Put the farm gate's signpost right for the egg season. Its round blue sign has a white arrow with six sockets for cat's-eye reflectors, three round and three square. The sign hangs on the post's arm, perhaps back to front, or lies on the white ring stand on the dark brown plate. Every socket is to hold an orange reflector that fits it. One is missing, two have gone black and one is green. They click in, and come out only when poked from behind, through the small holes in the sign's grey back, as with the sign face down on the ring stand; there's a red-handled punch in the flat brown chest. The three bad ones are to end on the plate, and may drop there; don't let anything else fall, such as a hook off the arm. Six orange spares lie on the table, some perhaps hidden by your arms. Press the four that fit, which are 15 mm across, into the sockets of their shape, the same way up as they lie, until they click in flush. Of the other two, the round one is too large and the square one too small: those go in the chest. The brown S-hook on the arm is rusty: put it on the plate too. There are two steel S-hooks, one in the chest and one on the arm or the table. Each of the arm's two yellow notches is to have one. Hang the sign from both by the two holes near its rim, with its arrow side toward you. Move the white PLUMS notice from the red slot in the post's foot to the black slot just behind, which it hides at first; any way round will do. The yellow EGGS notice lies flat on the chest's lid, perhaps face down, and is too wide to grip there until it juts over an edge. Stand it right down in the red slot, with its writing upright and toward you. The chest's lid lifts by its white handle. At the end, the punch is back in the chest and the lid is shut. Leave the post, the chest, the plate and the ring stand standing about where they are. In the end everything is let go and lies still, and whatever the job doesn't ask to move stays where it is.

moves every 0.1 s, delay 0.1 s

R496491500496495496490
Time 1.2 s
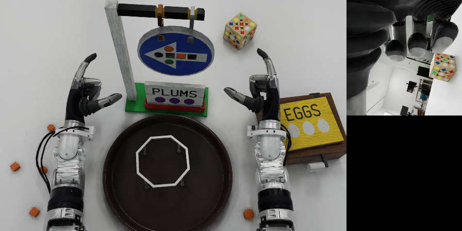C565 R533648341420495560440522423088e543648259 L468649339588482545453491588088e454648259

R491482500492490493490
R488475499489487490485
R487474499489487490490
R488474499488487490485
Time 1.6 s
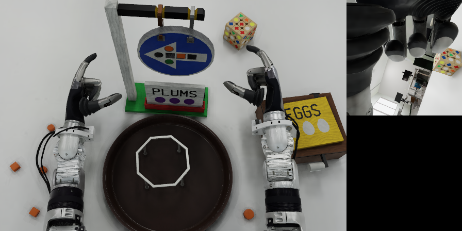C565 R530642340413510549454519413069e547646259 L468649339588482545453491588088e454648259

R487473500488487490490
R488474499488487491486
R488476499487487491490
R489477499487487491485
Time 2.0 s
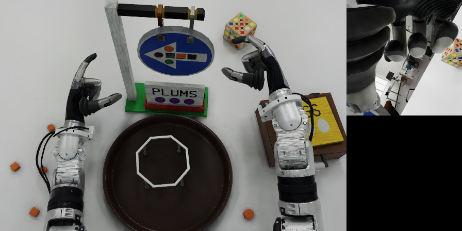C565 R525633340409524534469513406051e551641264 L468649339588482545453491588088e454648259

R489477499487487490490
R490478499487487490486
R491479499486488490490
R496488500490492495500
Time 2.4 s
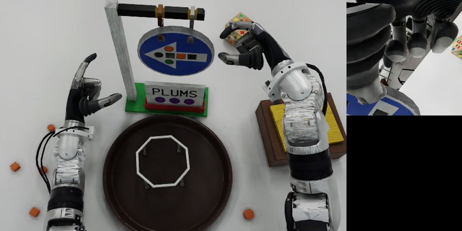C565 R520622340410541511489501401028e553630271 L468649339588482545453491588088e454648259

R501497500494497499500
R504501500
R503497501
R504497501
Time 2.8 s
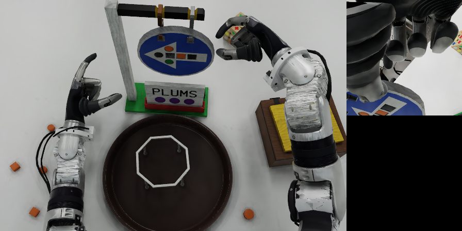C565 R519622340410543506492496400028e553625274 L468649339588482545453491588088e454648259

R504497501
R503496501
R502496501
R501497501
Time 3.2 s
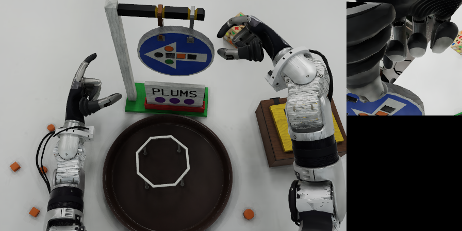C565 R520622340410543506492496400028e553625274 L468649339588482545453491588088e454648259

R501498500
R500499500
R500499500
hold
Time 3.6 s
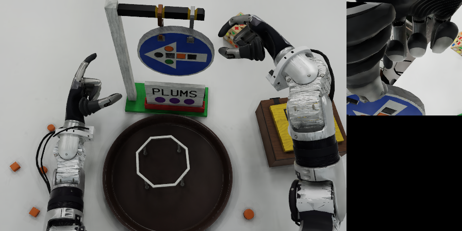C565 R520622340410542506491496400028e553625274 L468649339588482545453491588088e454648259

hold
R494500500
R490501500
R488501499
R491502499
R492503500
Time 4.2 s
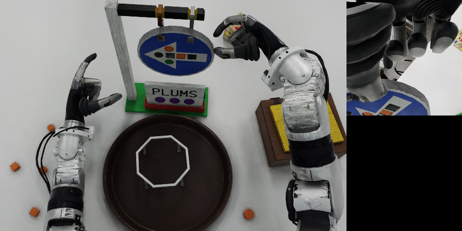C565 R518621340409541506491496400028e552626274 L468649339588482545453491588088e454648259

R492505501
R491506501
R492506501
R494506501
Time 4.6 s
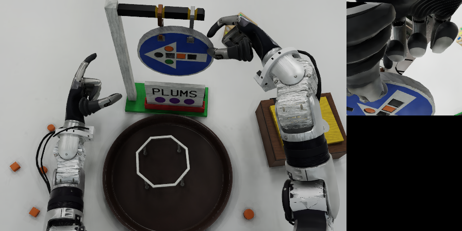C565 R515622340409541506492496400028e551626275 L468649339588482545453491588088e454648259

R496504501
R498504500
R499504500500501499473
R499503500501500499473
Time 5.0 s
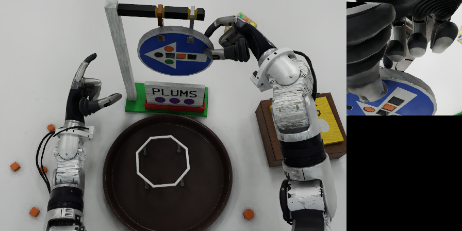C565 R514622340409541506492496400011e550626275 L468649339588482545453491588088e454648259

R499504500500500499491
R499503500500500499491
R500503500500501499491
R500503500
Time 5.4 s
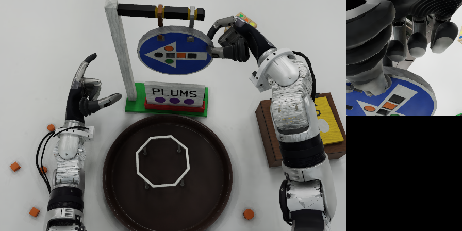C565 R514622340409541507491497400012e550627275 L468649339588482545453491588088e454648259

R500503500
R500504500
R500503500
R500503500
R500503500
R500503500
R501503500
R501502500
R501502500
R501502500
R501502500
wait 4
R500499500
R500497500
R499495500
R499492500
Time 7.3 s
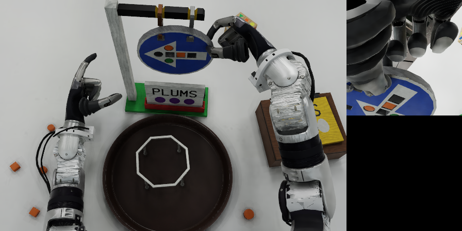C565 R514623340409542507491497400012e550627275 L468649339588482545453491588088e454648259

R498490500
R498489501
R499489501
R499490501
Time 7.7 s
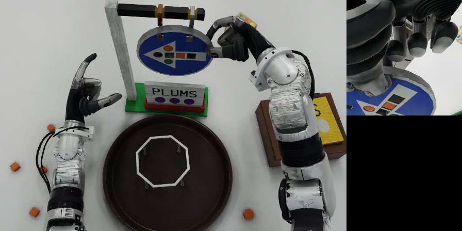C565 R513622340410542506491495401012e550626275 L468649339588482545453491588088e454648259

R499490500
R499490500
R499490500
R498490500503499500491
R498491500503499500491
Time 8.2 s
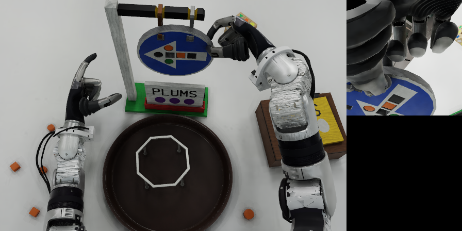C565 R513622340410543506490494401012e550626275 L468649339588482545453491588088e454648259

R498491500503499501491
R499492500503499501491
R499492500
R499493500
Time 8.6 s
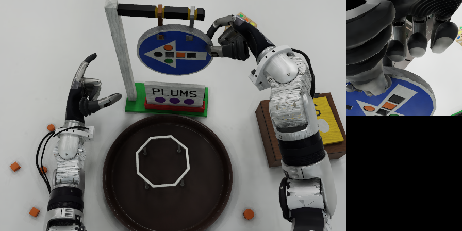C565 R513621340410543506491496401012e550625275 L468649339588482545453491588088e454648259

R499496500
hold
hold
hold
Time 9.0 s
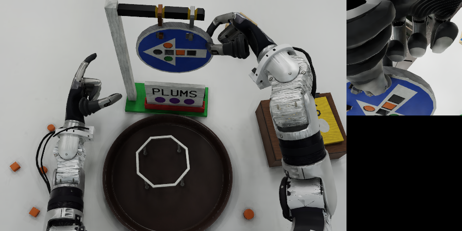C565 R513620340410542507491497400012e550625275 L468649339588482545453491588088e454648259

hold
R501500500
R502500500
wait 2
R501501497
R501501495
R500501491
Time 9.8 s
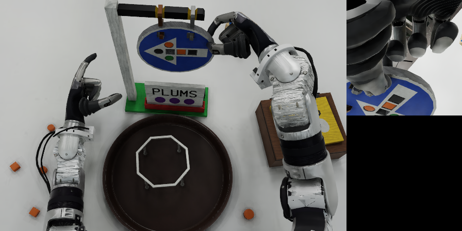C565 R514620340410542507491498400012e551625275 L468649339588482545453491588088e454648259

R499501489
R500501492
R500501493
R500502493
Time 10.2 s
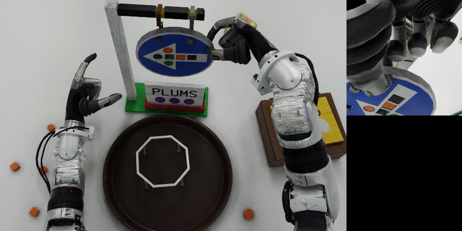C565 R513620337410542507491498400012e552627274 L468649339588482545453491588088e454648259

R500502493
R501502492
R501502492
R501502492
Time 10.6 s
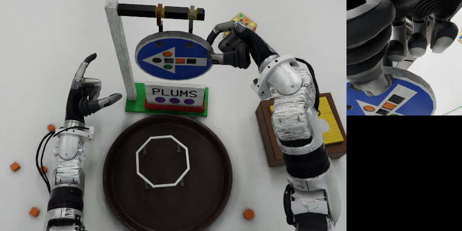C565 R513619334410542507491498400012e552628273 L468649339588482545453491588088e454648259

R501502495
R501503498
R502504500
R501504500
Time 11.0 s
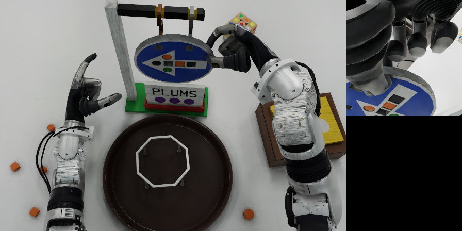C565 R513619333410542507491498400012e553628273 L468649339588482545453491588088e454648259

R501504500
R501504500
R501504500
R501502500
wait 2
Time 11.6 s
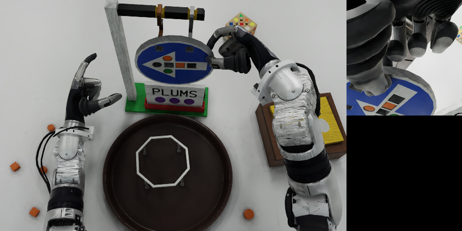C565 R513620333410542507491497400012e553629272 L468649339588482545453491588088e453648259

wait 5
Le486495500
Le474488503
Le468480508
L505503499e474475514
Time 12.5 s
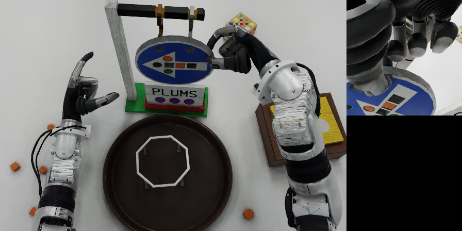C565 R513620333410542507491497400012e553629272 L467648339588483545453489588088e449646260

L500505499e480471518
L488507500498496500500e486477514
L477506502498492501500
L470499506500489502500
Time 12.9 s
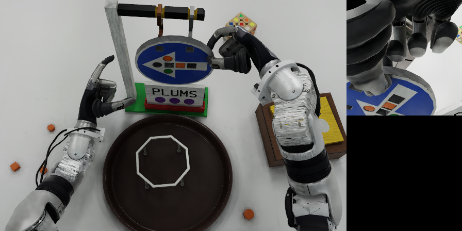C565 R513620333410542507491497400012e553629272 L475650337591482537462493592088e444640265

L473491508502490501500
L483492506502494500500
L490495503501496500500
L494499501
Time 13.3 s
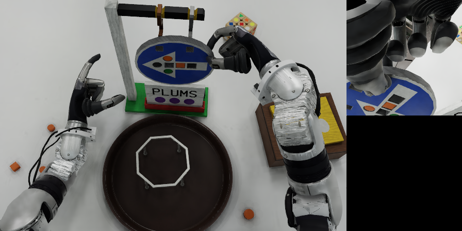C565 R513620333410542507491497400012e553629272 L468649338588482544454491588088e442638265

L498501500
hold
hold
hold
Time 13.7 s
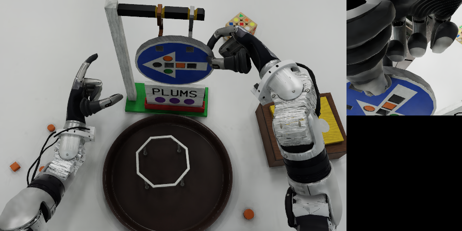C565 R513620333410542507491497400012e553629272 L468649338588483545454491588088e441637265

R499500486 L501497496494505498495
R499500472501500500491 L503494491488510496495
R497498469510497498491 L505494488483514495493
R496496474517494496491 L511496486481516494500
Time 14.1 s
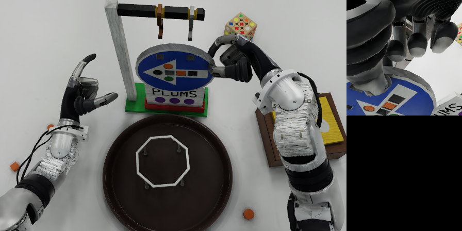C565 R513620328410543507491498400012e555631270 L467647337590485541459498591083e436634264

R497494481523492495491 L510496486481516494493
R497493484525492495491 L509494486482515494495
R498493485525493495491 L508494486482515493493
R497493485525493495491 L507493486482515493495
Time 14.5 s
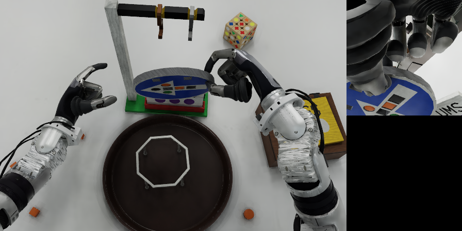C565 R512620320412546509502523403012e558637263 L470645331596487525479523595073e429626262

R498493485525493495491 L506493487481515494493
R498493485525493495491 L506491487482515494500
R498494484525493495491 L506492487482514494493
R498494484525493495491 L505493486481514494495
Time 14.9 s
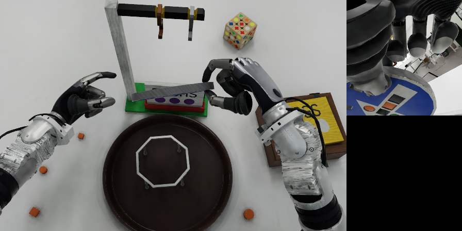C565 R511618316414549515512548413012e560640258 L471642327598485510497543590064e426619262

R498495484524492495491 L505493486481514494493
R498496485524493495491 L504493486481514494500
R498497485523493495491 L503493487481514494494
R498497485523493495491 L501493488481514494500
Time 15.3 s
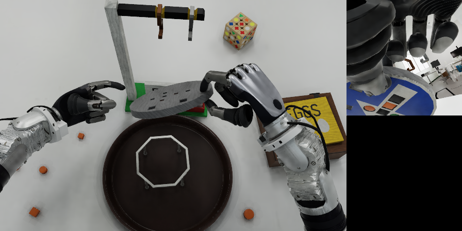C565 R510617310416550521524569432012e562641254 L474639322598479496516561578055e427615263

R499498485523493495491 L501493488481513494493
R499498485523493496491 L502494487481513494495
R499499485522492496491 L503494486481514495493
R499499485522492496491 L503494487481514495495
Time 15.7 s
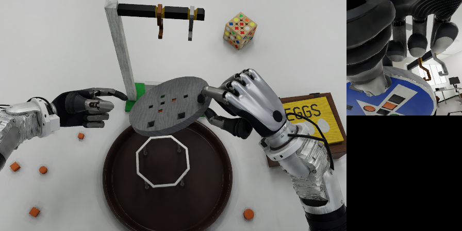C565 R510615306417549527535583456012e563641253 L475635317594471484532574559046e429612267

R499499484522493496491 L503495487481514496493
R499497484522493496491 L502495487481513495495
R500498489515495498491 L500497492487508497500
R500499491513495498491 L500498493488507498495
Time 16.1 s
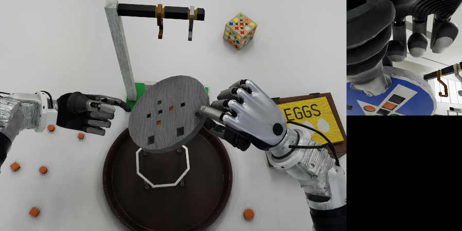C565 R509615301418548532543588478012e564640253 L476633314590464476543581540039e432610270

R500498492512496499491 L501497493489508498495
R500498491513496498491 L502496493489509497500
R501499494508497500491 L500498496493505499500
R501499495507497500491 L499498496493504499495
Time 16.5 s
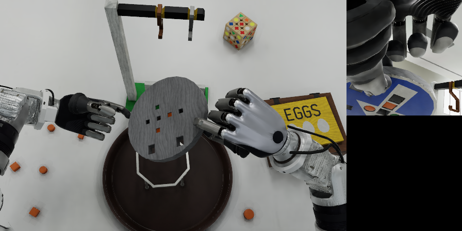C565 R508614298418546535548588496012e564640254 L477632311586458472549584524034e435609273

R500498494508497500491 L500497495492505498495
R500497493511496499491 L501497495490507498500
R500498493510496500491 L502497495491506498500
R500499495506498501491 L500499497494503500500
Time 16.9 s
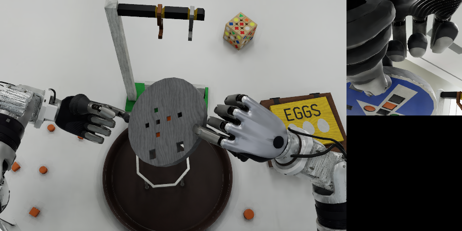C565 R508614296418545537551586509012e564639255 L477631309583453470553584512030e437609275

R501499498
hold
hold
hold
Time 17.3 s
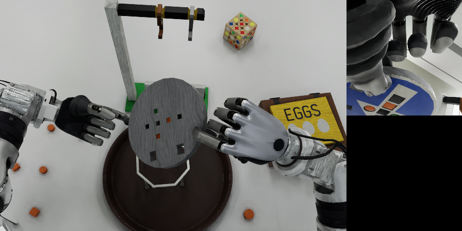C565 R508614296419544537551585511012e563639255 L477630308583452470553584510030e438609276

L504501503500500498500
L508502504501501496500
L511499501501501496500
L510495499
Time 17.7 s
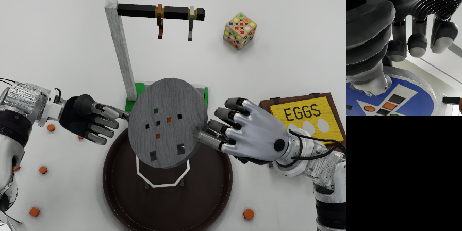C565 R508614296418544537550586510012e563639255 L479631309582451469554584509030e439610276

L511493497
L508494497
L507493498
L507493498
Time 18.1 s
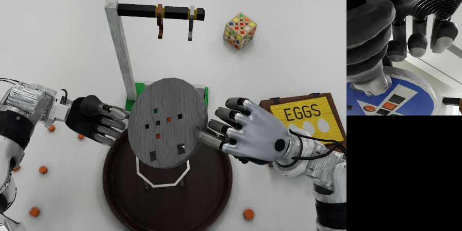C565 R508613296418543537549586510012e563639255 L482630308581451469554583509030e439610276

L508492498
L507492498
L508492498
L505494499
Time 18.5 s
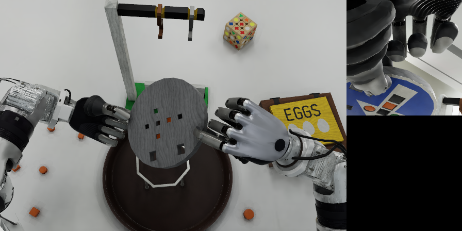C565 R508613295418543537549586510012e563639255 L484629307582451470554584510030e438609275

L503495500
L501496501
L501496501500500498471
L501496500500500498471
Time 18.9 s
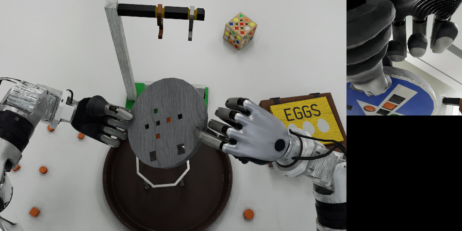C565 R508614296418543537550586510012e563639255 L485628307581450469555583509020e438609275

L501498500500500499491
L501498500500500499491
L501498501500500499491
L501499500
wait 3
R499500499500499500519
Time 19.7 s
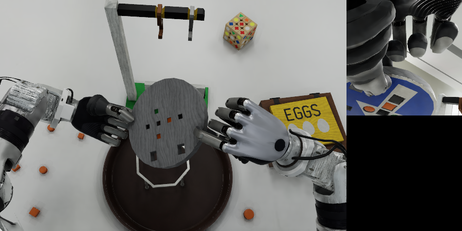C565 R508614296418543537549586510012e563639255 L485627307581450469555583509011e438608275

R499500500500499500519
R499501500500499499513
R499506501498500497500
R500506501498501498500
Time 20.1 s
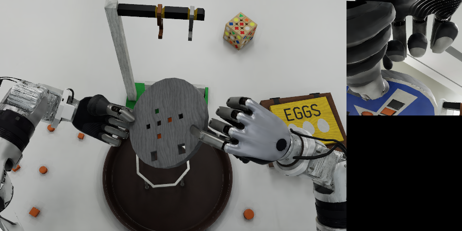C565 R508612295416541537548587512023e563639255 L485627307580449469556582509011e438608275

R500504501
R500503501
hold
hold
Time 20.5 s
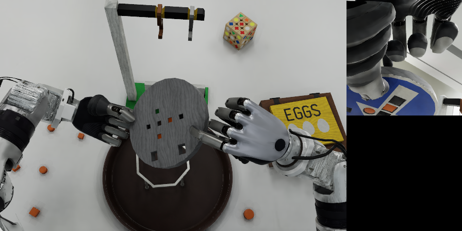C565 R508613295417542536549587510023e564639254 L485627307580449469556583509011e438608275

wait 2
R512493495
R525486490
R523485490
R522478493495503501500
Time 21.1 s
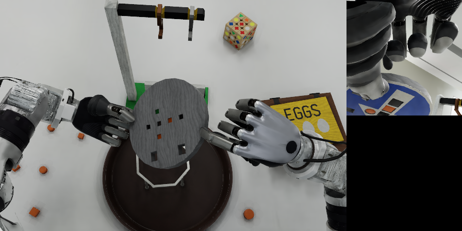C565 R513612294418544537550586509024e567637252 L485627307580449469556583509011e438609275

R524473497490507501500
R525471499489508501500
R526476499488508503500 L497485498498498507491
R528483500486510503500 L494470496496497514491
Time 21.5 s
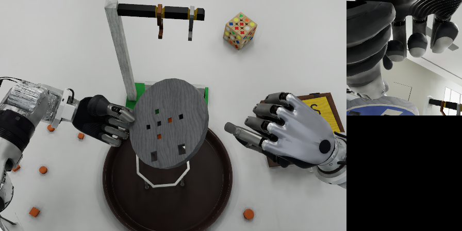C565 R520605293421549538552586496024e574630247 L485627307581450469555583509011e438608275

R523488500489508502500 L495472496496498512491
R524493500489509502500 L497494494493498514491
R529500500487510501500 L494514495492497518491
R535507500483513500500 L492527494492496523491
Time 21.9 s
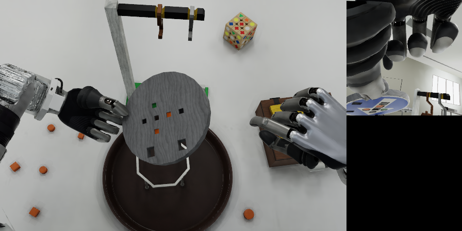C565 R529604292425555537549584476024e578625240 L483620306589462473541591507011e437601274

R536507500484514501500 L491536494492496523491
R532506500487512501500 L492541495493497520491
R528504501490511500500 L494542495494497515491
R525504501491510500500 L495543496495498513491
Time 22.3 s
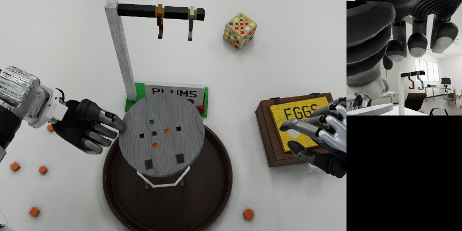C565 R541609292431563535543575450024e579623231 L480634304597486479514599501011e437601274

R517501501494507500500 L498527497497499508491
R517504501494506500500 L500527499498500506491
R520508501492507499500 L498532500498499505491
R524514500489509499500 L498542499498498506491
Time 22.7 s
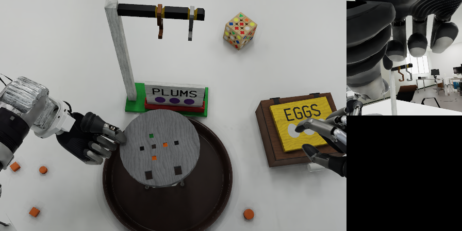C565 R545612292433566534539570441024e579622228 L479644303598493480507600498011e437605274

R518508500493507500500 L498529500499499505491
R518513501494507500500 L499514501500499503491
R520521501492508500500 L500503501
R522528500490509499500
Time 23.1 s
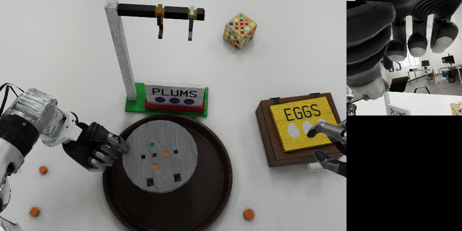C565 R552619292436570531533562429024e579622225 L479653303598498481502600497011e438609275

R516520500493506498500
R512518500495504499500
R510518500496503499500
R510519500496504499500
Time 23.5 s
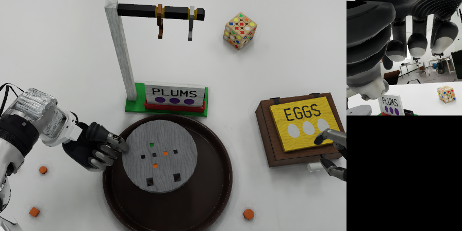C565 R557626291437572529529556422024e578624223 L479653303598498481502600497011e438609275

R509516500496503498500
R508512501497503499500
R507510500498502499500
R506508500498502499500
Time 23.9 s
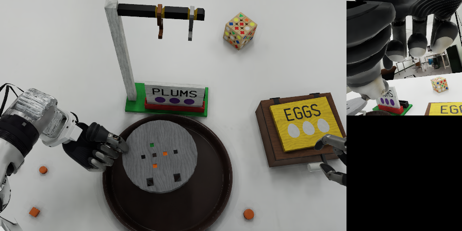C565 R558631291439574528527553419024e578626223 L479653303598498481502600497011e438609275

R506507500
R506507501499502499500
R506507500499502499500
R505504500
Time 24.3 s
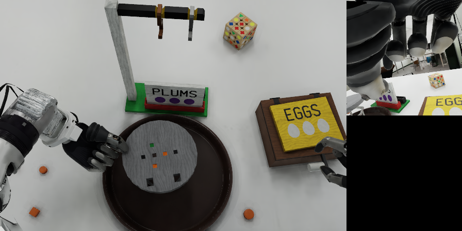C565 R560634291439575527526551418024e577626223 L479653303598498481501600497011e438609275

R504501500
R503500500
R502499500
R502499500
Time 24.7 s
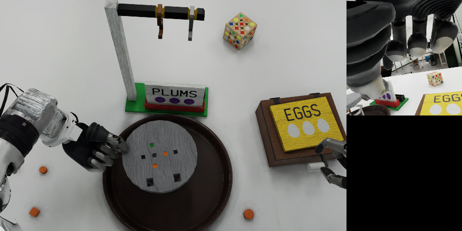C565 R560635291440575527526550417024e577627223 L479653303598498481501600497011e438609275

R502499500
R502499500
R502499500
hold
hold
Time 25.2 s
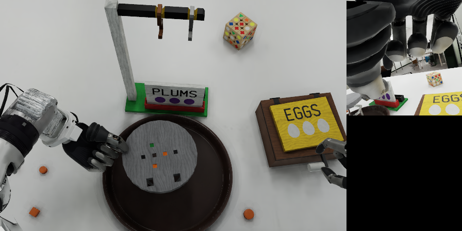C565 R560635291440575527525550417024e577627223 L479653303598498481501600497011e438609275

hold
hold
L500504500
L500508500
L500509500
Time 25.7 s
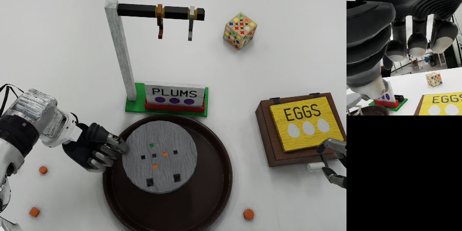C565 R561635291440575527525550417024e577626223 L479654303598498482502600496011e438609275

L501508500
L500508500
L500509501
L500509501
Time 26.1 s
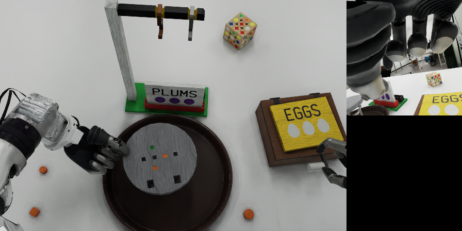C565 R561635291440575527525550417024e577626223 L479657302598497482502600496011e438611275

L501508500
L500506500
L500503500
hold
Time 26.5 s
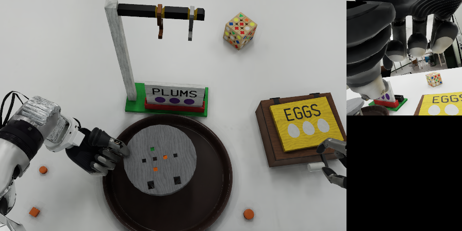C565 R561635291440575527526550417024e577626223 L479658303598497482502600496011e438612275

hold
L501501500501500500518
L501501500501500500518
L501500500501500500513
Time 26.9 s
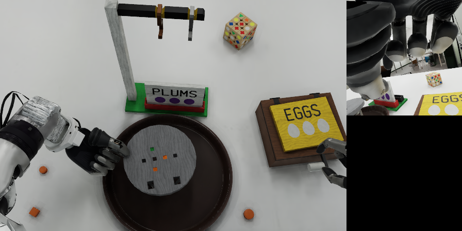C565 R561635291440575527526550417024e577626223 L479659303598498482502600497020e438612275

hold
hold
hold
hold
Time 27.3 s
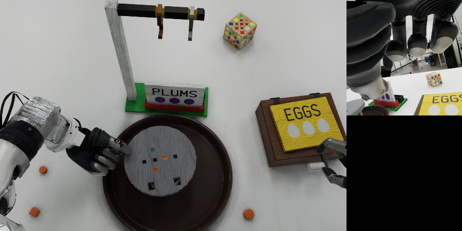C565 R561635291440575527526550417024e577626223 L479659303598498482502600497022e438612275

hold
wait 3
R489504510496502503500 L491500502
R479507521492503506500 L482499503
R472510526489504508500 L475500504
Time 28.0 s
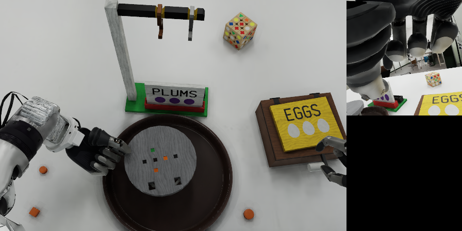C565 R558635294438574527523549416024e577627224 L477658303598495483504600496022e438612275

R471513527487504509500 L479493508505501497500
R470515527487504509500 L484486511510501493500
R470514526487504509500 L488482512512501491500
R469515526487504510500 L490481512512500490500
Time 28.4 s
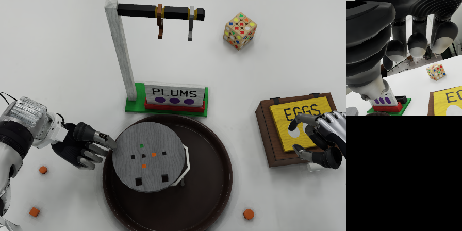C565 R550637303434572521515541410024e577629231 L472655305598491482510600502022e437612274

R468515526487504510500 L492481512512500489500
R469515525487503509500 L493481511512500489500
R469516525487503508500 L493481511512501489505
R469516525486503508500 L492480510513500489505
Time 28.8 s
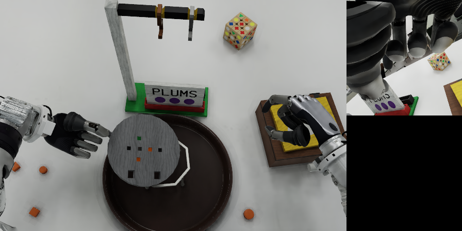C565 R540641313426565516506531405024e574633241 L470649309596480481523596515023e436612273

R470516525487503507500 L492481510513500490500
R470516526487503507500 L492481507513500490500
R469516526487503507500 L492481506514500490500
R470515526488503506500 L492481505514499490500
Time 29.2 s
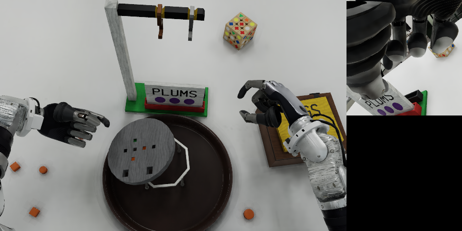C565 R530645322419558511499517402024e568637251 L467642312593471478535590528025e435612272

R470514526488503506500 L490481503515498491500
R469513527488503506500 L489481501515498492500
R469511526489503506500 L489482499515498493500
R480508516493501503500 L489480497518497493500
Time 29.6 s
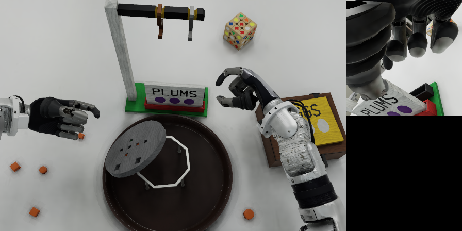C565 R520649332414551508493503400024e559638261 L463636313590465475542580543025e431612269

R489504507 L485478495521496493500
R494499501 L484475493524496492500
R491495500502498499500 L485474493525496492500
R490493500503497499500 L485476492525496492500
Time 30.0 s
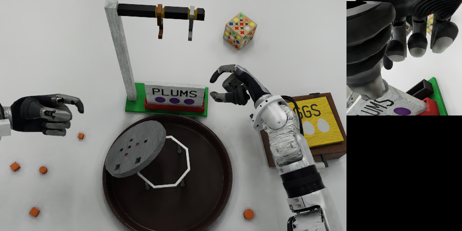C565 R519652335413549507490496401024e556637264 L457630311589464472545564562025e426611263

R490493500503497499500 L485477492525496493500
R493495500 L486483489526496496500
R496497500 L487487486526495498500
R497498500 L489494483526495501500
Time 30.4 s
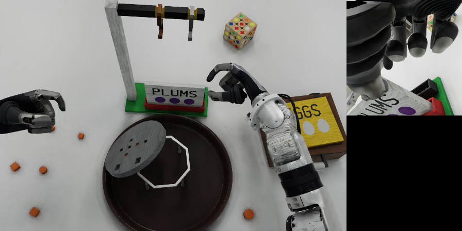C565 R517651335414550506492498400024e555637265 L450624307589467467544539581025e422612256

R498498500 L492497482527495503500
L493500482525495504500
L494501483522496504500
L495501486518497503500
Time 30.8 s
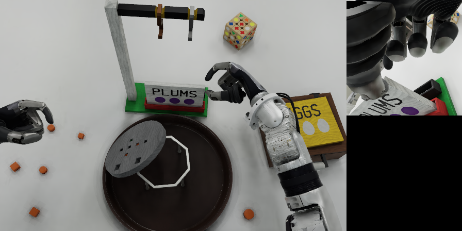C565 R516650335414550506492499400024e555637265 L448626301591477466539520590025e420612251

L497499492512498502500
L497499494510498502500
L497500493509497503500e498505491
L496502492509497503500e498506490
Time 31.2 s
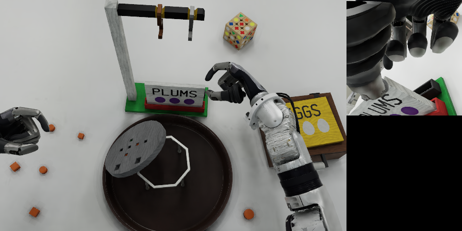C565 R517650335414550506492499400024e555637265 L447626297592484465536508593025e419613248

L498501492510498504500
L499500494510499503500
L498502493509499502500
L499502495506500502500
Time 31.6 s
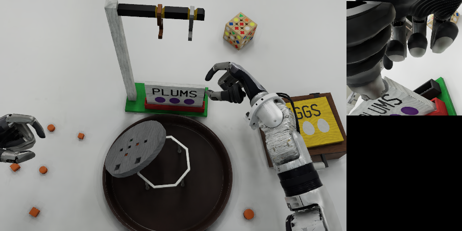C565 R517650335414550506492499400024e555637265 L446627295594490467533500594025e419615245

L499501497503500501500
L499501498
L499501499
L499501499
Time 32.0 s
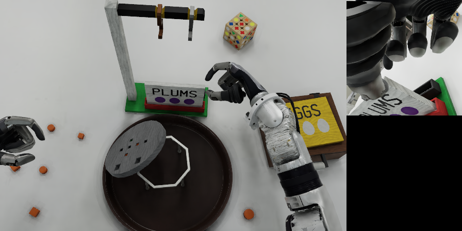C565 R517650335414550506492499400024e555637265 L445627294594491467533497594025e419615245

hold
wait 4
R496503499
R493505499501500500500
R491506498
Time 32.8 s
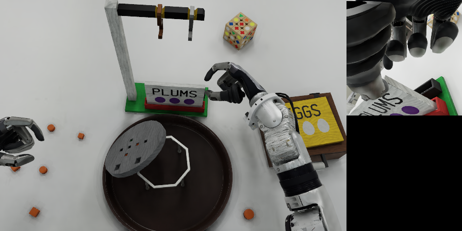C565 R516650335413550506493499400024e555637265 L445627294594491467533496594025e418615245

R495506498
R495506499
R495506500
R494507500
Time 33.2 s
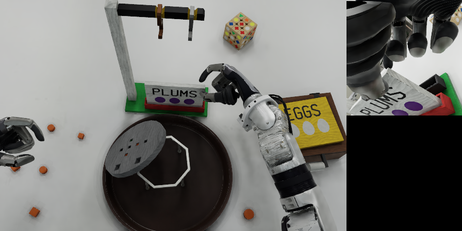C565 R513652334413550506493500400024e553638265 L445627294594492467533497594025e418615245

R495507500
R497506500
R499505500
R501504501
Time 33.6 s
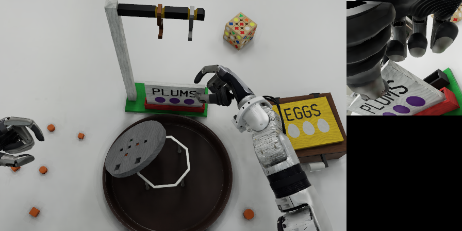C565 R511653334413550506493500400024e552639265 L445627294594492467533497594025e418615245

R501504500500501500474
R500503500500501500474
R500502500501500500493
R500502500500501500493
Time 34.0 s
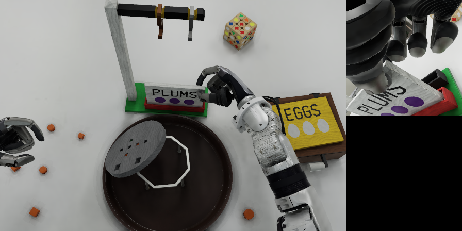C565 R511653335414550507493500400009e552639265 L445627294594492467533497594025e418615245

R501502500500501500493
hold
hold
hold
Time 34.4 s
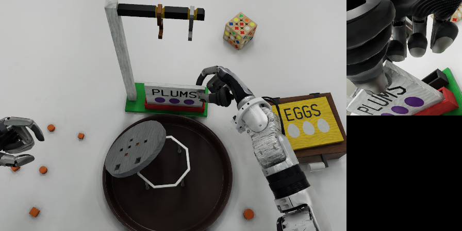C565 R511653335413550507492501400009e552639265 L445627294594492467533497594025e418615245

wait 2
R501500500
R500498500
R501495500
R501492500
R501488500
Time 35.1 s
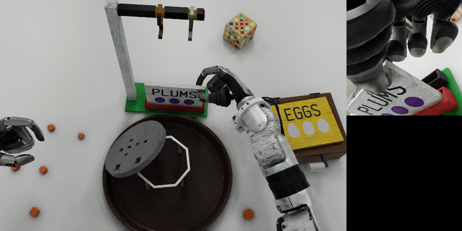C565 R511653335414550508491500400009e552639265 L445627294594492467533497594025e418615245

R500485500
R500482501
R500479501502498501494
R500479502503498501494
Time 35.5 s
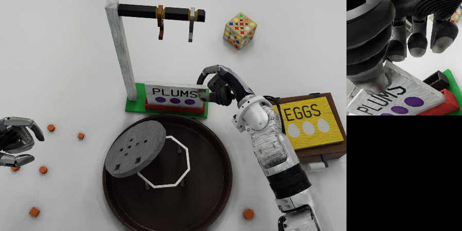C565 R511651334414551507491498400009e553638266 L445627294594492467533497594025e418615245

R500479502503499501494
R500478502
R500478501
R498481509501498502494
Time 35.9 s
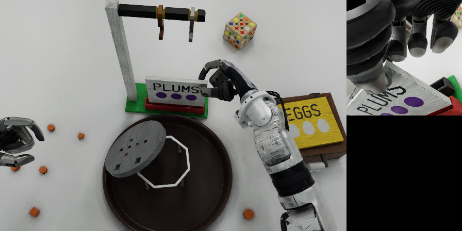C565 R512646335415551508490499400009e553636267 L445627294594492467533497594025e418615245

R498485516500498502494
R499490515
R499495513499498502494
R498496512
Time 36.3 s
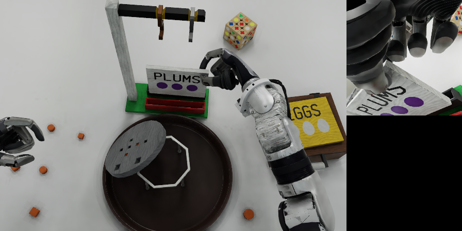C565 R512644339414551508490498401009e551634270 L445627294594492467533497594025e418615245

R497495513
R498496511500498501494
R497494507
R497497504
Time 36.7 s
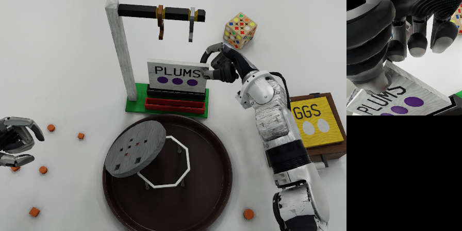C565 R513645343414550507490495401009e549631273 L445627294594492467533497594025e418615245

R496499502502497501494
R495500502502497501494
R496499502502498501494
R496497502503498500494
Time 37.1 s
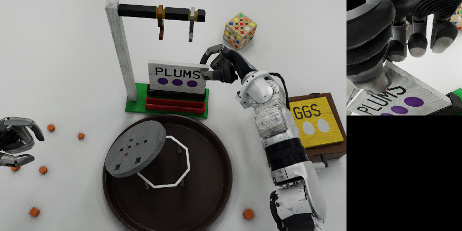C565 R513648344413549505490493401009e548631273 L445627294594492467533497594025e418615245

R496494502503498500494
R496493501503498500494
R496492501503498500494
R496492501503498500494
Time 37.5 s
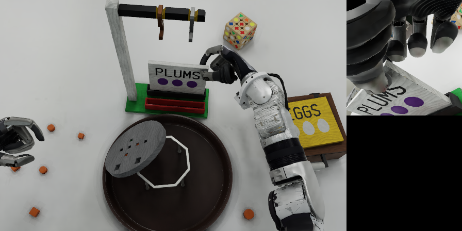C565 R513648344413549506490494401009e547631273 L445627294594492467533497594025e418615245

R496492501503498500494
R497493500502498500494
R498495500
R499497500
R500498500
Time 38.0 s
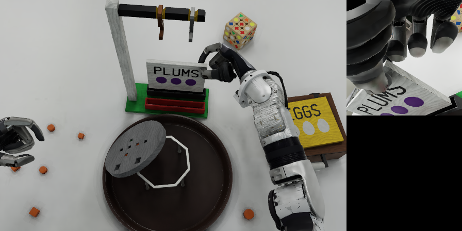C565 R512647344413550506491496400009e547631274 L445627294594492467533497594025e418615245

hold
hold
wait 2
R502501499498502499494
R502503499
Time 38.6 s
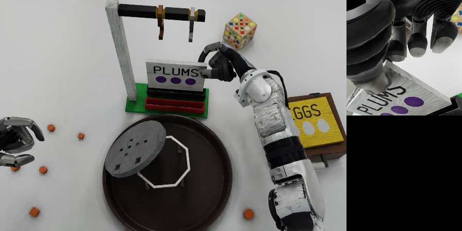C565 R512647344413550505492496400009e547630274 L445627294594492467533497594025e418615245

R501506499
R500509499
R500510500
R499511499
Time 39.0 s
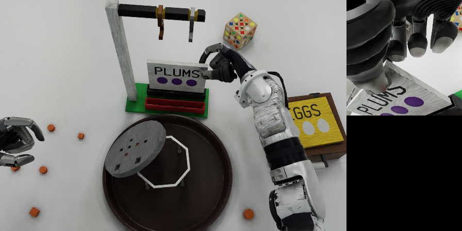C565 R512648344414550506490495401009e547631274 L445627294594492467533497594025e418615245

R500512500
R500511499
R500511500
R499511499
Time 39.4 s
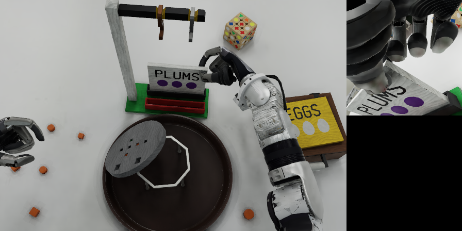C565 R512650344414550506490495401009e547631273 L445627294594492467533497594025e418615245

R499512499
R499508499
R499506500
R499505500
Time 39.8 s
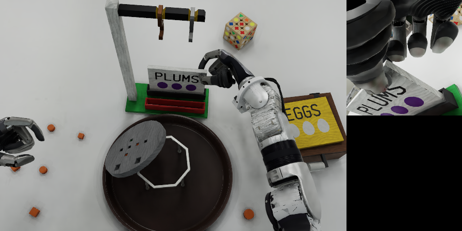C565 R512652344414550506490495401009e546632273 L445627294594492467533497594025e418615245

R499504499
R499502499
R499502499
R500502500
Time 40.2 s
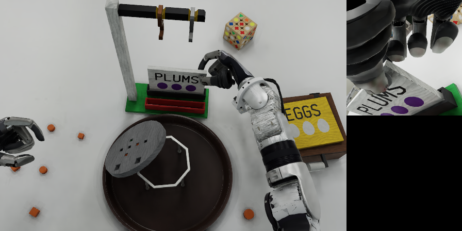C565 R512653344414550506490495401009e546632273 L445627294594492467533497594025e418615245

R500502500
R500502500
hold
hold
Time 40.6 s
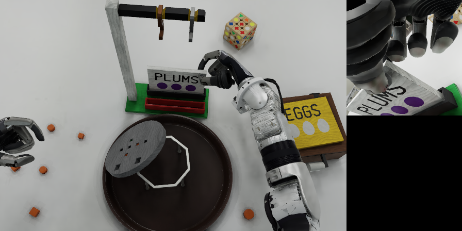C565 R512653344414550506491495401009e546632273 L445627294594492467533497594025e418615245

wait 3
R500501499500500500522
R500501499500500500522
R500501499500500500515
R499497500
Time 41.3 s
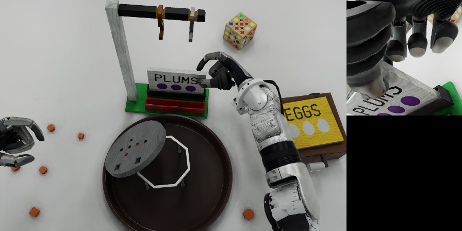C565 R512654344414550506490494401023e546632273 L445627294594492467533497594025e418615245

R499497500
R500498500
R500498500
hold
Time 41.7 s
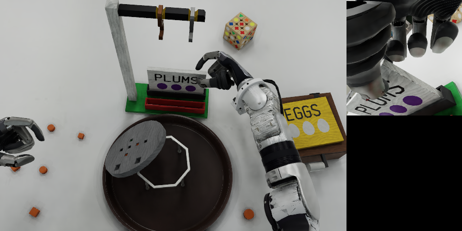C565 R512654344414550506490495401024e546632273 L445627294594492467533497594025e418615245

hold
hold
hold
R514495499499499498507
R528490497499499495507
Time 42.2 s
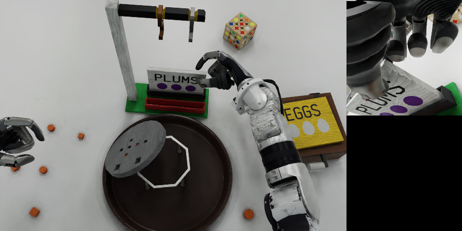C565 R513653343414551506491495401026e548632273 L445627294594492467533497594025e418615245

R533494494497497488520
R527500492496495483518
R526507490494495478520
R528507490494496477514
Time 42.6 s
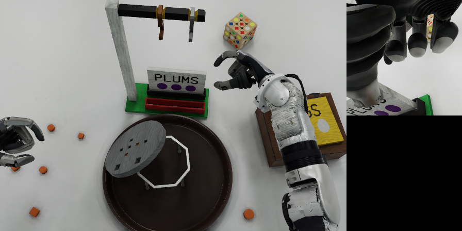C565 R523652341422563501493493401046e553629272 L445627294594492467533497594026e418615245

R531506490493497477512
R533505490493498477507
R536504489492499476505
R538503488492500476500
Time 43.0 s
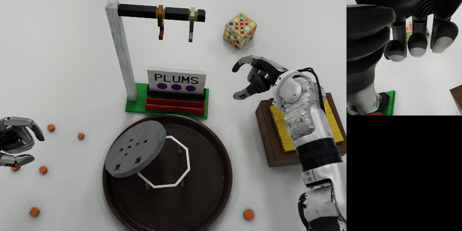C565 R536655337445583490494485401059e558625271 L445627294594492467533497594026e418615245

R540501488492502477500
R541500487492503477500
R528499492495502485500
R527497492495503486500
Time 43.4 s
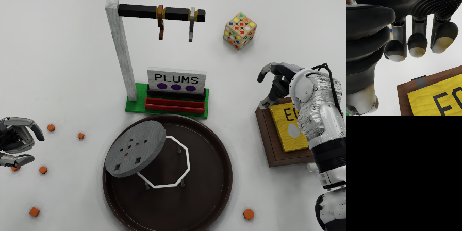C565 R547655332465592483489478403060e562621270 L445627294594492467533497594026e418615245

R527496492495504487500
R531494492495504486500
R520497495497503491500
R517497496497503493500
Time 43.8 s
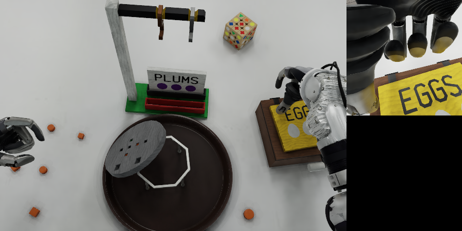C565 R556654329480595477483474405060e564619269 L445627294594492467533497594026e418615245

R516496496498504493500
R518495496498504493500
R516495497498503494500
R514495497499503495500
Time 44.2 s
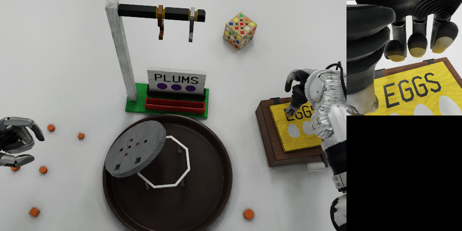C565 R560654327486596474480472406060e565618268 L445627294594492467533497594026e418615245

R513496498499503495500
R513496498499503495500
R512497497498503495500
R512497498499503496500
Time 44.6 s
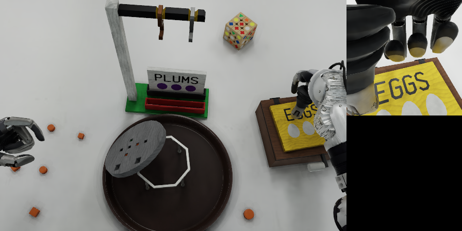C565 R563653326491596472478471407060e566617268 L445627294594492467533497594026e418615245

R510497499500503497500
R506496501501503499500
R505497501
R505497501
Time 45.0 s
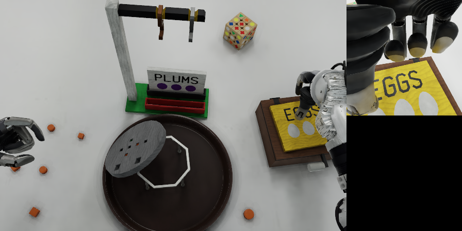C565 R564653325492596472476471407060e566616268 L445627294594492467533497594026e418615245

R504497501
R504497501
R503497501
R502498501
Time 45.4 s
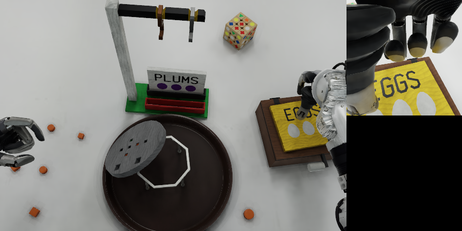C565 R565653325492596472475471408060e566616268 L445627294594492467533497594026e418615245

hold
hold
hold
hold
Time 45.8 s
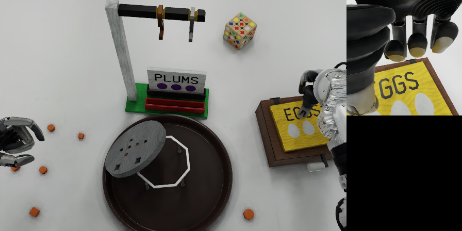C565 R565653326492596472474471408060e566616268 L445627294594492467533497594026e418615245

R497505499500499500500
R494509498500498500500
R494514498
R495516499
R497512494
R499506488
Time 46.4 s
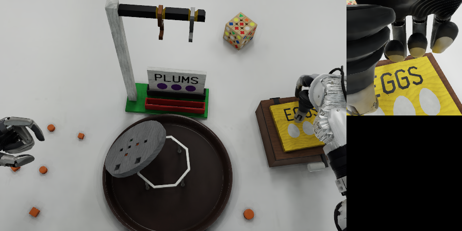C565 R564656325492596472475471408060e567618267 L445627294594492467533497594026e418615245

R501502485
R500501484
R500502483
R499503482
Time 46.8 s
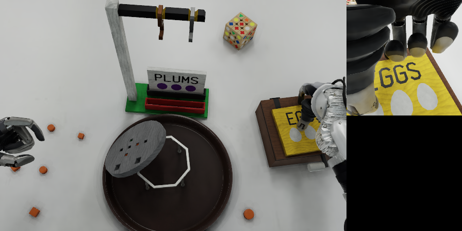C565 R566657320494596474475473407060e570619262 L445627294594492467533497594026e418615245

R498503487
R498503488
R499504488
R499503487
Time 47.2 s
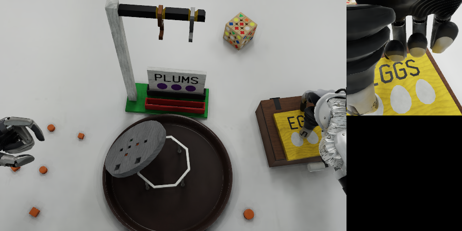C565 R566656316494596474475473407060e572619259 L445627294594492467533497594026e418615245

R498503491
R498503491
R499504491
R500504489
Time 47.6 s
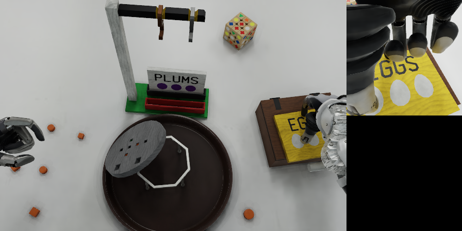C565 R566656313494596474476473407060e574618257 L445627294594492467533497594026e418615245

R500503490
R500503492
R499503495
R499504496
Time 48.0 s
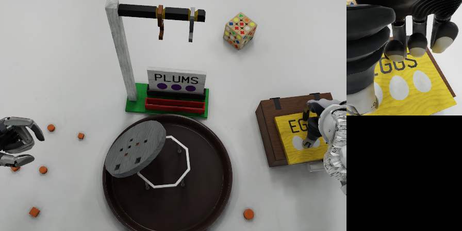C565 R566656312494596474476473407060e575618255 L445627294594492467533497594026e418615245

R499504497
R499504497
R499504497
R499503497
R499503497
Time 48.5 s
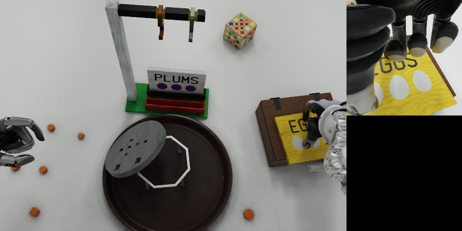C565 R566656311493596474476473407060e575618255 L445627294594492467533497594026e418615245

R499503498
R499503498
R500503498
R499502498
R500502499
R500502499
R500502499
R499502499
R499502499
R499502499
R499502499
R499501499
hold
R499488501499500499500
R498475504
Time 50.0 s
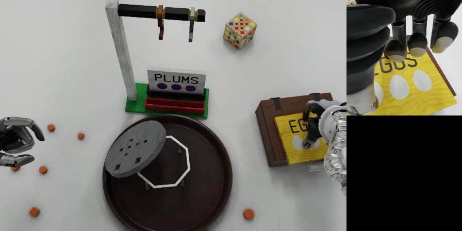C565 R566656311492596472475471407060e575618256 L445627294594492467533497594026e418615245

R498479510498500493500
R500486517501501489500
R502496517501502486500
R504496513502502489500
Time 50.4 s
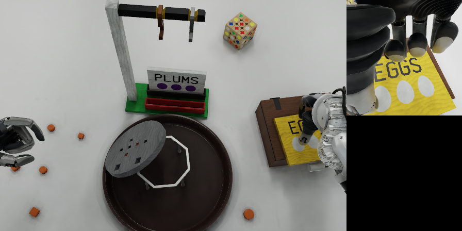C565 R564654313499594465474466410060e572617260 L445627294594492467533497594026e418615245

R504493513503501489500
R503490514504500489500
R502490516504500488500
R502490516504500488500
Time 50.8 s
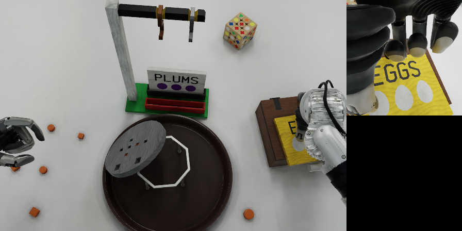C565 R564655315508592463471466410060e570617264 L445627294594492467533497594026e418615245

R503490514504501491500
R504489511505501494500
R504489509506500497500
R502489508506500497500
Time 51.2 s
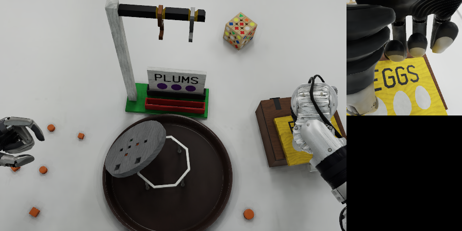C565 R564655316514591461468467411060e567617266 L445627294594492467533497594026e418615245

R502488509506499498500
R502489508506499498500
R501491506505499499500
R501493505504500499500
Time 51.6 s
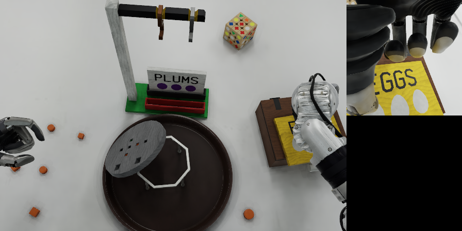C565 R564654317516592463468470410060e567617267 L445627294594492467533497594026e418615245

R500495503
R500497502
hold
hold
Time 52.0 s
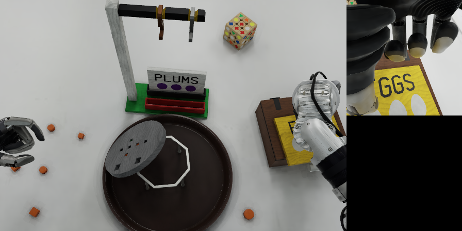C565 R564652318517593466467472410060e567617266 L445627294594492467533497594026e418615245

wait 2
R499505499
R499510497500499500500
R499515497
R498517497
R500511493
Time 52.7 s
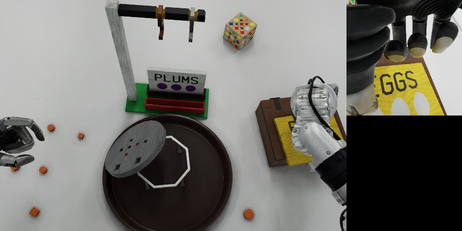C565 R564655318517593466468473409060e568618266 L445627294594492467533497594026e418615245

R502507489
R502503488
R500502492
R500502492
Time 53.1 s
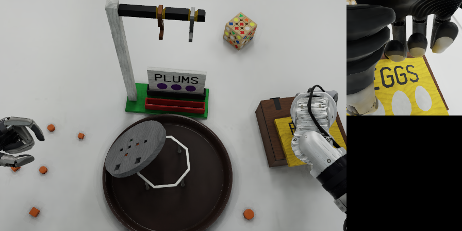C565 R564657315517593467468474409060e569619264 L445627294594492467533497594026e418615245

R501503490
R502503489
R502503488
R502504490
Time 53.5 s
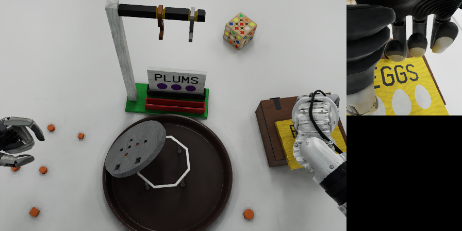C565 R565656313517593468469475409060e570618262 L445627294594492467533497594026e418615245

R501504492
R500504495
R501504495
R501504496
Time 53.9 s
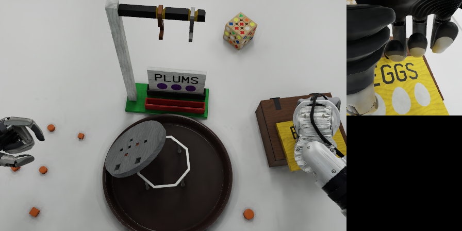C565 R565656312517593468469474409060e571618261 L445627294594492467533497594026e418615245

R501504496
R501504497
R501504497
R501504497
R501503497
R500503498
R501503498
R501503498
R500503498
R500503498
R500503498
R500503498
R500503498
R500503498
R499488499500499500500
R499473500501499500500
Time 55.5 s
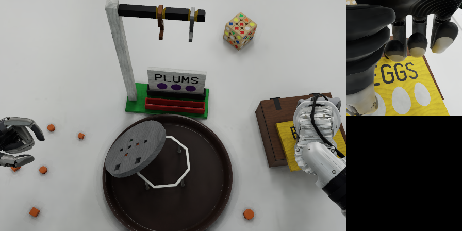C565 R565656311517593467468473409060e572618260 L445627294594492467533497594026e418615245

R498469497509496502482
R496470498519492504482
R495477496524490505481
R492479498526489505491
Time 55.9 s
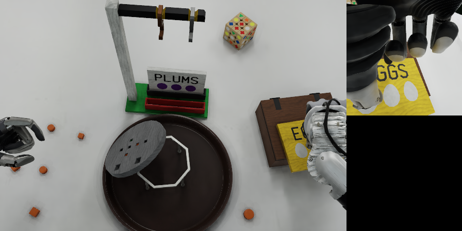C565 R567650307518596477473482405040e576615254 L445627294594492467533497594026e418615245

R492483498527490505492
R493485498527490505500
R493487498527490504500
R493487499528490504500
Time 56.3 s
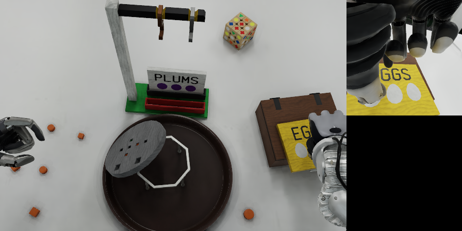C565 R566651303515599502484504401032e579615242 L445627294594492467533497594026e418615245

R494488499528490504500
R495488499528490504500
R495487500528490504500
R494487501529490504500
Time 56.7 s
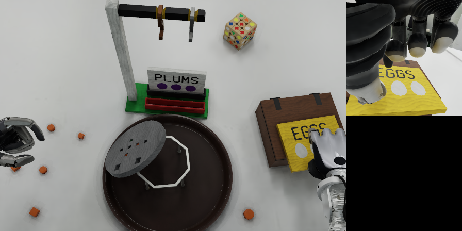C565 R565653299509596527493528404032e581614232 L445627294594492467533497594026e418615245

R494488500529490504500
R496491499528490503500
R497494497527490502500
R497498496526490502500
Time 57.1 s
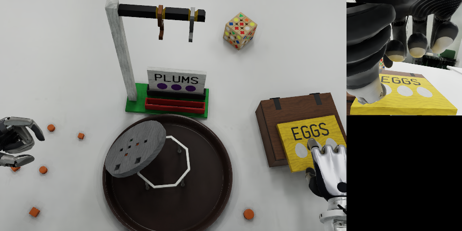C565 R564654297501585553500553415032e580617224 L445627294594492467533497594026e418615245

R497505494524490502500
R497511493521491502500
R497511493516493501500
R496509494512494501500
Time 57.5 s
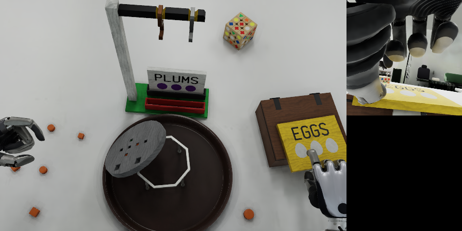C565 R564656295494571570505571429032e578623220 L445627294594492467533497594026e418615245

R497507495509495500500
R497506497508496501500
R498506497508496501500
R498506497508497501500
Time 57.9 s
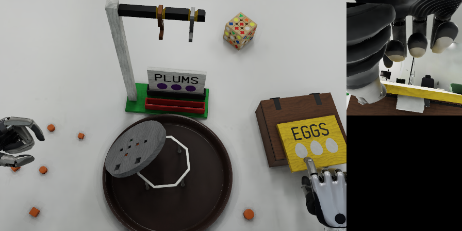C565 R564660294490563577508577437032e576628219 L445627294594492467533497594026e418615245

R498506496507497501500
R497504497506497501500
R498501498504498501500
R498499499503499501500
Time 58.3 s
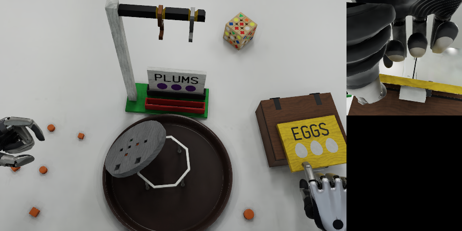C565 R563662293487559580509581442032e574631219 L445627294594492467533497594026e418615245

R498497500
R498497500
R498497501
R498497501
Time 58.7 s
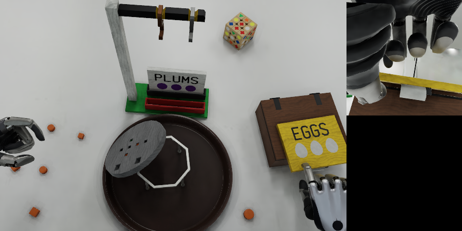C565 R563662293487558580509581443032e574631219 L445627294594492467533497594026e418615245

R498497501
hold
hold
hold
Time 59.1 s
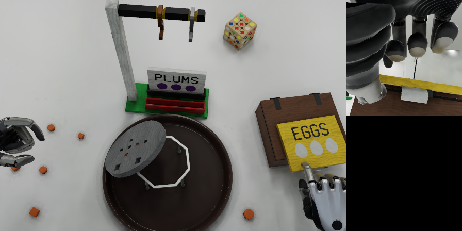C565 R563662293486557581509582444032e574631220 L445627294594492467533497594026e418615245

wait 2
R500500504
R499501508
R499503509
R500504505
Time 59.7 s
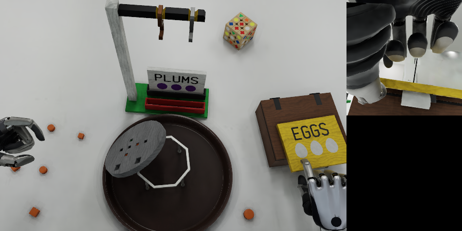C565 R562661295486555582509583445032e574632221 L445627294594492467533497594026e418615245

R500504504
R500503505
R499503507
R500504507
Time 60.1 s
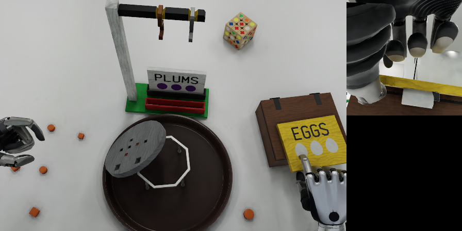C565 R562661297486556582509583445032e574633222 L445627294594492467533497594026e418615245

R500504504
R501503501
R500502500499500500469
R501502500499500500469
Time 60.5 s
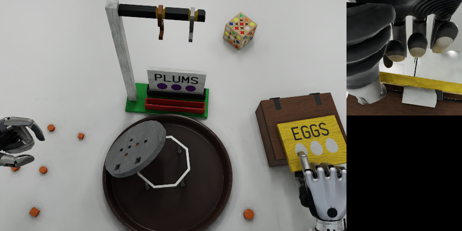C565 R562661298486555582509584446013e573634223 L445627294594492467533497594026e418615245

R501503500499500499490
R501506499497500499490
R502505499497501499490
R501505499497501500490
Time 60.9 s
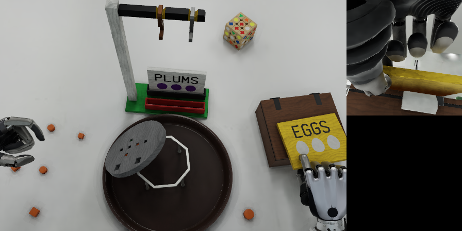C565 R562661299486554583509584447012e573634223 L445627294594492467533497594026e418615245

R501505499
R501504499
R501504499
R500503499
R500503500
R500503500
R501503499
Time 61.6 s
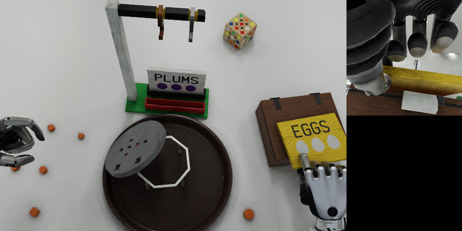C565 R562661299486554583509584447012e573634223 L445627294594492467533497594026e418615245

R500503499
R500502499
R500503499
R500502499
R501503499
R500502499
R501493496 L510503505492503499500
R501483493 L519506511484506498500
R492476491502495497490 L526509515478508498500
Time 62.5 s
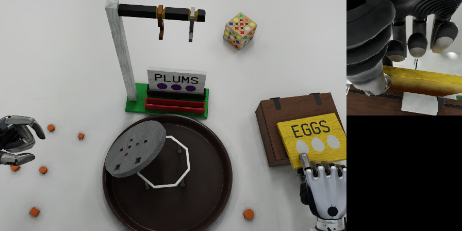C565 R562660298486556582509583445012e574633223 L447627295593490466534500594026e419615246

R480471493508490496490 L527512515476509498500
R468471497513484494490 L527512514475509498500
R460473498516481493491 L527512514475509498500
R457474499518479492492 L526512514475508498500
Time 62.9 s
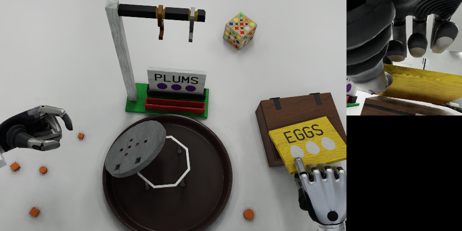C565 R556656295482557580520582446010e576629221 L456629301589478460544522587026e420615251

R455474499519479492492 L526512515475508498500
R455474498519479493492 L525512515475508499500
R455474497518479493492 L526512515476508499500
R456475496518478493492 L525512515476508499500
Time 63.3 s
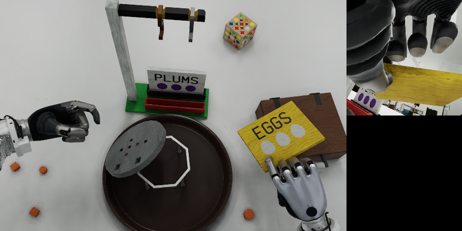C565 R541651296469548582542585467010e575631225 L467633306583463459555546570026e425618260

R455475496518478493492 L525511515476509499500
R455476495517478494492 L515507510484506500500
R455476495517478494492 L506504504492502501500
R456476494516478494492
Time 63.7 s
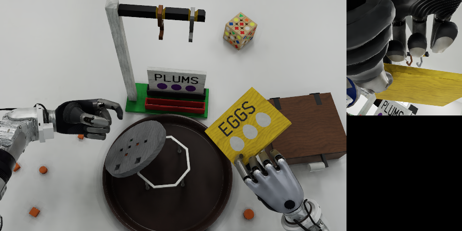C565 R529647296457542580555582487010e575633230 L473635310580454462560558556026e430619267

R456476493516477494492
R456477492516477494492
R456477492516477494492
R460479492514479495492
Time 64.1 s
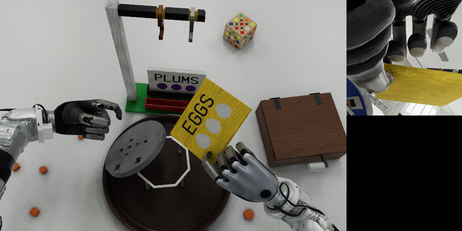C565 R513641297442536573565575515010e573635240 L473636310581454463559559555026e430619267

R466481493513481496492
R472483493511484497492
R482486494508489499492
R485486494507490500492
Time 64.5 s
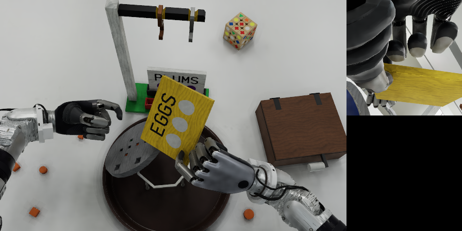C565 R503639296434536566567567531010e570636248 L473636310581454462559559555026e430619267

R486485495507490501492
R485483495508490502492
R488485494507491502492
R489484494507491502492
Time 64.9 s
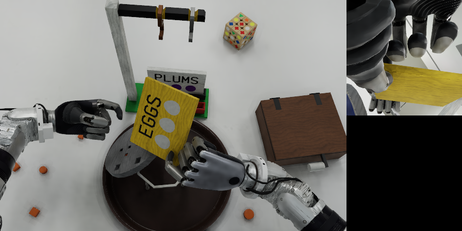C565 R500638296432536563567564536010e569636251 L473635310581454462559559555026e430619267

R489484495507491502492
R489484495506491502492
R490484495506492502492
R493485495505493503492
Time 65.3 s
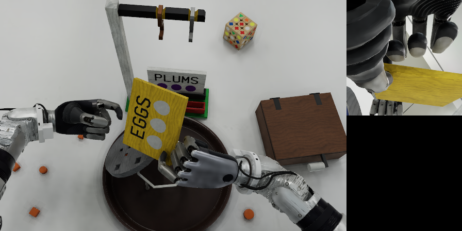C565 R496638296429536561567561542010e567635253 L473635310581454462559559555026e430619267

R495485495505494504492
R497486495505495505492
R497485495505495505493
R497485495505495505493
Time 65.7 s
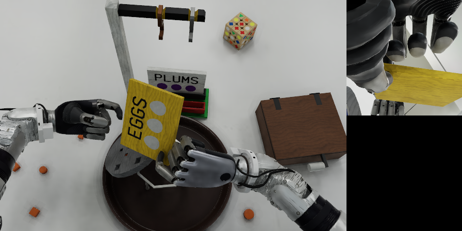C565 R496638296429537560567560543010e567635254 L473635310581454462559559555026e430619267

R498485495504495505493
R498487496504496504493
R499490498502498503493
R499493499
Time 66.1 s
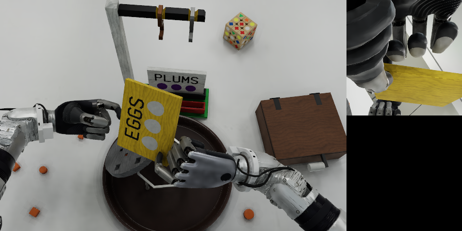C565 R495635295426533559564561547010e567635255 L473635310581454462559559555026e430619267

R500497499
hold
hold
hold
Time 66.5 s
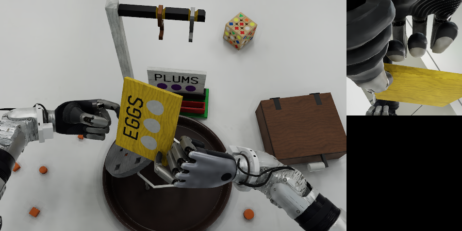C565 R495634295425531558563561548010e567635255 L473635310581454462559559555027e431619267

hold
L503498502501501497500
L507496503502502495500
L511494500502501495500
L511492498502500497500
L511490496501500497500
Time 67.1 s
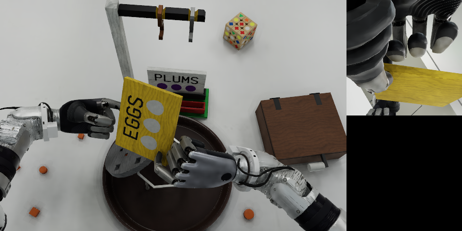C565 R495634295425531558563561548010e567635255 L476634310579453460561556555027e431619268

L508493497
L506494498
L506495498
L507494497
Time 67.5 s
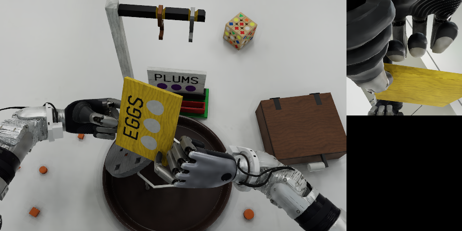C565 R495634295425531558563561548010e567635255 L478633309578453460562556555027e430618267

L507494497
L507494497
L504496498
L502497499
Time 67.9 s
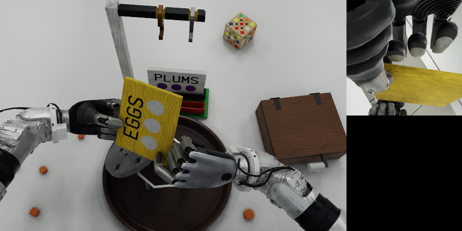C565 R495634295425531558563561548010e567635255 L481631308578453460562556555027e429618266

L500498500
L500498500500499498472
L500498501500499498472
L500498501500499498493
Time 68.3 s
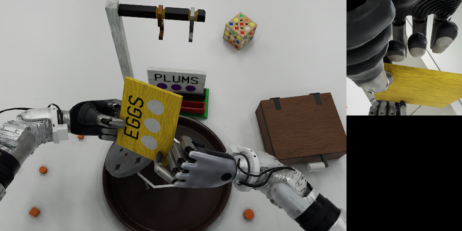C565 R495634295426532559563561547010e567635255 L481631308579453460562556555008e429618266

L500498501500500498494
L500498500500500498494
L500498500500500499494
hold
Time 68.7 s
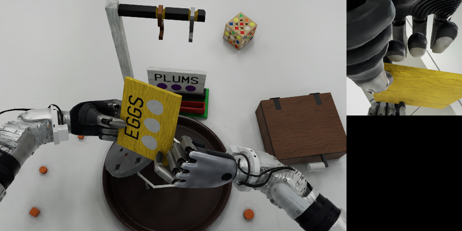C565 R495634295425531559563561548010e567635255 L481631308578452460562555555008e429618266

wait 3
R500500500500500500523
R500500500500500500523
R500501500500500500516
hold
hold
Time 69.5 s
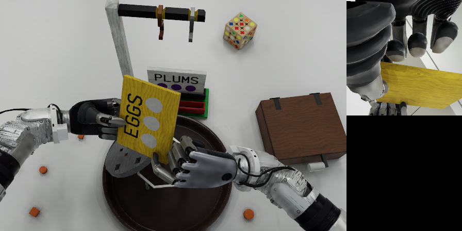C565 R495634295425531558563561548026e567635255 L481631308578451461563554556008e429618266

hold
hold
hold
hold
hold
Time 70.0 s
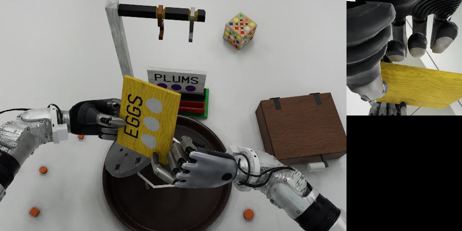C565 R495634295425531558563562548026e568635254 L481631308578451461562555556008e429618266

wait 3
R513496495
R527492489499501500500
R524490490
R517479501496505505500
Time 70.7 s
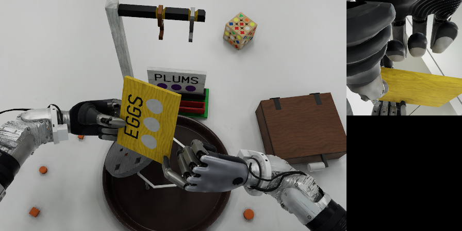C565 R502634292427533559565561546026e571632251 L481631308578452461562555556008e429618266

R514471513492509508500
R514475514491510506500
R514474516490511507500 L501496497503503505494
R515471518490512507500 L503493494506506511494
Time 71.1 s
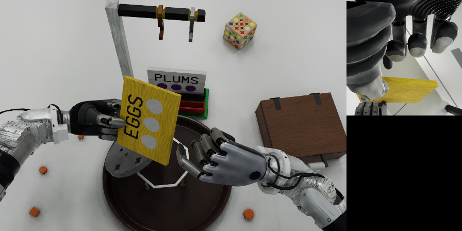C565 R506626296431533564564569534026e574629249 L481631308578453459562555556008e429617266

R514475516491511506500 L503494494505506512494
R515473517491511507500 L504496493505507513494
R516469519490512508500 L504496492506507514494
R514473516492511506500 L503496493505506512494
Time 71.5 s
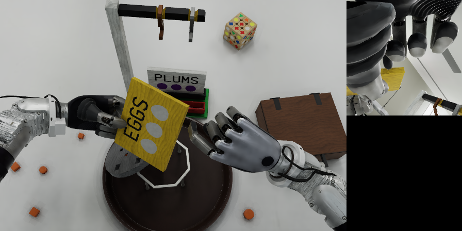C565 R511618302437535569563576519026e575626248 L482628306580467450559559555008e429613267

R514472516491511507500 L503497493505506513494
R516471518490513507500 L504496494506507514494
R514474516492511506500 L503497495505506512494
R516475516490511507500 L504499497506506513494
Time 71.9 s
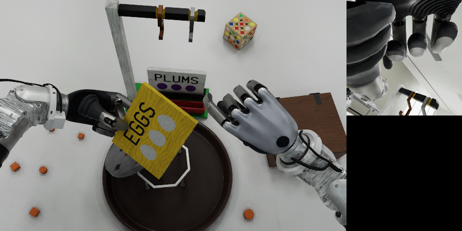C565 R515610307444538573558582502026e576623249 L483625303579483441555563556008e429607267

R518475517488512508500 L504499499508506516494
R522476516485512510500 L507499503511507519494
R523480514483512511500 L508503506511506519494
R524487510482510511500 L509508511512505519494
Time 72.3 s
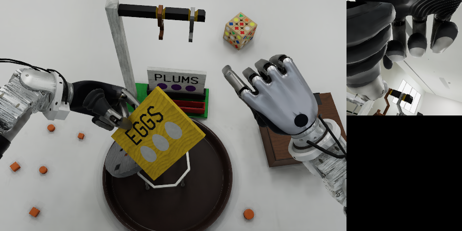C565 R522602313450545574547586479026e577620249 L486623303574508433547565559008e432602270

R523491506482508512500 L509509515513504518494
R523496504482506512500 L509510519514503518494
R523497503481506512500 L508510521515502518494
R523498502481506512500 L508511522515502519494
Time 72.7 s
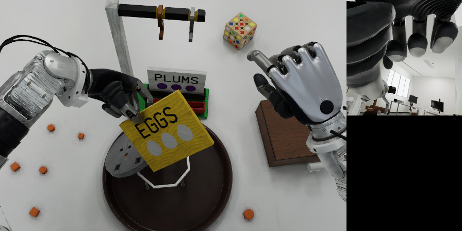C565 R529601315449553568534585459026e578618247 L490626307566530431539564566008e437599274

R524498503481507512500 L508511522516502519494
R523498502482506513500 L507511523516501518494
R523498502482506513500 L506511524517501518494
R523501500482504513500 L504514527518500518494
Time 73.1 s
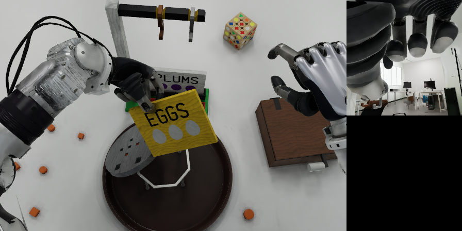C565 R536602315445560559518577439026e579617244 L494629312554554436531558575008e444596277

R521503498482503512500 L503515528519499517494
R518508492482500513500 L501517530521498516494
R515510488483498513500 L499518532522497516494
R512514483485495514500 L499519533522497516494
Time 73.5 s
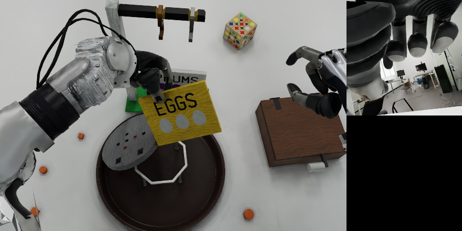C565 R542606313437563545505562421026e580617240 L497633320542574448524546586008e450596280

R508515479487492515500 L497519534522496516494
R506515478488491514500 L496517532521496515494
R504511481491492511500 L497514527518497512494
R503509484493493509500 L498512522515498510494
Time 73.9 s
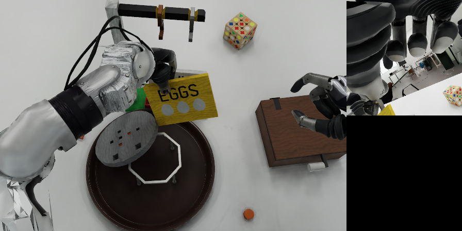C565 R545615306422556527502545411026e579622234 L499640330529591471516526595008e456598282

R502505490496495506500 L497508515510499507494
R502504492497496505500 L497507510507499504494
R501504492497496504500 L497507507504499503494
R502506492497497504500 L498508506503499502494
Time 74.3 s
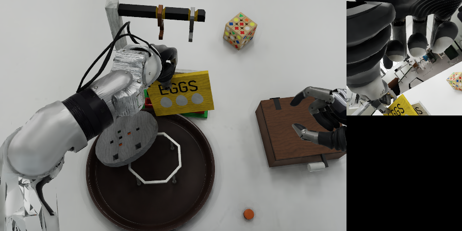C565 R545617303417552521503541409026e579624231 L498643333525594478515519597008e458599283

R502504493497497503500 L498507505503499502494
R502504494497497503500 L497506506504499502494
R502503494497497503500 L499506505504500503494
R501504494497497504500 L499507504503500503494
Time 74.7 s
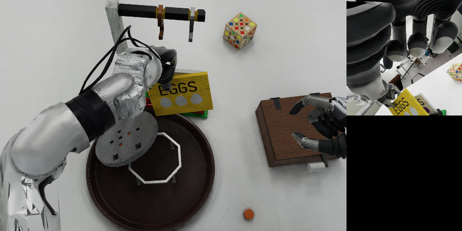C565 R546620300415549516504537407026e578625230 L498645334524595479514518597008e459601283

R501503494498498503500 L499506504503500502494
R501501496 L498503504
R501499498 L498501504
R500497499 L498501504
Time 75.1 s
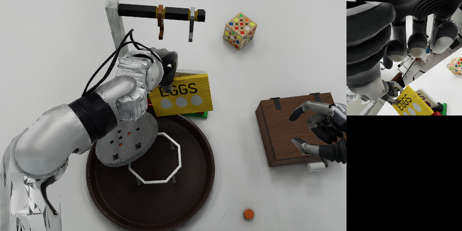C565 R546622299413547513504534406026e578626229 L499646334524595480514517598008e459601283

R501497499 L498501504
R501497499 L498501504
R501498499 L499500503
hold
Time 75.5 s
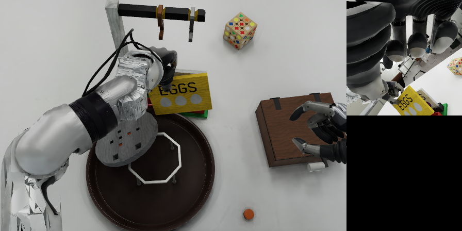C565 R546621299413547513505535406026e578626229 L498647334523596482514515598008e459602283

hold
hold
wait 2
L500500500504502504494
L499500500508504507494
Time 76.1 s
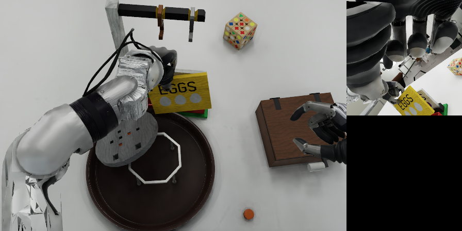C565 R546621299413547513505535406026e578626229 L498647335522596483514514598008e459602283

L499500500511505509494
L499497501513505509494
L498496502514505510494
L497496502514505510494
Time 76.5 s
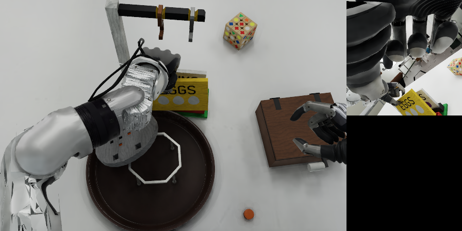C565 R546621299413547513505535406026e578626229 L498648335513599493519504598008e459601283

L498499502509503507494
L498501502505501503494
L499502502
L499505501
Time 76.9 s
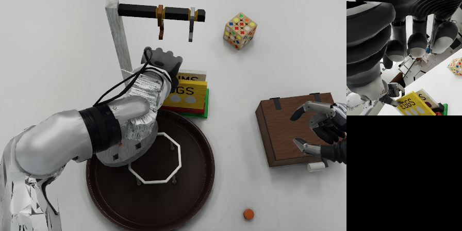C565 R546621299413547513505535406026e578626229 L498648335506600502523496597008e459601283

L499508501
L500508501
L500507501
L499510499
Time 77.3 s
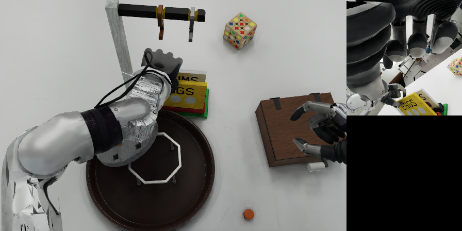C565 R546621299413547513505535406026e578626229 L498650336506600504523494597008e459603283

L499512498
L500512498
L501508498
L501504499
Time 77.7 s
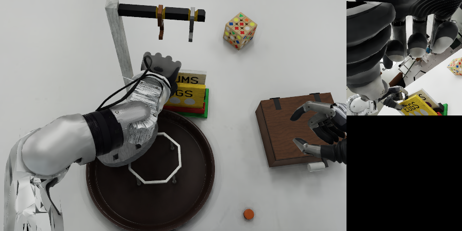C565 R546621299413547513505535406026e578626229 L497653336506600504522495597008e459604283

L501502499
L501502499
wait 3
L500500499499500500523
L500500499499500500523
L500500499499500500515
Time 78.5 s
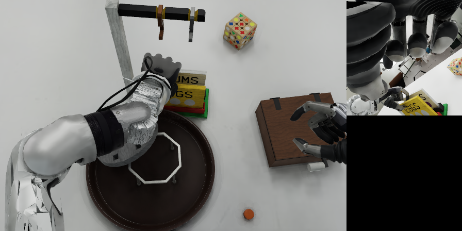C565 R546621299413547513505535406026e578626229 L498653335506600503523496597016e459605283

hold
hold
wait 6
L500494500
L500488500
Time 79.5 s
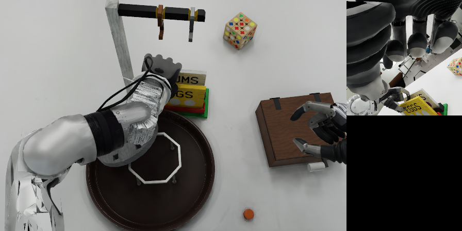C565 R546621299413547513505535406026e578626229 L498653335506600503523496597023e459604283

L500484500
L499483500
L499480496500503501500
L500477491500507501500
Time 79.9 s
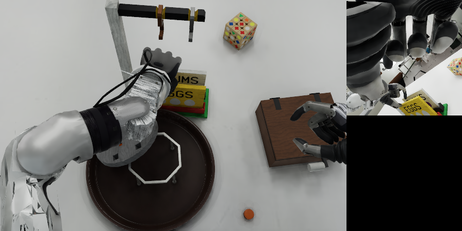C565 R546621299413547513505535406026e578626229 L497647335505600503523496597023e457600282

L500481484500515503500
L500488478500521505500
L501492475500524507500
L502493474500525507500
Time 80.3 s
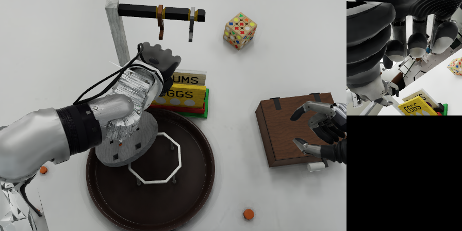C565 R546621299413547513505535406026e578626229 L496641331502600503538496592023e453595280

L502494474500525507500
L501493474500525507500
L501495475500525508500
L501496475500525509500
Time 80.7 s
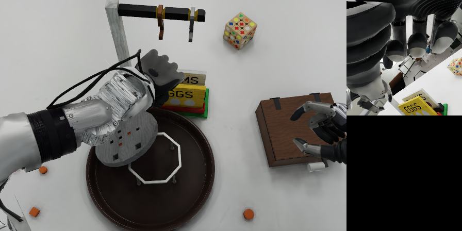C565 R546621299413547513505535406026e578626229 L495637321495600505565500576023e446590276

L500500477499524510500
L499501478499523511500
L498504479498522512500
L498505480498521513500
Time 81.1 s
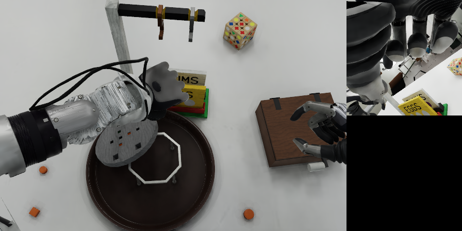C565 R546621299413547513505535406026e578626229 L495636314484599507583509555023e444587274

L498507480498521514500
L497507482499520514500
L497507482498520514500
L497508482498520514500
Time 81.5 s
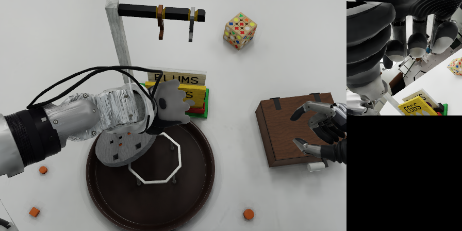C565 R546621299413547513505535406026e578626229 L494638307471595512591524534023e445586274

L497508482498520514500
L497508482498520514500
L497508484498520515500
L497509486498519516500
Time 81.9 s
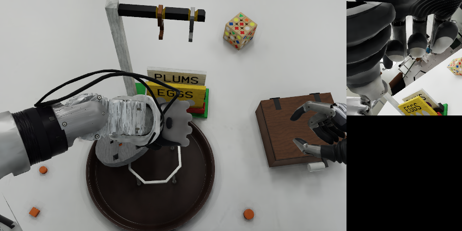C565 R546621299413547513505535406026e578626229 L493640302460589519591539511023e448584274

L496510491498518516500
L496511495498517517500
L496513500498516518500
L497514503498515519500
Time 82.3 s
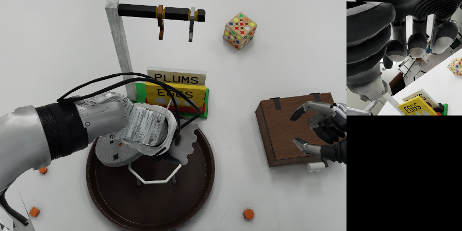C565 R546621299413547513505535406026e578626229 L492643299449582528584554493023e453584276

L496514507499514519500
L495514508499514519500
L495510506499508512500
L495510505498507511500
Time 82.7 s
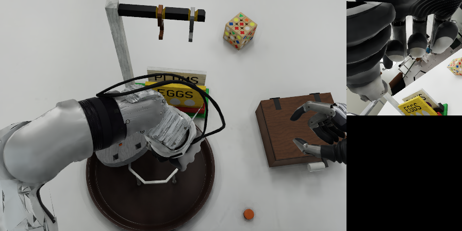C565 R546621299413547513505535406026e578626229 L492647301439569538568571479023e463586279

L495511505498506511500
L496512505498508512500
L495508503499504508500
L495507503499504508500
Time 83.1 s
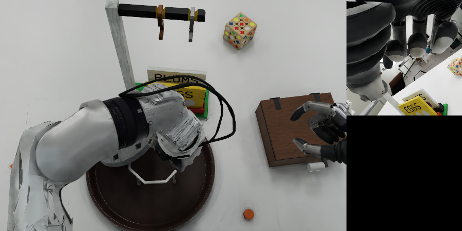C565 R546621299413547513505535406026e578626229 L492649303435561545555579473023e470589280

L496509503499505509500
L496510504499507511500
L495509504499506510500
L495506502499503506500
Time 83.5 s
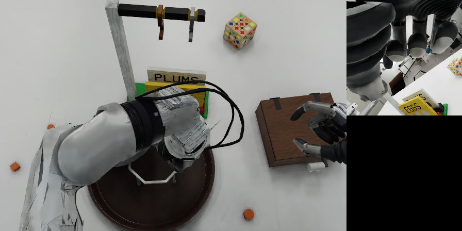C565 R546621299413547513505535406026e578626229 L492651304433554551545584469023e474591280

L495504501499500503500
L495503500
L495503500
L496503500
L496503500
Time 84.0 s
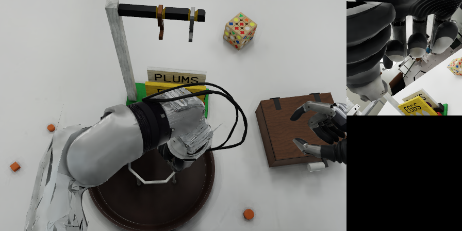C565 R546621299413547513505535406026e578626229 L492652304433553551543585468023e475592280

L497502500
L498502499
hold
hold
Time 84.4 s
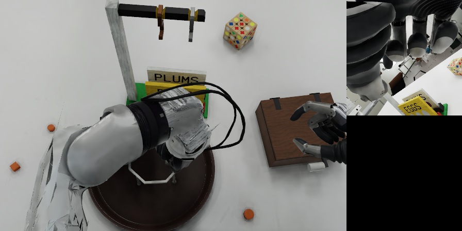C565 R546621299413547513505535406026e578626229 L491652304432553550542585468023e475592280

hold
hold
L496503503
L493505505
L492505507
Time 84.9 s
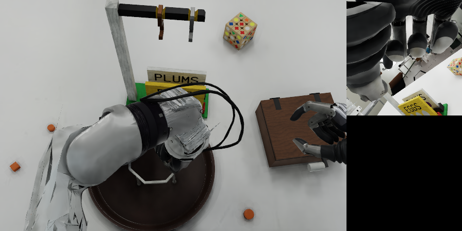C565 R546621299413547513505535406026e578626229 L490654305432553550542585467023e475593280

L495502505
L496502505
L496503505
L495504505
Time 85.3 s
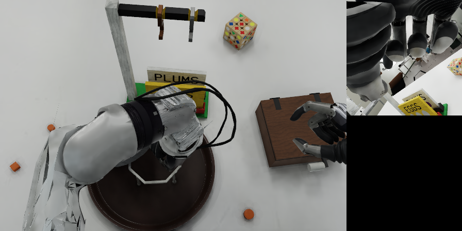C565 R546621299413547513505535406026e578626229 L488655306432553550542585468023e473594281

L494503506
L495502505
L498501503
hold
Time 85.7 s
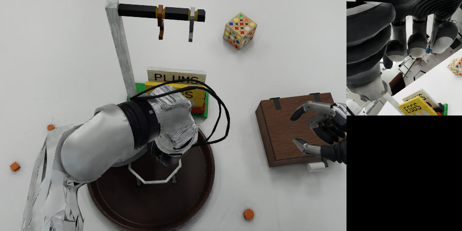C565 R546621299413547513505535406027e578626229 L487656307432553550542585468023e473595281

L500499501500500500474
L500499501500500500474
L501499501500500500492
L501499501500500500492
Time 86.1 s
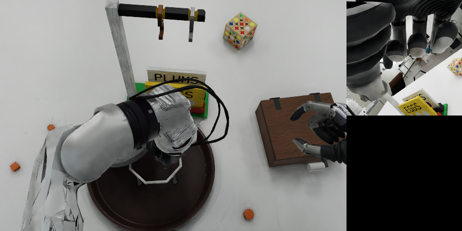C565 R546621299413547513505535406027e578626229 L486656307432554549543584467011e472595281

L501500501500501500492
hold
hold
hold
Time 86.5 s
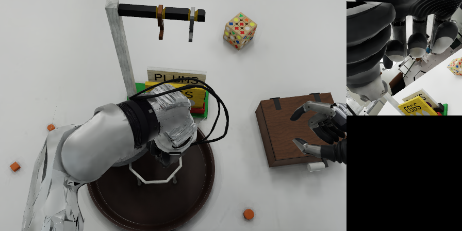C565 R546621299413547513505535406027e578626229 L487656308432554550542584467011e473595281

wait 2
L500495500
L499491501
L498487501
L498486502
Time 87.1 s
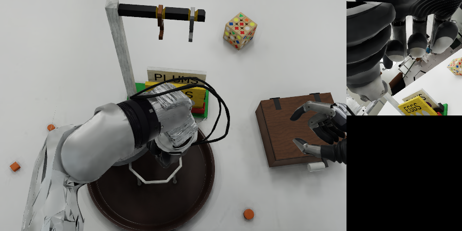C565 R546621299413547513505535406027e578626229 L487655308432553550542585467011e473594281

L498481503
L498476502
L497472502
L497472501501499500491
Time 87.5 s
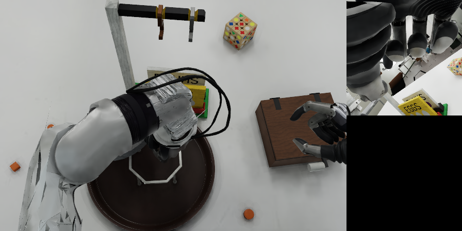C565 R546621299413547513505535406027e578626229 L486648309432553551541585467011e473591280

L505482494505501504491
L511491487508503508491
L517505481510504511491
L517512479511504512491
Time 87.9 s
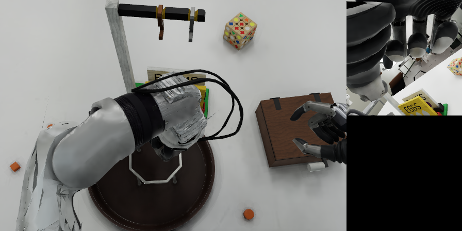C565 R546621299413547513505535406027e578626229 L488642307431544557535590472011e475587278

L517516479512503512491
L516515480513503512491
L515514482512502511491
L512511486511501509491
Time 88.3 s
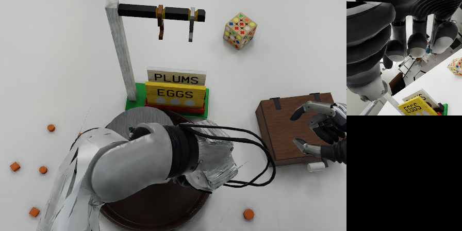C565 R546621299413547513505535406027e578626229 L495648299431526568520597483011e484588275

L508509489509500508491
L503505494506499505491
L502503496505499504491
L502502498505499504491
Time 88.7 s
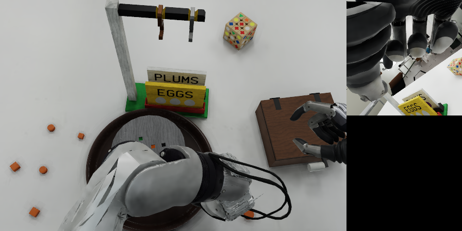C565 R546621299413547513505535406027e578626229 L499651295431513571511599492011e492592272

L503504496505500504491
L502503497505500504491
L502502497504499504491
L502503497504499504491
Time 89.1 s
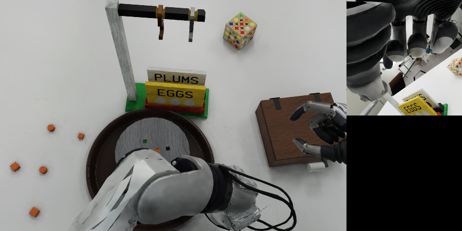C565 R546621299413547513505535406027e578626229 L501653292433507574507600496011e495594270

L501502498504499503491
L499501500503499502491
L498500501e504499496
L497499502
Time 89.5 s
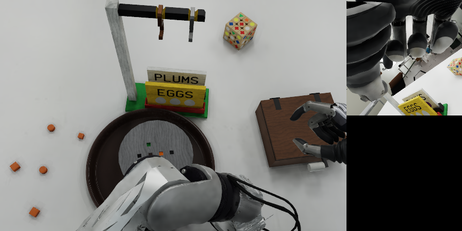C565 R546621299413547513505535406027e578626229 L502653291433504575505600499011e497595269

L497500502
L496500502
L496500502
L497500501
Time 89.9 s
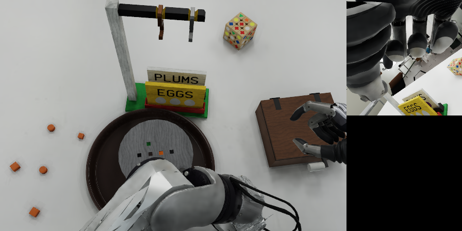C565 R546621299413547513505535406027e578626229 L502653291433503574504600500011e497594268

L498500501
hold
hold
hold
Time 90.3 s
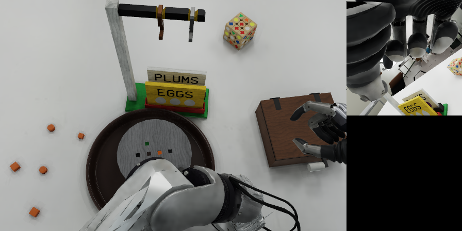C565 R546621299413547513505535406027e578626229 L502653292432503574504600500011e497595268

hold
L500504500
L501508500
L501508500
L502508500
L502508500
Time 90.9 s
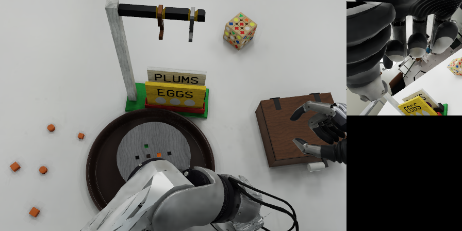C565 R546621299413547513505535406027e578626229 L501655291431503573504600499011e498596268

L502508500
L502507501
L501507502
L502505502
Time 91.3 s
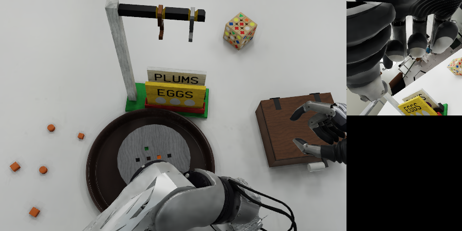C565 R546621299413547513505535406027e578626229 L501658291431503572504600499011e498598268

L502502502
L502501501
hold
L501501500501502501518
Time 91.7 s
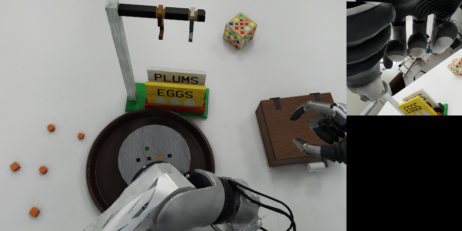C565 R546621299413547513505535406027e578626229 L502659291431503573504600500011e498599268

L501501500501501500518
L501500500500500500513
hold
hold
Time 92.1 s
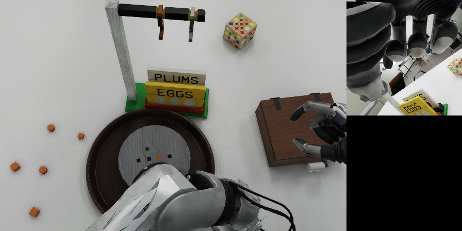C565 R546621299413547513505535406027e578626229 L502659292432502573504600501022e499599268

hold
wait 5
L506501496
L512501493
L517500491
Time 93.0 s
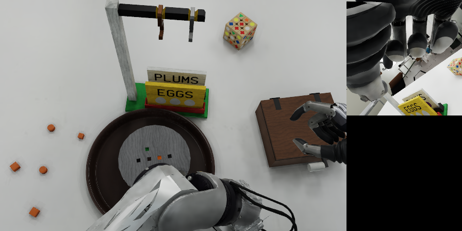C565 R546621299413547513505535406027e578626229 L503659291432502574504600500022e499600267

L517499491
L516498491
L515497492
L509482496
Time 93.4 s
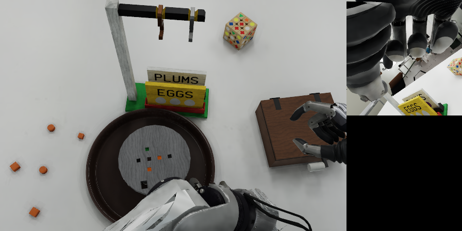C565 R546621299413547513505535406027e578626229 L509659287432502574504600500022e502601264

L503468499
L495459504501498496500
L492460505501498493500
L488472511503496486500
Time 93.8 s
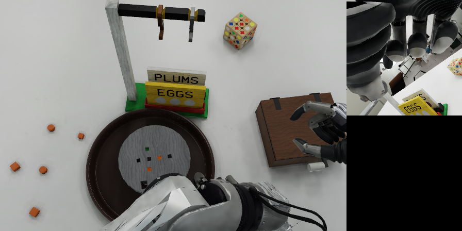C565 R546621299413547513505535406027e578626229 L509646289431503572508600503022e499594265

L487485513504495481500
L486491518507495479500
L488491519508495478500
L488491520508495478500
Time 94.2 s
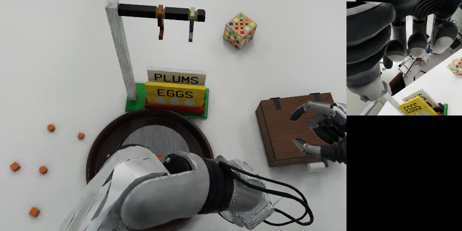C565 R546621299413547513505535406027e578626229 L504642294427516567527596507022e490584269

L488491521508495478500
L487492521508494478500
L487492521508494478500
L487491521508494478500
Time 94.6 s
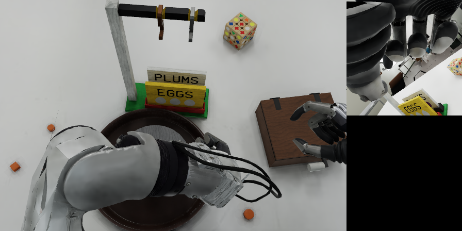C565 R546621299413547513505535406027e578626229 L500639300428531562551584517022e478579272

L487491521508495478500
L488491520508495478500
L488490520509495478500
L489489520509495478500
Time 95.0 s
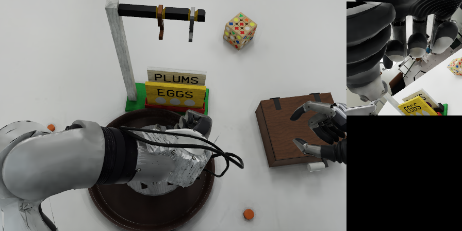C565 R546621299413547513505535406027e578626229 L494637308433545558569567528022e465578274

L489489521509495478500
L490489521509495478500
L490488521509495478500
L493485522513498480496
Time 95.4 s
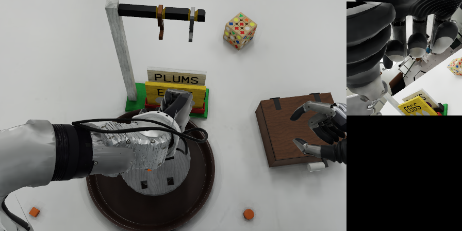C565 R546621299413547513505535406027e578626229 L489635315441558556581544539022e454579273

L495483522517501482500
L502481520521506488500
L506480518524509492500
L510480515525511497500
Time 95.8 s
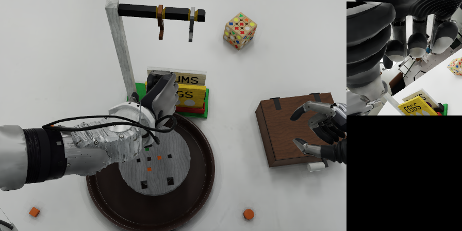C565 R546621299413547513505535406027e578626229 L487631322452558566587521545022e447583273

L511480514526511499500
L512480512526511501500
L513481512525512501500
L511479512525511501500
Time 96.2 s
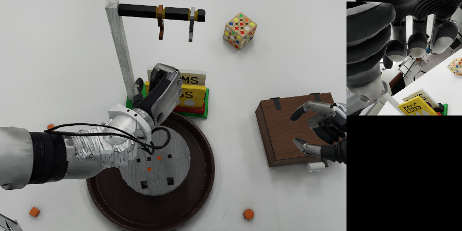C565 R546621299413547513505535406027e578626229 L489627327461538584592509538022e446586275

L511479512525511501500
L512479511526512501500
L512480511526512501500
L512479511526512501500
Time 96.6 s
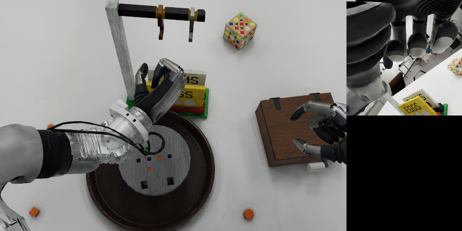C565 R546621299413547513505535406027e578626229 L492622332473510596596501527022e448591277

L512479511525511501500
L511478510525511500500
L511478510525511500500
L508482506518508500500
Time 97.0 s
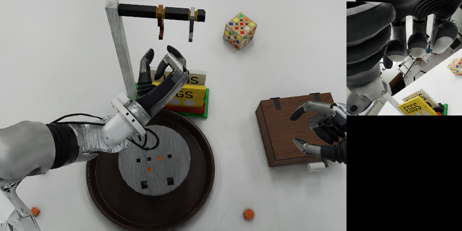C565 R546621299413547513505535406027e578626229 L494618336484484597599497516022e449596280

L507485502510505499500
L505488499504503498500
L505491498502502498500
L505492498502502498500
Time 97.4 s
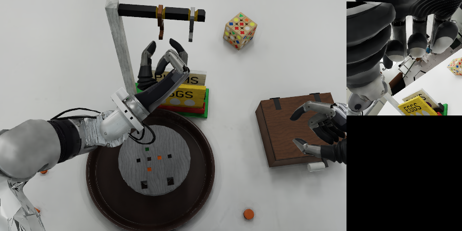C565 R546621299413547513505535406027e578626229 L495617337487477596599496512022e450599280

L504492499502502498500
L504493499
L503495499
L502497499
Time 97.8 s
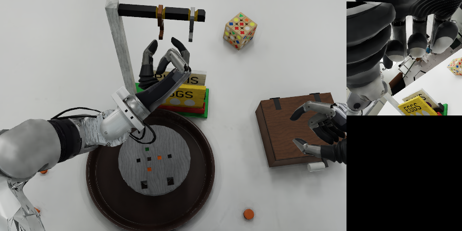C565 R546621299413547513505535406027e578626229 L496615337488476596599495511022e450599280

L501498500
hold
hold
hold
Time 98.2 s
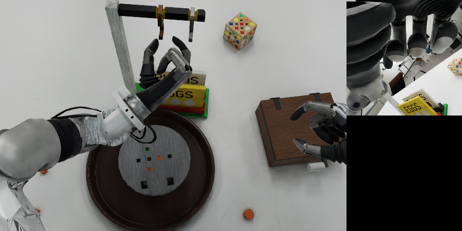C565 R546621299413547513505535406027e578626229 L496615337489476596599494510022e450598280

hold
L499499505
L498498510
L497497513
L496498513
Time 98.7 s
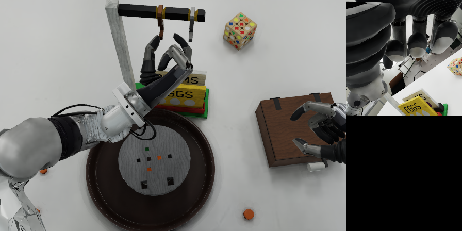C565 R546621299413547513505535406027e578626229 L497614338490475596599495509022e450599281

L496499511
L496500510
L496500510e505501502
L496500510e505501502
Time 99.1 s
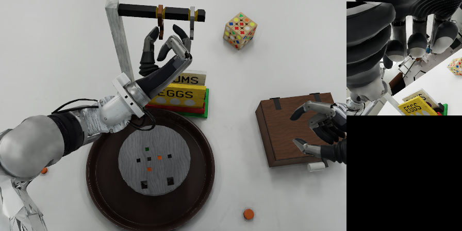C565 R546621299413547513505535406027e578626229 L497613342490475596599494509022e451600281

L495501509
L495500506
L496502503
L497503502499498500479
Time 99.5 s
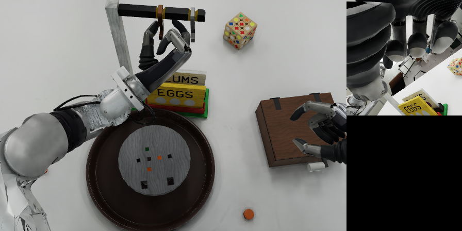C565 R546621299413547513505535406027e578626229 L496612344490475596599494509022e452600281

L497503502499498500479
L497503502
L497503501
L498503501
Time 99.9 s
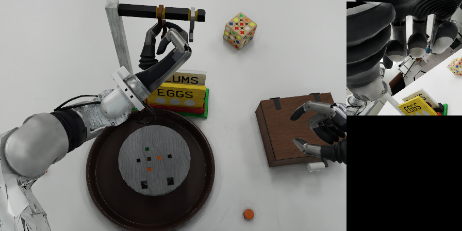C565 R546621299413547513505535406027e578626229 L496612344489475596599494510005e452600281

L498503501
L498502501
L498502501
L498502501
L498502501
L498502501
L498502501
L498502501
L498502500
L498502500
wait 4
L499500497492500501497
L499500494484500501497
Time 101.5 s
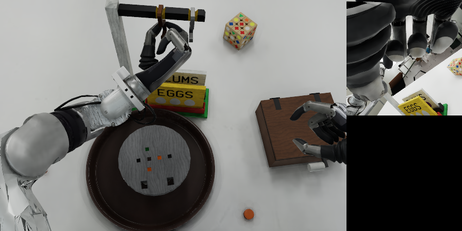C565 R546621299413547513505535406027e578626229 L496612344489477597599495510005e452598281

L499500492478500501497
L501499491477500500497
L501498490477500500497
L502497489477500500497
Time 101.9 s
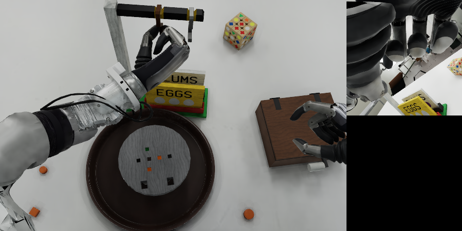C565 R546621299413547513505535406027e578626229 L495612341488502599599502512005e448589277

L502494491483501500497
L503492493489501500497
L504489494494502500497
L504486494497501499497
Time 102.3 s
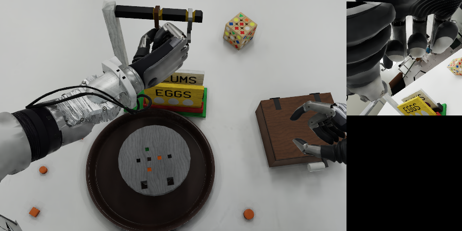C565 R546621299413547513505535406027e578626229 L494612339487519597599506512005e447584274

L504484493
L504483492502502498497
L505485490504502498497
L505487490506502498497
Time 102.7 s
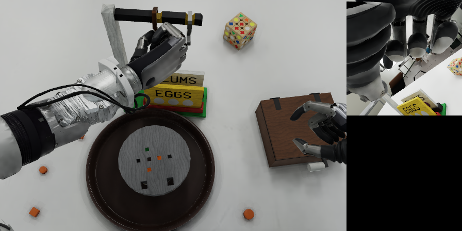C565 R546621299413547513505535406027e578626229 L492610337485523596599507514005e445582271

L509488488508504498497
L510488488509505499497
L510488488509505499497
L510489489508505499497
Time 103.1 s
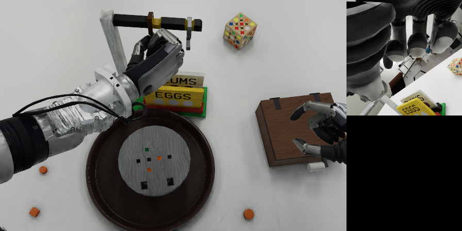C565 R546621299413547513505535406027e578626229 L492610334484521597599506515005e444581270

L510488492507505499497
L510489494506504498497
L510488496505504498497
L510488497505505498497
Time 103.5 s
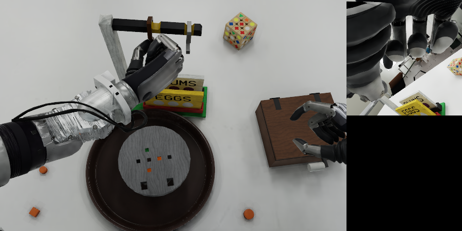C565 R546621299413547513505535406027e578626229 L492610332484518597599505515005e443581270

L510489497505505499497
L510488497505505499497
L509490498504504499497
L507492498503503499497
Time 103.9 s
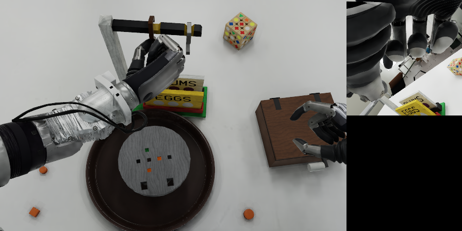C565 R546621299413547513505535406027e578626229 L493609332486516598599505513005e443581270

L505494499
L501497500
hold
hold
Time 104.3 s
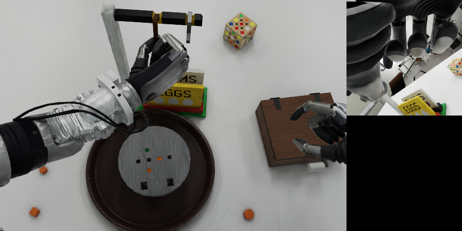C565 R546621299413547513505535406027e578626229 L494607331489514598599504511005e443581270

hold
hold
hold
hold
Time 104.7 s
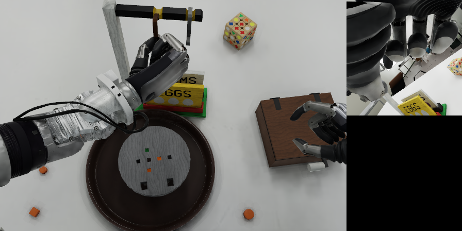C565 R546621299413547513505535406027e578626229 L494607331489514598599504511005e443581270

hold
hold
hold
hold
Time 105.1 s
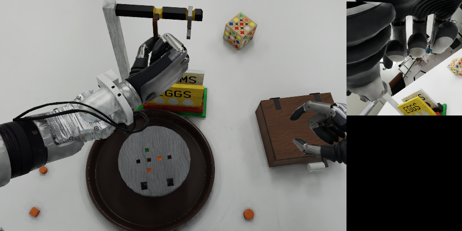C565 R546621299413547513505535406027e578626229 L494607331489514598599504511005e443581270

hold
hold
hold
hold
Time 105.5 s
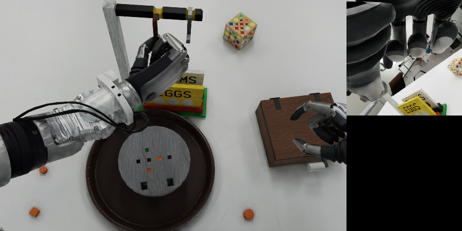C565 R546621299413547513505535406027e578626229 L494607331488514598599504511005e443581270

hold
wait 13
L500501487496505505497
L499502475493511509497
L499507465489516513497
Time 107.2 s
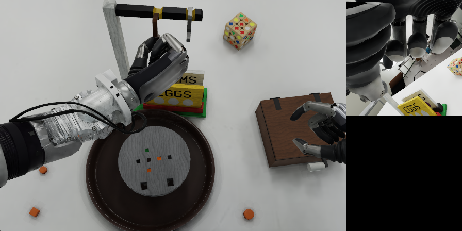C565 R546621299413547513505535406027e578626229 L494605328493514599600507506005e441580267

L499514464487517515497
L500517463486517515497
L499518463486516515497
L498523462485516515497
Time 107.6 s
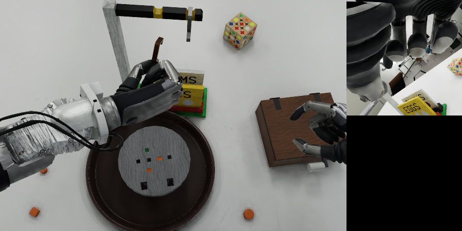C565 R546621299413547513505535406027e578626229 L493606317508523597597522487005e436576259

L497527461485515515497
L496533463485514514497
L496535464486514513497
L496530472489511510497e492508498
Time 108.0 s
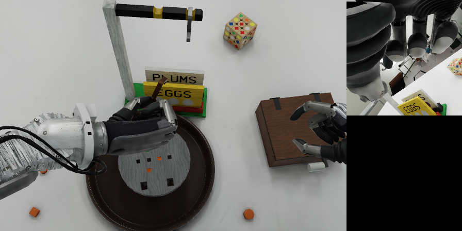C565 R546621299413547513505535406027e578626229 L492612305520538590588533467005e433576253

L497530473490510510497e493508500
L497532472490510510497
L499531472491511510497
L497533471490511509497
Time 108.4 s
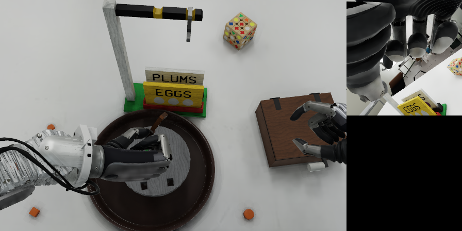C565 R546621299413547513505535406027e578626229 L491622295527550583579538452005e431578253

L496535471489511510497
L496535471488510510497
L496536471488511510497
L496538470487511510497
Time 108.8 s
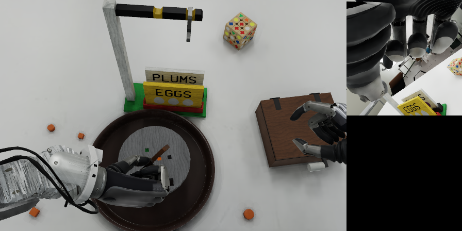C565 R546621299413547513505535406027e578626229 L490631288530559575569540440005e431579254

L496533473489510509497
L497534475488511510497e506508520
L496537477486512511497e510510525
L498529483489510509497
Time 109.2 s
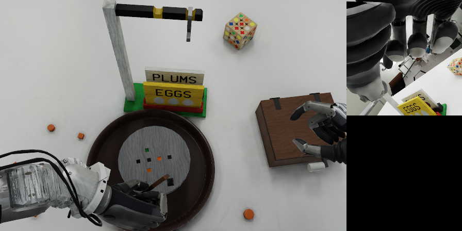C565 R546621299413547513505535406027e578626229 L489642279531571563557539428005e433580259

L498526490491510509497
L497531491488511510497
L497526492489509508497
L498523497490507507497
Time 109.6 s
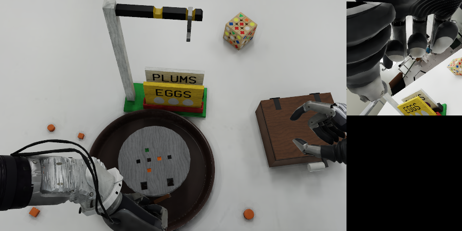C565 R546621299413547513505535406027e578626229 L489652276530582550542536416005e439583268

L498522498490507507497
L498525497489508508497
L497516498493504505497
L497513498494504504497
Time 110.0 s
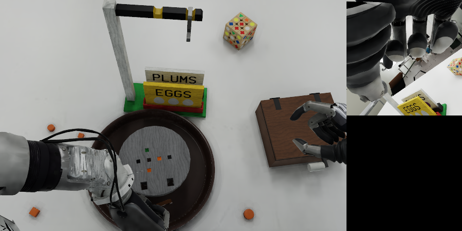C565 R546621299413547513505535406027e578626229 L489659276527588539532530410005e445587274

L497513496494504505497
L497514496493504505497
L497512496494503505497
L497511496494503504497
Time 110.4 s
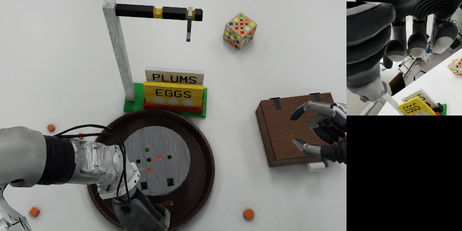C565 R546621299413547513505535406027e578626229 L489663276525591533526527407005e449590277

L497511495494503504497
L497511496494503504497
L497509496495503504497
L497506496496502503497
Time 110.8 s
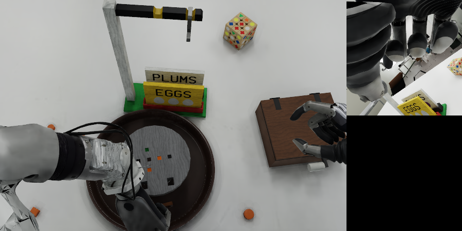C565 R546621299413547513505535406027e578626229 L489666276523593529522524405005e451592279

L496504495497501502497
L497503495
L497503494
L497502494
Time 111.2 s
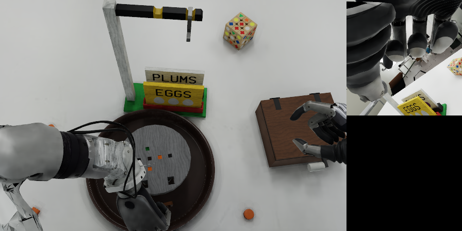C565 R546621299413547513505535406027e578626229 L488667277522593528521523405005e452592279

L497502494
L497502495
L498502496
L499501497
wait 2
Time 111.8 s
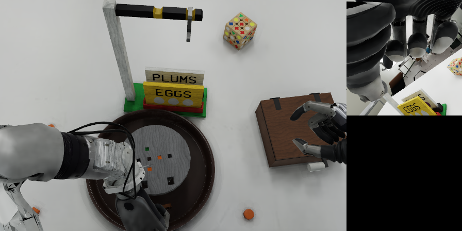C565 R546621299413547513505535406027e578626229 L488667276521594526520522405005e452593280

L500506500
L500511500
L500511502
L501509504
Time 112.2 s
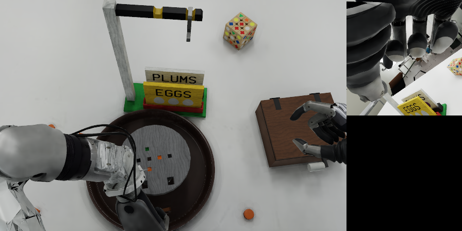C565 R546621299413547513505535406027e578626229 L487670274521595524520520404005e452595280

L501508503
L501508503
L500508503
L500506503
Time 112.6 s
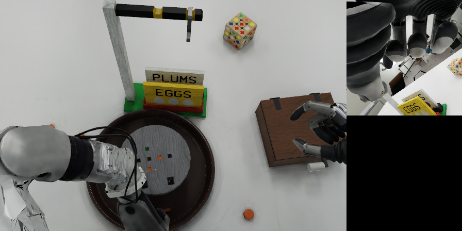C565 R546621299413547513505535406027e578626229 L488672275521595525520520404005e453597281

L500505503
L501505503
L501504502
L501502502
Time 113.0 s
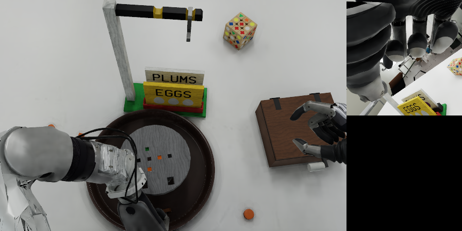C565 R546621299413547513505535406027e578626229 L488674275521595524520520404005e453598281

L501502502
L501502502
L501502502
L501502502
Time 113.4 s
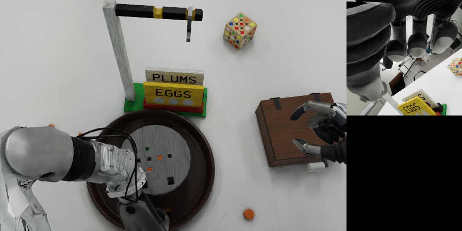C565 R546621299413547513505535406027e578626229 L488674275521595524520520404005e453598281

L501502502
L500502502
L501502502
L500502502
L500502502
L501502502
L500502502
L500502502502499500515
L501502502502499500515
L500502502502499500510
L500503500
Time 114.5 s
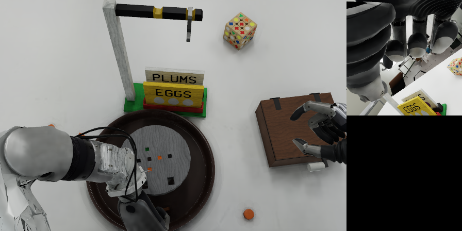C565 R546621299413547513505535406028e578626229 L488674275522594525520521404012e453598281

L500503500
L500503500
L499503500
L499503500
L500503500
L500503500
L500503500
L500503500
L500503500
L499503500
L499503500
L500503500
L500503500
L500503500
L500503500
L500503500
R507499499502496493507 L497493497
R515499498505492486507 L495484494
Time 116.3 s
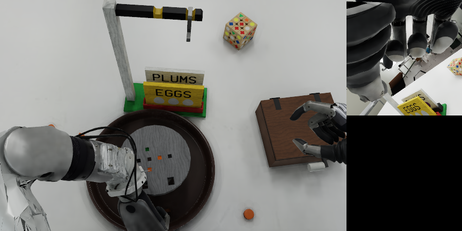C565 R546621299413548512507535407029e578626230 L488674276522594527521523405013e452596281

R519502497507489481511 L494471489
R518506495507488480509 L494464487
R510514494506488482508 L495460491
R504518494505489483505 L497459494
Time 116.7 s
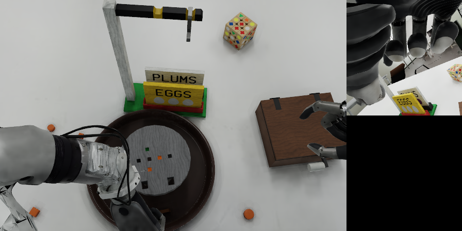C565 R552621297424565506527539412039e579625233 L485662274521593529521524405014e449588277

R499518495504491487500 L498463497
R493525494504489486500 L505468503496492496500
R486532493505487484500 L511473509494485493500
R481538492506485483500 L516481514494481491506
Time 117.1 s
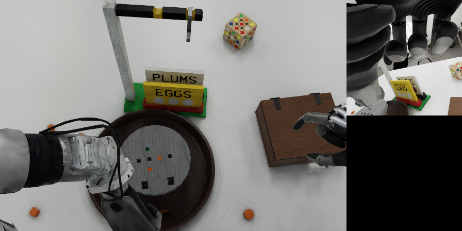C565 R551628296434575501542538418041e578626236 L485652274521594527525522406014e447582272

R479539492506485483500 L518487516495480491506
R483529494504489488500 L515492512497485493500
R482528494504489487500 L515493513497484493505
R480530494505488486500 L516493514496483492505
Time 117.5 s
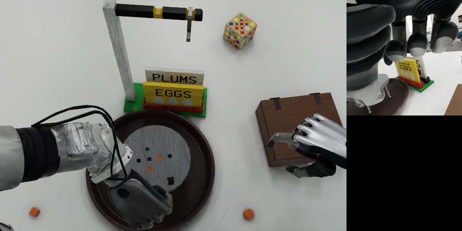C565 R545640293450587497561533428041e576631238 L490649278523594526546513412018e446582272

R482525495504489489500 L514494512497485493500
R480526495504488488500 L515493513497484493500
R477528495505486487500 L517492515497483492500
R479523496504488489500 L515493513497485493500
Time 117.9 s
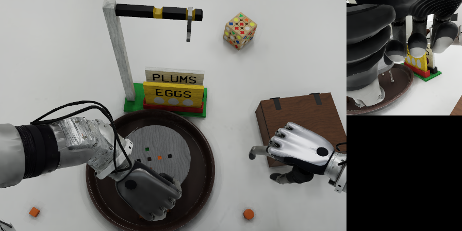C565 R538650292464593495575526439041e573634240 L494648282524594526563506423020e446583273

R479524495504488488500 L515492513497485492506
R475526496504487487500 L516492514496483491506
R477521496504488490500 L514493512497486492500
R477522496504487489500 L511491513496485493500
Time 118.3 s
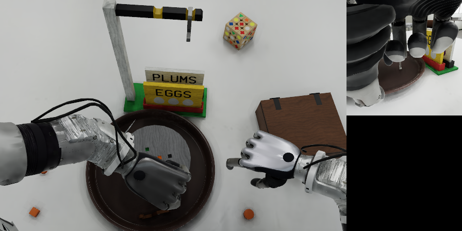C565 R532657291476597495584519450041e570638243 L498647285525593526575498433023e445585273

R474524496504486488500 L508490514494483492500
R476520497504488490500 L506491512495486493500e492507499
R476522496504487488500 L501491513494486493500
R474524495505486487500 L498489513492485493500
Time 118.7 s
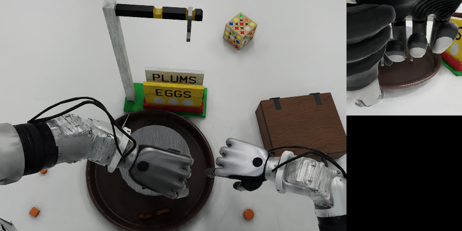C565 R524664291489599497592509462041e565642247 L500646288527593524584489447023e444586273

R477520496504488489500 L498490511493487494500
R488512496502493493500 L494489510491487493500
R495503498501496497500 L489490510489485493500
R495500498 L484488512486482491500
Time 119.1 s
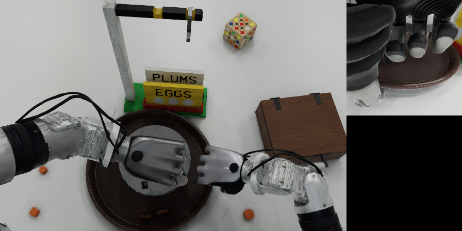C565 R519670290499600499596500472041e561644250 L498644291528594519591480462023e441588272

R495499499 L483489512485482491500
R496499499 L483489512484482491500
R496499499 L484489512484482491500
R497499499 L483488512484482491500
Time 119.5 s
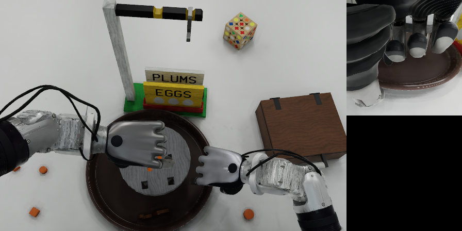C565 R519670290500600500596500473041e561644250 L492642295532594508594469487023e437588270

R498499499 L483487513485482491500
R498499500 L482487512485481491500
L481487512485481491500
L474487508486481490500
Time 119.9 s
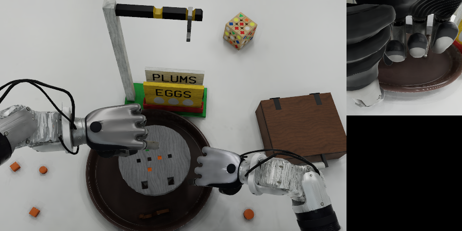C565 R518670290500600500597500475041e561644250 L485638299540592498591461517023e433589266

L469486505487481489500
L463486500489482489500
L462487497490484489500
L466489497492487491500
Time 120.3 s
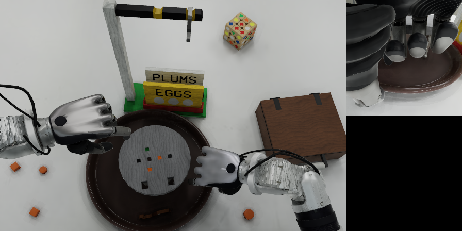C565 R518670290500600500597500475041e561644250 L474635299548587495582457539023e429590261

L467489495494489491500e486509480
L465487494495489491500e487510479
L463484494497488491500
L476483498500492493500
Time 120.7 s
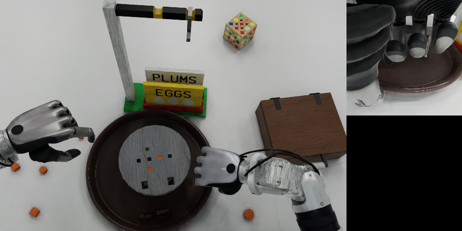C565 R518669290500600500597500475041e561644250 L461634297556583494571456555023e424593254

L478487498499493494500
L480489498499494494500
L479490498499493494500
L483491498500494495500
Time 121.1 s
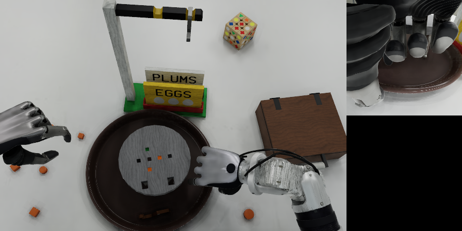C565 R518670290500600500597500474041e561644250 L453631296560580496564455562023e422594252

L486492498500495496500
L488493499500496496500
L489495499500496497500
L490495500500496497500
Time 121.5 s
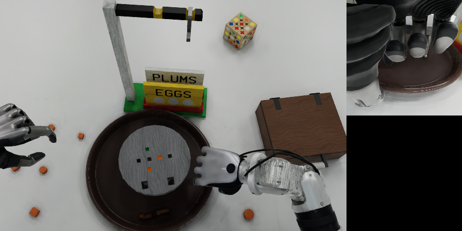C565 R518670290500600500597500474041e561644250 L448630295564577497559453566023e422594251

L491495499500497498500
L490495499500497497500
L493496500501497498500
L496497501
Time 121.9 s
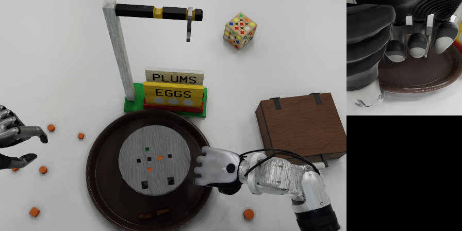C565 R518669290500600500597500474041e561644250 L446629294565576498557454568023e422595251

L499495502
L500496502
L499495502
L500495502
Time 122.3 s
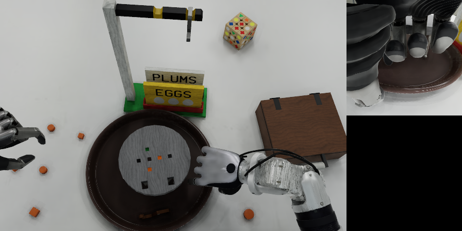C565 R518669290500600500597500474041e561644250 L445629294565576499556453569024e422595250

L500496502
L500498502
hold
hold
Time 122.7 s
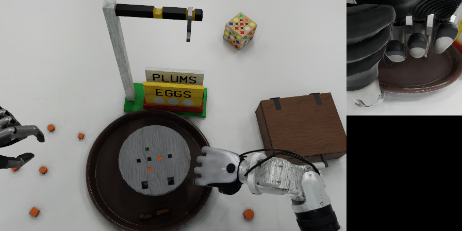C565 R518669290500600500597500474041e561644250 L445628294566575500555452568024e422595250

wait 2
R500505499
R500509499
R501513499
R502514500
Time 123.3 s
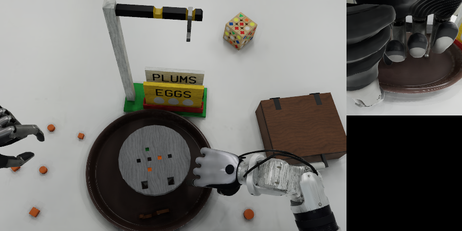C565 R518671289499600500597501475041e560645250 L445628295566575500555452568024e422595250

R502514500
R502514499
R505510498
R508506498
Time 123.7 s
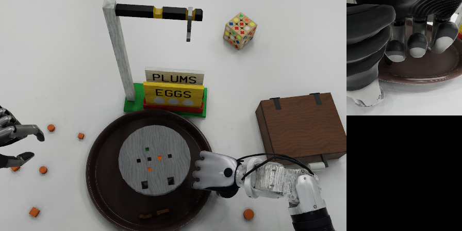C565 R518675289498600500597502475041e559646249 L445628295566575500555452568024e422595250

R511504497
R513504496
R513504496
R513504496
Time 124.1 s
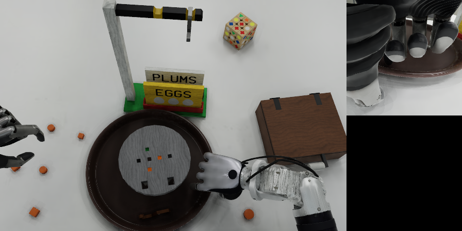C565 R519675288497600500597503474041e560646248 L445628294566575500555452568024e422595250

R513504496
R513503496
R513503496
R514504496
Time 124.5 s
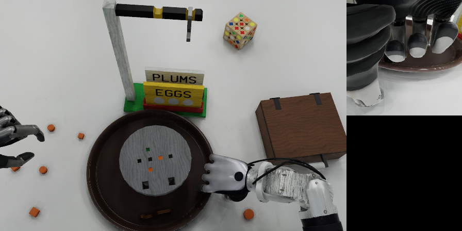C565 R522675288497600501597503474041e562645246 L445628294566575500555452568024e422595250

R514504495
R515504495
R512504496499501497500
R512504496499501497500
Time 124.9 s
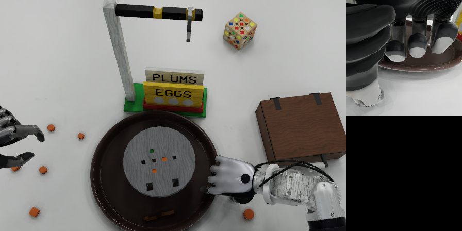C565 R525675287497600501597503474041e564644245 L445628294566575500555452568024e422595250

R512505496499501497500
R511505496499501497500
R509505497499501497500
R508504498499501497500
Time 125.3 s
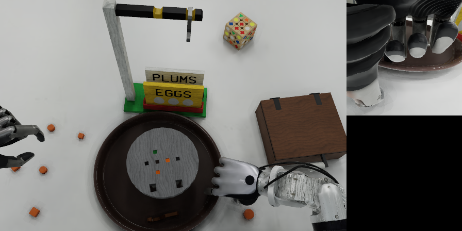C565 R526675286496600501596504474041e564644245 L445628294566575500555452568024e422595250

R507504498499500497500
R507504498499501497500
R507505498499501497500
R506504499499501497500
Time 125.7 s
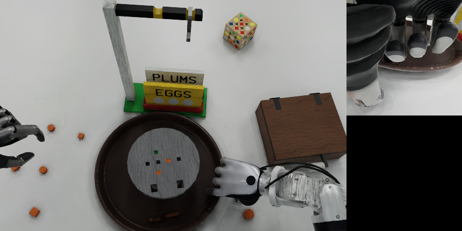C565 R527675286496600501596504474041e565644244 L445628294566575500555452568024e422595250

R504503499
R503503499
R503503499
R503503499
R503503499
R503503499
R503503499
R502503499
R503503499
R503503499
R502503499
R505503498
R507503497
R506499498
R503496499
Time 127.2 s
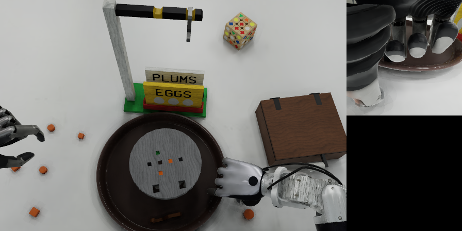C565 R528675286497600501596503473041e565643244 L445628294566575500555452568024e422595250

R501493499
R497490499
R500477499500500502500
R503463500501501505500
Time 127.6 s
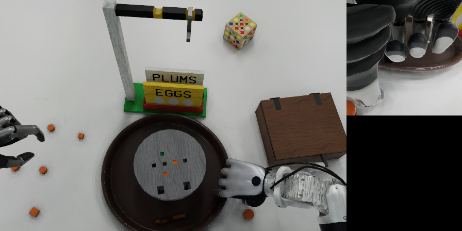C565 R531674285503600499596497473041e567641243 L445628294566575500555452568024e422595250

R512460503503506508493
R517465505505511511493
R525469508506514512500
R528470510507515512493
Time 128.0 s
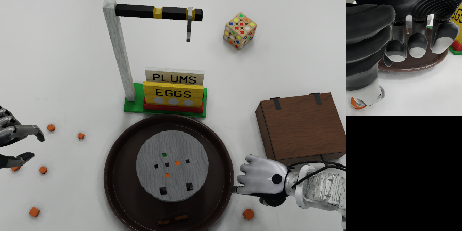C565 R541665284503600499592497462038e573635240 L445628294566575500555452568024e422595250

R530471512507516512493
R527474511507515511500
R528475512508516511500
R531477513508517510500
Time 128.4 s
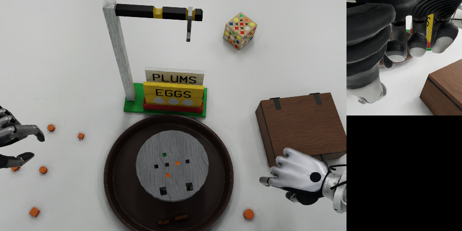C565 R553660286497600502584503445031e576631235 L445628294566575500555452568024e422595250

R526480513508515509500
R527482514508516509500
R531484515508518509500
R525487513507515507500
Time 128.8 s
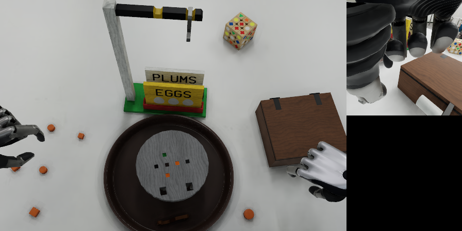C565 R562657288493600507573510432031e577630233 L445628294566575500555452568024e422595250

R524489513507516506500
R524490513508518506500
R519490512507515506500
R513493512508516506500
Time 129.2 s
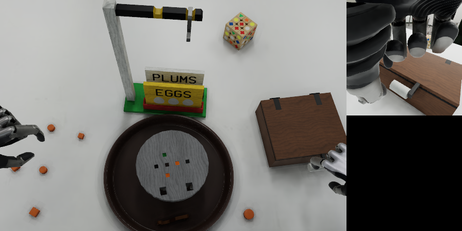C565 R573656291492599512556514418031e576631231 L445628294566575500555452568024e422595250

R510496513508519505500
R504501513509523505500
R499501513509521503500
R496499511508516502500
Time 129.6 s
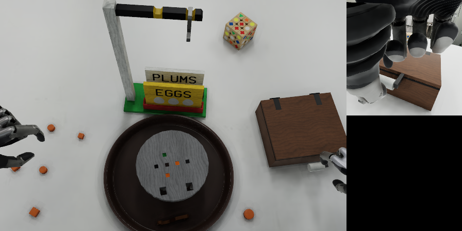C565 R574659293492598517535519408031e573636228 L445628294566575500555452568024e422595250

R496496509507512501500
R495497507506510501500
R494498506506509502500
R494498507506509501500
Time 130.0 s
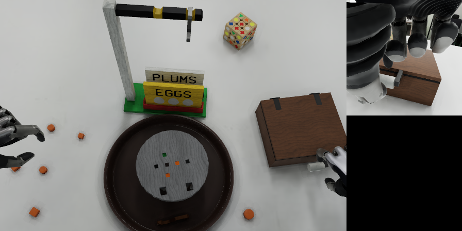C565 R573661294495598520524520405031e569641226 L445628294566575500555452568024e422595250

R494499506506508501500
R494499506506507501500
R495497505505504501500
R496495504504502502500
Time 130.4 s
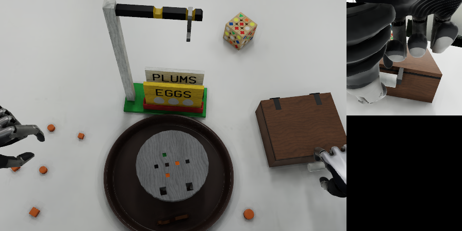C565 R572663295497598522515522404031e565645225 L445628294566575500555452568024e422595250

R497494503504500502500
R496495503504500502500
R496494504505499502500
R496494504505499502500
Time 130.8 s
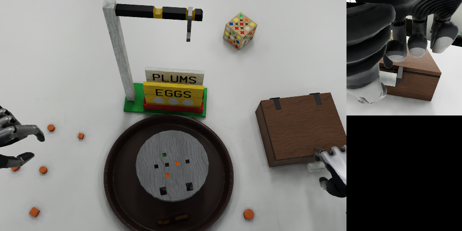C565 R572663295497597522513522403031e564645225 L445628294566575500555452568024e422595250

R497495503504499501500
R497496502
R498497501
hold
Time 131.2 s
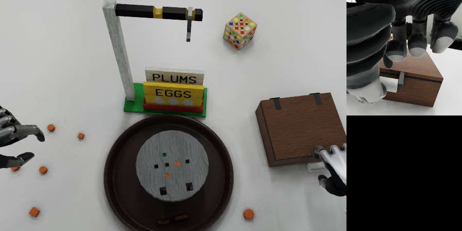C565 R571661296497597525514525404031e564645225 L445628294566575500555452568024e422595250

hold
hold
hold
R500505501
R501508502
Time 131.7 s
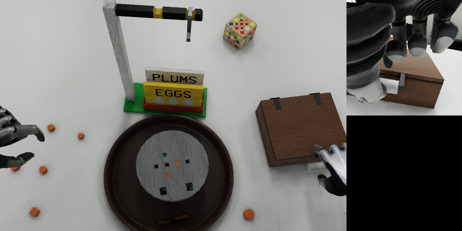C565 R571661296496596526514526405031e564646225 L445628294566575500555452568024e422595250

R501512502
R501510501
R500508502
R500508503
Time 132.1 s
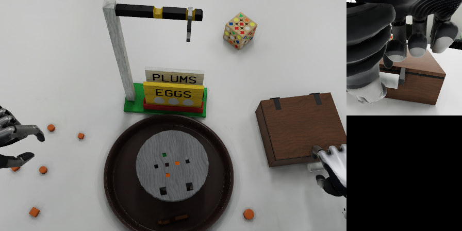C565 R571664297496596526513527404031e563646225 L445628294566575500555452568024e422595250

R500510503
R499511502
R499509501
R499509499497500499500
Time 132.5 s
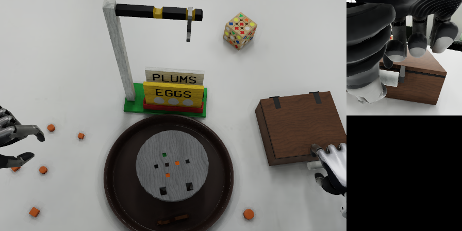C565 R571665298496596529513529405031e563646225 L445628294566575500555452568024e422595250

R499508498496500499470
R499508498496500500470
R500504499498500500487
R500504499498500500487
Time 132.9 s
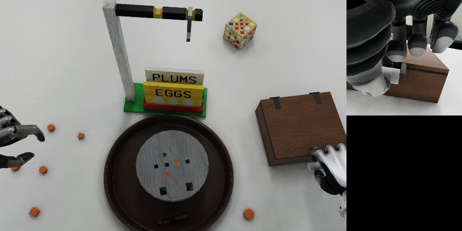C565 R571666298496596527513528405015e563647225 L445628294566575500555452568024e422595250

R500504499498500500487
R500504499
R500504499
R500504498
R500504498
R500504498
R500504498
R500504499
R500504499
R500504498
R500503498
R500503498
R500504498
R500503498
R500495498501500500490
R500486497504500500490
R500473499508500501490
R500461503513500502490
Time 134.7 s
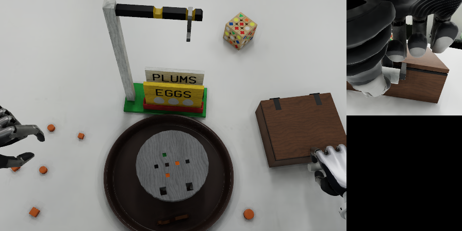C565 R571665297496596528513528405015e563646225 L445628294566575500555452568024e422595250

R499456509515500502490
R499454513516500502490
R498455517516500502490
R498456519516500502490
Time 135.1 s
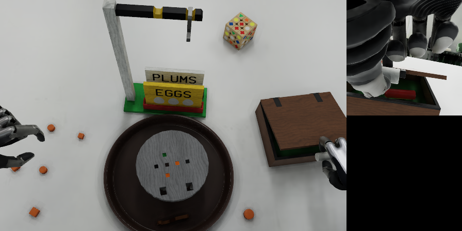C565 R571653300494591541512541410015e564646226 L445628294566575500555452568024e422595250

R498459522516500502490
R497462524516500502490
R497466527515500502490
R496469529515500502490
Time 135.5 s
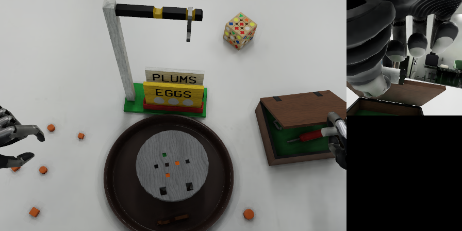C565 R570640308492582556511557418015e564646233 L445628294566575500555452568024e422595250

R496473532514500502490
R496477533514501502490
R495481536514501502490
R495484537514501501490
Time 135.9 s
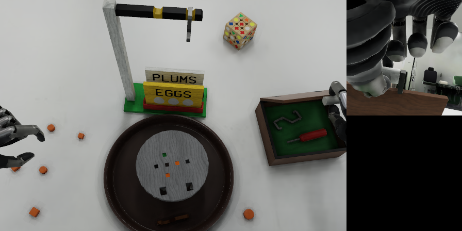C565 R568631319490572569510570429015e564645242 L445628294566575500555452568024e422595250

R497491525509500501490
R497495523508500500490
R496496523508500501490
R496497525507501501490
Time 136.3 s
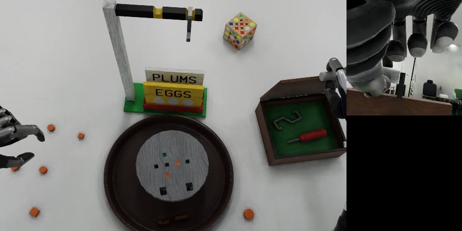C565 R567627329488562578509579439015e562643249 L445628294566575500555452568024e422595250

R497499516504501500490
R498501514504501500490
R498501513504500500490
R497502514503500500490
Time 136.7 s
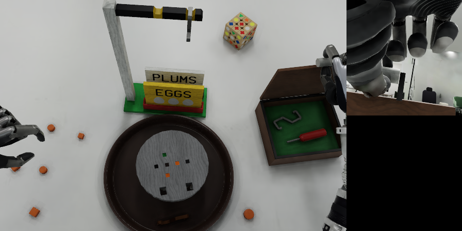C565 R566626335488555583507583445015e561642254 L445628294566575500555452568024e422595250

R498503512502500500490
R498503510502500500490
R498503510502500500490
R498503510
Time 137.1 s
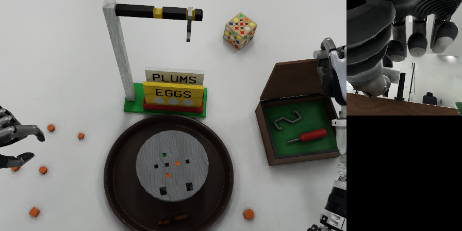C565 R566626338487552585507586449015e560641257 L445628294566575500555452568024e422595250

R498503509501501499490
R498503506
R499503504
R499502502
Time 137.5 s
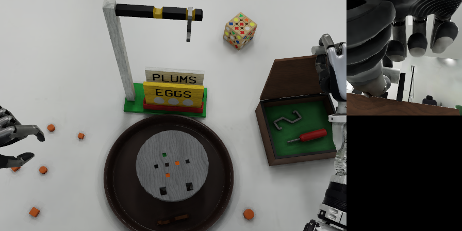C565 R565626340487549586507587451015e560640259 L445628294566575500555452568024e422595250

R499502502
R499502502
R499502502
R499502501
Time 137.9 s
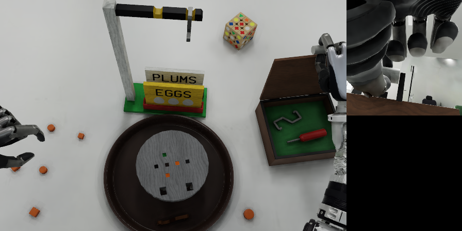C565 R565626341488549586507587451015e560640259 L445628294566575500555452568024e422595250

hold
hold
hold
R500501500499500500514
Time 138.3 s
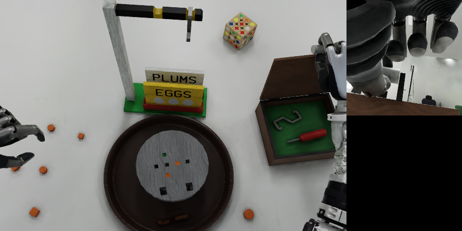C565 R565626341488550586507587451015e560640259 L445628294566575500555452568024e422595250

R500501500500500500514
R500501500500499500511
R499494499503499501500
R499495500
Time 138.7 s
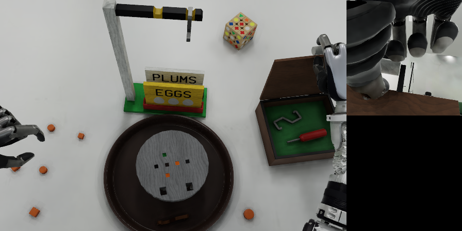C565 R566628341489552584507585448022e560640259 L445628294566575500555452568024e422595250

R500495500
R499495500
R499495500
R499496500
R500496500
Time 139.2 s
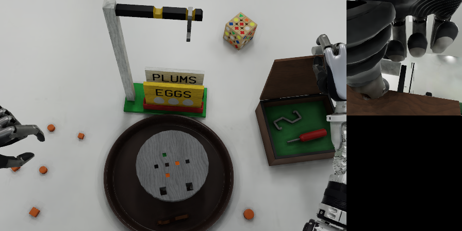C565 R565628341489552584507585448022e560640259 L445628294566575500555452568024e422595250

R500496500
R500497500
R500498500
hold
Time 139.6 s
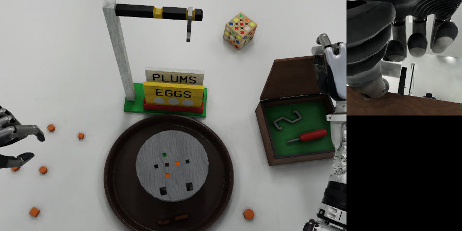C565 R565628341488552585507586449022e560640258 L445628294566575500555452568024e422595250

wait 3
R502493487499499499500
R504487475497499499500
R504487466492496496496
R502489465487494493500
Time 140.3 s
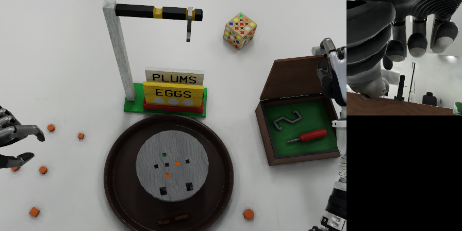C565 R566626336488554583509584447022e561641255 L445628294566575500555452568024e422595250

R501496467484492491500
R500502469483492492500
R501513474482492492500
R501521477481493491500
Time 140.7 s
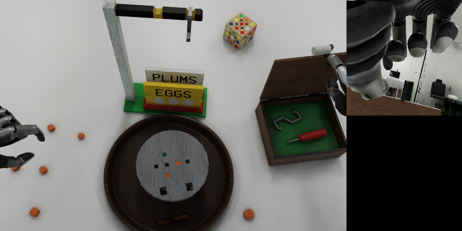C565 R566624325488569571522572434022e567639249 L445628294566575500555452568024e422595250

R502531481481494491495
R502537484480495490495
R502542488480496490500
R504545491480497490500
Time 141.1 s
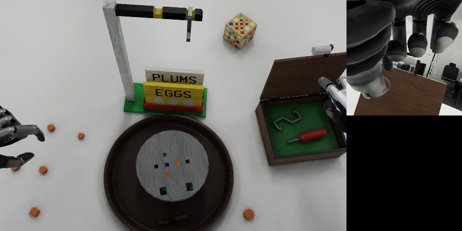C565 R566634318493585552537550422017e571636245 L445628294566575500555452568024e422595250

R504548497479497490500
R506550501478498488500
R505547506480499488500
R506543508482500489500
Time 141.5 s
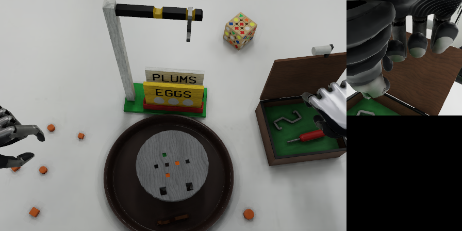C565 R565648319501595532545528415017e571634248 L445628294566575500555452568024e422595250

R506537508484501491500
R505532507487501494500
R504527505489501495500
R504522504491501496500
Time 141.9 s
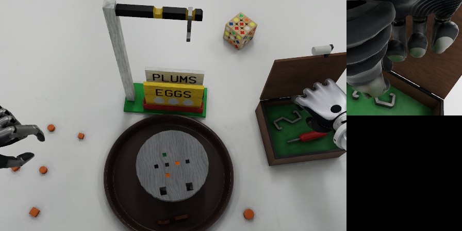C565 R566656322509598520547513413017e570632254 L445628294566575500555452568024e422595250

R504518503493501496500
R504515502494501497500
R503513502495501498500
R503513502495501498500
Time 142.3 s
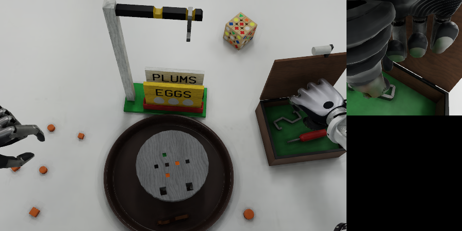C565 R566661324512598513548506412017e568630258 L445628294566575500555452568024e422595250

R503513502495500498500
R503511501495500498500
R502509499496501498500
R502507498497501499500
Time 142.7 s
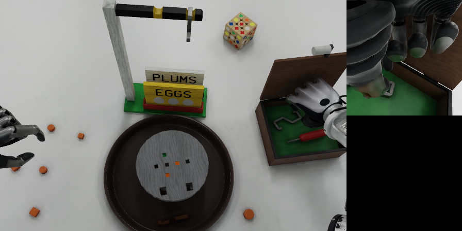C565 R567664325514599509548501413017e567629260 L445628294566575500555452568025e422595250

R502504498
R503504498
R502503498
R502503498
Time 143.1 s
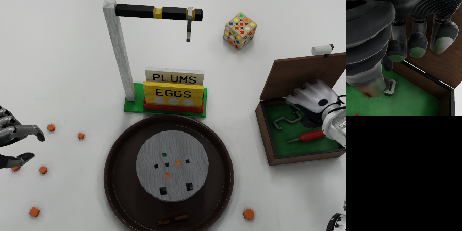C565 R567664325515599509548500412017e567629261 L445628294566575500555452568025e422595250

R502502499
R502502499
R501502499
hold
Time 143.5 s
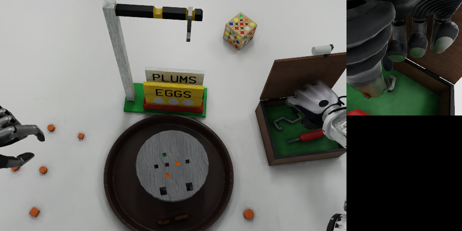C565 R567665325515599507548499412017e567629261 L445628294566575500555452568025e422595250

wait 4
R500505501
R501510502
R501516501
R501517500
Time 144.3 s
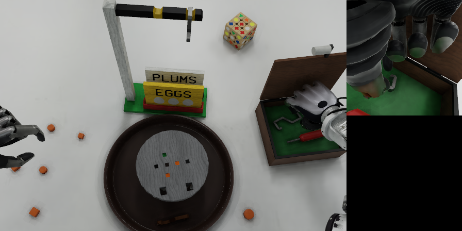C565 R567667325514599508548500412017e567629261 L445628294566575500555452568025e422595250

R501513500
R501510499
R501506500
R500505500
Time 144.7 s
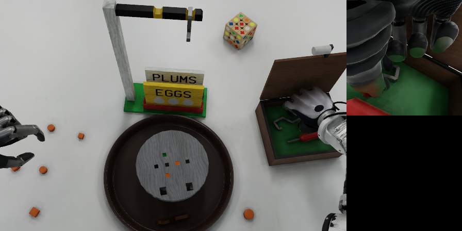C565 R567670325514599508548500412017e566630261 L445628294566575500555452568025e422595250

R501505499500500499493
R500505499500499499493
R500504500500499499495
R500504500
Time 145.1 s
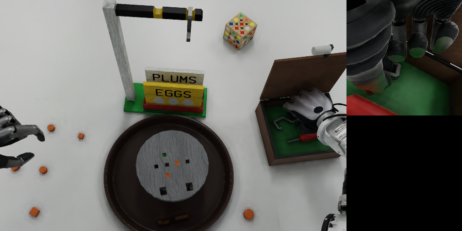C565 R567672325515599509548501412007e566630261 L445628294566575500555452568025e422595250

R500503499499500500494
R500502499
hold
hold
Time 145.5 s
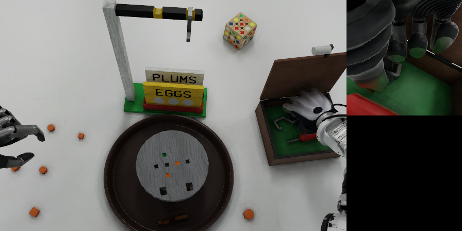C565 R567672325514599509548501412004e566630261 L445628294566575500555452568025e422595250

hold
R500493499
R500483499
R500472500
R500463502
R500473502
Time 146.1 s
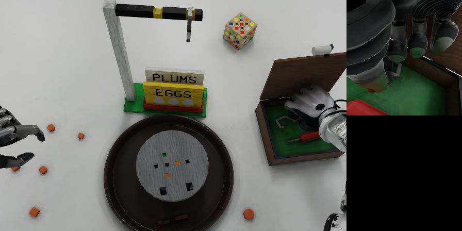C565 R567668325516599506547498412004e566629261 L445628294566575500555452568025e422595250

R499482503
R499491502
R500493502
R500493503
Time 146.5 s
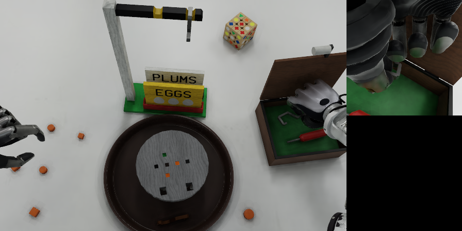C565 R567663325515599506548498412004e567628261 L445628294566575500555452568025e422595250

R501495502
R501495502
R500496502
R500498501
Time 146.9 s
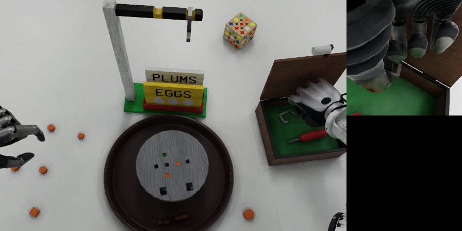C565 R567662325515599508548499412004e567628261 L445628294566575500555452568025e422595250

hold
hold
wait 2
R504486496501502497498 L505499497500505502500
R507472492502504495498 L511498495501510505500
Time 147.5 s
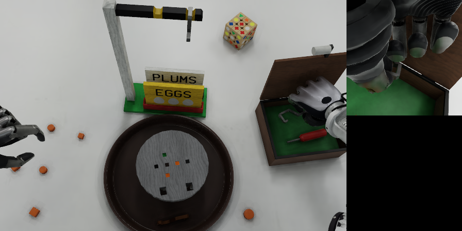C565 R567662325515599508548500412004e568628260 L445628294566575500555452568025e422595250

R509461490503505494498 L515498493501514507500
R505470493503503497498 L512499495501510505500
R505471492502504497499 L511499495500510506500
R507469490502505495499 L513498495501511506500
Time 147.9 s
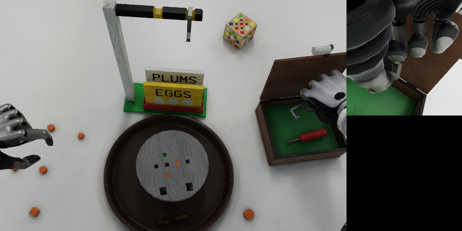C565 R570651322521597510544500410004e570627257 L449628293561579493566455561025e422594251

R510462489503506494499 L515498494502513508500
R507474492502504496499 L512499495501510505500
R507474491501504496499 L512499496501510506500
R508470490502505496499 L512499496501511506500
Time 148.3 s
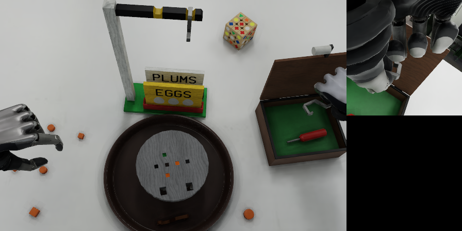C565 R573639319528595511539499408004e573624255 L453627291554583487576459551025e423592252

R511461489503506494499 L515498494502514507500
R507473492502504497499 L511499495501511506500
R507473492502504496499 L511498495501511506500
R508471490501505496499 L513498495501511506500
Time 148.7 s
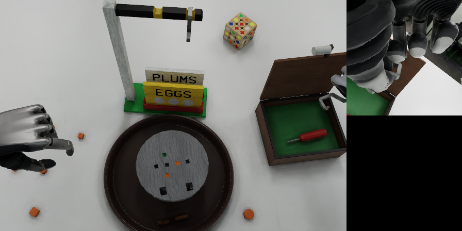C565 R575629317534593513535500406004e574621255 L456627289547587483584463541025e424591253

R511463489502506494499 L516497494502514507500
R508476492501505496499 L511498495501510505500
R508477491501505496499 L511498496502510506496
R509474490500505496499 L511498495502511507500
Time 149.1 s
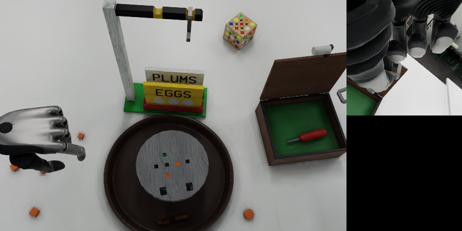C565 R578617313541590514530501405004e576614255 L460626287537590478591469529025e426589256

R511464488501506494499 L514498495503513508500
R508479492499505496499 L510499497503509505500
R509482492499505496499 L509499498504509505500
R510478491499505496499 L508499498505510507500
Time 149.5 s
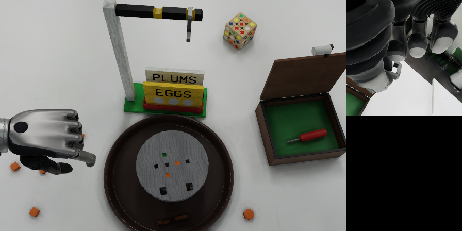C565 R580605310546587516526504403004e576608255 L464626286529592476595474518024e427588257

R512468489500506495499e501472495 L510499498506513509500
R509482493498505496499e501479494 L507499499505509506500
R509484493497506496499 L506500500506509506500
R506480494497505496499 L506500501507509506500e507491503
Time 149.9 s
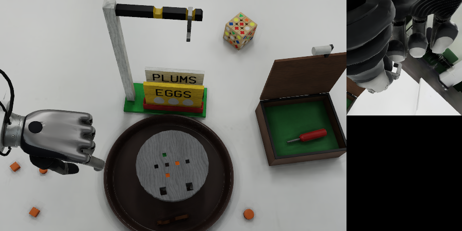C565 R583593307553583516521506402004e576599254 L467626285519596478598481505024e429586259

R509470490498507495499 L507500501509511508500e508490504
R509485493496506496499 L504501500506508506500
R494497494492505496499e496488500 L503503500506508507500
R477501493489504495499e495489503 L505501501509511508500
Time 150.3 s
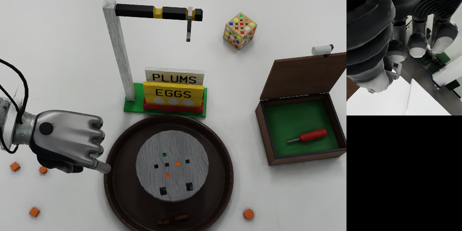C565 R584583304557581516517507402004e574594255 L468626285511598483599488494024e431584260

R472499494490502496499 L505501502509511508500
R470512499489501499499 L504501502510510507500
R470522501488500501499 L505500502510510507500
R464528502488499502499 L506500502510511508500
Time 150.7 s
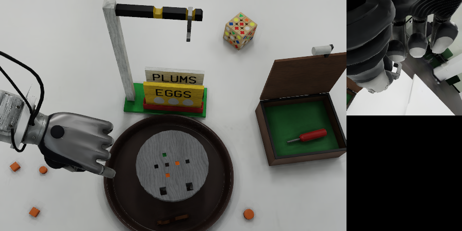C565 R575582302560580508516498401004e573590255 L469627285502600491598496482024e432583260

R475521502491500501499 L504500502508508506500
R476522502491500501499 L503500503508508506500
R473523503491500502499 L504500503509509506500
R466526503490499502499 L504500503510511508500
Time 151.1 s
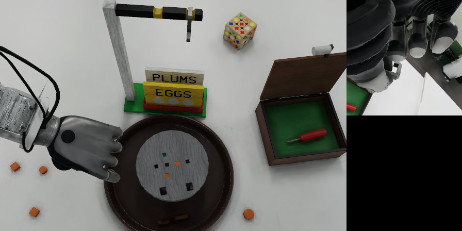C565 R564590302558581502519489402004e572590255 L471627286494600501595506471024e434581261

R476520503492499502499 L504500502508508506500e507491500
R476520502492500502499 L504500502508508506500e507491499
R473521502492500502499 L503501502508508506500
R466524503491499502499 L503503502508510508500
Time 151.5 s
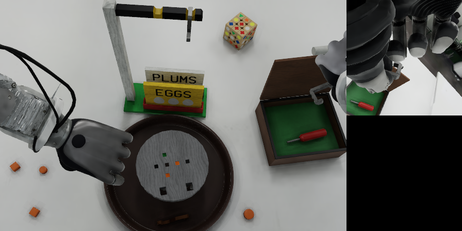C565 R555595302557582497522482404004e571589257 L473627286489599509592513463024e435579261

R478519502493500501499 L503501503507507506500
R478518502493500502499 L504500503508508506500
R474519502493500502499 L504500503509509506500
R466523503492499502499 L505500503510511508500
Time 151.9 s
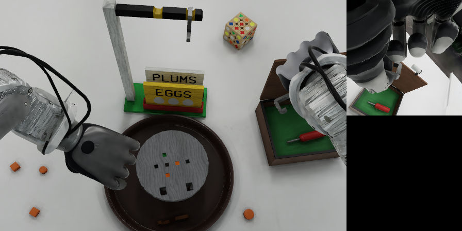C565 R545602303555583491525474407004e568587261 L474628286484597517587522456024e437578262

R477516503494501501499e487492509 L503500503508508506500
R478516503494501501499e486492509 L503499504509508505500
R475519503493501502499 L504499504510509506500
R467526503491499502499 L506499504512510507500
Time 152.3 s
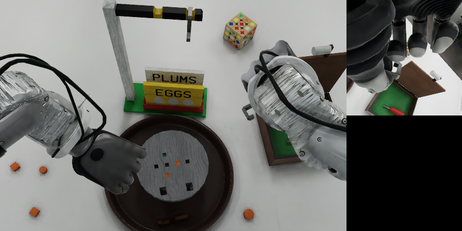C565 R535608303554583486528466410004e563585265 L475628286480594526581531449024e438577262

R478516504495501502499 L504499503509507505500
R478515504495501502499e482495509 L505499504509507504500
R474517505494501502499e479494509 L506499505510509504500
R466523504492499502499 L508498506513511505500
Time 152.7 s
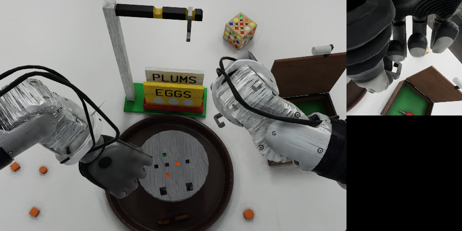C565 R525614303553583481532460414004e556586270 L477628286478591536574539445024e440576262

R478517504495501502499 L506498505510508504500
R478516505495502502499 L507498505511507503500
R474517505494501502499 L508498506512508503500
R466522505493499502499e468503510 L510497506514510503500
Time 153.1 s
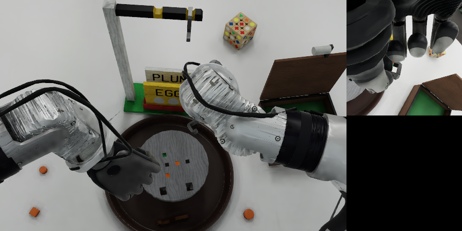C565 R514622303552581474536451420004e548585275 L479628287480585549566549443024e441575262

R478514506496501502499e478498504 L507497506511507502500
R491507505498503501499 L510496507513509502500
R499502505500503501499 L513496508517511502500
R500499504 L517495509520514503500
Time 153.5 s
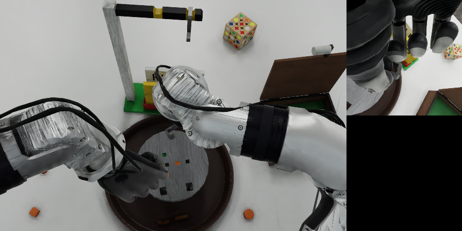C565 R508626303551581470537448423004e542586277 L483628288484577562559558443024e442574262

R499499504 L518495509521515503500
R500499504 L519495510522515503500
R500498504e497493497 L519495510522515502500
R500498504e497492496 L513495508515511501500
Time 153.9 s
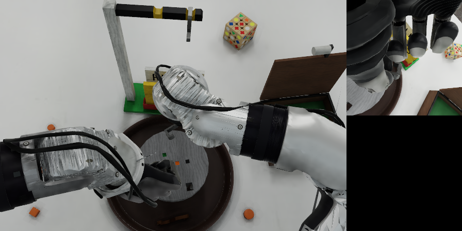C565 R508626304550581470537449423004e541586277 L488627290492563577548570447024e444573262

L512495507514510501500
R500502501 L511495507514509501500
L512495507514509501500
L508495506510507500500
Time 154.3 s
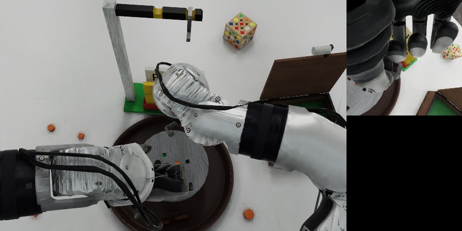C565 R508626304550581470536449422004e541584276 L492627291501552586542578453024e446572263

L508495506510506500500
L508495506510506500500
L509496506511507501500
L509496506511508501500
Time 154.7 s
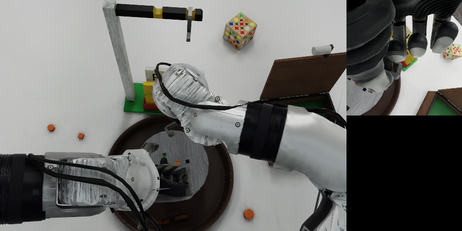C565 R508626304550581470536449422004e541584276 L494626292507544590538582457024e447572263

L508496505509506500500
Re499495497 L505496504506503500500
Re499495497 L503497504504501500500
L502498503503501500500
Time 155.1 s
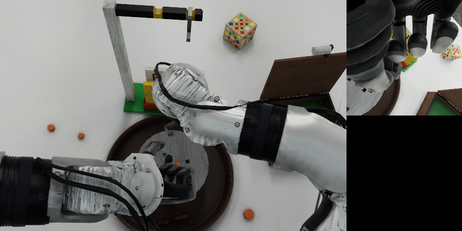C565 R508626304550581471536450422004e540583276 L496626293512538592535585461024e448572264

L501497503
L501497503
L501498503
L501498502
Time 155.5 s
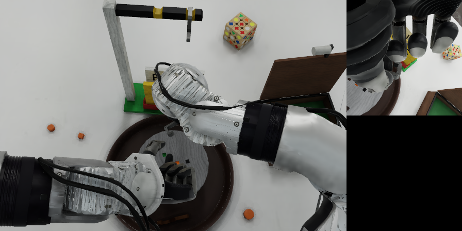C565 R508626304550581471536449422004e540583275 L496626293512536592535586462024e448572264

hold
hold
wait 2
L501501505
L501502510
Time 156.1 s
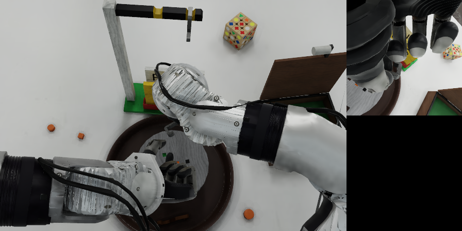C565 R508626304550581470536449422004e540583275 L497625294513535593535586463024e448572264

L501502509
L500504509
L500505508
L500506508
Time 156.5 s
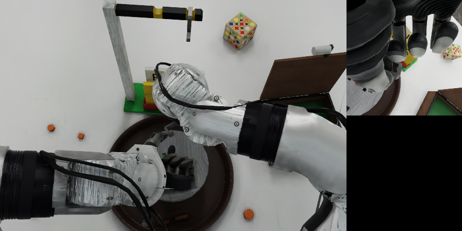C565 R508626304550581470536449422004e540583275 L497625297513534593535586463024e448573265

L500505508
L500505508
L500505508
L500505506
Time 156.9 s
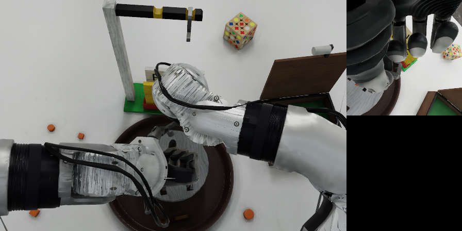C565 R508626304550581470536449422004e540583275 L498626300513535593535586463024e449574267

L500504503
L500503501
L500503500499500501477
L499503500499500501477
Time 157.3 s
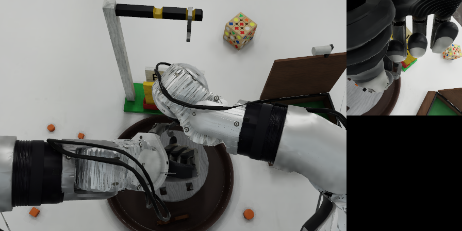C565 R508626304550581470536449422004e540583275 L498627301513535593535586463014e449574267

L499502500
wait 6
R501500500500500500533
R501500500500500500533
R501500500500500500521
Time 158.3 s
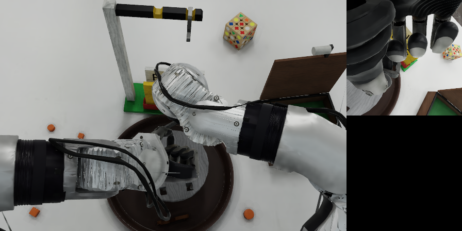C565 R508626304551581470537449422027e540583275 L497628301512535593535586463005e450574268

L502498499
L502498498
L502498499
L502498499
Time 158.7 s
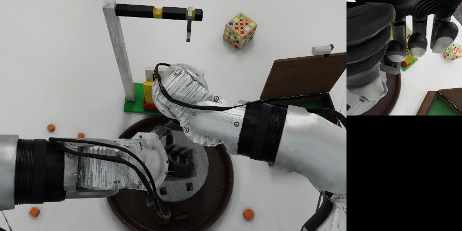C565 R508626304551581470536449422029e540583275 L497628301512535593535586463005e450574268

hold
hold
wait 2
R492488503
R485476507
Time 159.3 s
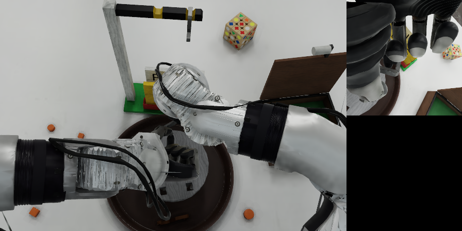C565 R508626305551581470536449422030e540582275 L498627301513535593535586463005e450574268

R484472504495499508500
R489475498490497515500
R493481492487496520500 L486504505502493495498
R493483490486494520500 L472507510505486491498
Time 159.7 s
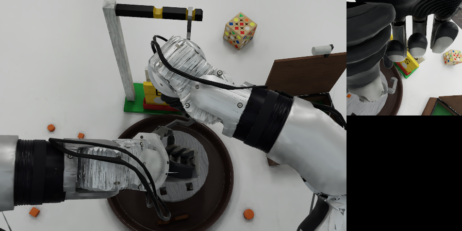C565 R505617307540585466543450425030e539582275 L497627301512534593537586464005e447575267

R493484489486494520500 L462510512506482488498
R493483489486494521500 L462512511506482489498
R494483489486494521500 L463511512507482488498
R494483489486494522500 L464510513508482488498
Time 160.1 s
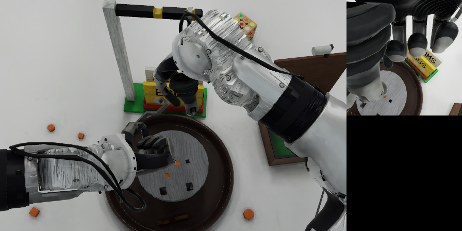C565 R504613305520586454557451434030e544584275 L483631306494528596556580480005e437581264

R496484489487495522500e512503498 L467507513508483487498
R498484490489496523500e515504497 L471505514508485486498
R503487492491498524500 L483497516509490483498
R506489493493499525500 L493491517510495481498
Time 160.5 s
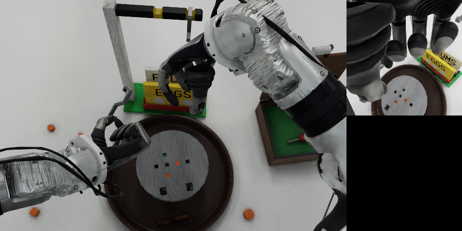C565 R505609303499583444569460440030e550586274 L472633311478523595572570499005e429587260

R510489494496501525500 L507482519511501479498
R511489494497501525500 L516477518511505479498
R513490495498502525500 L523473518512507479498
R513490495499503525500 L526471518512508478498
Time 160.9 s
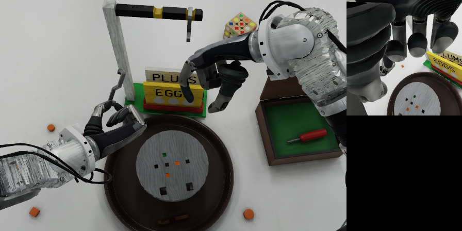C565 R511608303475578442573475436030e559591271 L475628316483519597585552505005e427590258

R514490495500503525500 L527471517512509478498
R513489495501503525500 L527470516512509478498
R516491495502504525500 L526469516512508478498
R520493494504506524500 L526469516512508478498
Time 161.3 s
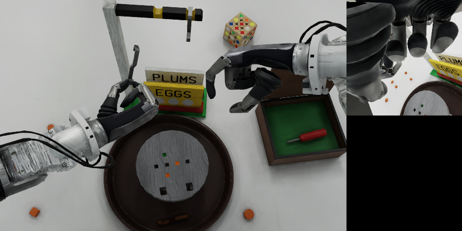C565 R519608304447566446569496428030e569598264 L484620322497510599597526501005e429593263

R525499492506507522500 L525469516512508478498
R527503491509508521500 L524469516512508478498
R517500492508504516500 L517475511509506484498
R516501492509504513500 L508483505506503491498
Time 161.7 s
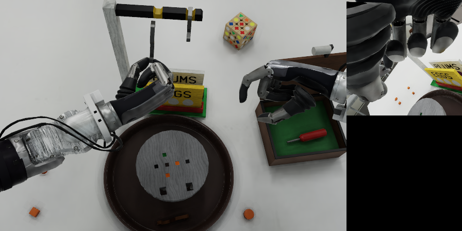C565 R529612303430557457558510420030e575603255 L492613327505501600600505495005e432597268

R519503493509506512500 L502490500504501497498
R524508493509508511500 L503494498
R513500495508504509500 L503495499
R511499496507503508500 L502496499
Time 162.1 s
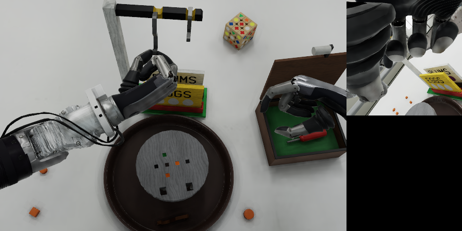C565 R537617300421553469549523416030e578605248 L493611328506497600600501494005e433598270

R512500497506504507500 L502497499
R513503496505505507500 L501498499
R510500497505504506500
R508499498504503506500
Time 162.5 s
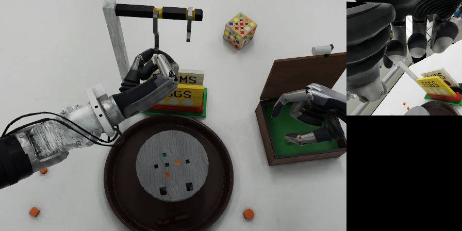C565 R542620299418552475544529415030e579606246 L493610328507496600600500493005e433598270

R507498499503503506500
R507498499503503505500 Le503494501
R507498499503502505500 Le503494501
R507498499503502505500 L500503500
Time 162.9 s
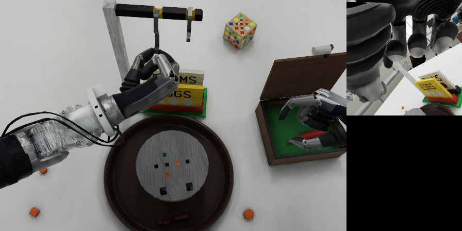C565 R544621299416550479540532414030e579607245 L494609328508494600600500492005e433597270

R505498499503502505500 L498504501
R502497499502501504500
R500495500502501504500
R500495500501500503500
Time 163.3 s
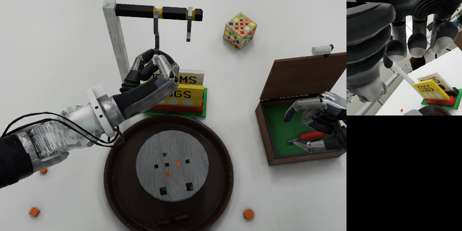C565 R546622299415549482538534414030e579607245 L493610328507496600600500493005e433596270

R500495500501500503500
R500495499 L501498500
R499496499
R499497499
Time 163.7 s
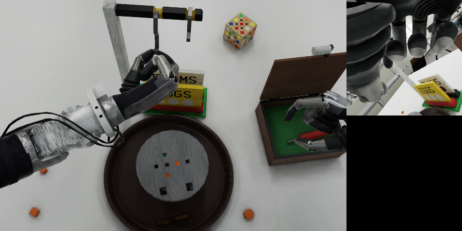C565 R546621299414548482537535414030e579607245 L493610328507496600600500493005e433596270

hold
hold
hold
hold
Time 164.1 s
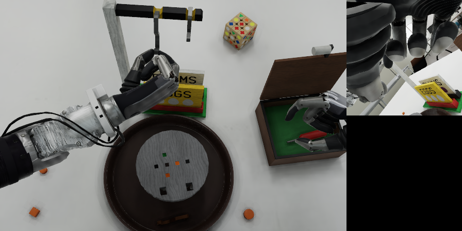C565 R546620299414547482537536414030e580607245 L493610328507496600600500493005e434596270

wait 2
L499499505502501500497
L499498510504501501497
L499499513504501501497
L499500514
L499500514
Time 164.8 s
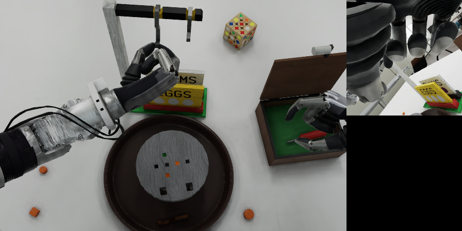C565 R546620299414547482537536414030e580607244 L494609332508493599600501492005e435597272

L499499514
L498499510
L498502505
L498504502
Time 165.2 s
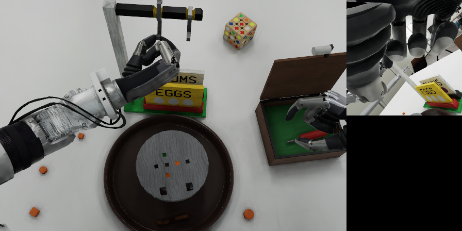C565 R546620299414547482537536414030e580607244 L494610335509492599600502491005e437598273

L498505502
L498505502e503499502
L499506501e504498503
L499508500
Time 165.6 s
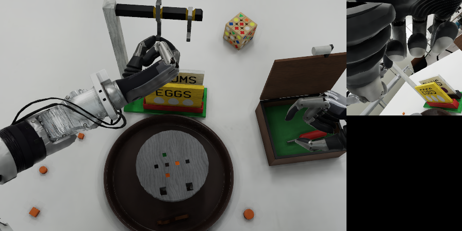C565 R546620299414547482537536414030e580607244 L494611335509492599600501491005e437599274

L498508499
L498506497
L499505497
L499504498
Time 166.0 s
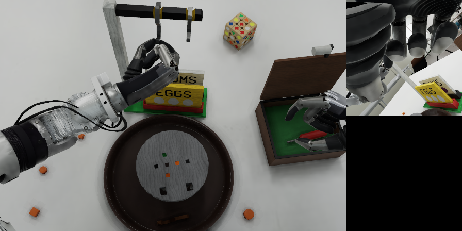C565 R546620299414547482537536414030e580607244 L494613335508492599600500492005e438599274

L498502499
L498502500
L498502500
L499502500
L499502499
hold
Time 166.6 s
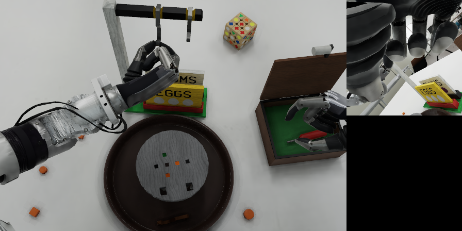C565 R546620299414547482537536414030e580607244 L494614335508492599600501492005e438599274

hold
hold
hold
L500501500500500500515
L500501500500500500515
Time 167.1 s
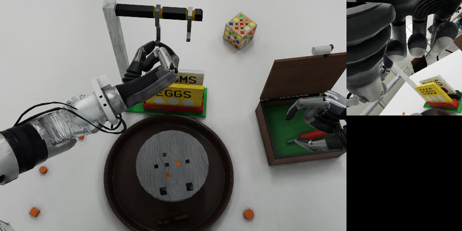C565 R546620299414547482537536414030e580607244 L493613334508492599600501492005e438599274

L500501500500500500510
hold
hold
hold
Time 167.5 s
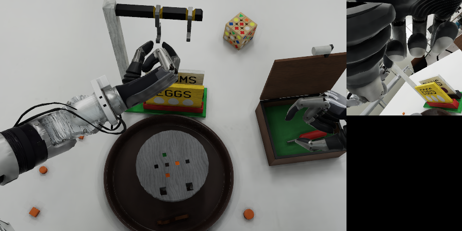C565 R546620299414547482537536414030e580607244 L493614334508492599600501492013e438599274

hold
hold
hold
hold
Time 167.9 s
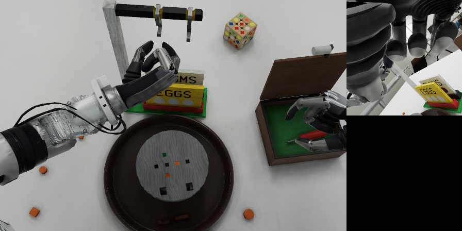C565 R546620299414547482537536414030e580607244 L493614334508492599600501492013e438599274

hold
hold
hold
hold
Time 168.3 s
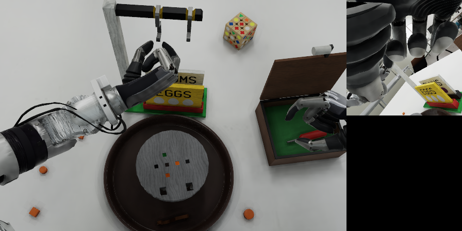C565 R546620299414547482537536414030e580607244 L493614334508492599600501492013e438599274

hold
hold
hold
hold
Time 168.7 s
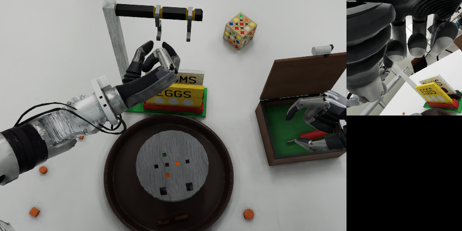C565 R546620299414547482537536414030e580607244 L493614334508492599600501492013e438599274

hold
hold
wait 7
R502511505501501493496 L499501490
R505522510502502485500 L499502479
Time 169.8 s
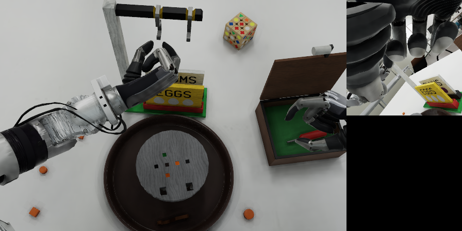C565 R546621299414548482537536414030e579607245 L493614334508492599600501492013e437599274

R507530514503502479500 L498502470497498498500
R509532516503503478500 L498500469494496495500
R512533516503504478500 L497498474490493491500
R514533516502505478500 L496498480487490489500
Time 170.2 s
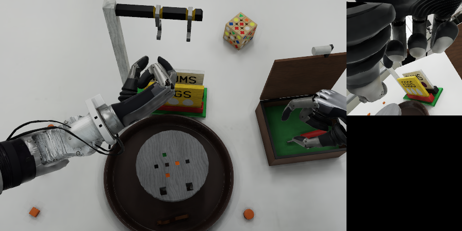C565 R548630303426566486542530414030e579609248 L491613326503495600600496497013e434597270

R517533517502506478500 L495497483485488488506
R519533517502506478500 L494496485484487487506
R523533517501507478500 L494496485485487486506
R524532517501507478500 L494496485485487486500
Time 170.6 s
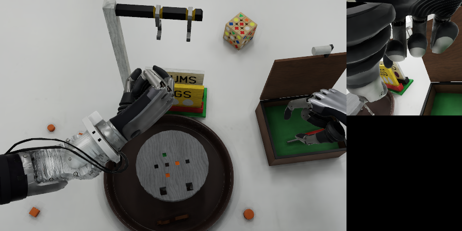C565 R555642309447584493543520412030e578611251 L489612320487515598597482516018e432594268

R526533516501508478500 L493495485485487486505
R527533515500509479500 L493494485485488486500
R520522509500506486500 L496497490490492491500
R520521509500506486500 L496497490490492491500
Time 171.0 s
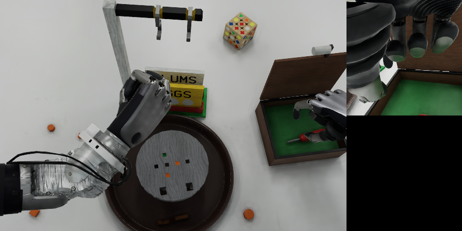C565 R562651313465593497539512409030e577612253 L487611316478532592591473531020e432593267

R524523509499507484500 L495497489489491490500
R519520507499505487500 L497497490491493492500
R522521507499506486500 L496497490490492491505
R526523507499507485500 L495497489489490490505
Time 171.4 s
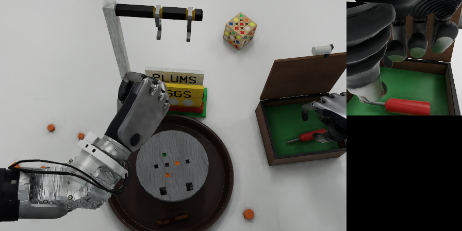C565 R570658315480598498534505406030e575613255 L485610312472545585583468545022e432591266

R522520506499506487500 L496498490491492491500
R514511504499504492500 L495498489490492490500
R505503502499501496500 L493498488488491489500
L490499486485490486500
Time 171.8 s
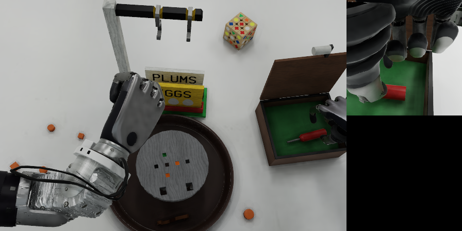C565 R575663317490599498529501404030e575615257 L483609309469559575574465558023e432590266

L488501486484490485500
L485503486484491484505
L484504486485492484505
L484502486486493483500
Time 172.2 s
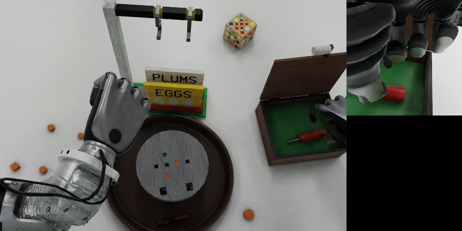C565 R575663317491600498529501404030e574615257 L479611305472576558561467572025e430591263

L486495486490495483500
L484493486491494483500
L483494486490494484500
L483495487490494484500
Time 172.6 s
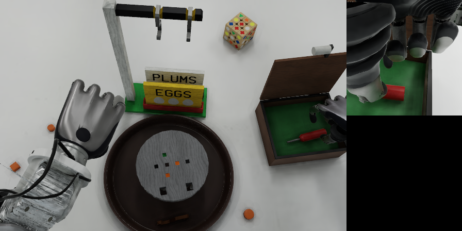C565 R575663317492600497529500404030e574615257 L472612299487591539545471584025e424603258

L482499487488494484500
L483501487488494483500
L483499487488494482500
L484498487489494483500
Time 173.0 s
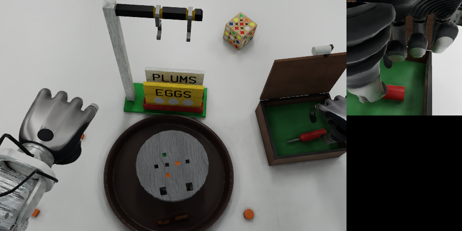C565 R575663317492600497529500404030e574615257 L465615295503598521532480593025e420607250

L483497488489494483500
L482499488489494483500
L481501488488494483500
L481504490488495483500
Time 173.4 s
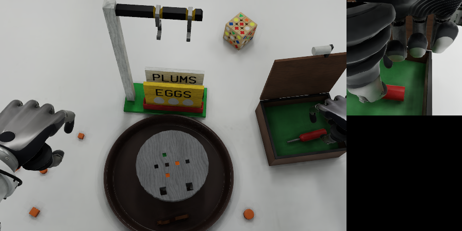C565 R575663317492600497529500404030e574615257 L459615291524597506520489597025e419615245

L482506493489496483500e500516483
L483510497490497481500e501518481
L484511499492498480500
L486512504496499478500
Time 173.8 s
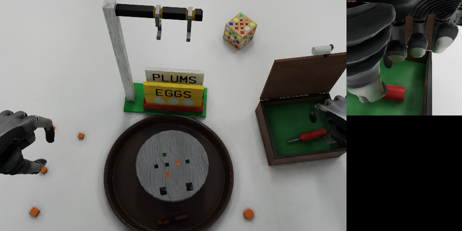C565 R575663317492600497529500404030e574615257 L453617289543590496514498599026e419622241

L486515506497500479500
L488516506498501481500e507519489
L490515505498501484500e505512490
L493512504498502487500
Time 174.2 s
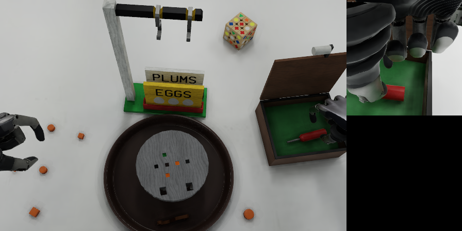C565 R575663317492600497529500404030e574615257 L448622292566575494510499599026e422631238

L498506502499502492500
L499507501499502494500
L500507501499502494500
L499509502499502492500
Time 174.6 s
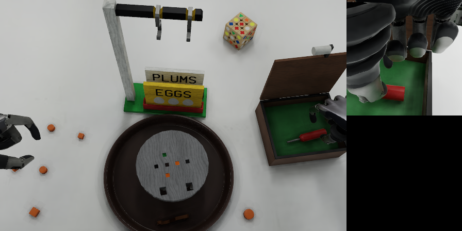C565 R575663317492600497529500404030e574615257 L446624293574567494510498600026e423633237

L499508502498502493500
L499508501499502493500
L500506501499503495500
L502504500500503497500
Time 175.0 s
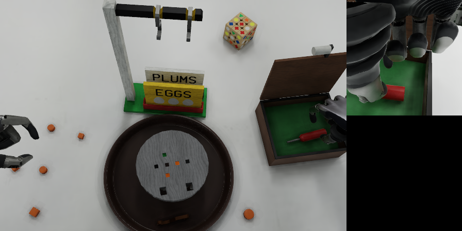C565 R575663317492600497529500404030e574615257 L444627294581559493509499600026e425635237

L503501499
L505501498
L505500498
L505500498
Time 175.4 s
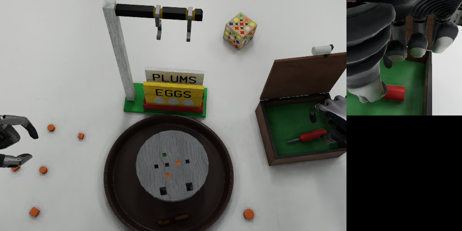C565 R575663317492600497529500404030e574615257 L444627295582557493509499600026e425636237

L505500498
L504500498
L502501499
L500501499
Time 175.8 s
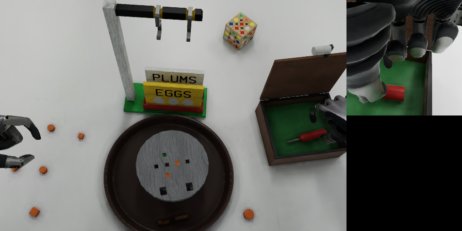C565 R575663317492600497529500404030e574615257 L445627294582557492511499599026e425636237

hold
hold
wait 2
R501506499501501500500
R501510499
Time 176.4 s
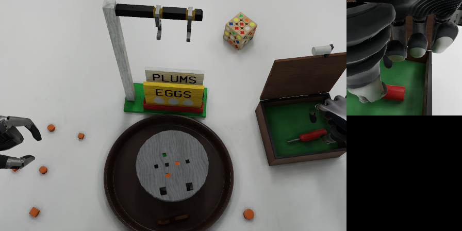C565 R575663317492600497529500404030e574615257 L445628294581558491512499599026e425636237

R501512499500502500500
R500509499
R502508499
R501509499
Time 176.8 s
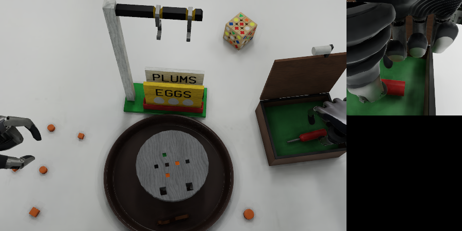C565 R576666317491600498527501404030e574616258 L445628294581557491512499599026e425636237

R501510498
R501511498
R501509498
R501507498
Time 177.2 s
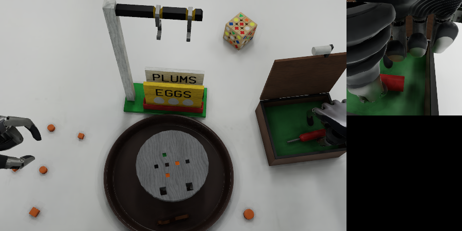C565 R575669317491600498527501404030e573617258 L445628294581557491512499599026e425636237

R501504497
R501503497500499500471
R501502498500499500471
R501502498499500500487
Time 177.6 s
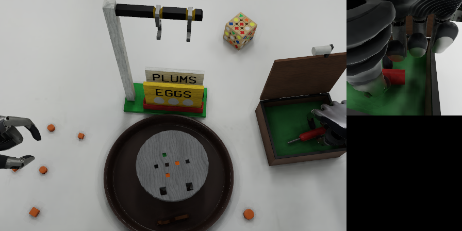C565 R576669317491600499527501404015e573618259 L445628294581557491512499599026e425636237

R500502498499500500487
R500502499499500500487
R501502499
R500502499
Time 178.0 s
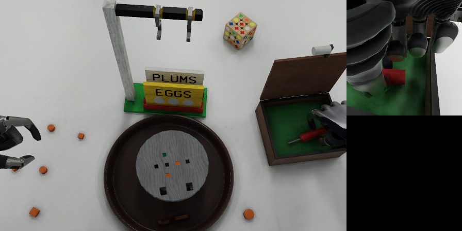C565 R576670317491600499528501404015e573618259 L445628294581557491511499599026e425636237

hold
hold
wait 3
R501487496
R502472494
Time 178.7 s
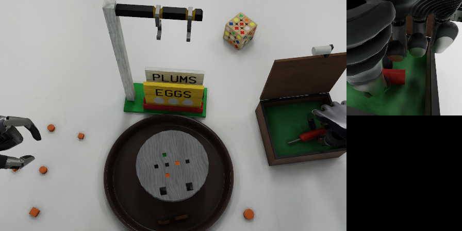C565 R576669317492600498527500404015e573617258 L445628294581557491511499599026e425636237

R492463496505496501490
R480461501511492502490
R471467504516488501490
R465473506519485501490
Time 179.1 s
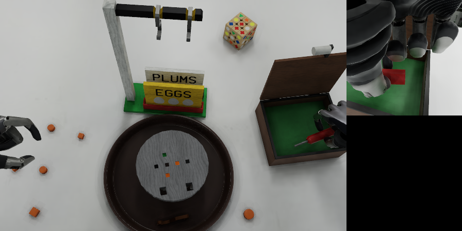C565 R575661313494600500531502405015e577612252 L445628294581557491511499599026e425636237

R463479507521483499490
R464479506522483498490
R465479506522483498490
R465478506522483499490
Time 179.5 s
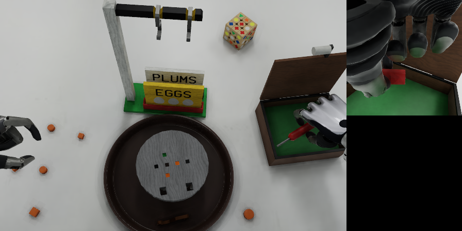C565 R562656314493598521550521416015e579609248 L445628294581557491511499599026e425636237

R465478506522482499490
R466477505522483498490
R466478504522483498490
R464478504521482499490
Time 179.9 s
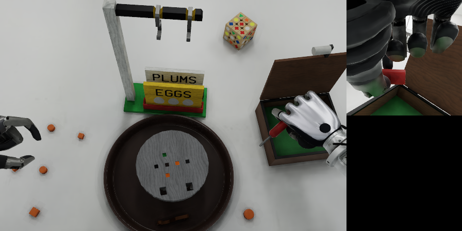C565 R553652316491592537563534430015e579609248 L445628294581557491511499599026e425636237

R464478504521482499490
R464478504521482499490
R464477504522482499490
R464477504522482498490
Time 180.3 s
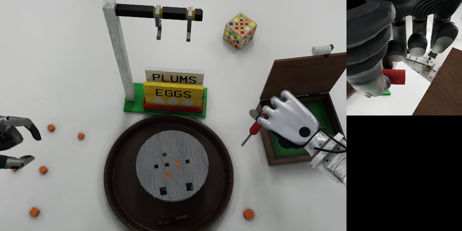C565 R541648316484584552576544452015e578611250 L445628294581557491511499599026e425636237

R465476503523482498490
R465476503523482499490e494512510
R465476502522482499490e493512511
R466476503522483499490
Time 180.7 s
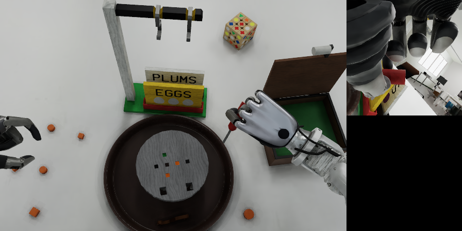C565 R529644317474572565584550478015e576614253 L445628294581557491511499599026e425636237

R469477502522483498490
R469478501522483499490
R474481498522483499490
R477484495521483499490
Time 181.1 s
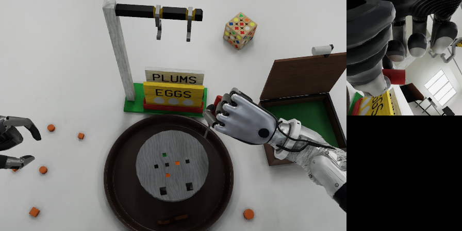C565 R517639318460555573586550509015e573618258 L445628294581557491511499599026e425636237

R482489491520482499490
R485491488520482499490
R490494485520482499490
R492496483520482500490
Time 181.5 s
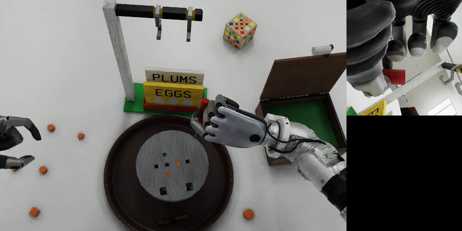C565 R513638315448543574584544533015e571620261 L445628294581557491511499599026e425636237

R493498482519481500490
R493499481519481500490
R494499481519481500490
R494500481519482500490
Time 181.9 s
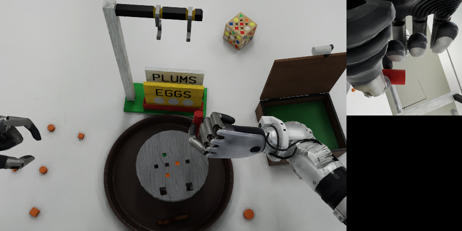C565 R510639309434529569574534557015e569622262 L445628294581557491511499599026e425636237

R496498487513488500490
R497498489512489500490
R497498488512488500490
R497499488512488500490
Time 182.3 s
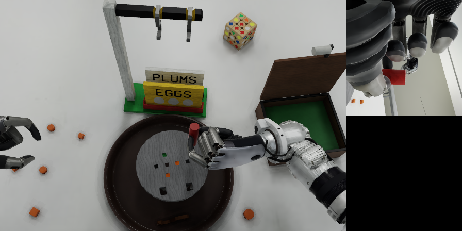C565 R508640305424519562565524572015e568624262 L445628294581557491511499599026e425636237

R498498492508492500490
R498497493507493500490e498494505
R497497492508492500490e498493506
R497497491508491501490
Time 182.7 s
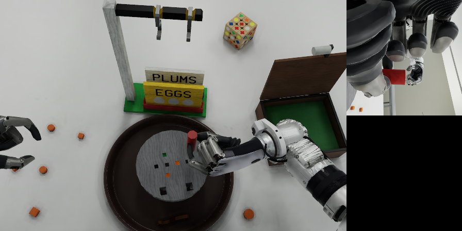C565 R508640302419515556558516580015e567624263 L445628294581557491511499599026e425636237

R498498491508492501490
R497497493507492501490
R498497495506494500490
R498496498503497500490
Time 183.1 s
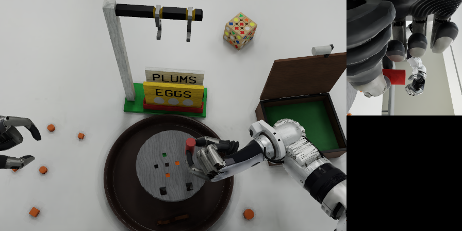C565 R507641299414511550551510585015e566624264 L445628294581557491511499599026e425636237

R499495499502498501490
R499495499
R499494499e500494503
R499495500e500494503
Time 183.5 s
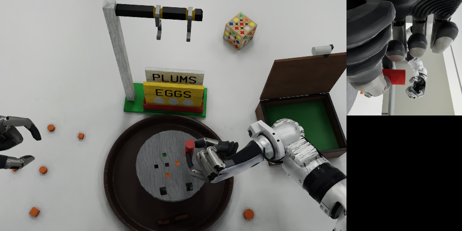C565 R507641299413510549550509586015e566624265 L445628294581557491511499599026e425636237

R500497500
hold
hold
hold
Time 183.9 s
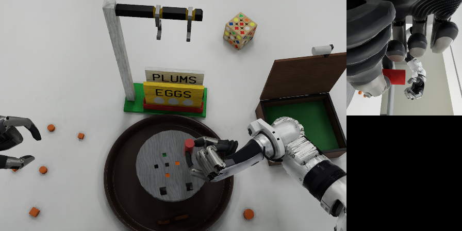C565 R506640299413509549550509586015e566623265 L445628294581557491511499599026e425636237

hold
hold
hold
hold
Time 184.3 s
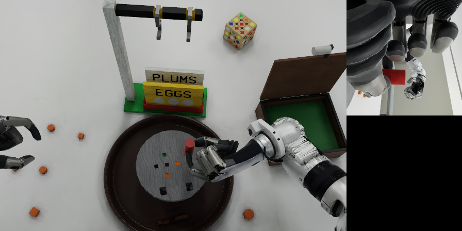C565 R507640299413509549550509586015e566623265 L445628294581557491511499599026e425636237

R500501499501500500490
R500503498
R500504498502500500490
R500506497
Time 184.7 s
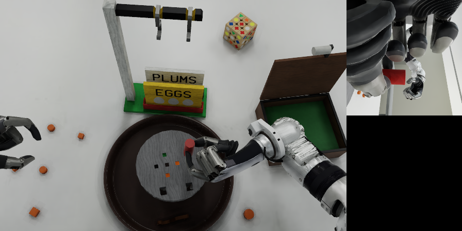C565 R507640299413508549549509586015e566623265 L445628294581557491511499599026e425636237

R500508497
R500510498e498499503
R499510499e497498504
R500510500
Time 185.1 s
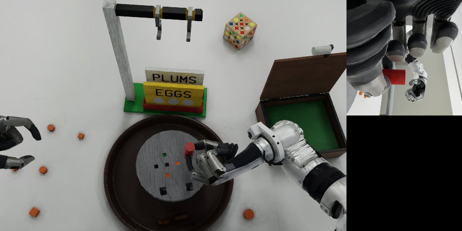C565 R507642298413508549549507587015e566623265 L445628294581557491511499599026e425636237

R500510500
R500508500
R500506500
R500504500
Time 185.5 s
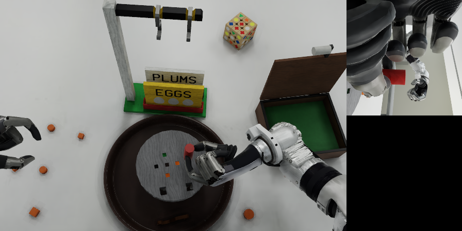C565 R507644298413508549549507587015e565624266 L445628294581557491511499599026e425636237

R500503499
R499503499
R499503499
hold
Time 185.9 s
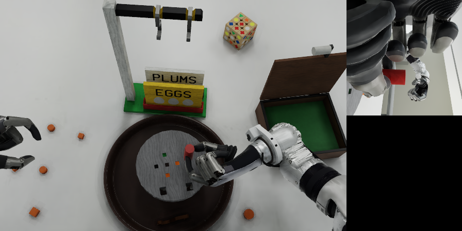C565 R507644298413508549549507587015e565624266 L445628294581557491511499599026e425636237

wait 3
R500496500
R500491500
R500487500
R500485500
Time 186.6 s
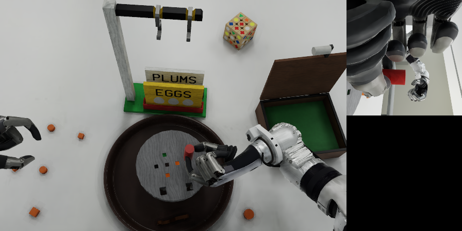C565 R507643298413508549549507587015e565623266 L445628294581557491511499599026e425636237

R492489502
R485492504
R480496506
R479498506
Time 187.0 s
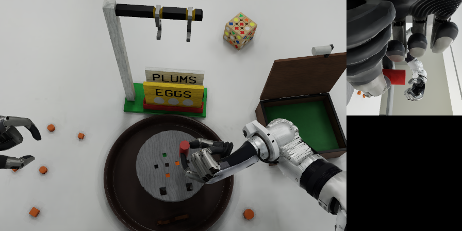C565 R503640298413508548549508587015e564621267 L445628294581557491511499599026e425636237

R480499507e487496512
R483499506e488495511
R488499506
R494502504
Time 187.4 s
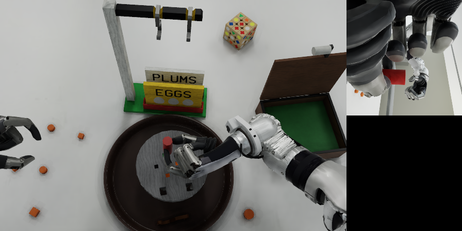C565 R496640300413509548548507587015e560621271 L445628294581557491511499599026e425636237

R498503503
R499504503
R500506502
R500505501
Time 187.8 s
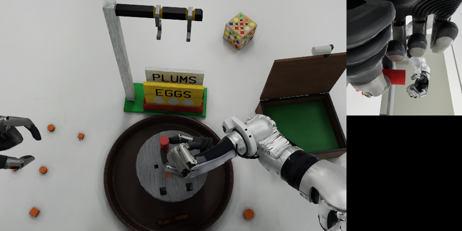C565 R495642301413508549550507587015e559622272 L445628294581557491511499599026e425636237

R500506501
R500506500
R500505500
R500503500
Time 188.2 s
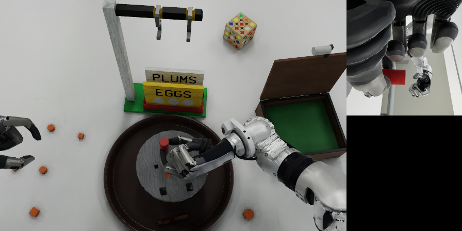C565 R496644301413508549550508586015e558624272 L445628294581557491511499599026e425636237

hold
hold
hold
hold
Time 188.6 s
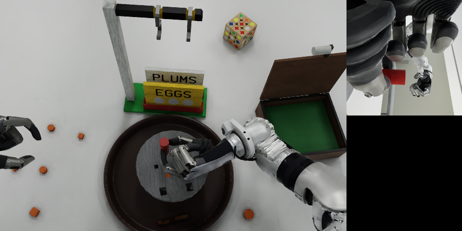C565 R496645301413508549550508586015e558624272 L445628294581557491511499599026e425636237

R500491500
R500482500
R496483493
R492490487
R490497483501500500490
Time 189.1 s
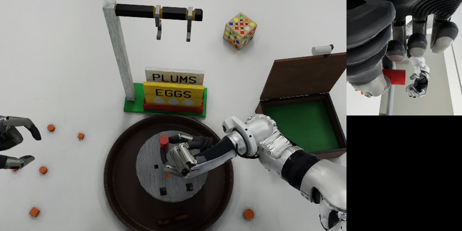C565 R495641299413508549550508586015e560621271 L445628294581557491511499599026e425636237

R491498484
R493498488
R496501494e499493503
R498503498e497494504
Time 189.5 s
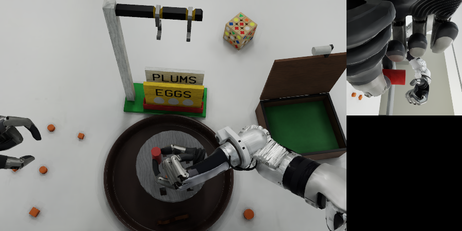C565 R492641295413508548549506587015e561621271 L445628294581557491511499599026e425636237

R500506501
R501508502
R500505502
R500506501
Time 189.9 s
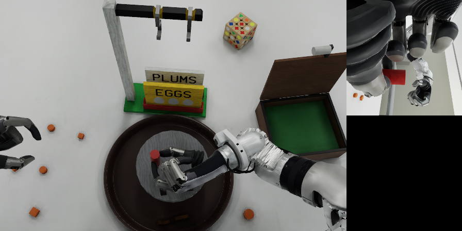C565 R492643295413508549549506587015e560620272 L445628294581557491511499599026e425636237

R500507501
R501506501
R501503501e497497503
Re498495503
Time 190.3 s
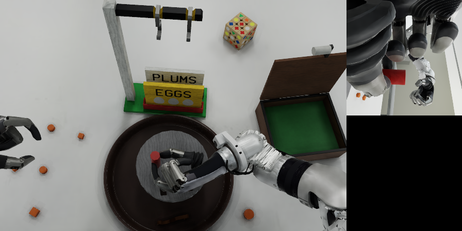C565 R492645295413508549549506587015e559622272 L445628294581557491511499599026e425636237

hold
hold
hold
hold
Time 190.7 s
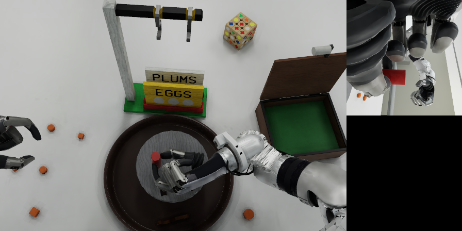C565 R492645295413508549549506587015e559620272 L445628294581557491511499599026e425636237

R500491501
R500482500
R503476503497504501490
R506475506494508502490
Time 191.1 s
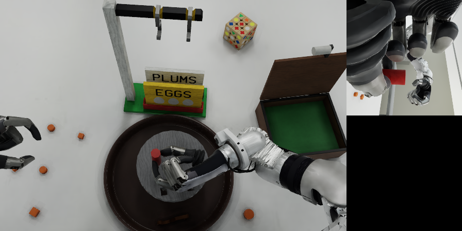C565 R492640296414508550550506586015e560618272 L445628294581557491511499599026e425636237

R510481511490514504490
R511485513489517506490
R512489516489518508490
R513490516489518508490
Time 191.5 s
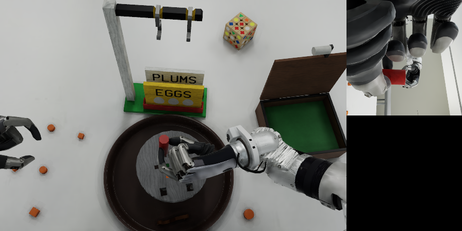C565 R496636299422510562563517576015e564614270 L445628294581557491511499599026e425636237

R514489517489519508490
R514489517489519507490
R514489517489519507490
R514490517489519508490
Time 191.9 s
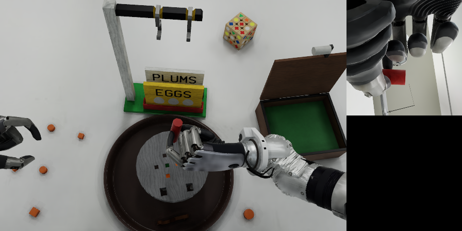C565 R501633305437514577576531557015e568614266 L445628294581557491511499599026e425636237

R515491517489519508490
R516491516489519508490
R520493516488518508490
R523495516488518508490
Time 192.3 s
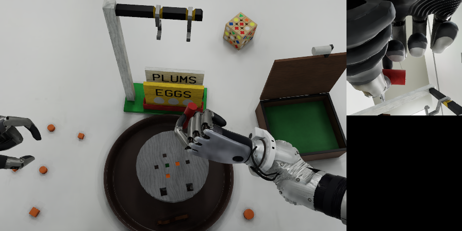C565 R508631312457522588584545530015e571613263 L445628294581557491511499599026e425636237

R527499516487517508490
R530501515487517508490
R534504515486516509490
R536506515486515509490
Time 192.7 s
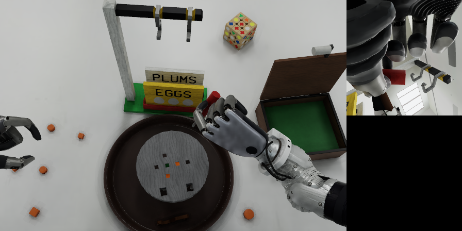C565 R517631316472532591584555507015e573612260 L445628294581557491511499599026e425636237

R537507515486515509490
R538507515486515509490
R538507515486515509490
R538508515485515509490
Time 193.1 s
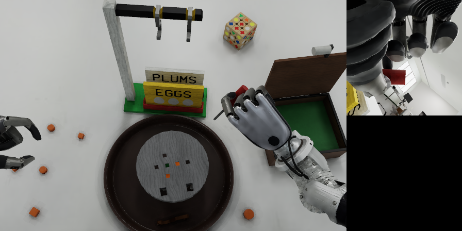C565 R531635322485547587575563479015e575610256 L445628294581557491511499599027e425636237

R539508515485515509490
R539508515486515509490
R540508515486516509490
R540508515486516509490
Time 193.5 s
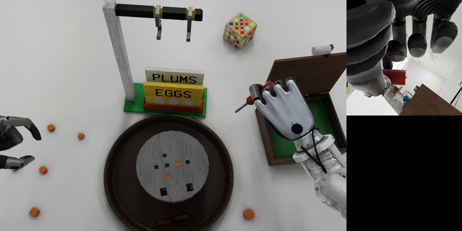C565 R544638326494561579562565455015e576609254 L445628294581557491511499599027e425636237

R539510512485515509490
R537510510486514510490
R535512506486514511490e502503495
R533513503486514512490
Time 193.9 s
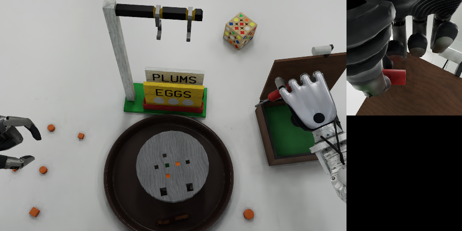C565 R556644329498574567544561434015e577609253 L445628294581557491511499599027e425636237

R530515499486513512490
R528514497487512513490
R527517494488511512490
R524515494489509511490
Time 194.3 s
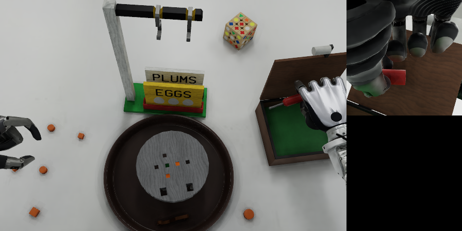C565 R563650327495583555527554421015e577610252 L445628294581557491511499599027e425636237

R520512495491508509490
R514506497495505505490
R512505498496505504490
R511505498496504503490
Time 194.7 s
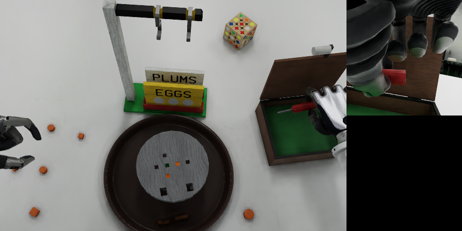C565 R568654326490588547516548414015e577611252 L445628294581557491511499599027e425636237

R512506497496504504490
R510505498496504504490
R509505498497504503490
R509505498497503503490
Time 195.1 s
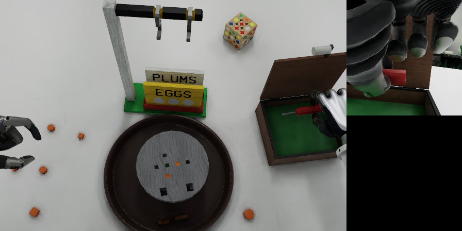C565 R571656325488589543510545411015e577611252 L445628294581557491511499599027e425636237

R509505498497503503490
R508503499498503502490
R506501499
R504500499
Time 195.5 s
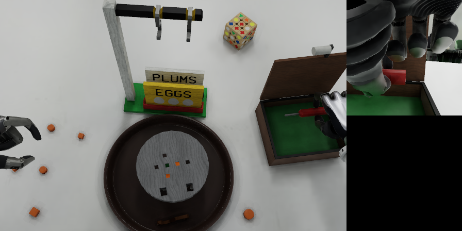C565 R573658324486590541506542409015e577612252 L445628294581557491511499599027e425636237

R503499500
R503499500
R504499500
R504499500
R503500499
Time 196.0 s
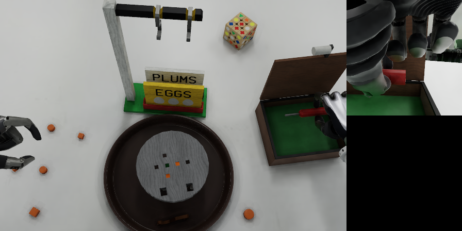C565 R573658324486590541505542409015e577612252 L445628294581557491511499599027e425636237

hold
hold
hold
R500508500
R500515500
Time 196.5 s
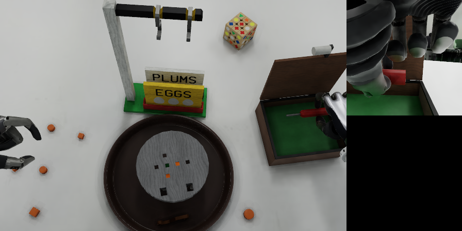C565 R573658324486590541505542409015e577613252 L445628294581557491511499599027e425636237

R501515501
R500514500
R500514500
R499514499
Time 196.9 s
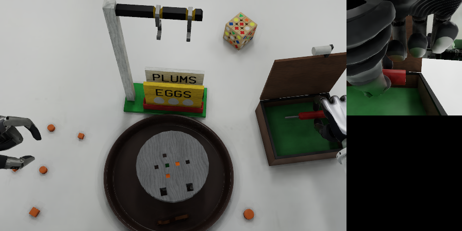C565 R574663324486590542504542409015e576615253 L445628294581557491511499599027e425636237

R500512499
R500510499
R499510499
R499510499
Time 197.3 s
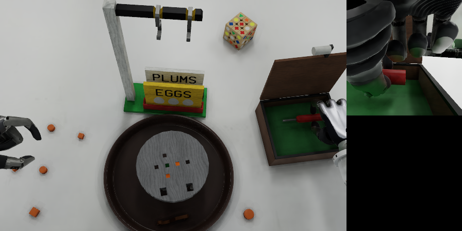C565 R574666324486590542504543410015e575617254 L445628294581557491511499599027e425636237

R499511499
R499508499
R499505499
R499503499
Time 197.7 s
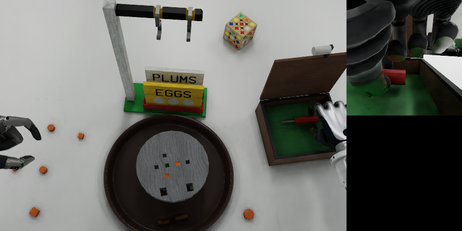C565 R574668324486590542504543410015e575619255 L445628294581557491511499599027e425636237

R499503499
R499503499
R499502499
hold
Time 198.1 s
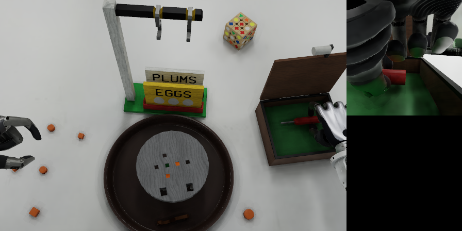C565 R574669324486590541504542409015e575619255 L445628294581557491511499599027e425636237

hold
hold
R499500500500499500514
R499500500500499500512
R500500500500500500509
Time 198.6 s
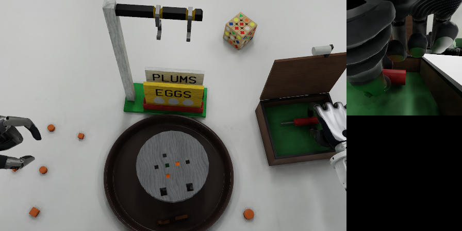C565 R574669324486590541505542409020e574619255 L445628294581557491511499599027e425636237

hold
hold
hold
hold
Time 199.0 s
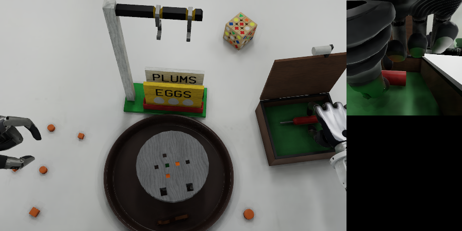C565 R574669324486590541505542409020e575619255 L445628294581557491511499599027e425636237

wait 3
R500485500 L501512507501501508500
R500471500 L502524514502502515500
R490466496500494499500 L503533520503503521500
R477470493500487499500 L503536521504504523500
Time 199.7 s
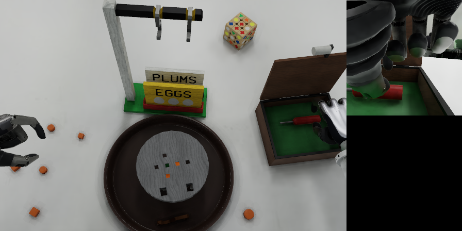C565 R574661324486590541507542410020e576614253 L445634297573568491513498599027e425636239

R468477490501481498500 L504536521504505523496
R463482488501478497500 L503537521504505523500
R461486487501476497505 L504537521503504523500
R462486486501476497505 L504537521503504523500
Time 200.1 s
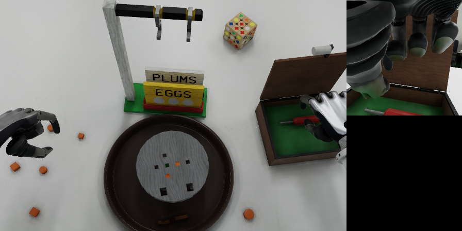C565 R562654321479590538529543414021e578609250 L446646304552585492519498598026e426637242

R464488485501476496505 L504536521503504523500
R466489484501476496500 L503536521504504523500
R468492482501476496500 L504536521504504522500
R471495480501477495500 L504536521504504523500
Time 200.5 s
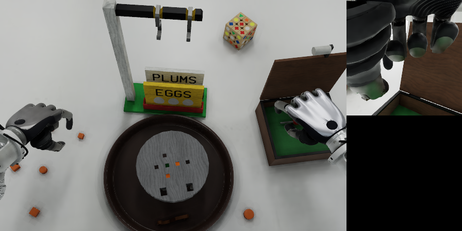C565 R552651316474591533550542424024e578607250 L447657311530595494523499597026e428637246

R475497477500477495500 L504535521504505523495e507501516
R477499475500477495500 L503535521504505523495e508502516
R480502474500477495500 L502523514502503516500
R481504473500476494500 L501511507501501508500
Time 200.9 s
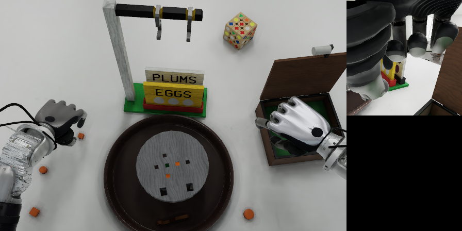C565 R543651307472593524574537443024e578606250 L449670318503600497529502596022e430638251

R482504472500476494500 L501501503
R481505471499476494500 L502498503
R482507471499477494500 L502498503
R484508472499477493500 L502497503
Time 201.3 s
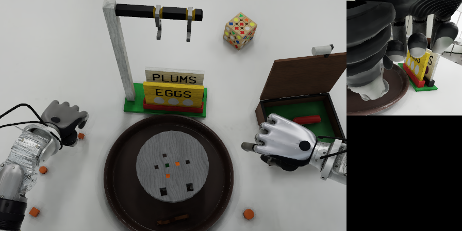C565 R537653298474595515589530465024e577605251 L448671318500600497529503596022e431639252

R488512472499477493500 L502498503
R491514472499477492500 L501498502
R497518473498478491500
R501521473498478489500
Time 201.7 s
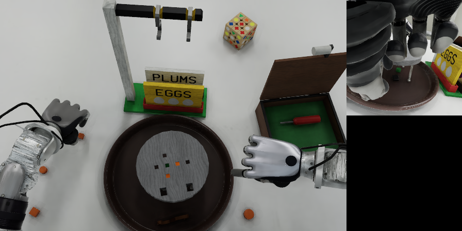C565 R534657289480598508597520489024e577606253 L449670318500600498530502596022e431639252

R505523475498480489500e498509504
R506521478498483491500e499509503
R505516484499486493500
R501508492501491496500
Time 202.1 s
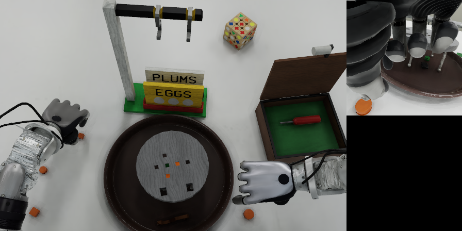C565 R537664281491600502599508509024e576608254 L449670318500600498530502596022e431639252

R501508491500492497500
R500508491499493497500
R501509491499493497500
R501508490498494497500
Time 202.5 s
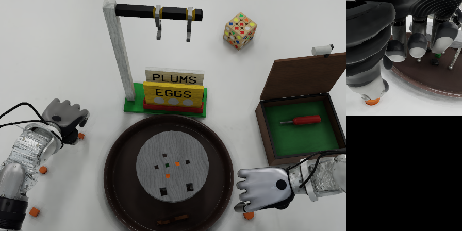C565 R537666280495600502599504516024e576608254 L449670318500600498530502596022e431639252

R501507491499495498500
R500507491499495498500
R500507491499495498500
R500506493499495498500
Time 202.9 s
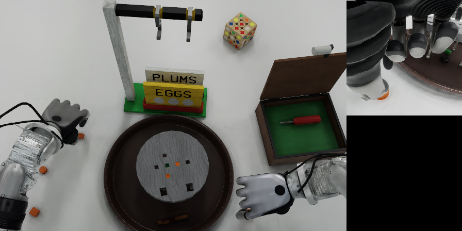C565 R538669277499600501597500522024e576609255 L449670318500600498530502596022e431639252

R499504495499497499500
R498503496
R498502497
R498501497
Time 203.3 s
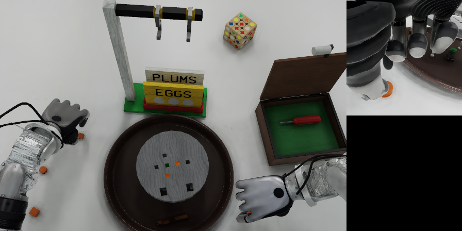C565 R538670276500600501597499525024e576609255 L449670318500600498530502596022e431639252

R498501497
R498501497
R499501498
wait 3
R499505500
R499509500
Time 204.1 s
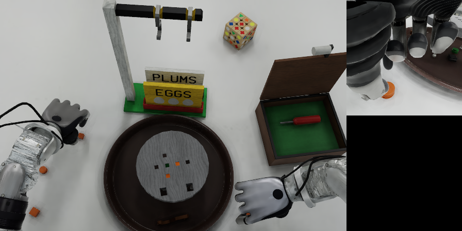C565 R538670276500600500597500525024e576610255 L449670318500600498530502596022e431639252

R500510500
R501509501
R501509501
R501509502
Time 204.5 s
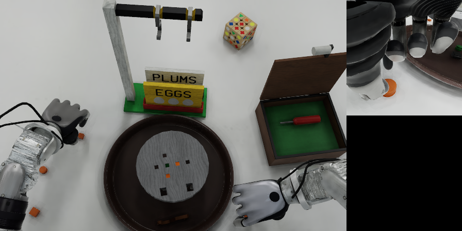C565 R537674275500600500597501525024e575612256 L449670318500600498530502596022e431639252

R502509502
R502507501
R502506501
R502503501
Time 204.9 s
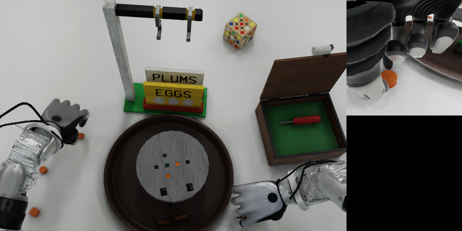C565 R538676276500600500597500525024e575613256 L449670318500600498530501596022e431639252

R501501501
R501500500500500500474
R501500500500500500474
R501500500500500500485
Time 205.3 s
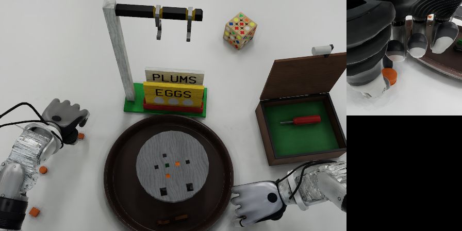C565 R537676276500600500597500525018e575613256 L449670318500600498530501596022e431639252

R502500500500500500485
R501500501500500499485
R501500501
hold
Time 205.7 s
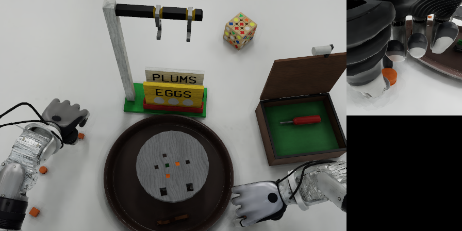C565 R538677276500600500597500525018e575613256 L449670318500600498530501596022e431639252

hold
hold
R500486500
R500473500
R496468510503505502490
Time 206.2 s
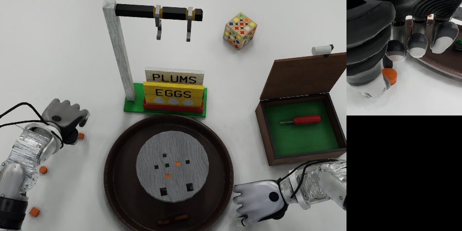C565 R539673276502600500597498525018e575611256 L449670318500600498530501596022e431639252

R492472520506509502490
R491481532510515503490
R491487538512517502490
R493491542513520503490
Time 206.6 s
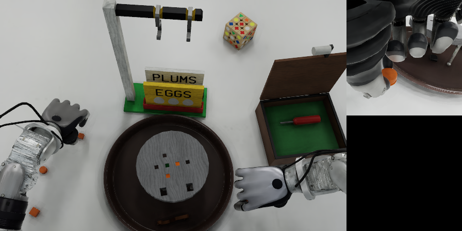C565 R537666285501600510599498512018e576608255 L449670318500600498530501596022e431639252

R495492542512521502490
R499491539510522503490
R501490537508523503490
R506489534506524503490
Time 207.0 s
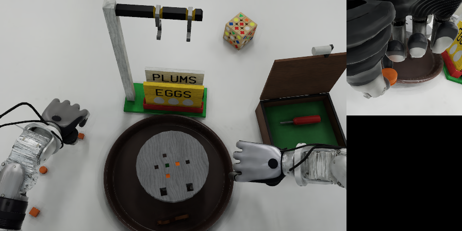C565 R537665296504598519599498490018e576608255 L449670318500600498530501596022e431639252

R509488531505524504490
R511488529504524504490
R513488528503525504490
R514489527502525504490
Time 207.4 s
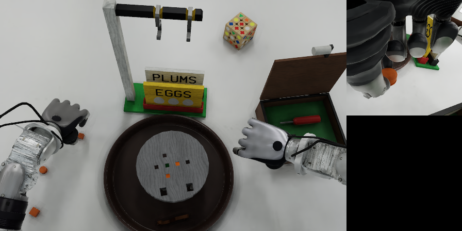C565 R540662306508597522592501460018e576609255 L449670318500600498530501596022e431639252

R515489525501525504490
R517490522500524505490
R518491519499524505490
R520493514497524506490
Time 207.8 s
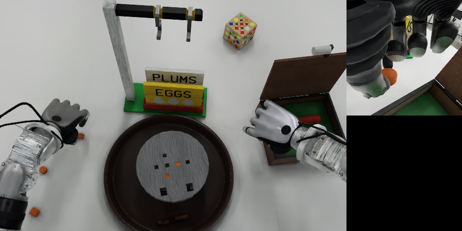C565 R546660312510598518577504436018e576609254 L449670318500600498530501596022e431639252

R521494511496523506490
R522495508494523507490
R522495506494522507490
R523497505493522508490
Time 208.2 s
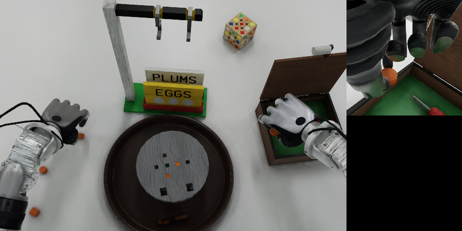C565 R552660314508599509560503420018e577609253 L449670318500600498530501596022e431639252

R523498504493522507490
R517507504496516505490
R510512503499510503490e500511499
R506514504500505502490
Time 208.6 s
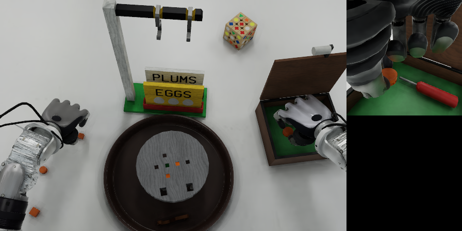C565 R558663314501600498540498409018e577610253 L449670318500600498530501596022e431639252

R503509506502503501490
R503503507503502500490
R503504504
R502504504
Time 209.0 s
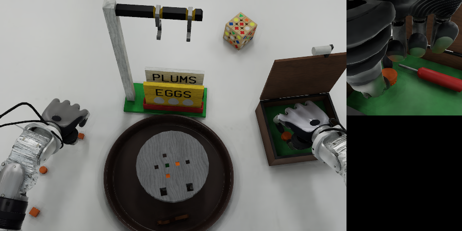C565 R558667314499600498538498408018e576613253 L449670318500600498530501596022e431639252

R502505504
R502506503
R502507502
R501505501
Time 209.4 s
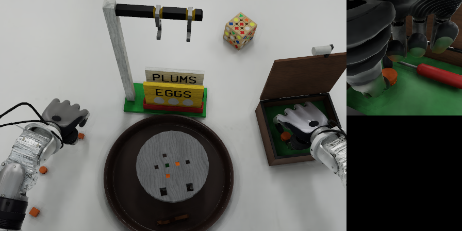C565 R559669315499600499537499407018e576614254 L449670318500600498530501596022e431639252

R501502502
R502500502
R502499502
R502499502
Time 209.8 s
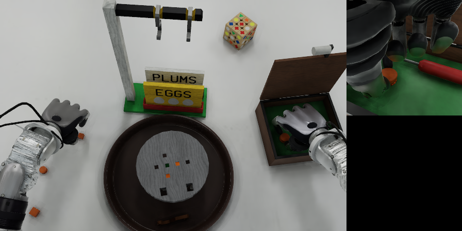C565 R559670315499600499538499407018e576615254 L449670318500600498530501596022e431639252

R502499502
R501499502
hold
hold
R500499501500500500514
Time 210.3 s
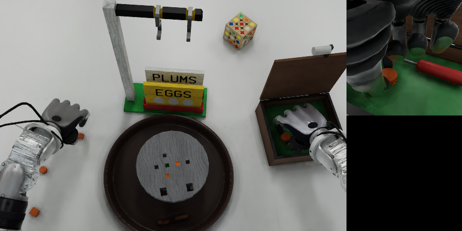C565 R559670315500600500538500407018e576615254 L449670318500600498530501596022e431639252

R500499501500500500511
R500499500500500500508
hold
hold
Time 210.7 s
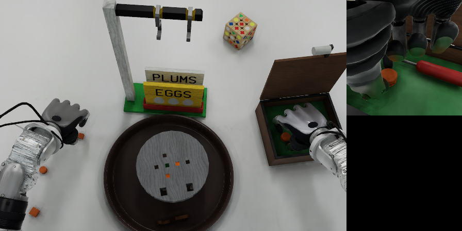C565 R559670315500600500537500407022e576615254 L449670318500600498530501596022e431639252

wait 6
R500485500 L501506500
R500471500 L502512500
R489464497500496501500 L502517500
R477467493500492502500 L502519498
R476476492500492502500 L501516498
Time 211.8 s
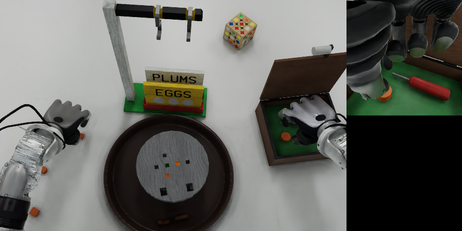C565 R558659314502600500540500408022e577610252 L449673319501600499529500596021e432639252

R472479491500490501500 L501511497
R468481490499489501500 L501508498
R467481489500488501500 L502507498
R477487491500491501500 L502506498
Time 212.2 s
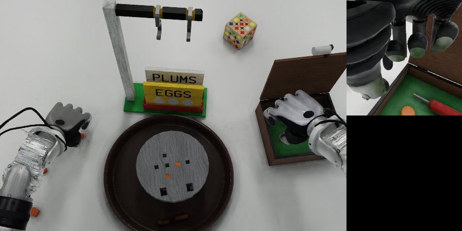C565 R548652312501600501552500414022e578607251 L449676319500600499529501596021e432640252

R481489493500493501496 L503504498
R482490494499494501500 L502504498
R482490494500494501500 L502504498
R484492495500494501500 L502504498
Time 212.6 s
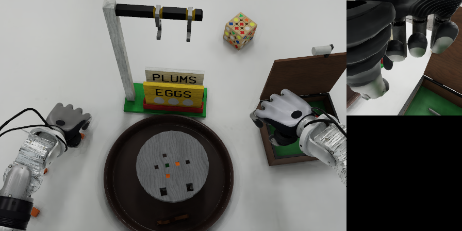C565 R543649310501600501557500418022e577606251 L449676319501600499529501596021e432640252

R486493495500495501500 L501503498
R488494496499496501500 L501502498
R489495496499496501500
R490495498500497501500
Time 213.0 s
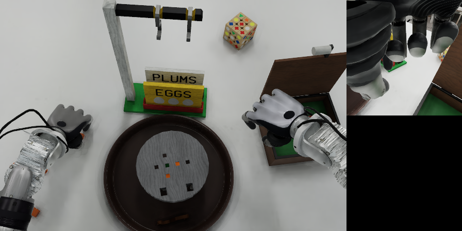C565 R539647308502600500561499421022e577605252 L449677318500600498529501596021e433640252

R489496497500497502500
R489496497500497502500
R493497498 L501500500500500500479
R495498500 L500500500500500500479
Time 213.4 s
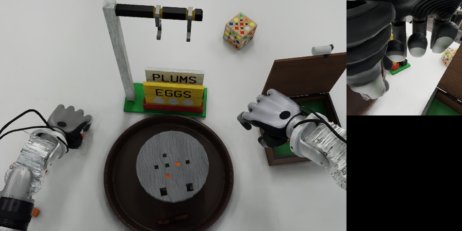C565 R537646307501600501563500423022e577605252 L449677318501600498530501595009e433640252

R496499500 L500500500500500500494
R496499500 L499499501501500500494
R497499500 L499499500500500500494
R497499500
R498500500
hold
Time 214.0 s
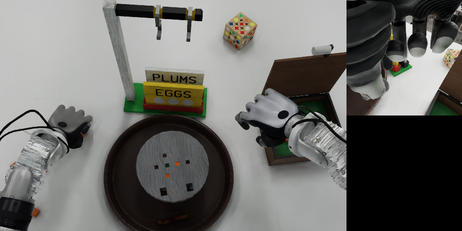C565 R536645307500600501564500423022e577605252 L450677318501600498530501595009e433640252

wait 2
L500487501
L500474501
L508461499501502499494
L517455498501504499494
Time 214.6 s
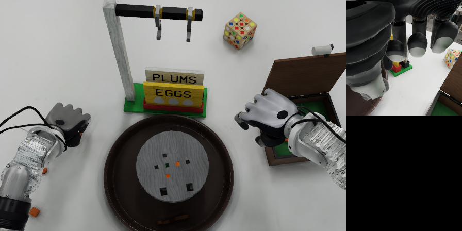C565 R536645307500600501564501423022e577605252 L449671318499600497530503595009e432639252

L532455494501510498494
L542457492501514498494
L544467490501515499494
L542475490500514499494
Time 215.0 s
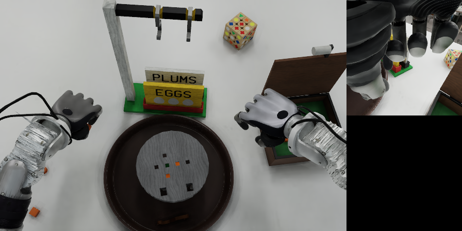C565 R536645307500600501564501423022e577605252 L461656316499600500543501590009e432637255

L540483490499513499494
L540485490499513499494
L541487490499513499494
L541488490499513499494
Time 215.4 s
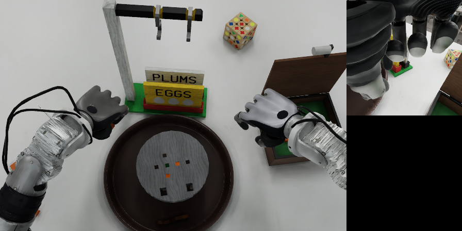C565 R536645307500600501564501423022e577605252 L474649312499600500557500582009e435636261

L542490489498514499494e513495518
L542492489498514500494e514494519
L542494489498514500494
L540503489498514500494
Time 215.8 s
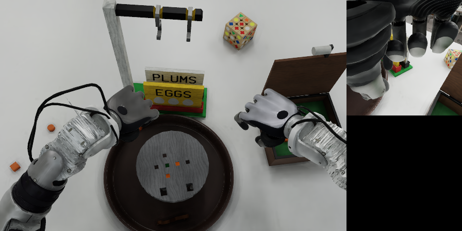C565 R536646307500600501564501423022e577605252 L486646309499600500568500573009e439635266

L535510491499512500494
L529513493499510500494
L522509497500507500494
L513510499500504500494
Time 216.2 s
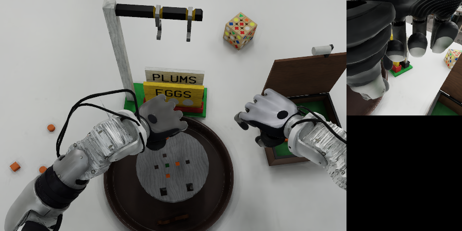C565 R536646307500600501564501423022e577605252 L498649305500600498578501562009e445636269

L508513500
L505513500
L504512500
L504510500
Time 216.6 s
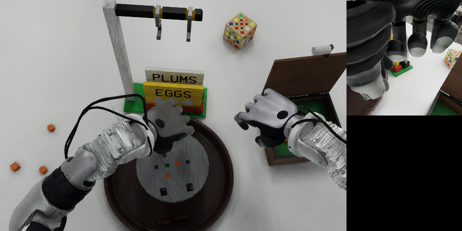C565 R536646307500600501564501423022e577605252 L499652305500600498579501562009e446637268

L504507500
L503507500
L503508500
L503509500
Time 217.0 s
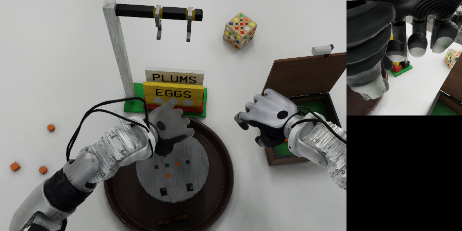C565 R536646307500600501564501423022e577605252 L500654305500600498579501562009e446638268

L503507500
L503504500
L503502500
L503501500
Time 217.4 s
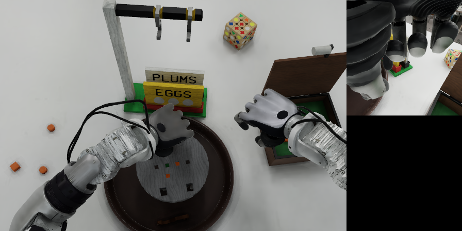C565 R536646307500600501564501423022e577605252 L500656305499600498579501562009e446639267

L503501500
L503501500
L502500500
hold
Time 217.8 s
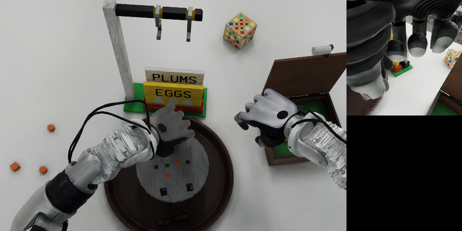C565 R536646307500600501564501423022e577605252 L500656305500600498579501561009e446639267

L501500500501501501514
L501500500501501501513
L500499500500501500508
hold
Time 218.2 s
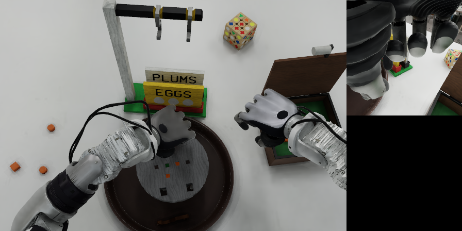C565 R536646307500600501564501423022e577605252 L500657305499600498579502561015e446639267

hold
hold
hold
hold
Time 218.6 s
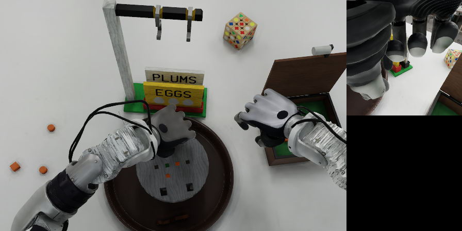C565 R536646307500600501564501423022e577605252 L500656305499600498580501561015e446639267

hold
hold
L500497500
L500493500
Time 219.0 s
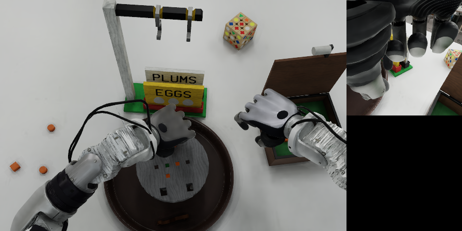C565 R536646307500600501564501423022e577605252 L500656305500600498580501561015e446639267

L500490500
L500488499
L496477498500498499500
L492467497500497498500
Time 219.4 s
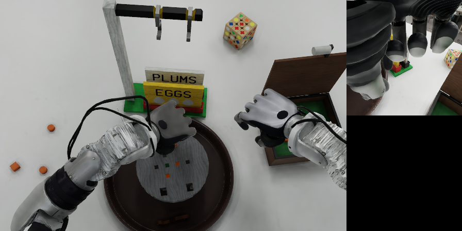C565 R536646307500600501564501423022e577605253 L500652305499600499579501561015e446637269

L493472498500498498500
R488506501500498497500 L483482495498495495505
R477512503499497494500 L471488492497492493505
R471516504500497492500 L462487490497489490500
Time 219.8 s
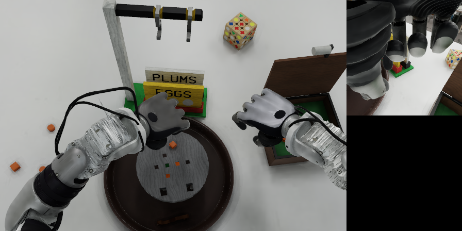C565 R532647308501600500566499425021e576607255 L494644304504600497575499566017e443635268

R484511503500499493500 L475489493498493492500
R483508502501500495500 L475489493498493492500
R477506502502501496500 L471489492498492492500
R467507501502500497500 L461489490497489490500
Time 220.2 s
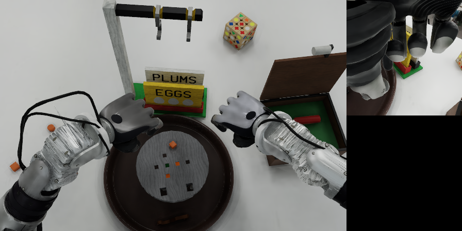C565 R523651308506600499567495426021e572610262 L483640302514599495568494573017e436636261

R480504501502501497500 L474490493498493492500
R481501500 L474489494499493492506e484495480
R477499499502501500500 L470489493498492492506
R466499497502501502500 L461489490497490490505
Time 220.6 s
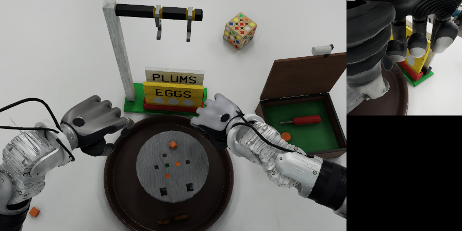C565 R515653308507600499567495426021e567613267 L474637300523597495561490579020e430636255

R479499499 L475490494499493492500
R479496498502502502500 L473490494499493492500
R477494496501503503500 L469490493498491492500
R469493493501502505500 L462491491496490491500
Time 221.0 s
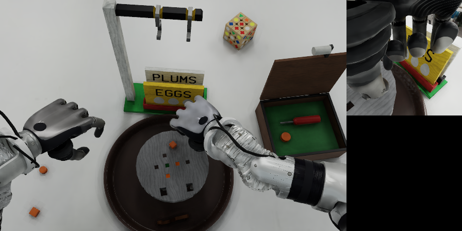C565 R504652307503600499566497425021e561617272 L463633298534594496550486585021e426635247

R480494496502503503500 L472492494497492493500
R491496499 L476493494498494494506
R498497501 L479495494498494495506
R499497501 L479496494497494496500
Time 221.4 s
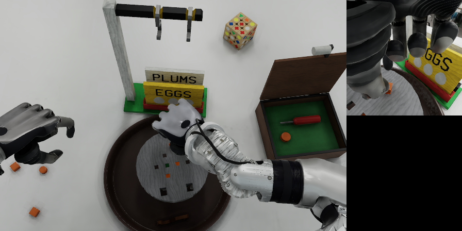C565 R499652306500600499563499423021e557618274 L454630296542591498541483590025e425634242

R499497501 L482497495497495496500
R499497501 L485499496497496497500
R499498500 L487500496497497497500
R500498500 L489501496497498498500
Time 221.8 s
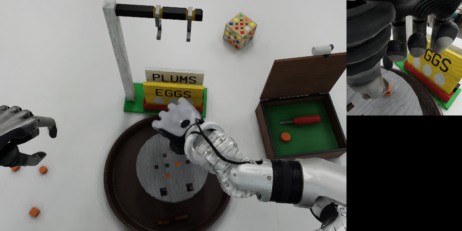C565 R499651306500600500564500423021e557618275 L449628295546589499536482592025e424634241

L490501496497498498500
L490501496497498499500
L490501496497497499500
L493502497498498499500
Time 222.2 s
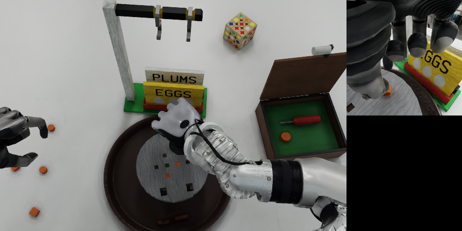C565 R499651306500600501564500423021e556618275 L446627295548587499533482593025e424634240

L496503497
L498503498
L499504498
L499504498
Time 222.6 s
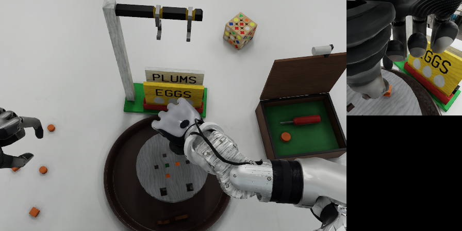C565 R499651306500600501564500423021e557618275 L445627295549587500532482593025e424634239

L499504498
L499503498
L499502499
hold
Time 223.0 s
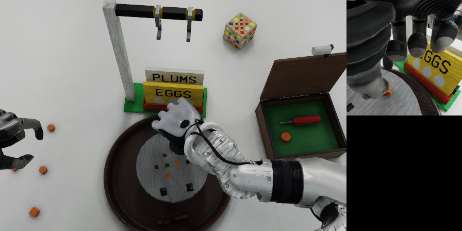C565 R499651306500600501564500423021e557618275 L445628294549587499532483593025e424634239

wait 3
R500506500
R500510499
R499512499
R499511500
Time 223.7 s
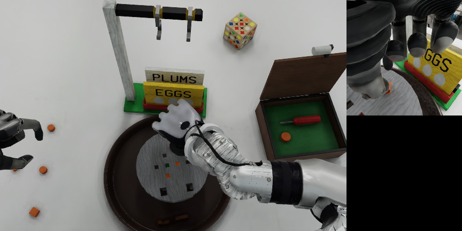C565 R499653305501600501564500423021e557619274 L445628294549587499532483593025e424634239

R499510500
R500511500
R499511499
R499508500
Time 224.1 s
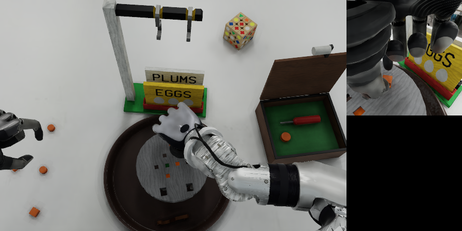C565 R499655306501600501564500423021e556620274 L445628294549587499532483593025e424634239

R499506500
R499506500
R499505499
R499504499
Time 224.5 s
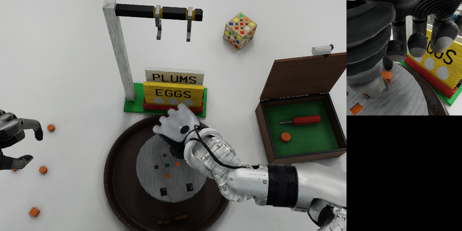C565 R499657306501600501564501423021e556621274 L445628294549587499532483593025e424634239

R499503499499499500480
R499503499499500500480
R499503499499500501493
R499502499499500501493
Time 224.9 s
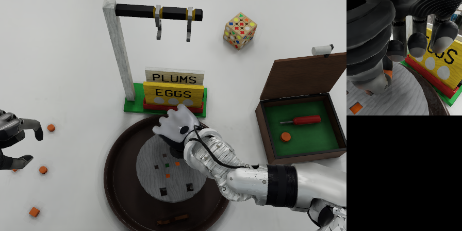C565 R499657306501600501564501423010e556621274 L445628294549587499532483593025e424634239

R500502499499500500493
R500502499
R500502498
R500502498
R500501498
R500501498
R500501498
hold
R500487499
R500474499
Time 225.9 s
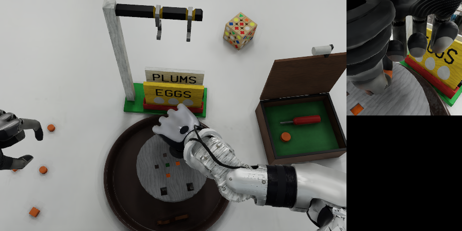C565 R499657306501600500564500423010e557621274 L445628294549587499532483593025e424634239

R514463503501501501493
R528460509502504502493
R538471510502505502493
R536480509503504502493
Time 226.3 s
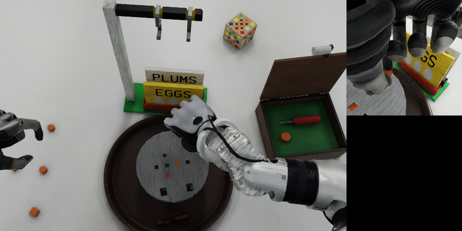C565 R508647306502600498561497421010e563615271 L445628294549587499532483593025e424634239

R537487510503504502493
R524490508503503502493
R524493508503503502493
R530496510503504502493
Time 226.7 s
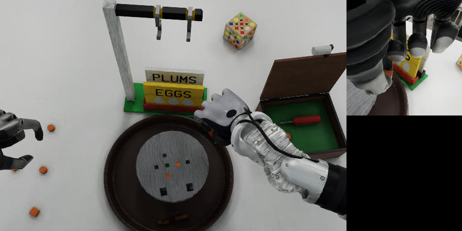C565 R518646307502600498559497419010e570611264 L445628294549587499532483593025e424634239

R541498512503506502493
R527496510503504502493
R526497510503504502493
R531498511503504502493
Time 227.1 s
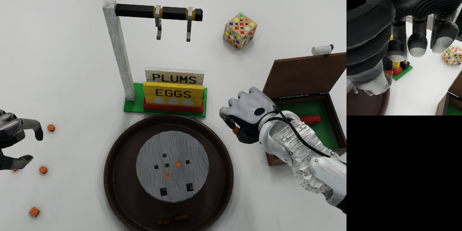C565 R529647309501600498555498416010e575610257 L445628294549587499532483593025e424634239

R542501512502506501493
R529498510503504501493
R528499510503504502493
R533500511503505502493
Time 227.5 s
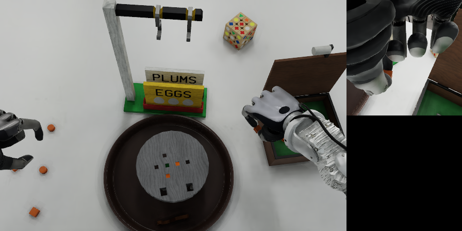C565 R540649311501600498551498414010e577608253 L445628294549587499532483593025e424634239

R543502512503507501493
R531499509503505501493
R531502509502505501493
R534506509502505501493
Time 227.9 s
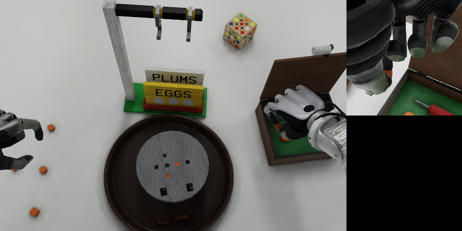C565 R550650313501600499547498412010e578608251 L445628294549587499532483593025e424634239

R543510511502507501493
R531506508502504500493
R529510508502504500493
R530515507503504500493
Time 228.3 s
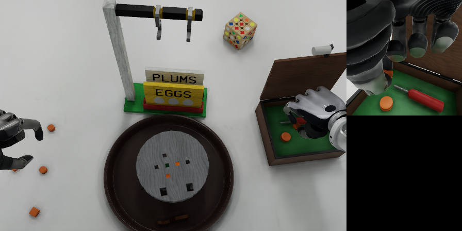C565 R561654315500600498543498410010e577609252 L445628294549587499532483593025e424634239

R533519508503505500493
R527512506502505499493
R518512504502504499493
R512514503502503499493
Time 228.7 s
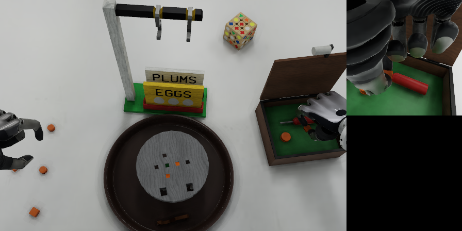C565 R568661316500600498540499408010e576612254 L445628294549587499532483593025e424634239

R509515503
R509512503
R509507503
R508506502
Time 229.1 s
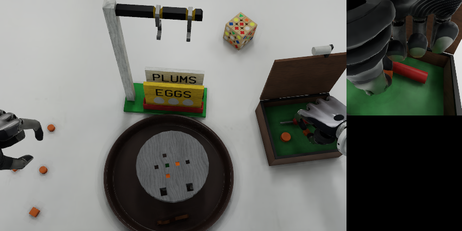C565 R569666316500600499539499408010e575615255 L445628294549587499532483593025e424634239

R507505502
R506505502
R506505502
R506506502
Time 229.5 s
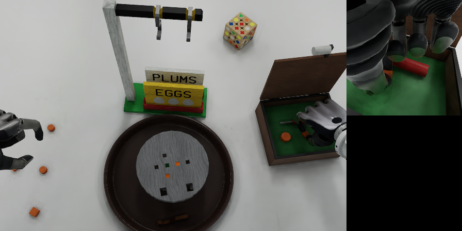C565 R570669316500600499539499408010e574617256 L445628294549587499532483593025e424634239

R506504502
R506500502
R506500500
R506500500
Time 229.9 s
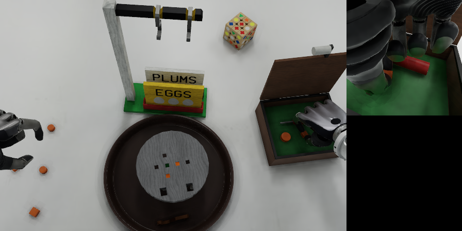C565 R570671317499600500539500408010e574618257 L445628294549587499532483593025e424634239

R506500500
R506500500
R505500500
R504500499
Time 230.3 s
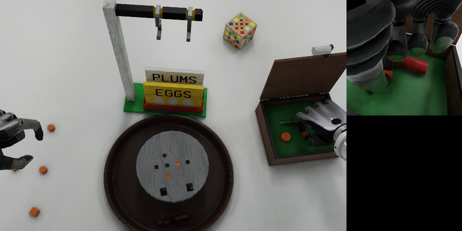C565 R570671317499600500539501408010e574618257 L445628294549587499532483593025e424634239

R503500499
R502500499
hold
R500500500500500500514
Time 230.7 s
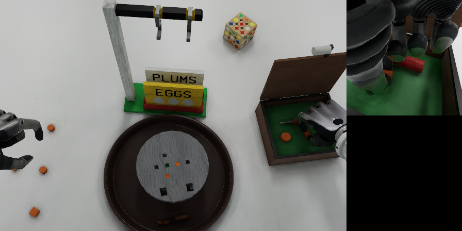C565 R571671317500600501537500407010e574618257 L445628294549587499532483593025e424634239

R500500500500500501510
R500500500500500500506
R498498501
R498498501
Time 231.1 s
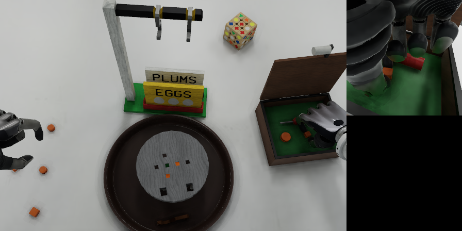C565 R572671316501600500537499407014e574618257 L445628294549587499532483593026e424634239

R499498502
R499498502
R500499501
R499499501
R499499501
R499499502
R499499501
hold
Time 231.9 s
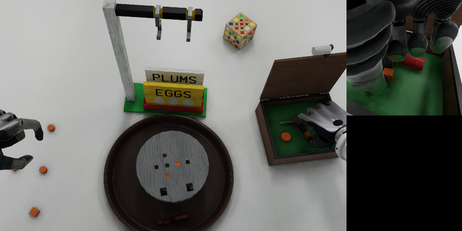C565 R571671317500600500538500407014e574617256 L445628294549587499532483593026e424634239

hold
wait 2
R501484500
R501469500
R508455503505499501505
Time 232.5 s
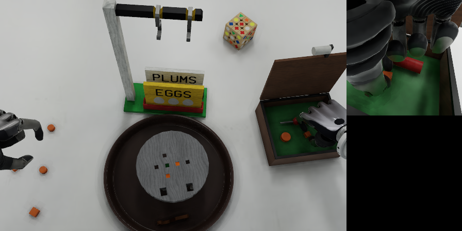C565 R572668317502600500537500407014e575616256 L445628294549587499532483593026e424634239

R514452505509497501505
R523451508514497500508
R529451510518497499506
R524454512521500499506
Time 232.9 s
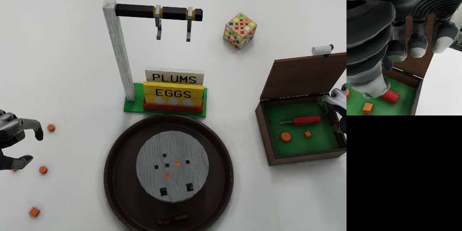C565 R579648320502599517541515410020e577609253 L445628294549587499532483593026e424634239

R517457512521502499500
R505461514522503501500
R498462517522504501500
R492465518522506503500
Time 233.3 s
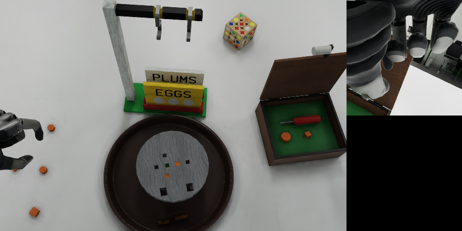C565 R584635324505591541538536415022e578606251 L445628294549587499532483593026e424634239

R489465518523507504500
R486471516523508504500
R484475515523509504500
R480483512522511504500
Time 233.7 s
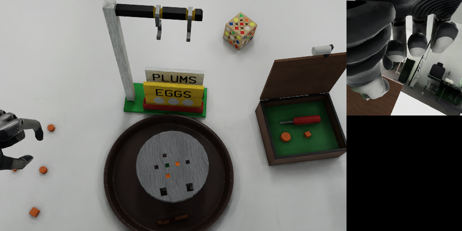C565 R579626330507578562530558424022e579607248 L445628294549587498532483593026e424634239

R478488510521513504500
R477493508519513504500
R479496506517511503500
R484497504514510502500
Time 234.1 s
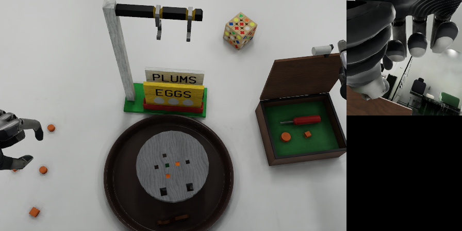C565 R571624334513563576517574435022e578611249 L445628294549587498532483593026e424634239

R491497502509506500500e496517506
R492498501507505500500e496516505
R492497501507504500500
R490496502508504500500
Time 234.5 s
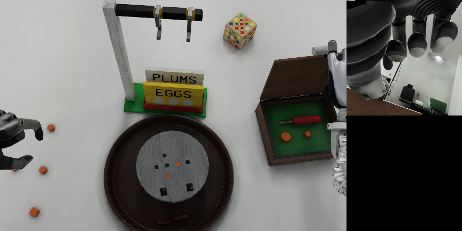C565 R568624335518556581511580442022e577616252 L445628294549587498532483593026e424634239

R492498501507504500500
R491499501507504500500
R490500501506504500500
R492501500505503499500
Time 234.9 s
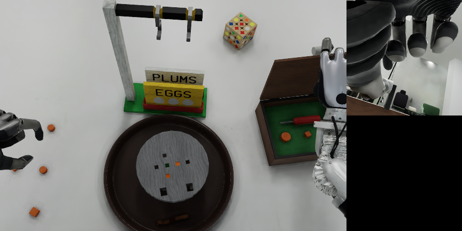C565 R566624335521551583507584447022e575620254 L445628294549587498532483593026e424634239

R495499500503501498500
R497498500
R496500500
R497499500
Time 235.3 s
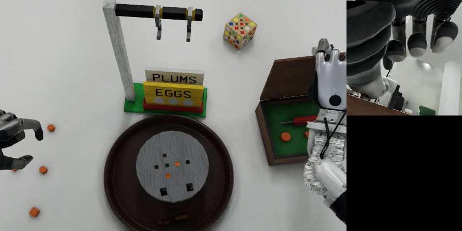C565 R565624335523549584506586449022e574621255 L445628294549587498532483593026e424634239

R497499500
R497499500
R498500500
hold
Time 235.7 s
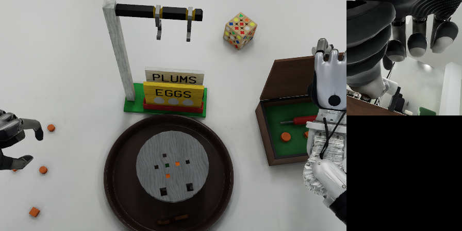C565 R565624336523548585508586449022e574621255 L445628294549587498532483593026e424634239

hold
hold
R500502504
R501503508
R503503510
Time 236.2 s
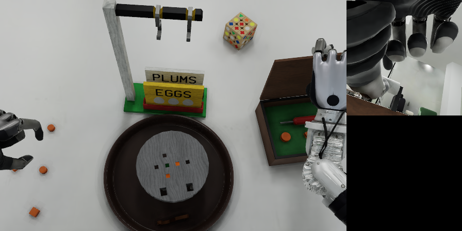C565 R564625336523548585508586449022e574622255 L445628294549587498532483593026e424634239

R504502506
R503503505
R503503506
R503504508
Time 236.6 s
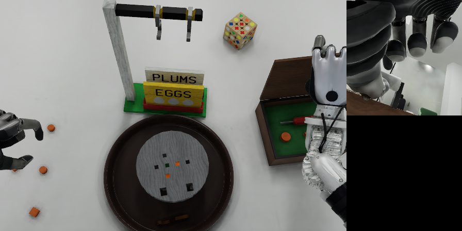C565 R565625338523548585509586449022e572623257 L445628294549587498532483593026e424634239

R504504508
R503503505
R503502502
R502500501500500501475
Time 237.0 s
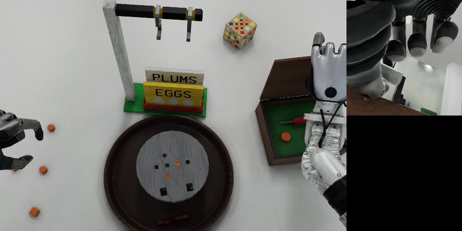C565 R565627341523548585509586449022e571623258 L445628294549587498532483593026e424634239

R501500501500500501475
R502500501500501501488
R502500500499501501488
R502500500500501501488
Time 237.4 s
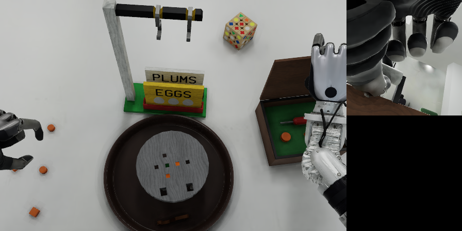C565 R565627341523547585509586450015e571623258 L445628294549587498532483593026e424634239

hold
hold
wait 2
R502499491497500500490
R503498481495500500490
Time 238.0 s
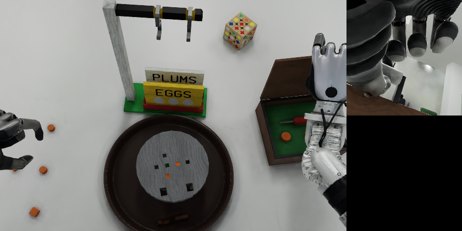C565 R566627340523548585508586449015e572623258 L445628294549587498532483593026e424634239

R504500469493500499490
R505502463493500499490
R505506461492500499490
R505509461492500499490
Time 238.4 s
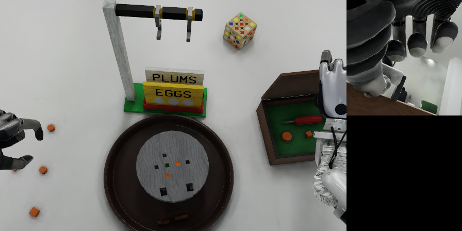C565 R568628328524556579509580441015e577618249 L445628294549587498532483593026e424634239

R504513462491500499490
R504516463492500499490
R504520466492500499490
R503522468492499499490
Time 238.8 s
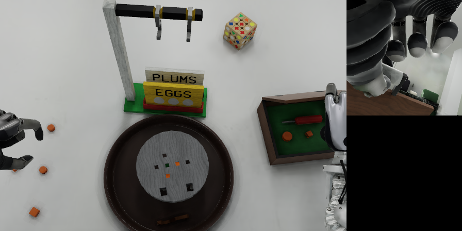C565 R569633316525564573510573433015e580613241 L445628294549587498532483593026e424634239

R503525471492499499490
R503528473493499499490
R502532476492499499490
R502537478491499498490
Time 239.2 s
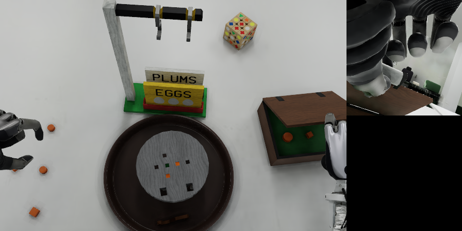C565 R571643305525571566510566426015e581610236 L445628294549587498532483593026e424634239

R501526485493500499490
R500527488493499498490
R500527490493499498490
R500530490492499498490
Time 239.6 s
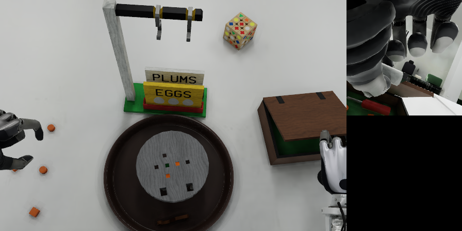C565 R571651302526574562510561422015e581612235 L445628294549587498532483593026e424634239

R500522492494499499490
R500519493495499499490
R499518495495499499490
R499518495495499499490
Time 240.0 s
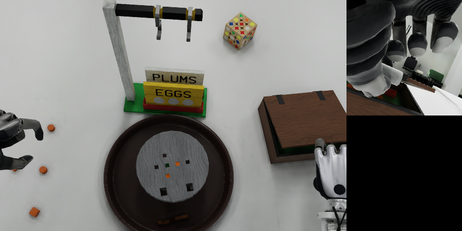C565 R572658300527577557511557418015e580616235 L445628294549587498532483593026e424634239

R499516495496498499490
R499514496496498499490
R498513496497498499490
R498513496497499499490
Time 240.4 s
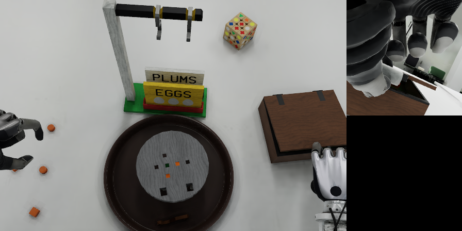C565 R572661300527579555511554417015e580618235 L445628294549587498532483593026e424634239

R498512496497499499490
R498509496497498499490
R498507496498498500490
R498505496
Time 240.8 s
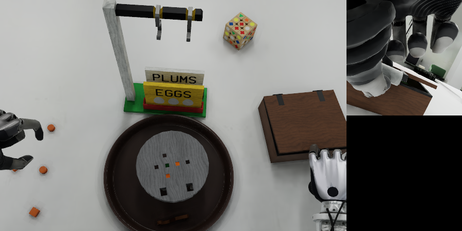C565 R572663300528580554511553416015e580619236 L445628294549587498532483593026e424634239

R498504496
R498504496
R498504496
R498503497
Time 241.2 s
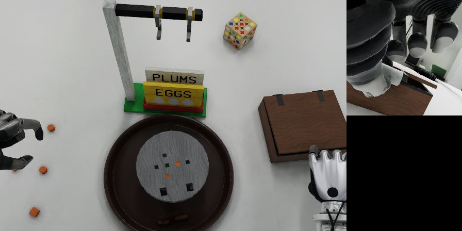C565 R572664300527580554511553416015e580619235 L445628294549587498532483593026e424634239

R498502498
R499502498
R499501499
hold
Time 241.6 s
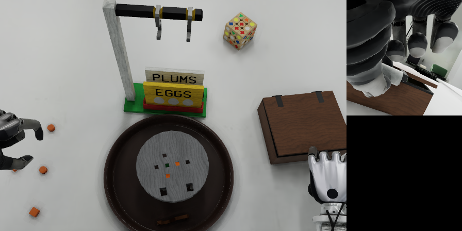C565 R572665299527580553512552415015e580619235 L445628294549587498532483593026e424634239

hold
hold
R499500500500500500515
R499500500500500500515
R500500500500500500512
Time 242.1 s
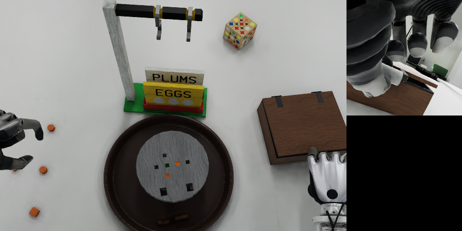C565 R571665299527581553512552415018e580619235 L445628294549587498532483593026e424634239

hold
R502499501
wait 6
R496486496499502501500 L505485501492497499500
R492474492498503503500 L510470503485493497500
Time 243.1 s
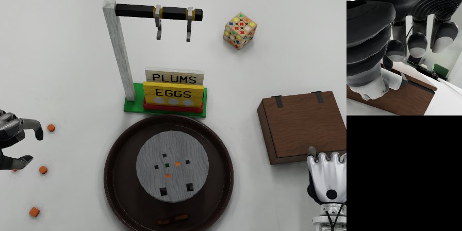C565 R571664299527581553512551415022e580618235 L445627294549587498532484594026e423632240

R489467499495507509500 L515461503479491495500
R489472507491511515500 L516463502477490493500e488446513
R490474514489513518500 L515472502476490492500e492446509
R491475514488513518500 L514479503476490492500
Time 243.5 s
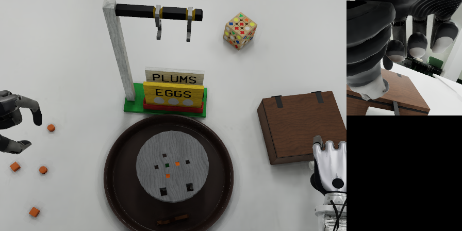C565 R569653301523586546499548412022e581612237 L449614295550585485523503597026e419618245

R491476513488513518500 L514491505476489491500
R492476513488513518500 L513499505476489492500
R491477511488511520505 L512510505474489493500
R491478510489510520505 L511514505475488494500e506487515
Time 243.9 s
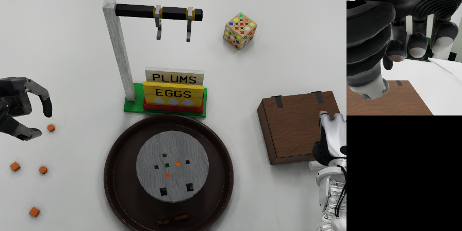C565 R565642307507595532474533409024e580608242 L456609296559574468514529595026e420604250

R490478507490508521500 L511517505475488494500e507490515
R488478505491506522500 L511519505475488494500
R488479502492505523500 L512518506476489494500
R486478502494503524500 L512516506477489495500
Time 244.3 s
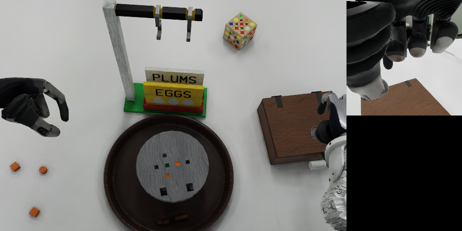C565 R561634309485596522460515409025e579606246 L461614297567559456506555583026e423601256

R485477502495503524500 L511514507478488496500
R485475502496502525500 L512514507478488496500e510492516
R484475502496502525500 L512514508478488496500e511491515
R485476502495502525500 L513514506477489495500
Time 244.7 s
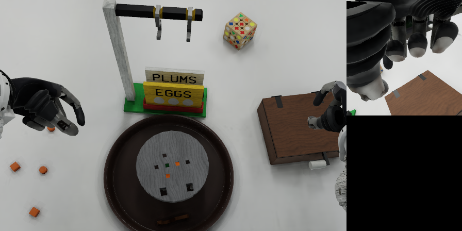C565 R557626310460590518455498411025e579605248 L465618299575545452499574567026e426601263

R485477501496501524500 L513516506477489495500
R487480499496501524500 L513514506478489495500
R488485496498499524500 L514518506479489495500
R488488495499497525500 L514522507480489495500
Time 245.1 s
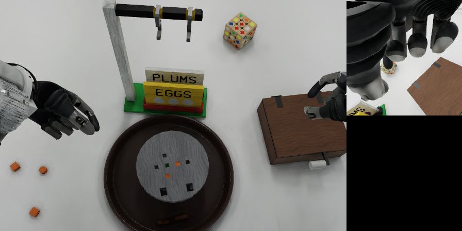C565 R552619310437576516456482412025e578607249 L470625301582528451496590544026e431601268

R489492492502495523500 L514529507481490495500e513507515
R490492491505493522500 L513534507482491496500e513510514
R493492493506494516500 L510528505486493496500
R494490494507494514500 L509529505488494497500
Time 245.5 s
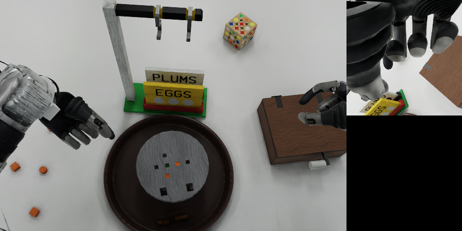C565 R549620307420559512465472411025e579612247 L474635302588516455496597525026e435605272

R494493493507494513500 L508531505489494497500
R494498491505494515500 L510537506488494497500
R495495494505496510500 L506524505493496498500
R495494494505495509500 L505521506494496498500
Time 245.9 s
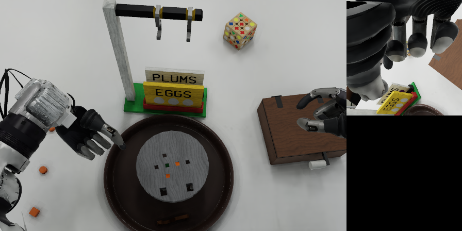C565 R548619304411544511474472408025e579619243 L477648303591505459498600507026e439612276

R495497493504495508500 L504520505495497499500e513506507
R496500493503495509500 L506523504494497499500e516508508
R496498494504496507500 L504519504495497499500
R496498495503496506500 L505514504496498498500
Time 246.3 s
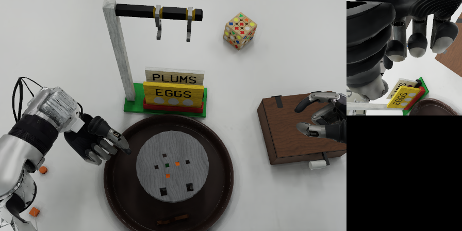C565 R547619303407535509480473406025e578623242 L479656304593501463499600500026e443616278

R496499496503497505500 L503512504496498499500
R496499496502497504500 L502509503497498500500
R497500497501498503500 L501506503
R496500495502496505500 L500502502
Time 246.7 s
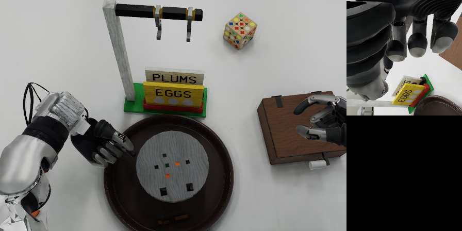C565 R547619302405531509483474405025e578626240 L480659304594497465501600495026e446618279

R495502493502495508500
R494502491503494511500
R495500491504495511500
R496499494503496507500
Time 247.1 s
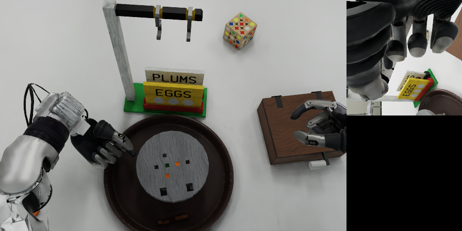C565 R546621300403522506489475404025e576629239 L480660304594497466501600495026e447619279

R497498497502497503500
R497499498 L500499502
R498499498 L501498501
R497499498 L501499501
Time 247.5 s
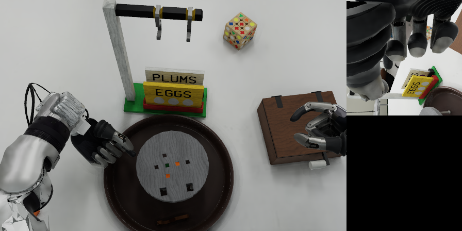C565 R546620299402518505491476403025e576631238 L480660305594498465500600495026e447619279

R498500499
R498500499
hold
hold
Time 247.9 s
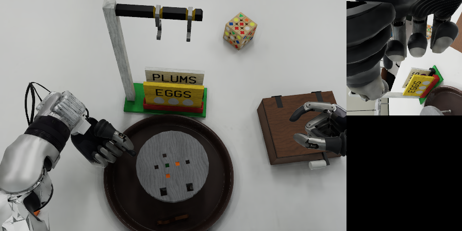C565 R546620299402518504492477403025e576631238 L480660305594499465500600496026e447619279

hold
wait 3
L505500498
L509500497
L511499496
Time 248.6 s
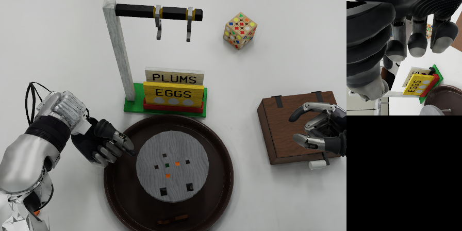C565 R545620299402518503492476403025e576631238 L481660304593500464499600497026e447619279

L507500496
L506500496
L506500496
L507500496
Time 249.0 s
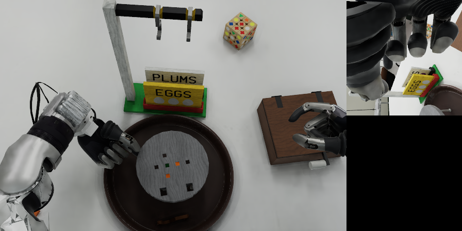C565 R545620299402518503492476403025e576631238 L483660304593500464499600497026e447619279

L508500496
L506500497
L504500498
L503500498
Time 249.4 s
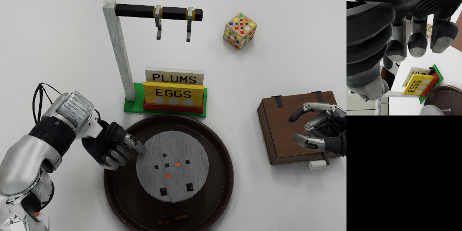C565 R545620299402518503492476403026e576631238 L485660303594500465499600497026e447619279

L502500498499500498472
L501500498499500498472
L501500498499500498492
L501500498499500498491
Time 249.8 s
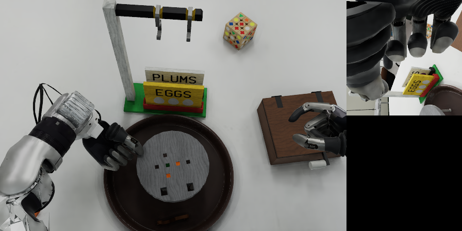C565 R545620299402518503492476403026e576631238 L485660303594500465499600496011e447619279

L501500499499500499491
hold
hold
hold
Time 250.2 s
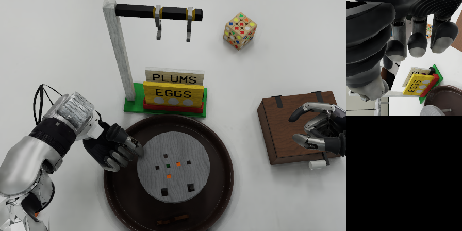C565 R545620299402518503492476403026e575631238 L486660302594498465500600496011e447619278

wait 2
R496498500507497499500 L500488500
R492495500515494497500 L500476500
R489493501520492496500 L502466500500499493491
R489493501522492494500 L504464501500497486491
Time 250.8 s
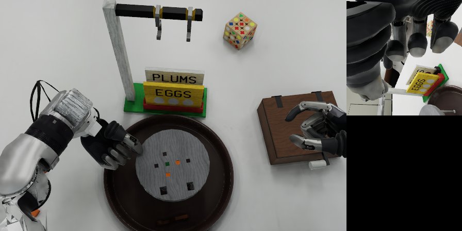C565 R543619299402519499499489401026e574633238 L485654302594498465501600496011e445617278

R489493501522492494500 L505464503500496481491
R490493502522492495500 L506465504500495478491
R490493502522492495500 L505467503500495478491
R489493502522492495500 L505466503500495477491e492496496
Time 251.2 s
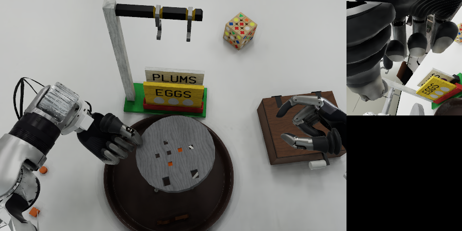C565 R539617299403525495508511401026e572637239 L486645303593480470520598495011e442615277

R489493501522492494500 L505465504500496477491e493496496
R488494501521492495500 L505467504500496477491
R488494501521491495500 L505468504500495478491
R488494501521491495500 L504465504500495477491
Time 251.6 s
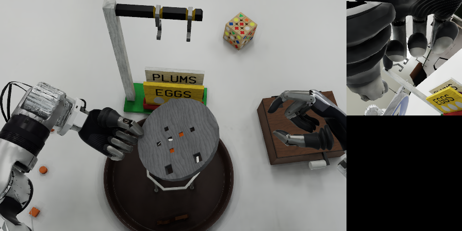C565 R536614299405532493518535408026e569639243 L488635304587456475544590495011e440615276

R488494501522491494500 L503474503501496484491
R488495501521492495500 L501485502501498491491
R487495501521491495500 L500493501501499497491
R487495500521491495500 L499496501
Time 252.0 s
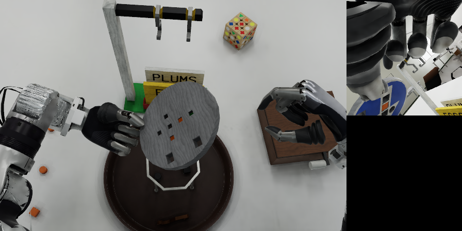C565 R532612300408539493530555422026e566640249 L489628305580443479557582496011e439617275

R487495500521491495500 L499496500
R487495500521491495500 L499496501
R487494501521491495500 L500496500e499494500
R487495501521491495500 Le499494500
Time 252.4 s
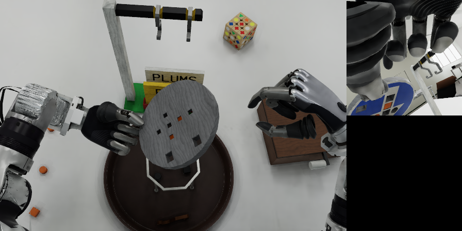C565 R528609300412547495542572445026e562639256 L489627305579442479558581497011e439616275

R486495500521491495500
R486495500521491495500
R490497500514493496500
R491498500512494496500
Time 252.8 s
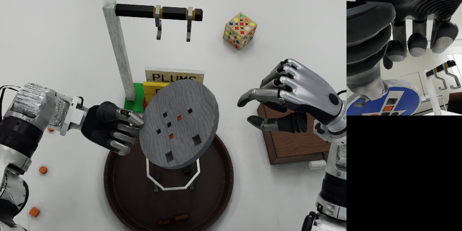C565 R524607301415552498550579465026e560636262 L489627305579442479558581497011e439615275

R491497500512494497500
R489494499514493498500
R490495499513493498500
R490495499513493497500
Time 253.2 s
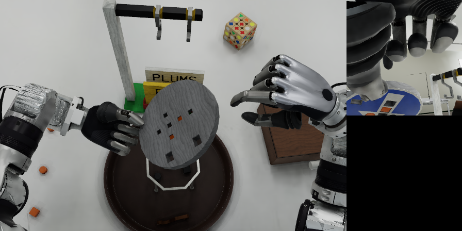C565 R522607301417556501555581479026e557633267 L489627305579442479558581497011e439615275

R490494499514492497500
R492495499510494498500
R494498499505496500500
R496499499
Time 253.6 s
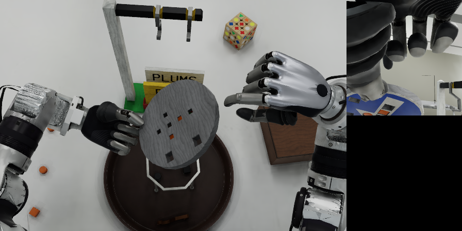C565 R520606301419559504559581493026e556630270 L489627305579442479558581497011e439615275

R496497498
R497497498
R496497498
R497497499
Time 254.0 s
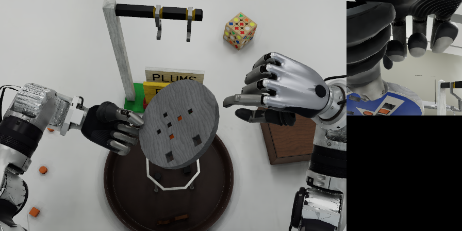C565 R520606301419559504559581494026e555630270 L489627305579442479558581497011e439615275

R498498499
hold
hold
hold
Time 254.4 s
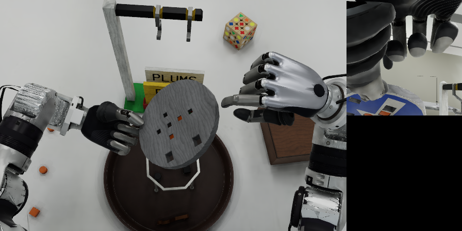C565 R519605301419559504558581496026e555630271 L489627305579442479558581497011e439615275

R495504500
R491508500499500501500
R488511500
R493508500
R495506501
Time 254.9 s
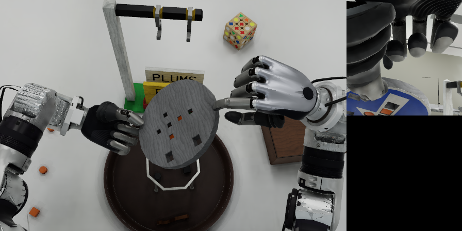C565 R516607300418557502557582496026e553632270 L489627305579442479558581497011e439615275

R495506501
R494507501
R494507501
R494507501
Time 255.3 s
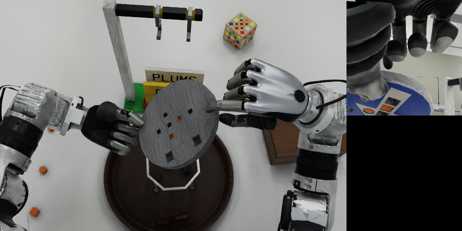C565 R514609300418557502557582496026e551634270 L489627305579442479558581497011e439615275

R494507501
R497505501
R499503501
R501502501500502499472
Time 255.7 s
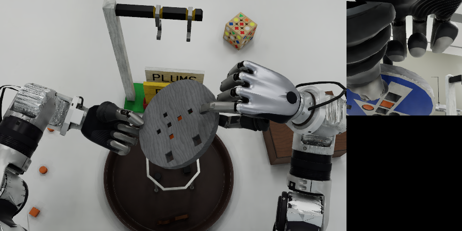C565 R512610301418557502557582495026e550635270 L489627305579442479558581497011e439615275

R501502501499501499472
R501502501499501500490
R501502501500501500490
R501502501500501500490
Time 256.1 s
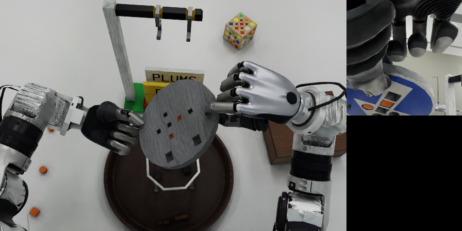C565 R512610301418557503557582495012e550635270 L489627305579443479558581497011e439615275

hold
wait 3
L500500500500500499519
L500500500500500499519
L500500500500500499513
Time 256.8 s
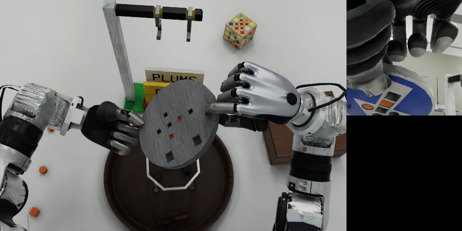C565 R512611301418557503557582495012e550635270 L489627305579442479559581497016e439615275

R499498499
R499498499
R499498499
R499498499
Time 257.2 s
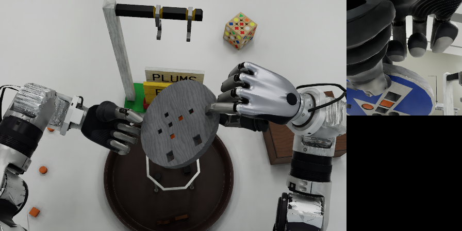C565 R513611301419558504558582494012e550635270 L489627305579442479559581497023e439615275

R499498499
hold
hold
hold
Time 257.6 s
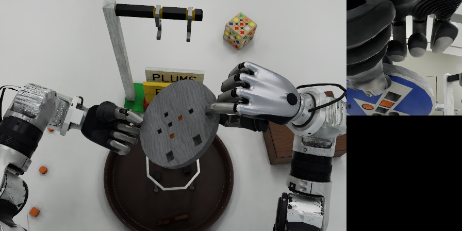C565 R512611301418558504557582495012e551635269 L489627305579442479559581497023e439615275

hold
Re514494497
Re527488494
R500503501e535481492
R498504500e531477492
R500503500e531471492
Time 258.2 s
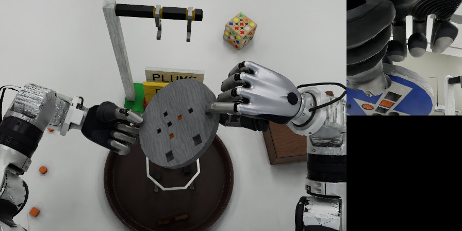C565 R512610301418557504557582496012e558631268 L489627305579442479559581497023e439615275

R502505501e525475493
R503505501
R504504501
R506501502
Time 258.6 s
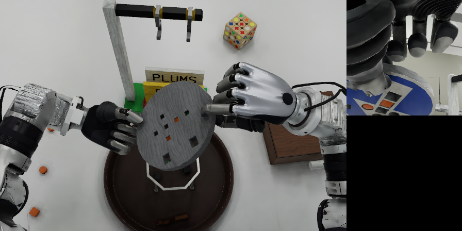C565 R511611300418557502557582496012e564625267 L489627305579442479559581497023e439615275

R504500501
R502499501
R501497500
R501497500
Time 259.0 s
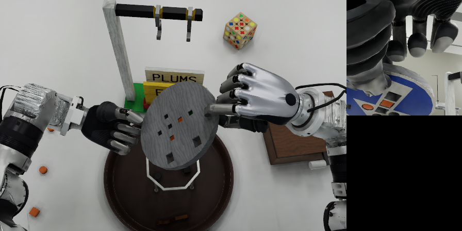C565 R512611301419558503558581495012e565624266 L489627305579442479559581497023e439615275

hold
hold
hold
hold
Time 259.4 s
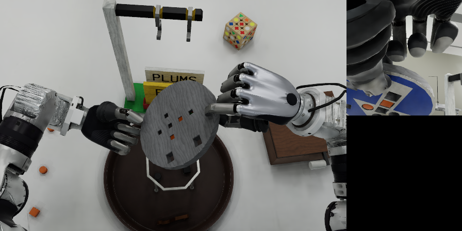C565 R512611301418558503557582495012e565624266 L489627305579442479559581497023e439615275

L488508503
L475517506502500499500
L476519506
L481513501509498498500
L485507497515497495500
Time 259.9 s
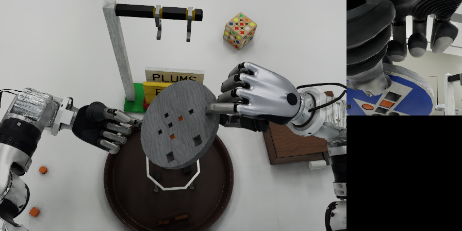C565 R512611301418558503557582495012e566623265 L483631307577440478561579499023e438617275

R500491500492502499490 L485502496520496491500
R500483500484505498490 L488497496523496489500
R500476500477507499490 L486496496524495490505
R498475499475506500490 L485495496524494492505
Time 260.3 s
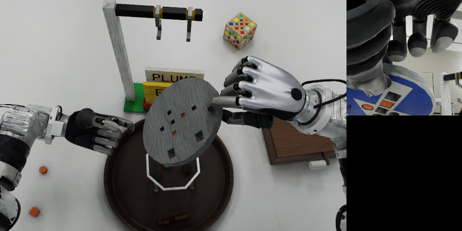C565 R513607301420560502559579484012e569620264 L478634305573438470568571518023e434621270

R498475499475506500490 L483494497524493494500
R499476500475507500490 L482494496524492495500
R500480500475507500490 L481494496524491496500
R500483501475507499490 L480493496524490497500
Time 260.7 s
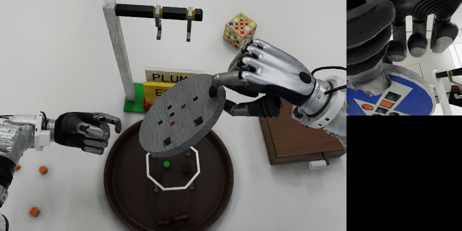C565 R513597301420559491556569455012e573612260 L471633303572443460570557544025e429623263

R500490501475507499490 L480492496524490498500
R501495501475507499490 L479492496524490499500
R501504501475508499490 L479492495524490500500
R501507501475508499490 L479492495524489500500
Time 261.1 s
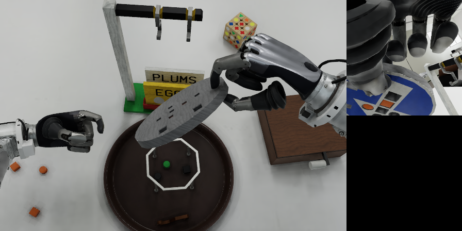C565 R513594301419556483552555435012e575607257 L465633302575451456565544562025e426624258

R501512501476507498490 L479491494524489502500
R501512502476507498490 L478491493524489503500
R502514502476507498490 L478490491523489505500
R502514502476508498490 L478490490523488506500e491489482
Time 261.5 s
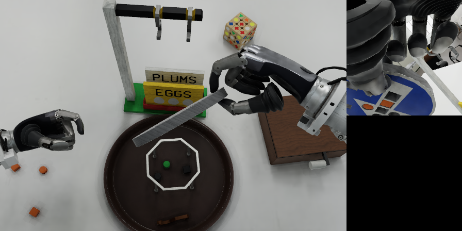C565 R513597301418552475546534418012e576604255 L457631299582464455555526579025e423624252

R502514501476508498490 L479489490523488507500e491487482
R502513501476508498490 L479490489522489507500
R502513502476508498490 L480492489520489507500
R502514502476508499491 L478489489521488508500
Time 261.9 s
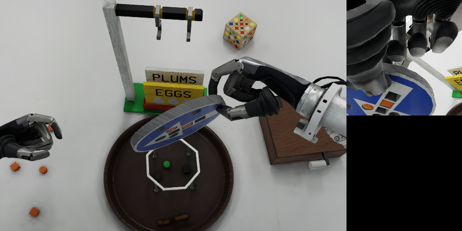C565 R513602300417545468538505408012e576602254 L449629295591483461540507591025e420621245

R502514502476508499491 L486490494515492506500
R502514502476508499491 L493493497509496503500
R502513502477508498491 L498496500503499501500
R502513503476508498491 L498498500
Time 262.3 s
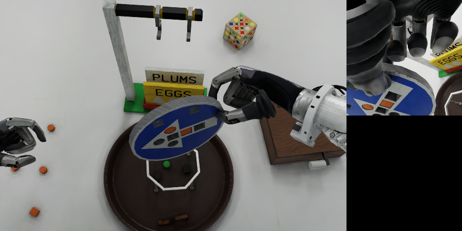C565 R513606300414538465531482407012e575600255 L446628294594491466534497594026e419620242

R502514503476508499491 L498499500
R502514503476508499491 L498499500
R503513503476509499491
R502512503476508499491
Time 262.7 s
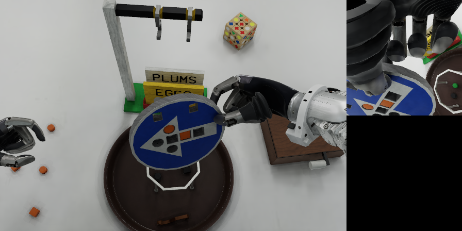C565 R513611300412530463521456413012e573599258 L446627294594492466534496594026e419620242

R502513502476508499491
R502513502476508499491
R502513502476509499491
R501514502476509500491
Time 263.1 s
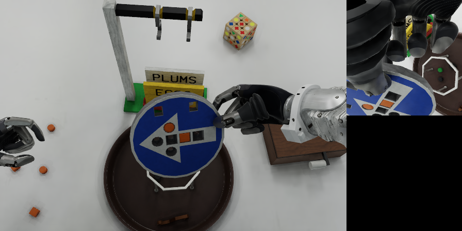C565 R514616300409521465511431428012e571599262 L445627294594492466534496594026e419620242

R501519502476508500491
R501522502476508500491
R501529502476508500491
R501536501475508500491
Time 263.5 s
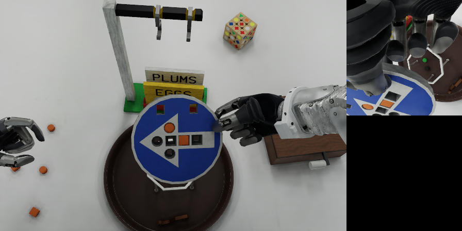C565 R514623300406514469504414449012e568601266 L445627294594492466534496594026e419620242

R500541501477508500491
R500541502478508500491
R500530502484506501491
R500529502485506501491
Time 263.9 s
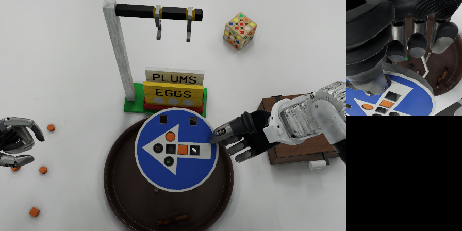C565 R514636300404509474499405470012e566605269 L445627294594492466534497594026e419620242

R500529502486506501491
R500530502485505500491
R501519503491504500491
R501516502492504500491
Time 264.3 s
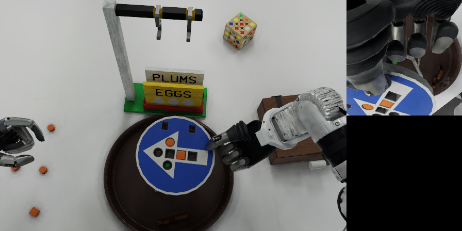C565 R514645300403505478498401486012e563610271 L445627294594492466534497594026e419620242

R501515501493504500491
R500516501492503501491
R500514501493502501491
R501512501494502500491
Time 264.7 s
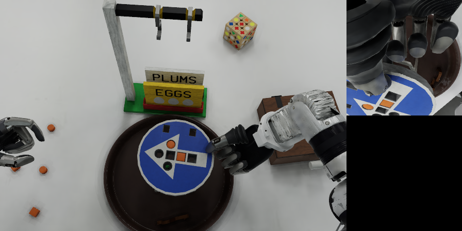C565 R514650301402504481497400495012e561612272 L445627294594492466534497594026e419620242

R501511501495502500491
R501510501495502500491
R500511500495502501491
R500510500495502501491
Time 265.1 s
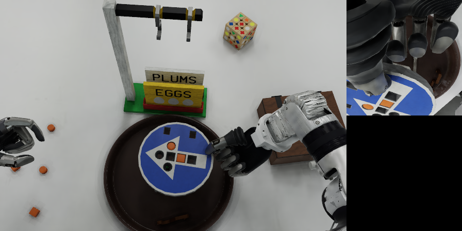C565 R514653301402504482497400499012e560613273 L445627294594492466534497594026e419620242

R500506500497502501491
R500503501
hold
hold
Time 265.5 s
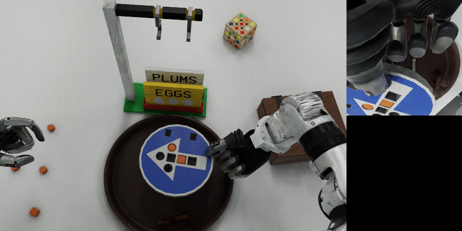C565 R515655301402504483496400502012e559614274 L445627294594492466534497594026e419620242

hold
hold
hold
hold
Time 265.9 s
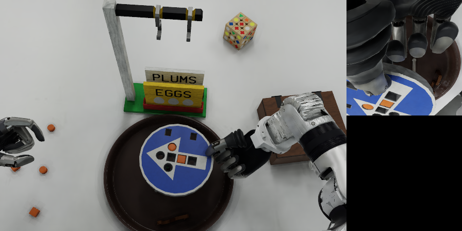C565 R515655301401503484497400502012e559614274 L445627294594492466534497594026e419620242

hold
hold
R498504500
R497507500501499501491
R498507501
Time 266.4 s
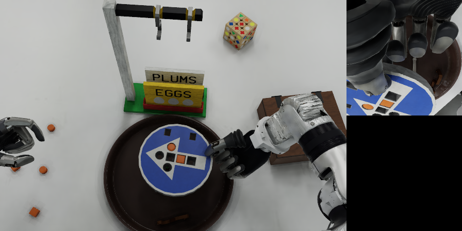C565 R514656301401502484498400503012e559615274 L445627294594492466534497594026e419620242

R500508501
R502510500
R502509500
R502508500
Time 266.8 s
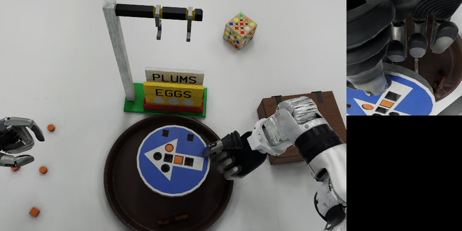C565 R513658301401500483499400502012e558616274 L445627294594492466534497594026e419620242

R502508500
R502507499
R502504499
R501503499
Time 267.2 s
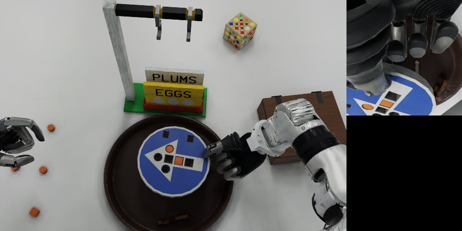C565 R513659301401500483500400502012e558617274 L445627294594492466534497594026e419620242

R502503499
R502503500
R502503500
R502503500
R501502499
R501502499
R501502500
R501502500
R501502500
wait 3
R501501499500500499518
R501501499500500499518
R500501500500500499512
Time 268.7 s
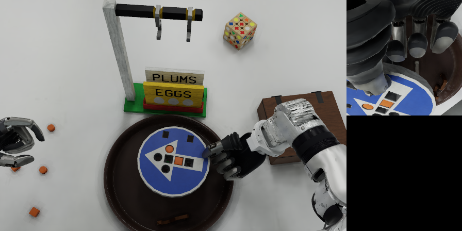C565 R514661301401503483497400501021e558617274 L445627294594492466534497594026e419620242

R499498500
R499498500
R499497500
R499498500
R499498500
R499498501
R499498501
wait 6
R507499501 L496500501504499507500
R514499503 L492501502508499514500
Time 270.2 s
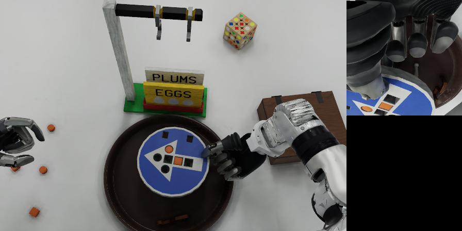C565 R514660301401501483499400502022e558617274 L445627294594492466534496594026e419620242

R521502504 L489502503511498520500
R524504504 L488503504512498520500
R526501499 L488503503511498520500
R527497495 L488503504511498520500
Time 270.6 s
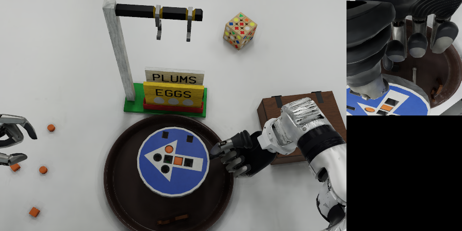C565 R520659302401500484500400502022e560615273 L441628295594518470532491594026e419618243

R528495492 L488503503511498521500
R525494491 L487503504512498521500
R517498493 L487503504512498521500
R508501496 L487503504512498520500
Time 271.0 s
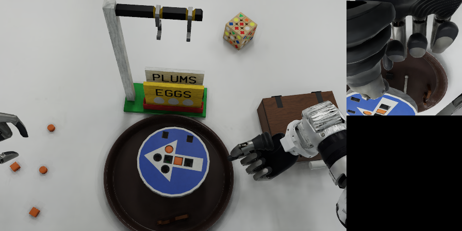C565 R529656300401500485499400502023e564613271 L437629296587543476533486593026e418616244

R502502498 L487502504511498521496
R503503499 L487502504511498521500
R503502499 L488503504511498521500
R503502499 L489505503511498520500
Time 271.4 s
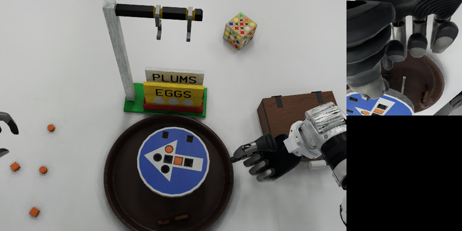C565 R529656299401501484499400502023e564612270 L432631298574565485534482592026e418614245

R502502500 L490510503511501520500
R502501500 L492515503510502521500
L495524502509505521500
L497530500506507522500
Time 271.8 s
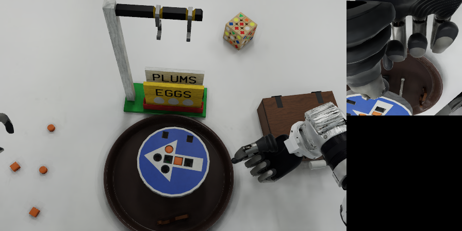C565 R529657299401502483498400502023e564612270 L430634299559580494539479590026e418613246

L500536500505509520500
L501540500504510520500
L503543500504511520500
L503543500504511521500
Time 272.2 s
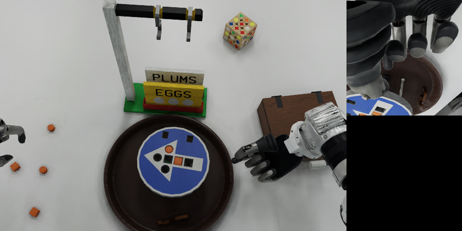C565 R529657299401502483498400502023e564612270 L429648299535593496553484583026e419615246

L503540499503510520500
L502533501503509517500
L502526502503508514500
L502517502502505509500
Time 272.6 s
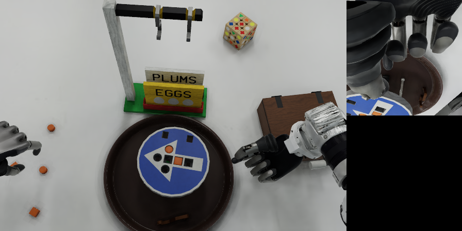C565 R529657299401502483498400502023e564612270 L430659299517598496563492577026e419619246

L502514501502504507500
L503513501502504506500
L503514501502504506500
L503512501502504505500
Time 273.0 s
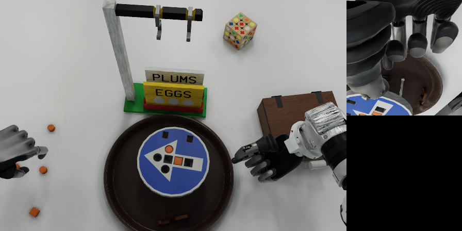C565 R529657299401502483498400502023e564612270 L430664299508600497567497574026e420620245

L503510501501503504500
L503509501501503504500
L503510501501503504500
L503511500501503504500
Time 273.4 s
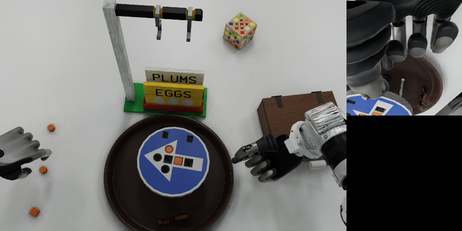C565 R529657299401502483498400502023e564612270 L430667299502600499570499572026e420622245

L503508500500502502500
L503505499
Re499495501 L503503499
Re499495501 L502502500
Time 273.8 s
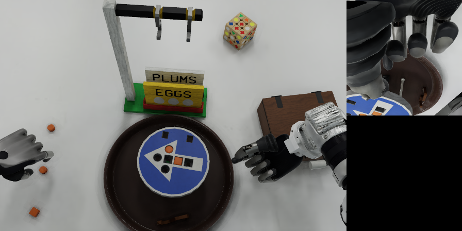C565 R529657299402503482497400501023e564612270 L430669299500600499570501571026e420622245

L503502500
R500502499 L503502500
L502501500
hold
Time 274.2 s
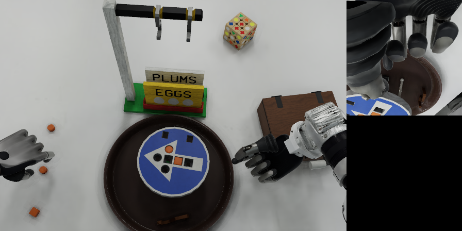C565 R529657299402502483498400502023e564611270 L430670299500600499571501571026e420623245

hold
hold
hold
hold
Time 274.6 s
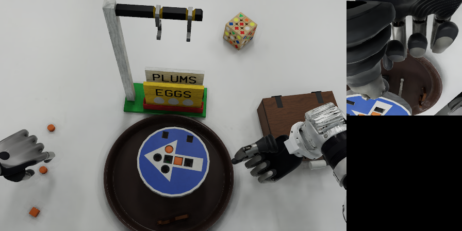C565 R529657299401502483498400502023e564611270 L430670299500600499571501570026e420623245

hold
L501506500
L501511500500501501500
L500510500
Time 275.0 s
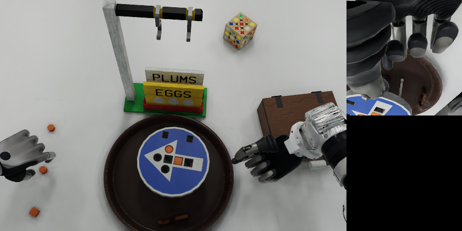C565 R529657299402502483498400502023e564611270 L431671299500600499571500570026e420623245

L498510499
L498510499
L499511500
L498508499
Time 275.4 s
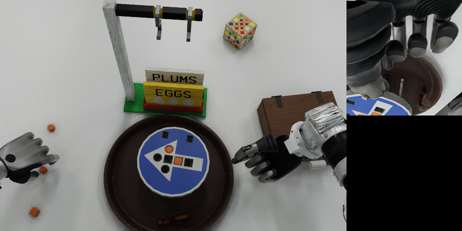C565 R529657299402502483498400502023e564611270 L431674299500600499572501569026e421625246

L498507500
L498507500
L498509499
L498509499
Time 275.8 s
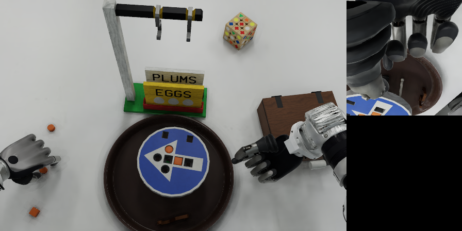C565 R529657299402502483498400502023e564611270 L431676299500600500572501569026e421626246

L498507499
L498506499
L498506498
L498506498
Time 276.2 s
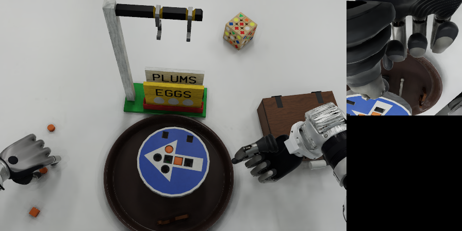C565 R529657299402502483498400502023e564611270 L431677299501600501572499569025e422626247

L498506498
L498506498
L498506498
L498506498
L498506498
L498506498
L498506498
L498506498
L498506498
L498504498
L498502498
L498500498
L498499498
L498499498
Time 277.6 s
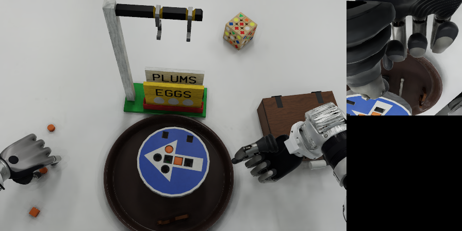C565 R529657299402502483498400502023e564611270 L431677299500600500572500569025e422626247

L498499498
L498500498499499500476
L498500498500499500476
L498499498500500500490
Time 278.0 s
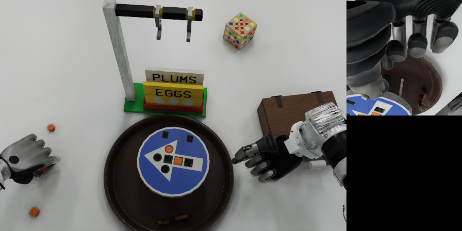C565 R529657299402502483498400502023e564611270 L431677299499600499572501569012e421626247

L498499499500500500490
L499499499500500499490
hold
hold
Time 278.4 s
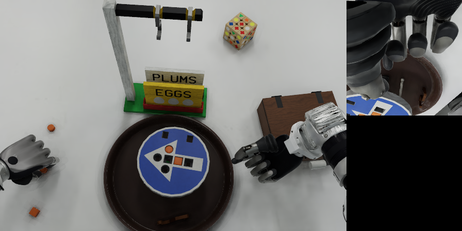C565 R529657299402502483498400502023e564611270 L431676299500600499572501569012e421626246

hold
hold
L500487500
L500473500
L513460501499504499490
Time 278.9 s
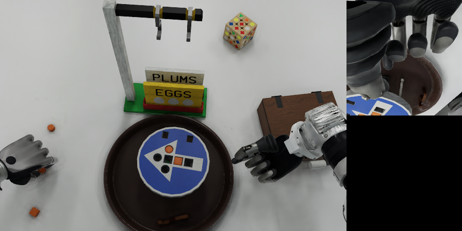C565 R529657299402502483498400502023e564611270 L430674298499600499572502569012e421624246

L527456501499508498490
L538463501498511497490
L542471502499513496490
L543478502498513496490
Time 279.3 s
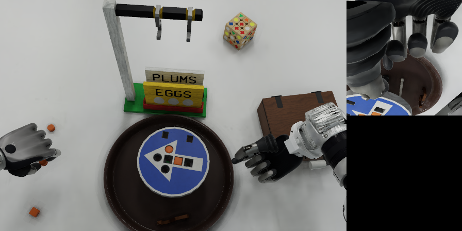C565 R529657299402502483498400502023e564611270 L438661299499600497578503563012e419619246

L529487499498509498490
L531491498497510498490
L535492499497511498490
L544490501497514497490
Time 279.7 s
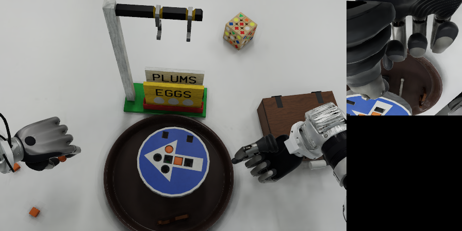C565 R529657299402502483498400502023e564611270 L449656299500600495585503552012e420619249

L532495499497509498490
L532496499497510498490
L535495499497511498490
L544493500497514497490
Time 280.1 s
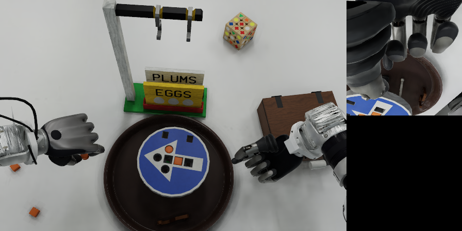C565 R529657299402502483498400502023e564611270 L460653299500600493591503541012e423620255

L531496499497510498490
L531498499496510499490
L535499499496511499490
L541499500496513498490
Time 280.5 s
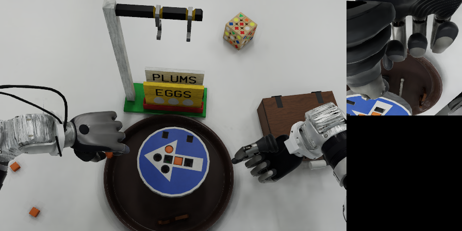C565 R529657299402502483498400502023e564611270 L474651299501599490597502525012e428622263

L530500499497509499490
L525503500498508499490
L522505500498507499490
L522505501499507499490
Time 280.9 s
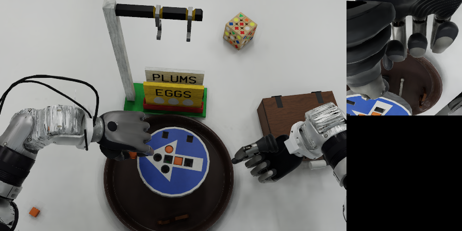C565 R529657299402502483498400502023e564611270 L484652299501599486599501515012e434623269

L517505501499506500490
L515504500500505500490
L513503500500505500490
L512502500500504500490
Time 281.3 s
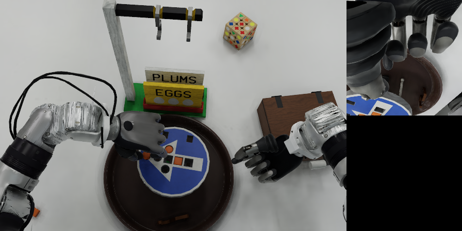C565 R529657299402502483498400502023e564611270 L488654299501599484599501511012e437624271

L512501501500504500490
L512502501501504499490
L512502501501504499490
L509501500501504500490
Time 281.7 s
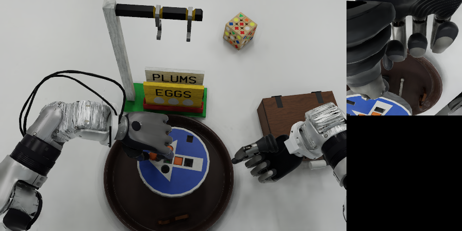C565 R529657299402502483498400502023e564611270 L491655299501599484600501507012e440625273

L506499500
L504498500
L504498500
L505498500
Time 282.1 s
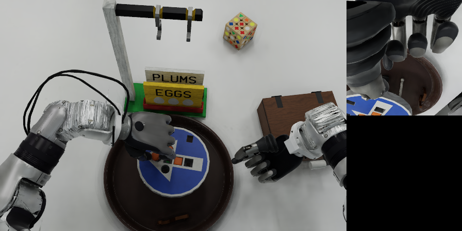C565 R529657299402502483498400502023e564611270 L491656299500599484600501506012e441625274

L505498499
L503498500
hold
hold
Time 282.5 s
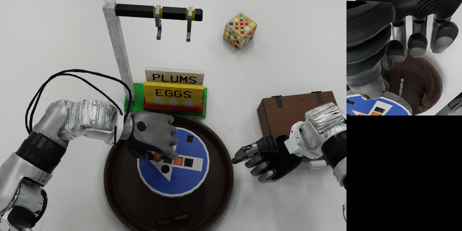C565 R529657299402502483498400502023e564611270 L492655299500599485600501505012e441625274

hold
hold
L500501499494500499490
L500503499488500499490
L500504499489500498490
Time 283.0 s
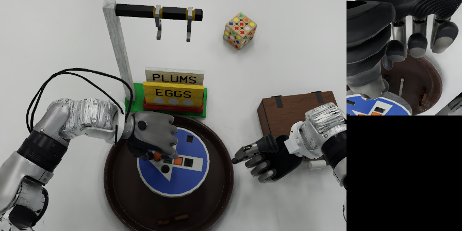C565 R529657299402502483498400502023e564611270 L492655299499598482600502504012e442625274

L499505499493499499490
L499504500
L501502501
L500501502501500499490
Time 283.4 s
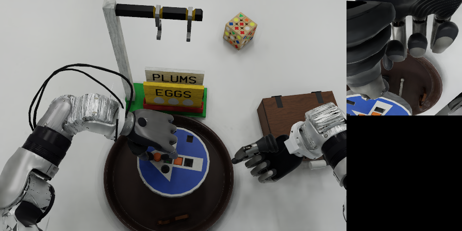C565 R529657299402502483498400502023e564611270 L492657299500597475600502505012e444624276

L500501503503500499490
L499501502510500500490
L500500501515500500490
L500501500519500501490
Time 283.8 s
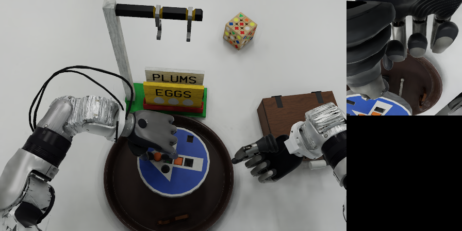C565 R529657299402502483498400502023e564611270 L492658299499598483600501504012e443626274

L501500501520499501490
L500500501514499500490
L499499501507499500490
L500500500
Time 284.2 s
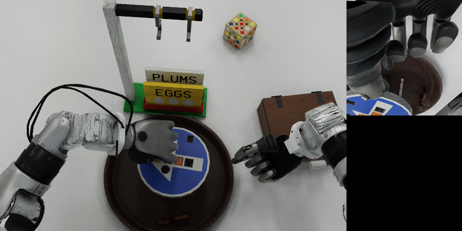C565 R529657299402502483498400502023e564611270 L492658299499600499600501504012e440628271

L501501499
L500501500
L499501500
hold
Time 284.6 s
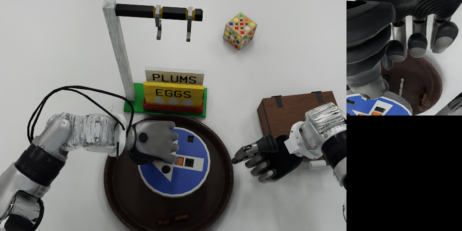C565 R529657299402502483498400502023e564611270 L493658299499600500600501504012e439628271

hold
hold
hold
hold
hold
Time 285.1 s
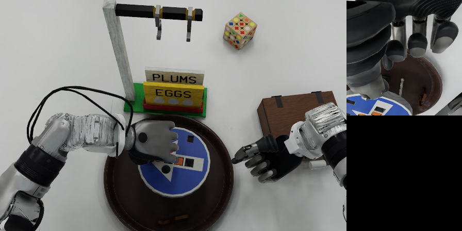C565 R529657299402502483498400502023e564611270 L493658299499600500600500504012e439629271

L499500500500500500514
L499499500500500500509
L499491500500500500506
L499484499
L501484499
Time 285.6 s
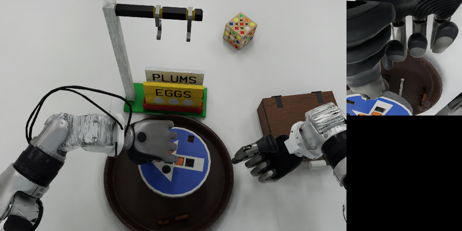C565 R529657299402502483498400502023e564611270 L492657299499600501600501505016e439628271

L503490499
L502496499
L502497499
L502497499
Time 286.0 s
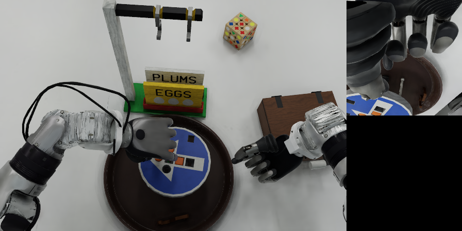C565 R529657299402502483498400502023e564611270 L492654299499600500600501505016e438627271

L502497500
L501497500
hold
hold
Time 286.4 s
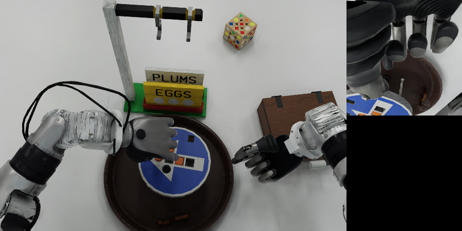C565 R529657299402502483498400502023e564611270 L492654299500600500600500504016e438627271

hold
hold
L504505501501500492483
L507510501501500484483
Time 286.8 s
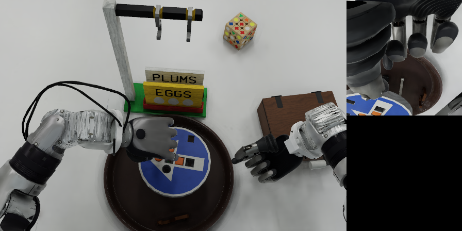C565 R529657299402502483498400502023e564611270 L493654299502600500600498504004e438628271

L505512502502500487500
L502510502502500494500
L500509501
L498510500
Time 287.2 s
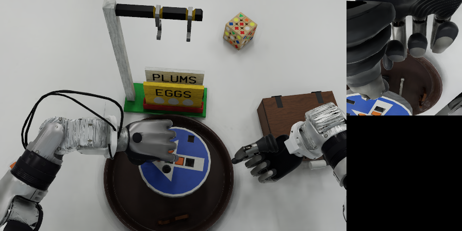C565 R529657299402502483498400502023e564611270 L494657299513599501599487505000e438631269

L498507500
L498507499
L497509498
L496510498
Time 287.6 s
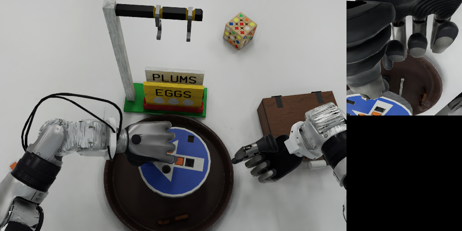C565 R529657299402502483498400502023e564611270 L493659299514599501599486505000e438632268

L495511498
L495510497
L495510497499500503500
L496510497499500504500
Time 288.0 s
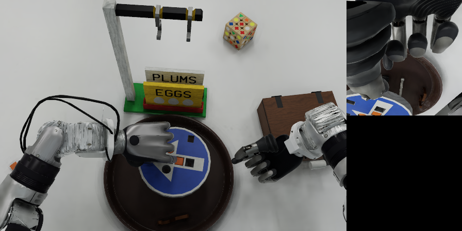C565 R529657299402502483498400502023e564611270 L494659299517598502598483504000e438632268

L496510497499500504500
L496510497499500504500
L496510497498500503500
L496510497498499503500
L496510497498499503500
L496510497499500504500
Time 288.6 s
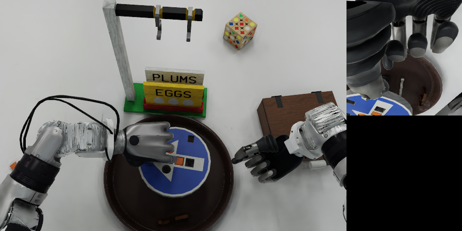C565 R529657299402502483498400502023e564611270 L494659299517598502598483504000e438632268

L496510497499500504500
L496510497499500504500
L496510497498500504500
L496510497498500504500
L496510497498500504500
L495510497498500504500
L498506498498500504500
L500502498499500504500
L501500499499499504500
L503496499
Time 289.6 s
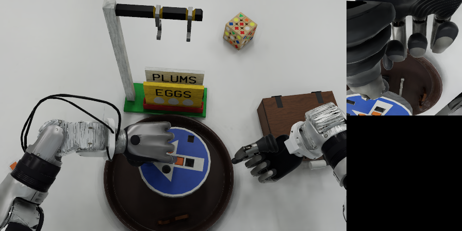C565 R529657299402502483498400502023e564611270 L494659299515599502599485504000e438632268

L498483501499497501514
L494470502499495500507
L481471506498489500513
L472478509498483499510
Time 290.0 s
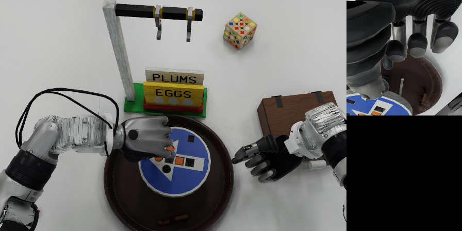C565 R529657299402502483498400502023e564611270 L491653300511599502599489509006e436629268

L465489512498479499513
L464495513499479500509
L464499514499479500507
L463502515499478501500
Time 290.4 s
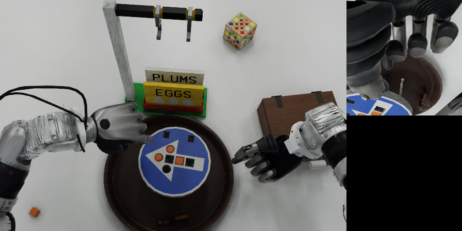C565 R529657299402502483498400502023e564611270 L479650304509600501594491533018e430626263

L463506515499477501500
L462507516499477501500
L460509516500477502500
L458510517500477502500
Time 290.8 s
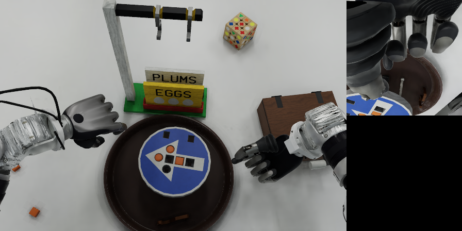C565 R529657299402502483498400502023e564611270 L467653309508600501583493556019e426626258

L457511517500477503500
L457510517499476503500
L457512515499476503500
L457514515499477503500
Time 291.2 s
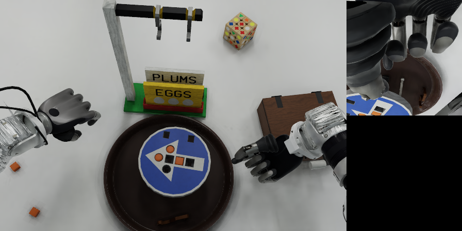C565 R529657299402502483498400502023e564611270 L454656315505600501565496576019e425626255

L469511510500484502500
L471514509499485502500
L473516509499486502500
L471517509499485503500
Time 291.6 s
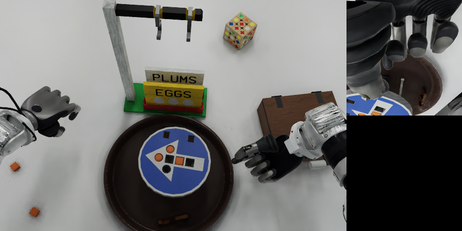C565 R529657299402502483498400502023e564611270 L443661319504600500547498588019e425626254

L476516507499488503500
L481514505499490502500
L485513504499492502500
L487511503500494502500
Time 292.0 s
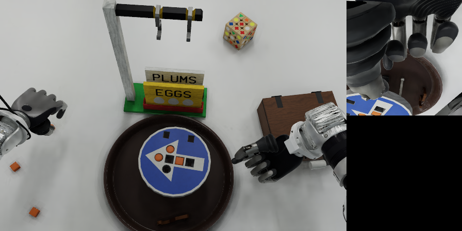C565 R529657299402502483498400502023e564611270 L437665321503600499536500593019e425627255

L489509503500495502500
L491508502500496502500
L492508502499496502500
L492508502499497502500
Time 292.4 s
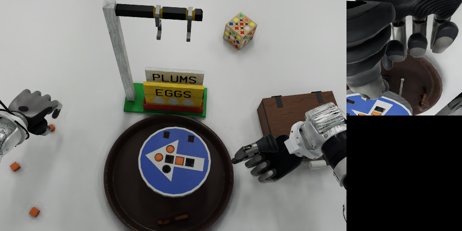C565 R529657299402502483498400502023e564611270 L434668322502600499530500595019e426628256

L491508502499497502500
L493506500
L496504499
L499502499
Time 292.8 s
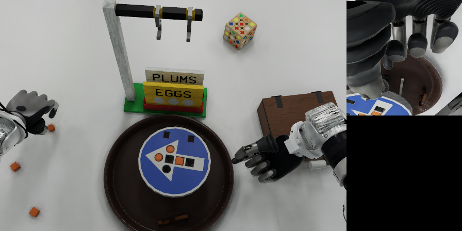C565 R529657299402502483498400502023e564611270 L432669323502600499527501596019e427628257

L499503499
L499502499
L499502499
hold
hold
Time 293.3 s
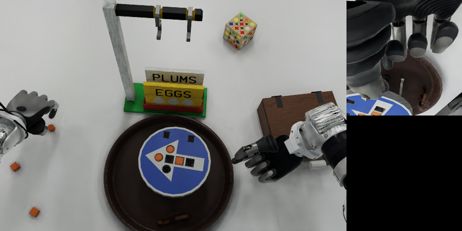C565 R529657299402502483498400502024e564611270 L432670323501600499527501596019e427628257

hold
hold
L500505500500492500500
L500509500500484500500
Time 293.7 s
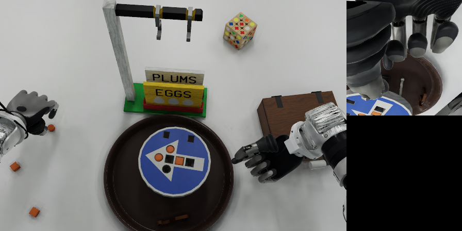C565 R529657299402502483498400502024e564611270 L432670323500600498526501596019e427629257

L500509501501486500500
L499505503502492500500
L497505502501497500500
L498508501
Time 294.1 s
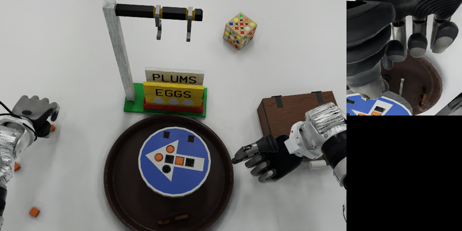C565 R529657299402502483498400502024e564611270 L433673323501600499514501599019e428632255

L498509500
L500507500
L500504500
L500502501
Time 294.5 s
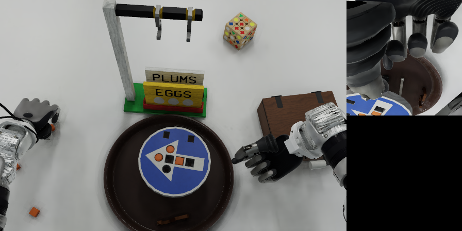C565 R529657299402502483498400502024e564611270 L432676323501600499513501599019e429633255

hold
L500501500500500501478
L500500501500500501478
L501499501500500500490
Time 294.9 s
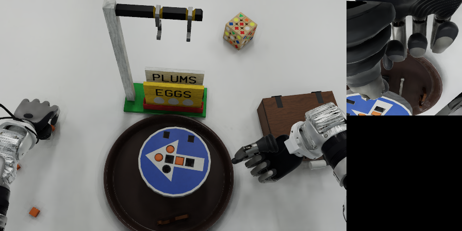C565 R529657299402502483498400502024e564611270 L432677323501600498513501599012e429633256

L501500500500500500490
L500500500500499500490
hold
hold
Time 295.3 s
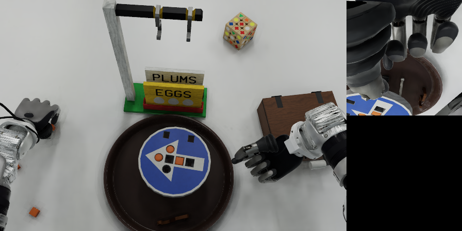C565 R529657299402502483498400502024e564611270 L432676323501600499513501599012e429633256

hold
hold
L500487499
L500474499
L506461503500505498490
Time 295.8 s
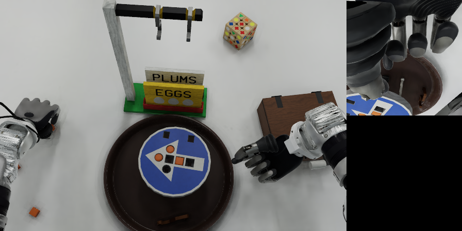C565 R529657299402502483498400502024e564611270 L432675323500600498513502599012e428632256

L513457508500509496490
L524459511499516495490
L529462512498519494490
L532471506497519494490
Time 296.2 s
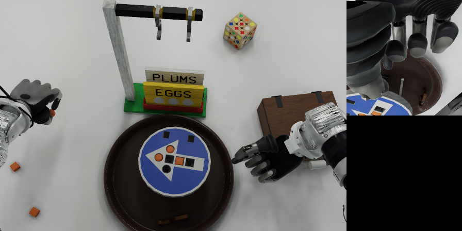C565 R529657299402502483498400502024e564611270 L438660326503600498526501597012e427627259

L534478499496519495490
L530486496497515496490
L532487493498514496490
L535489490498514496490
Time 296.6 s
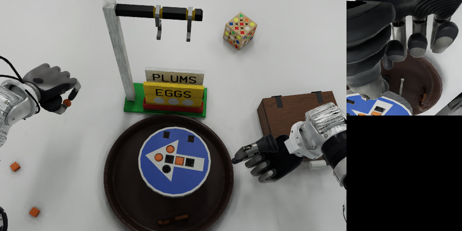C565 R529657299402502483498400502024e564611270 L449653326506600493545504589012e429623264

L541486489499515496490
L542487487499515497490
L542488486500514497490
L541489485500514497490
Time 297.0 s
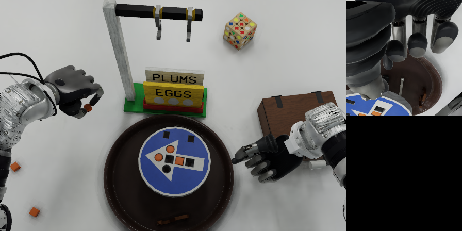C565 R529657299402502483498400502024e564611270 L460650322507599490559504581012e430624265

L541491483500514497490
L540493481499514498490
L540493481499514498490
L538497479499515498490
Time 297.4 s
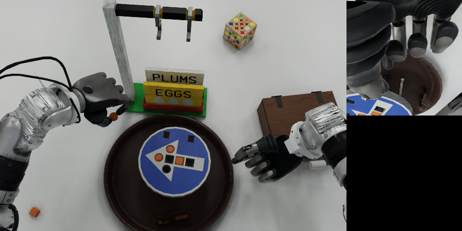C565 R529657299402502483498400502024e564611270 L473648316507599488571503570012e432626266

L537500477500516498490
L534502477500515498490
L530507474500516498490
L526510473499515499490
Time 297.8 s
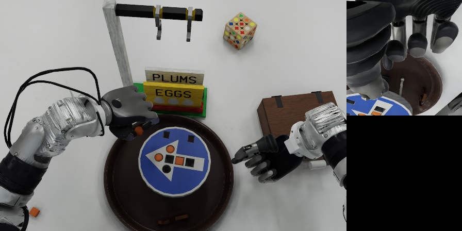C565 R529657299402502483498400502024e564611270 L486648307507599486584502555012e435628267

L523511475500515499490
L516506484500510499490
L511507487500508500490
L510507488500507500490
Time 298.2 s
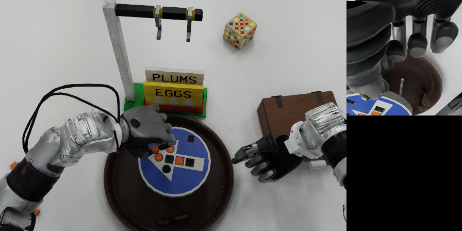C565 R529657299402502483498400502024e564611270 L492651300505599485590502544012e436630267

L510507487501508499490
L509506489501507499490
L508505491500506499490
L508504492500505500490
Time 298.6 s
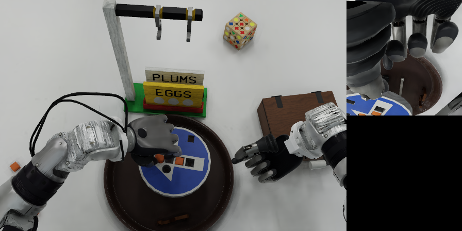C565 R529657299402502483498400502024e564611270 L494653297505599485593501537012e437632267

L506504492500504500490
L506504492500504500490
L506504492500504499490
L505502495500503499490
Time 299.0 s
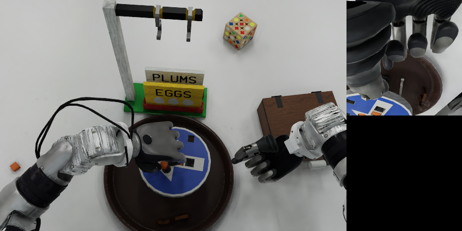C565 R529657299402502483498400502024e564611270 L496655294503599485594502533012e437632266

L503501497
L502500498
L502500499
L502500499
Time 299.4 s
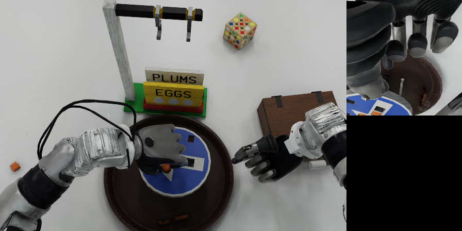C565 R529657299402502483498400502024e564611270 L497655293503599485595502532012e438633266

L502500499
hold
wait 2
L500502499494501498490
L500504499489501496490
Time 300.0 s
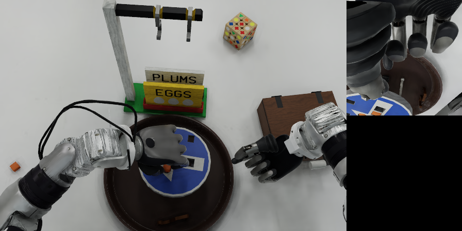C565 R529657299402502483498400502024e564611270 L497655293504599485595501531012e438633266

L500505498490501496490
L501503499495501497490
L501501500
L500501502
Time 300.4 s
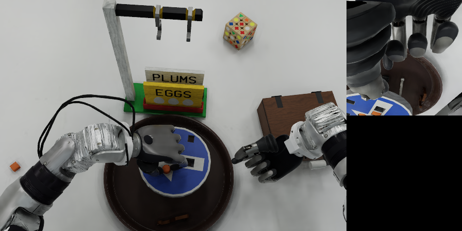C565 R529657299402502483498400502024e564611270 L497657293506597476595501530012e438633267

L500500502500500500490
L500500503502500501490
L500500502509500503490
L500500501515501505490
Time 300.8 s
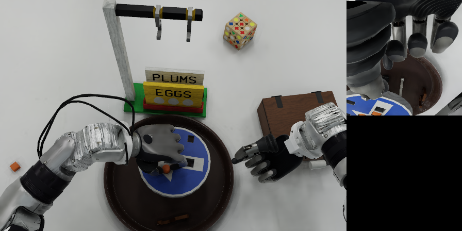C565 R529657299402502483498400502024e564611270 L497658294506597478595501530012e438633266

L500501500518500506490
L499501500519499507490
L499501500513499505490
L497501499507499503490
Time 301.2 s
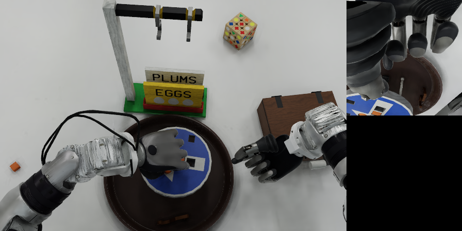C565 R529657299402502483498400502024e564611270 L497658293501600496596500529012e437634265

L499501500
L500502500
L500502500
L499502499
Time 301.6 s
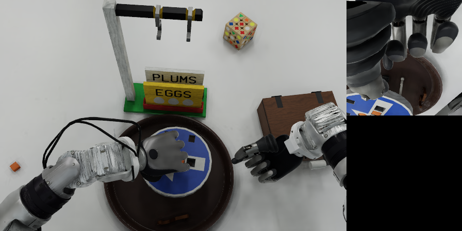C565 R529657299402502483498400502024e564611270 L497658293500600500595500530012e437635264

L498502499
L498502499
L498502499
L498502499
L498502499
L499502500
L499502500
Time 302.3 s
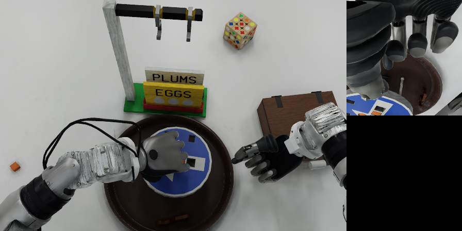C565 R529657299402502483498400502024e564611270 L497658293500600501595500530012e437635264

L499502500
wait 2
L499500500499500500514
L499500500499500500509
L499492500499500500506
L499484499
L500485500
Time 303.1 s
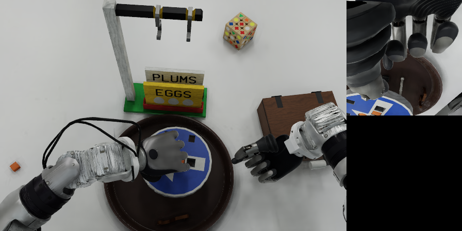C565 R529657299402502483498400502024e564611270 L497658293498600500595502530015e437635264

L503487501
L503490502501500497500
L503491502502500497500
L503491502502500497500
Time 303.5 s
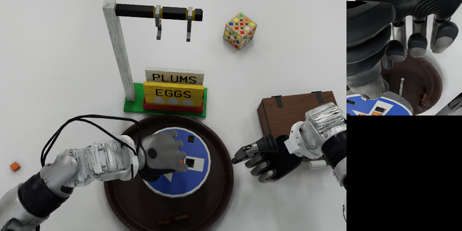C565 R529657299402502483498400502024e564611270 L496656292497600498595504530015e437634265

L504492503502500497500
L503494502
L502496501
L501498501
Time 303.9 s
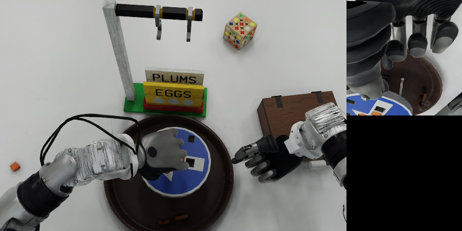C565 R529657299402502483498400502024e564611270 L497655293498600500595502530015e437633265

L501499500
hold
hold
hold
L503504501503500493483
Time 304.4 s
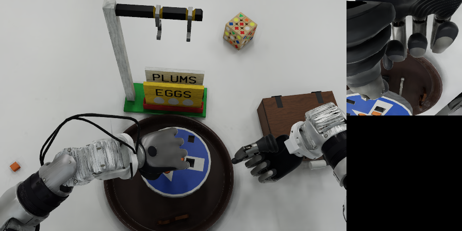C565 R529657299402502483498400502024e564611270 L497654293499600500595501530015e437634264

L505507501505501485483
L503511502505500488500
L500511502504500495500
L498510502
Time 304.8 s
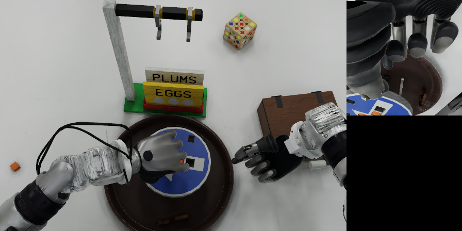C565 R529657299402502483498400502024e564611270 L498656293513599503595487530000e436636261

L497511499
L498509498
L497509497
L496510497
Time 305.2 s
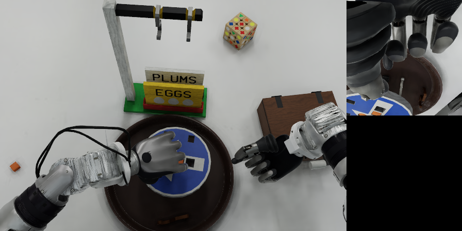C565 R529657299402502483498400502024e564611270 L498658294514599505594485530000e435637260

L494512496
L494513496
L494511497498500503500
L495510497498500503500
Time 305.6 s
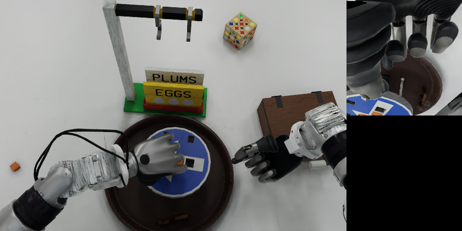C565 R529657299402502483498400502024e564611270 L498659293516599506594483529000e435637259

L495510497498500504500
L495510497498500504500
L495510497498500504500
L495510497498500504500
L495510497498500504500
L495510497498500504500
L495510497498499504500
L495510497498499504500
L495510497498500504500
L495510497497500504500
L495510497497500504500
L495509497498500503500
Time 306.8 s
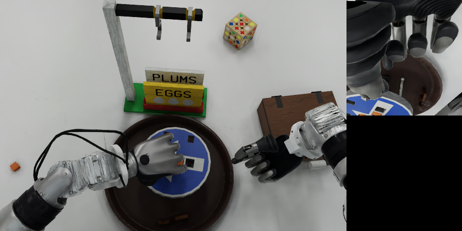C565 R529657299402502483498400502024e564611270 L498659293516598506594483529000e435637259

L495509497498500503500
L496508497498499503500
L495509497498499504500
L495509497498499504500
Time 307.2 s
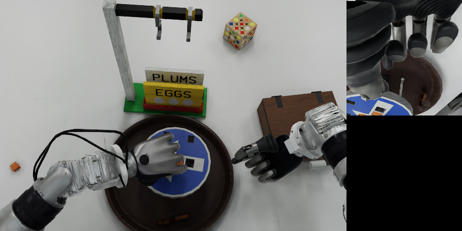C565 R529657299402502483498400502024e564611270 L498659293516598506594482529000e435637259

L497506498497499504500
L499502499497499504500
L500499500497499503500
L502496501
L495482498498498501514
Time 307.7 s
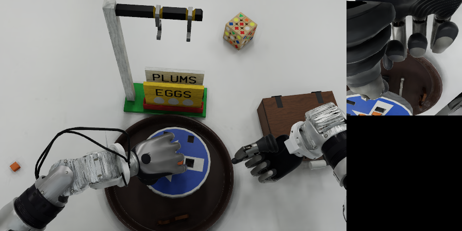C565 R529657299402502483498400502024e564611270 L498659293513599505595486529000e435637260

L488468496499496500508
L476470492499492500517
L469479490499489499514
L464488489499487500508
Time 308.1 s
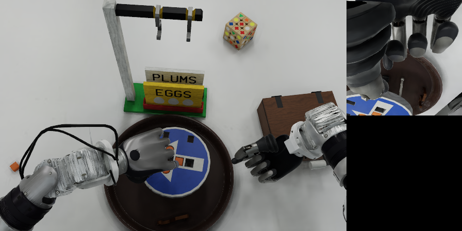C565 R529657299402502483498400502024e564611270 L489652291509600503592491539015e430633257

L475490493500491499500
L475494494501491499506
L471499493500490499506
L462503491500488500500
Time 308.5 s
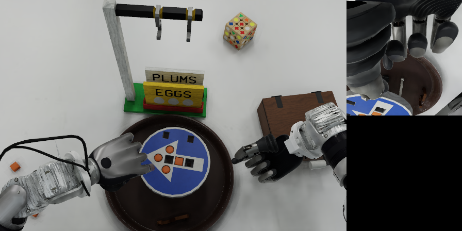C565 R529657299402502483498400502024e564611270 L480651289507600502587492549018e424630248

L474498495501492499500
L474499495502492500500
L471501494501490500500
L462506492500488501500
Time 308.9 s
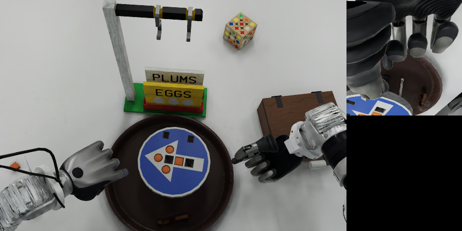C565 R529657299402502483498400502024e564611270 L469653286506600501580494560019e420626237

L472501497502491501500
L470502498503491502500
L467505496502490502500
L460510493500488502500
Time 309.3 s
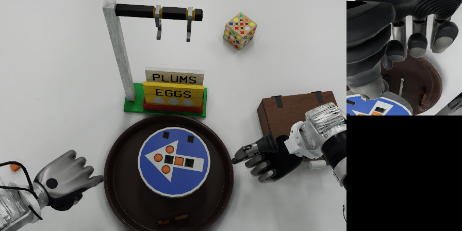C565 R529657299402502483498400502024e564611270 L458656283505600501572496569019e419623227

L470506497501491502500
L471508496501491502500
L468512494500490502500
L463516491499488502500
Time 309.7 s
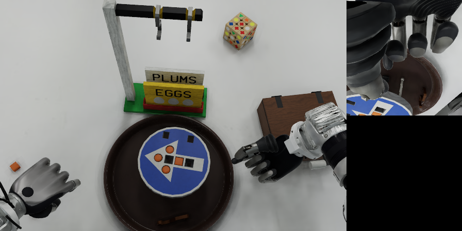C565 R529657299402502483498400502024e564611270 L446660281503600501562498578019e421623220

L471512494500491502500
L476512495500493502500
L480512495499494501500
L481513494499494501500
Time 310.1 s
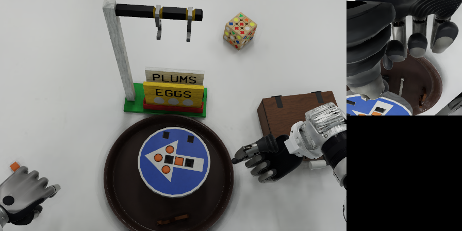C565 R529657299402502483498400502024e564611270 L438663279501600501555498583019e422623217

L484512494499495501500
L486510495499496501500
L488509495499496501500
L491508495498497500500
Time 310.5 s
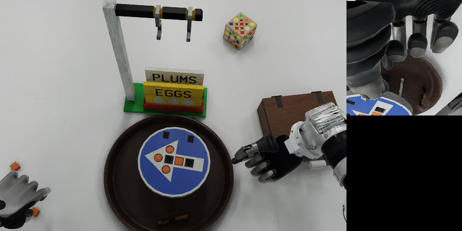C565 R529657299402502483498400502024e564611270 L433667279500600501551499586019e422624216

L492507495498497500500
L492508494498498500500
L492507495499498500500
L494506495
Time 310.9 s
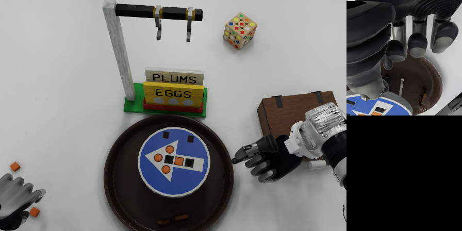C565 R529657299402502483498400502024e564611270 L431669278500600500548500588019e423625216

L497504496
L499503497
L500502497
L499502497
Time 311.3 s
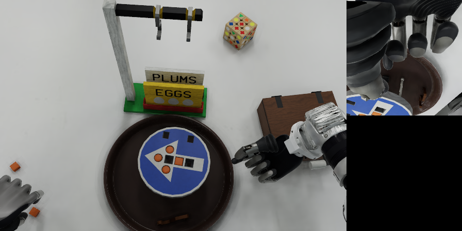C565 R529657299402502483498400502024e564611270 L430670278500600500548500588019e423625216

L499502497
L499501498
L500501498
hold
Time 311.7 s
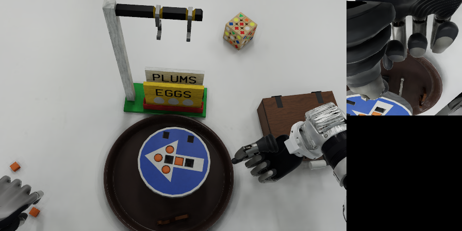C565 R529657299402502483498400502024e564611270 L430670277500600500548500588019e423625216

hold
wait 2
L501505500
L502509500
L502511500
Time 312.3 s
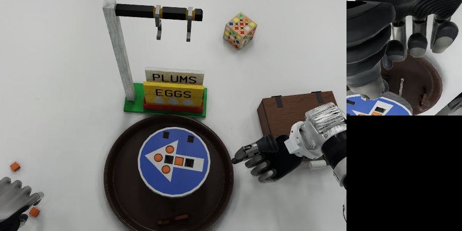C565 R529657299402502483498400502024e564611270 L430671277500600499548501588019e423625215

L500510501
L499509501
L499509501
L500509501
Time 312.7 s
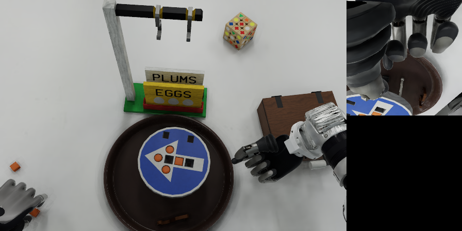C565 R529657299402502483498400502024e564611270 L430674277500600499548501588019e424627216

L500507501
L499505501
L499504501
L500503501
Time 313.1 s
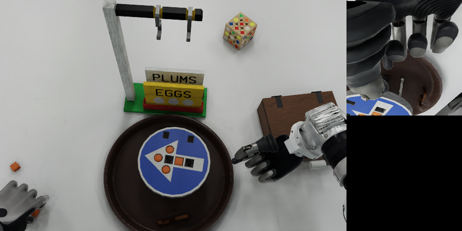C565 R529657299402502483498400502024e564611270 L430676277500600499547501588019e424628216

hold
L500501501500499500478
L500500501500499500478
L500500501500500500489
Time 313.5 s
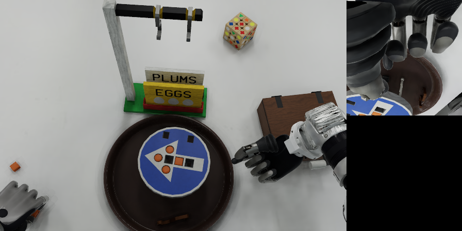C565 R529657299402502483498400502024e564611270 L430677277500600499547501588013e424628216

L501500501500500500489
L501500501500500500489
hold
hold
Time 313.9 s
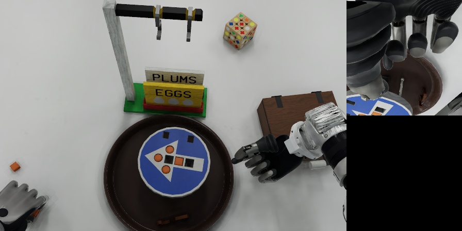C565 R529657299402502483498400502024e564611270 L430677277500600499547501588013e424628216

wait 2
L500485500
L500471500
L499461503502505495490
L499460507503509490490
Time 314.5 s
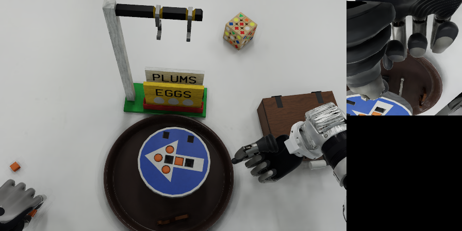C565 R529657299402502483498400502024e564611270 L430670277501600498548501588013e422624217

L498466508502512485490
L498469509501513481490
L503474509500515481490
L508479506499517482490
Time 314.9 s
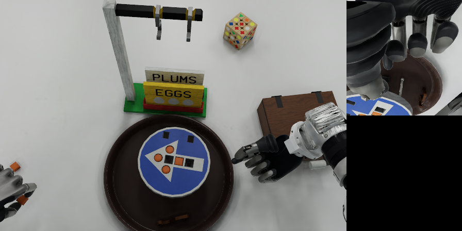C565 R529657299402502483498400502024e564611270 L430659281518598499562490578013e419618226

L520483507498519485490
L527487507497520489490
L534492506496520494490
L536494506496519497490
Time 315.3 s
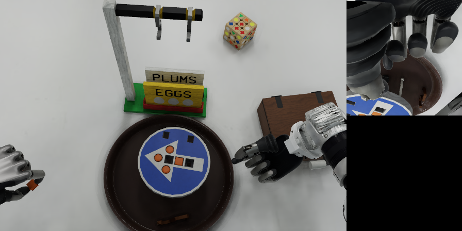C565 R529657299402502483498400502024e564611270 L439653286530595493577480561013e418617238

L532496505497515498490
L534496507498515498490
L535496509499515498490
L534494510500515498490
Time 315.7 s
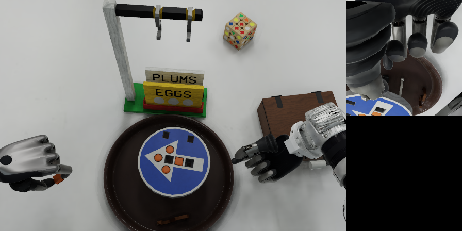C565 R529657299402502483498400502024e564611270 L452651289529595486588479544013e420618247

L534496509499515500490e508499527
L536496510500516501490e511498530
L534497509500515501490
L535501508500515503490
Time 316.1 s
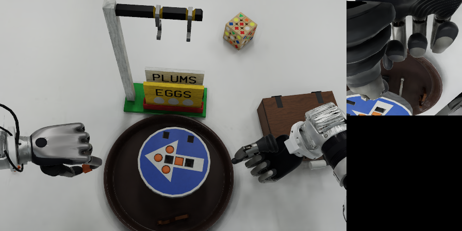C565 R529657299402502483498400502024e564611270 L463649292526595482594480527013e423618256

L535502509501514506490
L531501509502512506490
L531503508503512508490
L534505508504514510490
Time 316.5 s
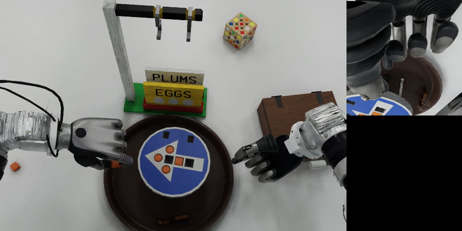C565 R529657299402502483498400502024e564611270 L475650294516596480598485510013e429619265

L527504508504511509490
L524507508504509510490
L522506508505509510490
L525505508505510510490
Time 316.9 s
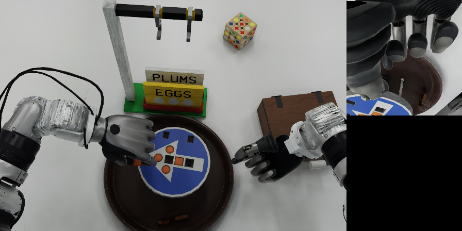C565 R529657299402502483498400502024e564611270 L487653295502598482600496492013e437619273

L514503507504505507490
L511503506503504506490
L511501506504504505490
L514500506504505505490
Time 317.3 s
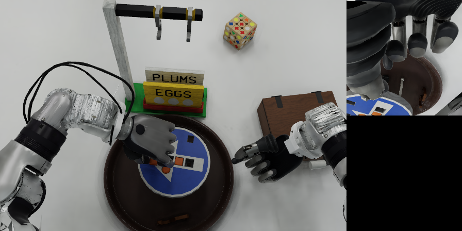C565 R529657299402502483498400502024e564611270 L491655296494599485599504486013e443619277

L510500505504505505490
L509500505503504504490
L508499505503504504490
L509499505503503503490
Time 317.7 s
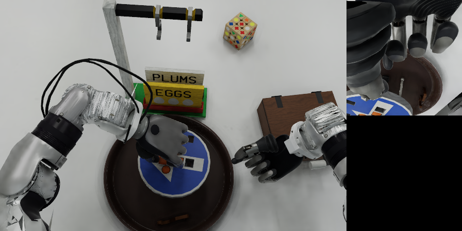C565 R529657299402502483498400502024e564611270 L495656297488599488598509481013e449619279

L508499504503503503490
L506499504503503502490
L504497504502502502490
L502496504e503491503
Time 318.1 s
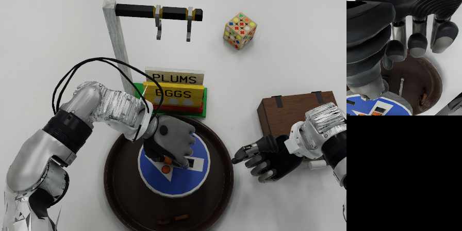C565 R529657299402502483498400502024e564611270 L497657297486598490597512478013e451618280

L502495503
L502496502
L502495502
L502494502
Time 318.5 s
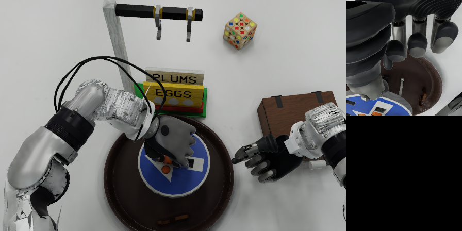C565 R529657299402502483498400502024e564611270 L497657298484598490597514478013e452617281

L502495502
L501497501
hold
hold
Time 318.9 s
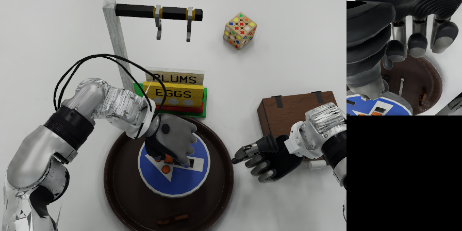C565 R529657299402502483498400502024e564611270 L497656298485598491597513477013e452616281

hold
L499499498
L497498496
L498500496497500505490
L499504497493500510490
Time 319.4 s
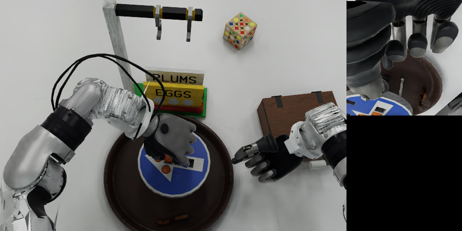C565 R529657299402502483498400502024e564611270 L497655297484598491596514478013e452616281

L500507499493500508490
L498508499496500504490
L499507500
L500506501
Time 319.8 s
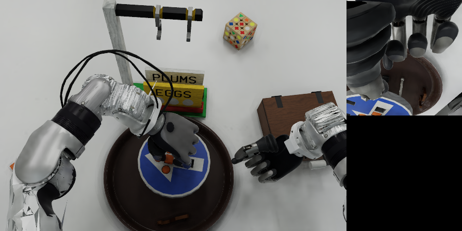C565 R529657299402502483498400502024e564611270 L497656297478597486596518477013e455615282

L501504502
L502503503501500500490
L502502502505500494490
L500503500509500488490
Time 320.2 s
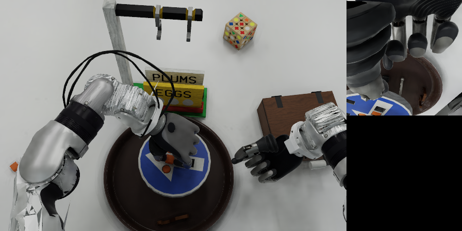C565 R529657299402502483498400502024e564611270 L498657298478597486596518477013e455616282

L500503499512501484490
L500503500514501484490
L500502501510502490490e484507491
L499502502506501496490e492501496
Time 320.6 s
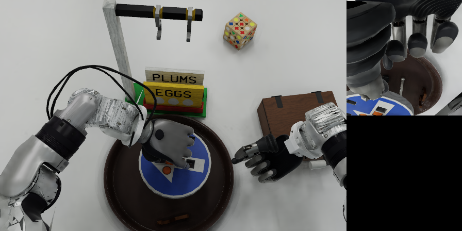C565 R529657299402502483498400502024e564611270 L498658298499600499598501478013e447620278

L499503499
L500503497
L499503498
L499503499
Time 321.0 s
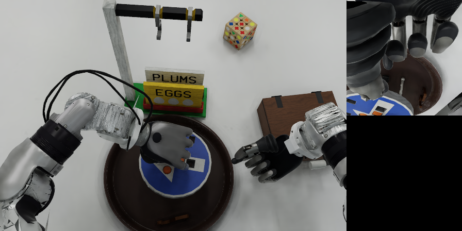C565 R529657299402502483498400502024e564611270 L498658298499600501597501478013e446620278

L498503499
L498503499
L498503499
L498503499
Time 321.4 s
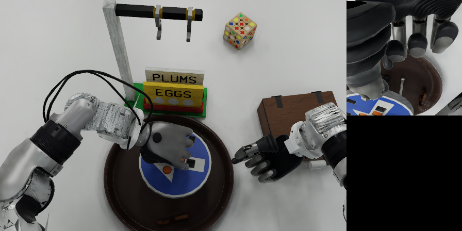C565 R529657299402502483498400502024e564611270 L498658298499600501597501478013e445620278

L498503499
L499503499
L499503500
L499503500
L499502500
L499502499
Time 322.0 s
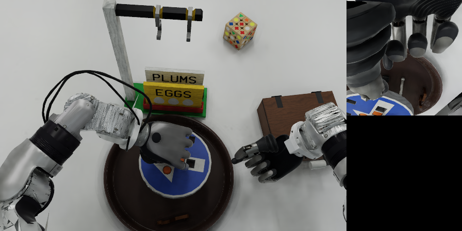C565 R529657299402502483498400502024e564611270 L498658298500600501598500478013e445621278

L499502499
hold
L499502499
hold
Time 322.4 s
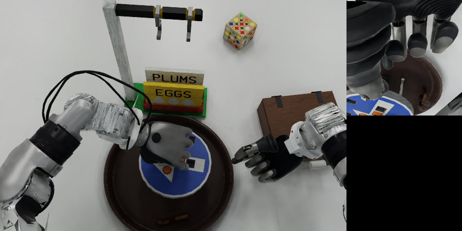C565 R529657299402502483498400502024e564611270 L498658298500600501598500478013e445621278

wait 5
L500501499499500501514
L499500499499500501508
L500492499499500501506
L500485499
L500485499
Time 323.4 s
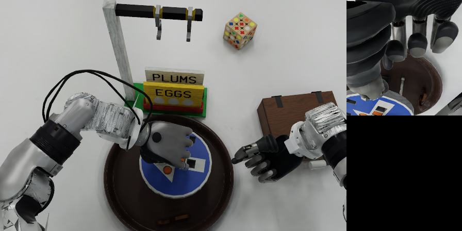C565 R529657299402502483498400502024e564611270 L497657297496600500597504478015e445620278

L502487500
L503491501501500497500
L504492501501500497500
L504492501501500497500
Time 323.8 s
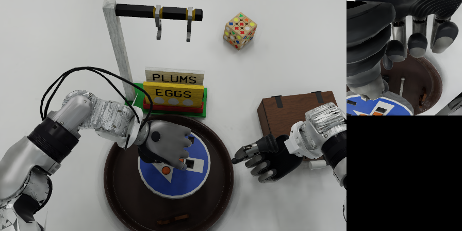C565 R529657299402502483498400502024e564611270 L496656297496600500597504478015e445619278

L504492502501500497500
L503493502
L502495501
L501497501
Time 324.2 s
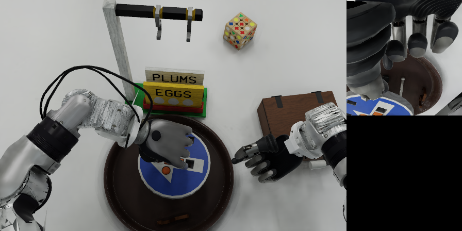C565 R529657299402502483498400502024e564611270 L497655297497600500597503478015e445618278

L501498501
hold
hold
hold
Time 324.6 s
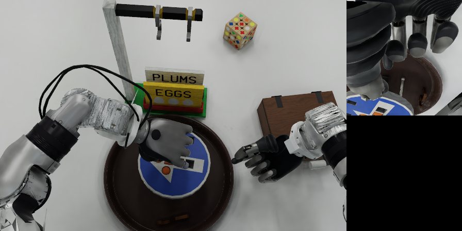C565 R529657299402502483498400502024e564611270 L497654297498600500597502478015e445619278

hold
L502503499498500492483
L505507499497500485483
L502511500498500488500
L500512501500500495500
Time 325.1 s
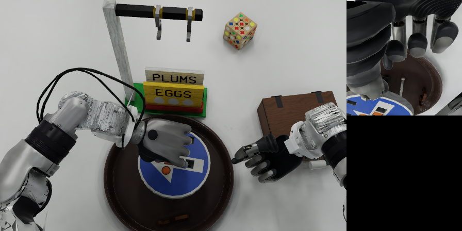C565 R529657299402502483498400502024e564611270 L499655297509600498597490478000e444621277

L498511500
L497512498
L497509499
L497508498
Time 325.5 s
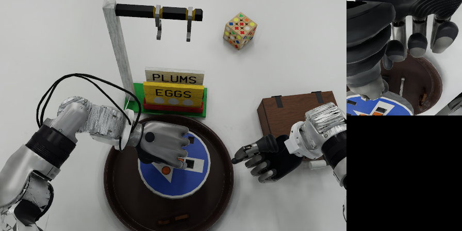C565 R529657299402502483498400502024e564611270 L498658297512599498597487479000e444623276

L496509498
L494511497
L494511497
L494510497
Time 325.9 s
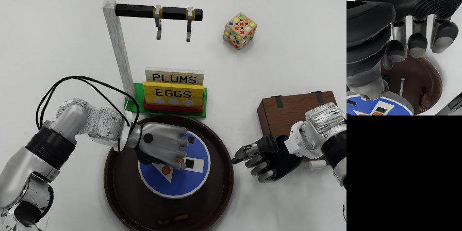C565 R529657299402502483498400502024e564611270 L498659297514599498597486479000e444624276

L494510497499501503500
L494510497499501504500
L494510497499500504500
L495509498499500504500
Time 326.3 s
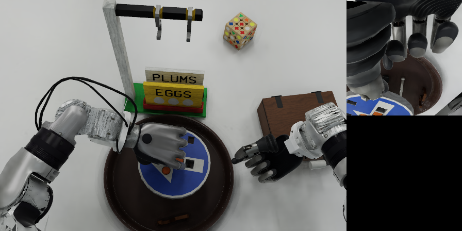C565 R529657299402502483498400502025e564611270 L498659297516599498596484478000e444624275

L495509498499500504500
L495509497499500504500
L495508498499500504500
L495508498499500504500
L495509498499500504500
L496508498499500504500
L495508498499500504500
L495508498499500504500
L496508497499500504500
L496508497499500504500
L496508498499500504500
L497505498499500503500
L499501499499500503500
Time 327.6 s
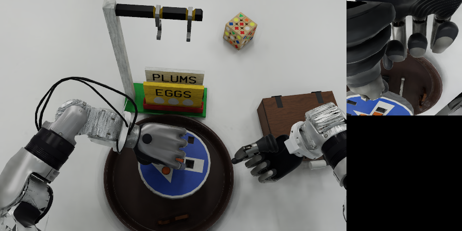C565 R529657299402502483498400502025e564611270 L498659297516599498596484478000e444624276

L502498499499500503500
L503495500499500503500
L498479499499498501514
L493464499499497500507
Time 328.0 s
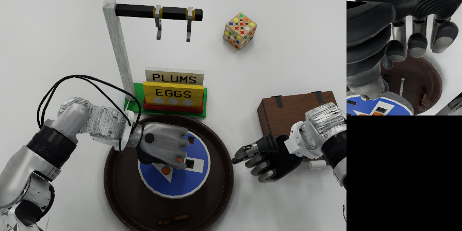C565 R529657299402502483498400502025e564611270 L497658298509600498597491479001e442622275

L478454498500492498513
L465454497501487498510
L459467497501485499513
L465477497501487498509
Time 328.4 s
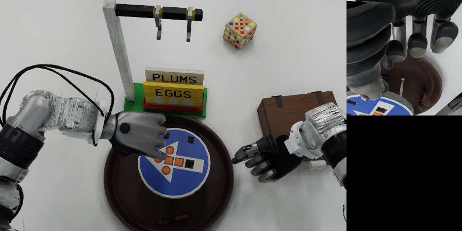C565 R529657299402502483498400502025e564611270 L484645298505600501600495494015e434615271

L468484499501488498506
L478488500501491498500
L478493500502491498500
L473497500502490498500
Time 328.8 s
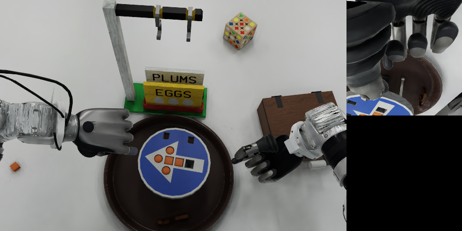C565 R529657299402502483498400502025e564611270 L474643298504600502600496505018e427612264

L463499502503486499500
L475497503503491499500
L474499504503491499500
L470501504503490499500
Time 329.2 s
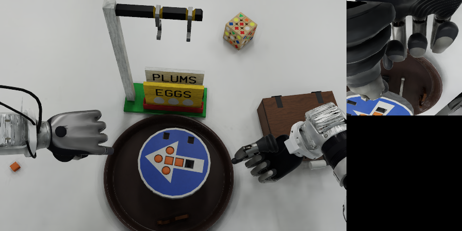C565 R529657299402502483498400502025e564611270 L464644298503600503598497518018e423610258

L460504503503486501500
L473500504503490500500
L473501504504490500500
L469503504504489500500
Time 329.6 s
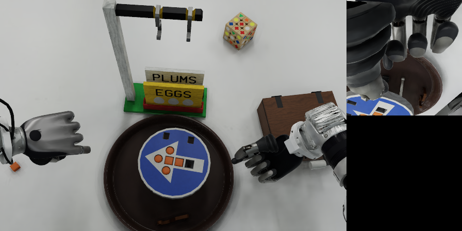C565 R529657299402502483498400502025e564611270 L453647298500600505595498530018e420609253

L459506503503486502500
L471501506504490501500
L471504505504489501500
L468509504503489501500
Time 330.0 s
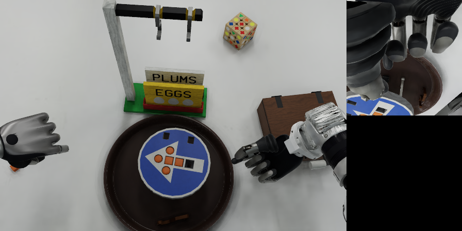C565 R529657299402502483498400502025e564611270 L441650299498600506591499542018e419609249

L461513504503486502500
L472507505504490501500
L474513503503491501500
L473517504503490501500
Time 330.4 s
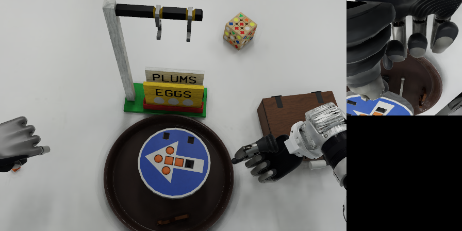C565 R529657299402502483498400502025e564611270 L432654299495600507585501552018e419610248

L468523503503489502500
L475517502502492502500
L479516501502493502500
L482515500501494501500
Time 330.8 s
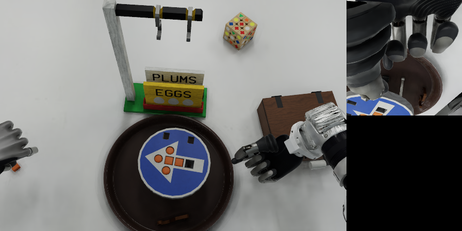C565 R529657299402502483498400502025e564611270 L424661300492599508580501560018e419613248

L484514501502495501500
L485513500501495501500
L488509501501496501500
L490507501501497501500
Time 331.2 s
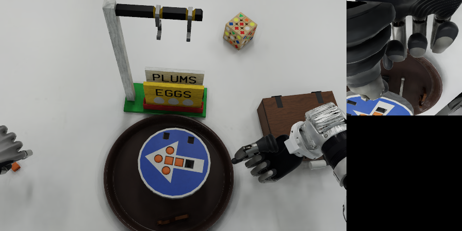C565 R529657299402502483498400502025e564611270 L419667300491599508576501565018e420615249

L491505501
L492505501501498501500
L492506500501497500500
L492506500502497500500
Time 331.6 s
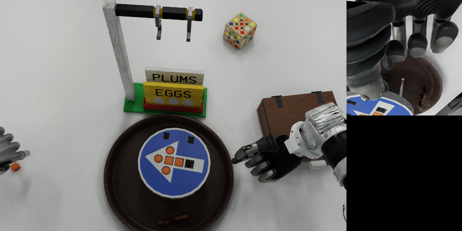C565 R529657299402502483498400502025e564611270 L417669301490599508575502567018e420617250

L494504500
L495501500
L497500499
L498500499
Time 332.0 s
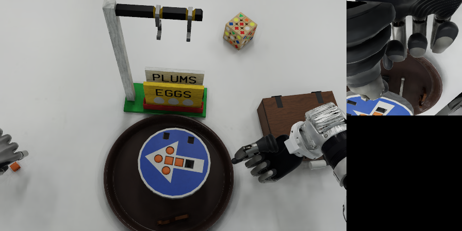C565 R529657299402502483498400502025e564611270 L416670301490599509573501568018e420617251

hold
L498499500
hold
hold
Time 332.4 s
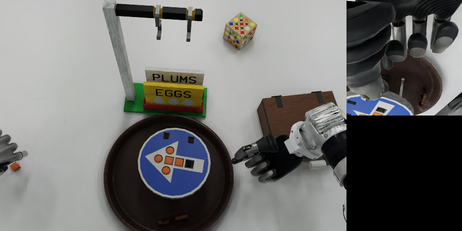C565 R529657299402502483498400502025e564611270 L416670301490599509573501568018e420618250

hold
L499505499
L499509499
L499510499
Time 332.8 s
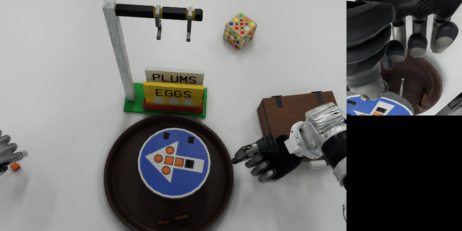C565 R529657299402502483498400502025e564611270 L416671301491599510573500568018e420618251

L500510499
L501509500
L501510500
L500509500
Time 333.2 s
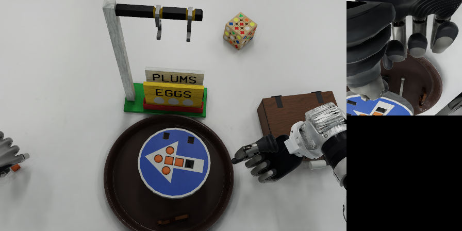C565 R529657299402502483498400502025e564611270 L416674301491599510573500568018e421619251

L500508500
L500506501
L501504501
L501502501
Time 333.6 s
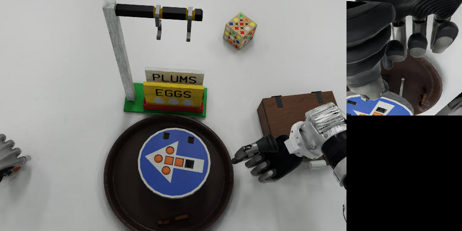C565 R529657299402502483498400502025e564611270 L415676300490599509573500569018e422621252

L501500501500500501479
L501501501499500500479
L501500501500500500489
L501501500499500500489
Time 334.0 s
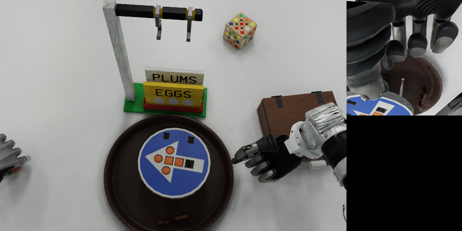C565 R529657299402502483498400502025e564611270 L415676301490599510573501569013e422621252

L501501499499501500489
hold
hold
hold
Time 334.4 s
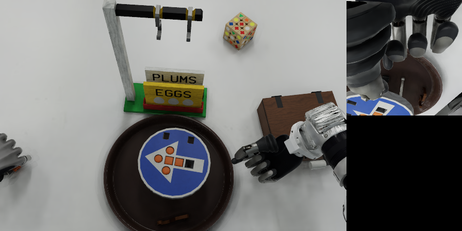C565 R529657299402502483498400502025e564611270 L415676301490599509573501568013e422621252

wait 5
L500486500
L500472500
L512457500501503500490
L524452501501506499490
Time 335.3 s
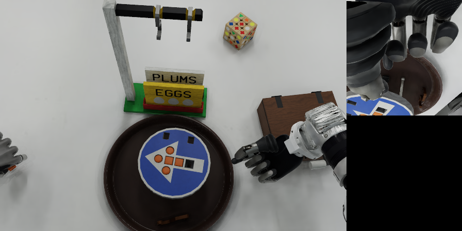C565 R529657299402502483498400502025e564611270 L415671300488599507573504568013e421618251

L541450502500511499490
L551450504500514498490
L551460501499515498490
L548470500499514498490
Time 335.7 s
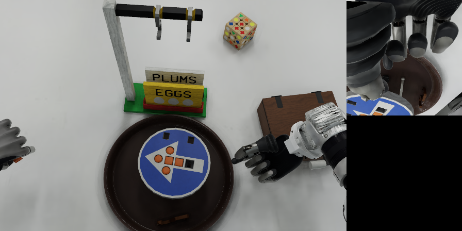C565 R529657299402502483498400502025e564611270 L428655300488599507582506557013e419609246

L544476499500512499490
L530482499500508499490
L530485500500508500490
L535488500499510500490
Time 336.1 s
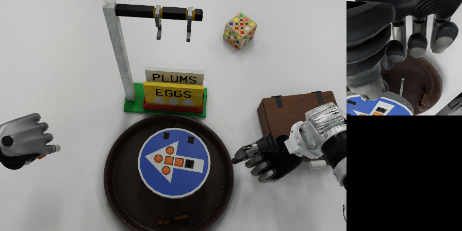C565 R529657299402502483498400502025e564611270 L440648299488599507588507547013e419608247

L544490499499512499490
L532493499499509499490
L531494498499508499490
L535493498498510499490
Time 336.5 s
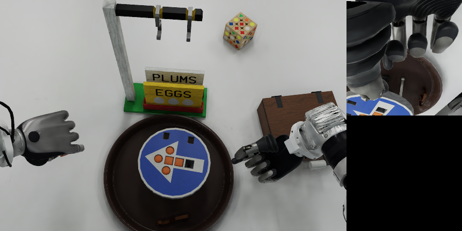C565 R529657299402502483498400502025e564611270 L451646299488599507593508535013e420609252

L544492498498512499490
L532494498498509499490
L531496498498508500490
L534495498498509500490
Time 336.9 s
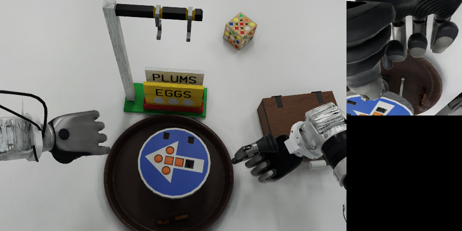C565 R529657299402502483498400502025e564611270 L463645298489599507597509524013e422610257

L543494498498512499490
L530496498498508500490
L531498498497509500490
L534499498498510500490
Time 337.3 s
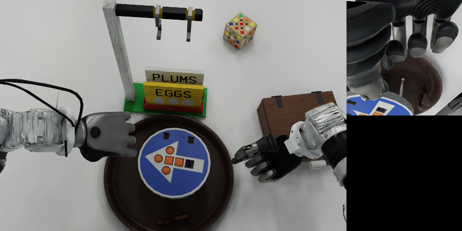C565 R529657299402502483498400502025e564611270 L475644298488599507599511511013e428612265

L543499498497512499490
L528500499498507500490
L528504499498507500490
L531509500498508500490
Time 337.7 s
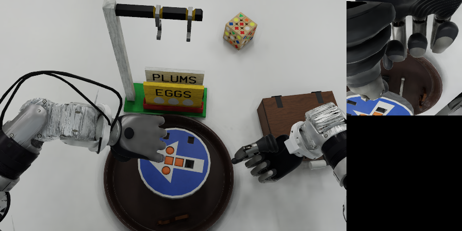C565 R529657299402502483498400502025e564611270 L486645297488599505599512498013e435614273

L537512501499510500490
L526509502500507501490
L520509502500506501490
L518509501500505500490
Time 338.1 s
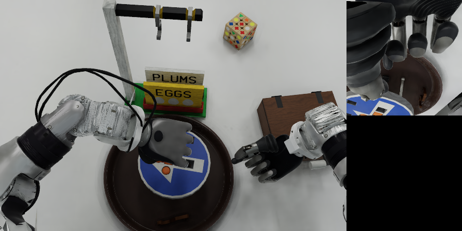C565 R529657299402502483498400502025e564611270 L497649296488599505598513487013e443617277

L518510501500505499490
L514507501501504499490
L512505501501504500490
L511503501501503500490
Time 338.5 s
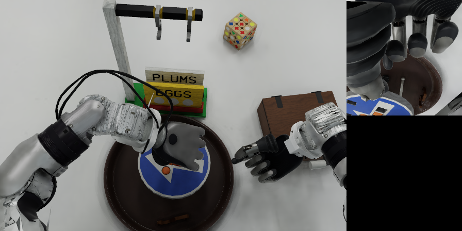C565 R529657299402502483498400502025e564611270 L502653296488599504598513482013e448619279

L510502501501503499490
L510502501
L510501500501503499490
L510501500500503499490
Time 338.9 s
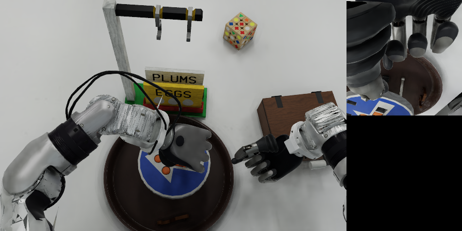C565 R529657299402502483498400502025e564611270 L504655296488599505597513480013e450619280

L507500500
L505498501
L504496500
L504496500
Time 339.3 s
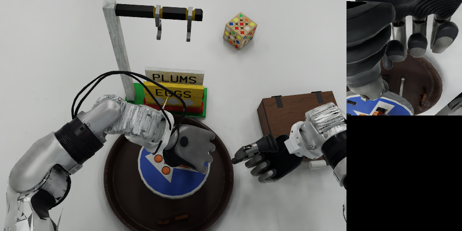C565 R529657299402502483498400502025e564611270 L506656296487599504597513479013e452620280

L504496500
L504496500
L503496500
L502497500
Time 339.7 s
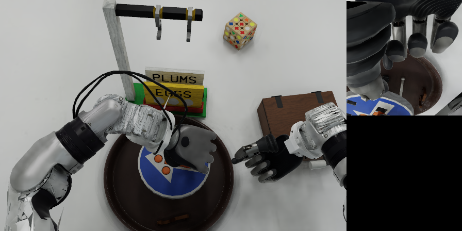C565 R529657299402502483498400502025e564611270 L506656296488599504597513478013e452619280

L502497500
L501498500
hold
hold
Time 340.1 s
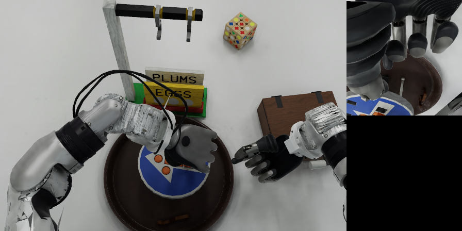C565 R529657299402502483498400502025e564611270 L507655296488599505597512478013e453619281

hold
L501502500496500505490
L502505500493500510490
L499508500493499509490
L496511499496499505490
L497508501
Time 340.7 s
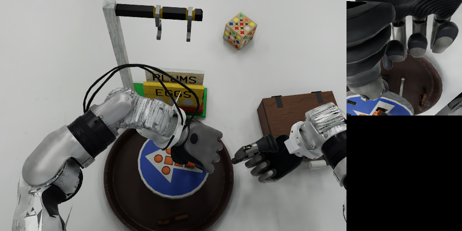C565 R529657299402502483498400502025e564611270 L508656296482598500596518476013e457617282

L500506501
L500505503
L501504503
L499505502505500495490
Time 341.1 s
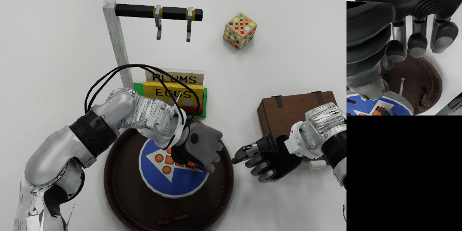C565 R529657299402502483498400502025e564611270 L508656296482598500596518476013e456619281

L498506501509500489490
L497505500512500485490
L499503500513500484490
L498503500509500490490
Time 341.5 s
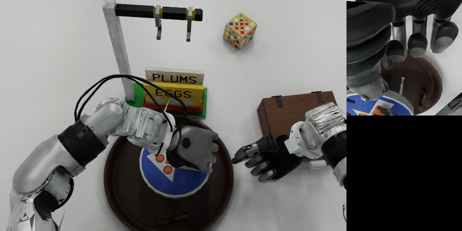C565 R529657299402502483498400502025e564611270 L508658297498600509598504479013e451622279

L498502501505500496490
L498503499
L498503498
L498503499
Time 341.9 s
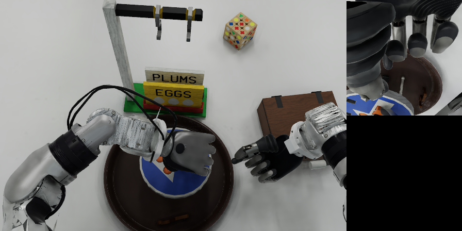C565 R529657299402502483498400502025e564611270 L508658296502599514598501478013e448624277

L497504500
L497503501
L497503501
L497504500
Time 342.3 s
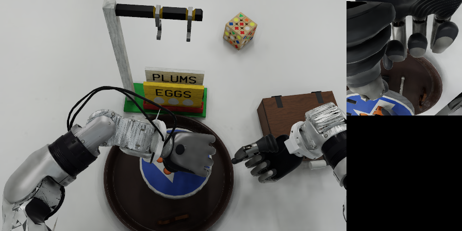C565 R529657299402502483498400502025e564611270 L508658296502599514598501478013e448625277

L497504500
L497503501
L497503501
L498503500
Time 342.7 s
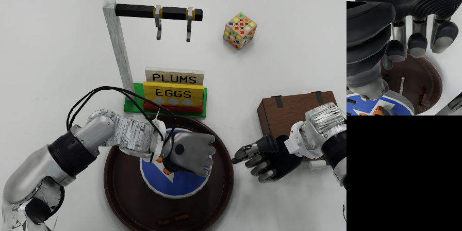C565 R529657299402502483498400502025e564611270 L508658296503599513598500478013e448625277

L498503500
L498503500
L498503500
L498502500
L498502500
L498502500
L499502500
L499502500
L499502500
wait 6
L499500500500500501514
L499500500500500501509
L499491499500501501506
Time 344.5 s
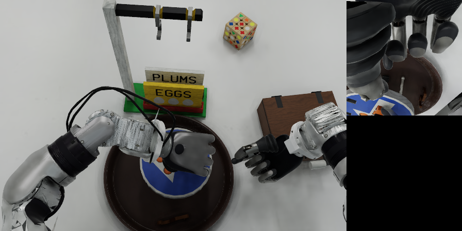C565 R529657299402502483498400502025e564611270 L508658296503599514598500479016e448624277

L499484499
L500485499
L506487498499501497500
L509489498500501495500
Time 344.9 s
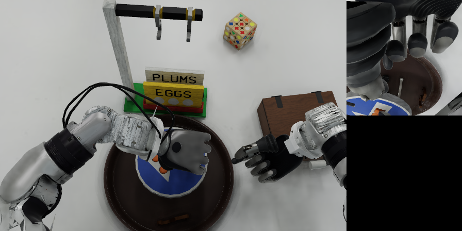C565 R529657299402502483498400502025e564611270 L505657297497599514598506479016e447623278

L509489499501501495500
L509489499501501495500
L508490499500501495500
L507491499500501496500
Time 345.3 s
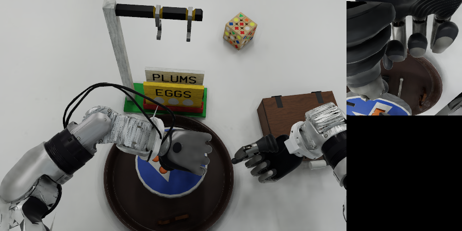C565 R529657299402502483498400502025e564611270 L506656296498599514598505479016e447623278

L505493499500501497500
L503496500
L502498500
hold
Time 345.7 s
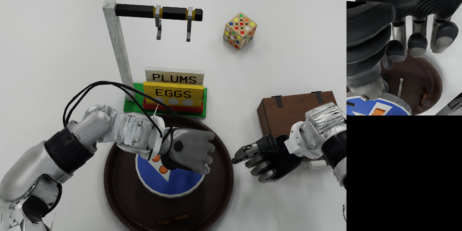C565 R529657299402502483498400502025e564611270 L507654296501599514598502478016e447623278

hold
hold
hold
L500504500499501492482
L499508499497502484482
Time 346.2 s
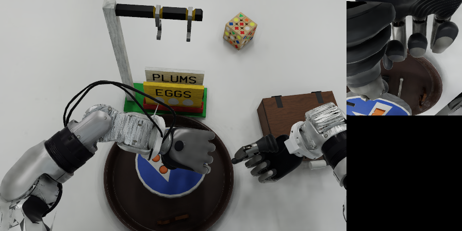C565 R529657299402502483498400502025e564611270 L508654296503599513598500478010e447623278

L498512501498502488500
L496512503500501495500
L497511502
L496512500
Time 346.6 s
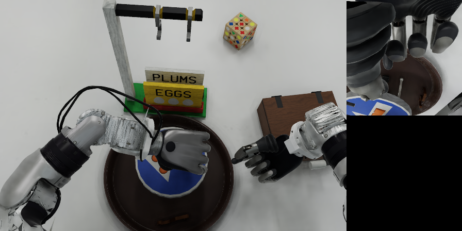C565 R529657299402502483498400502025e564611270 L508657296516598511596487476000e446626276

L497509499
L496509499
L495509498
L494511498
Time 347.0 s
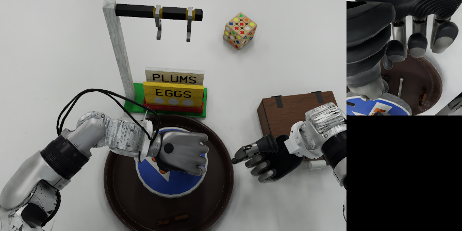C565 R529657299402502483498400502025e564611270 L507659296517598511596486476000e446627275

L493511498
L493511498
L493510497500500504500
L493510498499499504500
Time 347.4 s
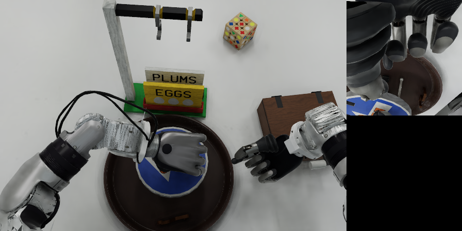C565 R529657299402502483498400502025e564611270 L507659297519597511596484476000e445628275

L493510497499499504500
L493510497499499504500
L493510498499500504500
L494509498499500504500
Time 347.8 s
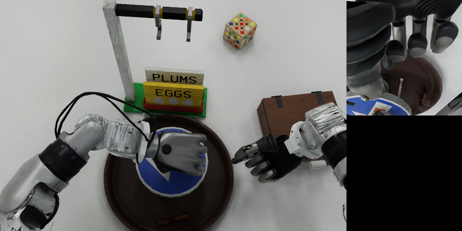C565 R529657299402502483498400502025e564611270 L507659297520597512596484476000e445628274

L494509498499500504500
L494509497499500504500
L494509498499500504500
L494509498499500504500
L494509498499500504500
L494509498499500504500
L494509498499500504500
L494509498499500504500
L494509498499500504500
R487504507499497500500 L495507498499500504500
R474509514499494500500 L497504498499500504500
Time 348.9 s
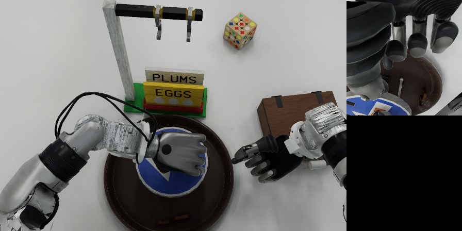C565 R528657300402501482499400502025e561612272 L507659297520597512596483476000e445628274

R467513519498492500500 L498502498499500504500
R483509515499495498500 L498502499499500504500
R499505509 L500499499
R508501504501501497500 L503496499
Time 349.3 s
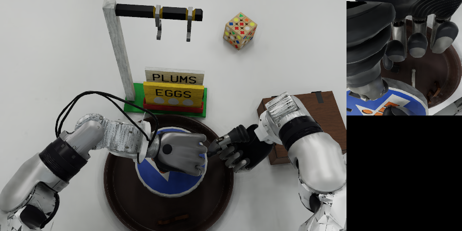C565 R518660304404499474500400504025e550615278 L507659297517598512596486477000e445627275

R503500501 L501481497498498499514
R502500501 L499467495497496496506
R502500501 L501468495498497494500
L500471492497493489505
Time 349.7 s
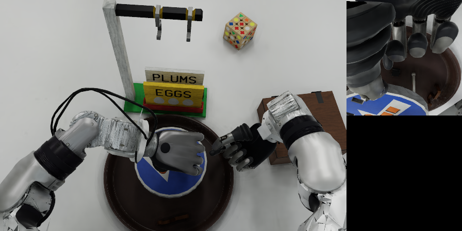C565 R519660304403500474499400504025e550615278 L505655296513599510597489480005e443626274

L496475488495489486507
L491471486493484483510
L493468485494484482508
L492468485494484482511
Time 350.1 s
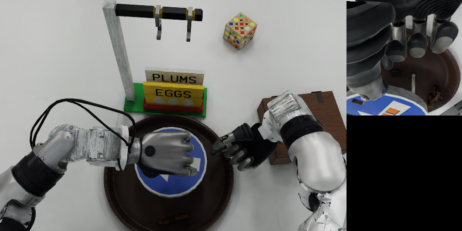C565 R520660305403501474498400504025e550615278 L502649291524597505597476495010e436628268

L491468485494484482509
L487468488494483482511
L483468490495482483508
L477466493495482483507
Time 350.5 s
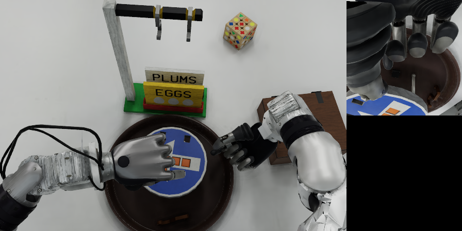C565 R520660305403501474498400504025e550615278 L496641286539592503590461518021e427629256

L472465495496482484505
L469466499496482485500
L468467501497483487500
L475472503499487490500
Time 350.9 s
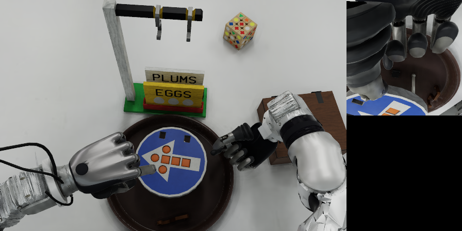C565 R520660305403501474498400504025e550615278 L485633284551586505577452541025e420624242

L473472503500487490500
L470472503499486490500e498490473
L471476504498487492500e499492476
L470475507499486492500
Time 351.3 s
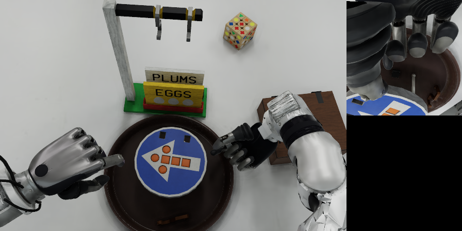C565 R520660305403501474498400504025e550615278 L475627285558581510564448556025e418620231

L466477508498485491500
L470482507497486492500
L470486513496486493500
L471491517495486494500
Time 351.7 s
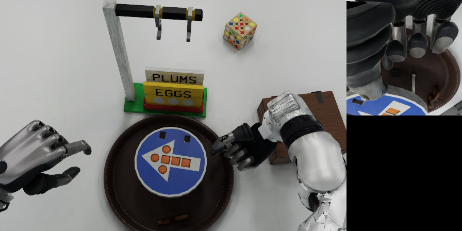C565 R520660305403501474498400504025e550615278 L465620287561577517550446567025e418619226

L471494518494485494500
L477498517495488495500
L482500516496490496500
L485501515496492497500
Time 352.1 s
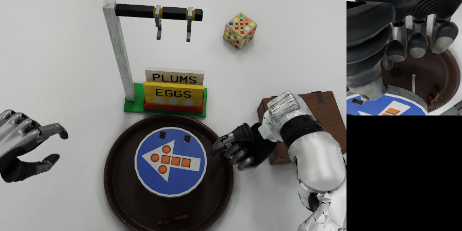C565 R520660305403501474498400504025e550615278 L457619293562576521538448577025e418618226

L488502513496493497500
L490501511497494497500
L492501509498495497500
L492500508498495498500
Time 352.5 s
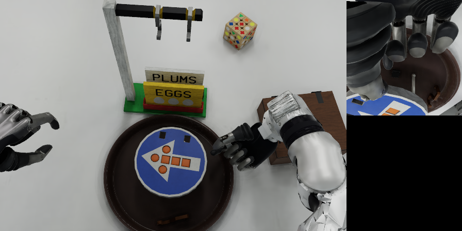C565 R520660305403501474498400504025e550615278 L454621296562575521532451581025e418617227

L492500508499495498500
L492500509499495498500
L494499507499496498500
L496499505499497499500
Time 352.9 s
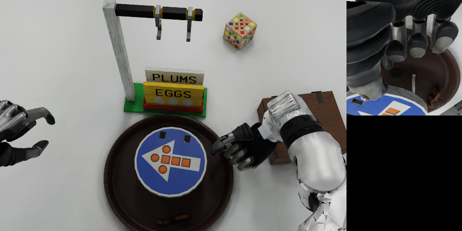C565 R520660305403501474498400504025e550615278 L452621298562575522529452583025e418617228

L497498503
L498498502
L498498502
L499498502
L499498502
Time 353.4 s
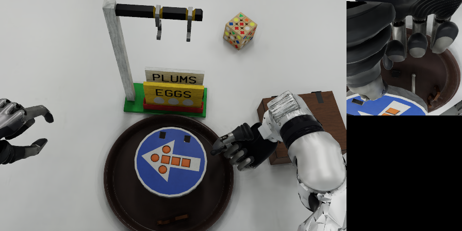C565 R520660305403501474498400504025e550615278 L451621299562575522528452583025e418617228

hold
hold
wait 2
R495501498
R490501497
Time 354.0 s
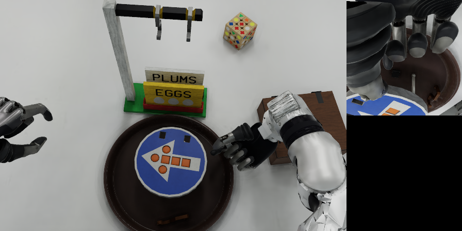C565 R520660305403501474498400503025e550615278 L451621299562575523527452583025e418616228

R491499498
R491499497
R491499497
R489499497
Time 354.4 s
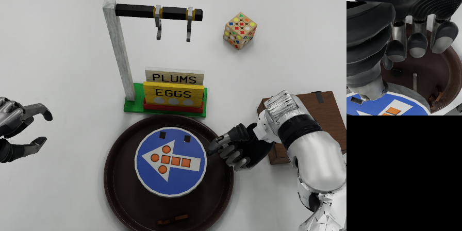C565 R517661304404503474497400502025e550615278 L451621299562575523527452583025e418616228

R490500497
R491500497
R490499496
R491499496
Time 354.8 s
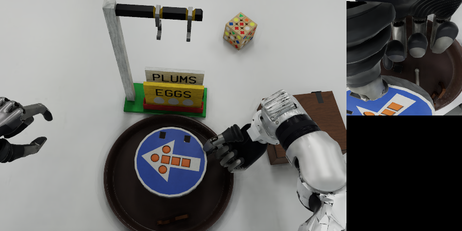C565 R514661304403503474496400502025e550615278 L451621299562575523527452583025e418616228

R494499497
R496500498
R498500498499501502474
R498500499499501502474
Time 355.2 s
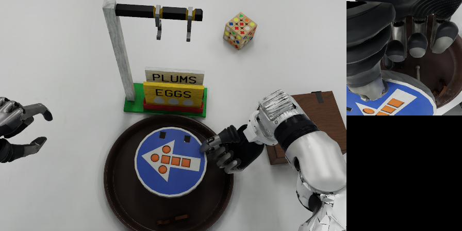C565 R513660304403502474498400502018e550615278 L451621299562575523527452583025e418616228

R500502498499500500491
R500502498499500500491
R499502497499500500491
R499502498
R500502499
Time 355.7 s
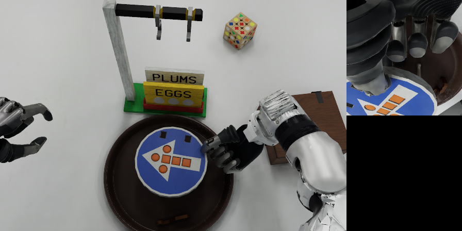C565 R512660303403500475499400502012e551615278 L451621299562575523527452583025e418616228

R500502499
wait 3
R501488500
R501474500501500500491
R500468505509500500491
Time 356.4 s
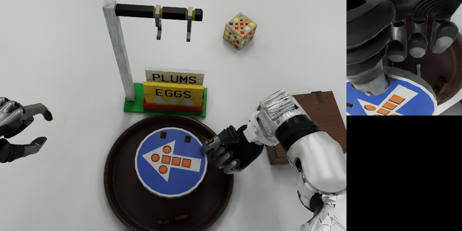C565 R514659303403504475495400503012e552614278 L451621299562575523527452583025e418616228

R495465511517499502491
R493467516523498502491
R492468517525498502491
R493469518526498503491
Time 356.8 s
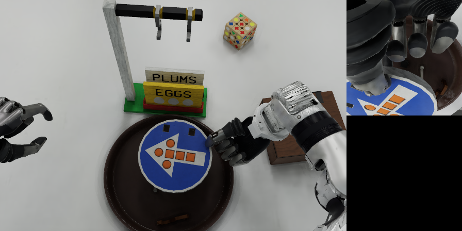C565 R515652306404514475490402483012e557609275 L451621299562575523527452583025e418616228

R492468518527498503491
R493469518527498502491
R493469518527498502491
R493469518527497502491
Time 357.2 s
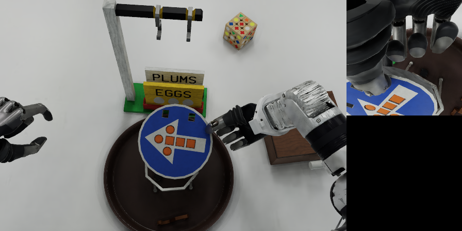C565 R514647311405522478488409460012e561608273 L451621299562575523527452583025e418616228

R493469518527497502491
R495469518527498502491
R496469519528498501491
R496469519528498501491
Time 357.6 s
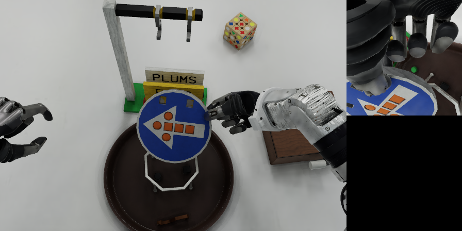C565 R513641315406530482488424437012e564606271 L451621299562575523527452583025e418616228

R496469519529498500491
R497468519529498501491
R497467518529497501491
R497467518529497500491
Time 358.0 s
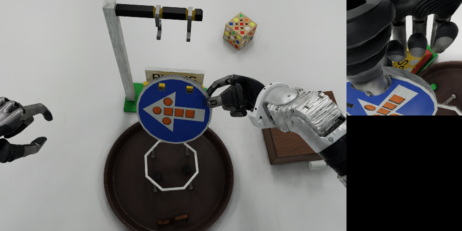C565 R513635321408537490488447416012e566606269 L451621299562575523527452583025e418616228

R497466518529498500491
R497466518529498500491
R498466518530498500491
R498465518530498500491
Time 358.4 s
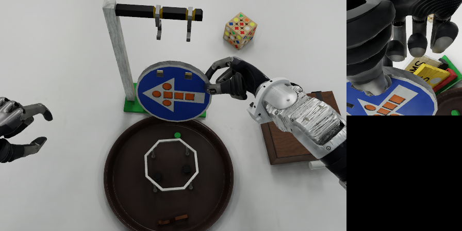C565 R513630327409542500488473405012e567607268 L451621299562575523527452583025e418616228

R499464517530498500491
R499470512522498500491
R498476507514498501491
R499482503507499502491
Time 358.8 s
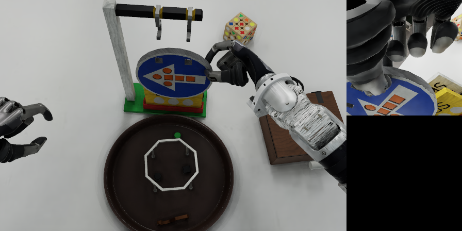C565 R513625330410544507489493401012e567608268 L451621299562575523527452583025e418616228

R499483502506499502491
R499484502505499502491
R499483502505499502491
R500486502504500502491
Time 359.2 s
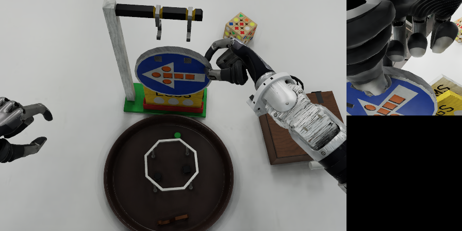C565 R512624331410543508490496401012e567608268 L451621299562575523527452583025e418616228

R499490501503500501491
R500495500
R500497500
hold
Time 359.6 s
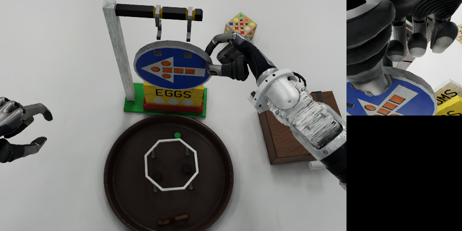C565 R513621331410542509489499401012e567607268 L451621299562575523527452583025e418616228

hold
hold
hold
R500499504500499501491
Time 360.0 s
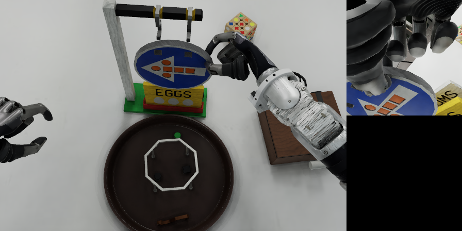C565 R512621331410542509489499401012e567607268 L451621299562575523527452583025e418616228

R500498509
R500498512
R501499514
R501501512
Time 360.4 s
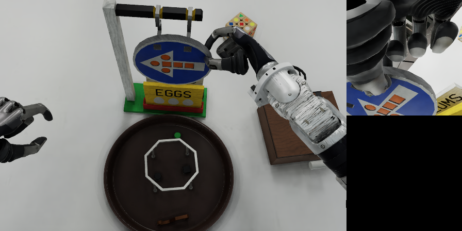C565 R512620334409541508490499400012e565607270 L451621299562575523527452583025e418616228

R501502511
R501503510
R500503510
R500502510
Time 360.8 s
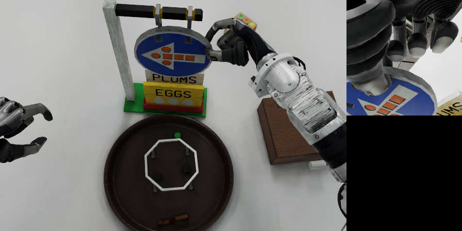C565 R513620338409541509490499400012e563608272 L451621299562575523527452583025e418616228

R500502510
R500502506
R500503503
R500504500
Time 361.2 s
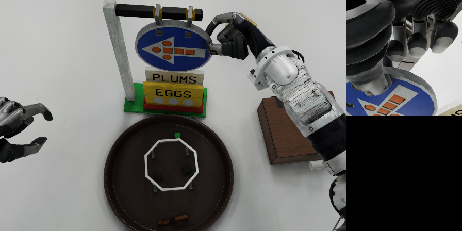C565 R513620340409541509490499401012e561608273 L451621299562575523527452583025e418616228

R499504500
R499505499
R499507499
R499509498
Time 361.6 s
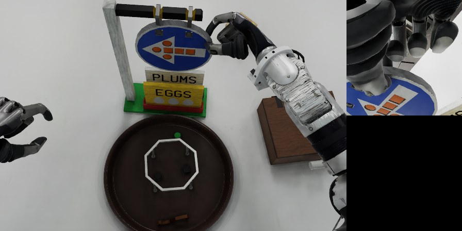C565 R513620340409540509490499400012e561608273 L451621299562575523527452583025e418616228

R500510498
R499511496
R500508497
R500506498
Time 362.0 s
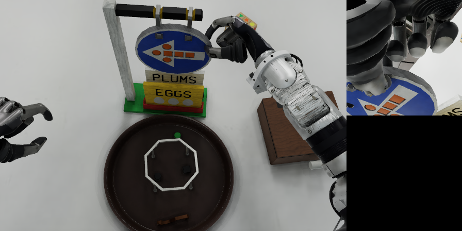C565 R513622340409540509490499401012e561609273 L451621299562575523527452583025e418616228

R500504499
R501504499
R501504499
R501505499
R500504499
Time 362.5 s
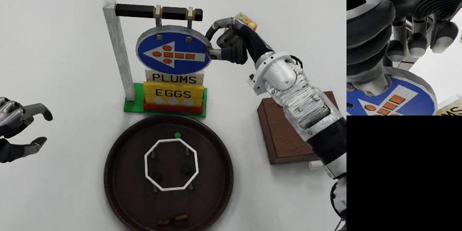C565 R513622340409541509490499400012e562609273 L451621299562575523527452583026e418616228

R500504500
R501503500
R501503500
R501503500
R501503500
R501503500
R501503500
R500503500
R500502500
R500502500
R500502500
R500502500
R500502500
R499502499
hold
R500501500499499500514
R500501500499499500505
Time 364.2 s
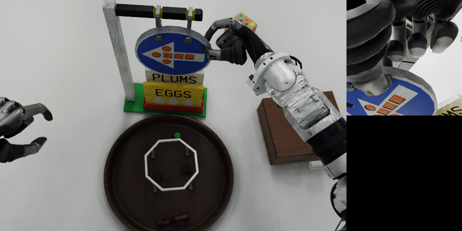C565 R513622339409540509491500400012e562609273 L451621299562575523527452583026e418616228

R500500500499499500516
R498491501503499502513
R498489501503500502508
R498490501503500502500
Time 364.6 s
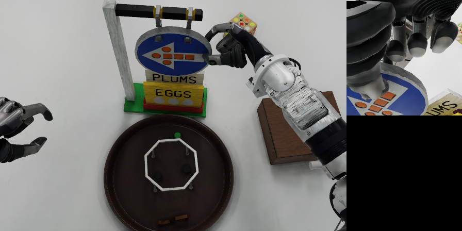C565 R513625339409542507491497400023e562609273 L451621299562575523527452583026e418616228

R499494501
R500496500
R500498500
hold
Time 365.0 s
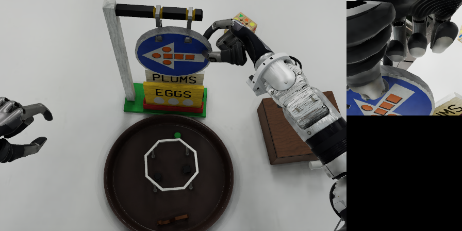C565 R513623339409541508490498400023e562609273 L451621299562575523527452583026e418616229

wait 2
R510495499 L491497499501507503500
R520491499 L482494498501514507500
R530491492500497502500 L484499498501519510495
R533494486500495505500 L492508496500520510495
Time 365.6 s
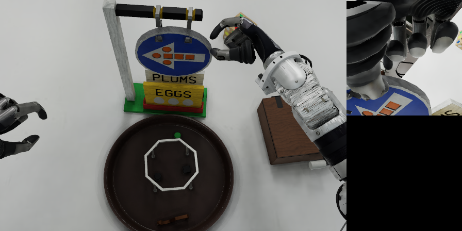C565 R517621339409541508490499400023e564608271 L448619299560578519538452579026e417615232

R523498488500495505500 L499511496499513507500
R519502483499493507500 L506516496498511506500
R520506477499491510500 L512519497499511507500
R528507473500491511500 L515520498500513509500
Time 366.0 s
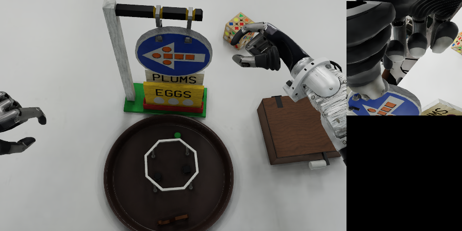C565 R529622333406534502497498400023e570610264 L449622299554583509557456569025e418615239

R526505472501489512500 L518525498499513509500
R526503472502489513500 L520526498499513509500
R529504474501490512500 L522526498500513509500
R531503474502490512500 L523526497500513510500
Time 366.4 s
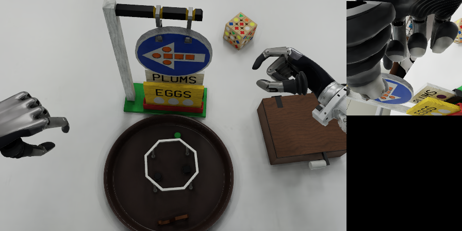C565 R536624324403523491509499400023e574613258 L455629298548588502569461561025e419618244

R532504473501491512500 L524525497501513511500
R533505473501492512500 L524524498501513510500
R533505473501491512500 L524523498502513511500
R533506473501491512500 L524523498502513511500
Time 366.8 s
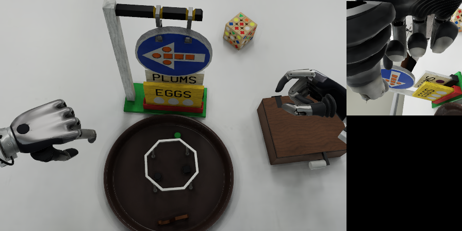C565 R546626314403510479521501402023e575617255 L462637298538592497581468550025e421622249

R533507474501492512500 L523522498502513511500
R523505483500496508500 L527523499502514512500
R513503492500499504500 L531526499503516514500
R505503496 L523519498503512511500
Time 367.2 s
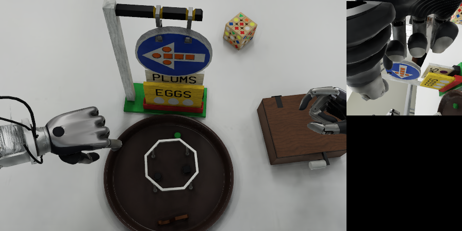C565 R554627307404500471529507405024e574621255 L473646297524597495592479533025e425626255

R503504498 L520518498503511511500
R502504498 L519516499503510511500
R502504498 L523515500504511510500
R501504498 L515510500502507507500
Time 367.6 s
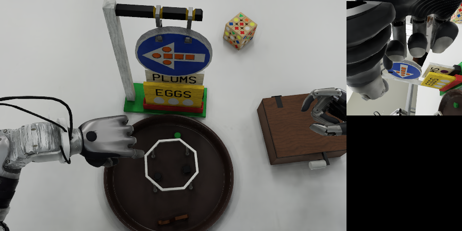C565 R555627306404499471529507405024e574621255 L478651297513599496597488523025e429629260

R501502499 L512508500502506506500
L512507500502506505500
L513507500503507505500
L511506500502506505500
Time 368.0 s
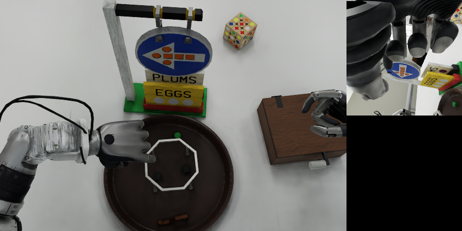C565 R555628306404499471529506404024e574622254 L482654297506600497599494516025e432630263

L509505500502505505500
L509505500502505504500
L509504500502505503500
L510504501502505503500
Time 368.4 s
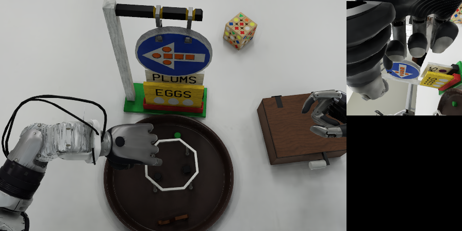C565 R555628306404499471529506404024e574622254 L485657297501600498599499511024e434631265

L508502500502504502500
L505500500502503502500
L503499500
L504498500
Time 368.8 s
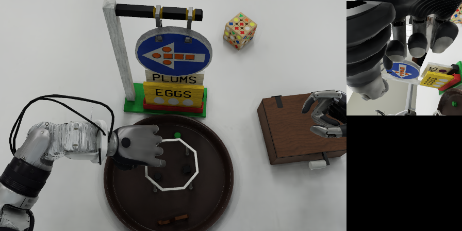C565 R555628306404499471529506404024e574622254 L486658297499600499600501509024e435631266

L504497500
L504497500
L503498500
L502499500
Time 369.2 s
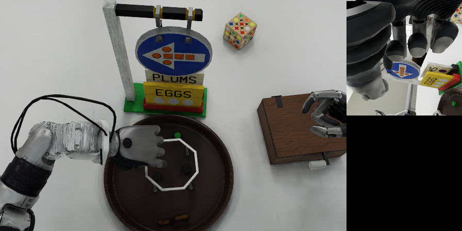C565 R555628306404499471529506404024e574622254 L486657297499600500600501508024e436631266

hold
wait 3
L500507500
L500513500
L500518500
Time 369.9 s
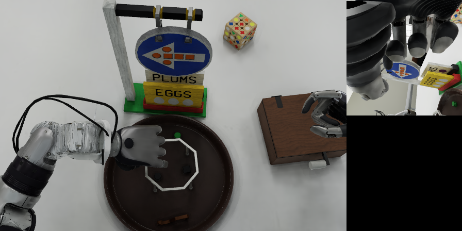C565 R555628306404499471529506404024e574622254 L487658297499600501600501507024e436631266

L499518500
L499513500
L498507500
L498503500
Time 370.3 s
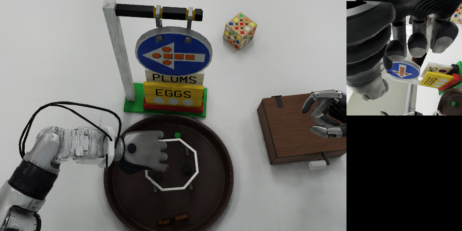C565 R555628306404499471529506404024e574622254 L487663297498600501600502507024e437634265

L499501500499499499477
L499501500499499499477
hold
hold
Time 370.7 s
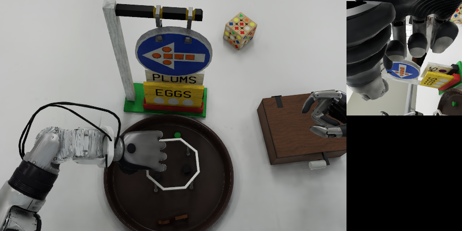C565 R555628306404499471529506404024e574622254 L487664297498600501600501507003e437634265

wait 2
L497500500
L494500501
L494500501
L493500502
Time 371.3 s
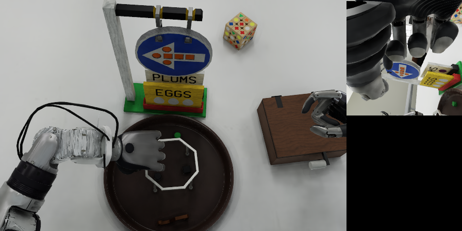C565 R555628306404499471529506404024e574622254 L486664297500600500600500507003e437634265

L491500503
L492500503
L491500504
L490500504
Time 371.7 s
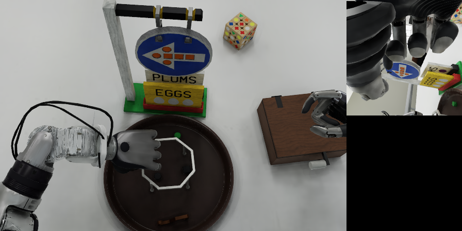C565 R555628306404499471529506404024e574622254 L485664297501600499600499507003e436633265

L491500504
L494500503
L496500502
L496500502
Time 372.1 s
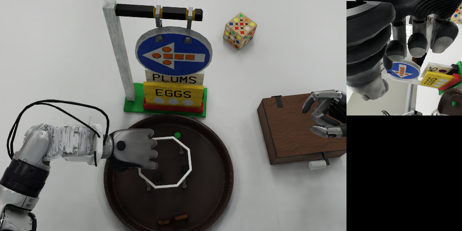C565 R555628306404499471529506404024e574622254 L483664297501600499600499507003e436633265

L496500502
L498500502
hold
hold
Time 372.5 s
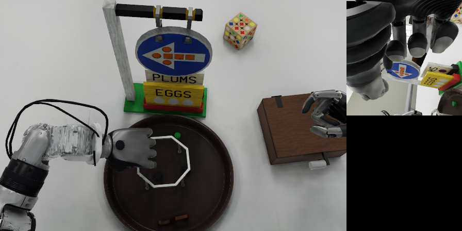C565 R555628306404499471529506404024e574622254 L482664298499600500600501507003e436632265

L500500500500500500521
L500500500500500500521
L500500500500500500514
hold
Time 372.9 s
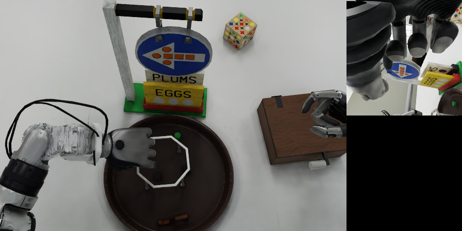C565 R555628306404499471529506404024e574622254 L482664298499600500600501508017e436632265

hold
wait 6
L501493500
L501486500
L500473496499499498500
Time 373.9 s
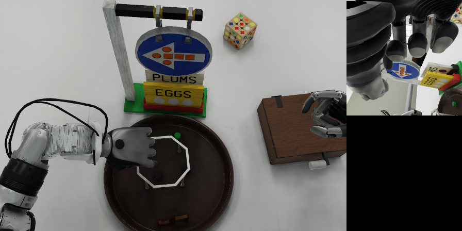C565 R555628306404499471529506404024e574622254 L482662299498600501600502508017e435631265

L498463493498498497500
L494460482495494492506
L491462474492490487506
L486463470490487483507
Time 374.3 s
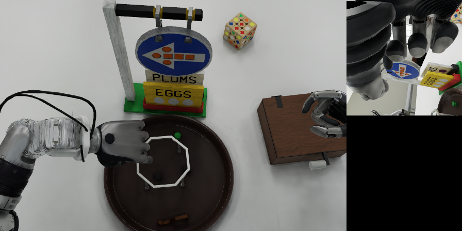C565 R555628306404499471529506404024e574622254 L479652295502600497599498513020e430626263

L484461473492486482505
L479461478493486482505
L476460482494486482500
L469460488496485481500
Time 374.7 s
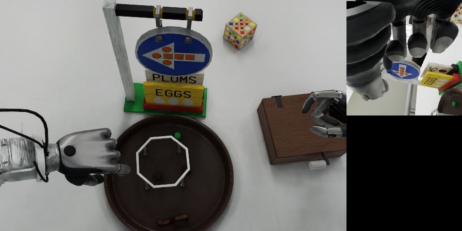C565 R555628306404499471529506404024e574622254 L472641286521597487593485532024e421620249

L465461491497485481500
L463465499499485482500
L463467503500486483500
L474477504501490487500
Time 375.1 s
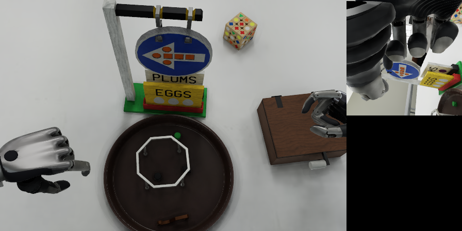C565 R555628306404499471529506404024e574622254 L460631283542590485581470550025e417613238

L475486508501490488500
L477493512501489489500e500501501
L477497512499489490500e500502502
L483502511498491492500
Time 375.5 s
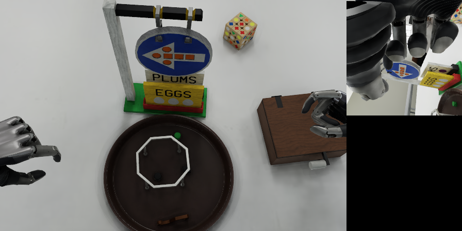C565 R555628306404499471529506404024e574622254 L451626287556582493568459561025e417614237

L487502511500493493500
L490506510499494494500
L491506508499495496500
L492505507499495496500
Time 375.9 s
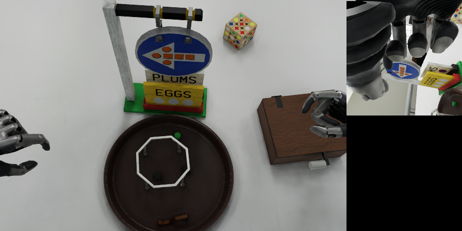C565 R555628306404499471529506404024e574622254 L448626291563578497561454565025e418616239

L493505506499496497500
L493505506499496497500
L493505506499496498500
L494505504499497498500
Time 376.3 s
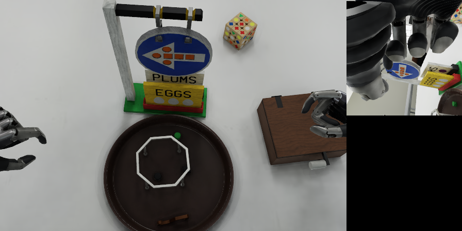C565 R555628306404499471529506404024e574622254 L446627294566575500555451568025e418618240

L496504501
L497504499
L498503499
L498503499
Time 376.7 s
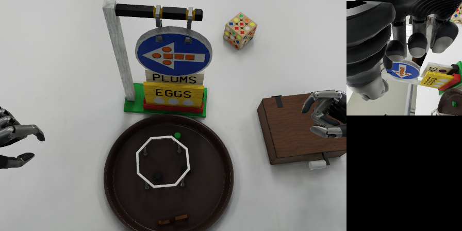C565 R555628306404499471529506404024e574622254 L445628294567574501554450568025e418619241

L498502499
L499502499
hold
hold
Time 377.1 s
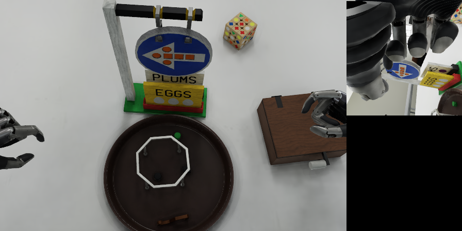C565 R555628306404499471529506404024e574622254 L445628294567574500554451569025e418619241

hold
hold
hold
hold
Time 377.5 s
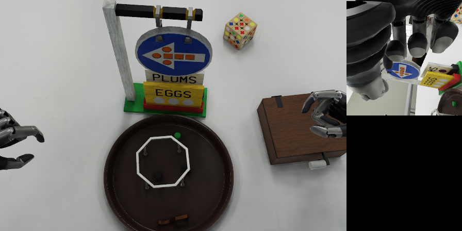C565 R555628306404499471529506404024e574622254 L445629294567574500554451569025e418619241

hold
hold
hold
hold
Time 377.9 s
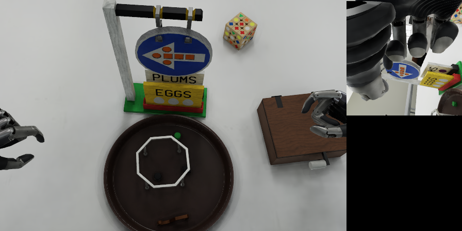C565 R555628306404499471529506404024e574622254 L445629294567574500554451569025e418619241

hold
hold
hold
hold
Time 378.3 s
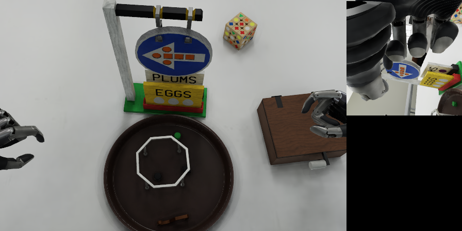C565 R555628306404499471529506404024e574622254 L445628294567574500554451569025e418619241

done
